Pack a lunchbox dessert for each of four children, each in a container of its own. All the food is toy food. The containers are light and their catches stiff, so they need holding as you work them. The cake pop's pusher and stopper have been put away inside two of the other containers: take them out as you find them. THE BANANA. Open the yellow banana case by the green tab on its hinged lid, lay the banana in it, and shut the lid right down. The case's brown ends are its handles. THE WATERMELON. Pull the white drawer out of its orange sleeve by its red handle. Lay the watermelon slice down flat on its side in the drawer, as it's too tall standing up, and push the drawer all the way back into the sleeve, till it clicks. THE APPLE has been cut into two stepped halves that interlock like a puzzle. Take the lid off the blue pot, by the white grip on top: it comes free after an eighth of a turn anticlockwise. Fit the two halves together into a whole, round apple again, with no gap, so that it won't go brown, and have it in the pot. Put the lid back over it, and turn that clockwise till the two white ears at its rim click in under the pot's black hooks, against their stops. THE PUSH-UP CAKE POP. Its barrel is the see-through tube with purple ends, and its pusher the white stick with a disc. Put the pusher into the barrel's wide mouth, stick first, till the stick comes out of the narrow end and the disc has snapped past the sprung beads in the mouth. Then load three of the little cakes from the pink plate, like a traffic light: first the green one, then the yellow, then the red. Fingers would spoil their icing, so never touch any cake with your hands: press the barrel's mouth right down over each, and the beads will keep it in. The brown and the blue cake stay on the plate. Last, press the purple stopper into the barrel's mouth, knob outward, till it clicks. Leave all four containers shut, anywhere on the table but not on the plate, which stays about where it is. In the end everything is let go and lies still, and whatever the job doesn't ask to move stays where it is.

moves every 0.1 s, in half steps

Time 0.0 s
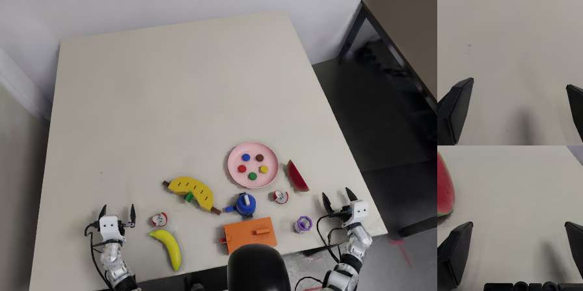C562 R596737333486518597599499515083e579716255 L409732317491522597599515506083e444713240

R482470487503488492500
R464440471506474483500
R436408461514456474500
R421390459519444468500
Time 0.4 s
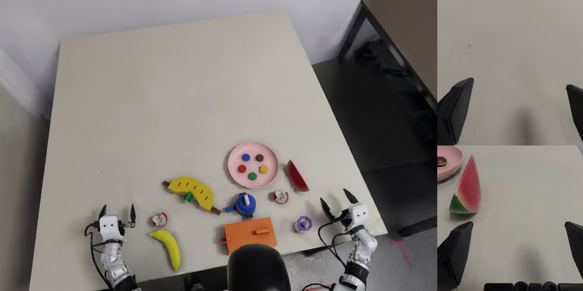C562 R590728327471518594594487532083e582715248 L409732317491522597599515506083e444713240

R409390456525436460500
R404396453530430456500
R404410453537428454460
R408424455540428455460
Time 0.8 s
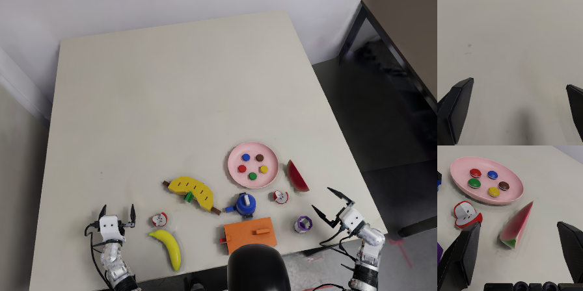C562 R572712319437516576565457562059e586711245 L409732317491522597599515506083e444713240

R412440459542430455461
R413450461544430453479
R418466465547432453491
R419476469550434453500
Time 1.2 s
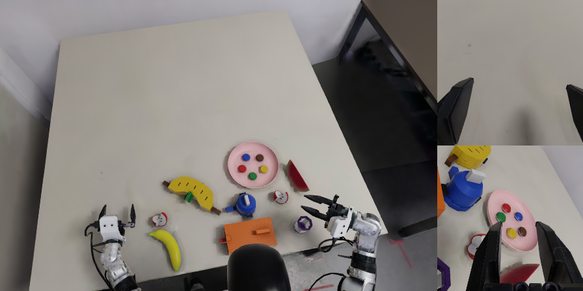C562 R556703312414518547520426564030e586708253 L409732317491522597599515506083e444713240

R423488474548436455500e498466554
R424498475548436455500e495462556
R423506476547434456500
R421510481548434458500
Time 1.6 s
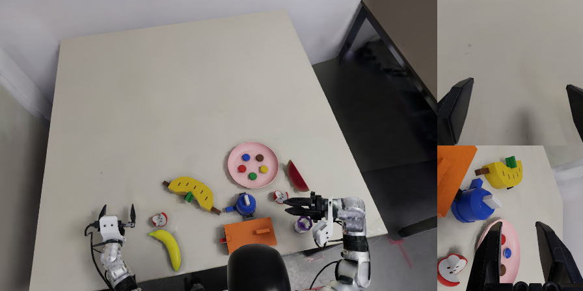C562 R543701308408532521479411540030e585702263 L409732317491522597599515506083e444713240

R424520486548438455500
R427528489547438453500
R427538492547440450500
R427544495547440448500
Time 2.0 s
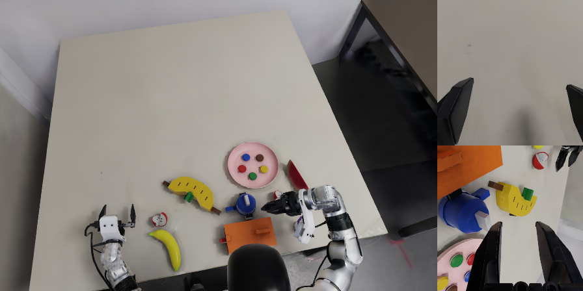C562 R527705305418557496443418490030e577693277 L409732317491522597599515506083e444713240

R428550499548444446500
R431552505550446445500
R432558509550448442500 L541478511500512497500
R432558515551450441500 L580454521500524497500
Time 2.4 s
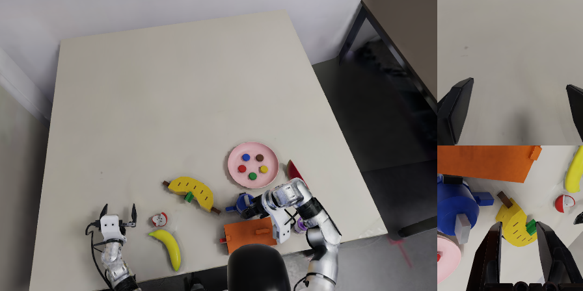C562 R513714305444583492433450445030e562689286 L413730318495522597599515502083e444713239

R434564521553454439500 L615450526496534493460
R434566523554458438500 L628460525493538490460
R444562528550466442500 L634482514492538488462
R452556531545474449500 L636498507490538487482
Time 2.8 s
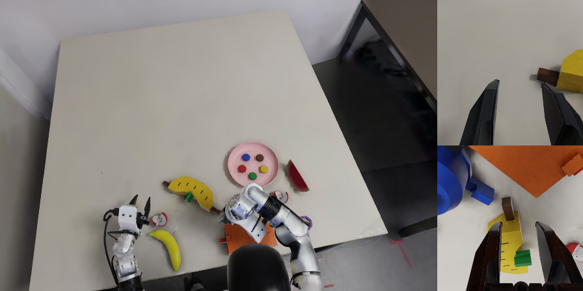C562 R501726307476597508443493418030e542688288 L434724322518524595597510479035e444713238

R469546532535484461500 L636514496490538487493
R478536529526492472500 L635526489489538486500
R486528532525494477500 L629538480492536486500
R482530525523492478500 L624550474490536487500
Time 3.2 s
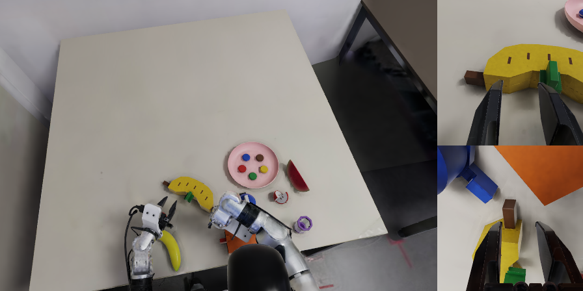C562 R496734310491598520451513414030e530688285 L457728320541527587591500458031e446715237

R491516520516494485500 L578536481495524491500
R499504517512500492500 L537516493499512499500
R501494510506502497500 L509504497
R497492506 L503504500
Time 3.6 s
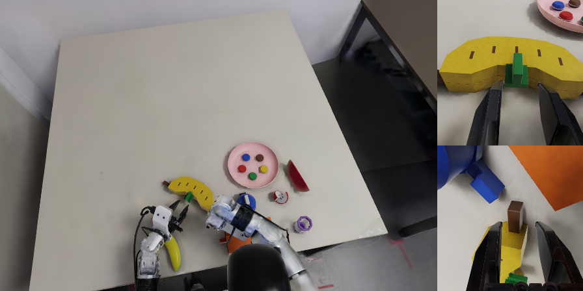C562 R496736312496597525453520414030e527688284 L464731318548527583587497451031e447717237

R494494503
R494494503
R494494503
R494492503
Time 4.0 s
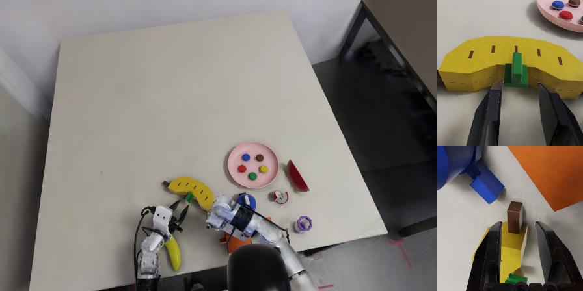C562 R496736312496597525453520414030e527688284 L464731318548527583587497451031e447717237

R494492503
R494492503
R494492503
R494494503
R494492503
R494492503
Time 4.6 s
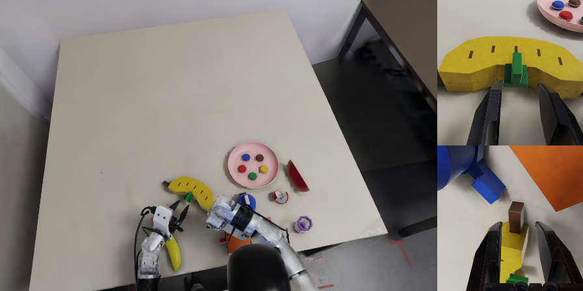C562 R496736312496597525453521414030e527688284 L464731318548527583587497451031e447717237

R494492503
R494494503
R494494503
R494494503
R494492503
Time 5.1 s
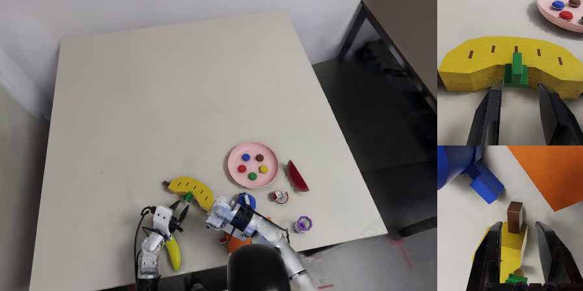C562 R496736312496597525453520414030e527688284 L464732318548527583587497451031e448717237

R494492503
R494492503
R494492503
R494492503
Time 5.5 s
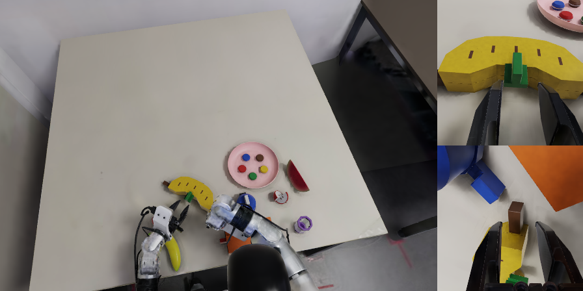C562 R496736312496597525453521414030e527688284 L464732318548527583587497451031e448717237

R494492503
R494492503
R490506512 L505504514
R485520522 L510510529
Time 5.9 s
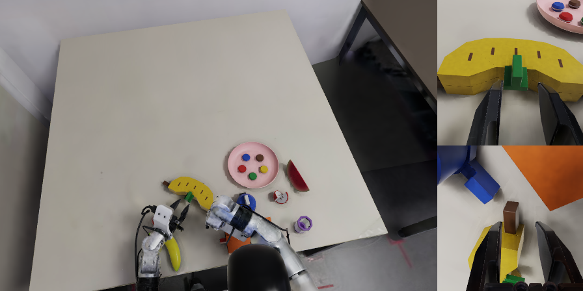C562 R494737311495597523453518414030e526687284 L465731320548526583587497450031e448717238

R493530534508500500500 L516516537
R500536533510500499500 L516520537
R499526523506500500500 L512518524
R501514518506502497500e489490494 L508514514
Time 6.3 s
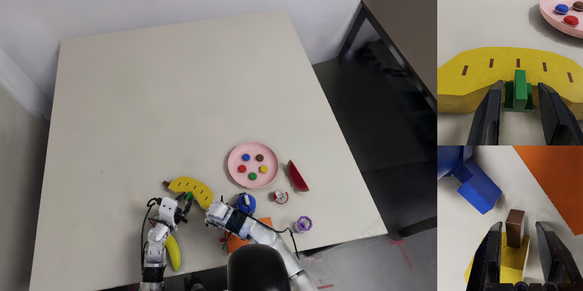C562 R494743315495597525454520414030e524687282 L468734326549527583587497450031e450718244

R500504514 L504508507
R497500508 L503502506
R497498506
R497494506
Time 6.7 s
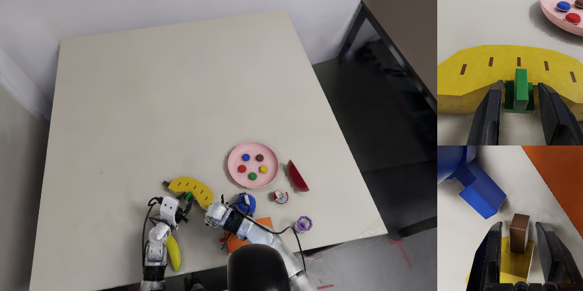C562 R494745316496597526453521414030e523687282 L468735326548527583587497450031e450719245

R497492506504500502470 L501498501500500500470
R497492506504500502470 L501498501500500500470
R497492506503500500483 L501500501500500500485
R496494507503500500483 L503500500500502500491
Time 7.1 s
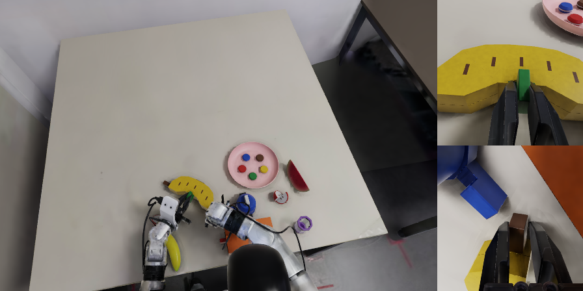C562 R495744316496597526454521414017e523687282 L468735327548527584587497451010e450719245

R496494507503500500483 L503500500500502500491
R496494504 L501500499500502500491
R496496504 L504492504486500508491
R494498503 L507482507471500516491
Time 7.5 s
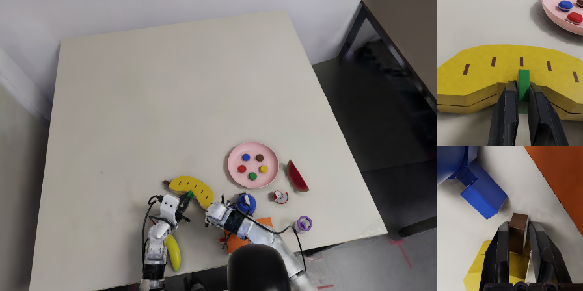C562 R495744316496597526454521414017e523686282 L468733327547532582587498451010e450717248

R496500504 L510476513454500524491
R494504503 L512476516447498525491
R496502501 L514480517444498528491
R497502500 L512484516441498528491
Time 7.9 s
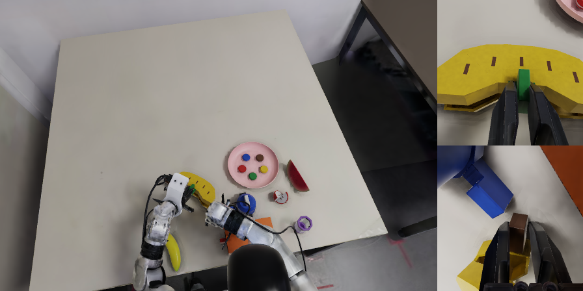C562 R495744317497596528454523415017e523686282 L470727331539562568587499451010e448706263

R493502496 L512488519441498528491
R493502496 L512494519440496529491
R493502496 L505504509458496520491
R492502494 L497514497478498509491
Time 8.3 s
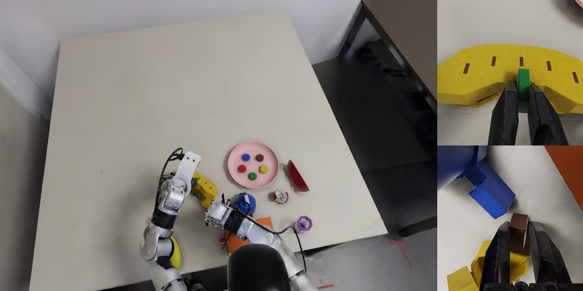C562 R495744317497596528453524415017e523686282 L473723335528583549587499451010e455690278

R492502494 L496514493491498503491
R493502496 L496512493493498501491
R493502496 L496512493493498501491
R492502494 L496512493493498501491
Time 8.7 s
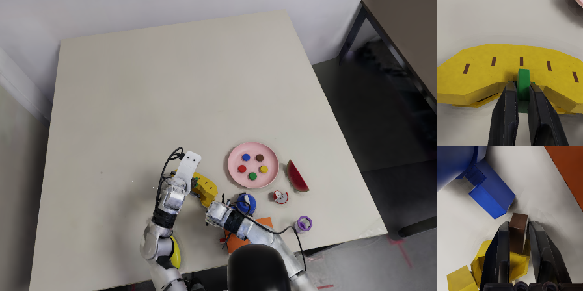C562 R495744317497596528453523415017e523686282 L473723336528583548587499451010e455690279

R492502494 L496512493493498501491
R492502494 L496512493493496501491
R493502496 L496510493493496501515
R493502496 L496510493494496500515
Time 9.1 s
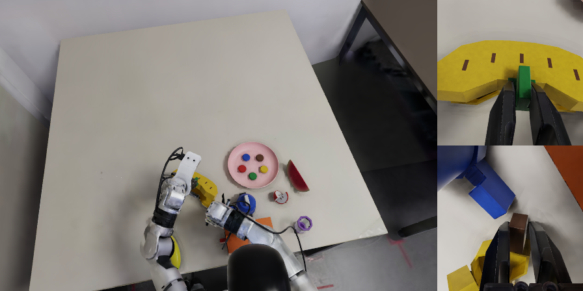C562 R495744317497596528453523415017e523686282 L473724335527584547587498452013e455690279

R492502494 L488492478497498500511
R492502494 L478468468
R492502494 L443472474512500492500
R493502496 L415484489523502484500
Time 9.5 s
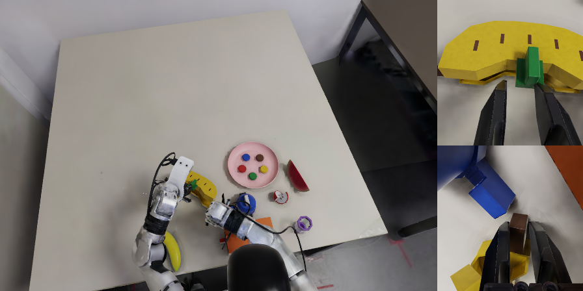C562 R494744317496596528454523415016e523686282 L466723329530583546587496451025e449691273

R493502496 L417492499539504477477
R500504494 L422486510556500478476
R514506492496502493490 L466480513567494478489
R511506495497502494490 L537468504572502468500e488566415
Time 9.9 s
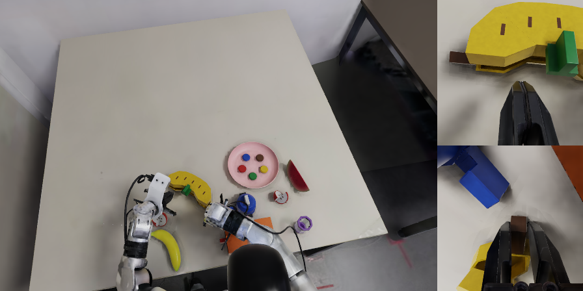C562 R492744317493595529454523414015e523686282 L456730327540565564587496450000e441700258

R510506493 L583466507560504471500e509564445
R511506495496502496490 L586468512547502480500
R509506495 L564476527529502490500
R507506493 L540488537516502496500
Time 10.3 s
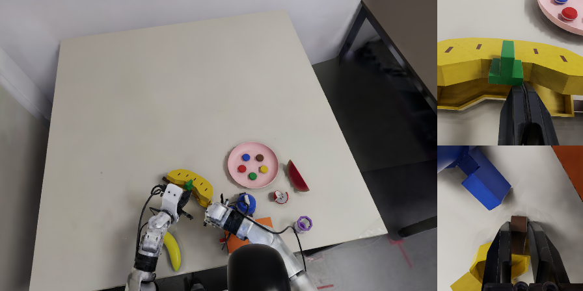C562 R493744317494596529454523414015e523686282 L470728329549543576585497448000e444709253

R507506496 L520486542
R506506495 L516476540
R506506495 L517474542
R504506493 L520480542
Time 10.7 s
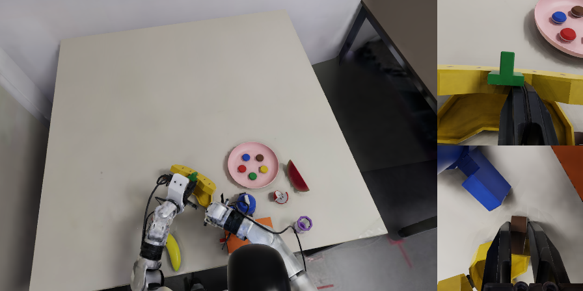C562 R493744318494596528453522414015e523686282 L475724336549541577585498447000e447708260

R506506495 L521490546
R506506495 L523496547
R504506493 L520504547500496500500
R504506493 L518508546
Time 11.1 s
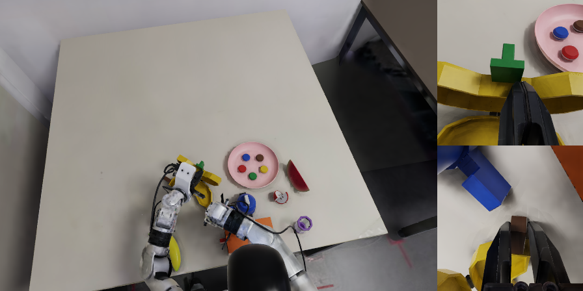C562 R493744318494596528453522414015e523686282 L479723344549541577585498447000e451706268

R506506495 L516512540
R506504495 L514514536
R506506495 L506512521
R506506495 L498508510
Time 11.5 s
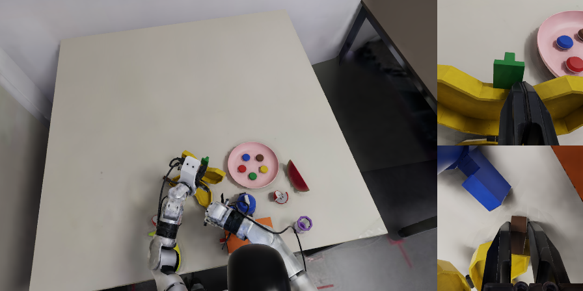C562 R493744318493596528453522414015e523686282 L483724350549540578585498448000e456706272

R506504495 L484498480
R504504493 L472492458
R506506495 L478492463
R506506495 L495490483
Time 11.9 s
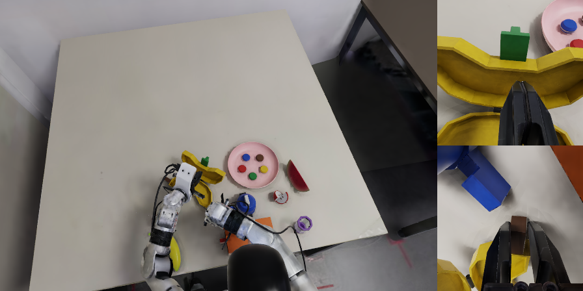C562 R493744317493596528453522414015e523686282 L479725344547543577586499449000e452707268

R506504495 L504480502
R506504495 L500486503
R506504495 L498488504
R506504495 L498488504
R506504495 L498488504
R506506495 L498488504
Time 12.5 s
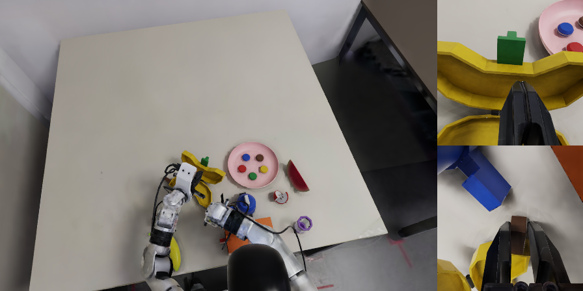C562 R493744317494596528454522414015e523686282 L479725344547543577586499448000e452707268

R506506495 L498488504
R506504495 L498490504
R506504495 L499492501
R506504495 L499496501
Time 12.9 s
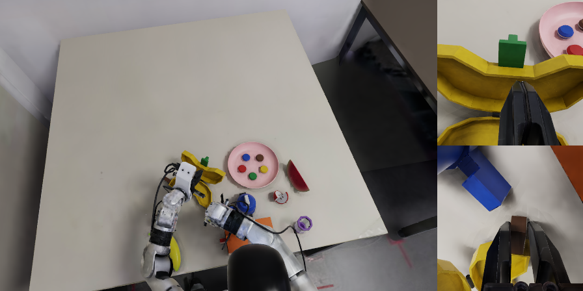C562 R493744317494596529454523414015e523686282 L479724345547542578586499449000e452706268

R506504495 L500496500
R504504493
R506506495
R506504495
R504504493
R506504495
R503506494
R503506494
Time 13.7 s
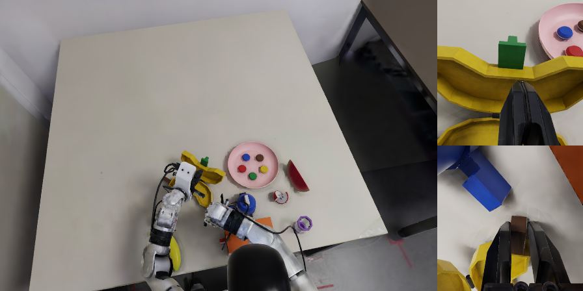C562 R493744317494596529454523414015e523686282 L479723344547542578586498449000e452706268

R504504496
R503504494
R503506494
R503506494 L483460497519514515500
R503504494 L469420493542528530500
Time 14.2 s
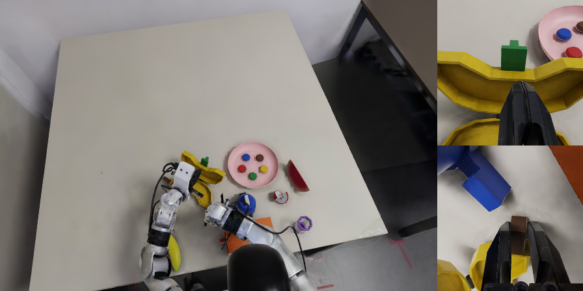C562 R493744317494596528453522414015e523686282 L477719345549539578584505445000e450705267

R503506492 L470414476550544544540
R504506493 L484436460544554549540
R503504489497498497490 L490468443534560556540
R502504484497494497490 L493490435525562559524
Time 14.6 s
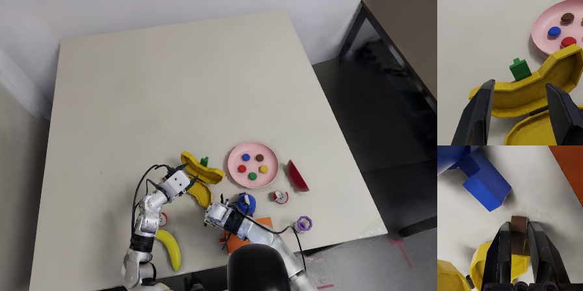C562 R493744317494595529455524414015e523687282 L472707338562536569555543428050e442698262

R499506479496490498490 L488518423515562560511
R498506474496488498490 L481534416508560561500
R495506472494488500490e513494507 L472552409500560561500
R492506469493488501490e511492506 L465562404495560562500
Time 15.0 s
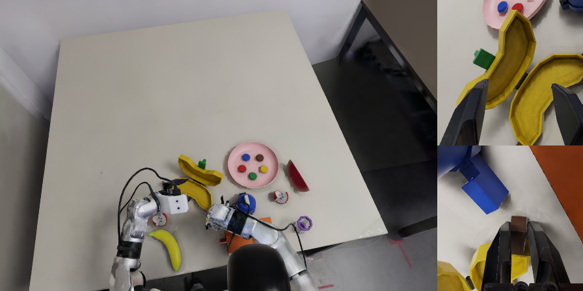C562 R494744315494595530460525412015e526687284 L469712324567558546506558419056e438692257

R491506470494488500490 L452570400488558560500
R490506471494488500490 L442572398485556560500
R490506469493486501490 L434568400481552556500
R490506469493486501490 L427566402479548553500
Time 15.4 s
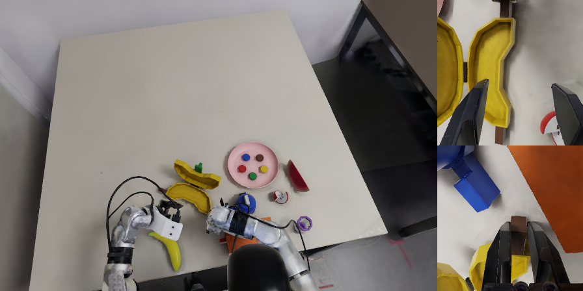C562 R494744313492595530466526409015e528686285 L460723307554582518458545421056e435689253

R492506474493490501490 L419564403477546552500
R492506480493496501490 L415564404476544550500
R492506483491498503490 L441542437482528533500
R493506484493500501490 L468522469491510517500e497484497
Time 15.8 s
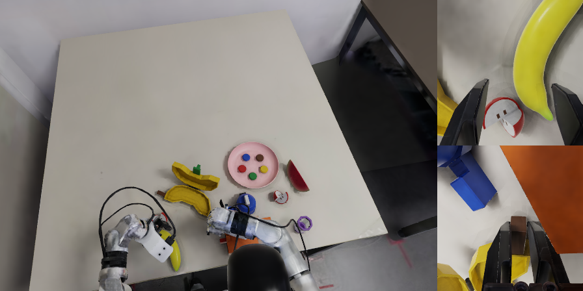C562 R493744312492595530468526409015e529686285 L450731294534594499432523430056e434687250

R493506484493500501490 L486508491496500504500e499486499
R495506486493500501490 L490506493
R495506486493498501490 L495506494
R495506486493498501490 L493506496
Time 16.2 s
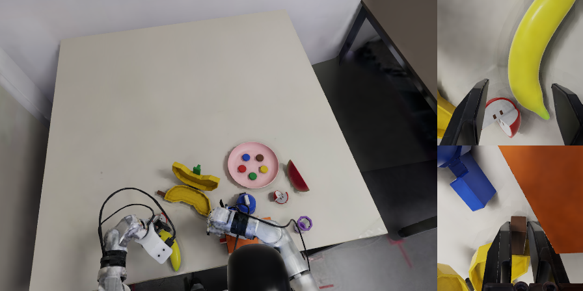C562 R493744312492595530468526409015e529686285 L450732293532595497431522431056e434685250

R493506484493498501490 L493504496
R493506484493498501490 L494502497
R493506484493498501490 L494502497
R493506484493498501490 L494502497
R493506484493498501490 L494502497
R493506484493498501490 L494504497
R493506484493498501490 L494504497
R493506484493498501490 L493502498
R493506484493498501490 L493502498
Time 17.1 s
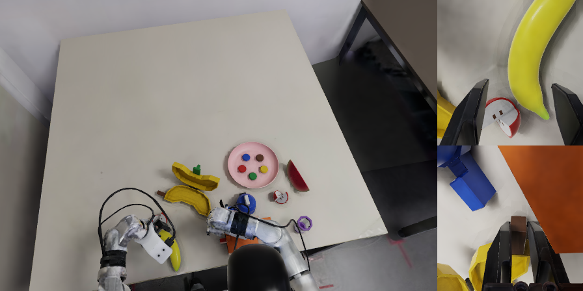C562 R493744312492595530468526409015e529686285 L450732293532595497431522431056e434685250

R493506484493500501490 L493504496
R493506484493498501490 L493504496
R495506486493500501490 L494504497
R493506487493498501490 L493502498
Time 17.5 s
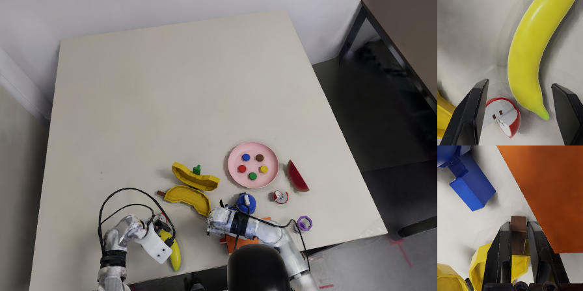C562 R493744312492595530468526409015e529686285 L450732293532595497431522431056e434685250

R493506487493498501490 L494502497
R493506487493500501490 L494504497
R495506486494500503490 L494504497
R495506489494500503490 L494504497
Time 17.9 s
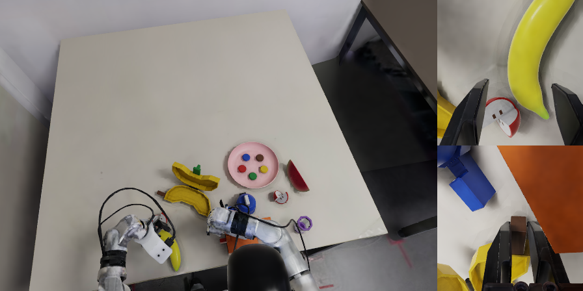C562 R493744312492595530468526409015e529686285 L450732293532595497431522431056e434685250

R492506486493498501490 L494504497
R492506486493498501490 L494504497
R495506489493500501490 L494504497
R495506489 L494504497
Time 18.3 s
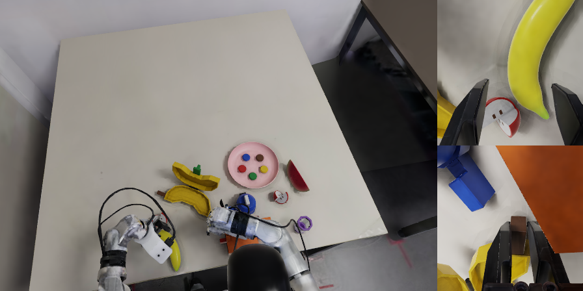C562 R493744312492595529468525409014e529686285 L450732293532595497431522431056e434685250

R495506489 L494504497
R495506489 L499520499497494506500
R495506489 L504538499497492508500
R495506489 L507550499497494508500
R495506489 L506552500498496507500
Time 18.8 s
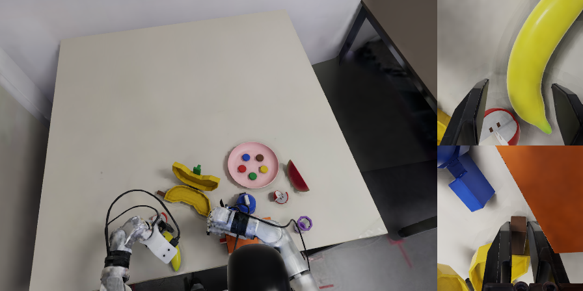C562 R493744312492595529468525409015e529686285 L452737294530595498432520429056e434688250

R495506489 L503540500
R495506489 L497530497
R495506489 L496518496
R495506489 L496514496
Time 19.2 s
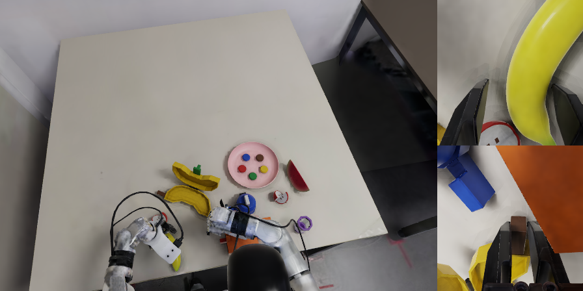C562 R493744312492595529468525409014e529686285 L452741294529596498432519429056e435690251

R495506489 L496508496
R495506489 L496506496
R495506489 L496506496497498500460
R495506489 L496506496497498500460
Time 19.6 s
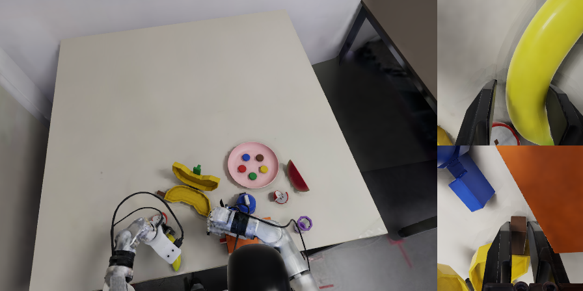C562 R493744312492595529468525409014e529686285 L452742294529596498432519429038e435690251

R495506489 L496504496497498500460
R495506489 L494504497499498501469
R495506489 L496504496499498501469
R495506489 L496504496499498501470
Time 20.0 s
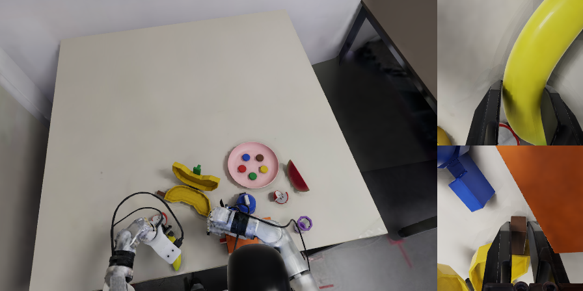C562 R493744312492595529468525409014e529686285 L452742294529596498432519429032e435690251

R495506489 L496486496
R495506489 L494468497
R495506489 L497452497
R495506489 L501450499
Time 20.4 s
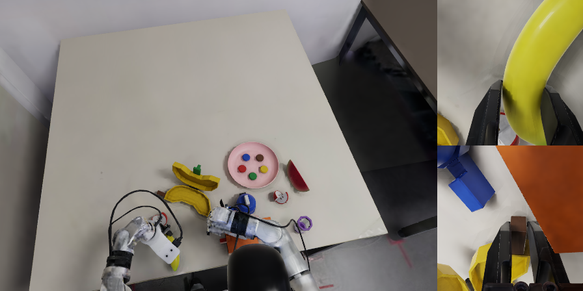C562 R493744312492595529468525409014e529686285 L452736293527596497432517429032e434687250

R495506489 L501448499
R495506489 L501448499
R495506489 L500466500e500470500
R495506489 L501484501e501482501
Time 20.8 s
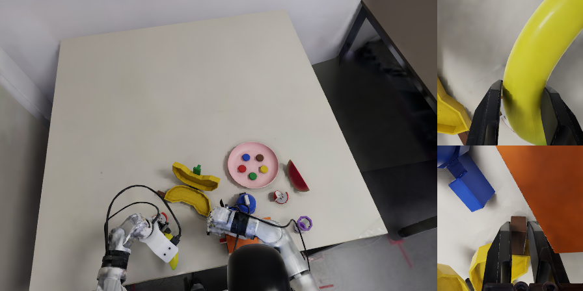C562 R493744312492595529468525409014e529686285 L452728294527596498432518429032e434682250

R495506489
R495506489 L499504496
R495506489
R495506489
R495506489
R495506489 L496502498
R495506489 L496502498
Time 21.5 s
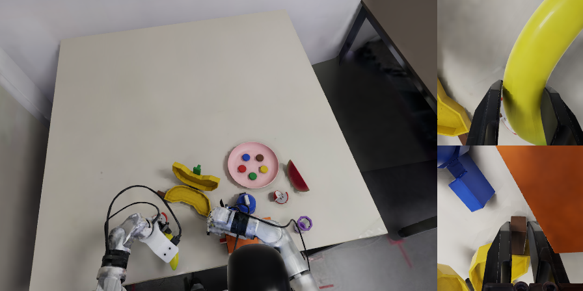C562 R493744312492595529468525409014e529686285 L452729293528596497432518429032e434681250

R495506489
R495506489
R495506489
R495506489
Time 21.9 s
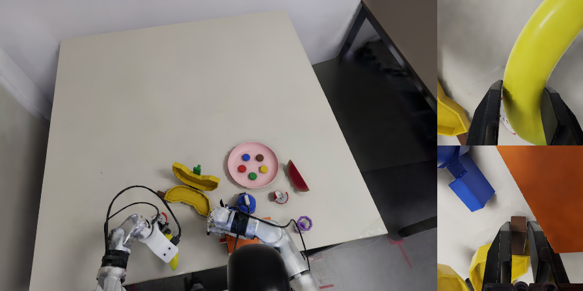C562 R493744312492595529468525409014e529686285 L452729293528596497432518429032e434681250

R495506489
R495506489
R495506489
R495506489 L505462534507486496490
R495506489 L511424570514472492490
R495506489 L521420604519458485490
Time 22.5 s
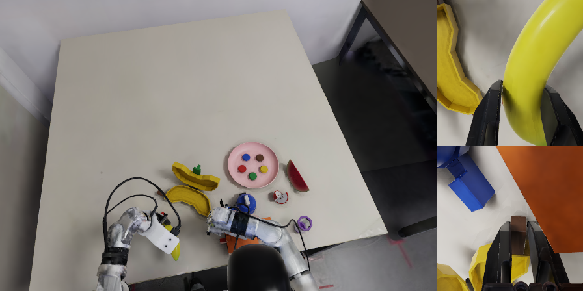C562 R493744312492595529468525409014e529686285 L453721301531595507440525424032e435681253

R495506489 L526438615518452481490
R495506489 L532486621515450483490
R495506489 L533524620510450488490e538524569
R495506489 L535566607507458493490e541532561
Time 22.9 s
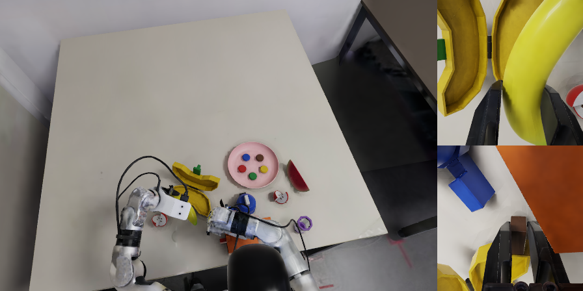C562 R493744312492595529468525409014e529686285 L461718322538589525467539414032e440686264

R495506489 L534588594507464496490
R495506489 L520568556504480502490
R495506489 L502524528504490504490
R495506489 L497496511504498504490
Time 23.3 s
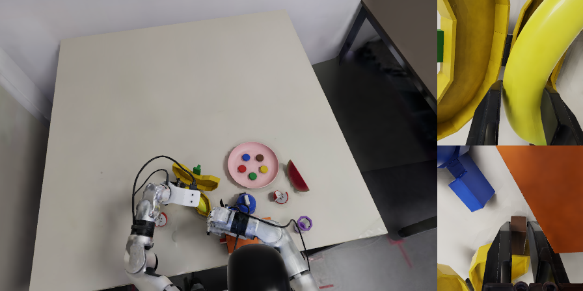C562 R493744312492595529468525409014e529686285 L463729331535588531479540411032e445691270

R495506489 L505492506
R495506489 L507492504
R495506489 L508492506
R495506489 L505494506
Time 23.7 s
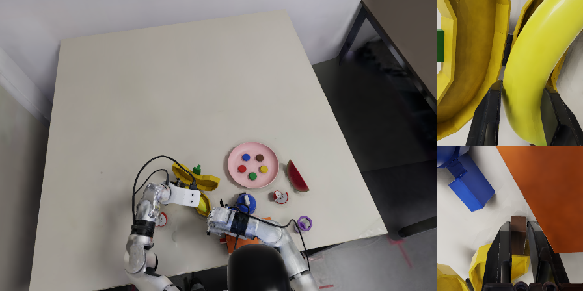C562 R493744312492595529468525409014e529686285 L463729331535588531479540411032e445691270

R495506489 L505494506
R495506489 L507494504
R495506489 L507494504
R495506489 L507492504
R495506489 L507494504
R495506489 L507494504
R495506489 L507494504
R495506489 L507494504
R495506489 L507494504
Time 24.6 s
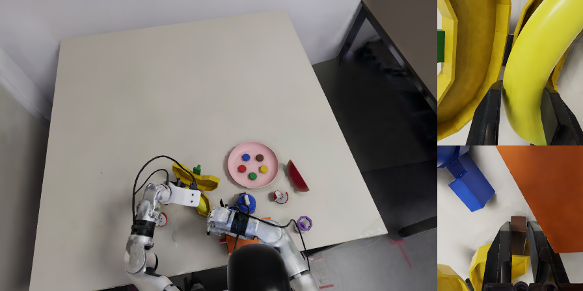C562 R493744312492595529468525409014e529686285 L464729331535588531478540411032e445691270

R495506489 L504494504
R495506489 L503494503
R495506489 L503498503
R495506489 L501498501
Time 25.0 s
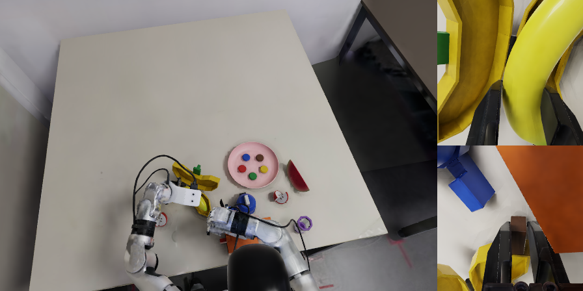C562 R493744312492595529468525409014e529686285 L464728331535588532478541411032e445691270

R495506489
R495506489
R495506489
R495506489 L503510500
R495506489 L503520500503500500490
R495506489 L503528500
R495506489 L501532499
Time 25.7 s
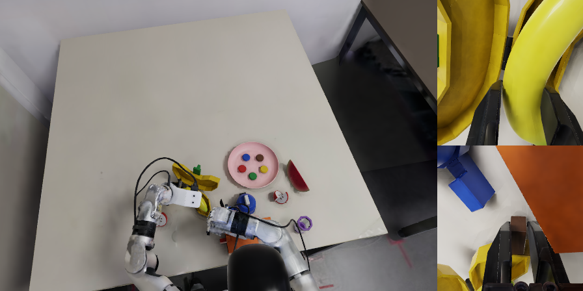C562 R493744312492595529468525409014e529686285 L464731331535588533478542412032e446692270

R495506489 L503530500
R495506489 L500532500
R495506489 L499522499
R495506489 L499512499
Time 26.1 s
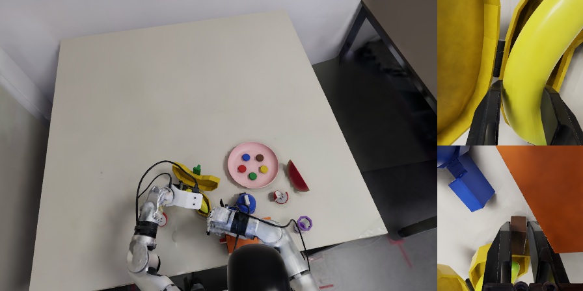C562 R493744312492595529468525409014e529686285 L464735331535588533478542412032e446694270

R495506489 L499504499
R495506489 L499504499
R495506489
R495506489
R495506489
R495506489
R495506489 L500506500
R495506489 L501510501
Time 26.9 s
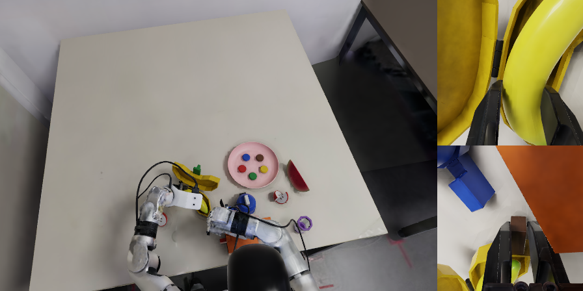C562 R493744312492595529468525409014e529686285 L464736331535588533478542412032e446694270

R495506489 L501508501500500500514
R495506489 L500504500501500499506
R495506489
R495506489
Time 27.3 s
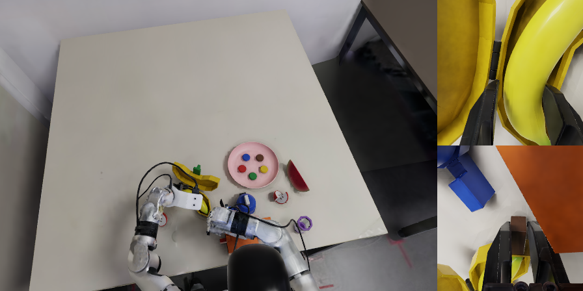C562 R493744312492595529468525409014e529686285 L464737332535587533478542412038e446694270

R495506489
R495506489
R495506489
R495506489 L500482500
R495506489 L499466499
R495506489 L500450497
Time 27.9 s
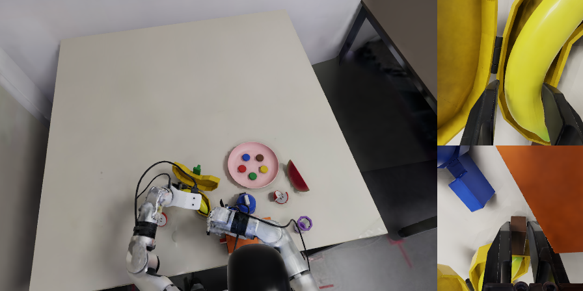C562 R493744312492595529468525409014e529686285 L463734331535588533478542412038e445693269

R495506489 L503442497
R495506489 L491440503506492486500
R495506489 L480440508511482476500
R495506489 L467446517517466457500
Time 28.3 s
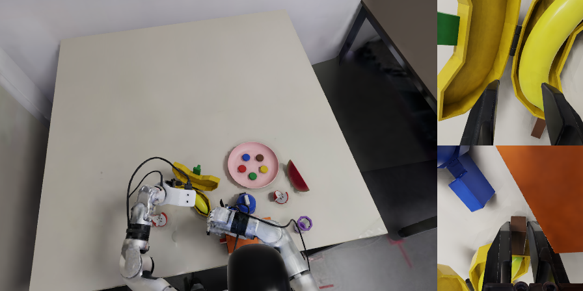C562 R493744312492595529468525409014e529686285 L461726331538585537484545412038e443690267

R493506487 L464452526523454443500
R495506489 L468454530522444436500
R495506489 L474450533520438434500
R495506489 L486450532512436437500
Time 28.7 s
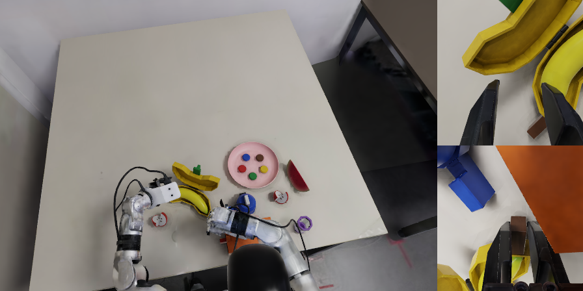C562 R493744312492595529468525409014e529686285 L454720334548562562535551421038e439692261

R495506489 L491452531505436438500
R495506489 L502458528495438447500
R495506489 L509468524486442453500
R495506489 L524480516476450460500
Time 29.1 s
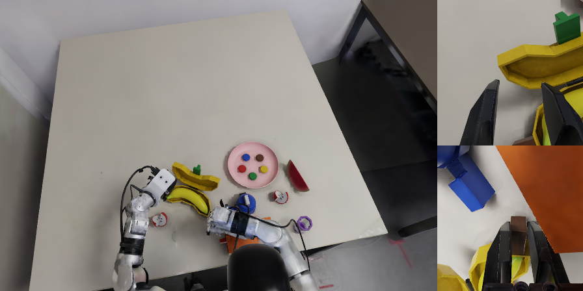C562 R493744312492595529468525409014e529686285 L454715338541551576571534438038e439694260

R495506489 L529484514471454467500
R495506489 L539490510463460475500
R495506489 L548498507457464480500
R495506489 L569508504447472490500
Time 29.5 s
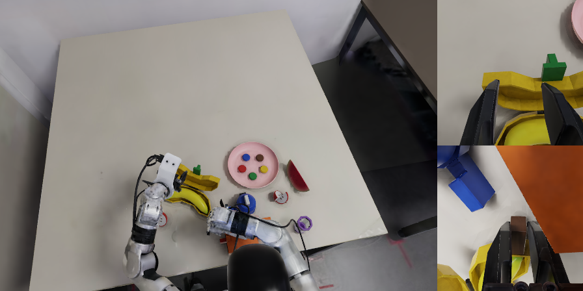C562 R493744312492595529468525409014e529686285 L465710341532560574589507455038e446691270

R495506489 L586522498436476497500
R495506489 L554524493455486504500
R495506489 L509528489473490506500
R495506489 L486516494493494507500
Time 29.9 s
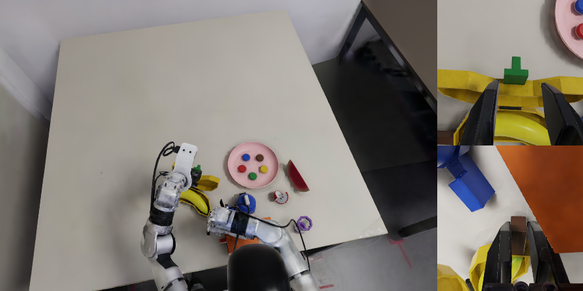C562 R493744312492595529468525409014e529686285 L474712340528575560592496462038e456687280

R495506489 L496504498
R495506489
R495506489 L504498502
R495506489
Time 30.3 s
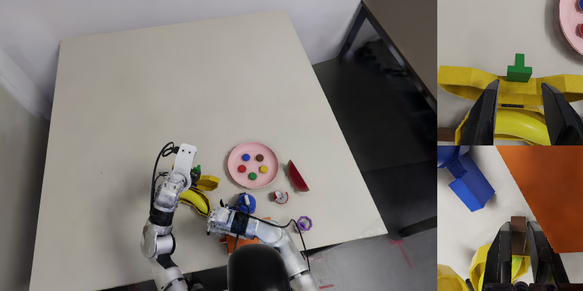C562 R493744312492595529468525409014e529686285 L474712340527575560593497463038e456687280

R495506489
R495506489
R495506489
R495506489
R495506489
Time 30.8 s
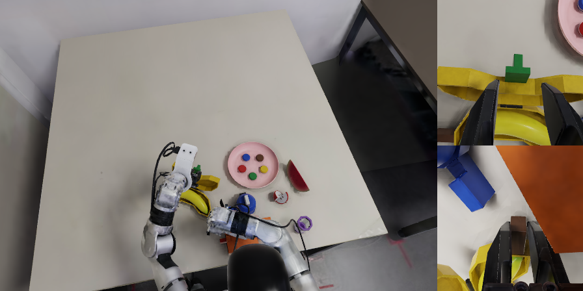C562 R493744312492595529468525409014e529686285 L474712340527576560593497462038e456687280

R495506489
R495506489
R495506489
R495506489
R495506489 L501516504
R495506489 L503534509
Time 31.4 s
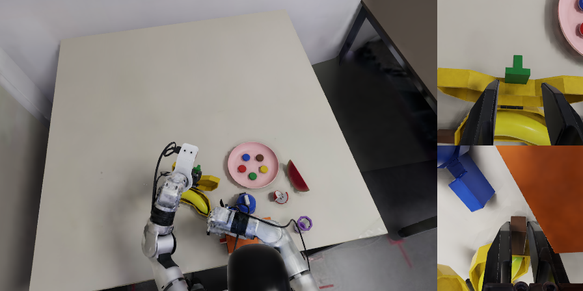C562 R493744312492595529468525409014e529686285 L475714341527575560592498462038e457688280

R495506489 L504544519
R495506489 L504542524
R495506489 L504530521
R493506487 L501520516
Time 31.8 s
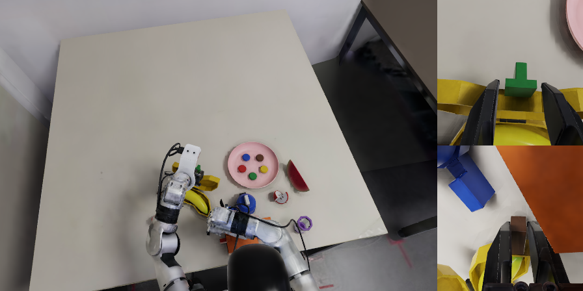C562 R493744312492595529468525409014e529686285 L475720344526576560593498462038e459690281

R495506489 L500510508
R495506489 L500506506
R495506489 L500502503
R495506489
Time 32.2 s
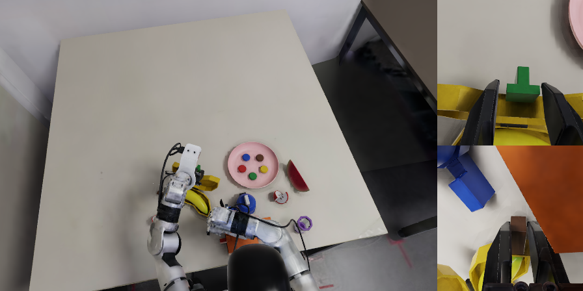C562 R493744312492595529468525409014e529686285 L476721345526576560593498463038e459690281

R495506489 L500500500500500500463
R495506489 L500500500500500500463
R495506489 L503500500500500497475
R495506489 L503500500500500497475
R495506489 L503500500500500497475
R495506489 L498492489519502491490
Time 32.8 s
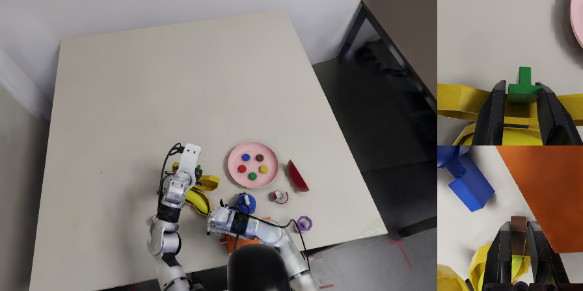C562 R493744312492595529468525409014e529686285 L475721345525576560593499463026e459690281

R495506489 L495484477539502483490
R495506489 L494478467552502479490
R495506489 L490478463552500479490e447572412
R495506489 L491480462552502479490e459562407
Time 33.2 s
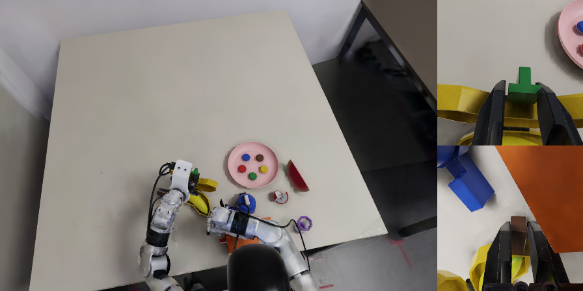C562 R493744312491595529468524409014e529686285 L473719340533549581593499462026e450705267

R495506489 L493484460550504477490
R495506489 L490488460553502478490
R495506489 L491492459553504478490
R495506489 L490498460553504478490
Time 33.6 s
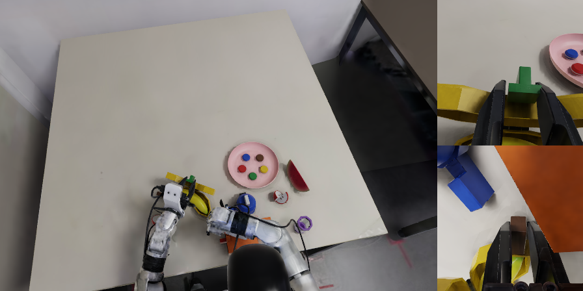C562 R493744312492595528468524408014e529686285 L471718334537515592593498463026e448715251

R495506489 L490502460552504479490
R495506489 L494502473534504487514
R495506489 L499502484516504496510
R495506489 L502502493504502502508
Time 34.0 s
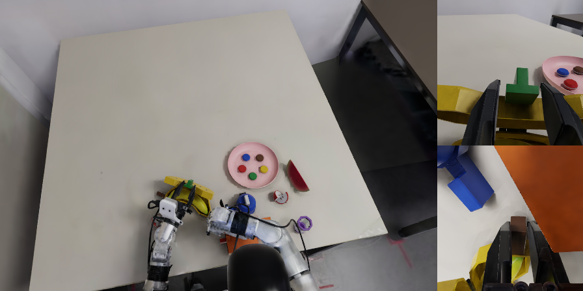C562 R493744312492595528468524408014e529686285 L470718331539494592592498461036e452720245

R495506489 L500506494
R493506487 L500508494
R493506487 L499508493
R495506489 L497496491476500509500
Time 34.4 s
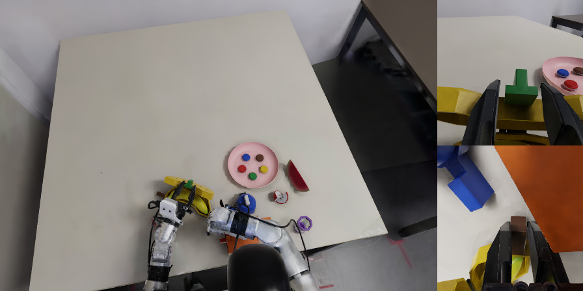C562 R493744312492595529468525408014e529686285 L470718331539496592592499461036e451718246

R495506489 L496482490456500517500
R495506489 L495476494440500521500
R493506487 L496482498434500521500
R493506487 L490500507426498523465
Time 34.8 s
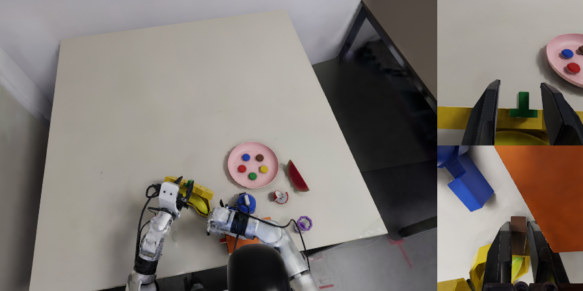C562 R493744312492595529468525408014e529686285 L469709332537528588592501461029e444707254

R495506489 L483514511421498525465
R495506489 L477534513423496523480
R495506489 L471546510426494523500
R493506487 L474564508446494515500
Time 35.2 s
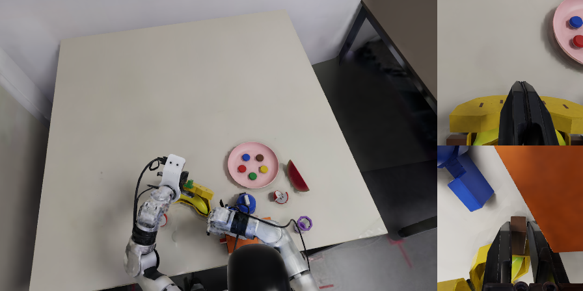C562 R493744312492595529468525408014e529686285 L469707336533560573591499459000e445691270

R493506487 L469574508466492510500
R495506489 L473578503483494505500
R495506489 L480562505494498503500
R493506487 L478548485
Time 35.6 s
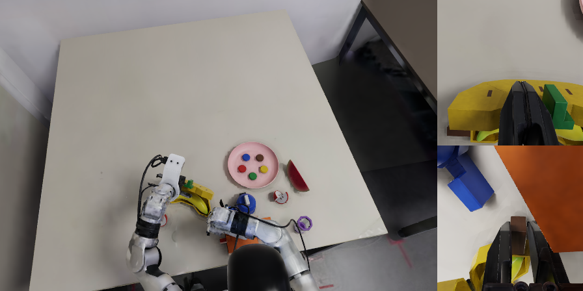C562 R493744312492595529468525408014e529686285 L464720337528572564593498462000e446691271

R493506487 L477534467
R495506489 L479532448
R495506489 L476534446
R493506487 L481532457
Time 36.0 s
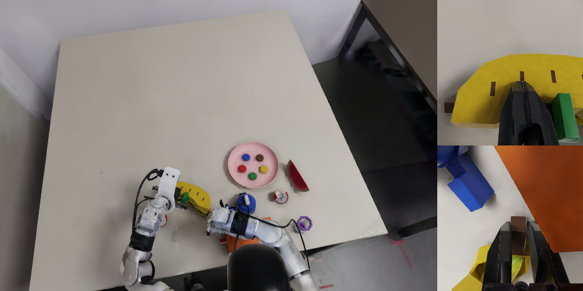C562 R493744312492595529468525408014e529686285 L460727328527573563593498462000e442696263

R493506487 L487530468
R495506489 L489534480
R495506489 L492534486
R493506487 L493534493
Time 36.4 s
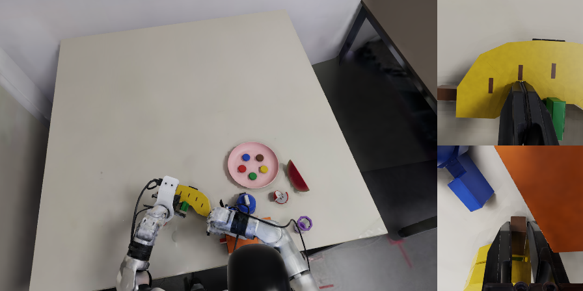C562 R493744312492595529468525408014e529686285 L460733325528572564592498462000e440699258

R493506487 L492538494
R495506489 L492528494
R495506489 L490528490493498501500
R495506489 L489528486490496501500
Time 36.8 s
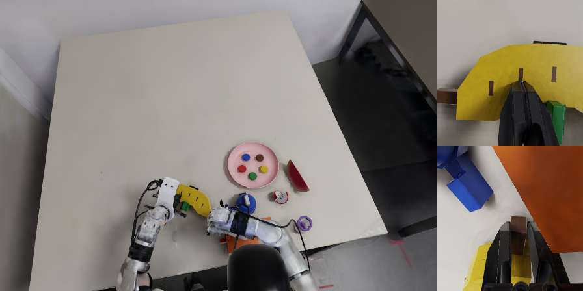C562 R493744312492596528468524408015e529686285 L460733326530569566592498461000e440700257

R493506490 L488528484490496501500
R493506490 L487502477490496501500
R495506489 L484478471489496502500
R496506490 L485454467490496501500
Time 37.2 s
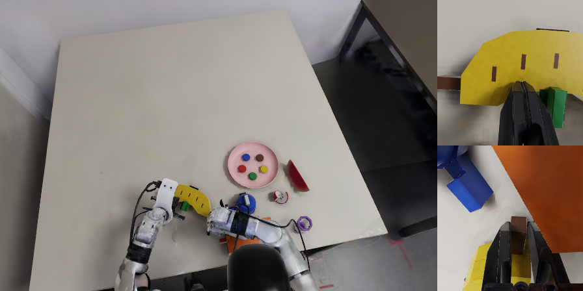C562 R493744312492596528468524408015e529686285 L458732323528572563592498462000e439698256

R495506489 L491432478
R495506489 L492452486
R495506489 L495478491
R493506487 L494496497
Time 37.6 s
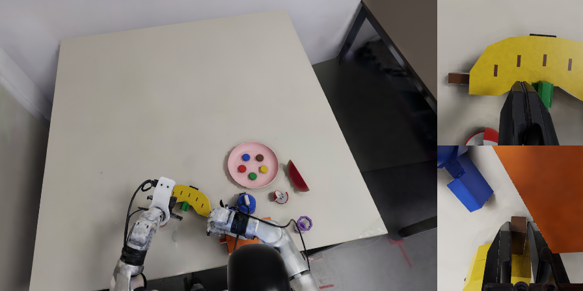C562 R493744312492595529468525408015e529686285 L458725321528572563592498462000e438695256

R495506489 L494498497
R495506489 L493498498
R493506487 L493498498
R493506487 L493500498
R495506489 L493500498
R495506489 L493500498
R493506487 L493500498
R495506489 L493500498
R495506489 L493500498
R493506487
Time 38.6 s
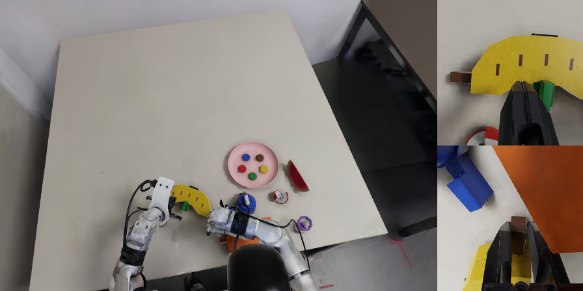C562 R493744312492595529468525408015e529686285 L457725321527572563593498462000e438695256

R495506489
R495506489
R493506487
R493506490
R495506489
R495506489
R495504489496498501515
R495502489496498501515
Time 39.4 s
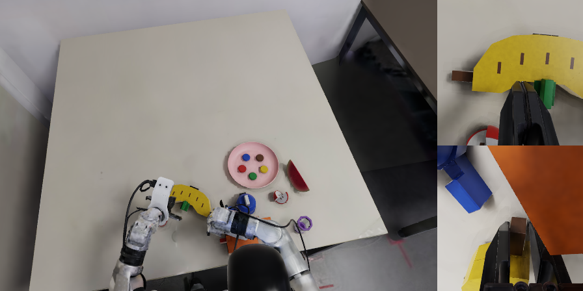C562 R494744311492596528469524408021e529687285 L457725321527572564593498463000e438695256

R493498490496498501512
R492492494
R492470488
R492448483
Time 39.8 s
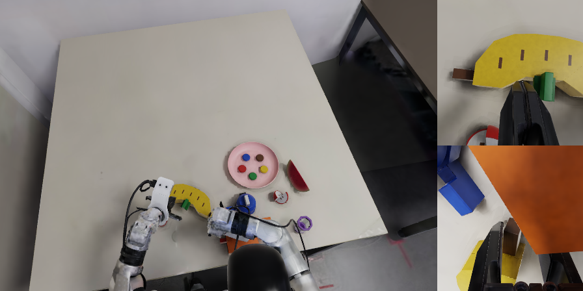C562 R494743309493597525470522407028e530686286 L457725321527572563593498463000e438695256

R496426484495508513500
R501416483488516522500e543448517
R508408482475530540500e574446521
R511408479464540553500
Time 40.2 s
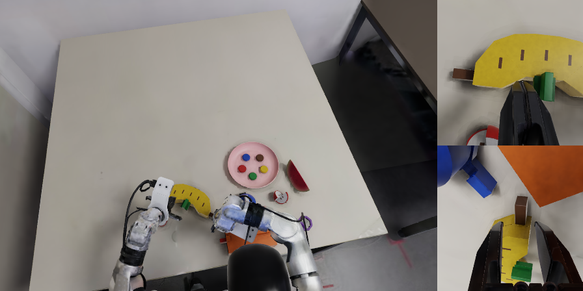C562 R498730307483597518455509411028e539679288 L457725321527572564593498463000e438695256

R516416474456550558500
R511414476454554562500
R512420478454560559507 L500500500500500500524
R513424482454564557507 L500500500500500500524
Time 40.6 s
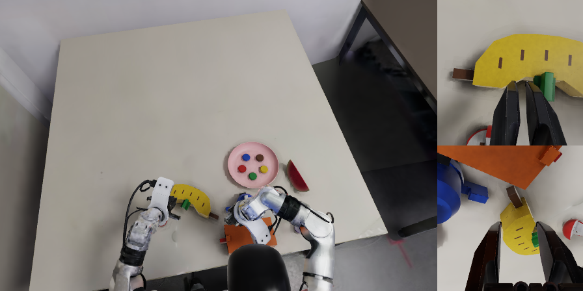C562 R504719304457590504430470435032e558676288 L457725321527572564593498463016e438695256

R515430483455566551500 L500500500500500500516
R517434486452568548500
R519442488452570542500 L495484486
R522448491451572538500 L491468473
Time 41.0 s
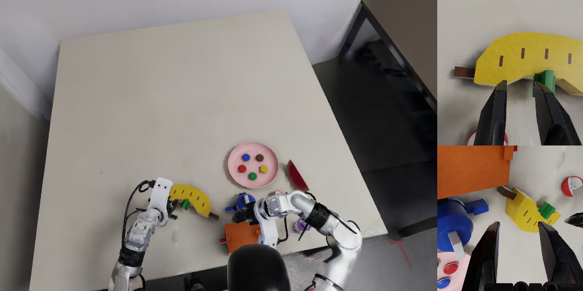C562 R510711301438578502423439482034e573677281 L456723319527573563593498463024e437694254

R524456491448572532500 L503464459500510500500
R529464492444572531500 L516468455501518499500
R533476494441570525500 L551496444500542500513
R534486495438568522500 L583518436500562500513
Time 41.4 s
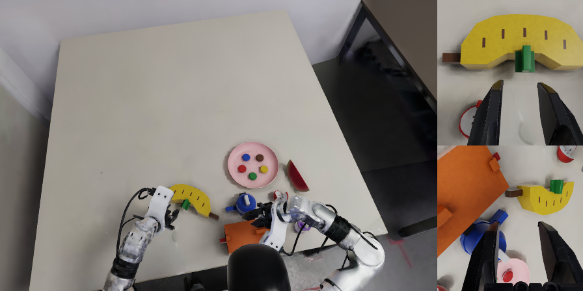C562 R517708299429570506436433537034e583676272 L460721310537574557586496449033e434690249

R537500495436566519500 L598530432503574503506
R541512494432564515500 L600534431503576503500
R544528494428560511500 L598540429500578503500
R547538494425556508500 L596544426500578503500
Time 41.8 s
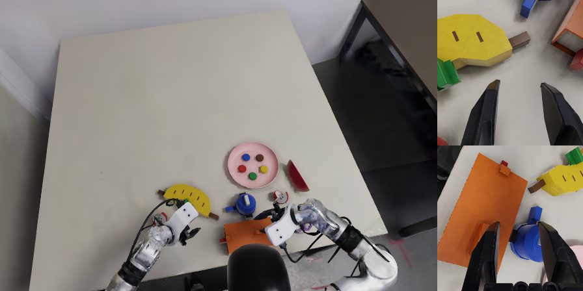C562 R524711297427568504459451577034e588675266 L475726301556573539559497420037e434690246

R551564493422550505500 L594548422498576504500
R555584497419548502500e503542500 L594548419497576503500
R535556502449530501500e501534504 L560536444496550504500
R515512513483516502500 L525524468496524504500
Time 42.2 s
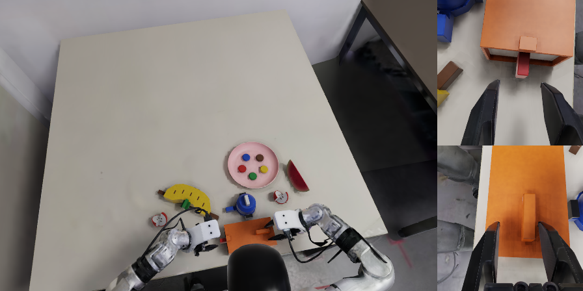C562 R532726293427567491483495598034e589681265 L491732290567574512520498402037e436693251

R501482518503504503500 L503514486496506501500
R501486516 L503506494
R501488516 L503504497
R498488516506504503500 L501504499
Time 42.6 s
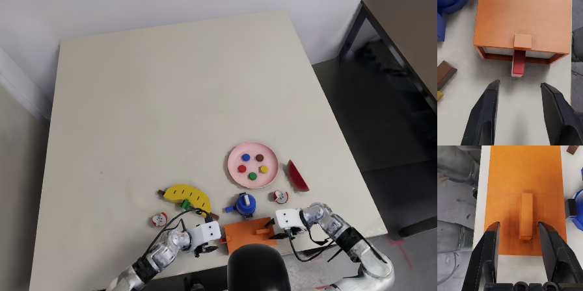C562 R533726294426567491484496599034e589681265 L491732289567574510518497402037e436693251

R497488514506504503500 L503504497
R497488514506502503500 L503504497
R498488513 L503504497
R498488513 L502504496
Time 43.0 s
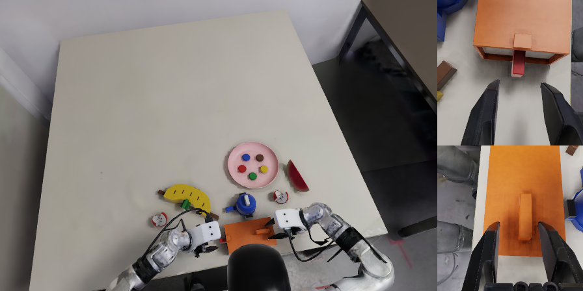C562 R533726294426567491484496599034e589681265 L491732289567574510518497402037e436693251

R498488513 L502504496
R498488513 L500504497
R498488513 L501504499
R498488513
R498490510
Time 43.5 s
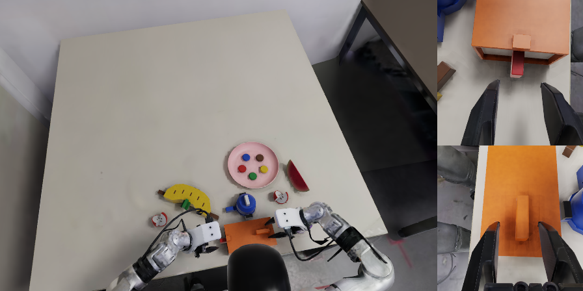C562 R532725294426566492484494599034e589681265 L491733289567574510518497402037e436694251

R498494507
R500496506
R500496506
R500496506
R500496506
R500496506
R500496506
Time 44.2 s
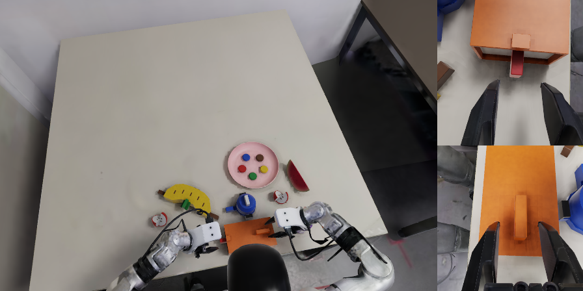C562 R533725295426566492485494599034e589681265 L491733289567574510518497402037e436694251

R498496504
R497496503
R499496501
R487508501500504500500 L510512505
R476518498 L520524509501504501500
R468528495 L525534509
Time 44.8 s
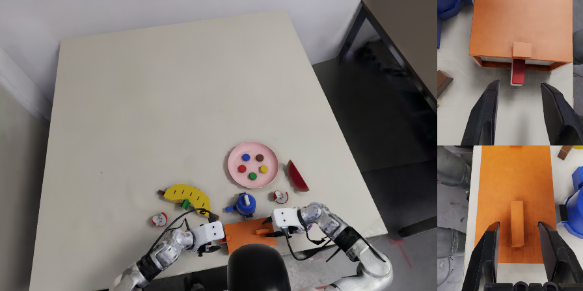C562 R530726295425566494486493599034e588682266 L494735290568573509516497401037e437697253

R469532493 L522540506
R479524495 L516532502
R490516495 L508520500
R496510496 L503510500
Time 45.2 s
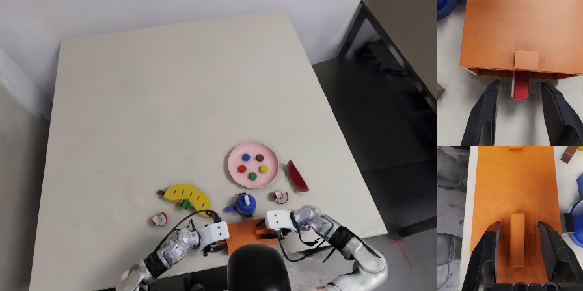C562 R526729295425566494487493599034e587684267 L497740290567574508516497401037e439700255

R497510497 L503504500
R497508497
R500506497
R501504499500502497465 L501500501500500500464
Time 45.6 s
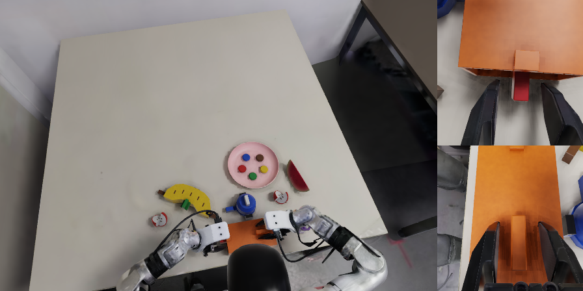C562 R526729294425566494487493599027e587684268 L497740290566574508516497401029e440701255

R501504499500500497465 L501500501500500500464
R503504497500500497480 L500500500500500500480
R503504500501500499488 L502500496499500499489
R503504500501500499488 L502500496500500500489
R503504500501500499488 L500500497500500500489
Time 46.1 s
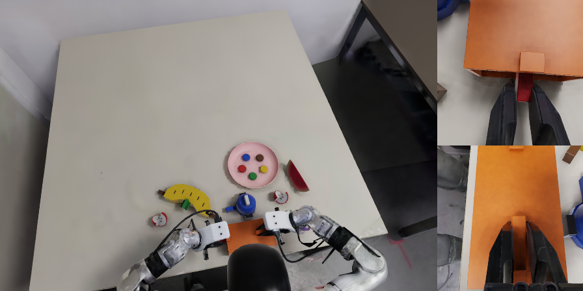C562 R525730294425566494487493599012e587684267 L497740291566574510517498401012e440700255

R503504500 L492500494
R503506500 L482500492
R501508499 L462500492
R501508499 L445500488
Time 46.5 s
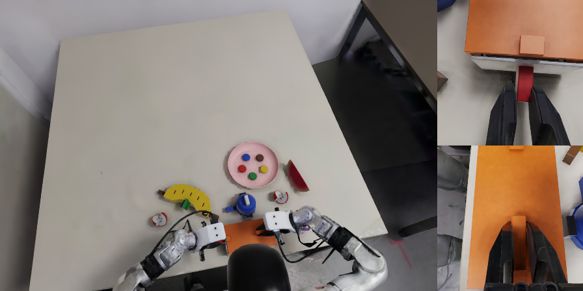C562 R525730294425566494486493599012e587684267 L494740290566574510517498401012e438699253

R503508500 L432500487
R503508500 L430498487
R503508500 L427498486
R503508500 L427496489
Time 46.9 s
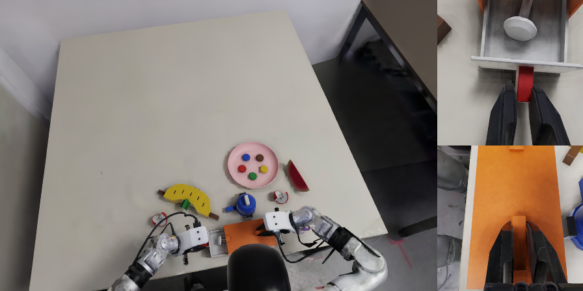C562 R525730294425565494486493599012e587684267 L479741287565575510518498402012e434691244

R501508499 L428494491
R503508500 L429492492
R503508500 L432492492
R503508500 L434490494
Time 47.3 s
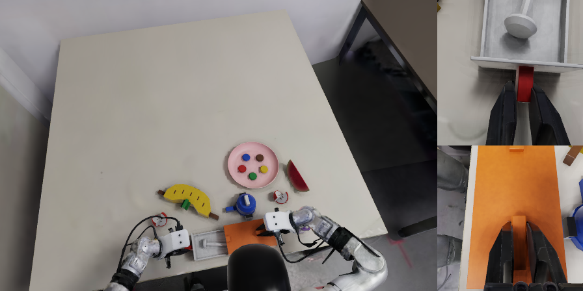C562 R525730294424565494486493599012e587684267 L467741285566575510518497402012e433686240

R503508500 L446492496
R503508500 L460492499
R503508500 L480492502
R503508500 L491492503
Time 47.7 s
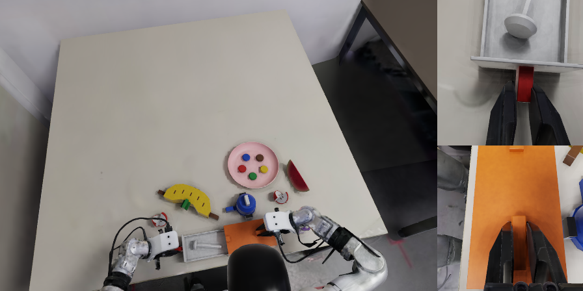C562 R525730294424565494486493599012e587684267 L460741284566575509517498401012e433685239

R503508500 L499494501
R503508500 L501494501
R503508500 L501494501
R503508500 L501494501
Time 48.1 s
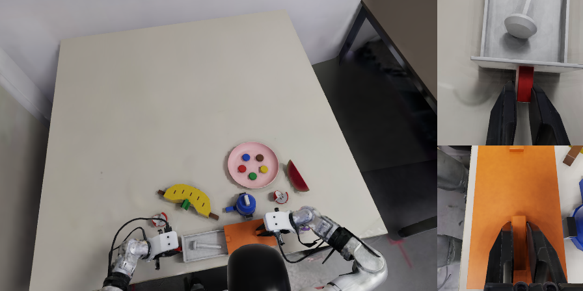C562 R525730294424565494486493599012e587684267 L460741284566575509517497401012e432685238

R503508500 L501494501
R503508500 L501494501
R503508500 L501494501
R503508500 L501494501
R503508500 L501496501
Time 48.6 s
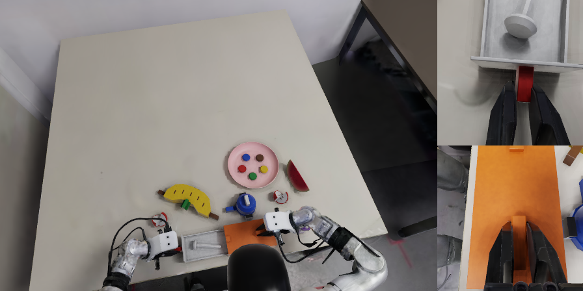C562 R525730294424565494486493599012e587684267 L460740284566574510517497402012e432685238

R503508500
R503508500
R503508500
R503508500497502497524
R503508500497502497524
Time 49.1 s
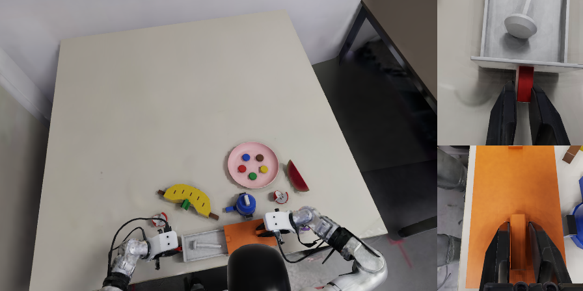C562 R526731294425566495487493599024e587685267 L460740284566574510517498402012e432685238

R501504499499500499518
hold
R516482502
R534468504
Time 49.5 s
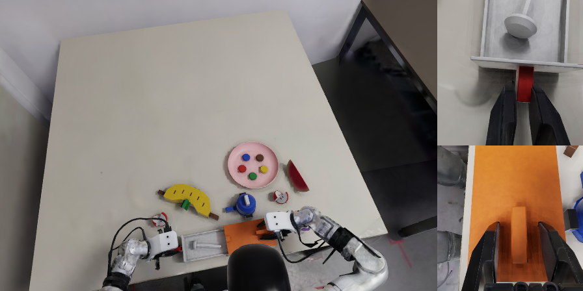C562 R528730294426568495487493599034e587684267 L460740284566574510517498402012e432685238

R537454504511492500500
R524448505525486501500
R506452497550472497500
R490458490567460495500
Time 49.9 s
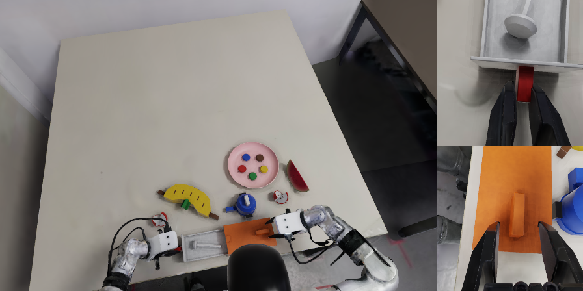C562 R533723295428569500478476594034e590679262 L460740284566574510517498402012e432685238

R481464488577452494500
R476468489579448494500
R473472492577446494500
R472476493575444492500
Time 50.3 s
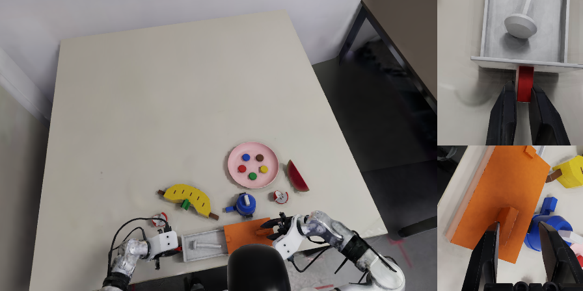C562 R530719293429569510454443569034e591676259 L460740284566574510517498402012e432685238

R470482498574442491487
R466486499574440491487
R459490503571438491492
R455494504570438489500
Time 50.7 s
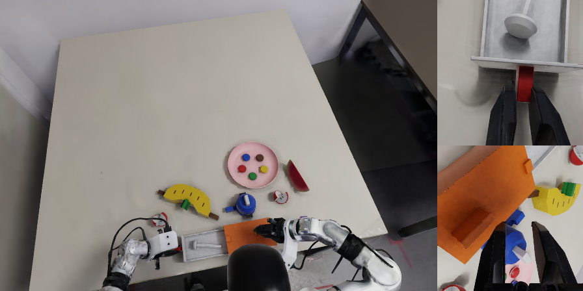C562 R523717293427567514434426512022e589678263 L460740284566574510517498402012e432685238

R449500510567438486500
R444504514566438485500
R436510516563436482500e448542568
R433516522560438479500e434538573
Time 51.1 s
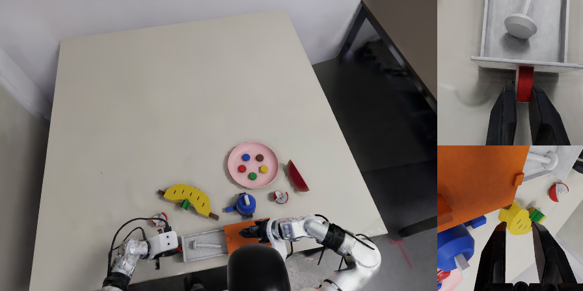C562 R511719293427568508436436457022e581683274 L460740284566574510517498402012e432685238

R430520519556436472500
R433524516552436465500
R439536500541436456500
R446542493535438450500
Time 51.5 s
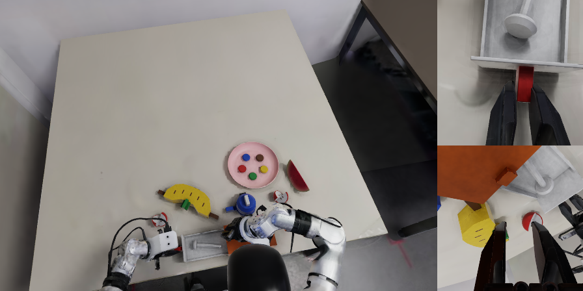C562 R497723293439579500455466418022e563684286 L460740284566574510517498402012e432685238

R455544482531438446500
R464544476529440443500 L501502499500500503490
R470548471526440440500 L501504499498500504490
R473554468527440439500 L503504497500498506490
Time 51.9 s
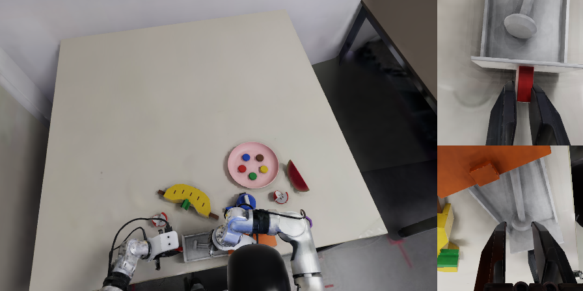C562 R488731286470595495487491401022e540679289 L461740284566575510517497402012e432684238

R490538487520466460500 L500504497
R504516507512488481500
R508500517506502495500
R501498510
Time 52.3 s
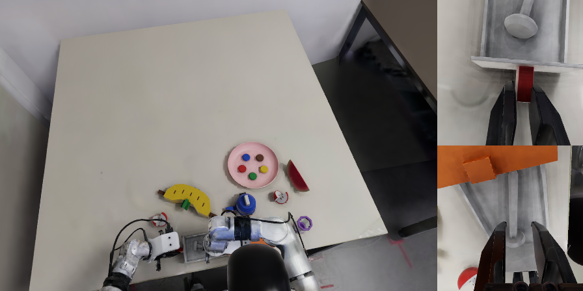C562 R488734285482598497497497400022e530679286 L461741283565576510518498402012e432683238

R500498506
R498498504
R498496504
R498496504
R498496504
R498496504
R498496504
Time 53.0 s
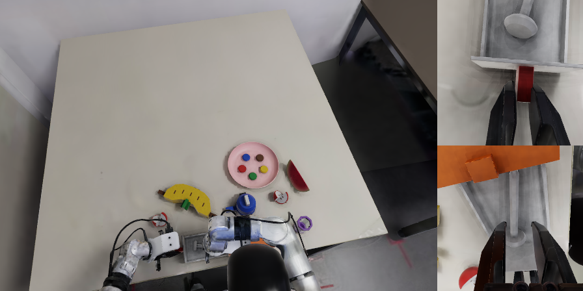C562 R488734285483598498497497400022e530679286 L461741284564576510518498402012e432683238

hold
hold
hold
hold
hold
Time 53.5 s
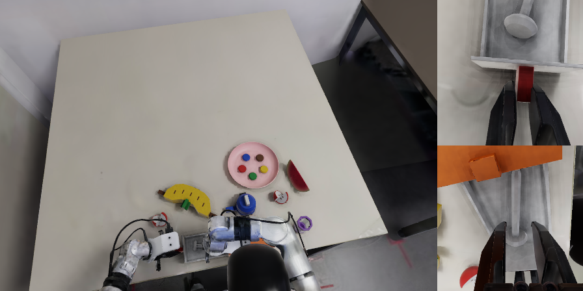C562 R488734286483599499497498400022e530679286 L460741284564576510518498402012e432683238

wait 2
R494516503501498504500
R490534504501498507500
R487544504501498507500
R487542504
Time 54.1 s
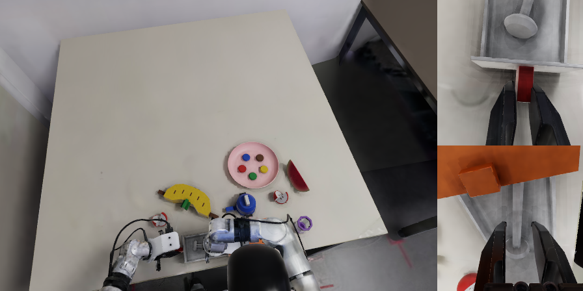C562 R487740286480598499498499400022e530683286 L460741284564576510518498402012e432683238

R490530504e494506497
R496522504e494498497
R499512501
R499510499
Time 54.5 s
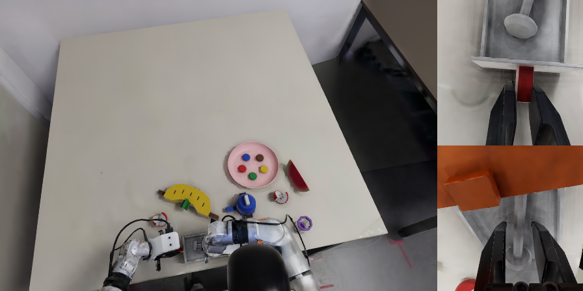C562 R486743286480598500498500400022e530684286 L460741284564576510518498402012e432683238

R499506499
hold
R501502499499500499477
R500502497499500499477
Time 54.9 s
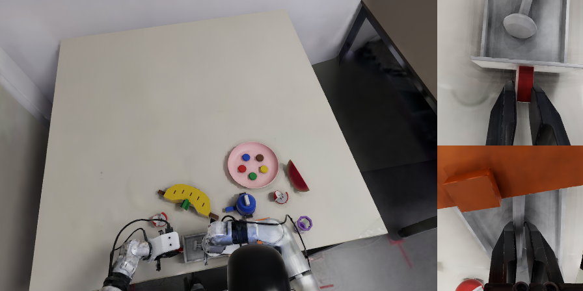C562 R486743287480598500498500400008e529684286 L460741284564576510518498402012e432683238

R500502497499500499491
R501502499499498501492
R501502499499498501492
hold
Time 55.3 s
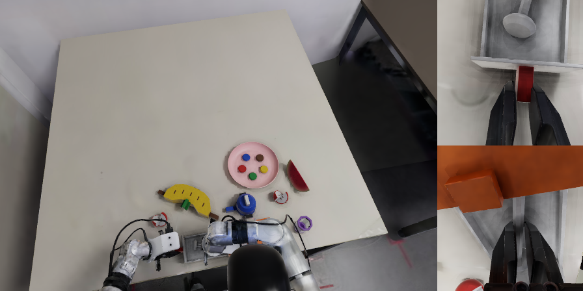C562 R486743287480598500498500400008e529683286 L460741283564576510518498402012e432683238

R500476497
R502450496
R503430494
R503426492494502503492
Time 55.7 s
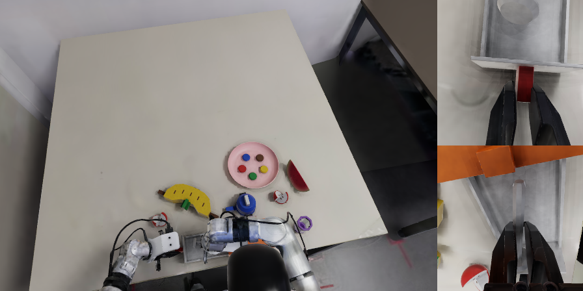C562 R486735288480598502498502400008e532678286 L460741284564576510518498402012e432683238

R519420493480516522492
R531414495465530541492e608472522
R541420500454540559492e648500517
R537428495453540569492
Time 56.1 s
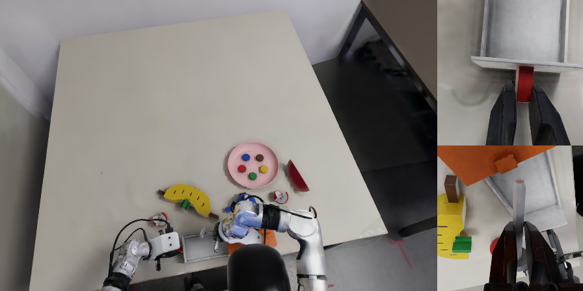C562 R492723290461592493481485403008e546674289 L460741284564576510518498402012e432683238

R538434500453540572492
R538430508457540574492
R539430518458542575492
R543430525461544575492
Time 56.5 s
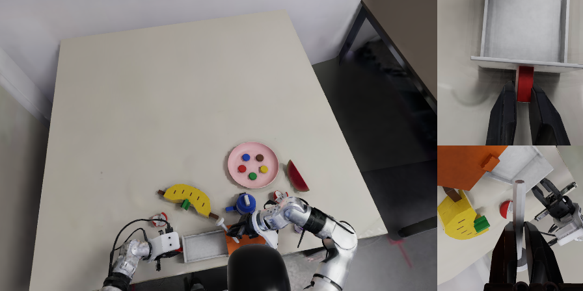C562 R503714293421560488468442425008e574683281 L460741284564576510518498402012e432683238

R548432534462546574492
R557434540462548574492
R564436544460548574492
R569438550461550572492e542516433
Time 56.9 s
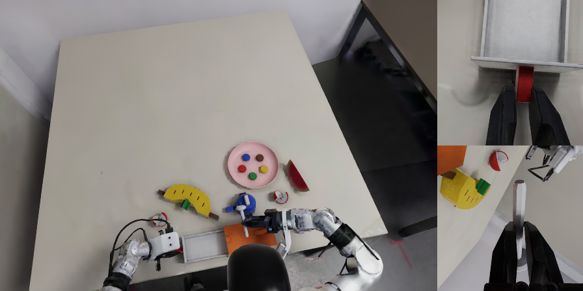C562 R514707299403522505478414454008e587688267 L460741284564576510518498402012e432683238

R579442558458552569492e531510443
R589444565458556569492
R600448571458558567492
R608458574456558567492
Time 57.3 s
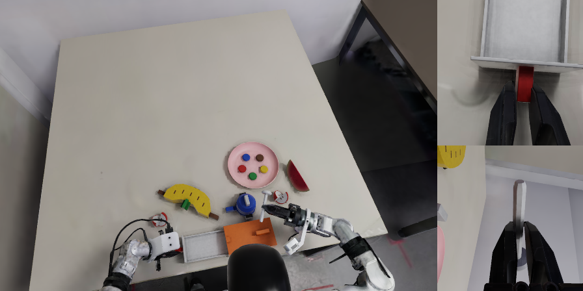C562 R529701310408491537503401484008e591689258 L460741284564576510518498402012e432683238

R618468576454558565492
R625478575453560564492
R630494568451558565492
R634502566453558566492
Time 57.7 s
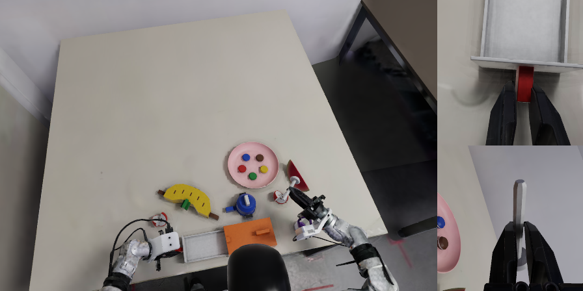C562 R549699323434477571538408506008e592689255 L460741284564576510518498402012e432683238

R633514559454556568492
R631524552453556569492
R627534542453552572492
R625542536452550575492e500520486
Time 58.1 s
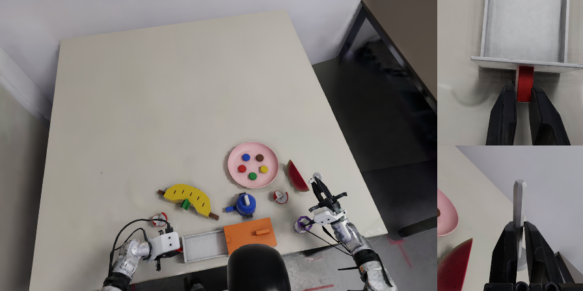C562 R570704332469483593574434512008e592691253 L460741284564576510518498402012e432683238

R622554531454548576492e499524487
R617556528457546577492
R611566527458542575492
R608586524457538577492
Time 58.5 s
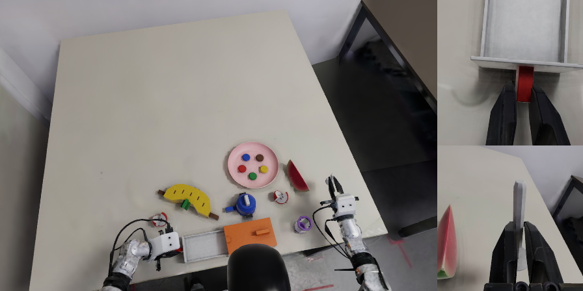C562 R587715337495501600595471505008e592696252 L460741284564576510518498402012e432683238

R582578517469526554492
R558566509482518533492
R531548501493510513492
R523538498497506503492
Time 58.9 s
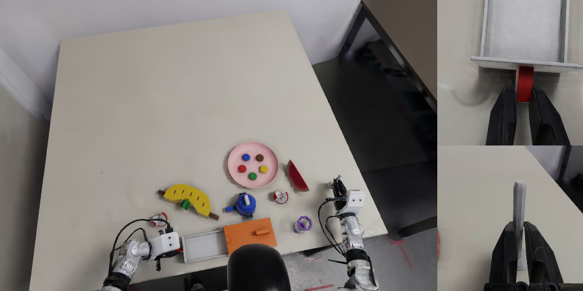C562 R597729340506516599600498495008e588703256 L460741284564576510518498402012e432683238

R516528496
R513522496
R510518496
R507516496
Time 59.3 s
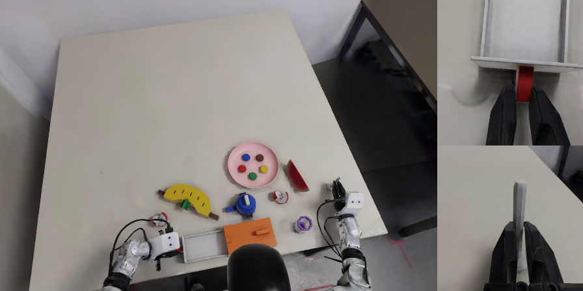C562 R598733340506516599600499494008e585706258 L460741284564576510518498402012e432683238

R507510496
R507504496
R506504495
R506504495
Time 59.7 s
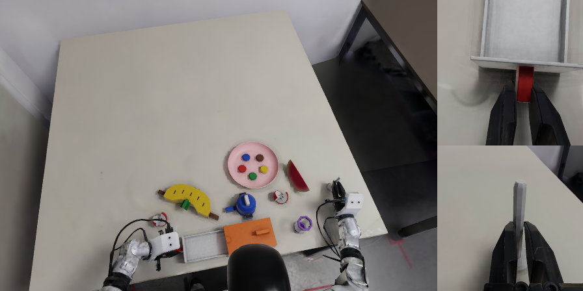C562 R598733340506515599600498494008e584707259 L460741284564576510518498402012e432683238

R506504495
R506504495
R504504493
R506504495
R506504495
R506506495
R506504495
R506504495
R503504494
R506504495
R506504495
R506504495
R506504495
R506504495
R506504495
R506504495
R506504495
R506504495
R506504495
R506504495
R506504495
R506504495496500498528
R504504496497500500528
R502500473499500499520
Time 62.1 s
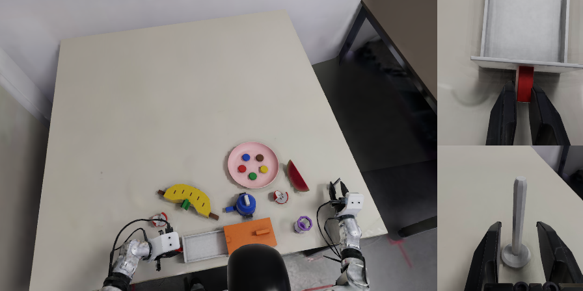C562 R598735339506517598600497494033e585706257 L460741284564576510518498402012e432683238

R503492451
R486472442496486504500
R476448448493474510500
R455436460478454518500
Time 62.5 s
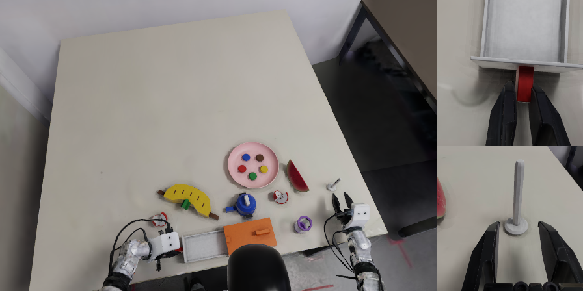C562 R597732328496525597600497505034e592698249 L461741284564576510518498402012e432683238

R436436470467438523500
R427444489460438521515
R426456503457446516515
R430476530459468503508
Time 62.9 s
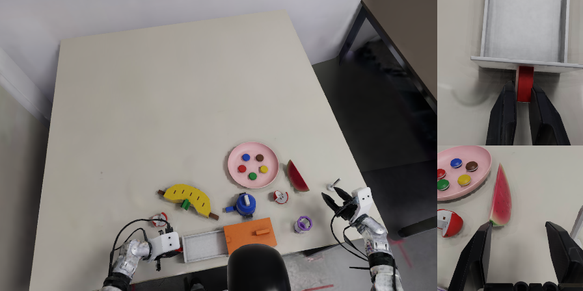C562 R583720328459540582591512539048e593686252 L461741284564576510518498402012e432683238

R442502544457488486500
R447526561457510472500
R453538569457522463500
R455560554450522459500
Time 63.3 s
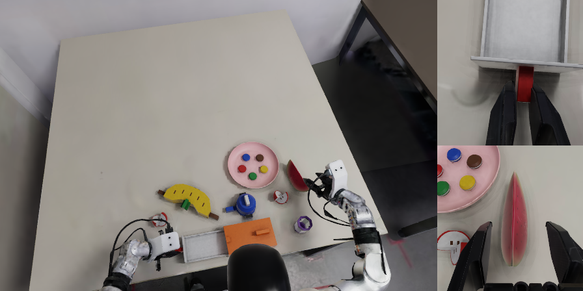C562 R570722341467563571593508536048e588687265 L461741284564576510518498402012e432683238

R459572536443516457500
R488558511459512468500
R514530498479510481500
R520510495493506493500
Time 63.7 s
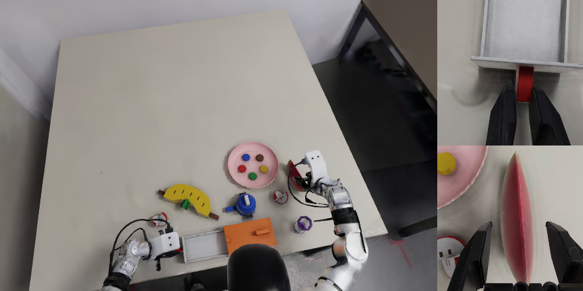C562 R566731344483581556596499530048e579687277 L461741284564576510518498402012e432683238

R504498502
R503494503
R496492504
R494492505
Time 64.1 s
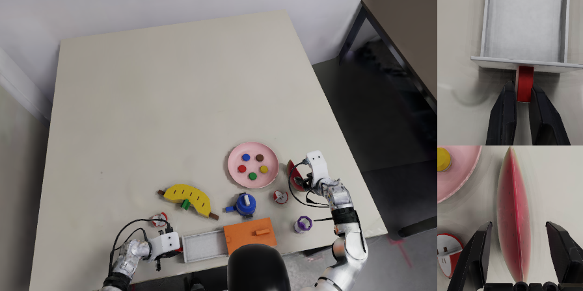C562 R567732344484582555596499529048e579687277 L461741284564576510518498402012e432683238

R494490505
R494490505
R494490505
R494490505
R494490505
R496494504
R496494504
R496494504
R496494504
R496494504
R496494504
R496494504
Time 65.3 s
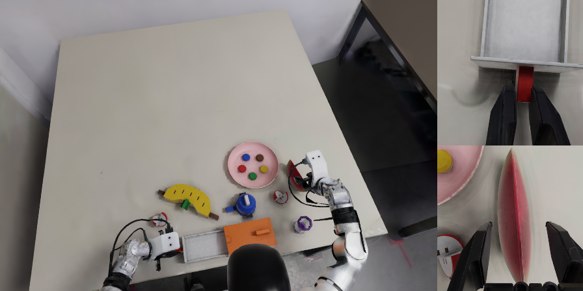C562 R567731344484581556596499529048e579687277 L461741284564576510518498402012e432683238

R497496503
R497496503
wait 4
R491512511503502492500
R485524519505504482500
R486534526505504485500
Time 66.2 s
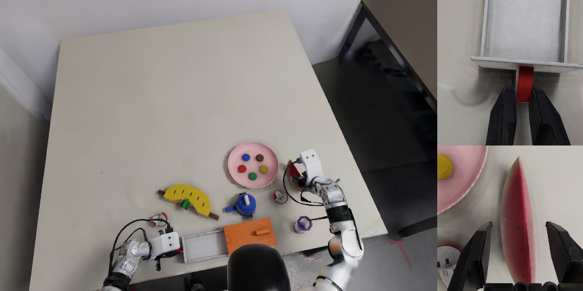C562 R564733346488581557595494529048e576688279 L461741284564576510518498402012e432683238

R493538528502504490500
R505534523500504494500
R511522514
R511514506
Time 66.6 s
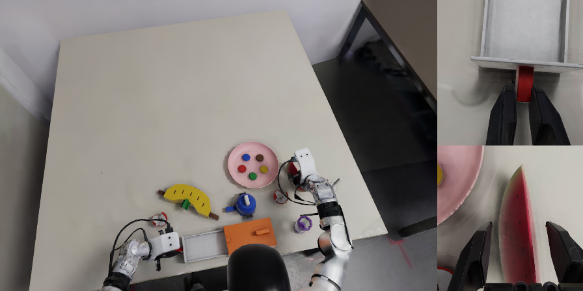C562 R563738350491581558596491527048e571690282 L461741284564576510518498402012e432683238

R506508503
R503504503
hold
R503502500499500499460
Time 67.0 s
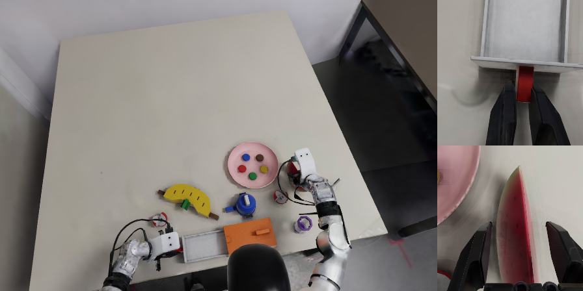C562 R564738351491581558596491527042e571691282 L461741284564576510518498402012e432683238

R501502499499500499460
R501502499499500499465
R501502499500500497475
R501502499500500497476
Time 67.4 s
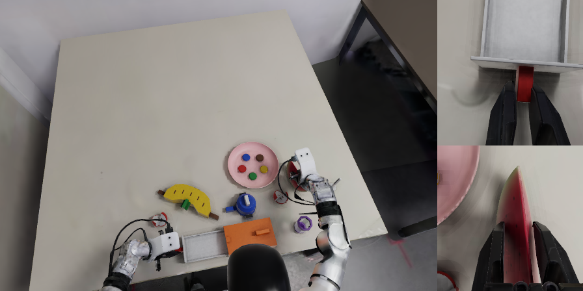C562 R563738351491581558596491527024e571690282 L461741284564576510518498402012e432683238

R500502497499498499476
R504478496
R504454496
R488434487494494505490
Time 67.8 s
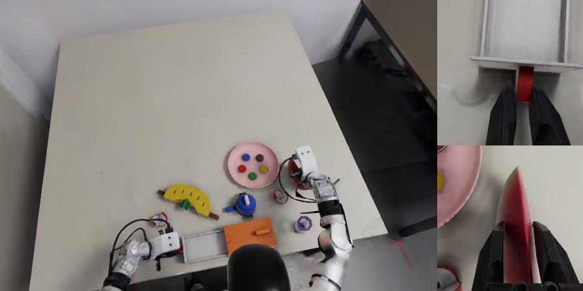C562 R564733351492581558596490528024e571688282 L461741284564576510518498402012e432683238

R469428479491486514490
R433432456481470532490
R407440436472456543490
R394452419466448546490
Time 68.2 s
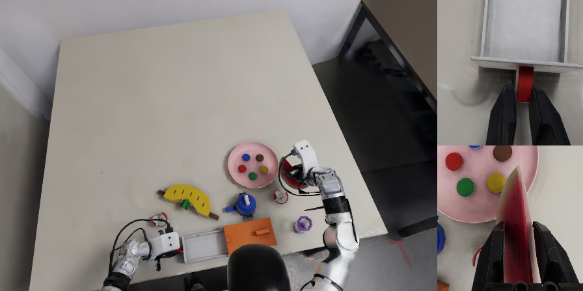C562 R554721346470582549590508542024e572681282 L461741284564576510518498402012e432683238

R392456415468444544490
R398462406466442537490
R400462402469440532490
R404468395468440522490
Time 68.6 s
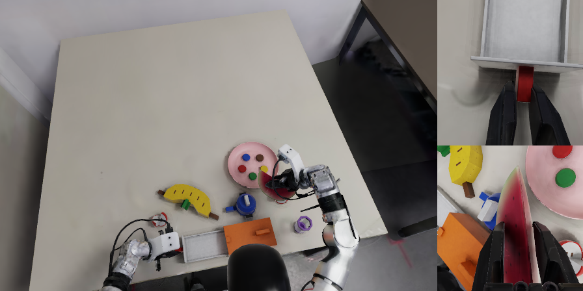C562 R532711328435575513561541568024e570677283 L461741284564576510518498402012e432683238

R406470391470440515490
R407478387469442508490
R410484387470444503490
R407496390472448499490
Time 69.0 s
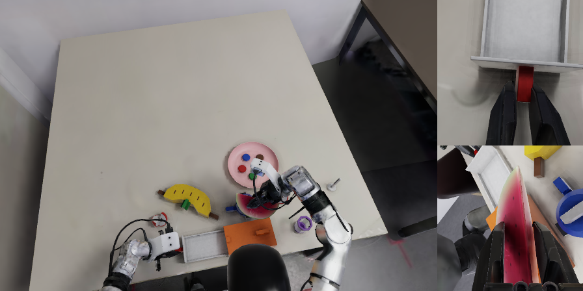C562 R515708309434572477533555577024e564676286 L461741284564576510518498402012e432683238

R404506395473452498490
R400522405479460498490
R399532416483468499490
R396546430484474504490
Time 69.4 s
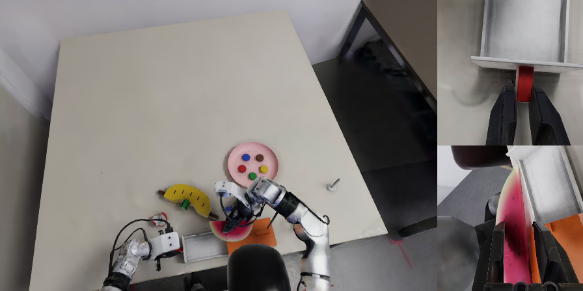C562 R496713291445569452513564576024e551680289 L461741284564576510518498402012e432683238

R397558440486478505490
R402574457490486507490
R410590466496488504490
R448564486
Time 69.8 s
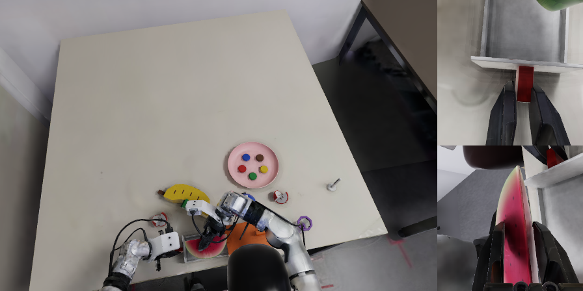C562 R478725281449563441501569572024e535687287 L461741284564576510518498402012e432683238

R480530499
R501508507
R501504499
R502504496
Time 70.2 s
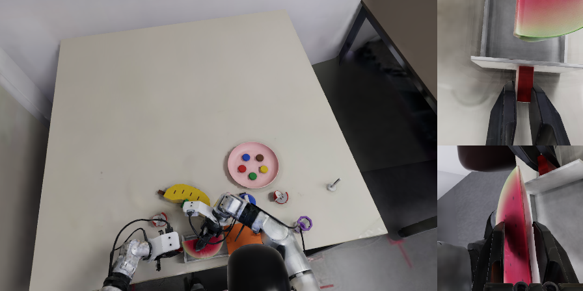C562 R477727282449564442502568573024e532689286 L461741284564576510518498402012e432683238

R502502496
R502502496
R502504496
R500504497
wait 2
R502502496
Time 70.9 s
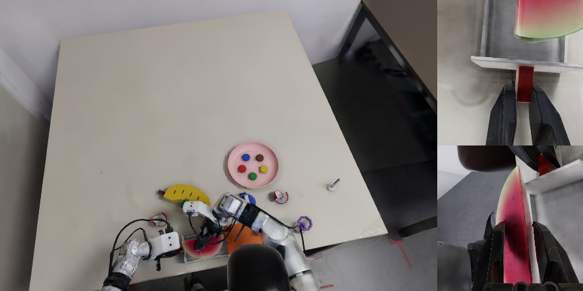C562 R477727282449564442502568573024e532689286 L461741284564576510518498402012e432683238

R502502496
R502502496
hold
hold
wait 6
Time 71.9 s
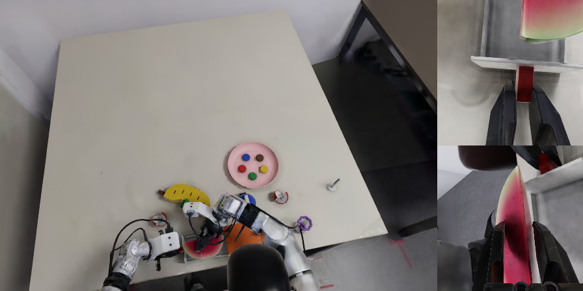C562 R477727282449563442502568573024e533689286 L461741284564576510518498402012e432683238

hold
R500508500499504499490
R501516499497510497490
R501520499496510498490
R499516499499506501490
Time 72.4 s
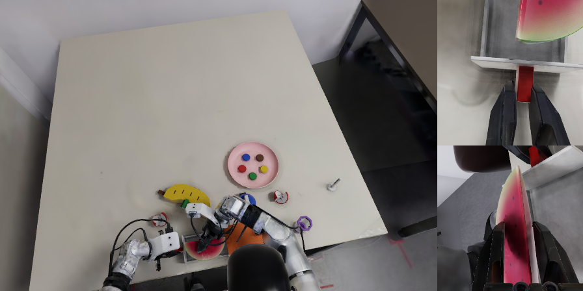C562 R478731282448564443507570571024e534691286 L461741284564576510518498402012e432683238

R497518500
R494518500
R496520501
R499524501
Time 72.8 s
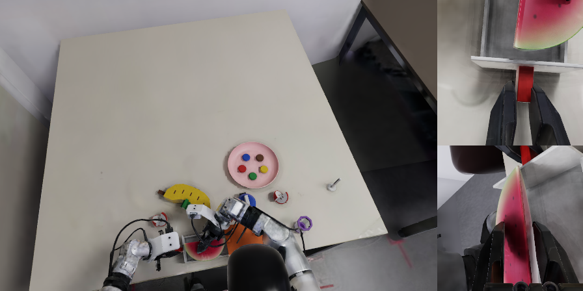C562 R478734282447563444507570571024e534693286 L461741284564576510518498402012e432683238

R499516501
R497508500
R499502499500498500514
R499500499500498500508
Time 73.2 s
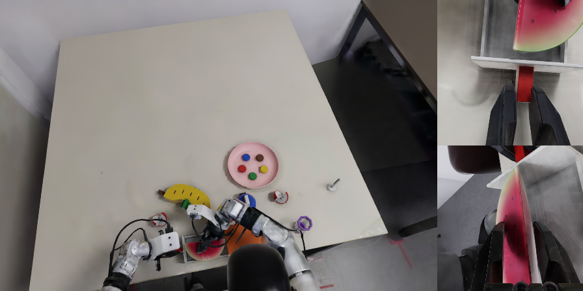C562 R478736282447563443507570571029e533694285 L461741284564576510518498402012e432683238

R499500499500498500506
hold
hold
hold
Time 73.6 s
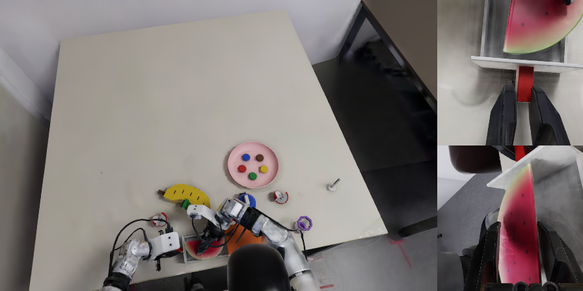C562 R478736282447563443507570571033e533694285 L461741284564576510518498402012e432683238

R501496504
R507490510
R511488514
R514488517
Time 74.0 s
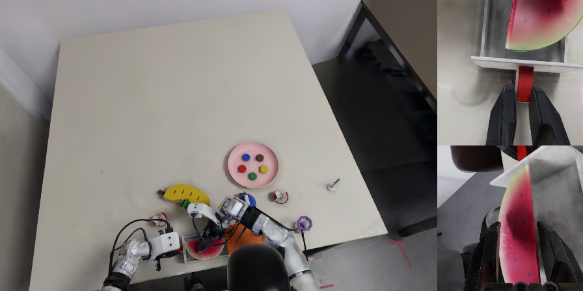C562 R479734283447563443506570571033e533693286 L461741284564576510518498402012e432683238

R515486519
R515484519
R518478519
R519474520
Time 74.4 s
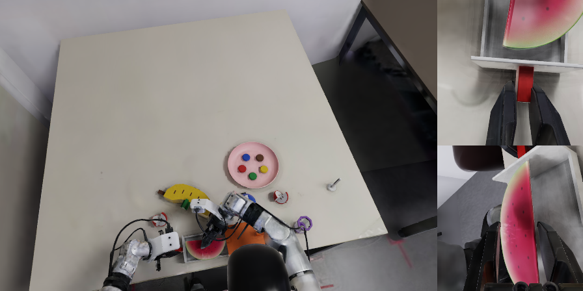C562 R482731286447563443506570571033e535690287 L461741284564576510518498402012e432683238

R521468522
R522464520
R515476516
R510490510
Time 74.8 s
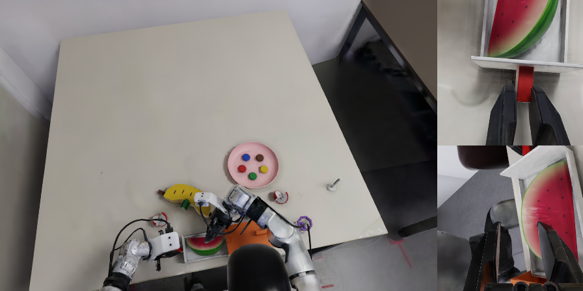C562 R484726289447563443506570571033e536687288 L460741284564576510518498402012e432683238

R504498504
hold
hold
R501500504
R501500504
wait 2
R545478521515500513500
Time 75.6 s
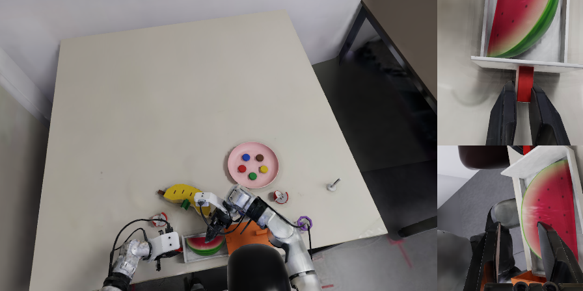C562 R486726290447563444506569572033e539687287 L460741284564576510518498402012e432683238

R588458541526500528500
R616454533541494547500
R614462516551488557500
R616476501568488554500
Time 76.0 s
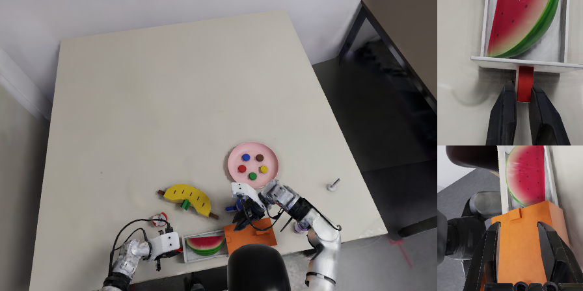C562 R509721297431561460495551586033e566686284 L460741284564576510518498402012e432683238

R615486491581488548500
R614506486593488523500
R609520485596488503500
R563510491567490498500
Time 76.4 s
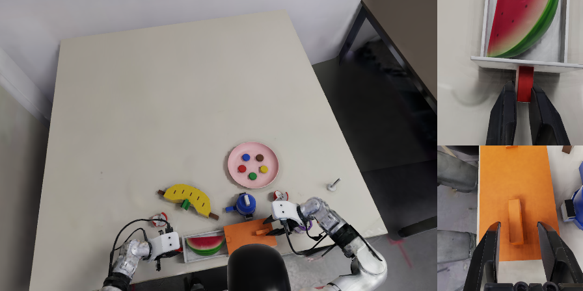C562 R532725295427567489489504599033e587685267 L461741284564576510518498402012e432683238

R516494496535490502500
R489490502513494505500
R497494503
R500496503
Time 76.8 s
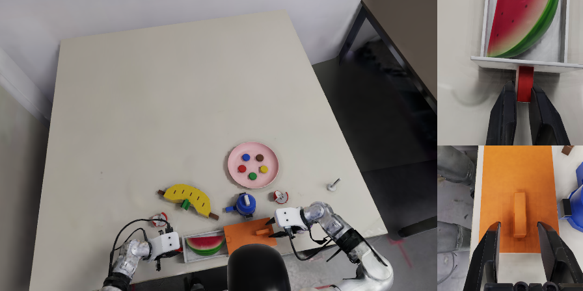C562 R533725295426567492485495599033e589684264 L461741284564576510518498402012e432683238

R500496503
R500496503
R500496503
R500496503
R500496503
R500496503
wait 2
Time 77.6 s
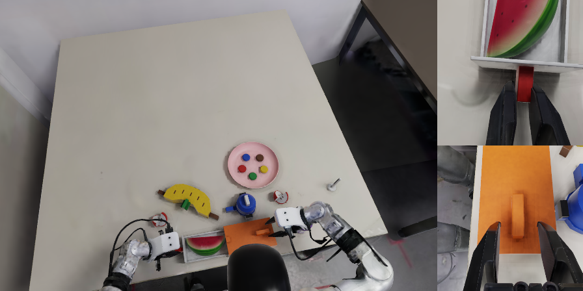C562 R533724295426567493485494599033e589684264 L460741284564576510518498402012e432683238

hold
hold
R489510497
R475520496
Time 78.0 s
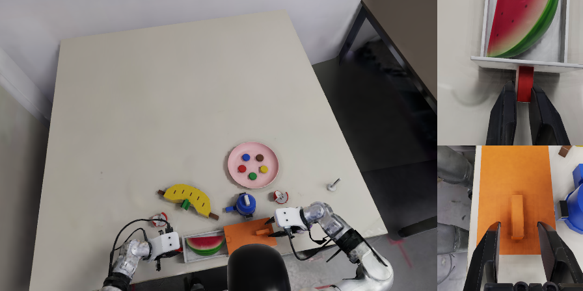C562 R532724295426567494486493599033e589684264 L460741284564576510518498402012e432683238

R466530493
R464534490
R476526492
R485518492
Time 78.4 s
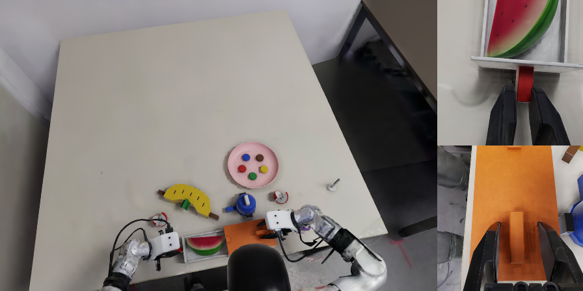C562 R526729294426567494486493599033e588687266 L460741284564576510518498402012e432683238

R493512496
R492510494
R496506496
R497506494
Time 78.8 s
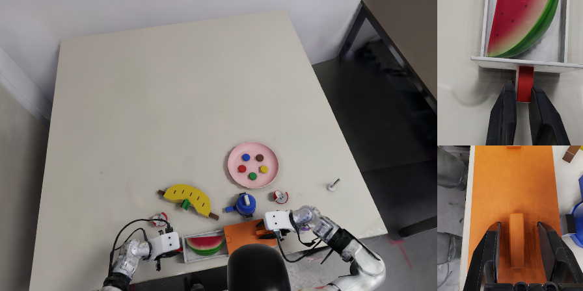C562 R526729294426567494486493599033e587688266 L461741284564576510518498402012e432683238

R497504494499498501467
R497504494499498501467
R497502497500498500481
R497502497500498500488
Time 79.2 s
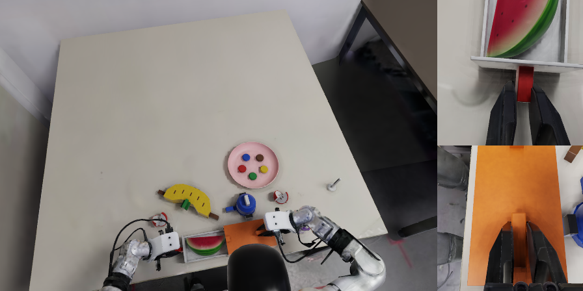C562 R526730294426567494486493599012e587688266 L460741284564576510518498402012e432683238

R497502497500498500488
R497502497500498500488
R497504497 L511498500499500501490
R497506497 L520496501498498504490
R497506497 L538496503
R497508497 L549498503498498504490
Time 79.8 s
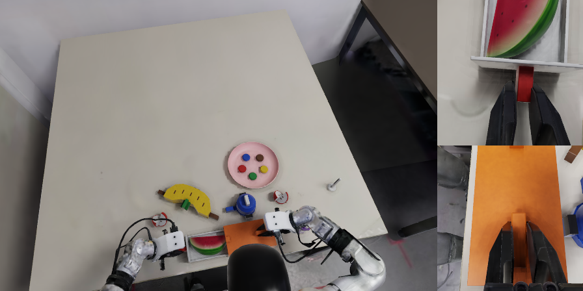C562 R526730294426567494486493599012e587688266 L465740284562577510518498402012e433683240

R497508497 L565500508
R497508497 L572504506
R497508497 L576506508
R497506497 L573510505
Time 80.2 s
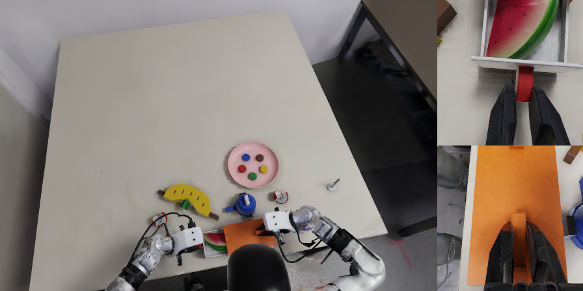C562 R525730294425566494486492599012e587688266 L478739287563577511518499402012e433688244

R499508496 L572510504
R499508496 L572508504
R499508496 L564508503
R502508496 L555508503
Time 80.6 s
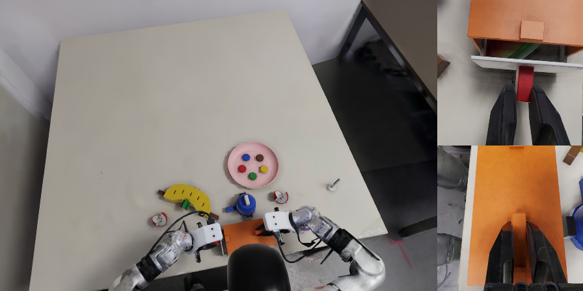C562 R525730294425566494485492599012e587688266 L492739289563577510519498402012e437696252

R502508496 L542508501498498504490
R500508497 L533508500
R499508496 L534500501
R499508496 L530498502
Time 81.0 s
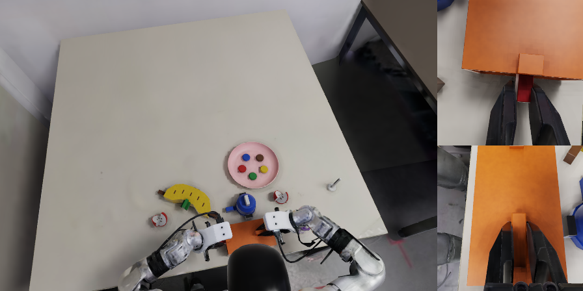C562 R526730294425566494485493599012e587688266 L496740290560579510521497402012e440700257

R499506496 L523498501
R497506494 L520498501502504496490
R496506496 L516498499503504494490
R496506496 L517496498503504494490
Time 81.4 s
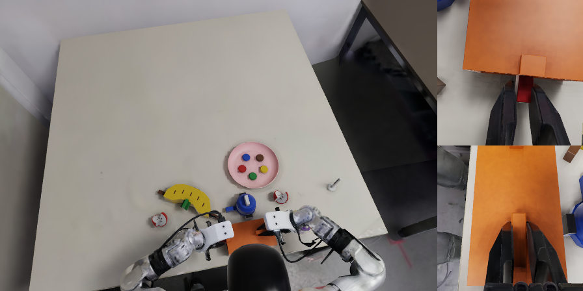C562 R526730294426566494486493599012e587688266 L497740290559580510521497402012e441701258

R495506494 L517496498503504494490
R495506494 L516496499503504494490
R496508496 L517496498503504494490
R495508494 L517496498503504494490
R496506496499500501524 L511498498502502496525
R497504497499500501524 L507498499501502499525
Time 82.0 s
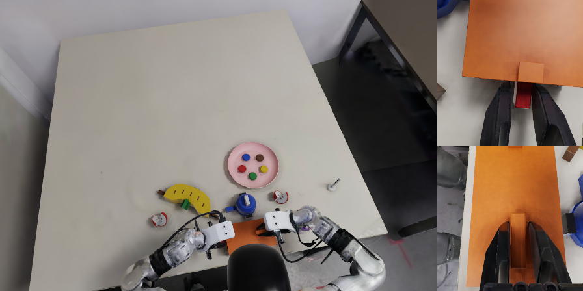C562 R526730294426567495486492599024e587688266 L498740290561578511520498402026e441701258

R499500499499498501518 L500500497499500501518
R500496500 L493502498
R518480505 L480480497
R537464507 L470458495
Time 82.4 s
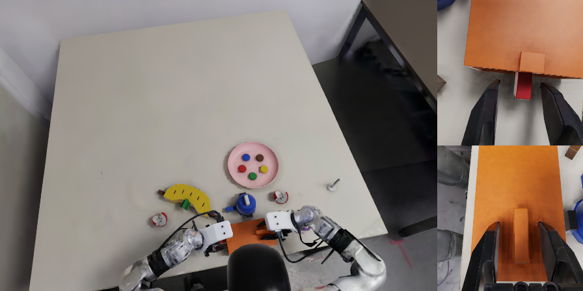C562 R528729294426567494485493599034e588687265 L495739290560580511522497402036e440699258

R528446518507520502500 L467436517503506497500
R508438523511538503500 L469428540505510490500
R485450522511556509500 L485458589510508488500
R474466525508566514500 L499494619516504488500
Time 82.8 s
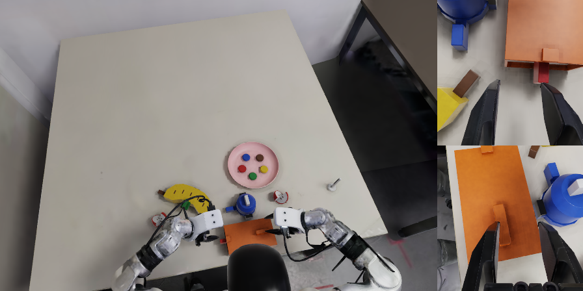C562 R531721299426566513506487599034e591680260 L491729296564576509517497402036e438693258

R472484526502572520500 L523536624507496490500
R477492528496572523500 L536560609496490493500
R481498526494572522500 L523546566494492497500
R484498526494570522500 L499524531497494503500
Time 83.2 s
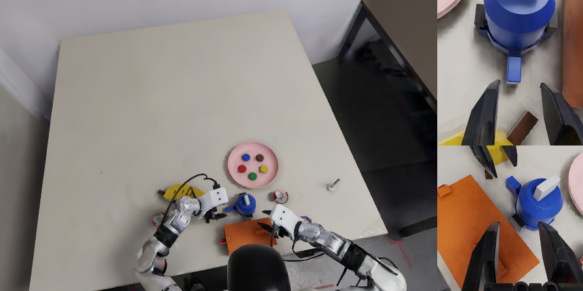C562 R527719305434557549554490584034e592679258 L498736315570570512521496402036e449700270

R482502525494566520500 L493504510
R480502522497562517500 L500498506
R482504522497558511500 L503496503
R487506518496556507500 L504494504
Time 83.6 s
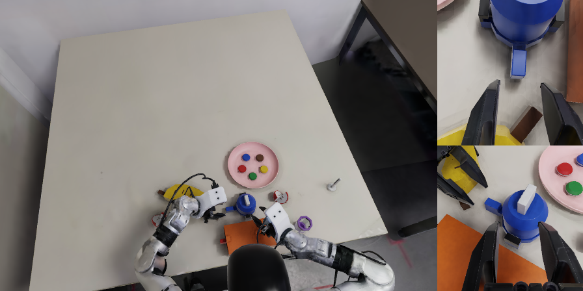C562 R523719310452552571582497558034e589687263 L497737316569571512522496403036e449700270

R487508518496552501500 L504494504
R487508518497552497500 L504494504
R488514519497554491500e429574556 L504494504
R489520521496556487500e413572554 L504494504
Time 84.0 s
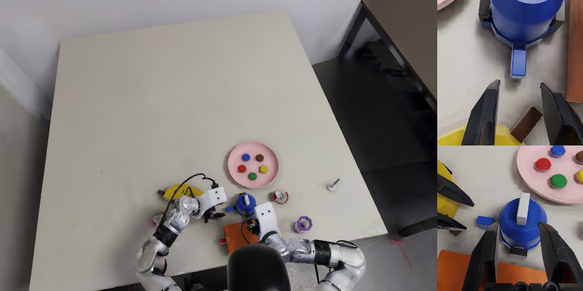C562 R519720313476554581596498529034e580698272 L497737316569571513522496403036e449700270

R499516517498538489500 L504494504
R507508510500518492500 L503496503
R510504505502506496500
hold
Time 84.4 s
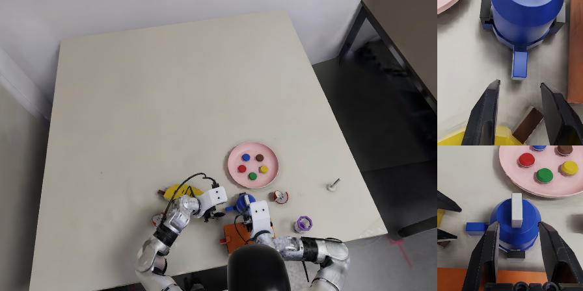C562 R519721315489555583598495517034e574703275 L497737316569571513521497402036e449700270

hold
hold
hold
hold
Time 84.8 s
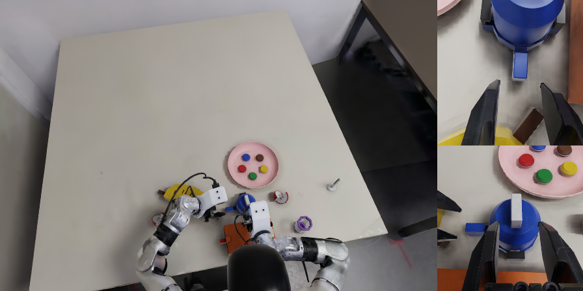C562 R519721315489555583598494517034e574703275 L497737316569571513521497402036e449700270

hold
hold
R495508513 L510512502
R492518527499502499500 L520524503
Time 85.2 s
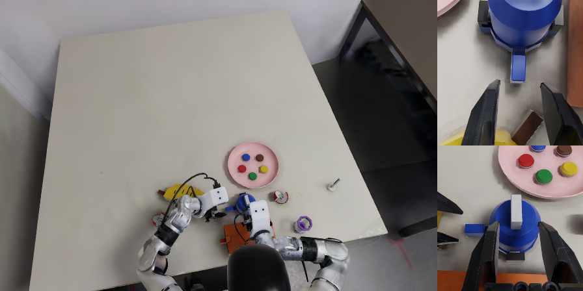C562 R519722316489555583598494517034e573703275 L499738316569571512520497402036e450701270

R490524536 L525534506
R490524539 L522536509
R495516530 L514526506
R495508518 L505516506
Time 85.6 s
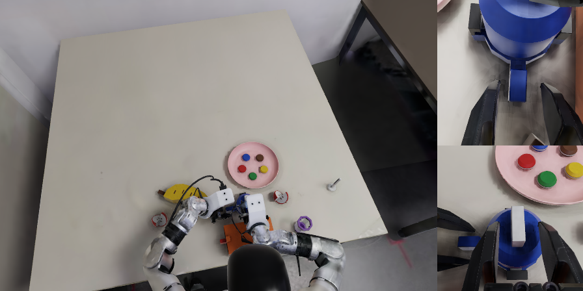C562 R518727321491556582599494515034e571704276 L503743317569571512520497402036e454704272

R495500510 L501508504
R496498507 L501506504
R496496504
R497496503
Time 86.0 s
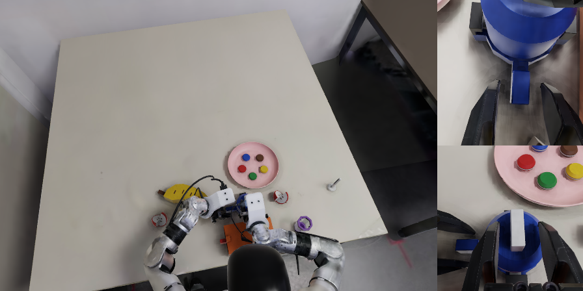C562 R518727322491556582599493515034e571704276 L503743317569571512521497402036e454704272

R496496501501498501465 L500500500501500501465
R496494501501498501465 L500500500501500501465
R499496501501498501479 L500500500500500500480
R499496501501500501489 L500502497500502500487
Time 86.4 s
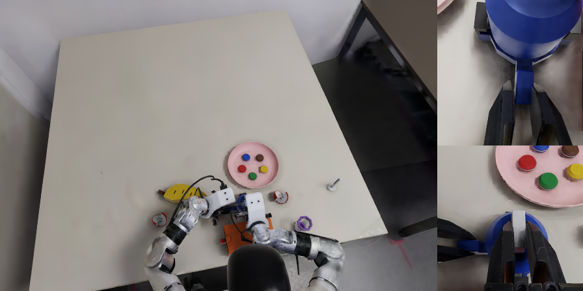C562 R518727322490556583599494516011e571704276 L503743318569571513521498402014e454704272

R499496501501500501489 L500500497500502500487
R499496501501500501489 L500500497499502501487
R497496500500476500490 L500502497
R494496500500452500490 L500504497
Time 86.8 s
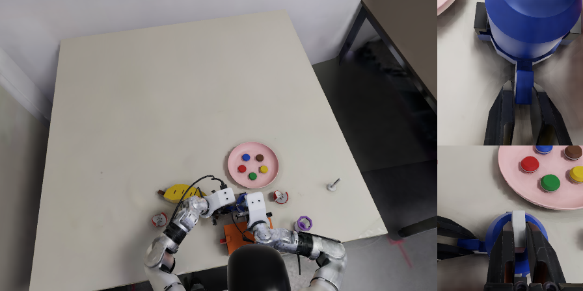C562 R518727323484555582597494523011e573703275 L503743318568572514521498402014e454704272

R493496496500434500490 L500506497
R492496494500432500490 L500508497
R492496497500430500490 L500506497
R492496497500430500490 L499506496
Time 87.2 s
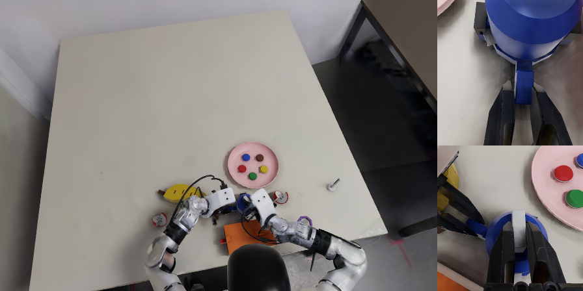C562 R517727322453555568580494560011e581695272 L503743318569572513520498402014e455704272

R494496497500432500490 L499506496
R496496496500432500490 L499506496
R497498497500456500490 L500506494
R499498499499480501490 L500506494
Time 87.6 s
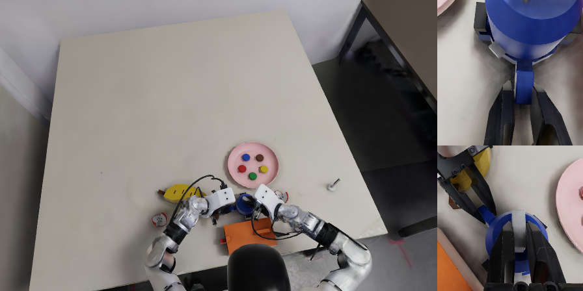C562 R516727321433556549556494583011e582691272 L503743318569572513520498402014e455704272

R500484500 L500506494
R500472500 L500506494
R506456500 L499506496
R511442503 L499506496
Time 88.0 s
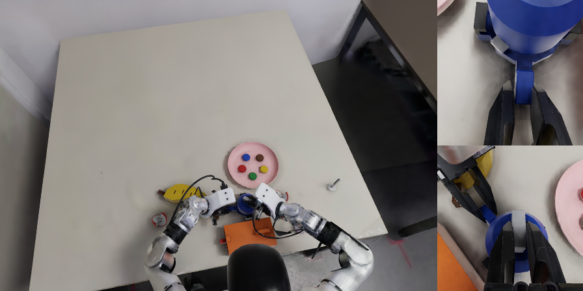C562 R517724321433557548554493584011e583689272 L503743318569572513520498402014e455704272

R518434508 L499506496
R520432506e512476489 L499506496
R513452505e507488493 L499506496
R506468503 L499506496
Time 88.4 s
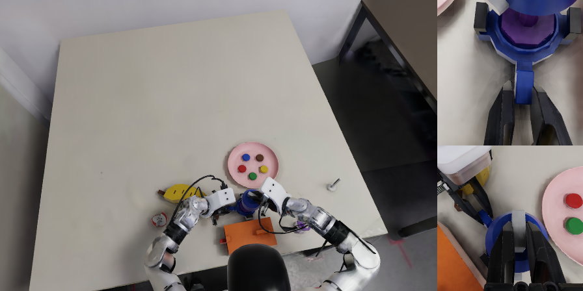C562 R520716322433557548554494584011e584686271 L503743318569572513520498402014e455704272

R501482501 L499506496
R501486501 L499506496
R500488503 L499506496
R500488503 L499506496
R500488503 L499506496
R500488503 L499506496
R500488503 L497506497
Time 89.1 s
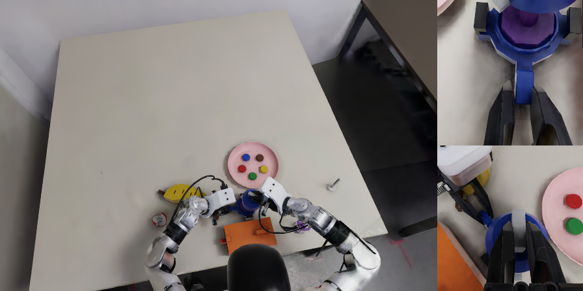C562 R520716322433557548554494584011e584685271 L503743318569572513520498402014e455704272

R500488503 L497506497
R500490503 L497506497
R501492501 L497506497
R501496501 L499504499
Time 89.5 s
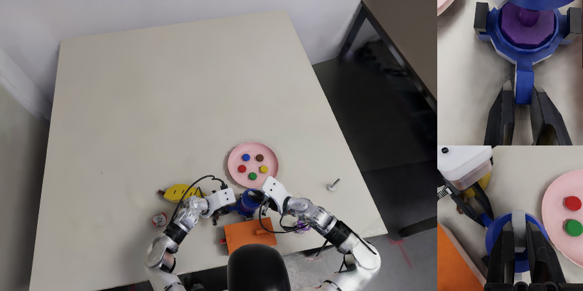C562 R520715322432556548554494584011e584685271 L503743318569571513520499402014e455704272

L499506499
L497506497
L499504499
L497506497
L497506497
L497506497
R540488525494510497490 L497506497497498500524
R581480548489520494490 L497506497497498500524
R608484568485532487490 L499502499500498500518
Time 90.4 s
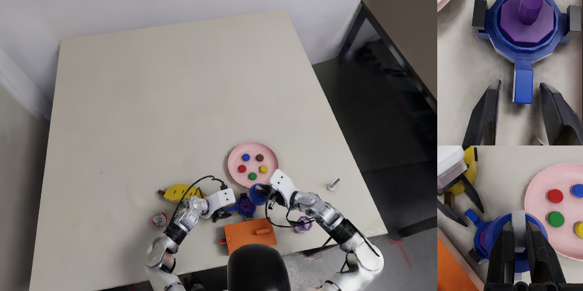C562 R528712327437559551560496580011e585683271 L503744317569572513520498402036e454704272

R611496571482536481490
R615512573485546478490 L485484495
R621524570489554477490 L468468492
R623536563500562489490 L479452495502500487500
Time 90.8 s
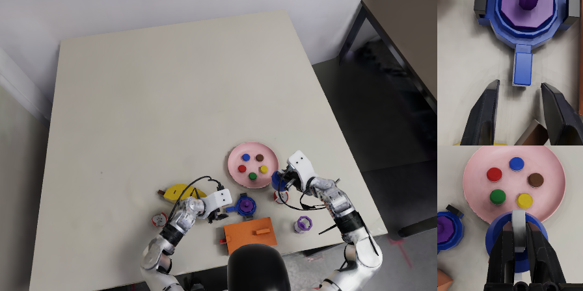C562 R548713340459568561580493560011e583681272 L499742316567573513521498402037e452703270

R621542559511566498490 L503444500506502475500
R610548547522562512490 L551446510511502448500
R598542543531558521490 L584446520518500428500
R560532529524538516490 L566458520514498445500
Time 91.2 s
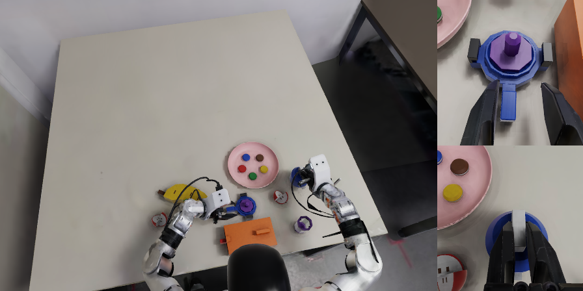C562 R568724347483561578596494527011e585687269 L509736316585550514518496402037e453707268

R526520519515518508490 L522470518511496473500
R502516511507504502490 L501480513506498492500
R503528503 L500486508
R503528500e494524500 L500490506
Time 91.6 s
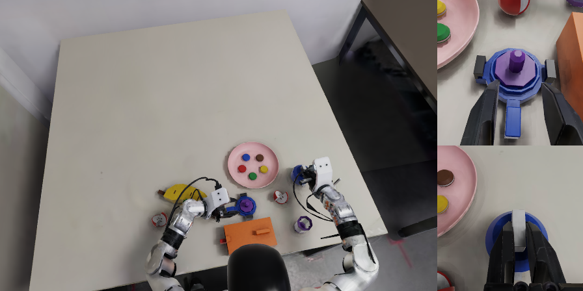C562 R569727349485556581598496521011e585691269 L510735318588545516520497402037e454709268

R501528499 L501488504
R501518501 L503486506
R503514503 L501488504
R500512500 L501488504
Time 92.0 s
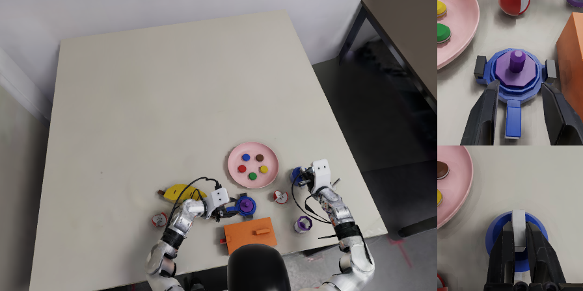C562 R569731349485556582598496521011e584694269 L510735318588544516520497402037e454709268

R500508500 L501488504
R500508497 L501488504
R500508497 L501488504
R499508496 L501490504
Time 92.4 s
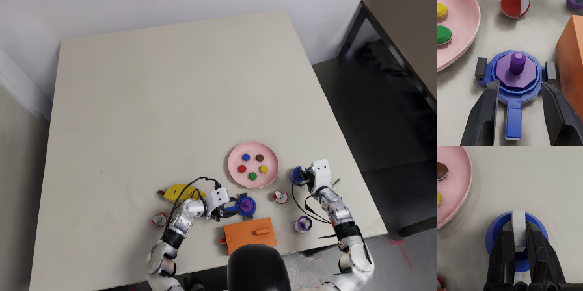C562 R569731350485555582598496521011e584694269 L510734318589543517520497402037e454708268

R499508496 L501492504
R499506496 L500494503
R499506496
R499508496
R500508497
R500508497
R500508497
R500508497
R499508496
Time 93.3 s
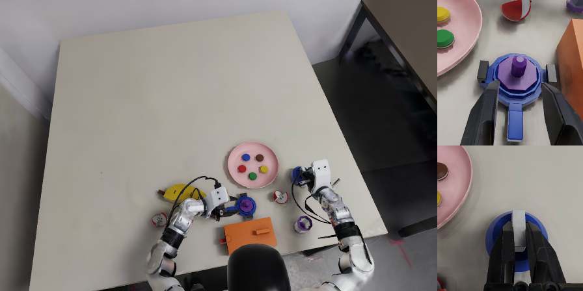C562 R569731350485555582598496521011e584694269 L510733318589543517520498402037e454708268

R499506496
R499506496
R499506496
R499506496
R499506496
R499506496
R499506496
R500506497
R500506497
R500506497
R500506497
R500506497499500499523 L517508503499500501500
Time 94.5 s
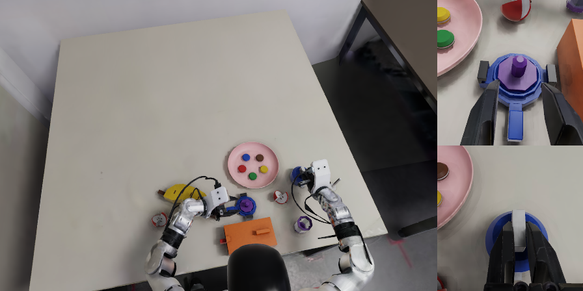C562 R569731350485555582598495521013e584694269 L510733318589542517520498402037e455708269

R500506497499500499523 L532516508496500501500
R500506497499498499518 L541526508
L538532508497500506500
R508488479 L528528507
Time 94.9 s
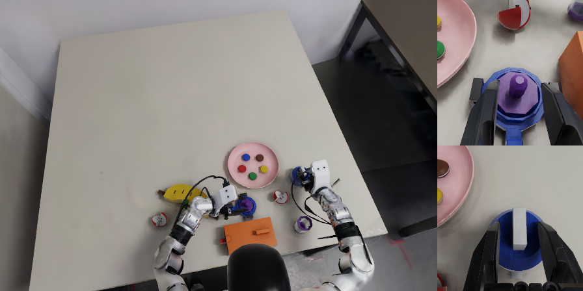C562 R569731349485556581597495522033e585693268 L517736320589542515519495402037e460709271

R514476459 L518520505
R493468440487496504500 L510514502
R468466434477494511500 L507510499
R437486422453490517538 L504508499
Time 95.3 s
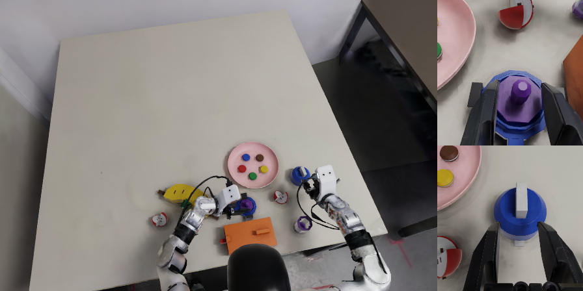C562 R569727339483564575597498524040e589688263 L519737320589543516519495402037e461710272

R416508411434486521538 L504506499
R411512435434484499524 L504506499501500501464
R425510461440484474506 L504504499501502501464
R445526462436480453500 L503504497501502501479
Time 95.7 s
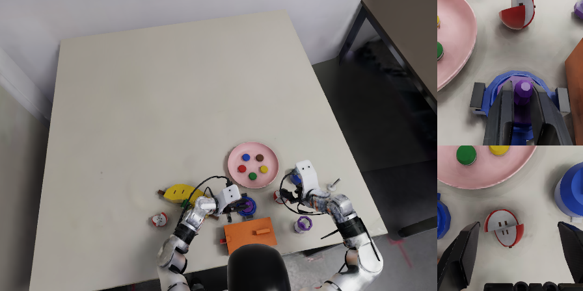C562 R553725331480585548594504533070e584684272 L519737321589543516520496402015e462710272

R470536451432478440500e402482595 L503504497500502503487
R494532459452486458500 L503504497500502503487
R514522474475496477500 L503504497500502503487
R520510492492502491500 L503480497
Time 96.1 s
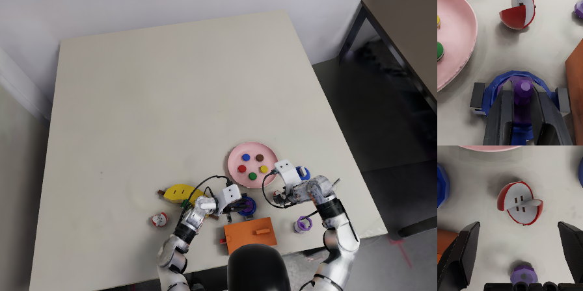C562 R550729325496597525591494541070e573682282 L519737321588544516520496402015e461709272

R504504499 L502454496
L495436491501498499490
L488432487502494493490
L447450470506480483490
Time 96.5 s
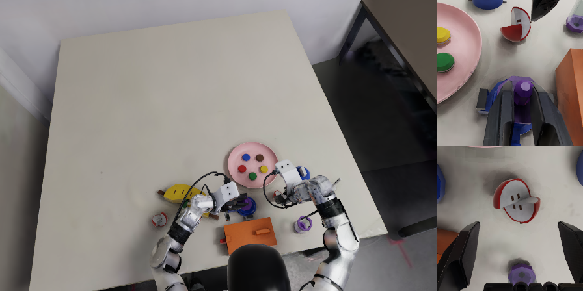C562 R550730325497597523591493541070e573682282 L516728319588543519523496403015e456707269

L408468455511468473490
L390468444516464474490
Re504488496 L394450446522466477490
Re504488496 L396464442513468493490
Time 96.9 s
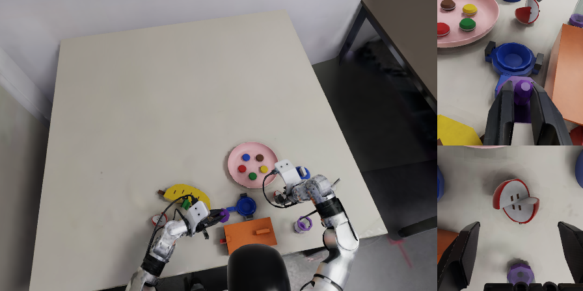C562 R551730326498597524591492541070e572682282 L495727308585533541545495411015e442708248

L396482436503468506490
R497502497 L402508433494470517490
L406528432488470522490
L436532458494480517490
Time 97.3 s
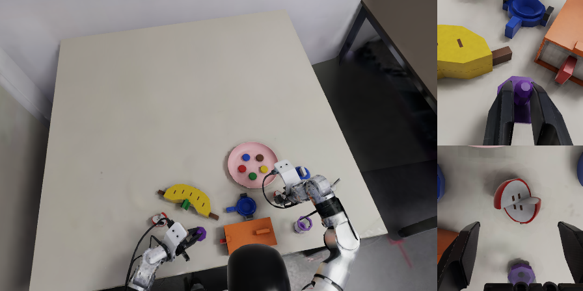C562 R550730325498597523591492542070e573681282 L477731294573544553561494421015e436700229

L462532480500488511490e508504465
L483536497501496507490
L487546493497498506490
L495542491
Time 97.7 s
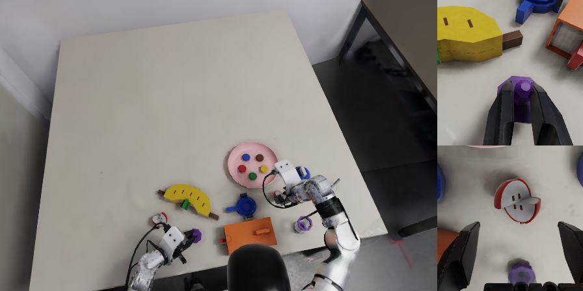C562 R550730325497597523591493541070e573681282 L474735294570545556564498423015e438702226

L496538490
L496534490
L496532490
L496524490
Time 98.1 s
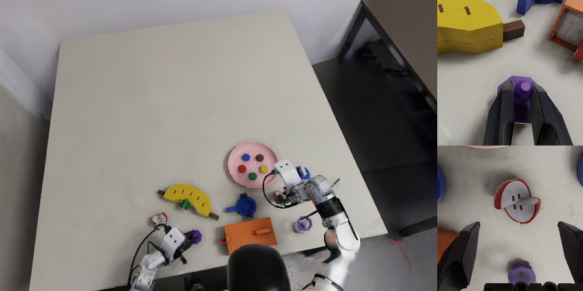C562 R550730325497597523591493541070e573681282 L474739294569545556564498423015e439704226

L497518491
L497514491
L499512490
L498512489
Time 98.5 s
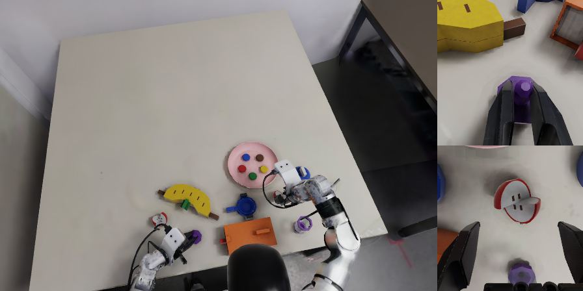C562 R550730325497597523591493541070e573681282 L474739294569545556564498423015e439704226

L498510489
L499510490
L499510490
L497510491
L497510491
L497510491
L497510491
L497510491
L497510491
L497510491
L499510493
L499510493
L499510493
L497510491
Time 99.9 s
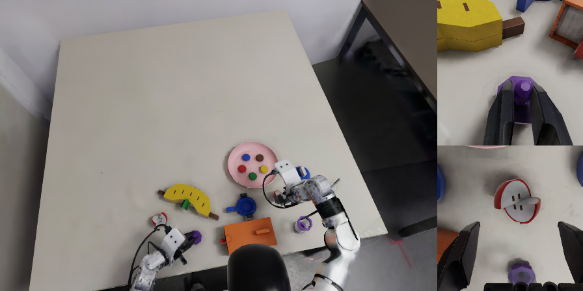C562 R550730325497597523591493541070e573681282 L474739294569545556564498423015e439704226

L497510491
L499508493
L497508494
L497508494
L499508493
L497508494
R498514504 L497508494496498501525
R496530507 L499508493496498501525
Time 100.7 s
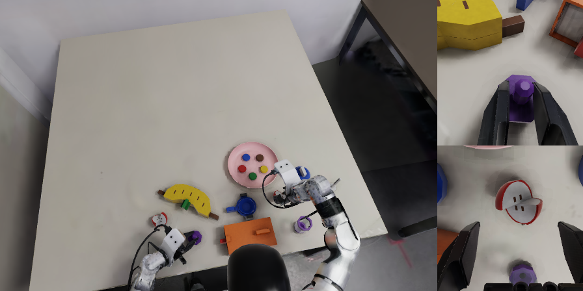C562 R550730325496597523591493542070e573681282 L474740294569546556564497423021e439704226

R497542511 L499506493497500500518
R497544511 L499504496
R498542513 L484492483
R500542511 L466482469
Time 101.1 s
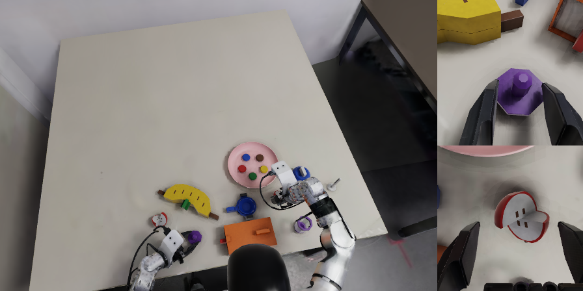C562 R548737327496597524591494542070e571684283 L472740291569547555564496423038e438702225

R501530507 L451466477497514508500
R501520504 L449456496498528513500
R500512500 L441460519493546531500
R500510500 L441468531489558541500
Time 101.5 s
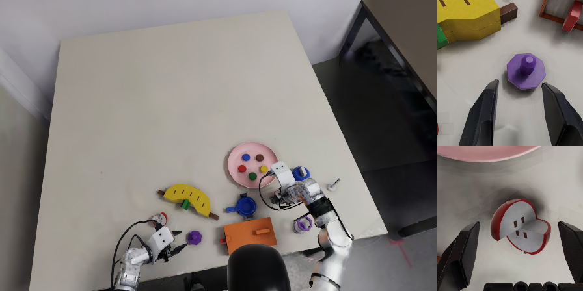C562 R548740328496597524591493541070e570685283 L464732293573557538545502411038e435694230

R501508499 L442480532486560555535
R501508499 L446500518481554562535
R500506497500500497460 L450510511482548569520
R500506497500500497460 L453512508484546573500
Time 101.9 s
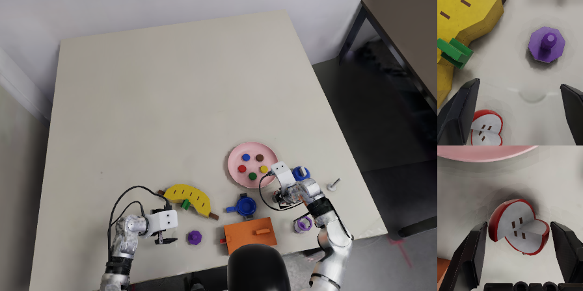C562 R549740328498597524591492541055e570686283 L458727300556582510507508401072e434688248

R497506497500500500460 L455514507483542579500
R497504497499500501460 L454512510486542582500
R497504497499500501460 L456514509489540579500e518480551
R497504497499500501460 L456510511493540578500e517466544
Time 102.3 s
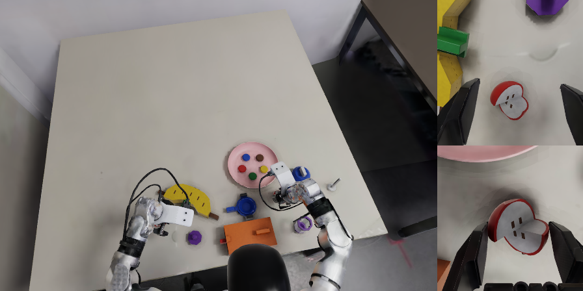C562 R549740329498597525591491541053e570685283 L454726305515599497476501403072e437685259

R497480497 L444514517509538574500
R497456497 L434520523522538567500
R486436491501488504490 L451514518520524542500
R475434488504478510490 L477502513511510520500
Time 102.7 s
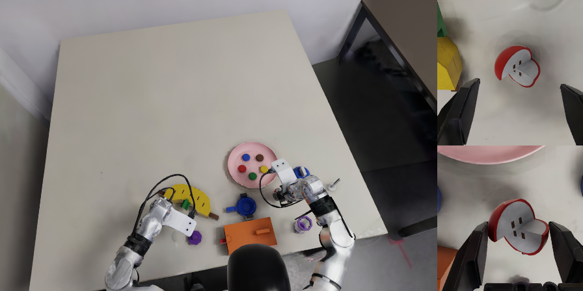C562 R548733328496597526590492544053e570682283 L447728307482598506457497410072e438682260

R441452476505450509490 L491496508505500506500
R413470469507426504490 L491496505e501482501
R403496467504414493490e470472515 L494496505e501480501
R398512470500410486490e446472524 L494500500
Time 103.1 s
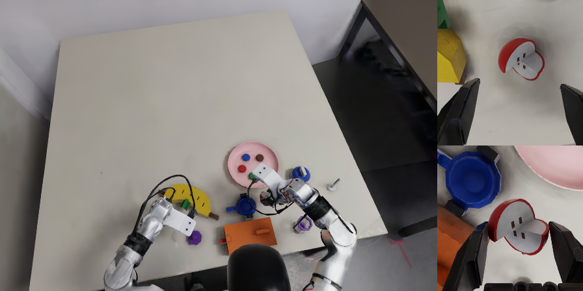C562 R532727323481596523563494577053e568677284 L446728308480598508456498410072e438680260

R400530476498410486490 L496504498
R410540483496412487490 L494498503
R449528496499446493490 L496496504
R486512505503476494490 L497496506
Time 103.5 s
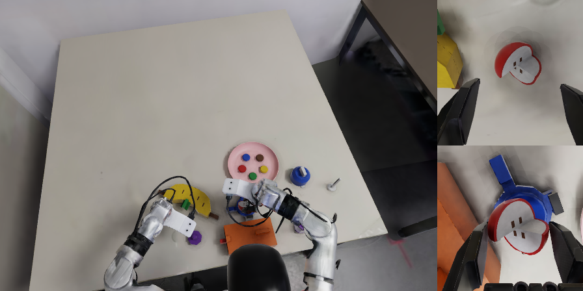C562 R517732318478597511523495597053e557675288 L446728307480598507456497410072e438680260

R505502509 L496496504
R503500506 L496494504
R500498506 L497494506
R500498506 L496494504
R501498504 L496496504
R500498506 L497496506
R500498506 L496496504
R500498506 L496496504
R500498506 L496496504
R500498506 L496496504
R500498506 L494496505
R500498506 L497496506
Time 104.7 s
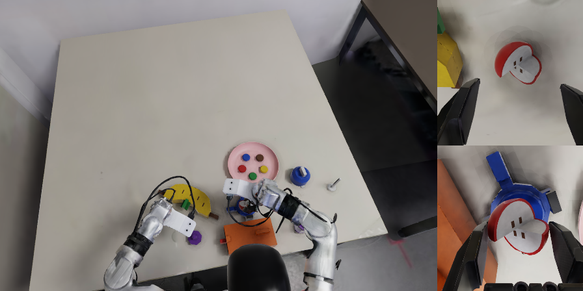C562 R517732319479597511522493597053e557675288 L446728307480598507456498410072e438680260

R500498506 L498496504
R500498503 L498496504
L500496503
L500496503
L500496503
L500496503
L498496504
L499498501
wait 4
R503508503
R504518504
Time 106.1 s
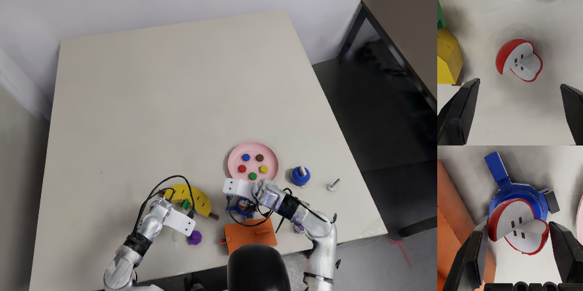C562 R517732319479597512521493597053e557676288 L446728308480598508457498410072e438680260

R504526504
R504532502
R503534500
R503534500
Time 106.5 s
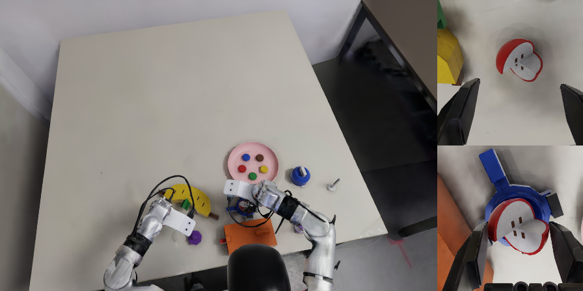C562 R518737320479597512521493597053e557678288 L446728308480598508457498410072e438680260

R503522500
R503512500
R501508499
R501508499
R501508499
R503508497
R503508497
R503508497
R503508497
R503508497
R503508497
R503508497
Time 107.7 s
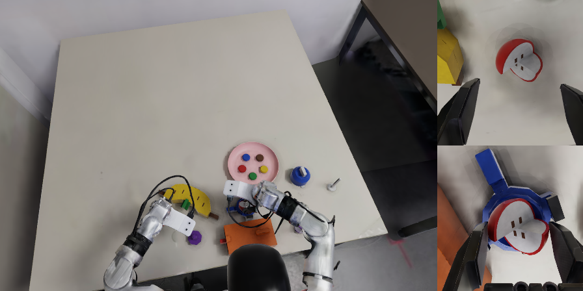C562 R518738320479597512521492597053e557679289 L446728308480598508457498410072e438680260

R503508497
R503504497
hold
hold
hold
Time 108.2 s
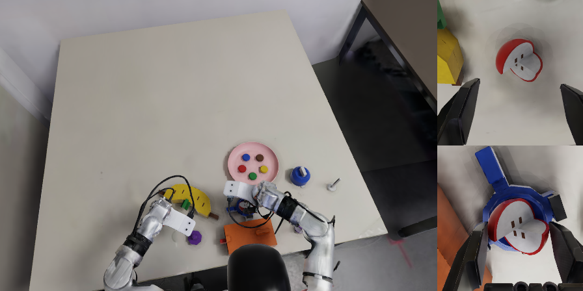C562 R518739320479597512521493597053e557680289 L446728308480598508457498410072e438680260

R501502499499500499514 L497514503500498500500
R500502500499500499508 L491528503500494500500
R500502500499500499505 L487540504
L486542505
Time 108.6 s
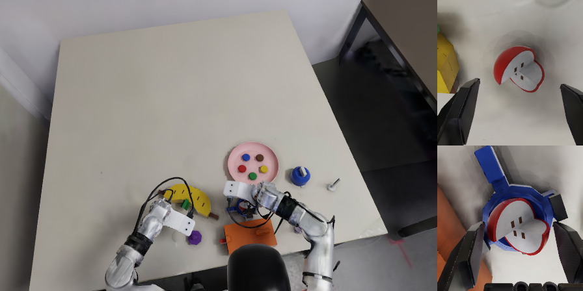C562 R518739320480597512522493597061e557679288 L445733308481598507459499409072e438681261

R506476500 L487540507
R510452496 L487538507
R512440492500492511500 L490526504
R506442486498484524500 L491516503
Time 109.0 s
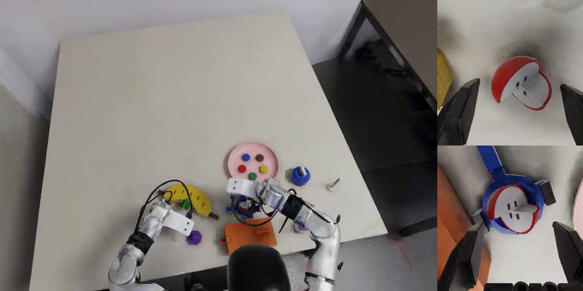C562 R521732320477597512520493598061e560676287 L443738309481598507460499409072e439684262

R493446484501470548500 L494508500
R481444482507460565500 L497508500
R478442482516456573511 L497506500
R477436481526456574511 L497504500
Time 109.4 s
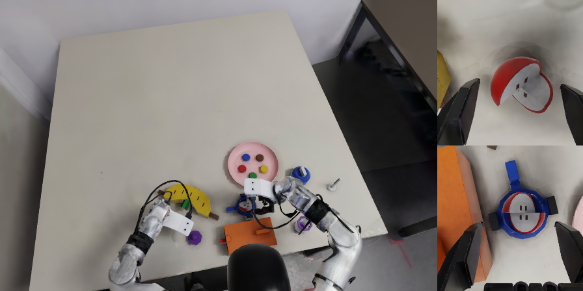C562 R521724317443582507504494600067e573678281 L443739309481598508460499408072e439684262

R477428478540460572506 L499502499500500503460
R481422474550464568500 L499502499500500503460e501490504
R483418470563468561500 L499502499500500503460e501490504
R485418467573472557500 L499504496497500503460
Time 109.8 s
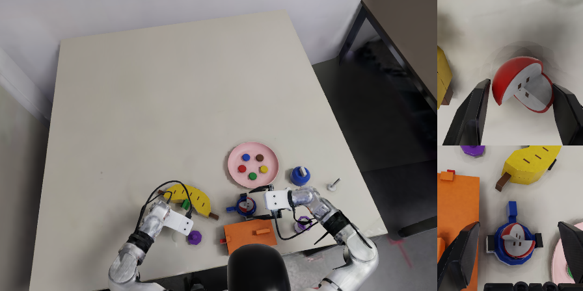C562 R520714312416552513492465593070e583682273 L443739310479597508460499409054e439683262

R490422460578474550500 L500506494497500500460
R494424456579472546500 L500502497499500501460
R495444469553480530500e513516479 L500478497
R495468483526488516500e505514490 L500452497
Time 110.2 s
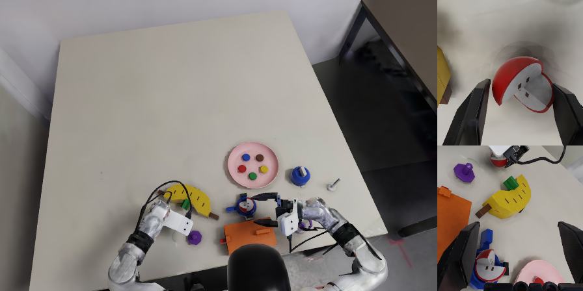C562 R520706306405527515492433574070e587684267 L442738309479597508460499408054e439683262

R496482498510498507500 L522438491498498486490
R496486498504498504500 L544440486498498472490
R500492500 L585450486493494443490
R499494499 L618454488492492422490
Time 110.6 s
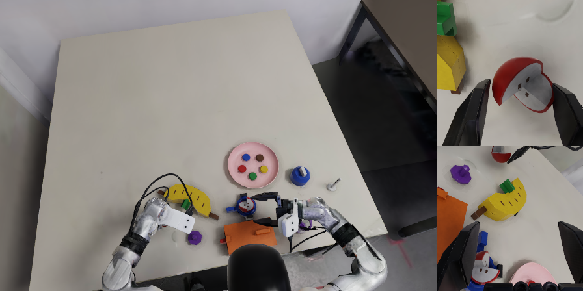C562 R519704306404525515493429571070e587685267 L451727307499600505464504407054e438678260

R500494500 L637454497487490408490
R500494500 L639454504486492406490
R500494500 L638454510480494406490
R499494499 L637452511477494406490
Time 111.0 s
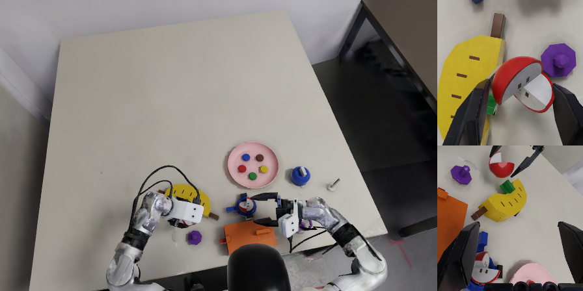C562 R519704306404525515492429570070e587685267 L474722307552585496473512404054e439682263

R499494501 L631448511473494407490
R499494501 L624446507472494409490
R500494500 L615442502472492409490
R500494500 L608440498473492407490
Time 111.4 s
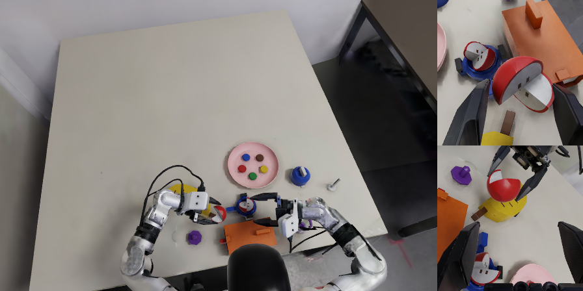C562 R519704306404525515492429570070e587685267 L496716307589543487483505402054e444691268

R500494500 L600436502474490409490
R501494501 L596432506476490407490
R501494501 L556450507485494440490
R501494501 L521468505495496472490
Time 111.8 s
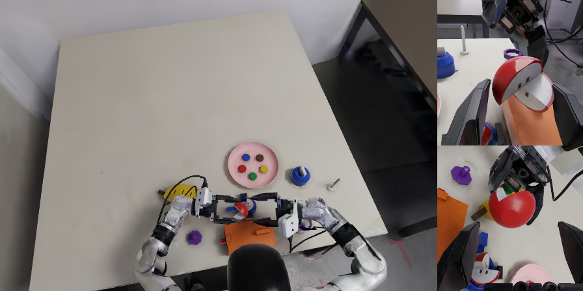C562 R519704306404525515492429570070e587685267 L510709308599499490490497401054e449702269

R500494500 L503484503502500493490
R500494500 L506488497
R501496501 L504490496
R501496501 L506490497
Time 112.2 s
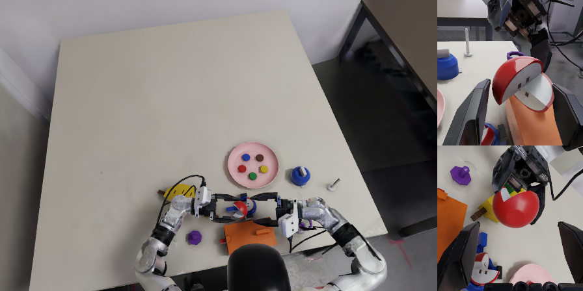C562 R519704306404525515493429570070e587685267 L510709308600498491491497400054e449702269

R501496501 L506490497
R500496500 L506490497
R500496500 L506490495
R500496500 L506490495
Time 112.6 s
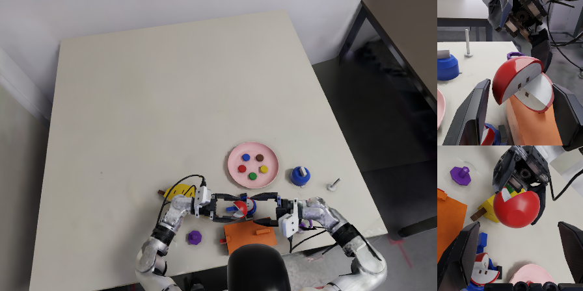C562 R519704306404524515493429570070e587685267 L510708308600497491491497400054e449702269

R500496500 L506492495
L504494496
L504494496
L504494496
L504494496
L504494496
L504494496
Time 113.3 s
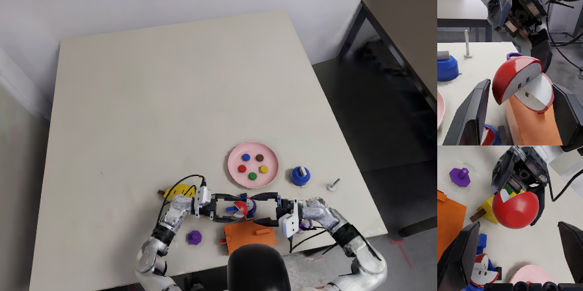C562 R519703306404524515493429571070e587685267 L510708308600497490490497401054e449702269

L504494496
L503496497
L501496499
hold
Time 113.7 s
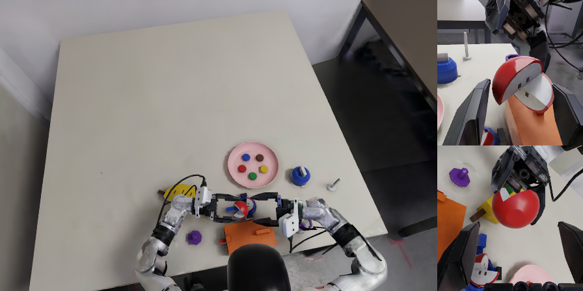C562 R519703306404524515494430571070e587685267 L511708308599496490490498401054e449702269

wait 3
R487506501
R473510501500502503500
R462516500
R459518500
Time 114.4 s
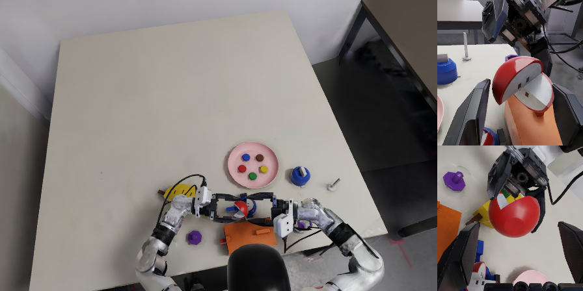C562 R515704307404521516496430571070e586686269 L511707308599496490489498401054e449701269

R462518500
R463514502
R475510499
R484508498
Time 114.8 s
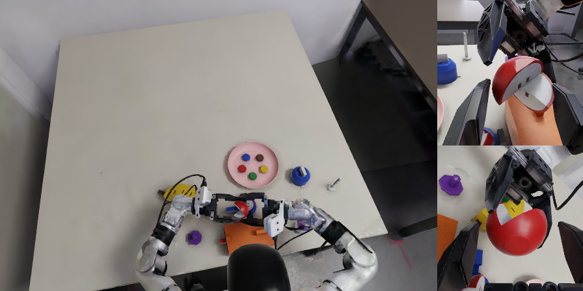C562 R510706307404522517496430571070e584688271 L511707308599496490489498401054e449701269

R492506497
R492504497
R492504497
R493502496
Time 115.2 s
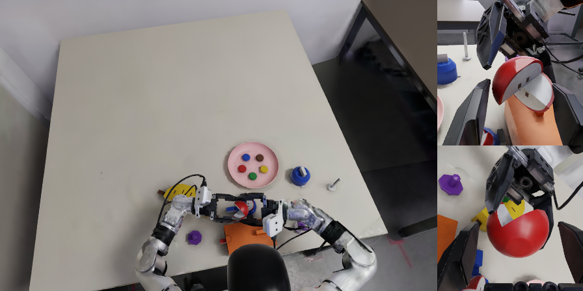C562 R509706307404522517496430571070e584688271 L511707308599496490489498401054e449701269

R494502497501496499460
R496502496501496499460
R497502497501498499460
R497502497501498499460
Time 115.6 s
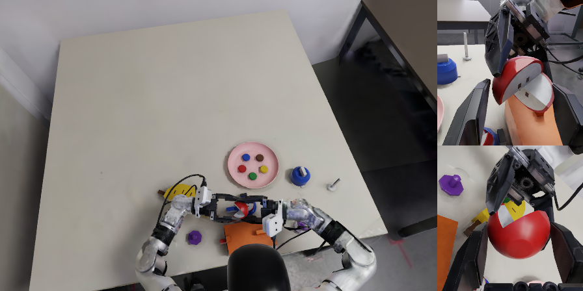C562 R509706307404522517496430571053e583688272 L511707308599496490490498401054e449701269

R497502497501498499460
R497502497501498499460
R497502497
R497502497
R497502497
R497502497
R497502497
R497502497
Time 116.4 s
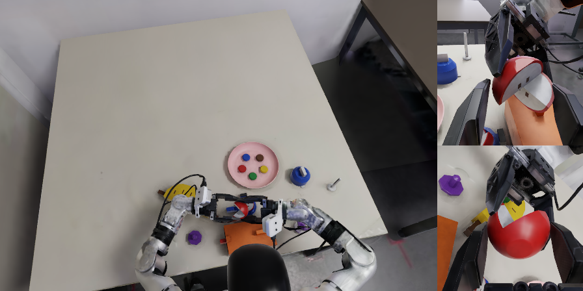C562 R509706307404522517496430571053e583688272 L511707308599496490490498401054e449701269

hold
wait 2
L501500499500500500520
L503500500500500500520
L501500501500500500516
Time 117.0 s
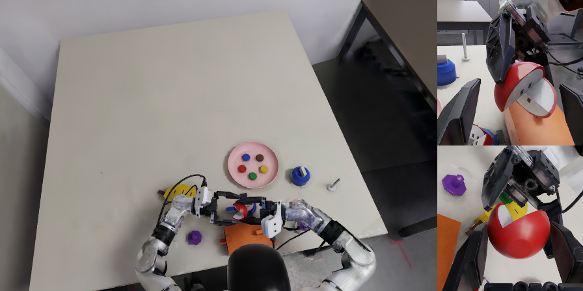C562 R508707306404523515494429570053e583689272 L511707308599496489489498401072e449701269

R501496504 L499502501
R501496504 L474504505
R501496504 L453504506
R518492502 L435502509
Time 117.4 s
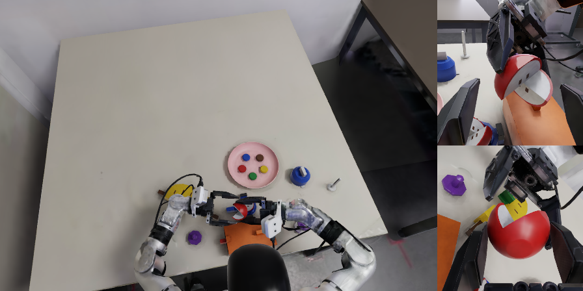C562 R509707306404523515494429571053e583688272 L507708308599497488488498401072e448701268

R533490500 L432498509
R523508519494496479490 L411504504494474508500
R506528541486492456490 L391510498488450519500
R493544556484490430490 L427504495491462514500
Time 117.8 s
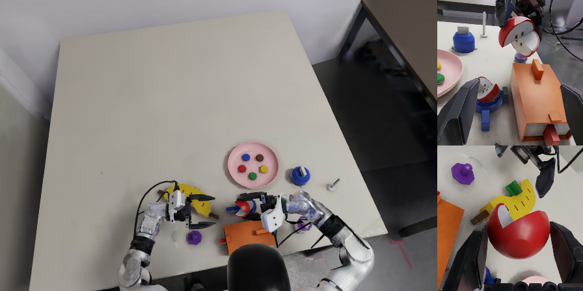C562 R510708309408539508478433571053e580685275 L490710307600505505506492400072e441697260

R491558555483490415490 L479488498500486503500
R499554542494490406490 L500490506
R510550531503492404490 L496498504
R530548524513486406490 L494498505
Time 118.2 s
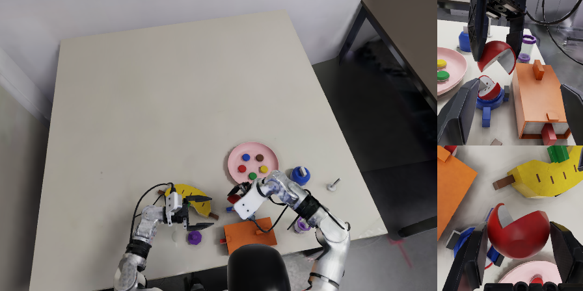C562 R507716315441581499439456567053e564679286 L489709307600504507508492401072e439695258

R540550520515478409490 L493498504
R567562530520468416490 L493500504
R584568536521458420490 L493500504
R568546532516472447490 L493500504
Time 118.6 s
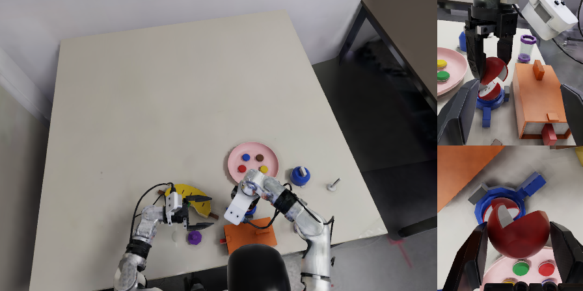C562 R514725317480598500414483549053e553677289 L489709307600504508508492401072e439695258

R542518521511488473490 L493500504
R519502512505500490490 L494500505
R511500509 L493500504
R510498507 L493500504
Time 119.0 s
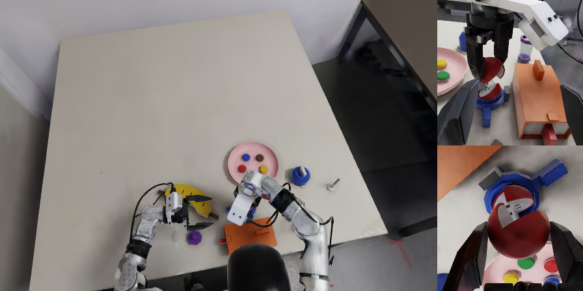C562 R518728319491600502410491543053e551677289 L489709307600504507508492401072e439695258

R510498507 L493500504
R508498506 L493500504
R508498506 L493500504
R508498506 L493500504
R508498506 L494502503
R510498507 L497502503
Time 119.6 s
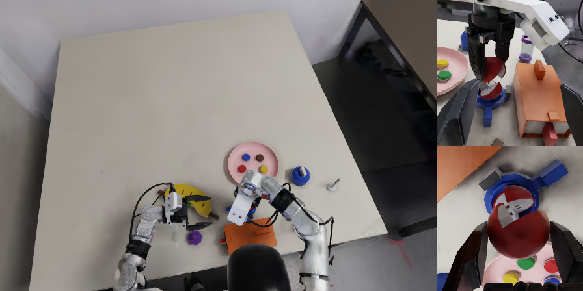C562 R518728319491600502410491543053e551677289 L489709307600505508509493401072e439695258

R508498509
R508498509
R510498507
R508498506
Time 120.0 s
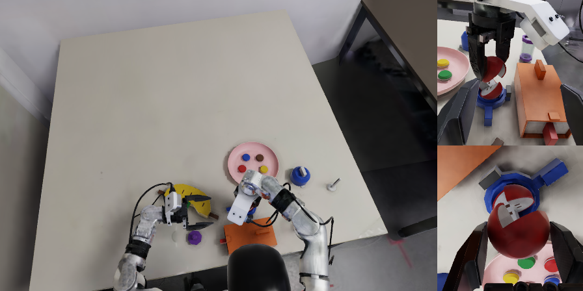C562 R518728319491600502410491543053e551677289 L489709307600505509509493401072e439695258

R508498506
R508498506
R508498506
R507498507
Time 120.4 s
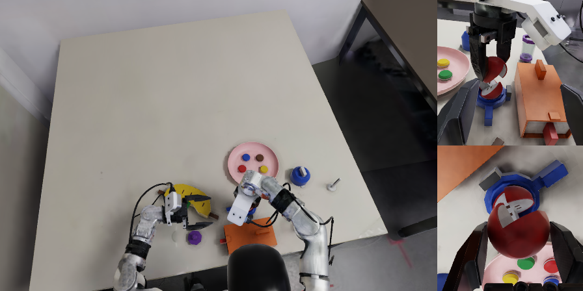C562 R518728319491600502410491542053e551677289 L489709307599505509509492401072e439695258

R508498509
R508498509
R508498506
R508498506
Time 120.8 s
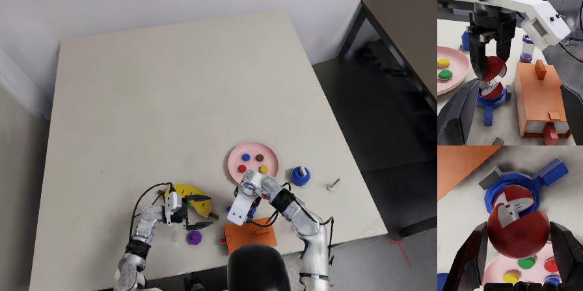C562 R518728319491600502410491543053e551677289 L489709307599505509509492401072e439695258

R508498506
R508498509
R508498509
R508506509
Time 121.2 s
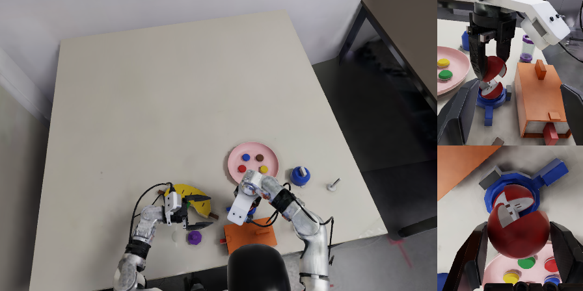C562 R518728319491600502410491543053e551678289 L489709307599505509509492401072e439695258

R508514506
R508522506506502497490
R507524507506502497490
R508516506
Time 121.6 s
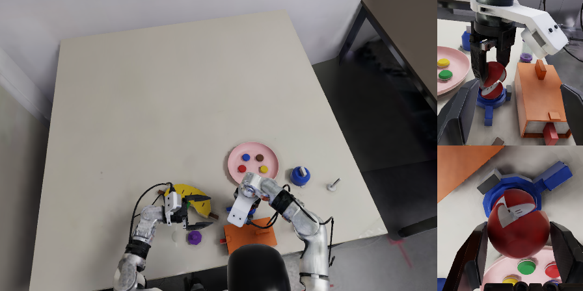C562 R518731319491600503410490542053e551679289 L489709307599505509509492401072e439695258

R510508507
R510502507e497490500
R510502507e497490500
R507500504
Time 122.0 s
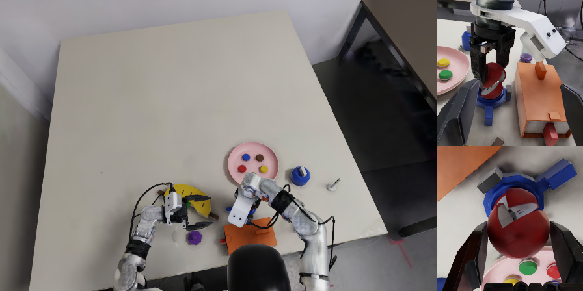C562 R518732319492600504410491542053e551678289 L489709307599505509509492401072e439695258

R505498506
R505496506
R504496507
R505496509
R505496509
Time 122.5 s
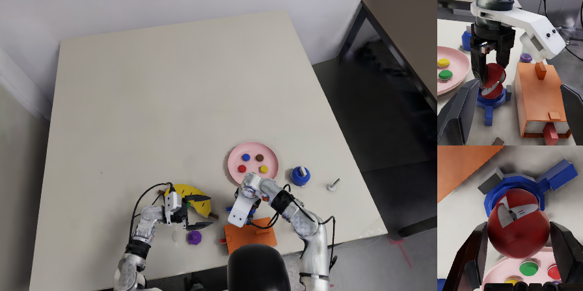C562 R519732319492600504410491543053e551678289 L489709307599505509509492401072e439695258

R505496506
R505498506
R505498506
R505496509
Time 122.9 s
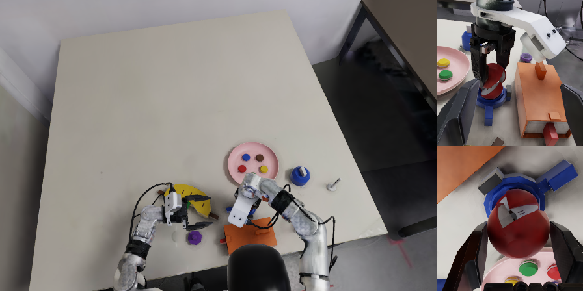C562 R518732319492600503410491542053e551678289 L489709307599505509509492401072e439695258

R507496507
R507496507
R505498506
R505498506
R505496506
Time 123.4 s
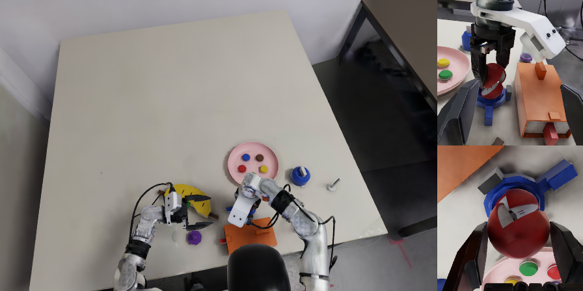C562 R518732319492600504410491542053e551678289 L489709307599505509509492401072e439695258

R505496506
R507496507
R505496509
R505496509
R505496509
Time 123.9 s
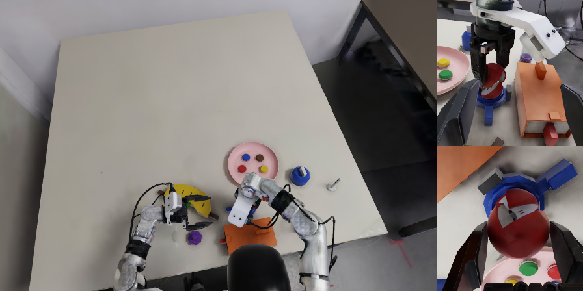C562 R518732319492600504410491543053e551678289 L489709307599505509509492401072e439695258

R505496506
R505496506
R505498506
R504498504
R507508504
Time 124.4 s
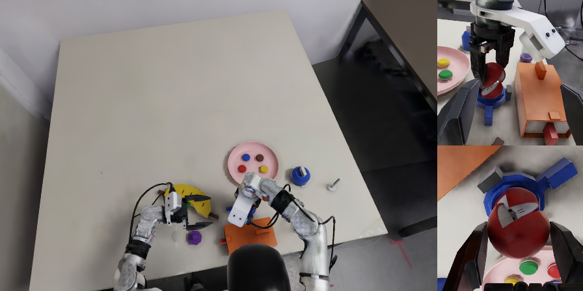C562 R519732319492600504410491543053e551678289 L489709307599505509509492401072e439695258

R508516506
R510522505501512499490
R511524506501522499490
R507522504501530499490
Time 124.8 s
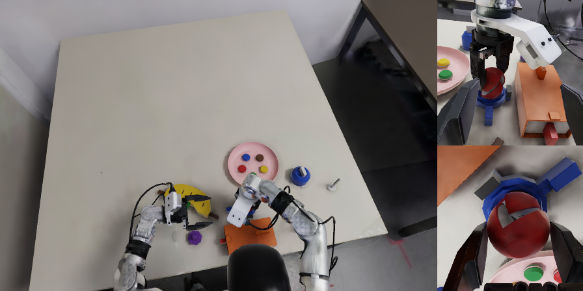C562 R519735319492600504413491549053e551679289 L489709307599505509509492401072e439695258

R508522506501534499490
R508520503501536499490
R507518502500536497490
R508516503500538497490
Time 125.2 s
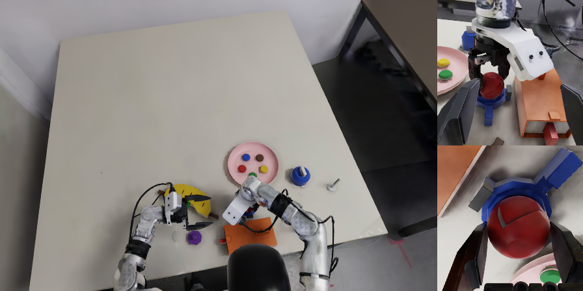C562 R519738319493600506425491565053e552681289 L489709307599505509509492401072e439695258

R508516503500538497490
R504512502500524500490
R504506502500512500490
R504506502
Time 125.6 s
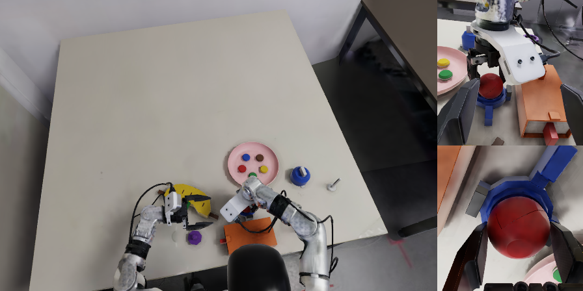C562 R519739320494600507434491574053e551681289 L489709307599505509509492401072e439695258

R503506500
R503508500
R503508500
R503506500
R503506500
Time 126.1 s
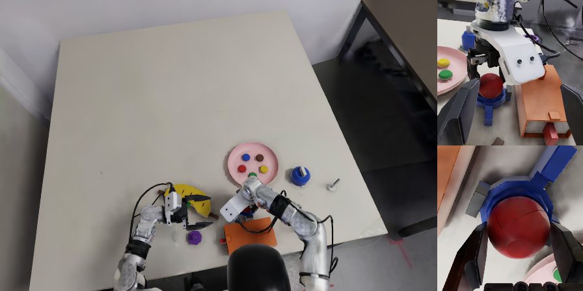C562 R519739320494600507434491575053e552681289 L489709307599505509509492401072e439695258

R503506500501500499514
R504506502501502499508
R506482500501502499506
R507454502
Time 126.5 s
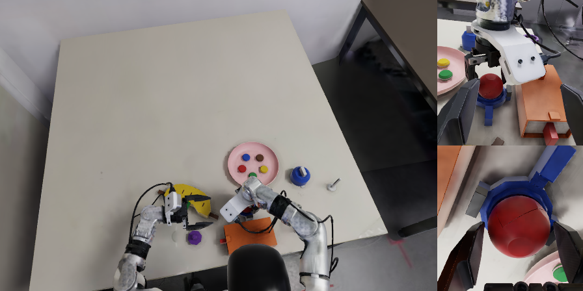C562 R519738320494600508434490575061e552680289 L489709307599505509509493401072e439695258

R510436505503516503500
R512432510505530511500
R522446518512556522500
R528458523518574527500
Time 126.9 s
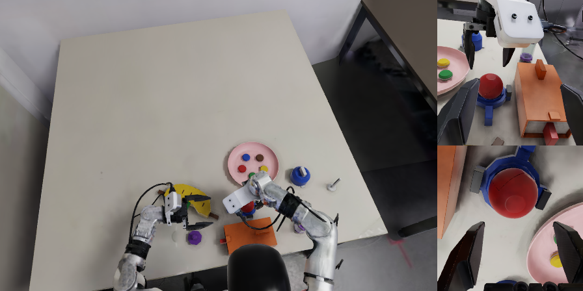C562 R522727322489598514454482587061e558675288 L489709307599505509509493401072e439695258

R533468526522584532472
R537474525522584535472
R547478524522582537484
R553474527523582539500
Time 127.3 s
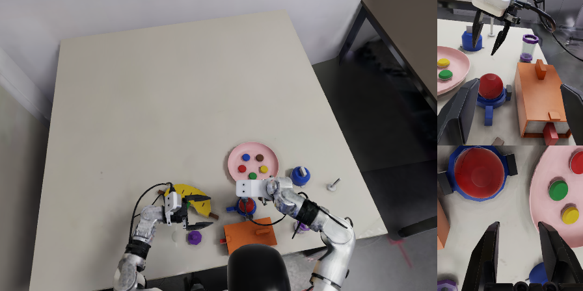C562 R530724327481592535508466594034e569676284 L489709307599505509509493401072e439695258

R563474529523580542500
R571472529526578545500
R584474534527574549500
R591472538531572553500
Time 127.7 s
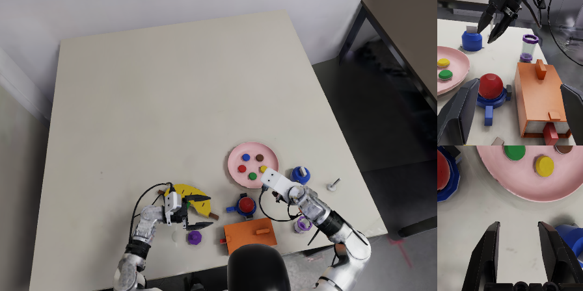C562 R545724331481582554559466573034e580684275 L489709307599505509509493401072e439695258

R598476543534568556500
R605478547536568559500
R613486553538566563500
R620496555538566563500
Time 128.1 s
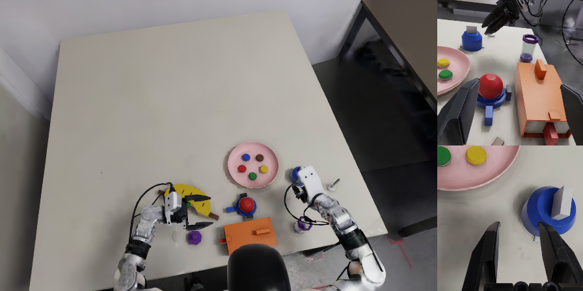C562 R564727337481566573592485537034e588691264 L489709307599505509509493401072e439695258

R584488542530544541500
R544476527519522518500
R512480510508506503500
R507492502
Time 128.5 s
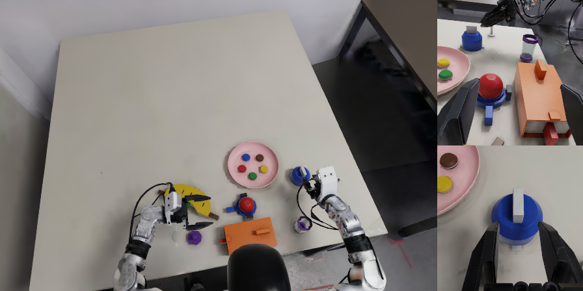C562 R571726341484557581597495522034e589694261 L489709307599505509509493401072e439695258

R506494500
R506494500
R506494500
R506496500
R506496500
R506494500
R506496500
R506494500e499508499
R506496500
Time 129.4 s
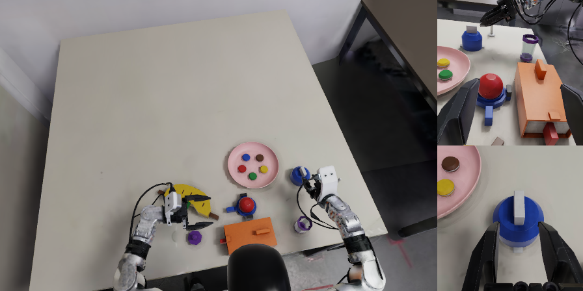C562 R571725341484556581598497522034e589695261 L489709307599505509509493401072e439695258

R508496500
R507496499
R506498497
R504498499
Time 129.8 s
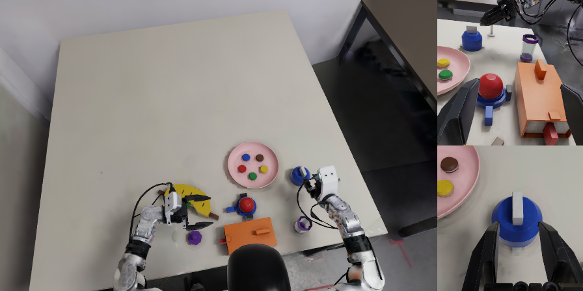C562 R571725341484556581598496522034e589696261 L489709307599505509509493401072e439695258

R504498499
R506500497
R506498497
R507498499
R506498500
R507498499
R507498499
R507498499
R501506513 L514540512496496528464
R495516527502504496500 L526578525495494556464
R492526538 L535608528493494578479
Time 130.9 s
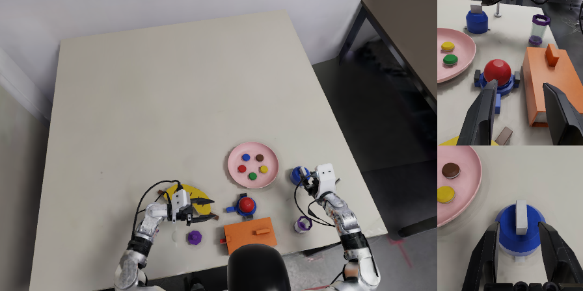C562 R569726345484555582598497521034e587697263 L491715311596524511513494401039e440694261

R498532535 L535620528489492582500
R503524527 L533624526488492583500
R505518517 L532624528489492585500
R505512509 L512584516494494558500
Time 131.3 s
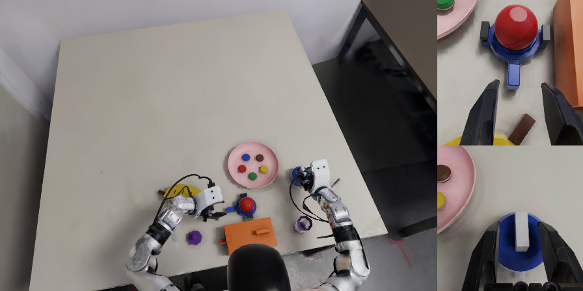C562 R568730349486556582598496520034e583699268 L498733315575565512518496402038e446693270

R503506506 L496546504496496531500
R501502501 L490516501498498510500
L499504501
R500500500501498499465
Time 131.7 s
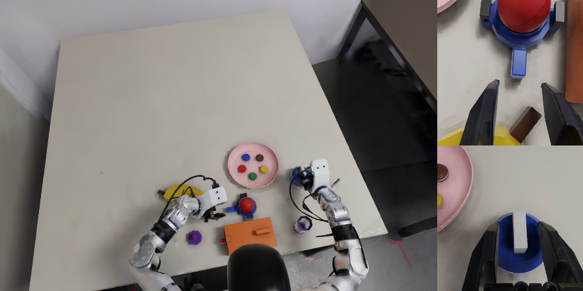C562 R569730350486556582598495520027e583699268 L497737316569571512521496402038e447693271

R500500500501498499465
R500500500501500499480 L504498502
R500502500500500497489 L504498502
R500502500500500497489
R499502499499498499489
hold
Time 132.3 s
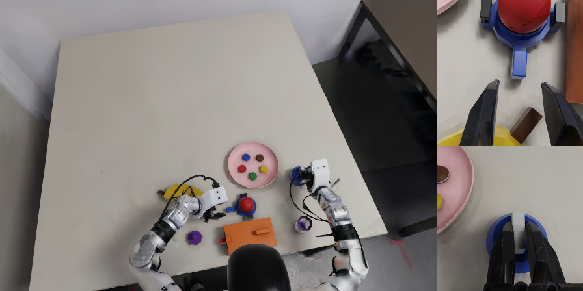C562 R569730350486555582598496520011e583699268 L497736316569571512520497402038e448693272

hold
hold
hold
R501476499
R501452499
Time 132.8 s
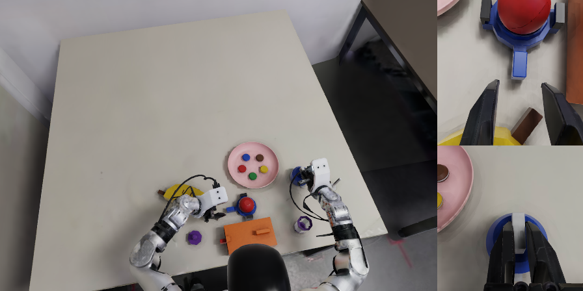C562 R569730350486556581598495520011e583699269 L497736316569572512520497402038e448693272

R468438478501494499490
R436436458501488499490
R403440440504474504490
R386444434505464509490
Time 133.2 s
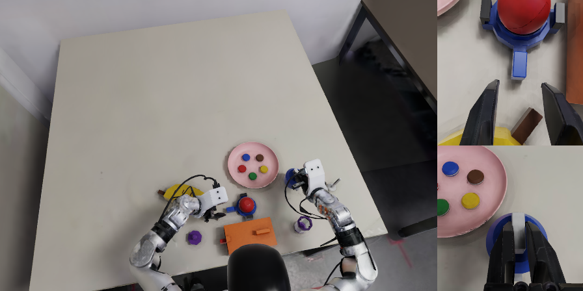C562 R558719342478557580595494530011e586695266 L497736316569572512520497402038e448693272

R379448436510454513490
R375446437512444516490
R376458438511440509490
R375468437507438502490
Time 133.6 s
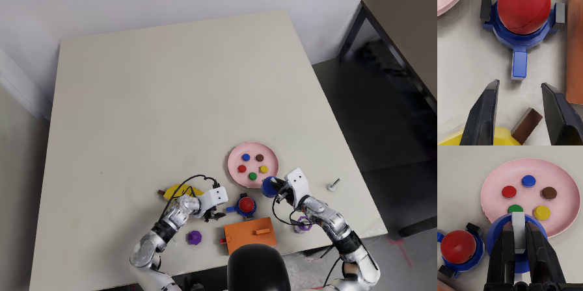C562 R535711331449550570580498560011e586695266 L497736316569572512520497402038e448693272

R375490434502438490490
R379516430493440481490
R426522454492462486490
R471518478495484491490
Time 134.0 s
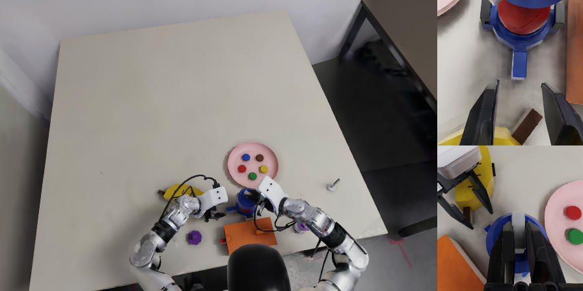C562 R517711321433555550557495582011e581694273 L497736316569572512520497402038e448693272

R500510497
hold
hold
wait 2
R500506500 L510514502
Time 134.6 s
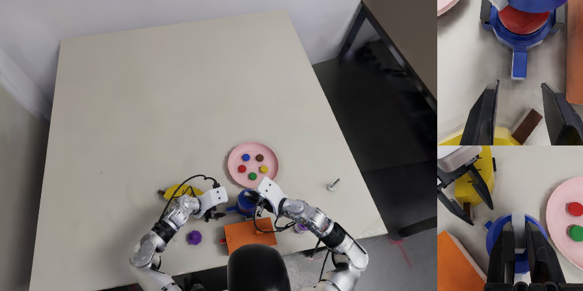C562 R517712321434556550557494582011e581694273 L498737316569571512520497402038e448693272

R501516499 L520526503
R501524499 L524534505
R499526499 L522538506
R499528499 L514528506
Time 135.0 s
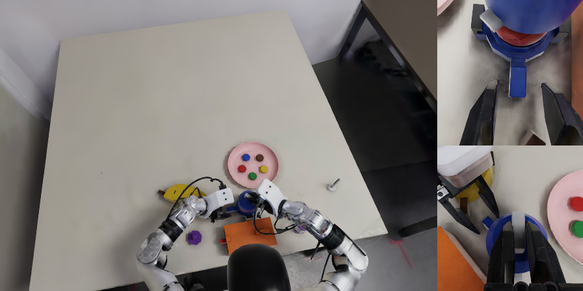C562 R517716321434556550557495582011e581696271 L503741316570571511519497402038e451696274

R499532499 L504518504
R497532500 L499512501
R499534501 L501508499
R499530501 L501506499
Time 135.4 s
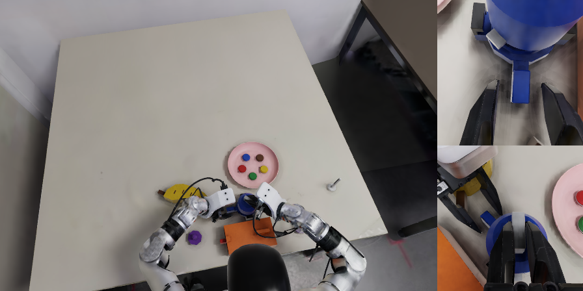C562 R517721320433556550557495582011e581699270 L503743317569571512519497402038e452697274

R500528500 L499506499
R500524500 L499506499
R500522500 L499504499
R497520500 L499504499
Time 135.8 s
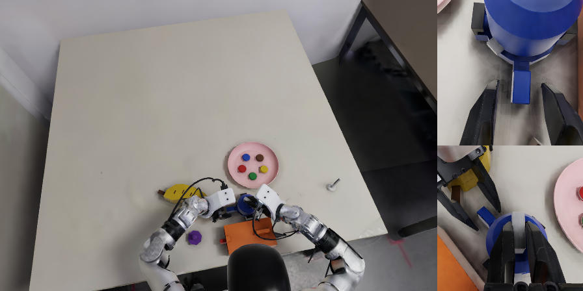C562 R517726321433555550557494582011e581701269 L504743317569571512520497402038e453697274

R499524499 L499504499
R501516499 L499504499
R502516496 L499504499
R503516494494500497490 L500504497
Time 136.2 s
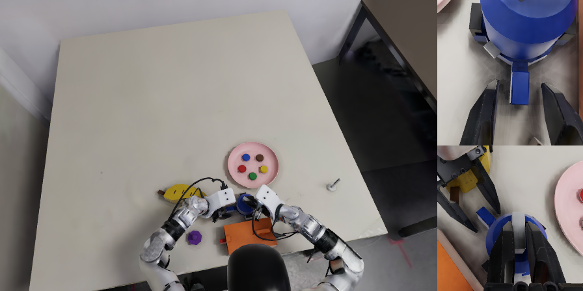C562 R516726321432553551556494582011e581702269 L503743317569571512520497402038e453697274

R503516494494502497490
R503516494494502497490
R503516494494502497490
R504516493494502497490
R504516493494500497490
R504516493494500497490
R504516493494502497490
R504516493494502497490 L499500501
R504516493494502497490 L497500503
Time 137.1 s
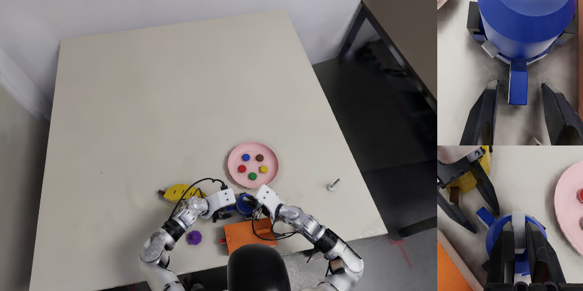C562 R516726321432553551557493582011e581702269 L503744317569572512520497402038e453698274

R504516493494500497490 L497500503500500500463
R504516493494500497490 L497500503503500500463
R504516493494502497490 L499500501501500501479
R504516493494502497490 L501500499500502500487
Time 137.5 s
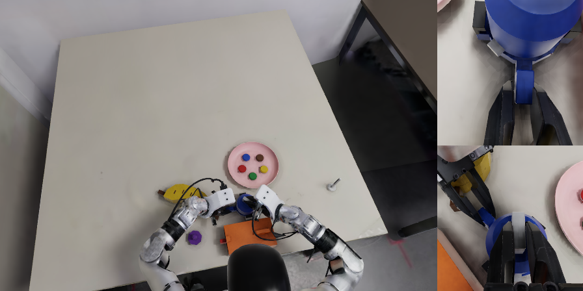C562 R516726321432553551556494582011e581702269 L503744318568572513521498402015e452698274

R504516493494502497490 L500500497499502499487
R506516495494502497490 L499500499499502499487
R504516496494516497490 L501502499
R506516497496532498490 L500504497
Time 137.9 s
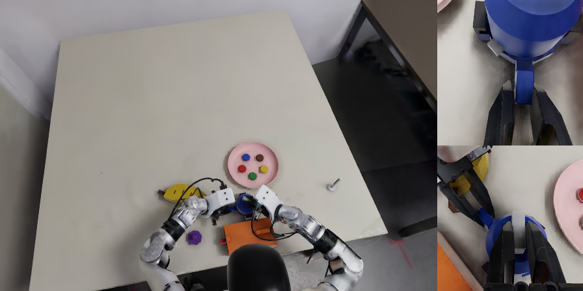C562 R516726321435553554560494579011e580703269 L503744318569571513520498402014e453698274

R507514499496544498490 L500504497
R507514496496548496490
R509512497496552496490 L500504497
R510512496496554496490 L502502496
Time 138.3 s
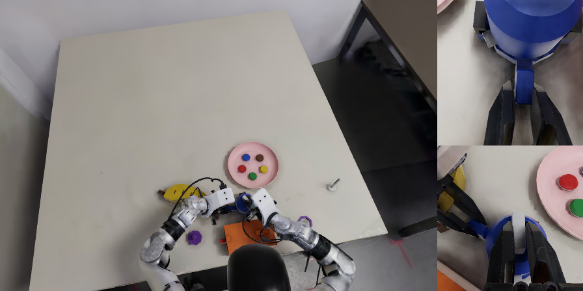C562 R516726322450552569578494562011e578708268 L503744318569571513521498402014e453698274

R510512496494552497490 L502502496
R509510495494550497490 L503502494
R509510495494544497490 L503502494
R509508495496540496490 L503502494
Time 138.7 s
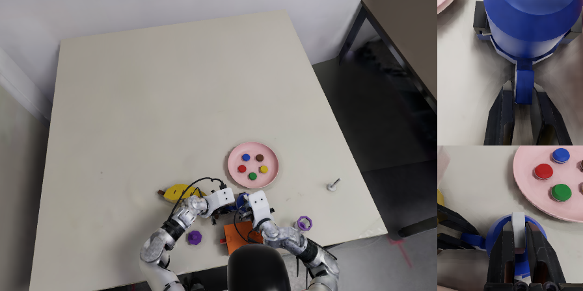C562 R517726323473553580594495535011e570715268 L503744318569571513521498402014e453698274

R507508493497536497490 L503504494
R506508495497532497490 L502504496
R504506496497532497490 L502502496
R503506494497530497490 L500502497
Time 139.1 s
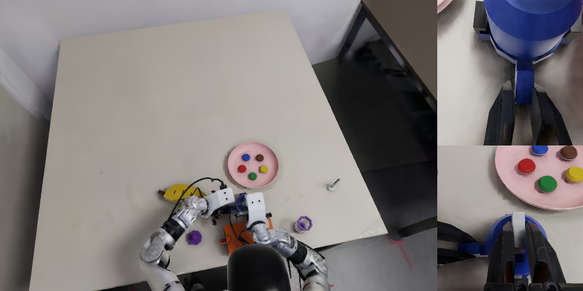C562 R518726323492554584599495513011e563719268 L503744318569571513520498402014e453698274

R503506494500520497490 L500504497
R506506497500510497490 L500504497
R503506497
R503506497
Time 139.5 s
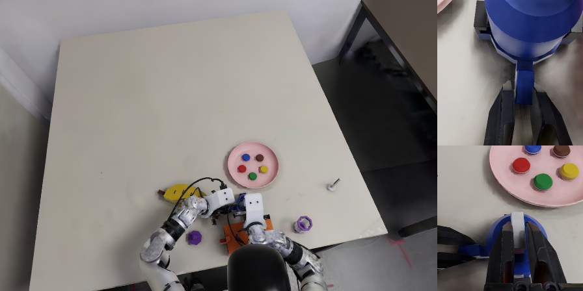C562 R518726323497554584600494508012e560719268 L503744318569571513520498402014e453698274

R503506497 L500504497
R503506497 L500504497
R503506497 L500504497
R503506497 L500504497
R503506497499504499530
R503506497499504499530
R497504494500500500522 L500504497499500501524
R495502494500498500505 L500504497499500501524
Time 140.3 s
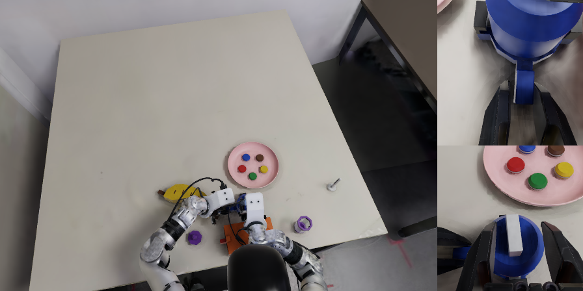C562 R519727323499554584600494505040e560719268 L503744318569571513520498402027e453698274

R493502493 L500504497499498501518
R493502493 L500504497
R493502493 L500502497
R493502493
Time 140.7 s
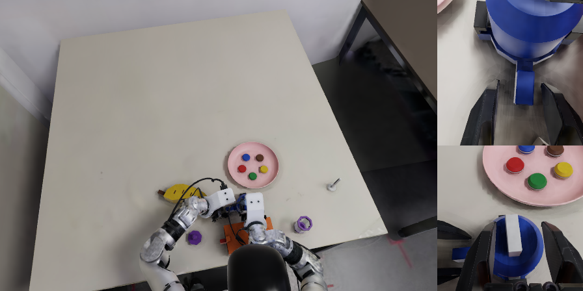C562 R519727323500554584600494505040e560719268 L503744318568572513520499402037e453698274

R493502493
R494490473
R496478452
R511460451508500509500 L483484494
R527446464518506519500 L466464490
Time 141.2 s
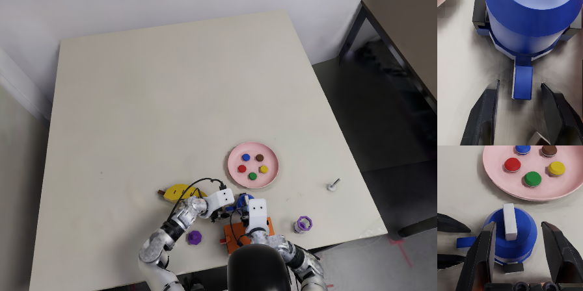C562 R521722318500552586600496503040e562721265 L501743317568573512521497402037e452697274

R560430485536518535500 L478436485500504497500
R584420498548526548500e546522418 L503416483500506494500
R607418503554528554521e561514396 L548404472500508494534
R617418502554522551521 L578400463502506496534
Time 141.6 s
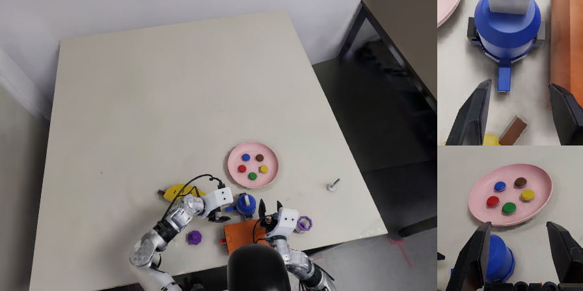C562 R535713317502535594598520490050e569723254 L501732313569572509518495402051e448691273

R626430502544510544511 L597408463509504497520
R627440504536500541500 L601416468513502499500
R629456508526492539500 L613454474510504499500
R631468511519490540500 L621486477504506499500
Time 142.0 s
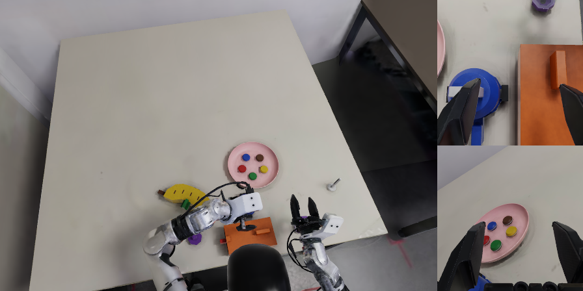C562 R561705318499514599588546495060e581717234 L524719305571570508511500401071e459689281

R637470517523496542500 L624516483500506497500
R637470520526504545500 L619528492500504497500
R638476513537518551500 L619538495500506497500
R640482503545528554500 L619542501500506497500
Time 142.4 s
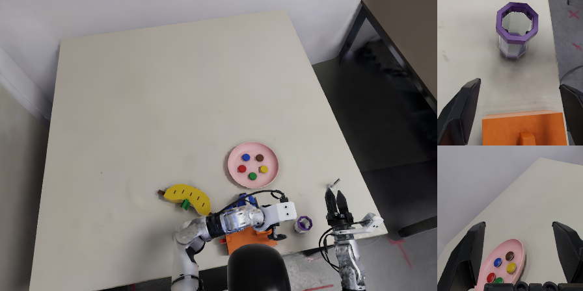C562 R585700321502495600572570502060e583715232 L548724299573569499504495400071e477694285

R593490497531522536500 L572528509
R543500496514510515500 L525512518506498500500
R506502495 L501498518507496499500
R499500496 L502492511507498499500
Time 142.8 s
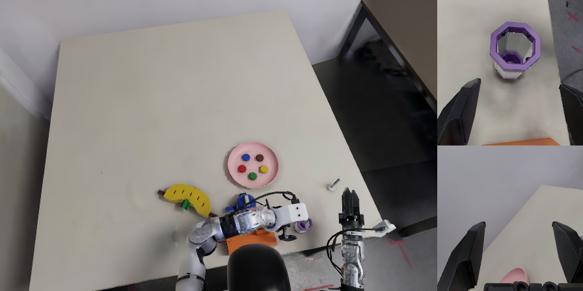C562 R593699321510485598563577505060e580718233 L554728300572569499503495400071e485695284

R497502497 L503492509
R497502497 L501492507
R497502497 L503492506
R497502497 L503492506
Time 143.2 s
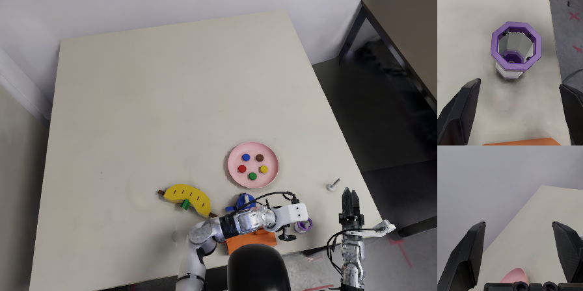C562 R594699321510485598563577505060e580718233 L554728300572569500504496400071e485695284

R496502498 L504492507
R496502498 L504492507
R496500498 L503492509
R496500498 L503492509
R496500498 L503492506
R496500498 L503492509
R496500498 L503492506
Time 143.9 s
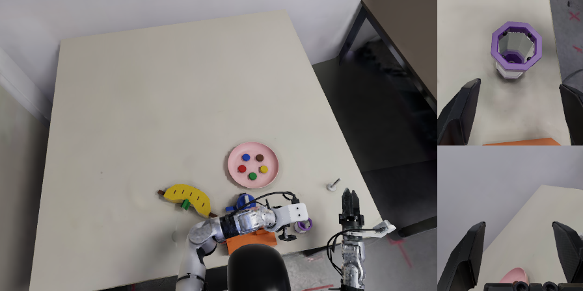C562 R594699321510485598563577505060e580718233 L554728300572569500504496400071e485695284

L503492506
L503492506
L501492507
L501492507
L503492506
L503492506
L503492506
L503492506
L503492506
L503492506
L517504509
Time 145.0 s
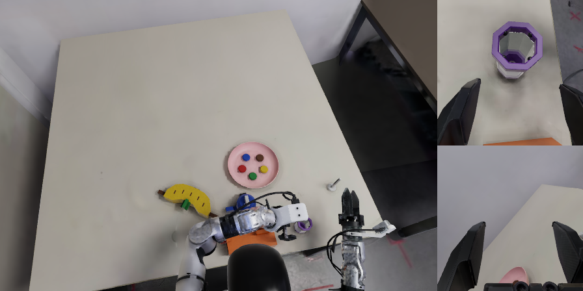C562 R593699321510485598564577505060e580718233 L554728300572569500504496400071e485695284

L531516512
L535528514503498497500
L534532512
L532534511
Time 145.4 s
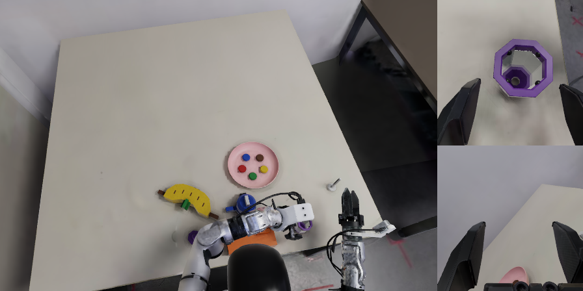C562 R593699321510485598564577505060e580718233 L560732302574568501505497400071e491696283

L531538512
Re489510505 L522528509
Re487512507 L512520510
L507510507
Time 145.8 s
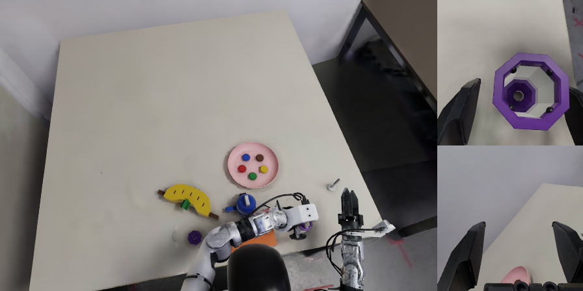C562 R593699321510485598563578505060e579719233 L564737303574568502506496400071e496697281

L503508506
hold
hold
L500500500503500503460
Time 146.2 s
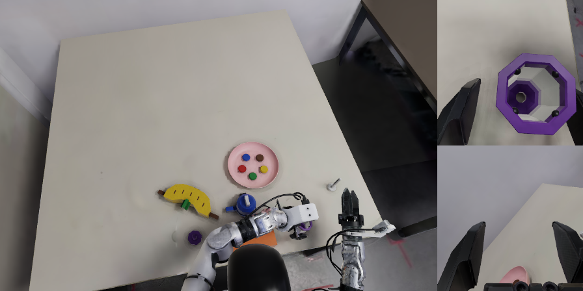C562 R593699321510485598563577505060e578719233 L565737303574568502506497400064e496697280

L500500500503500503460
L500500500501500501460
L501500499501502501460
L501500499501502501460
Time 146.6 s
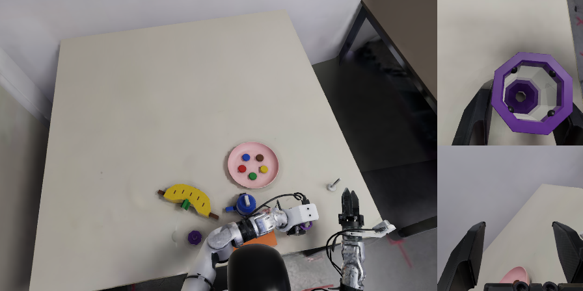C562 R593699321510485598563577505060e578719233 L565737303573568502506497400045e497697280

L501500499501502501460
hold
hold
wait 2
L500474500
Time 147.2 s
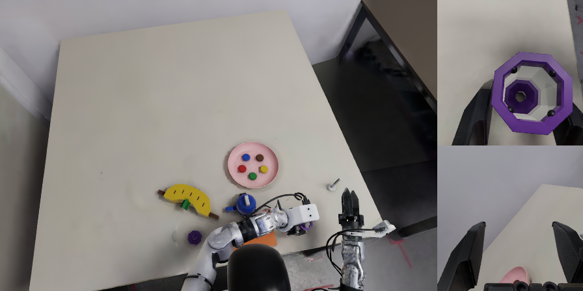C562 R593699321510485598563577505060e578719233 L565737303573569502506497400045e497697280

L500450500
L500428500497500494490
L497424506493498490490
L484412526477490467490
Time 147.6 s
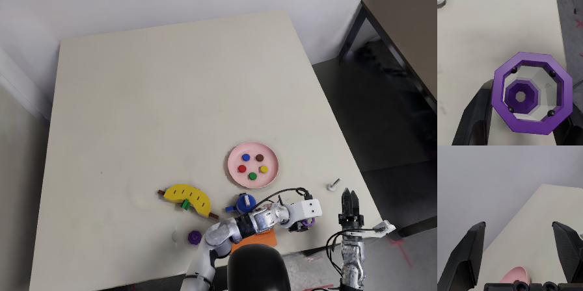C562 R593699321510485598563577505060e578719233 L564726304575567502506496400045e494692283

Re491508505 L473398544463486447490
Re490510507 L468394560457480428490
L474394560456480421490
R449496498510486507500 L475402567457476417490
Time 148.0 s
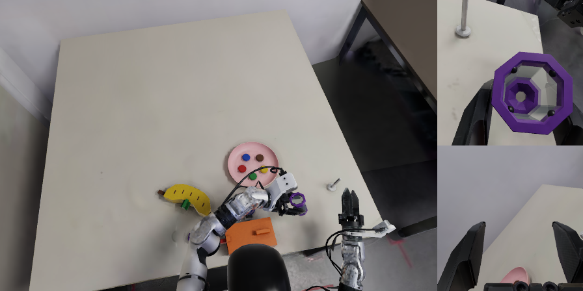C562 R593699321510485598563578505060e577720234 L559714313592540500512472405045e486694284

R398492497521470516500 L471404574460474417490
R361488496529460522500 L460412574460472417490
R353486496532458522500 L451416568460472417490
R350484495532456522500 L439420552460474417490
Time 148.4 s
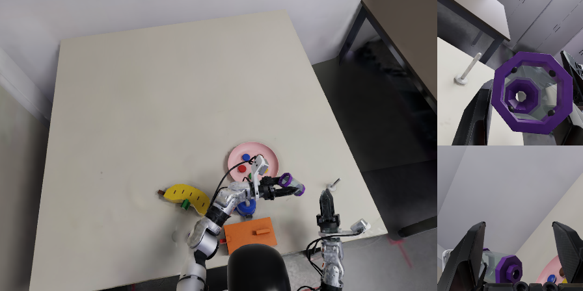C562 R574698320495471595550582528060e568726234 L553702325599495513507443418045e484699283

R350484495532456522500 L429422539462476415490
R350486493530456524500 L422430510463478417490
R349488491530456524500 L417434490464478415490
R397496495518470513500 L445446483480488444490
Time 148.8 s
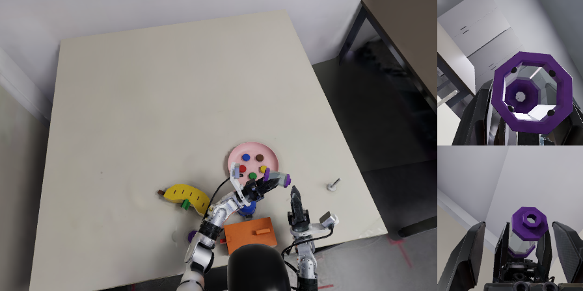C562 R548694319478449583525579555060e557730238 L540695328580454538485424437045e481713274

R445502497507482504500 L473454489498496472490
R477502496501492501500 L496472493504502493490
R484500498501494501500 L500486494
R486502500 L500488494
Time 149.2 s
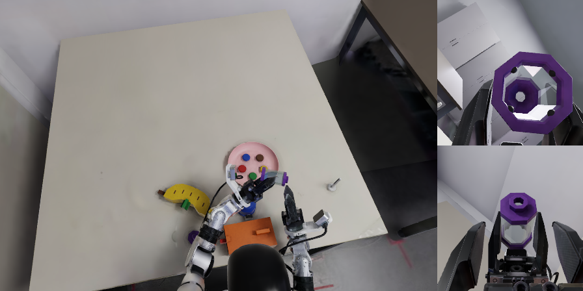C562 R545694319476447581523578558060e556730239 L538691327576449539481424437045e481715272

R486502500 L502488493
R486500500 L502488493
R484500498 L502488493
R484500498 L502490493
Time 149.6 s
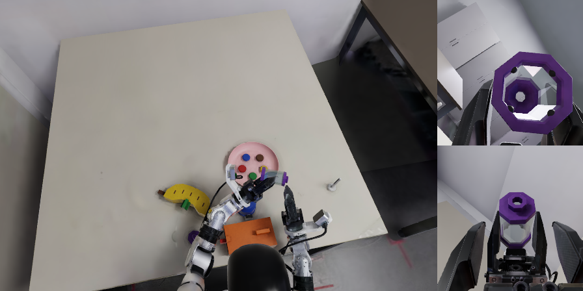C562 R545694319476447581523578558060e556730239 L538691327576449539481424437045e481715272

R486500500 L502490493
R487498498 L503492494
R487500498 L503492494
R487500498 L503494494
R486500500 L503494494
R484500498 L503494494
R486500500 L503494494
R487500498 L503494494
R487498498 L503494494
R487500498 L503496494
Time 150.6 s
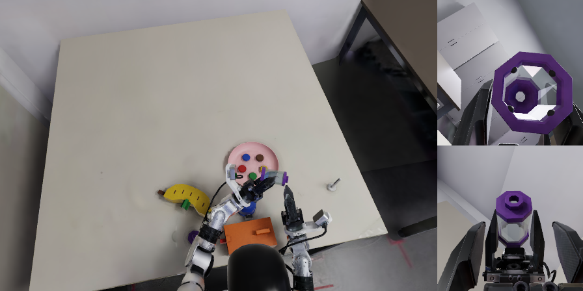C562 R545694319476447581523578558060e556730239 L538690327576448539480425437045e481715272

R486500497 L503496494
R484500498 L503496494
R484500498 L502498496
R487500498 L503498497
R487500498 L503498497
R487500498 L503498497
R483488508503496500500
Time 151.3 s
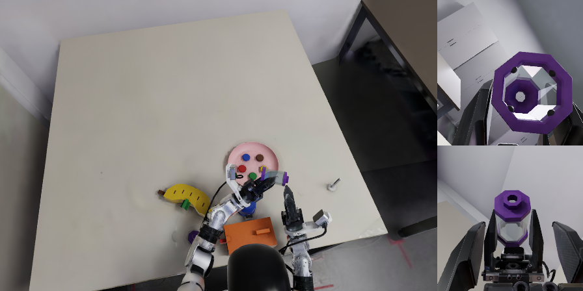C562 R545694319476447581523578558060e556730240 L538690327576448538480425437045e481715272

R480476516506496500500
R479474525
R482476528501500499500
R481480529
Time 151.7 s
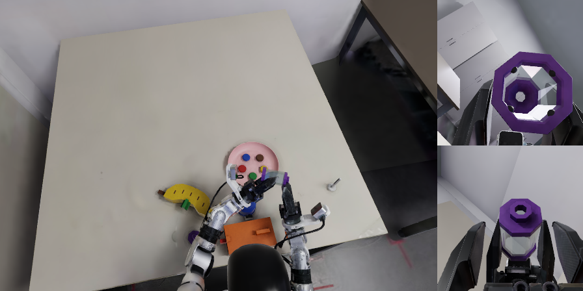C562 R543689323476444579523576561060e555730245 L539690327576448538480425437045e481714273

R484482529
R485490519
R488496511
R489498505
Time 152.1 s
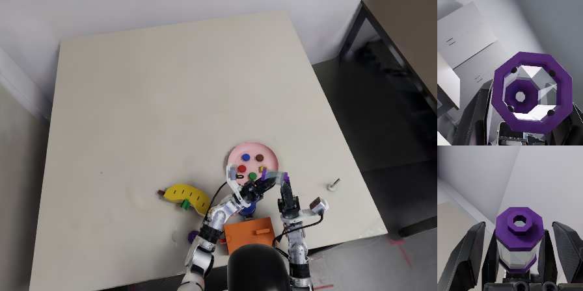C562 R542687326476445580524576560060e554729249 L539690327576448538480425437045e481714273

R490496504
R490496504
R490498501
R490500501500496500460
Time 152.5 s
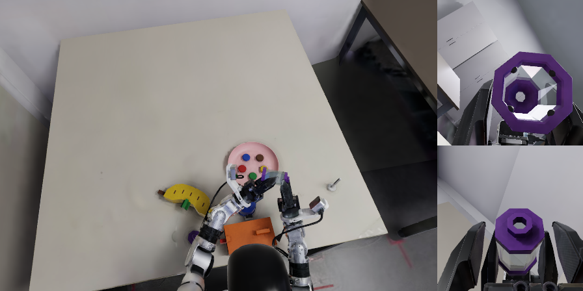C562 R542687327476445580524576560053e554729249 L539690327576448538480425437045e481714273

R490500501500496500460
R490500501500496500460
R490498501500496500461
R490498501500496500461
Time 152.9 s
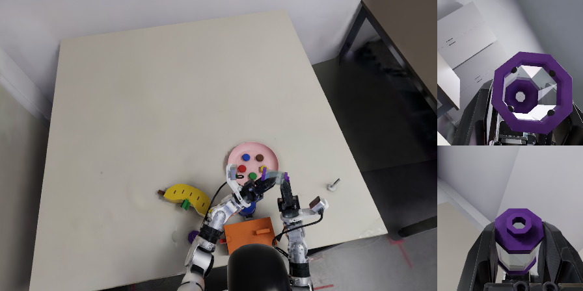C562 R542687327476445580524577560039e554729249 L539690327576448538480425437045e481714273

R489498500499496499461
R489500500
R489500500
R490500501
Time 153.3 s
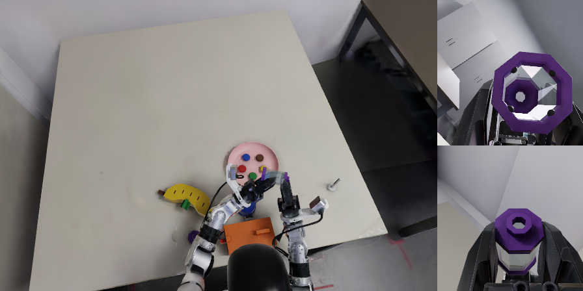C562 R542686327476445580524576560039e554729249 L539690327576447538479425437045e481714273

R490500501
R489500500
R489500500
R489500500
R489500500
R489500500
R490500501
R490500501
R489500500
R489500500
R489500500
R489500500
R489500500
R489500500
R490500501
R492500500
R492500500
R492500500
R492500500
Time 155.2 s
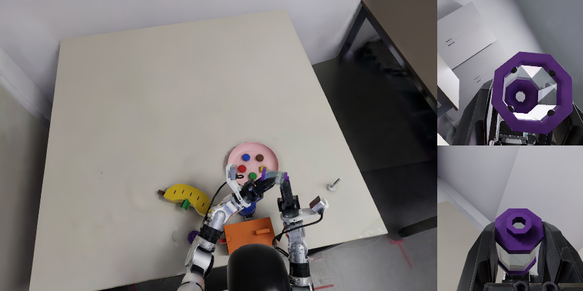C562 R542686327476445580524576560039e554729249 L539689327576447538479425437045e481714273

R492500500 L500502500500500500523
R493500498 L500502500500500500523
R497500500 L500500500499500499518
R511496500504504502490
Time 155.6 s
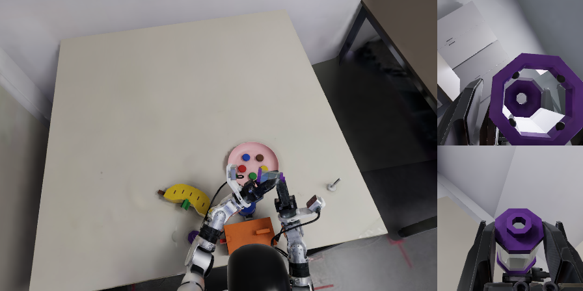C562 R539687327472447580523577559039e554729249 L539690327576448538480425437066e480715272

R511496500504504502490 L478514491
R511494500504504502490 L457526483
R513494499504504502490 L440534471501502504500
R513494499504506502490 L433530467501504507500
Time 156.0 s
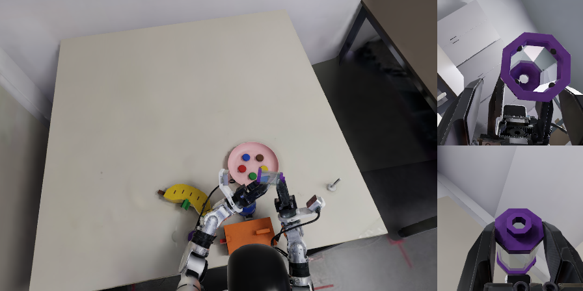C562 R539687327472447580523577560039e556729249 L532695323578450538482424437066e474717268

R527506497491514476490 L417536452508506529473
R544516494476522451490 L400544440513510546473
R553520489469526433490 L390552436524502560485
R556516489468526431490 L392554437532494560500
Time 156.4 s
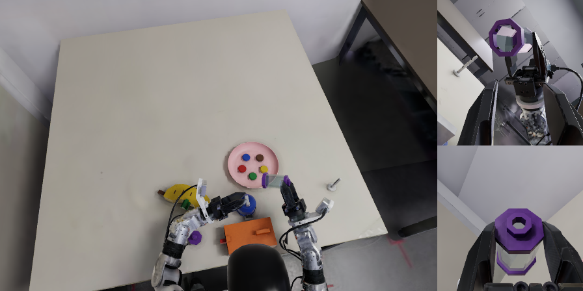C562 R544692326466470589552574544039e565726246 L513706313591474532504428430040e456716259

R558518489468526431490 L391558440540482566500
R561518489468528431490 L390556444546474569500
R563516488467528432490 L390554444543474572500
R564514489469528433490 L391552446539476571500
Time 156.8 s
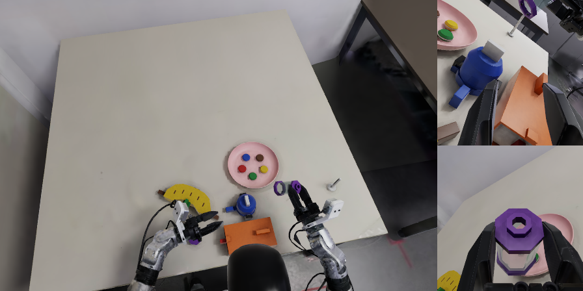C562 R551697325472503596582552523039e578719243 L495718303592503540536450421039e442711243

R564514489469528433490 L393554447532482572500
R567514489468528434490 L393558447526484572500
R567514489467528432490 L391564449522486573500e494460415
R565512491468528434490 L391572449518488571500e505468421
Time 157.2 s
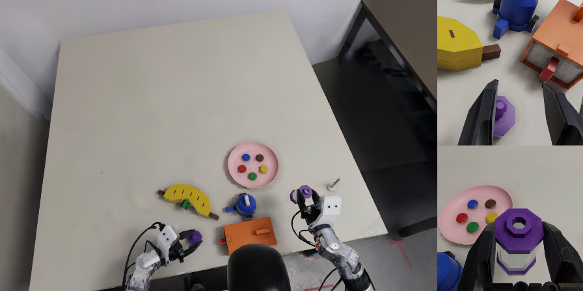C562 R561703322497535594600506501039e589706245 L475731290578537551559484421039e438701225

R545502496481520460490 L423544471513492548500
R526498498495512486490 L458518490508496526500
R517490503501508501490 L477502502504496510500
R514484506506506503490 L482504498500496506500
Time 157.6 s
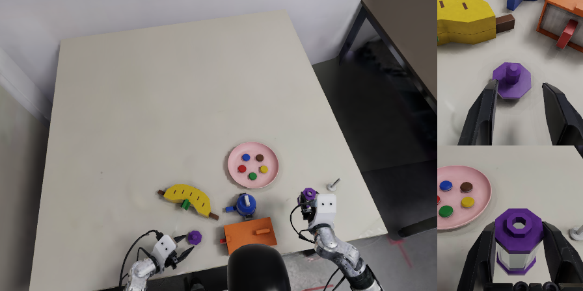C562 R563705321506542591600493497039e591701247 L469734288572545553561497421039e438700220

R514482506506506503490 L483504499498496504500
R515482508507506504490 L483504499498496504500
R515482508507506504490 L482504498498496504500
R515482508507506504490 L483506497496496504500
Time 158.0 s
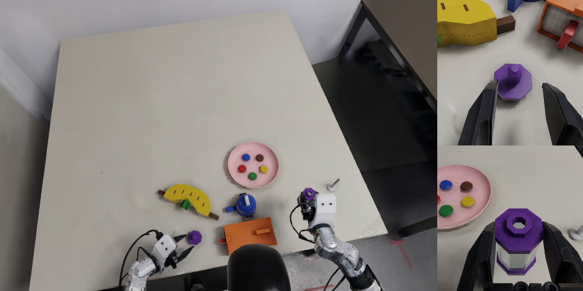C562 R563705321506542591600493497039e591700247 L469734288572545554561497421039e438700220

R515482508506506503490 L483506497497494503500
R514482506506506503490 L483506497496494504500
R515482508506506503490 L483506497497496506500
R515482508507506504490 L483506497497496506500
R515482508507506504490 L483504497498496504500
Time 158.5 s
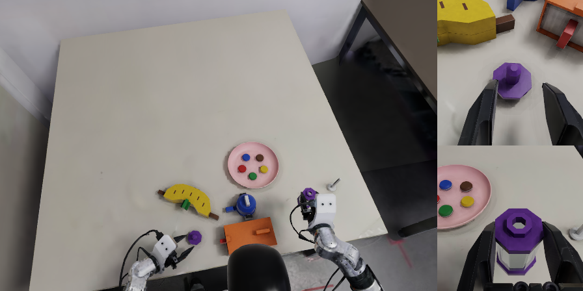C562 R563705321506542590600492497039e591700247 L469734288572545553561497421039e438700220

R515482508507506504490 L483504497
R515482508507506504490 L483504497498496504500
R515482508507506504490 L482504498497496503500
R515482508507506504490 L482506498496494504500
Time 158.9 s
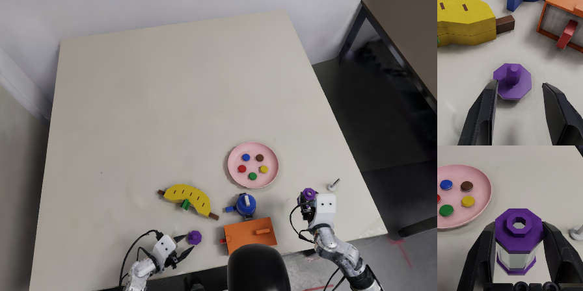C562 R563705321506542590600493497039e591700247 L469734288572545553561497421039e438700220

R515482508507506504490 L482506498497494506500
R515482508507506504490 L483504497497496506500
R517482506506506503490 L483504497498496504500
R517482506506506503490 L483504497498496504500
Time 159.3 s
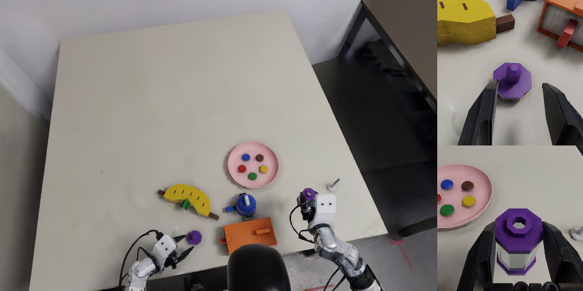C562 R563705321505542590600492498039e591700247 L469734288572545553561497421039e438700220

R517482506507506504490 L482504498498496504500
R517480509507508504490 L482506498496496504500
R517480509507508504490 L482506498496494504500
R515480508507506504490 L483506497497494506500
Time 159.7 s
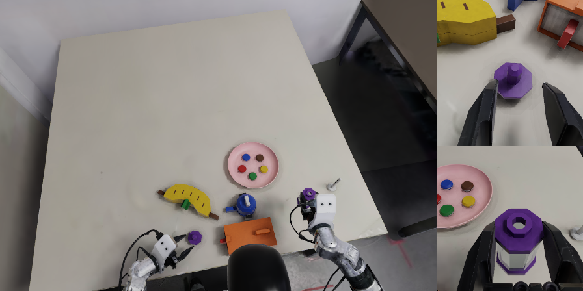C562 R563705321505542590600492498039e591701247 L469734288571545553561497421039e438700220

R515482508507506504490 L483506497498496504500
R515480508507506504490 L484504498
R515480508507506504490 L483504499
R515480508507506504490 L483506497497494503500
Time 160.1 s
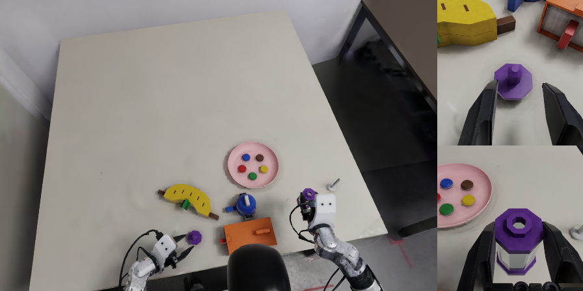C562 R563706320505543590600492498039e591700248 L469734288572545554561498421039e438700220

R517480509507506504490 L483506497496494504500
R550460535508506503490 L483506497496496504500
R584440561510508505490 L485506495496496504500
R614436569511510506490 L483504497498496504500
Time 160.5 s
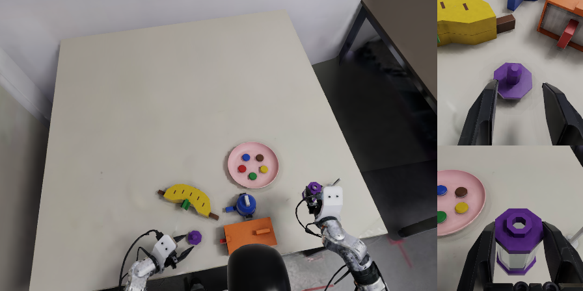C562 R567703325504543590600493499039e592698249 L469734288571545553561497421039e438700220

R617444560510510510490 L483506497498496504500
R620456552510510510490 L483504497498496504500
R623460549512510510490 L483506497497496503500
R619484550513510505490 L483506497496494504500
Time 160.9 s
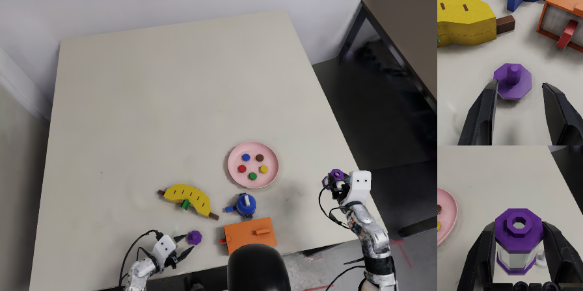C562 R587700335504543590600498496039e593692251 L469734288572545554561497421039e438700220

R616498553514510498490 L482506498496494504500
R580496535513508496490 L483506497496496504500
R549488514510506496490 L484504498498496504500
R521478502508502500490 L484504498498496504500
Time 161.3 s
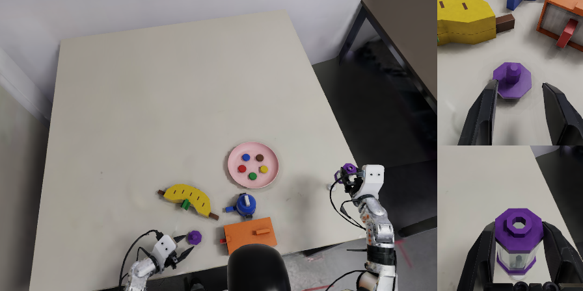C562 R597703340506542591600497495039e592691255 L469734288572545553561497421039e438700220

R517470503510504502490 L483504499498496504500
R517468503511504500490 L483504497498496504500
R514466503511504500490 L483504497498496504500
R514466503511504500490 L483506497497494503500
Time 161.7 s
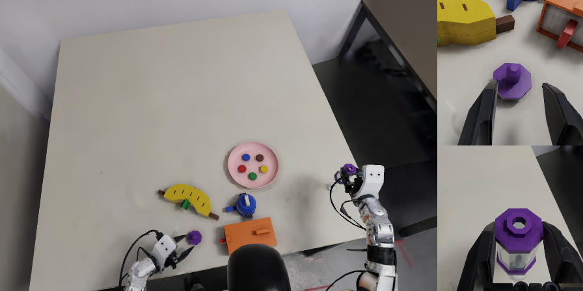C562 R597704340506542591600497495039e592691255 L469734288572545553561497421039e438700220

R514466503511504500490 L482506498497494503500
R514466503511504500490 L483506497496496504500
R514466503511504500490 L483506497497496506500
R514466503511504500490 L483506497497496506500
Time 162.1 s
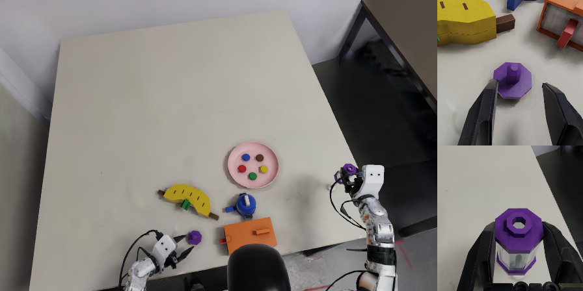C562 R597704340506542591600497495039e592691255 L469734288572545553561497421039e438700220

R514466503511504500490 L484504498498496504500
R514466503511504500490 L484504498497496503500
R511468503511504500490 L484504498497496503500
R510478502507502502490 L483506497497494503500
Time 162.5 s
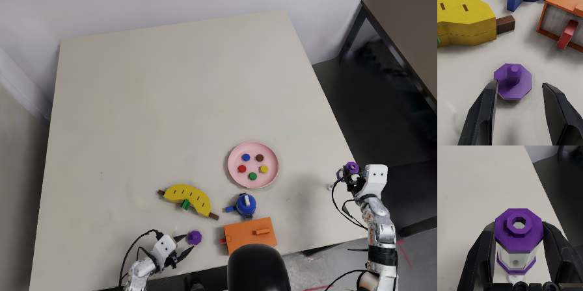C562 R598701340507539592600497493039e592690255 L469734288572545553561497421039e438700220

R506488500 L483506497496494504500
R503494500 L483506497496496504500
R501494501 L483506497497496506500
R501494501 L483504497498496504500
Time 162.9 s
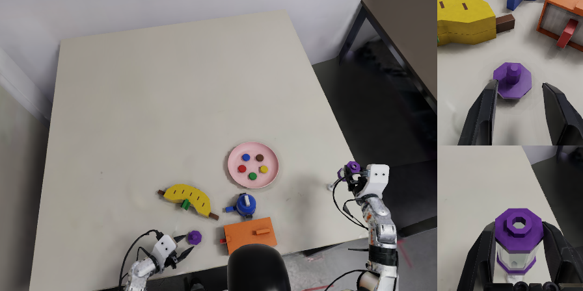C562 R599700340508538592600498493039e592690255 L469734288572545553561497421039e438700220

R501496501 L483504497498496504500
L483504497498496504500
L483504497497494503500
L482504498497494503500
L483504499497496503500
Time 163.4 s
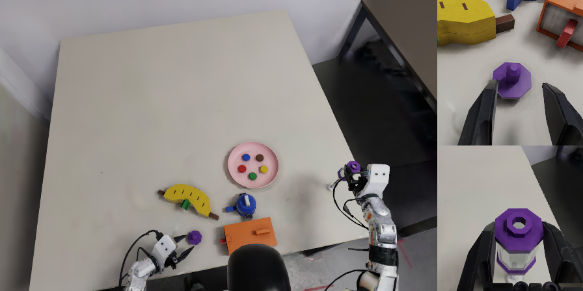C562 R599700341507538592600498493039e592690255 L469734288572545553561497421039e438700220

L484506498498496504500
L483506497497494506500
L483506497496494504500
L483506497496496504500
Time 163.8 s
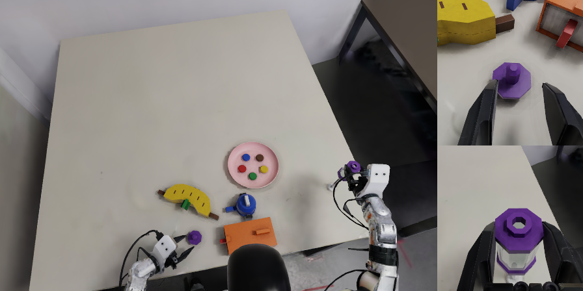C562 R599700341507538592600498493039e592690255 L469734288572545553561497421039e439700220

L482506498498496504500
L482504498498496504500
L484504498498496504500
L483506497496496504500
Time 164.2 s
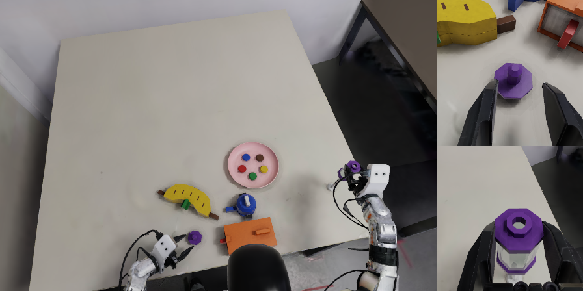C562 R599700341507538592600498493039e592690255 L469734288571545554561497421039e439700220

L483506497496496504500
R496528498497498497490 L483506497496496504500
R492556497493496496490 L484506498498496504500
R490564498496496496490 L484504498498496504500
R492558500 L486502500
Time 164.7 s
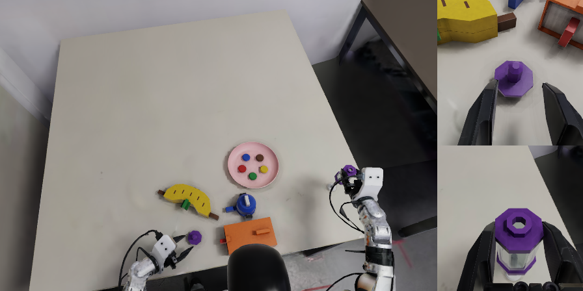C562 R598708340507540591600496494039e592693254 L469734288571546554561497421039e438700220

R496550501 L487502498
R497550500 L487504498
R501552499 L487504498
R500554497 L489502500
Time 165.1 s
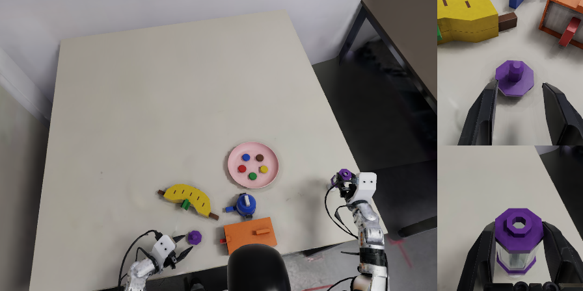C562 R598716340507539592600496495039e591698254 L469734288571546554562497421039e438699220

R499552499 L490502498
R499554499 L490502498
R499550499 L490502498
R500548497 L490504498
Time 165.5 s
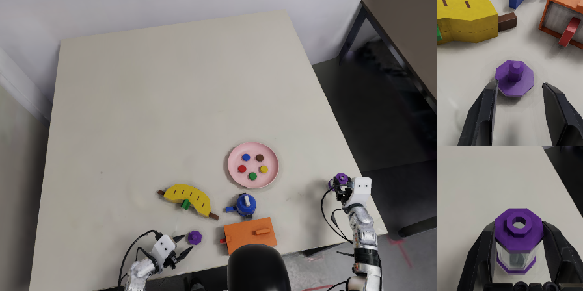C562 R598723340507539592600496494039e589702254 L469734288571546554561497421039e438699220

R497540497 L490504498
R496534498 L490502498
R496530498 L492502500
R496530498 L492502500
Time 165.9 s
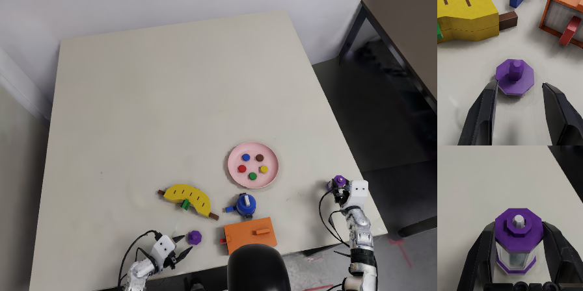C562 R599729340507539592600495494039e588704254 L468734288571546554562497421039e438699220

R496532498 L492502500
R494532497 L492502500
R493532496494500503490 L492502500
R493522496 L492502500
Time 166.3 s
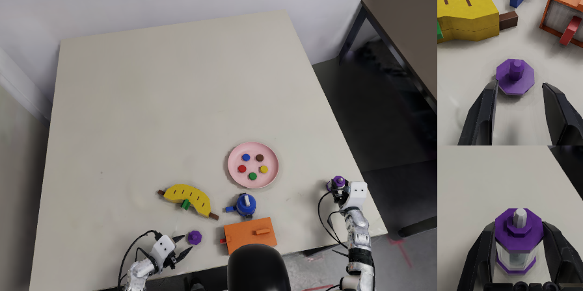C562 R599730340507537593600495494039e587706254 L468735288570546554562497421039e438699220

R492522494493500501490 L493502498
R492522494493500501490 L493502498
R490498495493498501490 L494502500
R490472495494498503490 L496500501
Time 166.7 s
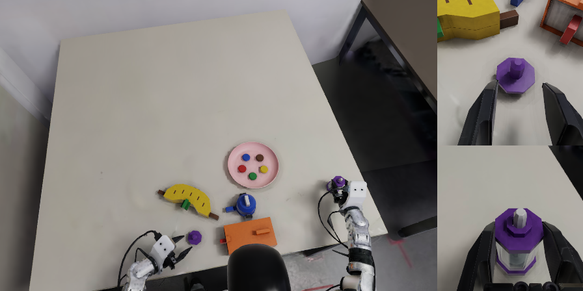C562 R599730340508539592600494494039e587705254 L468735288570546554562497422039e438699220

R490448498496498504490 L496500501
R491430503 L496500498
R453448508498484504490 L496502498
R412466514498466504490 L497502500
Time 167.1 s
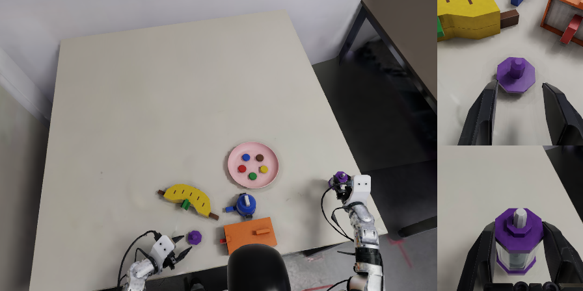C562 R597721341506540591600494496039e590700254 L468735288570546554562497422039e438699220

R375484519498460504490 L497500500
R359498517496460501490
R352502515496466501490
R352502515494472500490
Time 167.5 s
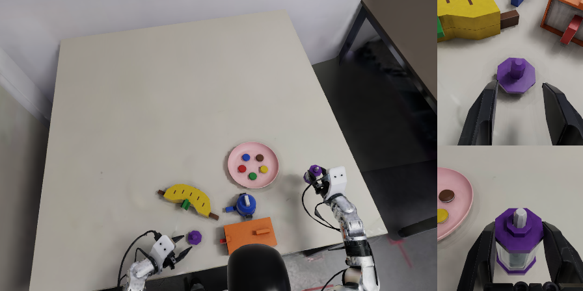C562 R572717345482539590598495521039e587701260 L468735288570546554562497422039e438699220

R351504514494474500490
R351504514496474501490
R351508514496468501490
R352510515497464500490
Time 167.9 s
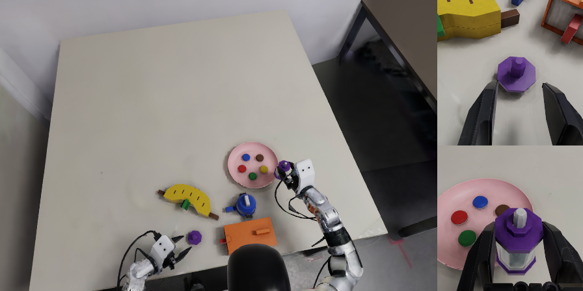C562 R545715349466539586592497538039e579703269 L467735288570547554562498422039e438699220

R357522514500456497490
R358534513499448496490
R408526507502464496490
R458516502500482497490
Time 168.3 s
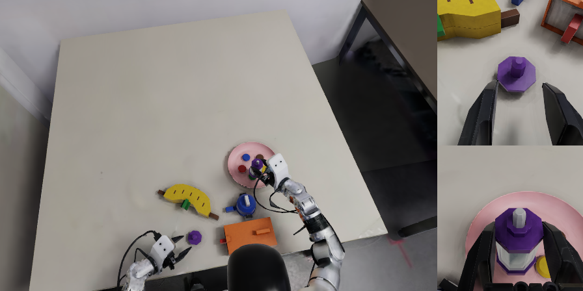C562 R526719351448540575581496558039e570703277 L467735288570547554562498422039e438699220

R485506495
R483500497
R483496497
R483496497
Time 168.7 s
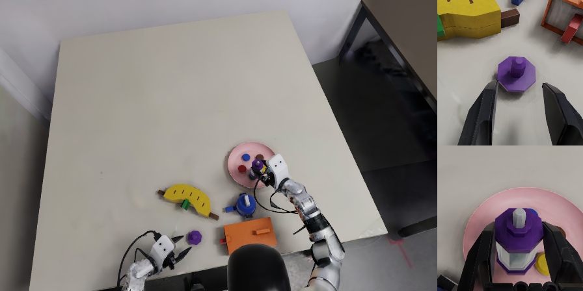C562 R526720351448541575581496559039e570703277 L467735288570547554562498422039e438699220

R483494497
R483494497
R483494497
R483494497
R483494497
R486494497
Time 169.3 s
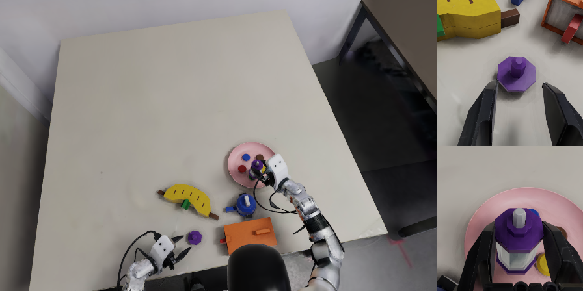C562 R526720351447541575581496559039e570703277 L467735288570547554562498422039e438699220

R486494497
R486494497
R487494498
R487494498
R490496498
R490496498
R490496498
R490496498
R490496498
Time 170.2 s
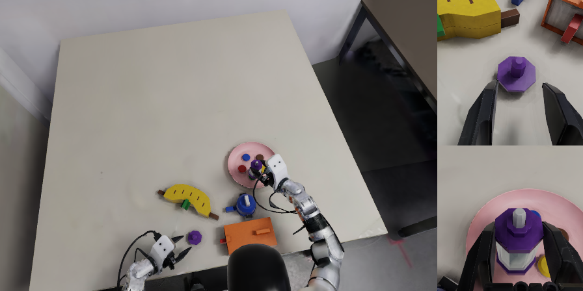C562 R525720351447540574580496560039e570703277 L467735288570547554562498422039e438699220

R490496498
R493498498
hold
hold
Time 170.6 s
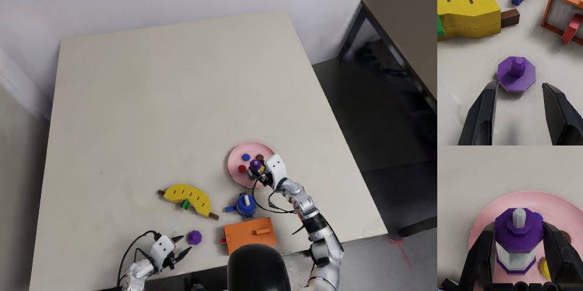C562 R524720351446540574580496560039e570704277 L467735288570547554562498422039e438699220

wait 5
R500512500
R501524499
R504528499
R507528499
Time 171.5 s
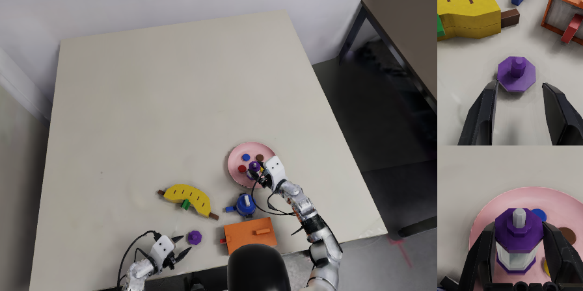C562 R524723350446540574580496561039e569705277 L467735288570547554562498422039e438699220

R506524500
R503526500
R504526499
R504526499
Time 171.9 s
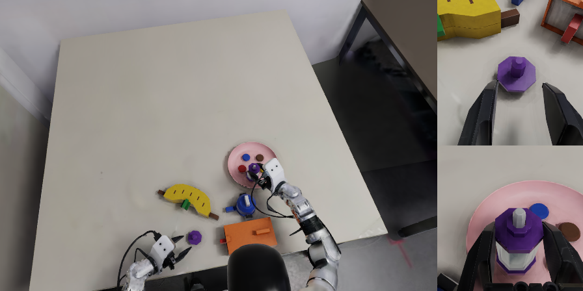C562 R524726350446540574580496560039e569706276 L467735288570547554562498422039e438699220

R506526500
R504528499
R504532499
R506536497
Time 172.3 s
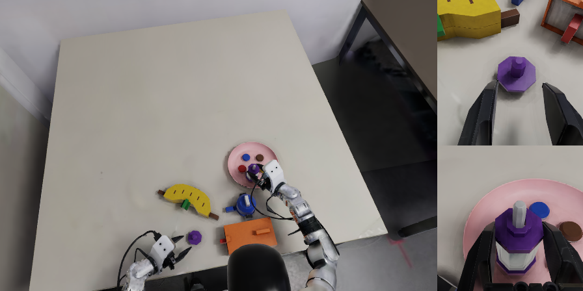C562 R524728351445538575579496561039e568708276 L467735288570547554562498422039e438699220

R507532496
R506522495
R506522495494502497490
R506522495494502497490
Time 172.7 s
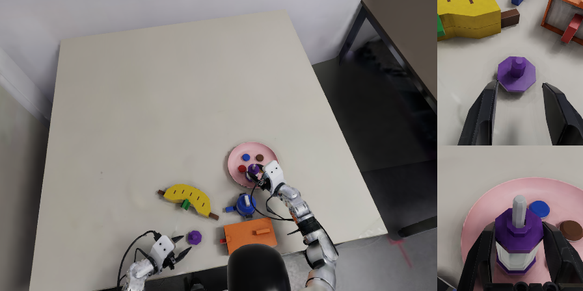C562 R524729351445537575579496561039e567708276 L467735288570547554562498422039e438699220

R504502493494502497490
R504480493494502497490
R503462494
R501444501
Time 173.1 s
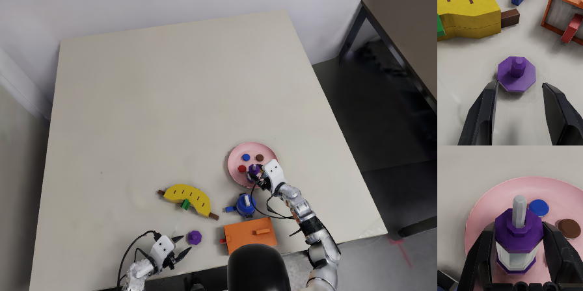C562 R524726350446540574580495560039e569706276 L467735288570547554562498422039e438699220

R511444509500504503490
R521454513500508503490
R556478533500524503490
R583494551500538503490
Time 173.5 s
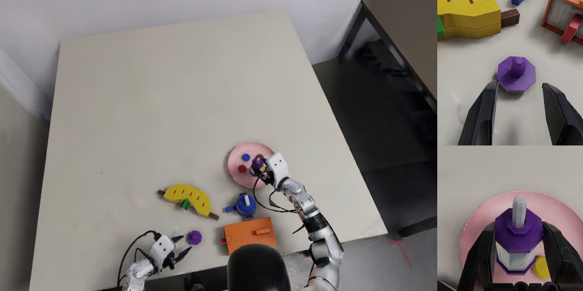C562 R529719353452540578584495554039e570703278 L467735288570547554562498422039e438699220

R571502540499530501490
R539498521500516500490
R511496506
R508494506
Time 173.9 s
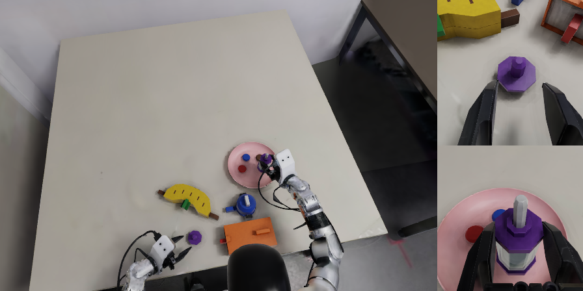C562 R534720357459541582588496546039e570703278 L467735288570547554562498422039e438699220

R507496504
R508496503
R507496502
R506496503
R506496503
R507498502
R506498503
R506496503
R507498502
R506498503
R506496503
R507498502
R506496503
R506496503
R506498503
R506498503
R507498502
R506496503
R506496503
R506496503
R506496503
R508508503
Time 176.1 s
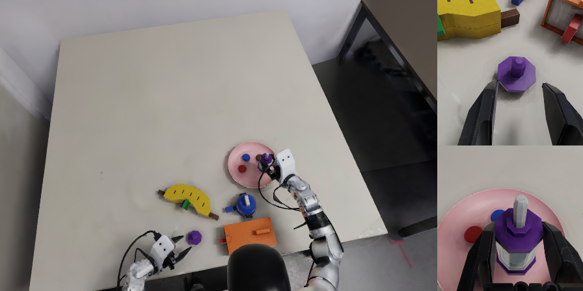C562 R535720357459541582589496546039e570703278 L467735288570547554562498422039e438699220

R510520505503502500490
R508524503
R507526499
R503526497
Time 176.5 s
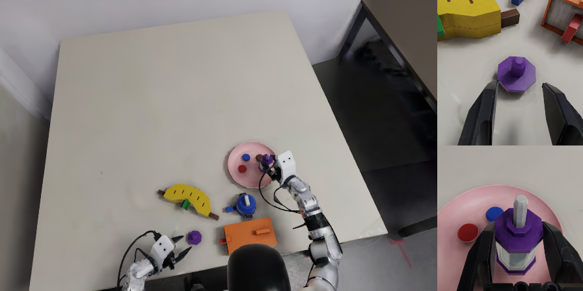C562 R536723358460539583589496545039e569704278 L467735288570547554562498422039e438699220

R503526497
R501528499
R503528497
R502528496
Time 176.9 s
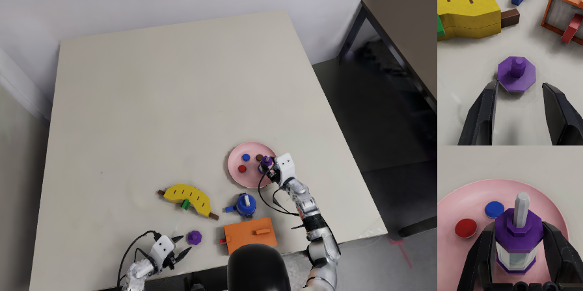C562 R536727358460539583589496545039e568706277 L467735288570547554562498422039e438699220

R503528497
R503530497
R504536496
R504532493
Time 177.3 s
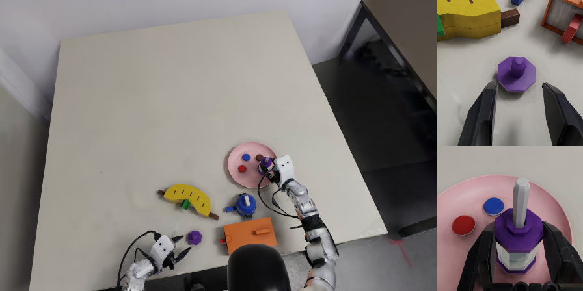C562 R536729358460537583589496545039e567707277 L467735288570547554562498422039e438699220

R503522494
R504522493
R504522493
R503498494
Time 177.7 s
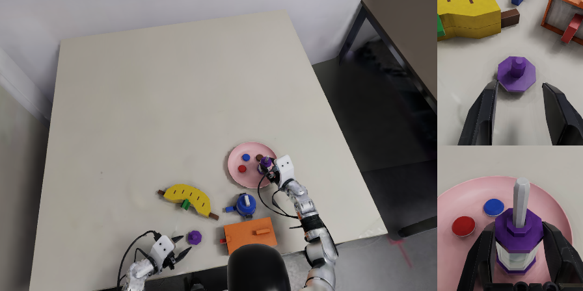C562 R536729358459537583589496545039e567706277 L467735288570547554562498422039e438699220

R503472494
R502450496
R497432500
R463448502
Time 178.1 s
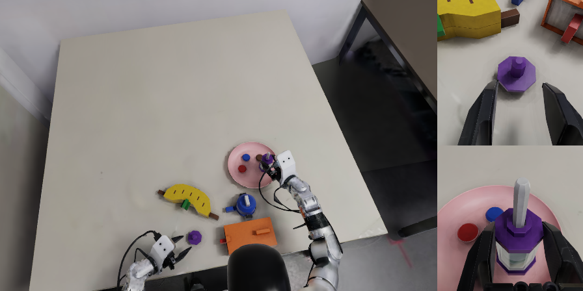C562 R535721358460540583589494545039e568704278 L467735288570547554562498422039e438699220

R433472502
R398492503
R381504505
R421510503
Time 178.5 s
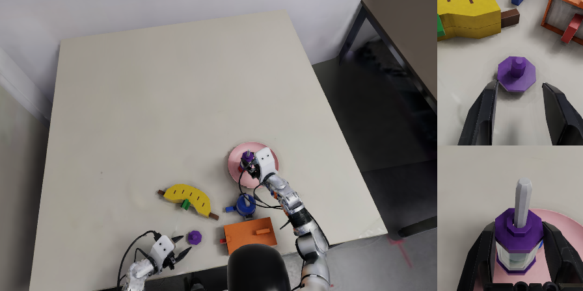C562 R516718358458539582588497547039e560704282 L467735288570547554562498422039e438699220

R476510504
R508506503502504496490
hold
hold
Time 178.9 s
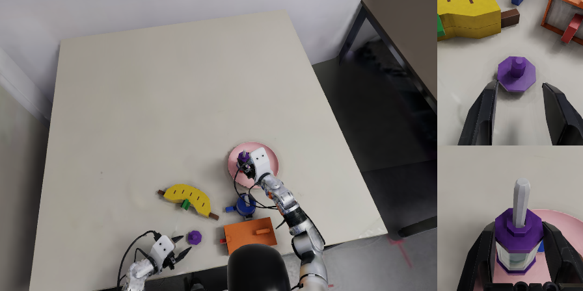C562 R515719358460540583589496545039e558704282 L467735288570547554562498422039e438699220

hold
hold
R499514499 L512510510
R499528499 L523518519
R499530499 L530526524
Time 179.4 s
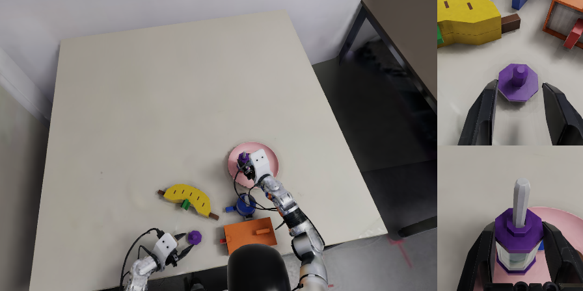C562 R516721358460539583589495545039e558705282 L469735290570546555562499422039e438700222

R499526499 L532530522
R497522497 L525524515
R497524497 L517518509
R497526497 L510512502
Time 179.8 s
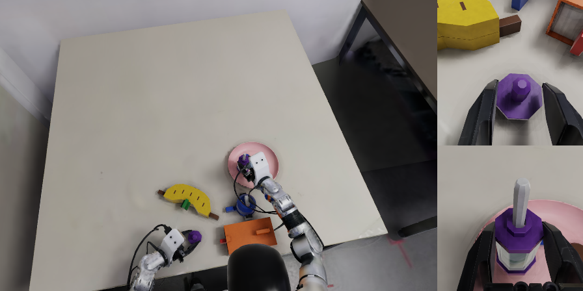C562 R516725358460539583589495545039e557707281 L474739293570547554562498422039e439704225

R499524499 L507508502
R497528497 L504504502
R497528497 L504502502
R497530497 L503500503501498499462
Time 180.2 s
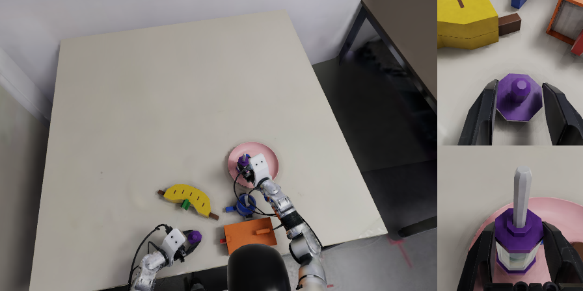C562 R516728358460537584589495545039e556708280 L474740293570547554562497422032e439705226

R499536496 L501500501501498499462
R500532494494498497490 L503500500500500500477
R500522494494498497490 L503500500500500500487
R500522494492498497490 L503500500500500500487
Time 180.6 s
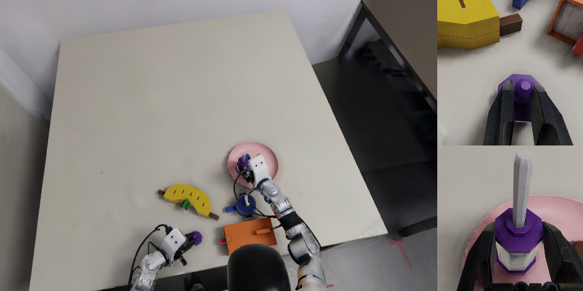C562 R515729359460536584589495545039e556708280 L474740293570547555563497422015e439705226

R500520494492498497490 L503500500500500500487
R499502493492500497490 L503482500
R499484493494500497490 L503464500
R497466494 L503450500
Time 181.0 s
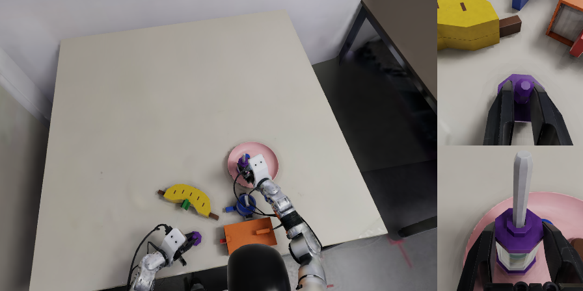C562 R516728358460540583589494546039e557707281 L474737293569548554563498422015e438703225

R496450498 L506444503
R494442503 L504462502
R496442501 L503478503
R497462500 L501490501
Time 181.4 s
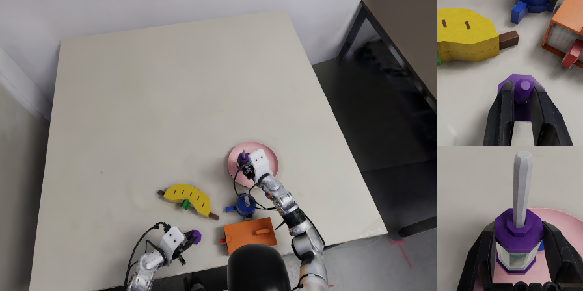C562 R515720358460539583589494546039e558704282 L474732293569548555563498422015e437700225

R499482499 L501494501
R497494500 L501496501
R499494501 L501496501
R499494501 L501496501
R499494501 L501496501
R499494501 L501496501
R499494501 L501496501
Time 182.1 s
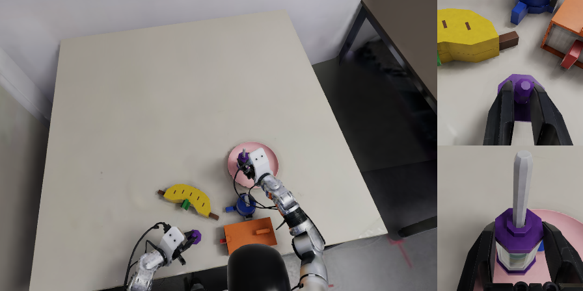C562 R515719358460540583589494546039e558704282 L474732293569547555563498422015e437700225

R499494501 L501496501
R499496501
hold
hold
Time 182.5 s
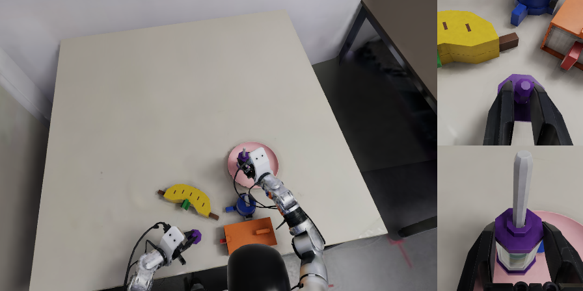C562 R515718358460539583589494546039e558704282 L474731293569547555563498422015e437700225

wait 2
L528480498527516508490
L557462496553530513490
L572452492572540521490
L572452489576542522490
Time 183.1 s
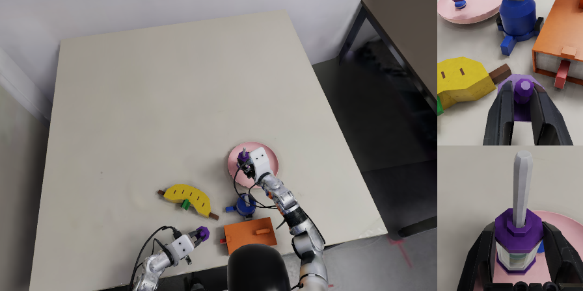C562 R515718358460539583589495546039e558704283 L481725294574537556552521417015e438702225

R502478465485484522490 L567456486576542525490
R505454429470470547490 L563460485576542525490
R501444411463458563490 L550468483574542526490
R493446411460452568490 L540474481573544525490
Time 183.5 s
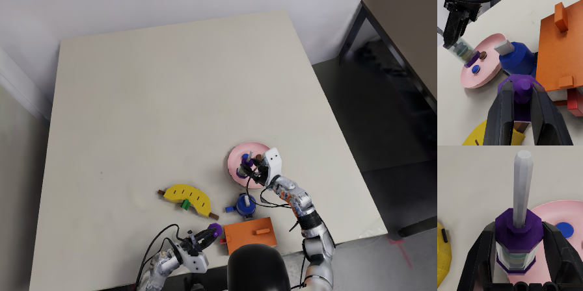C562 R516712348437539568578525558039e565703280 L492715293584522549522570432015e440706228

R492454425457454568490 L530482483570544525490
R496460435453456566490 L527482482569546526490
R502466435449458565490 L529482484567548525490
R505464432449458565490 L532482487566548523490
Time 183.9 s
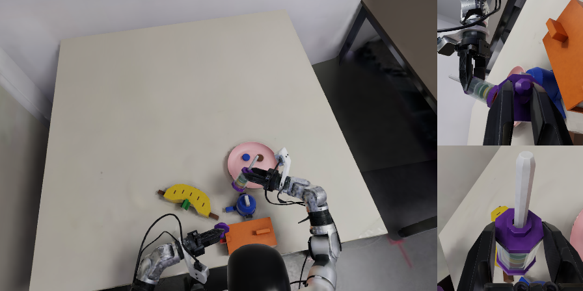C562 R515705336411523538543567561039e568701280 L498709292593517533494594468015e441709237

R508466418449460565490 L534480487564550522490
R511464410449460565490 L537480487563550520490
R516466400447462566490 L541478489563552520490
R519470394447462566490 L543480490563552517490
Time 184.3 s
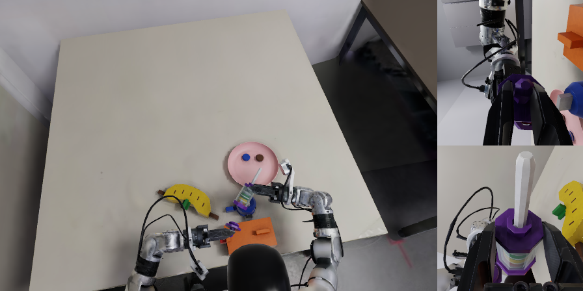C562 R517701321401496514501592539039e570704277 L506701291598519510479597516015e443709251

R514476427469474546490 L526492492538532511490
R507478463489486524490 L509508495513514507490
R505488490497496508490 L500510497
R503496494497498506490
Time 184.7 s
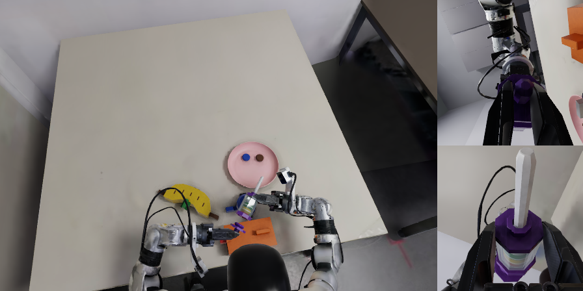C562 R518698315402483507486594530039e571708274 L508701290597523503477593529015e445709257

R502498496
R502500496
R502500496
R503500497
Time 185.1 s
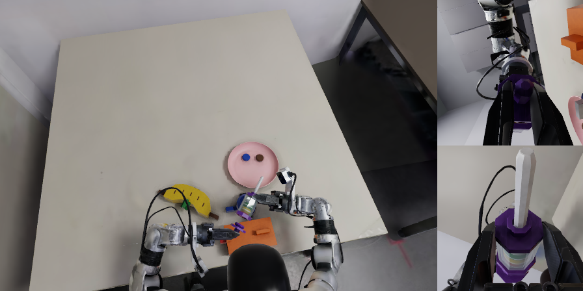C562 R517698315402482507485594530039e571708274 L508701290597523503477593528015e445709257

R504500496
R504500496
R503500497
R503500497
R503500497
R503500497
R503500497
R503500497
R503502497
R503500497
R503500497
R503502497
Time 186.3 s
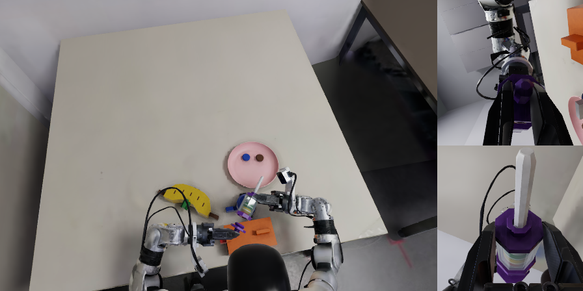C562 R518698315402482507484594530039e571708274 L508701290597523503477593528015e445709257

R503502497
R503502497
R503502497
R503502497
R503502497
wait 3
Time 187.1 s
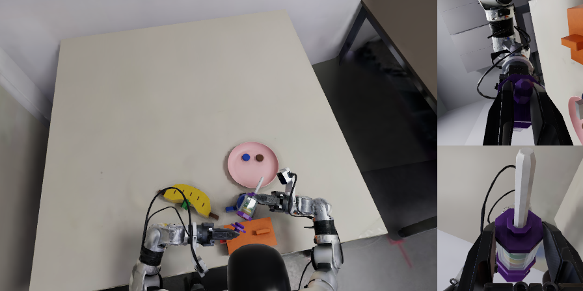C562 R518698314402481507484594529039e571708274 L508701290597523503477593528015e445709257

hold
L505498509
L509498519
L511500523
L506504521
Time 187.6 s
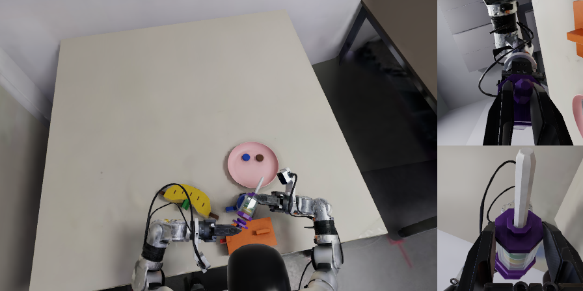C562 R518698314402481507484594529039e571708274 L510700293598522502479593529015e447708260

L507504516
L505502514
L507502513
L505502514
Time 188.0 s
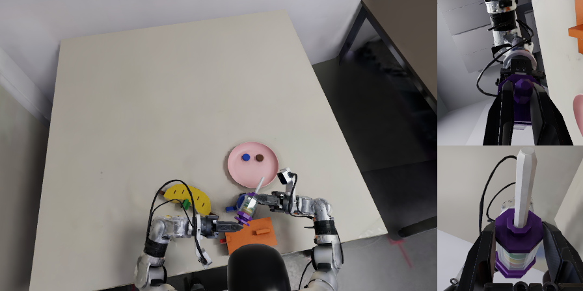C562 R518698314402481507484594529039e571708274 L511700295597522502478593529015e448708262

L505500517
L505498517
R497502497 L508496517
R497502497 L508494517
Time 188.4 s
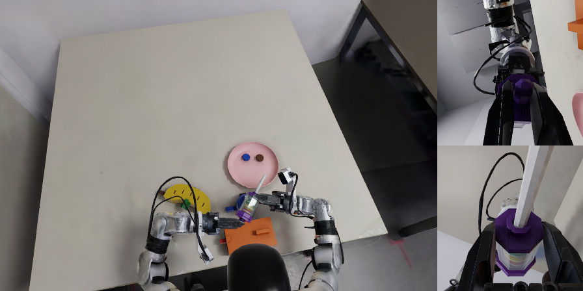C562 R518698315402481508484594530039e571708274 L512700297597524502477593528015e449707264

R497502497 L505494511
R496500496 L503494509
R495502494 L504494507
R495502494 L503494506
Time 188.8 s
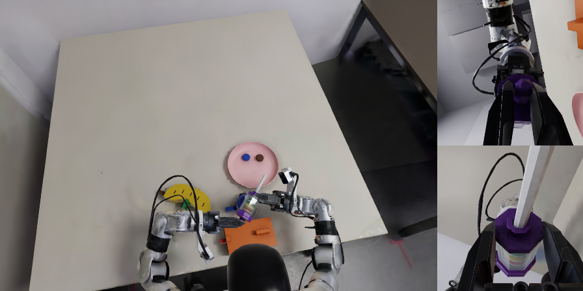C562 R519698315402481509484594530039e571708273 L512700298597524501477593528015e450707265

R495502494 L503494506
R493502493 L503494506
R493502493 L503494506
R493500493 L503494506
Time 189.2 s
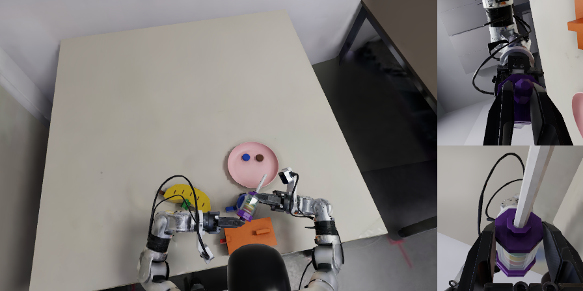C562 R519698315402481509484594530039e571708273 L512700298597524501477593528015e450707265

R493500493 L503494506500498497523
R493500493 L503492506500498497523
R497498497 L501496504501498499516
hold
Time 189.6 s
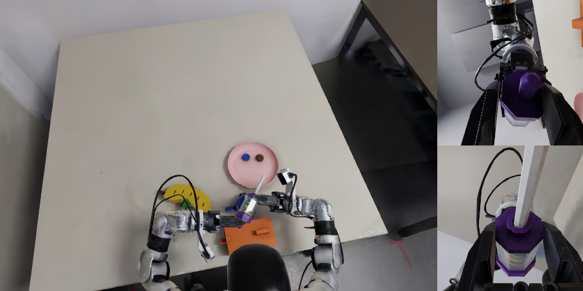C562 R518699314402482507485594529039e571708273 L513700298597522502478594528036e449707265

L482498492
L467498482
L455494476
L455488476
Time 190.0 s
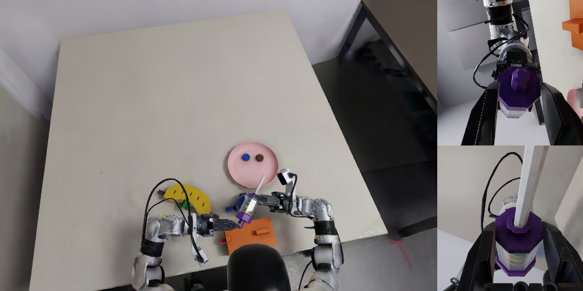C562 R518698314402481506484594529039e571707274 L507700296597523503477593527036e446706261

R510504510514496471490 L451486480
R521510522527492441490 L448486483
R529528525534490419490 L466490490
R532544525532490417490 L485492495
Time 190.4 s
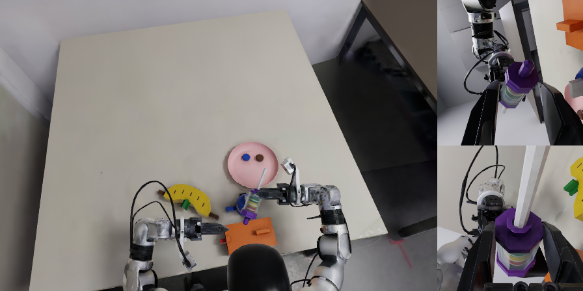C562 R521698317401513500511588546039e573695279 L500699294597523503477593528036e443704258

R535550522535488418490 L496496498
R537550525541488418490 L499496499e492488497
R540548522546486421490 Le492486497
R540544520552482424490 L499506501
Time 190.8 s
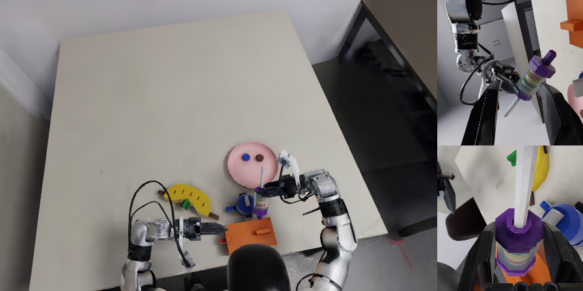C562 R526704320418557500541560569039e572683282 L500698293598522503479594528036e442702258

R541538517556478428490 L500504500
R542534518557476430490 L497504500
R546530517559474431490 L497504500
R550528518559472431490 L497504500
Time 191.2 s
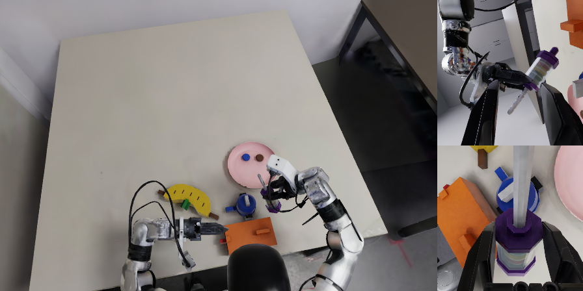C562 R532710321445583511542516589039e574679281 L500698293598521503479594528036e442702258

R562530519550466428490 L497504500
R572530521542462425490
R588538524528456424490 Le492488497
R602546527517454421490 Le492486497
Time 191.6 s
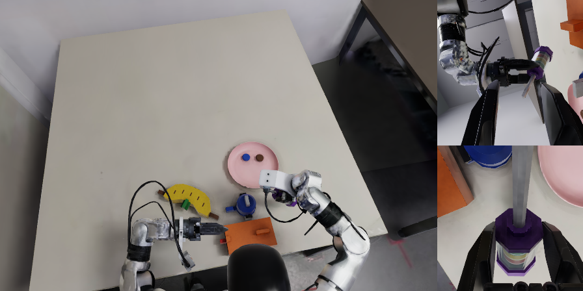C562 R543717322480596519515484598039e575676280 L499698293598522503479594528036e441702257

R611554533507452422490
R619558539502452421490e480496514
R615564540497452423490e474508519
R615568540495454428490
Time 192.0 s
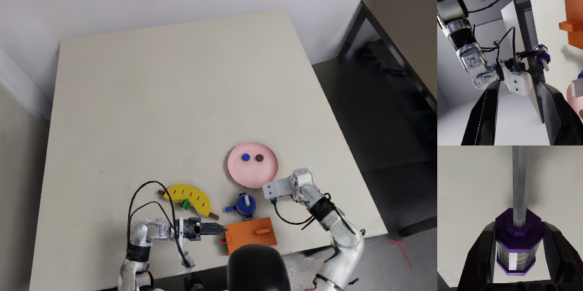C562 R561730326517597516477489597039e572676282 L499698293598522503478594528036e441701257

R584560531499470449490
R557544523504486469490
R531530518506496486490
R521524516506500492490 Le493488498
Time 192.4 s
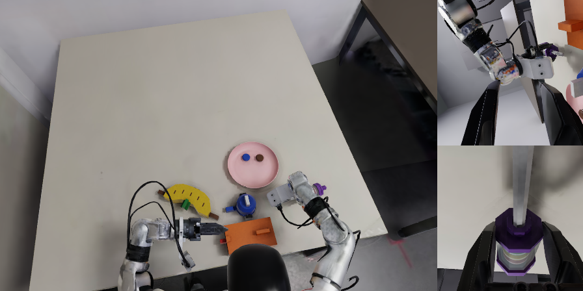C562 R568739328531594516464496593039e569681284 L499698293597522503478593528036e440701257

R515518513506502495490 Le493486498
R514516512507502496490
R514512512507502496490
R514512512507502496490
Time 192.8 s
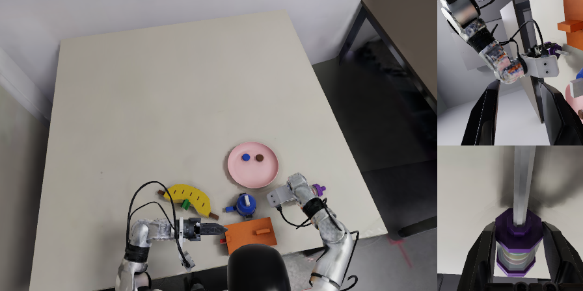C562 R569742328531593517464495593039e568683284 L499699293597522503478593528036e440699257

R512510510504502496490
R511508509
R511506506
R511504503
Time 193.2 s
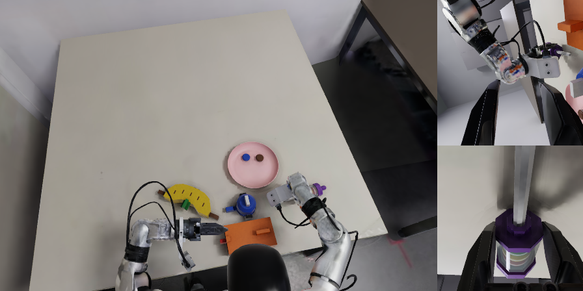C562 R569743329532593517465495594039e568684285 L499699293597522503478594528036e440699257

R511504503
R511504503
R511504503
R511504503
R511504503503500497519
R511504503503500497519
R508486503503500497516
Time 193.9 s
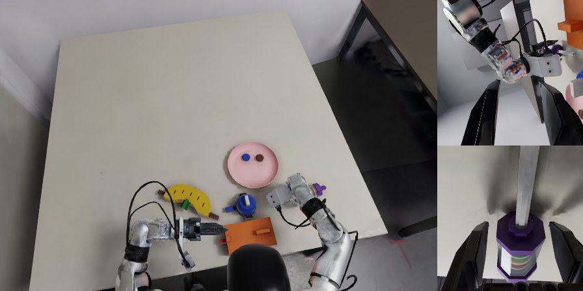C562 R569743329531594517464495593055e568684284 L499699293597522503478593528036e440699257

R505462506504502496500
R503446503506502497500
R503442503506504497500
R504440499506504497500
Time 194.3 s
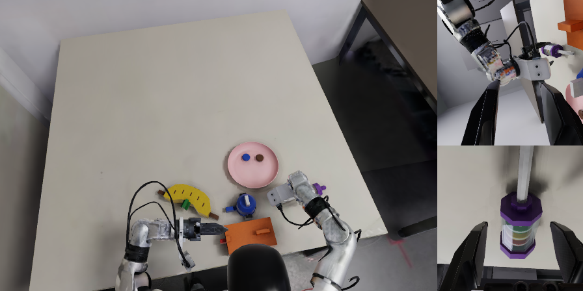C562 R568735328532593517464495593056e570679283 L499699293597522503478593528036e440699257

R503436497
R506432495
R503430494
R504454499
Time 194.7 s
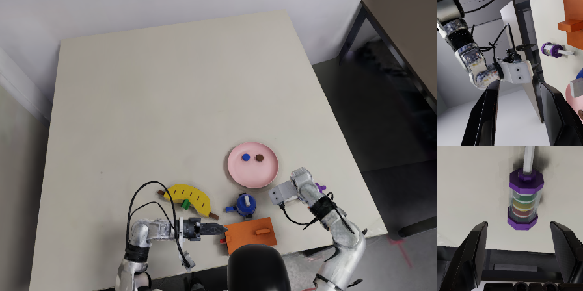C562 R568724326533593517464495593056e572673282 L499699293597522503478593528036e440699257

R504478504e499480496
R505490509e497488500
R507494507
R507498507
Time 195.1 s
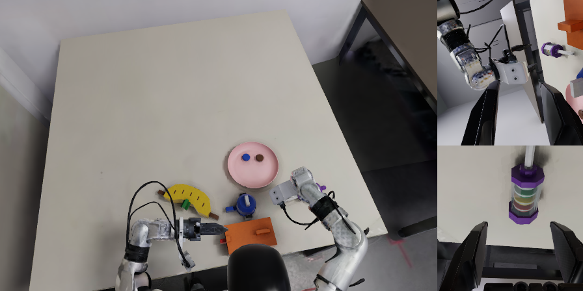C562 R568723325533593517464496593056e572671281 L499699293597522503478593528036e440699257

R507498510
R507496510
R507496510
R508496509
R508496509
R507496510
R507496510
R508496509
R507496510
R507496510
R508496509
R507496510
R507496510
R508496509
R507496510
R507496510
R508496509
R507496510
R507496510
R507496510
R507496510
R507496510
R507498507
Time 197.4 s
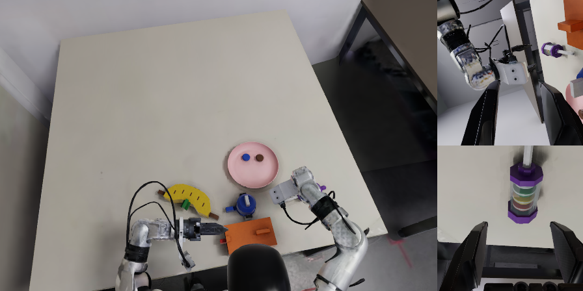C562 R568723326533593518465495594056e572671281 L499699293597522503478593528036e440699257

R504498504
hold
hold
hold
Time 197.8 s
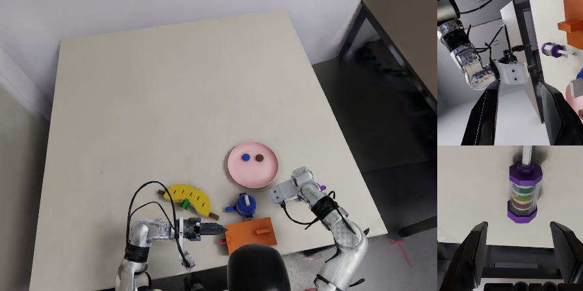C562 R568723326533593518465494594056e572671281 L499699293597522503478593528036e440699257

hold
hold
hold
hold
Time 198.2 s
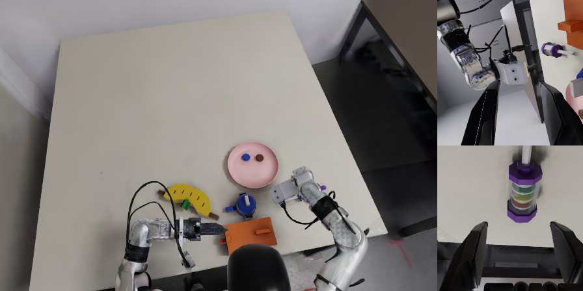C562 R569723326533593518465494594056e572671281 L499699293597522503478593528036e440699257

done
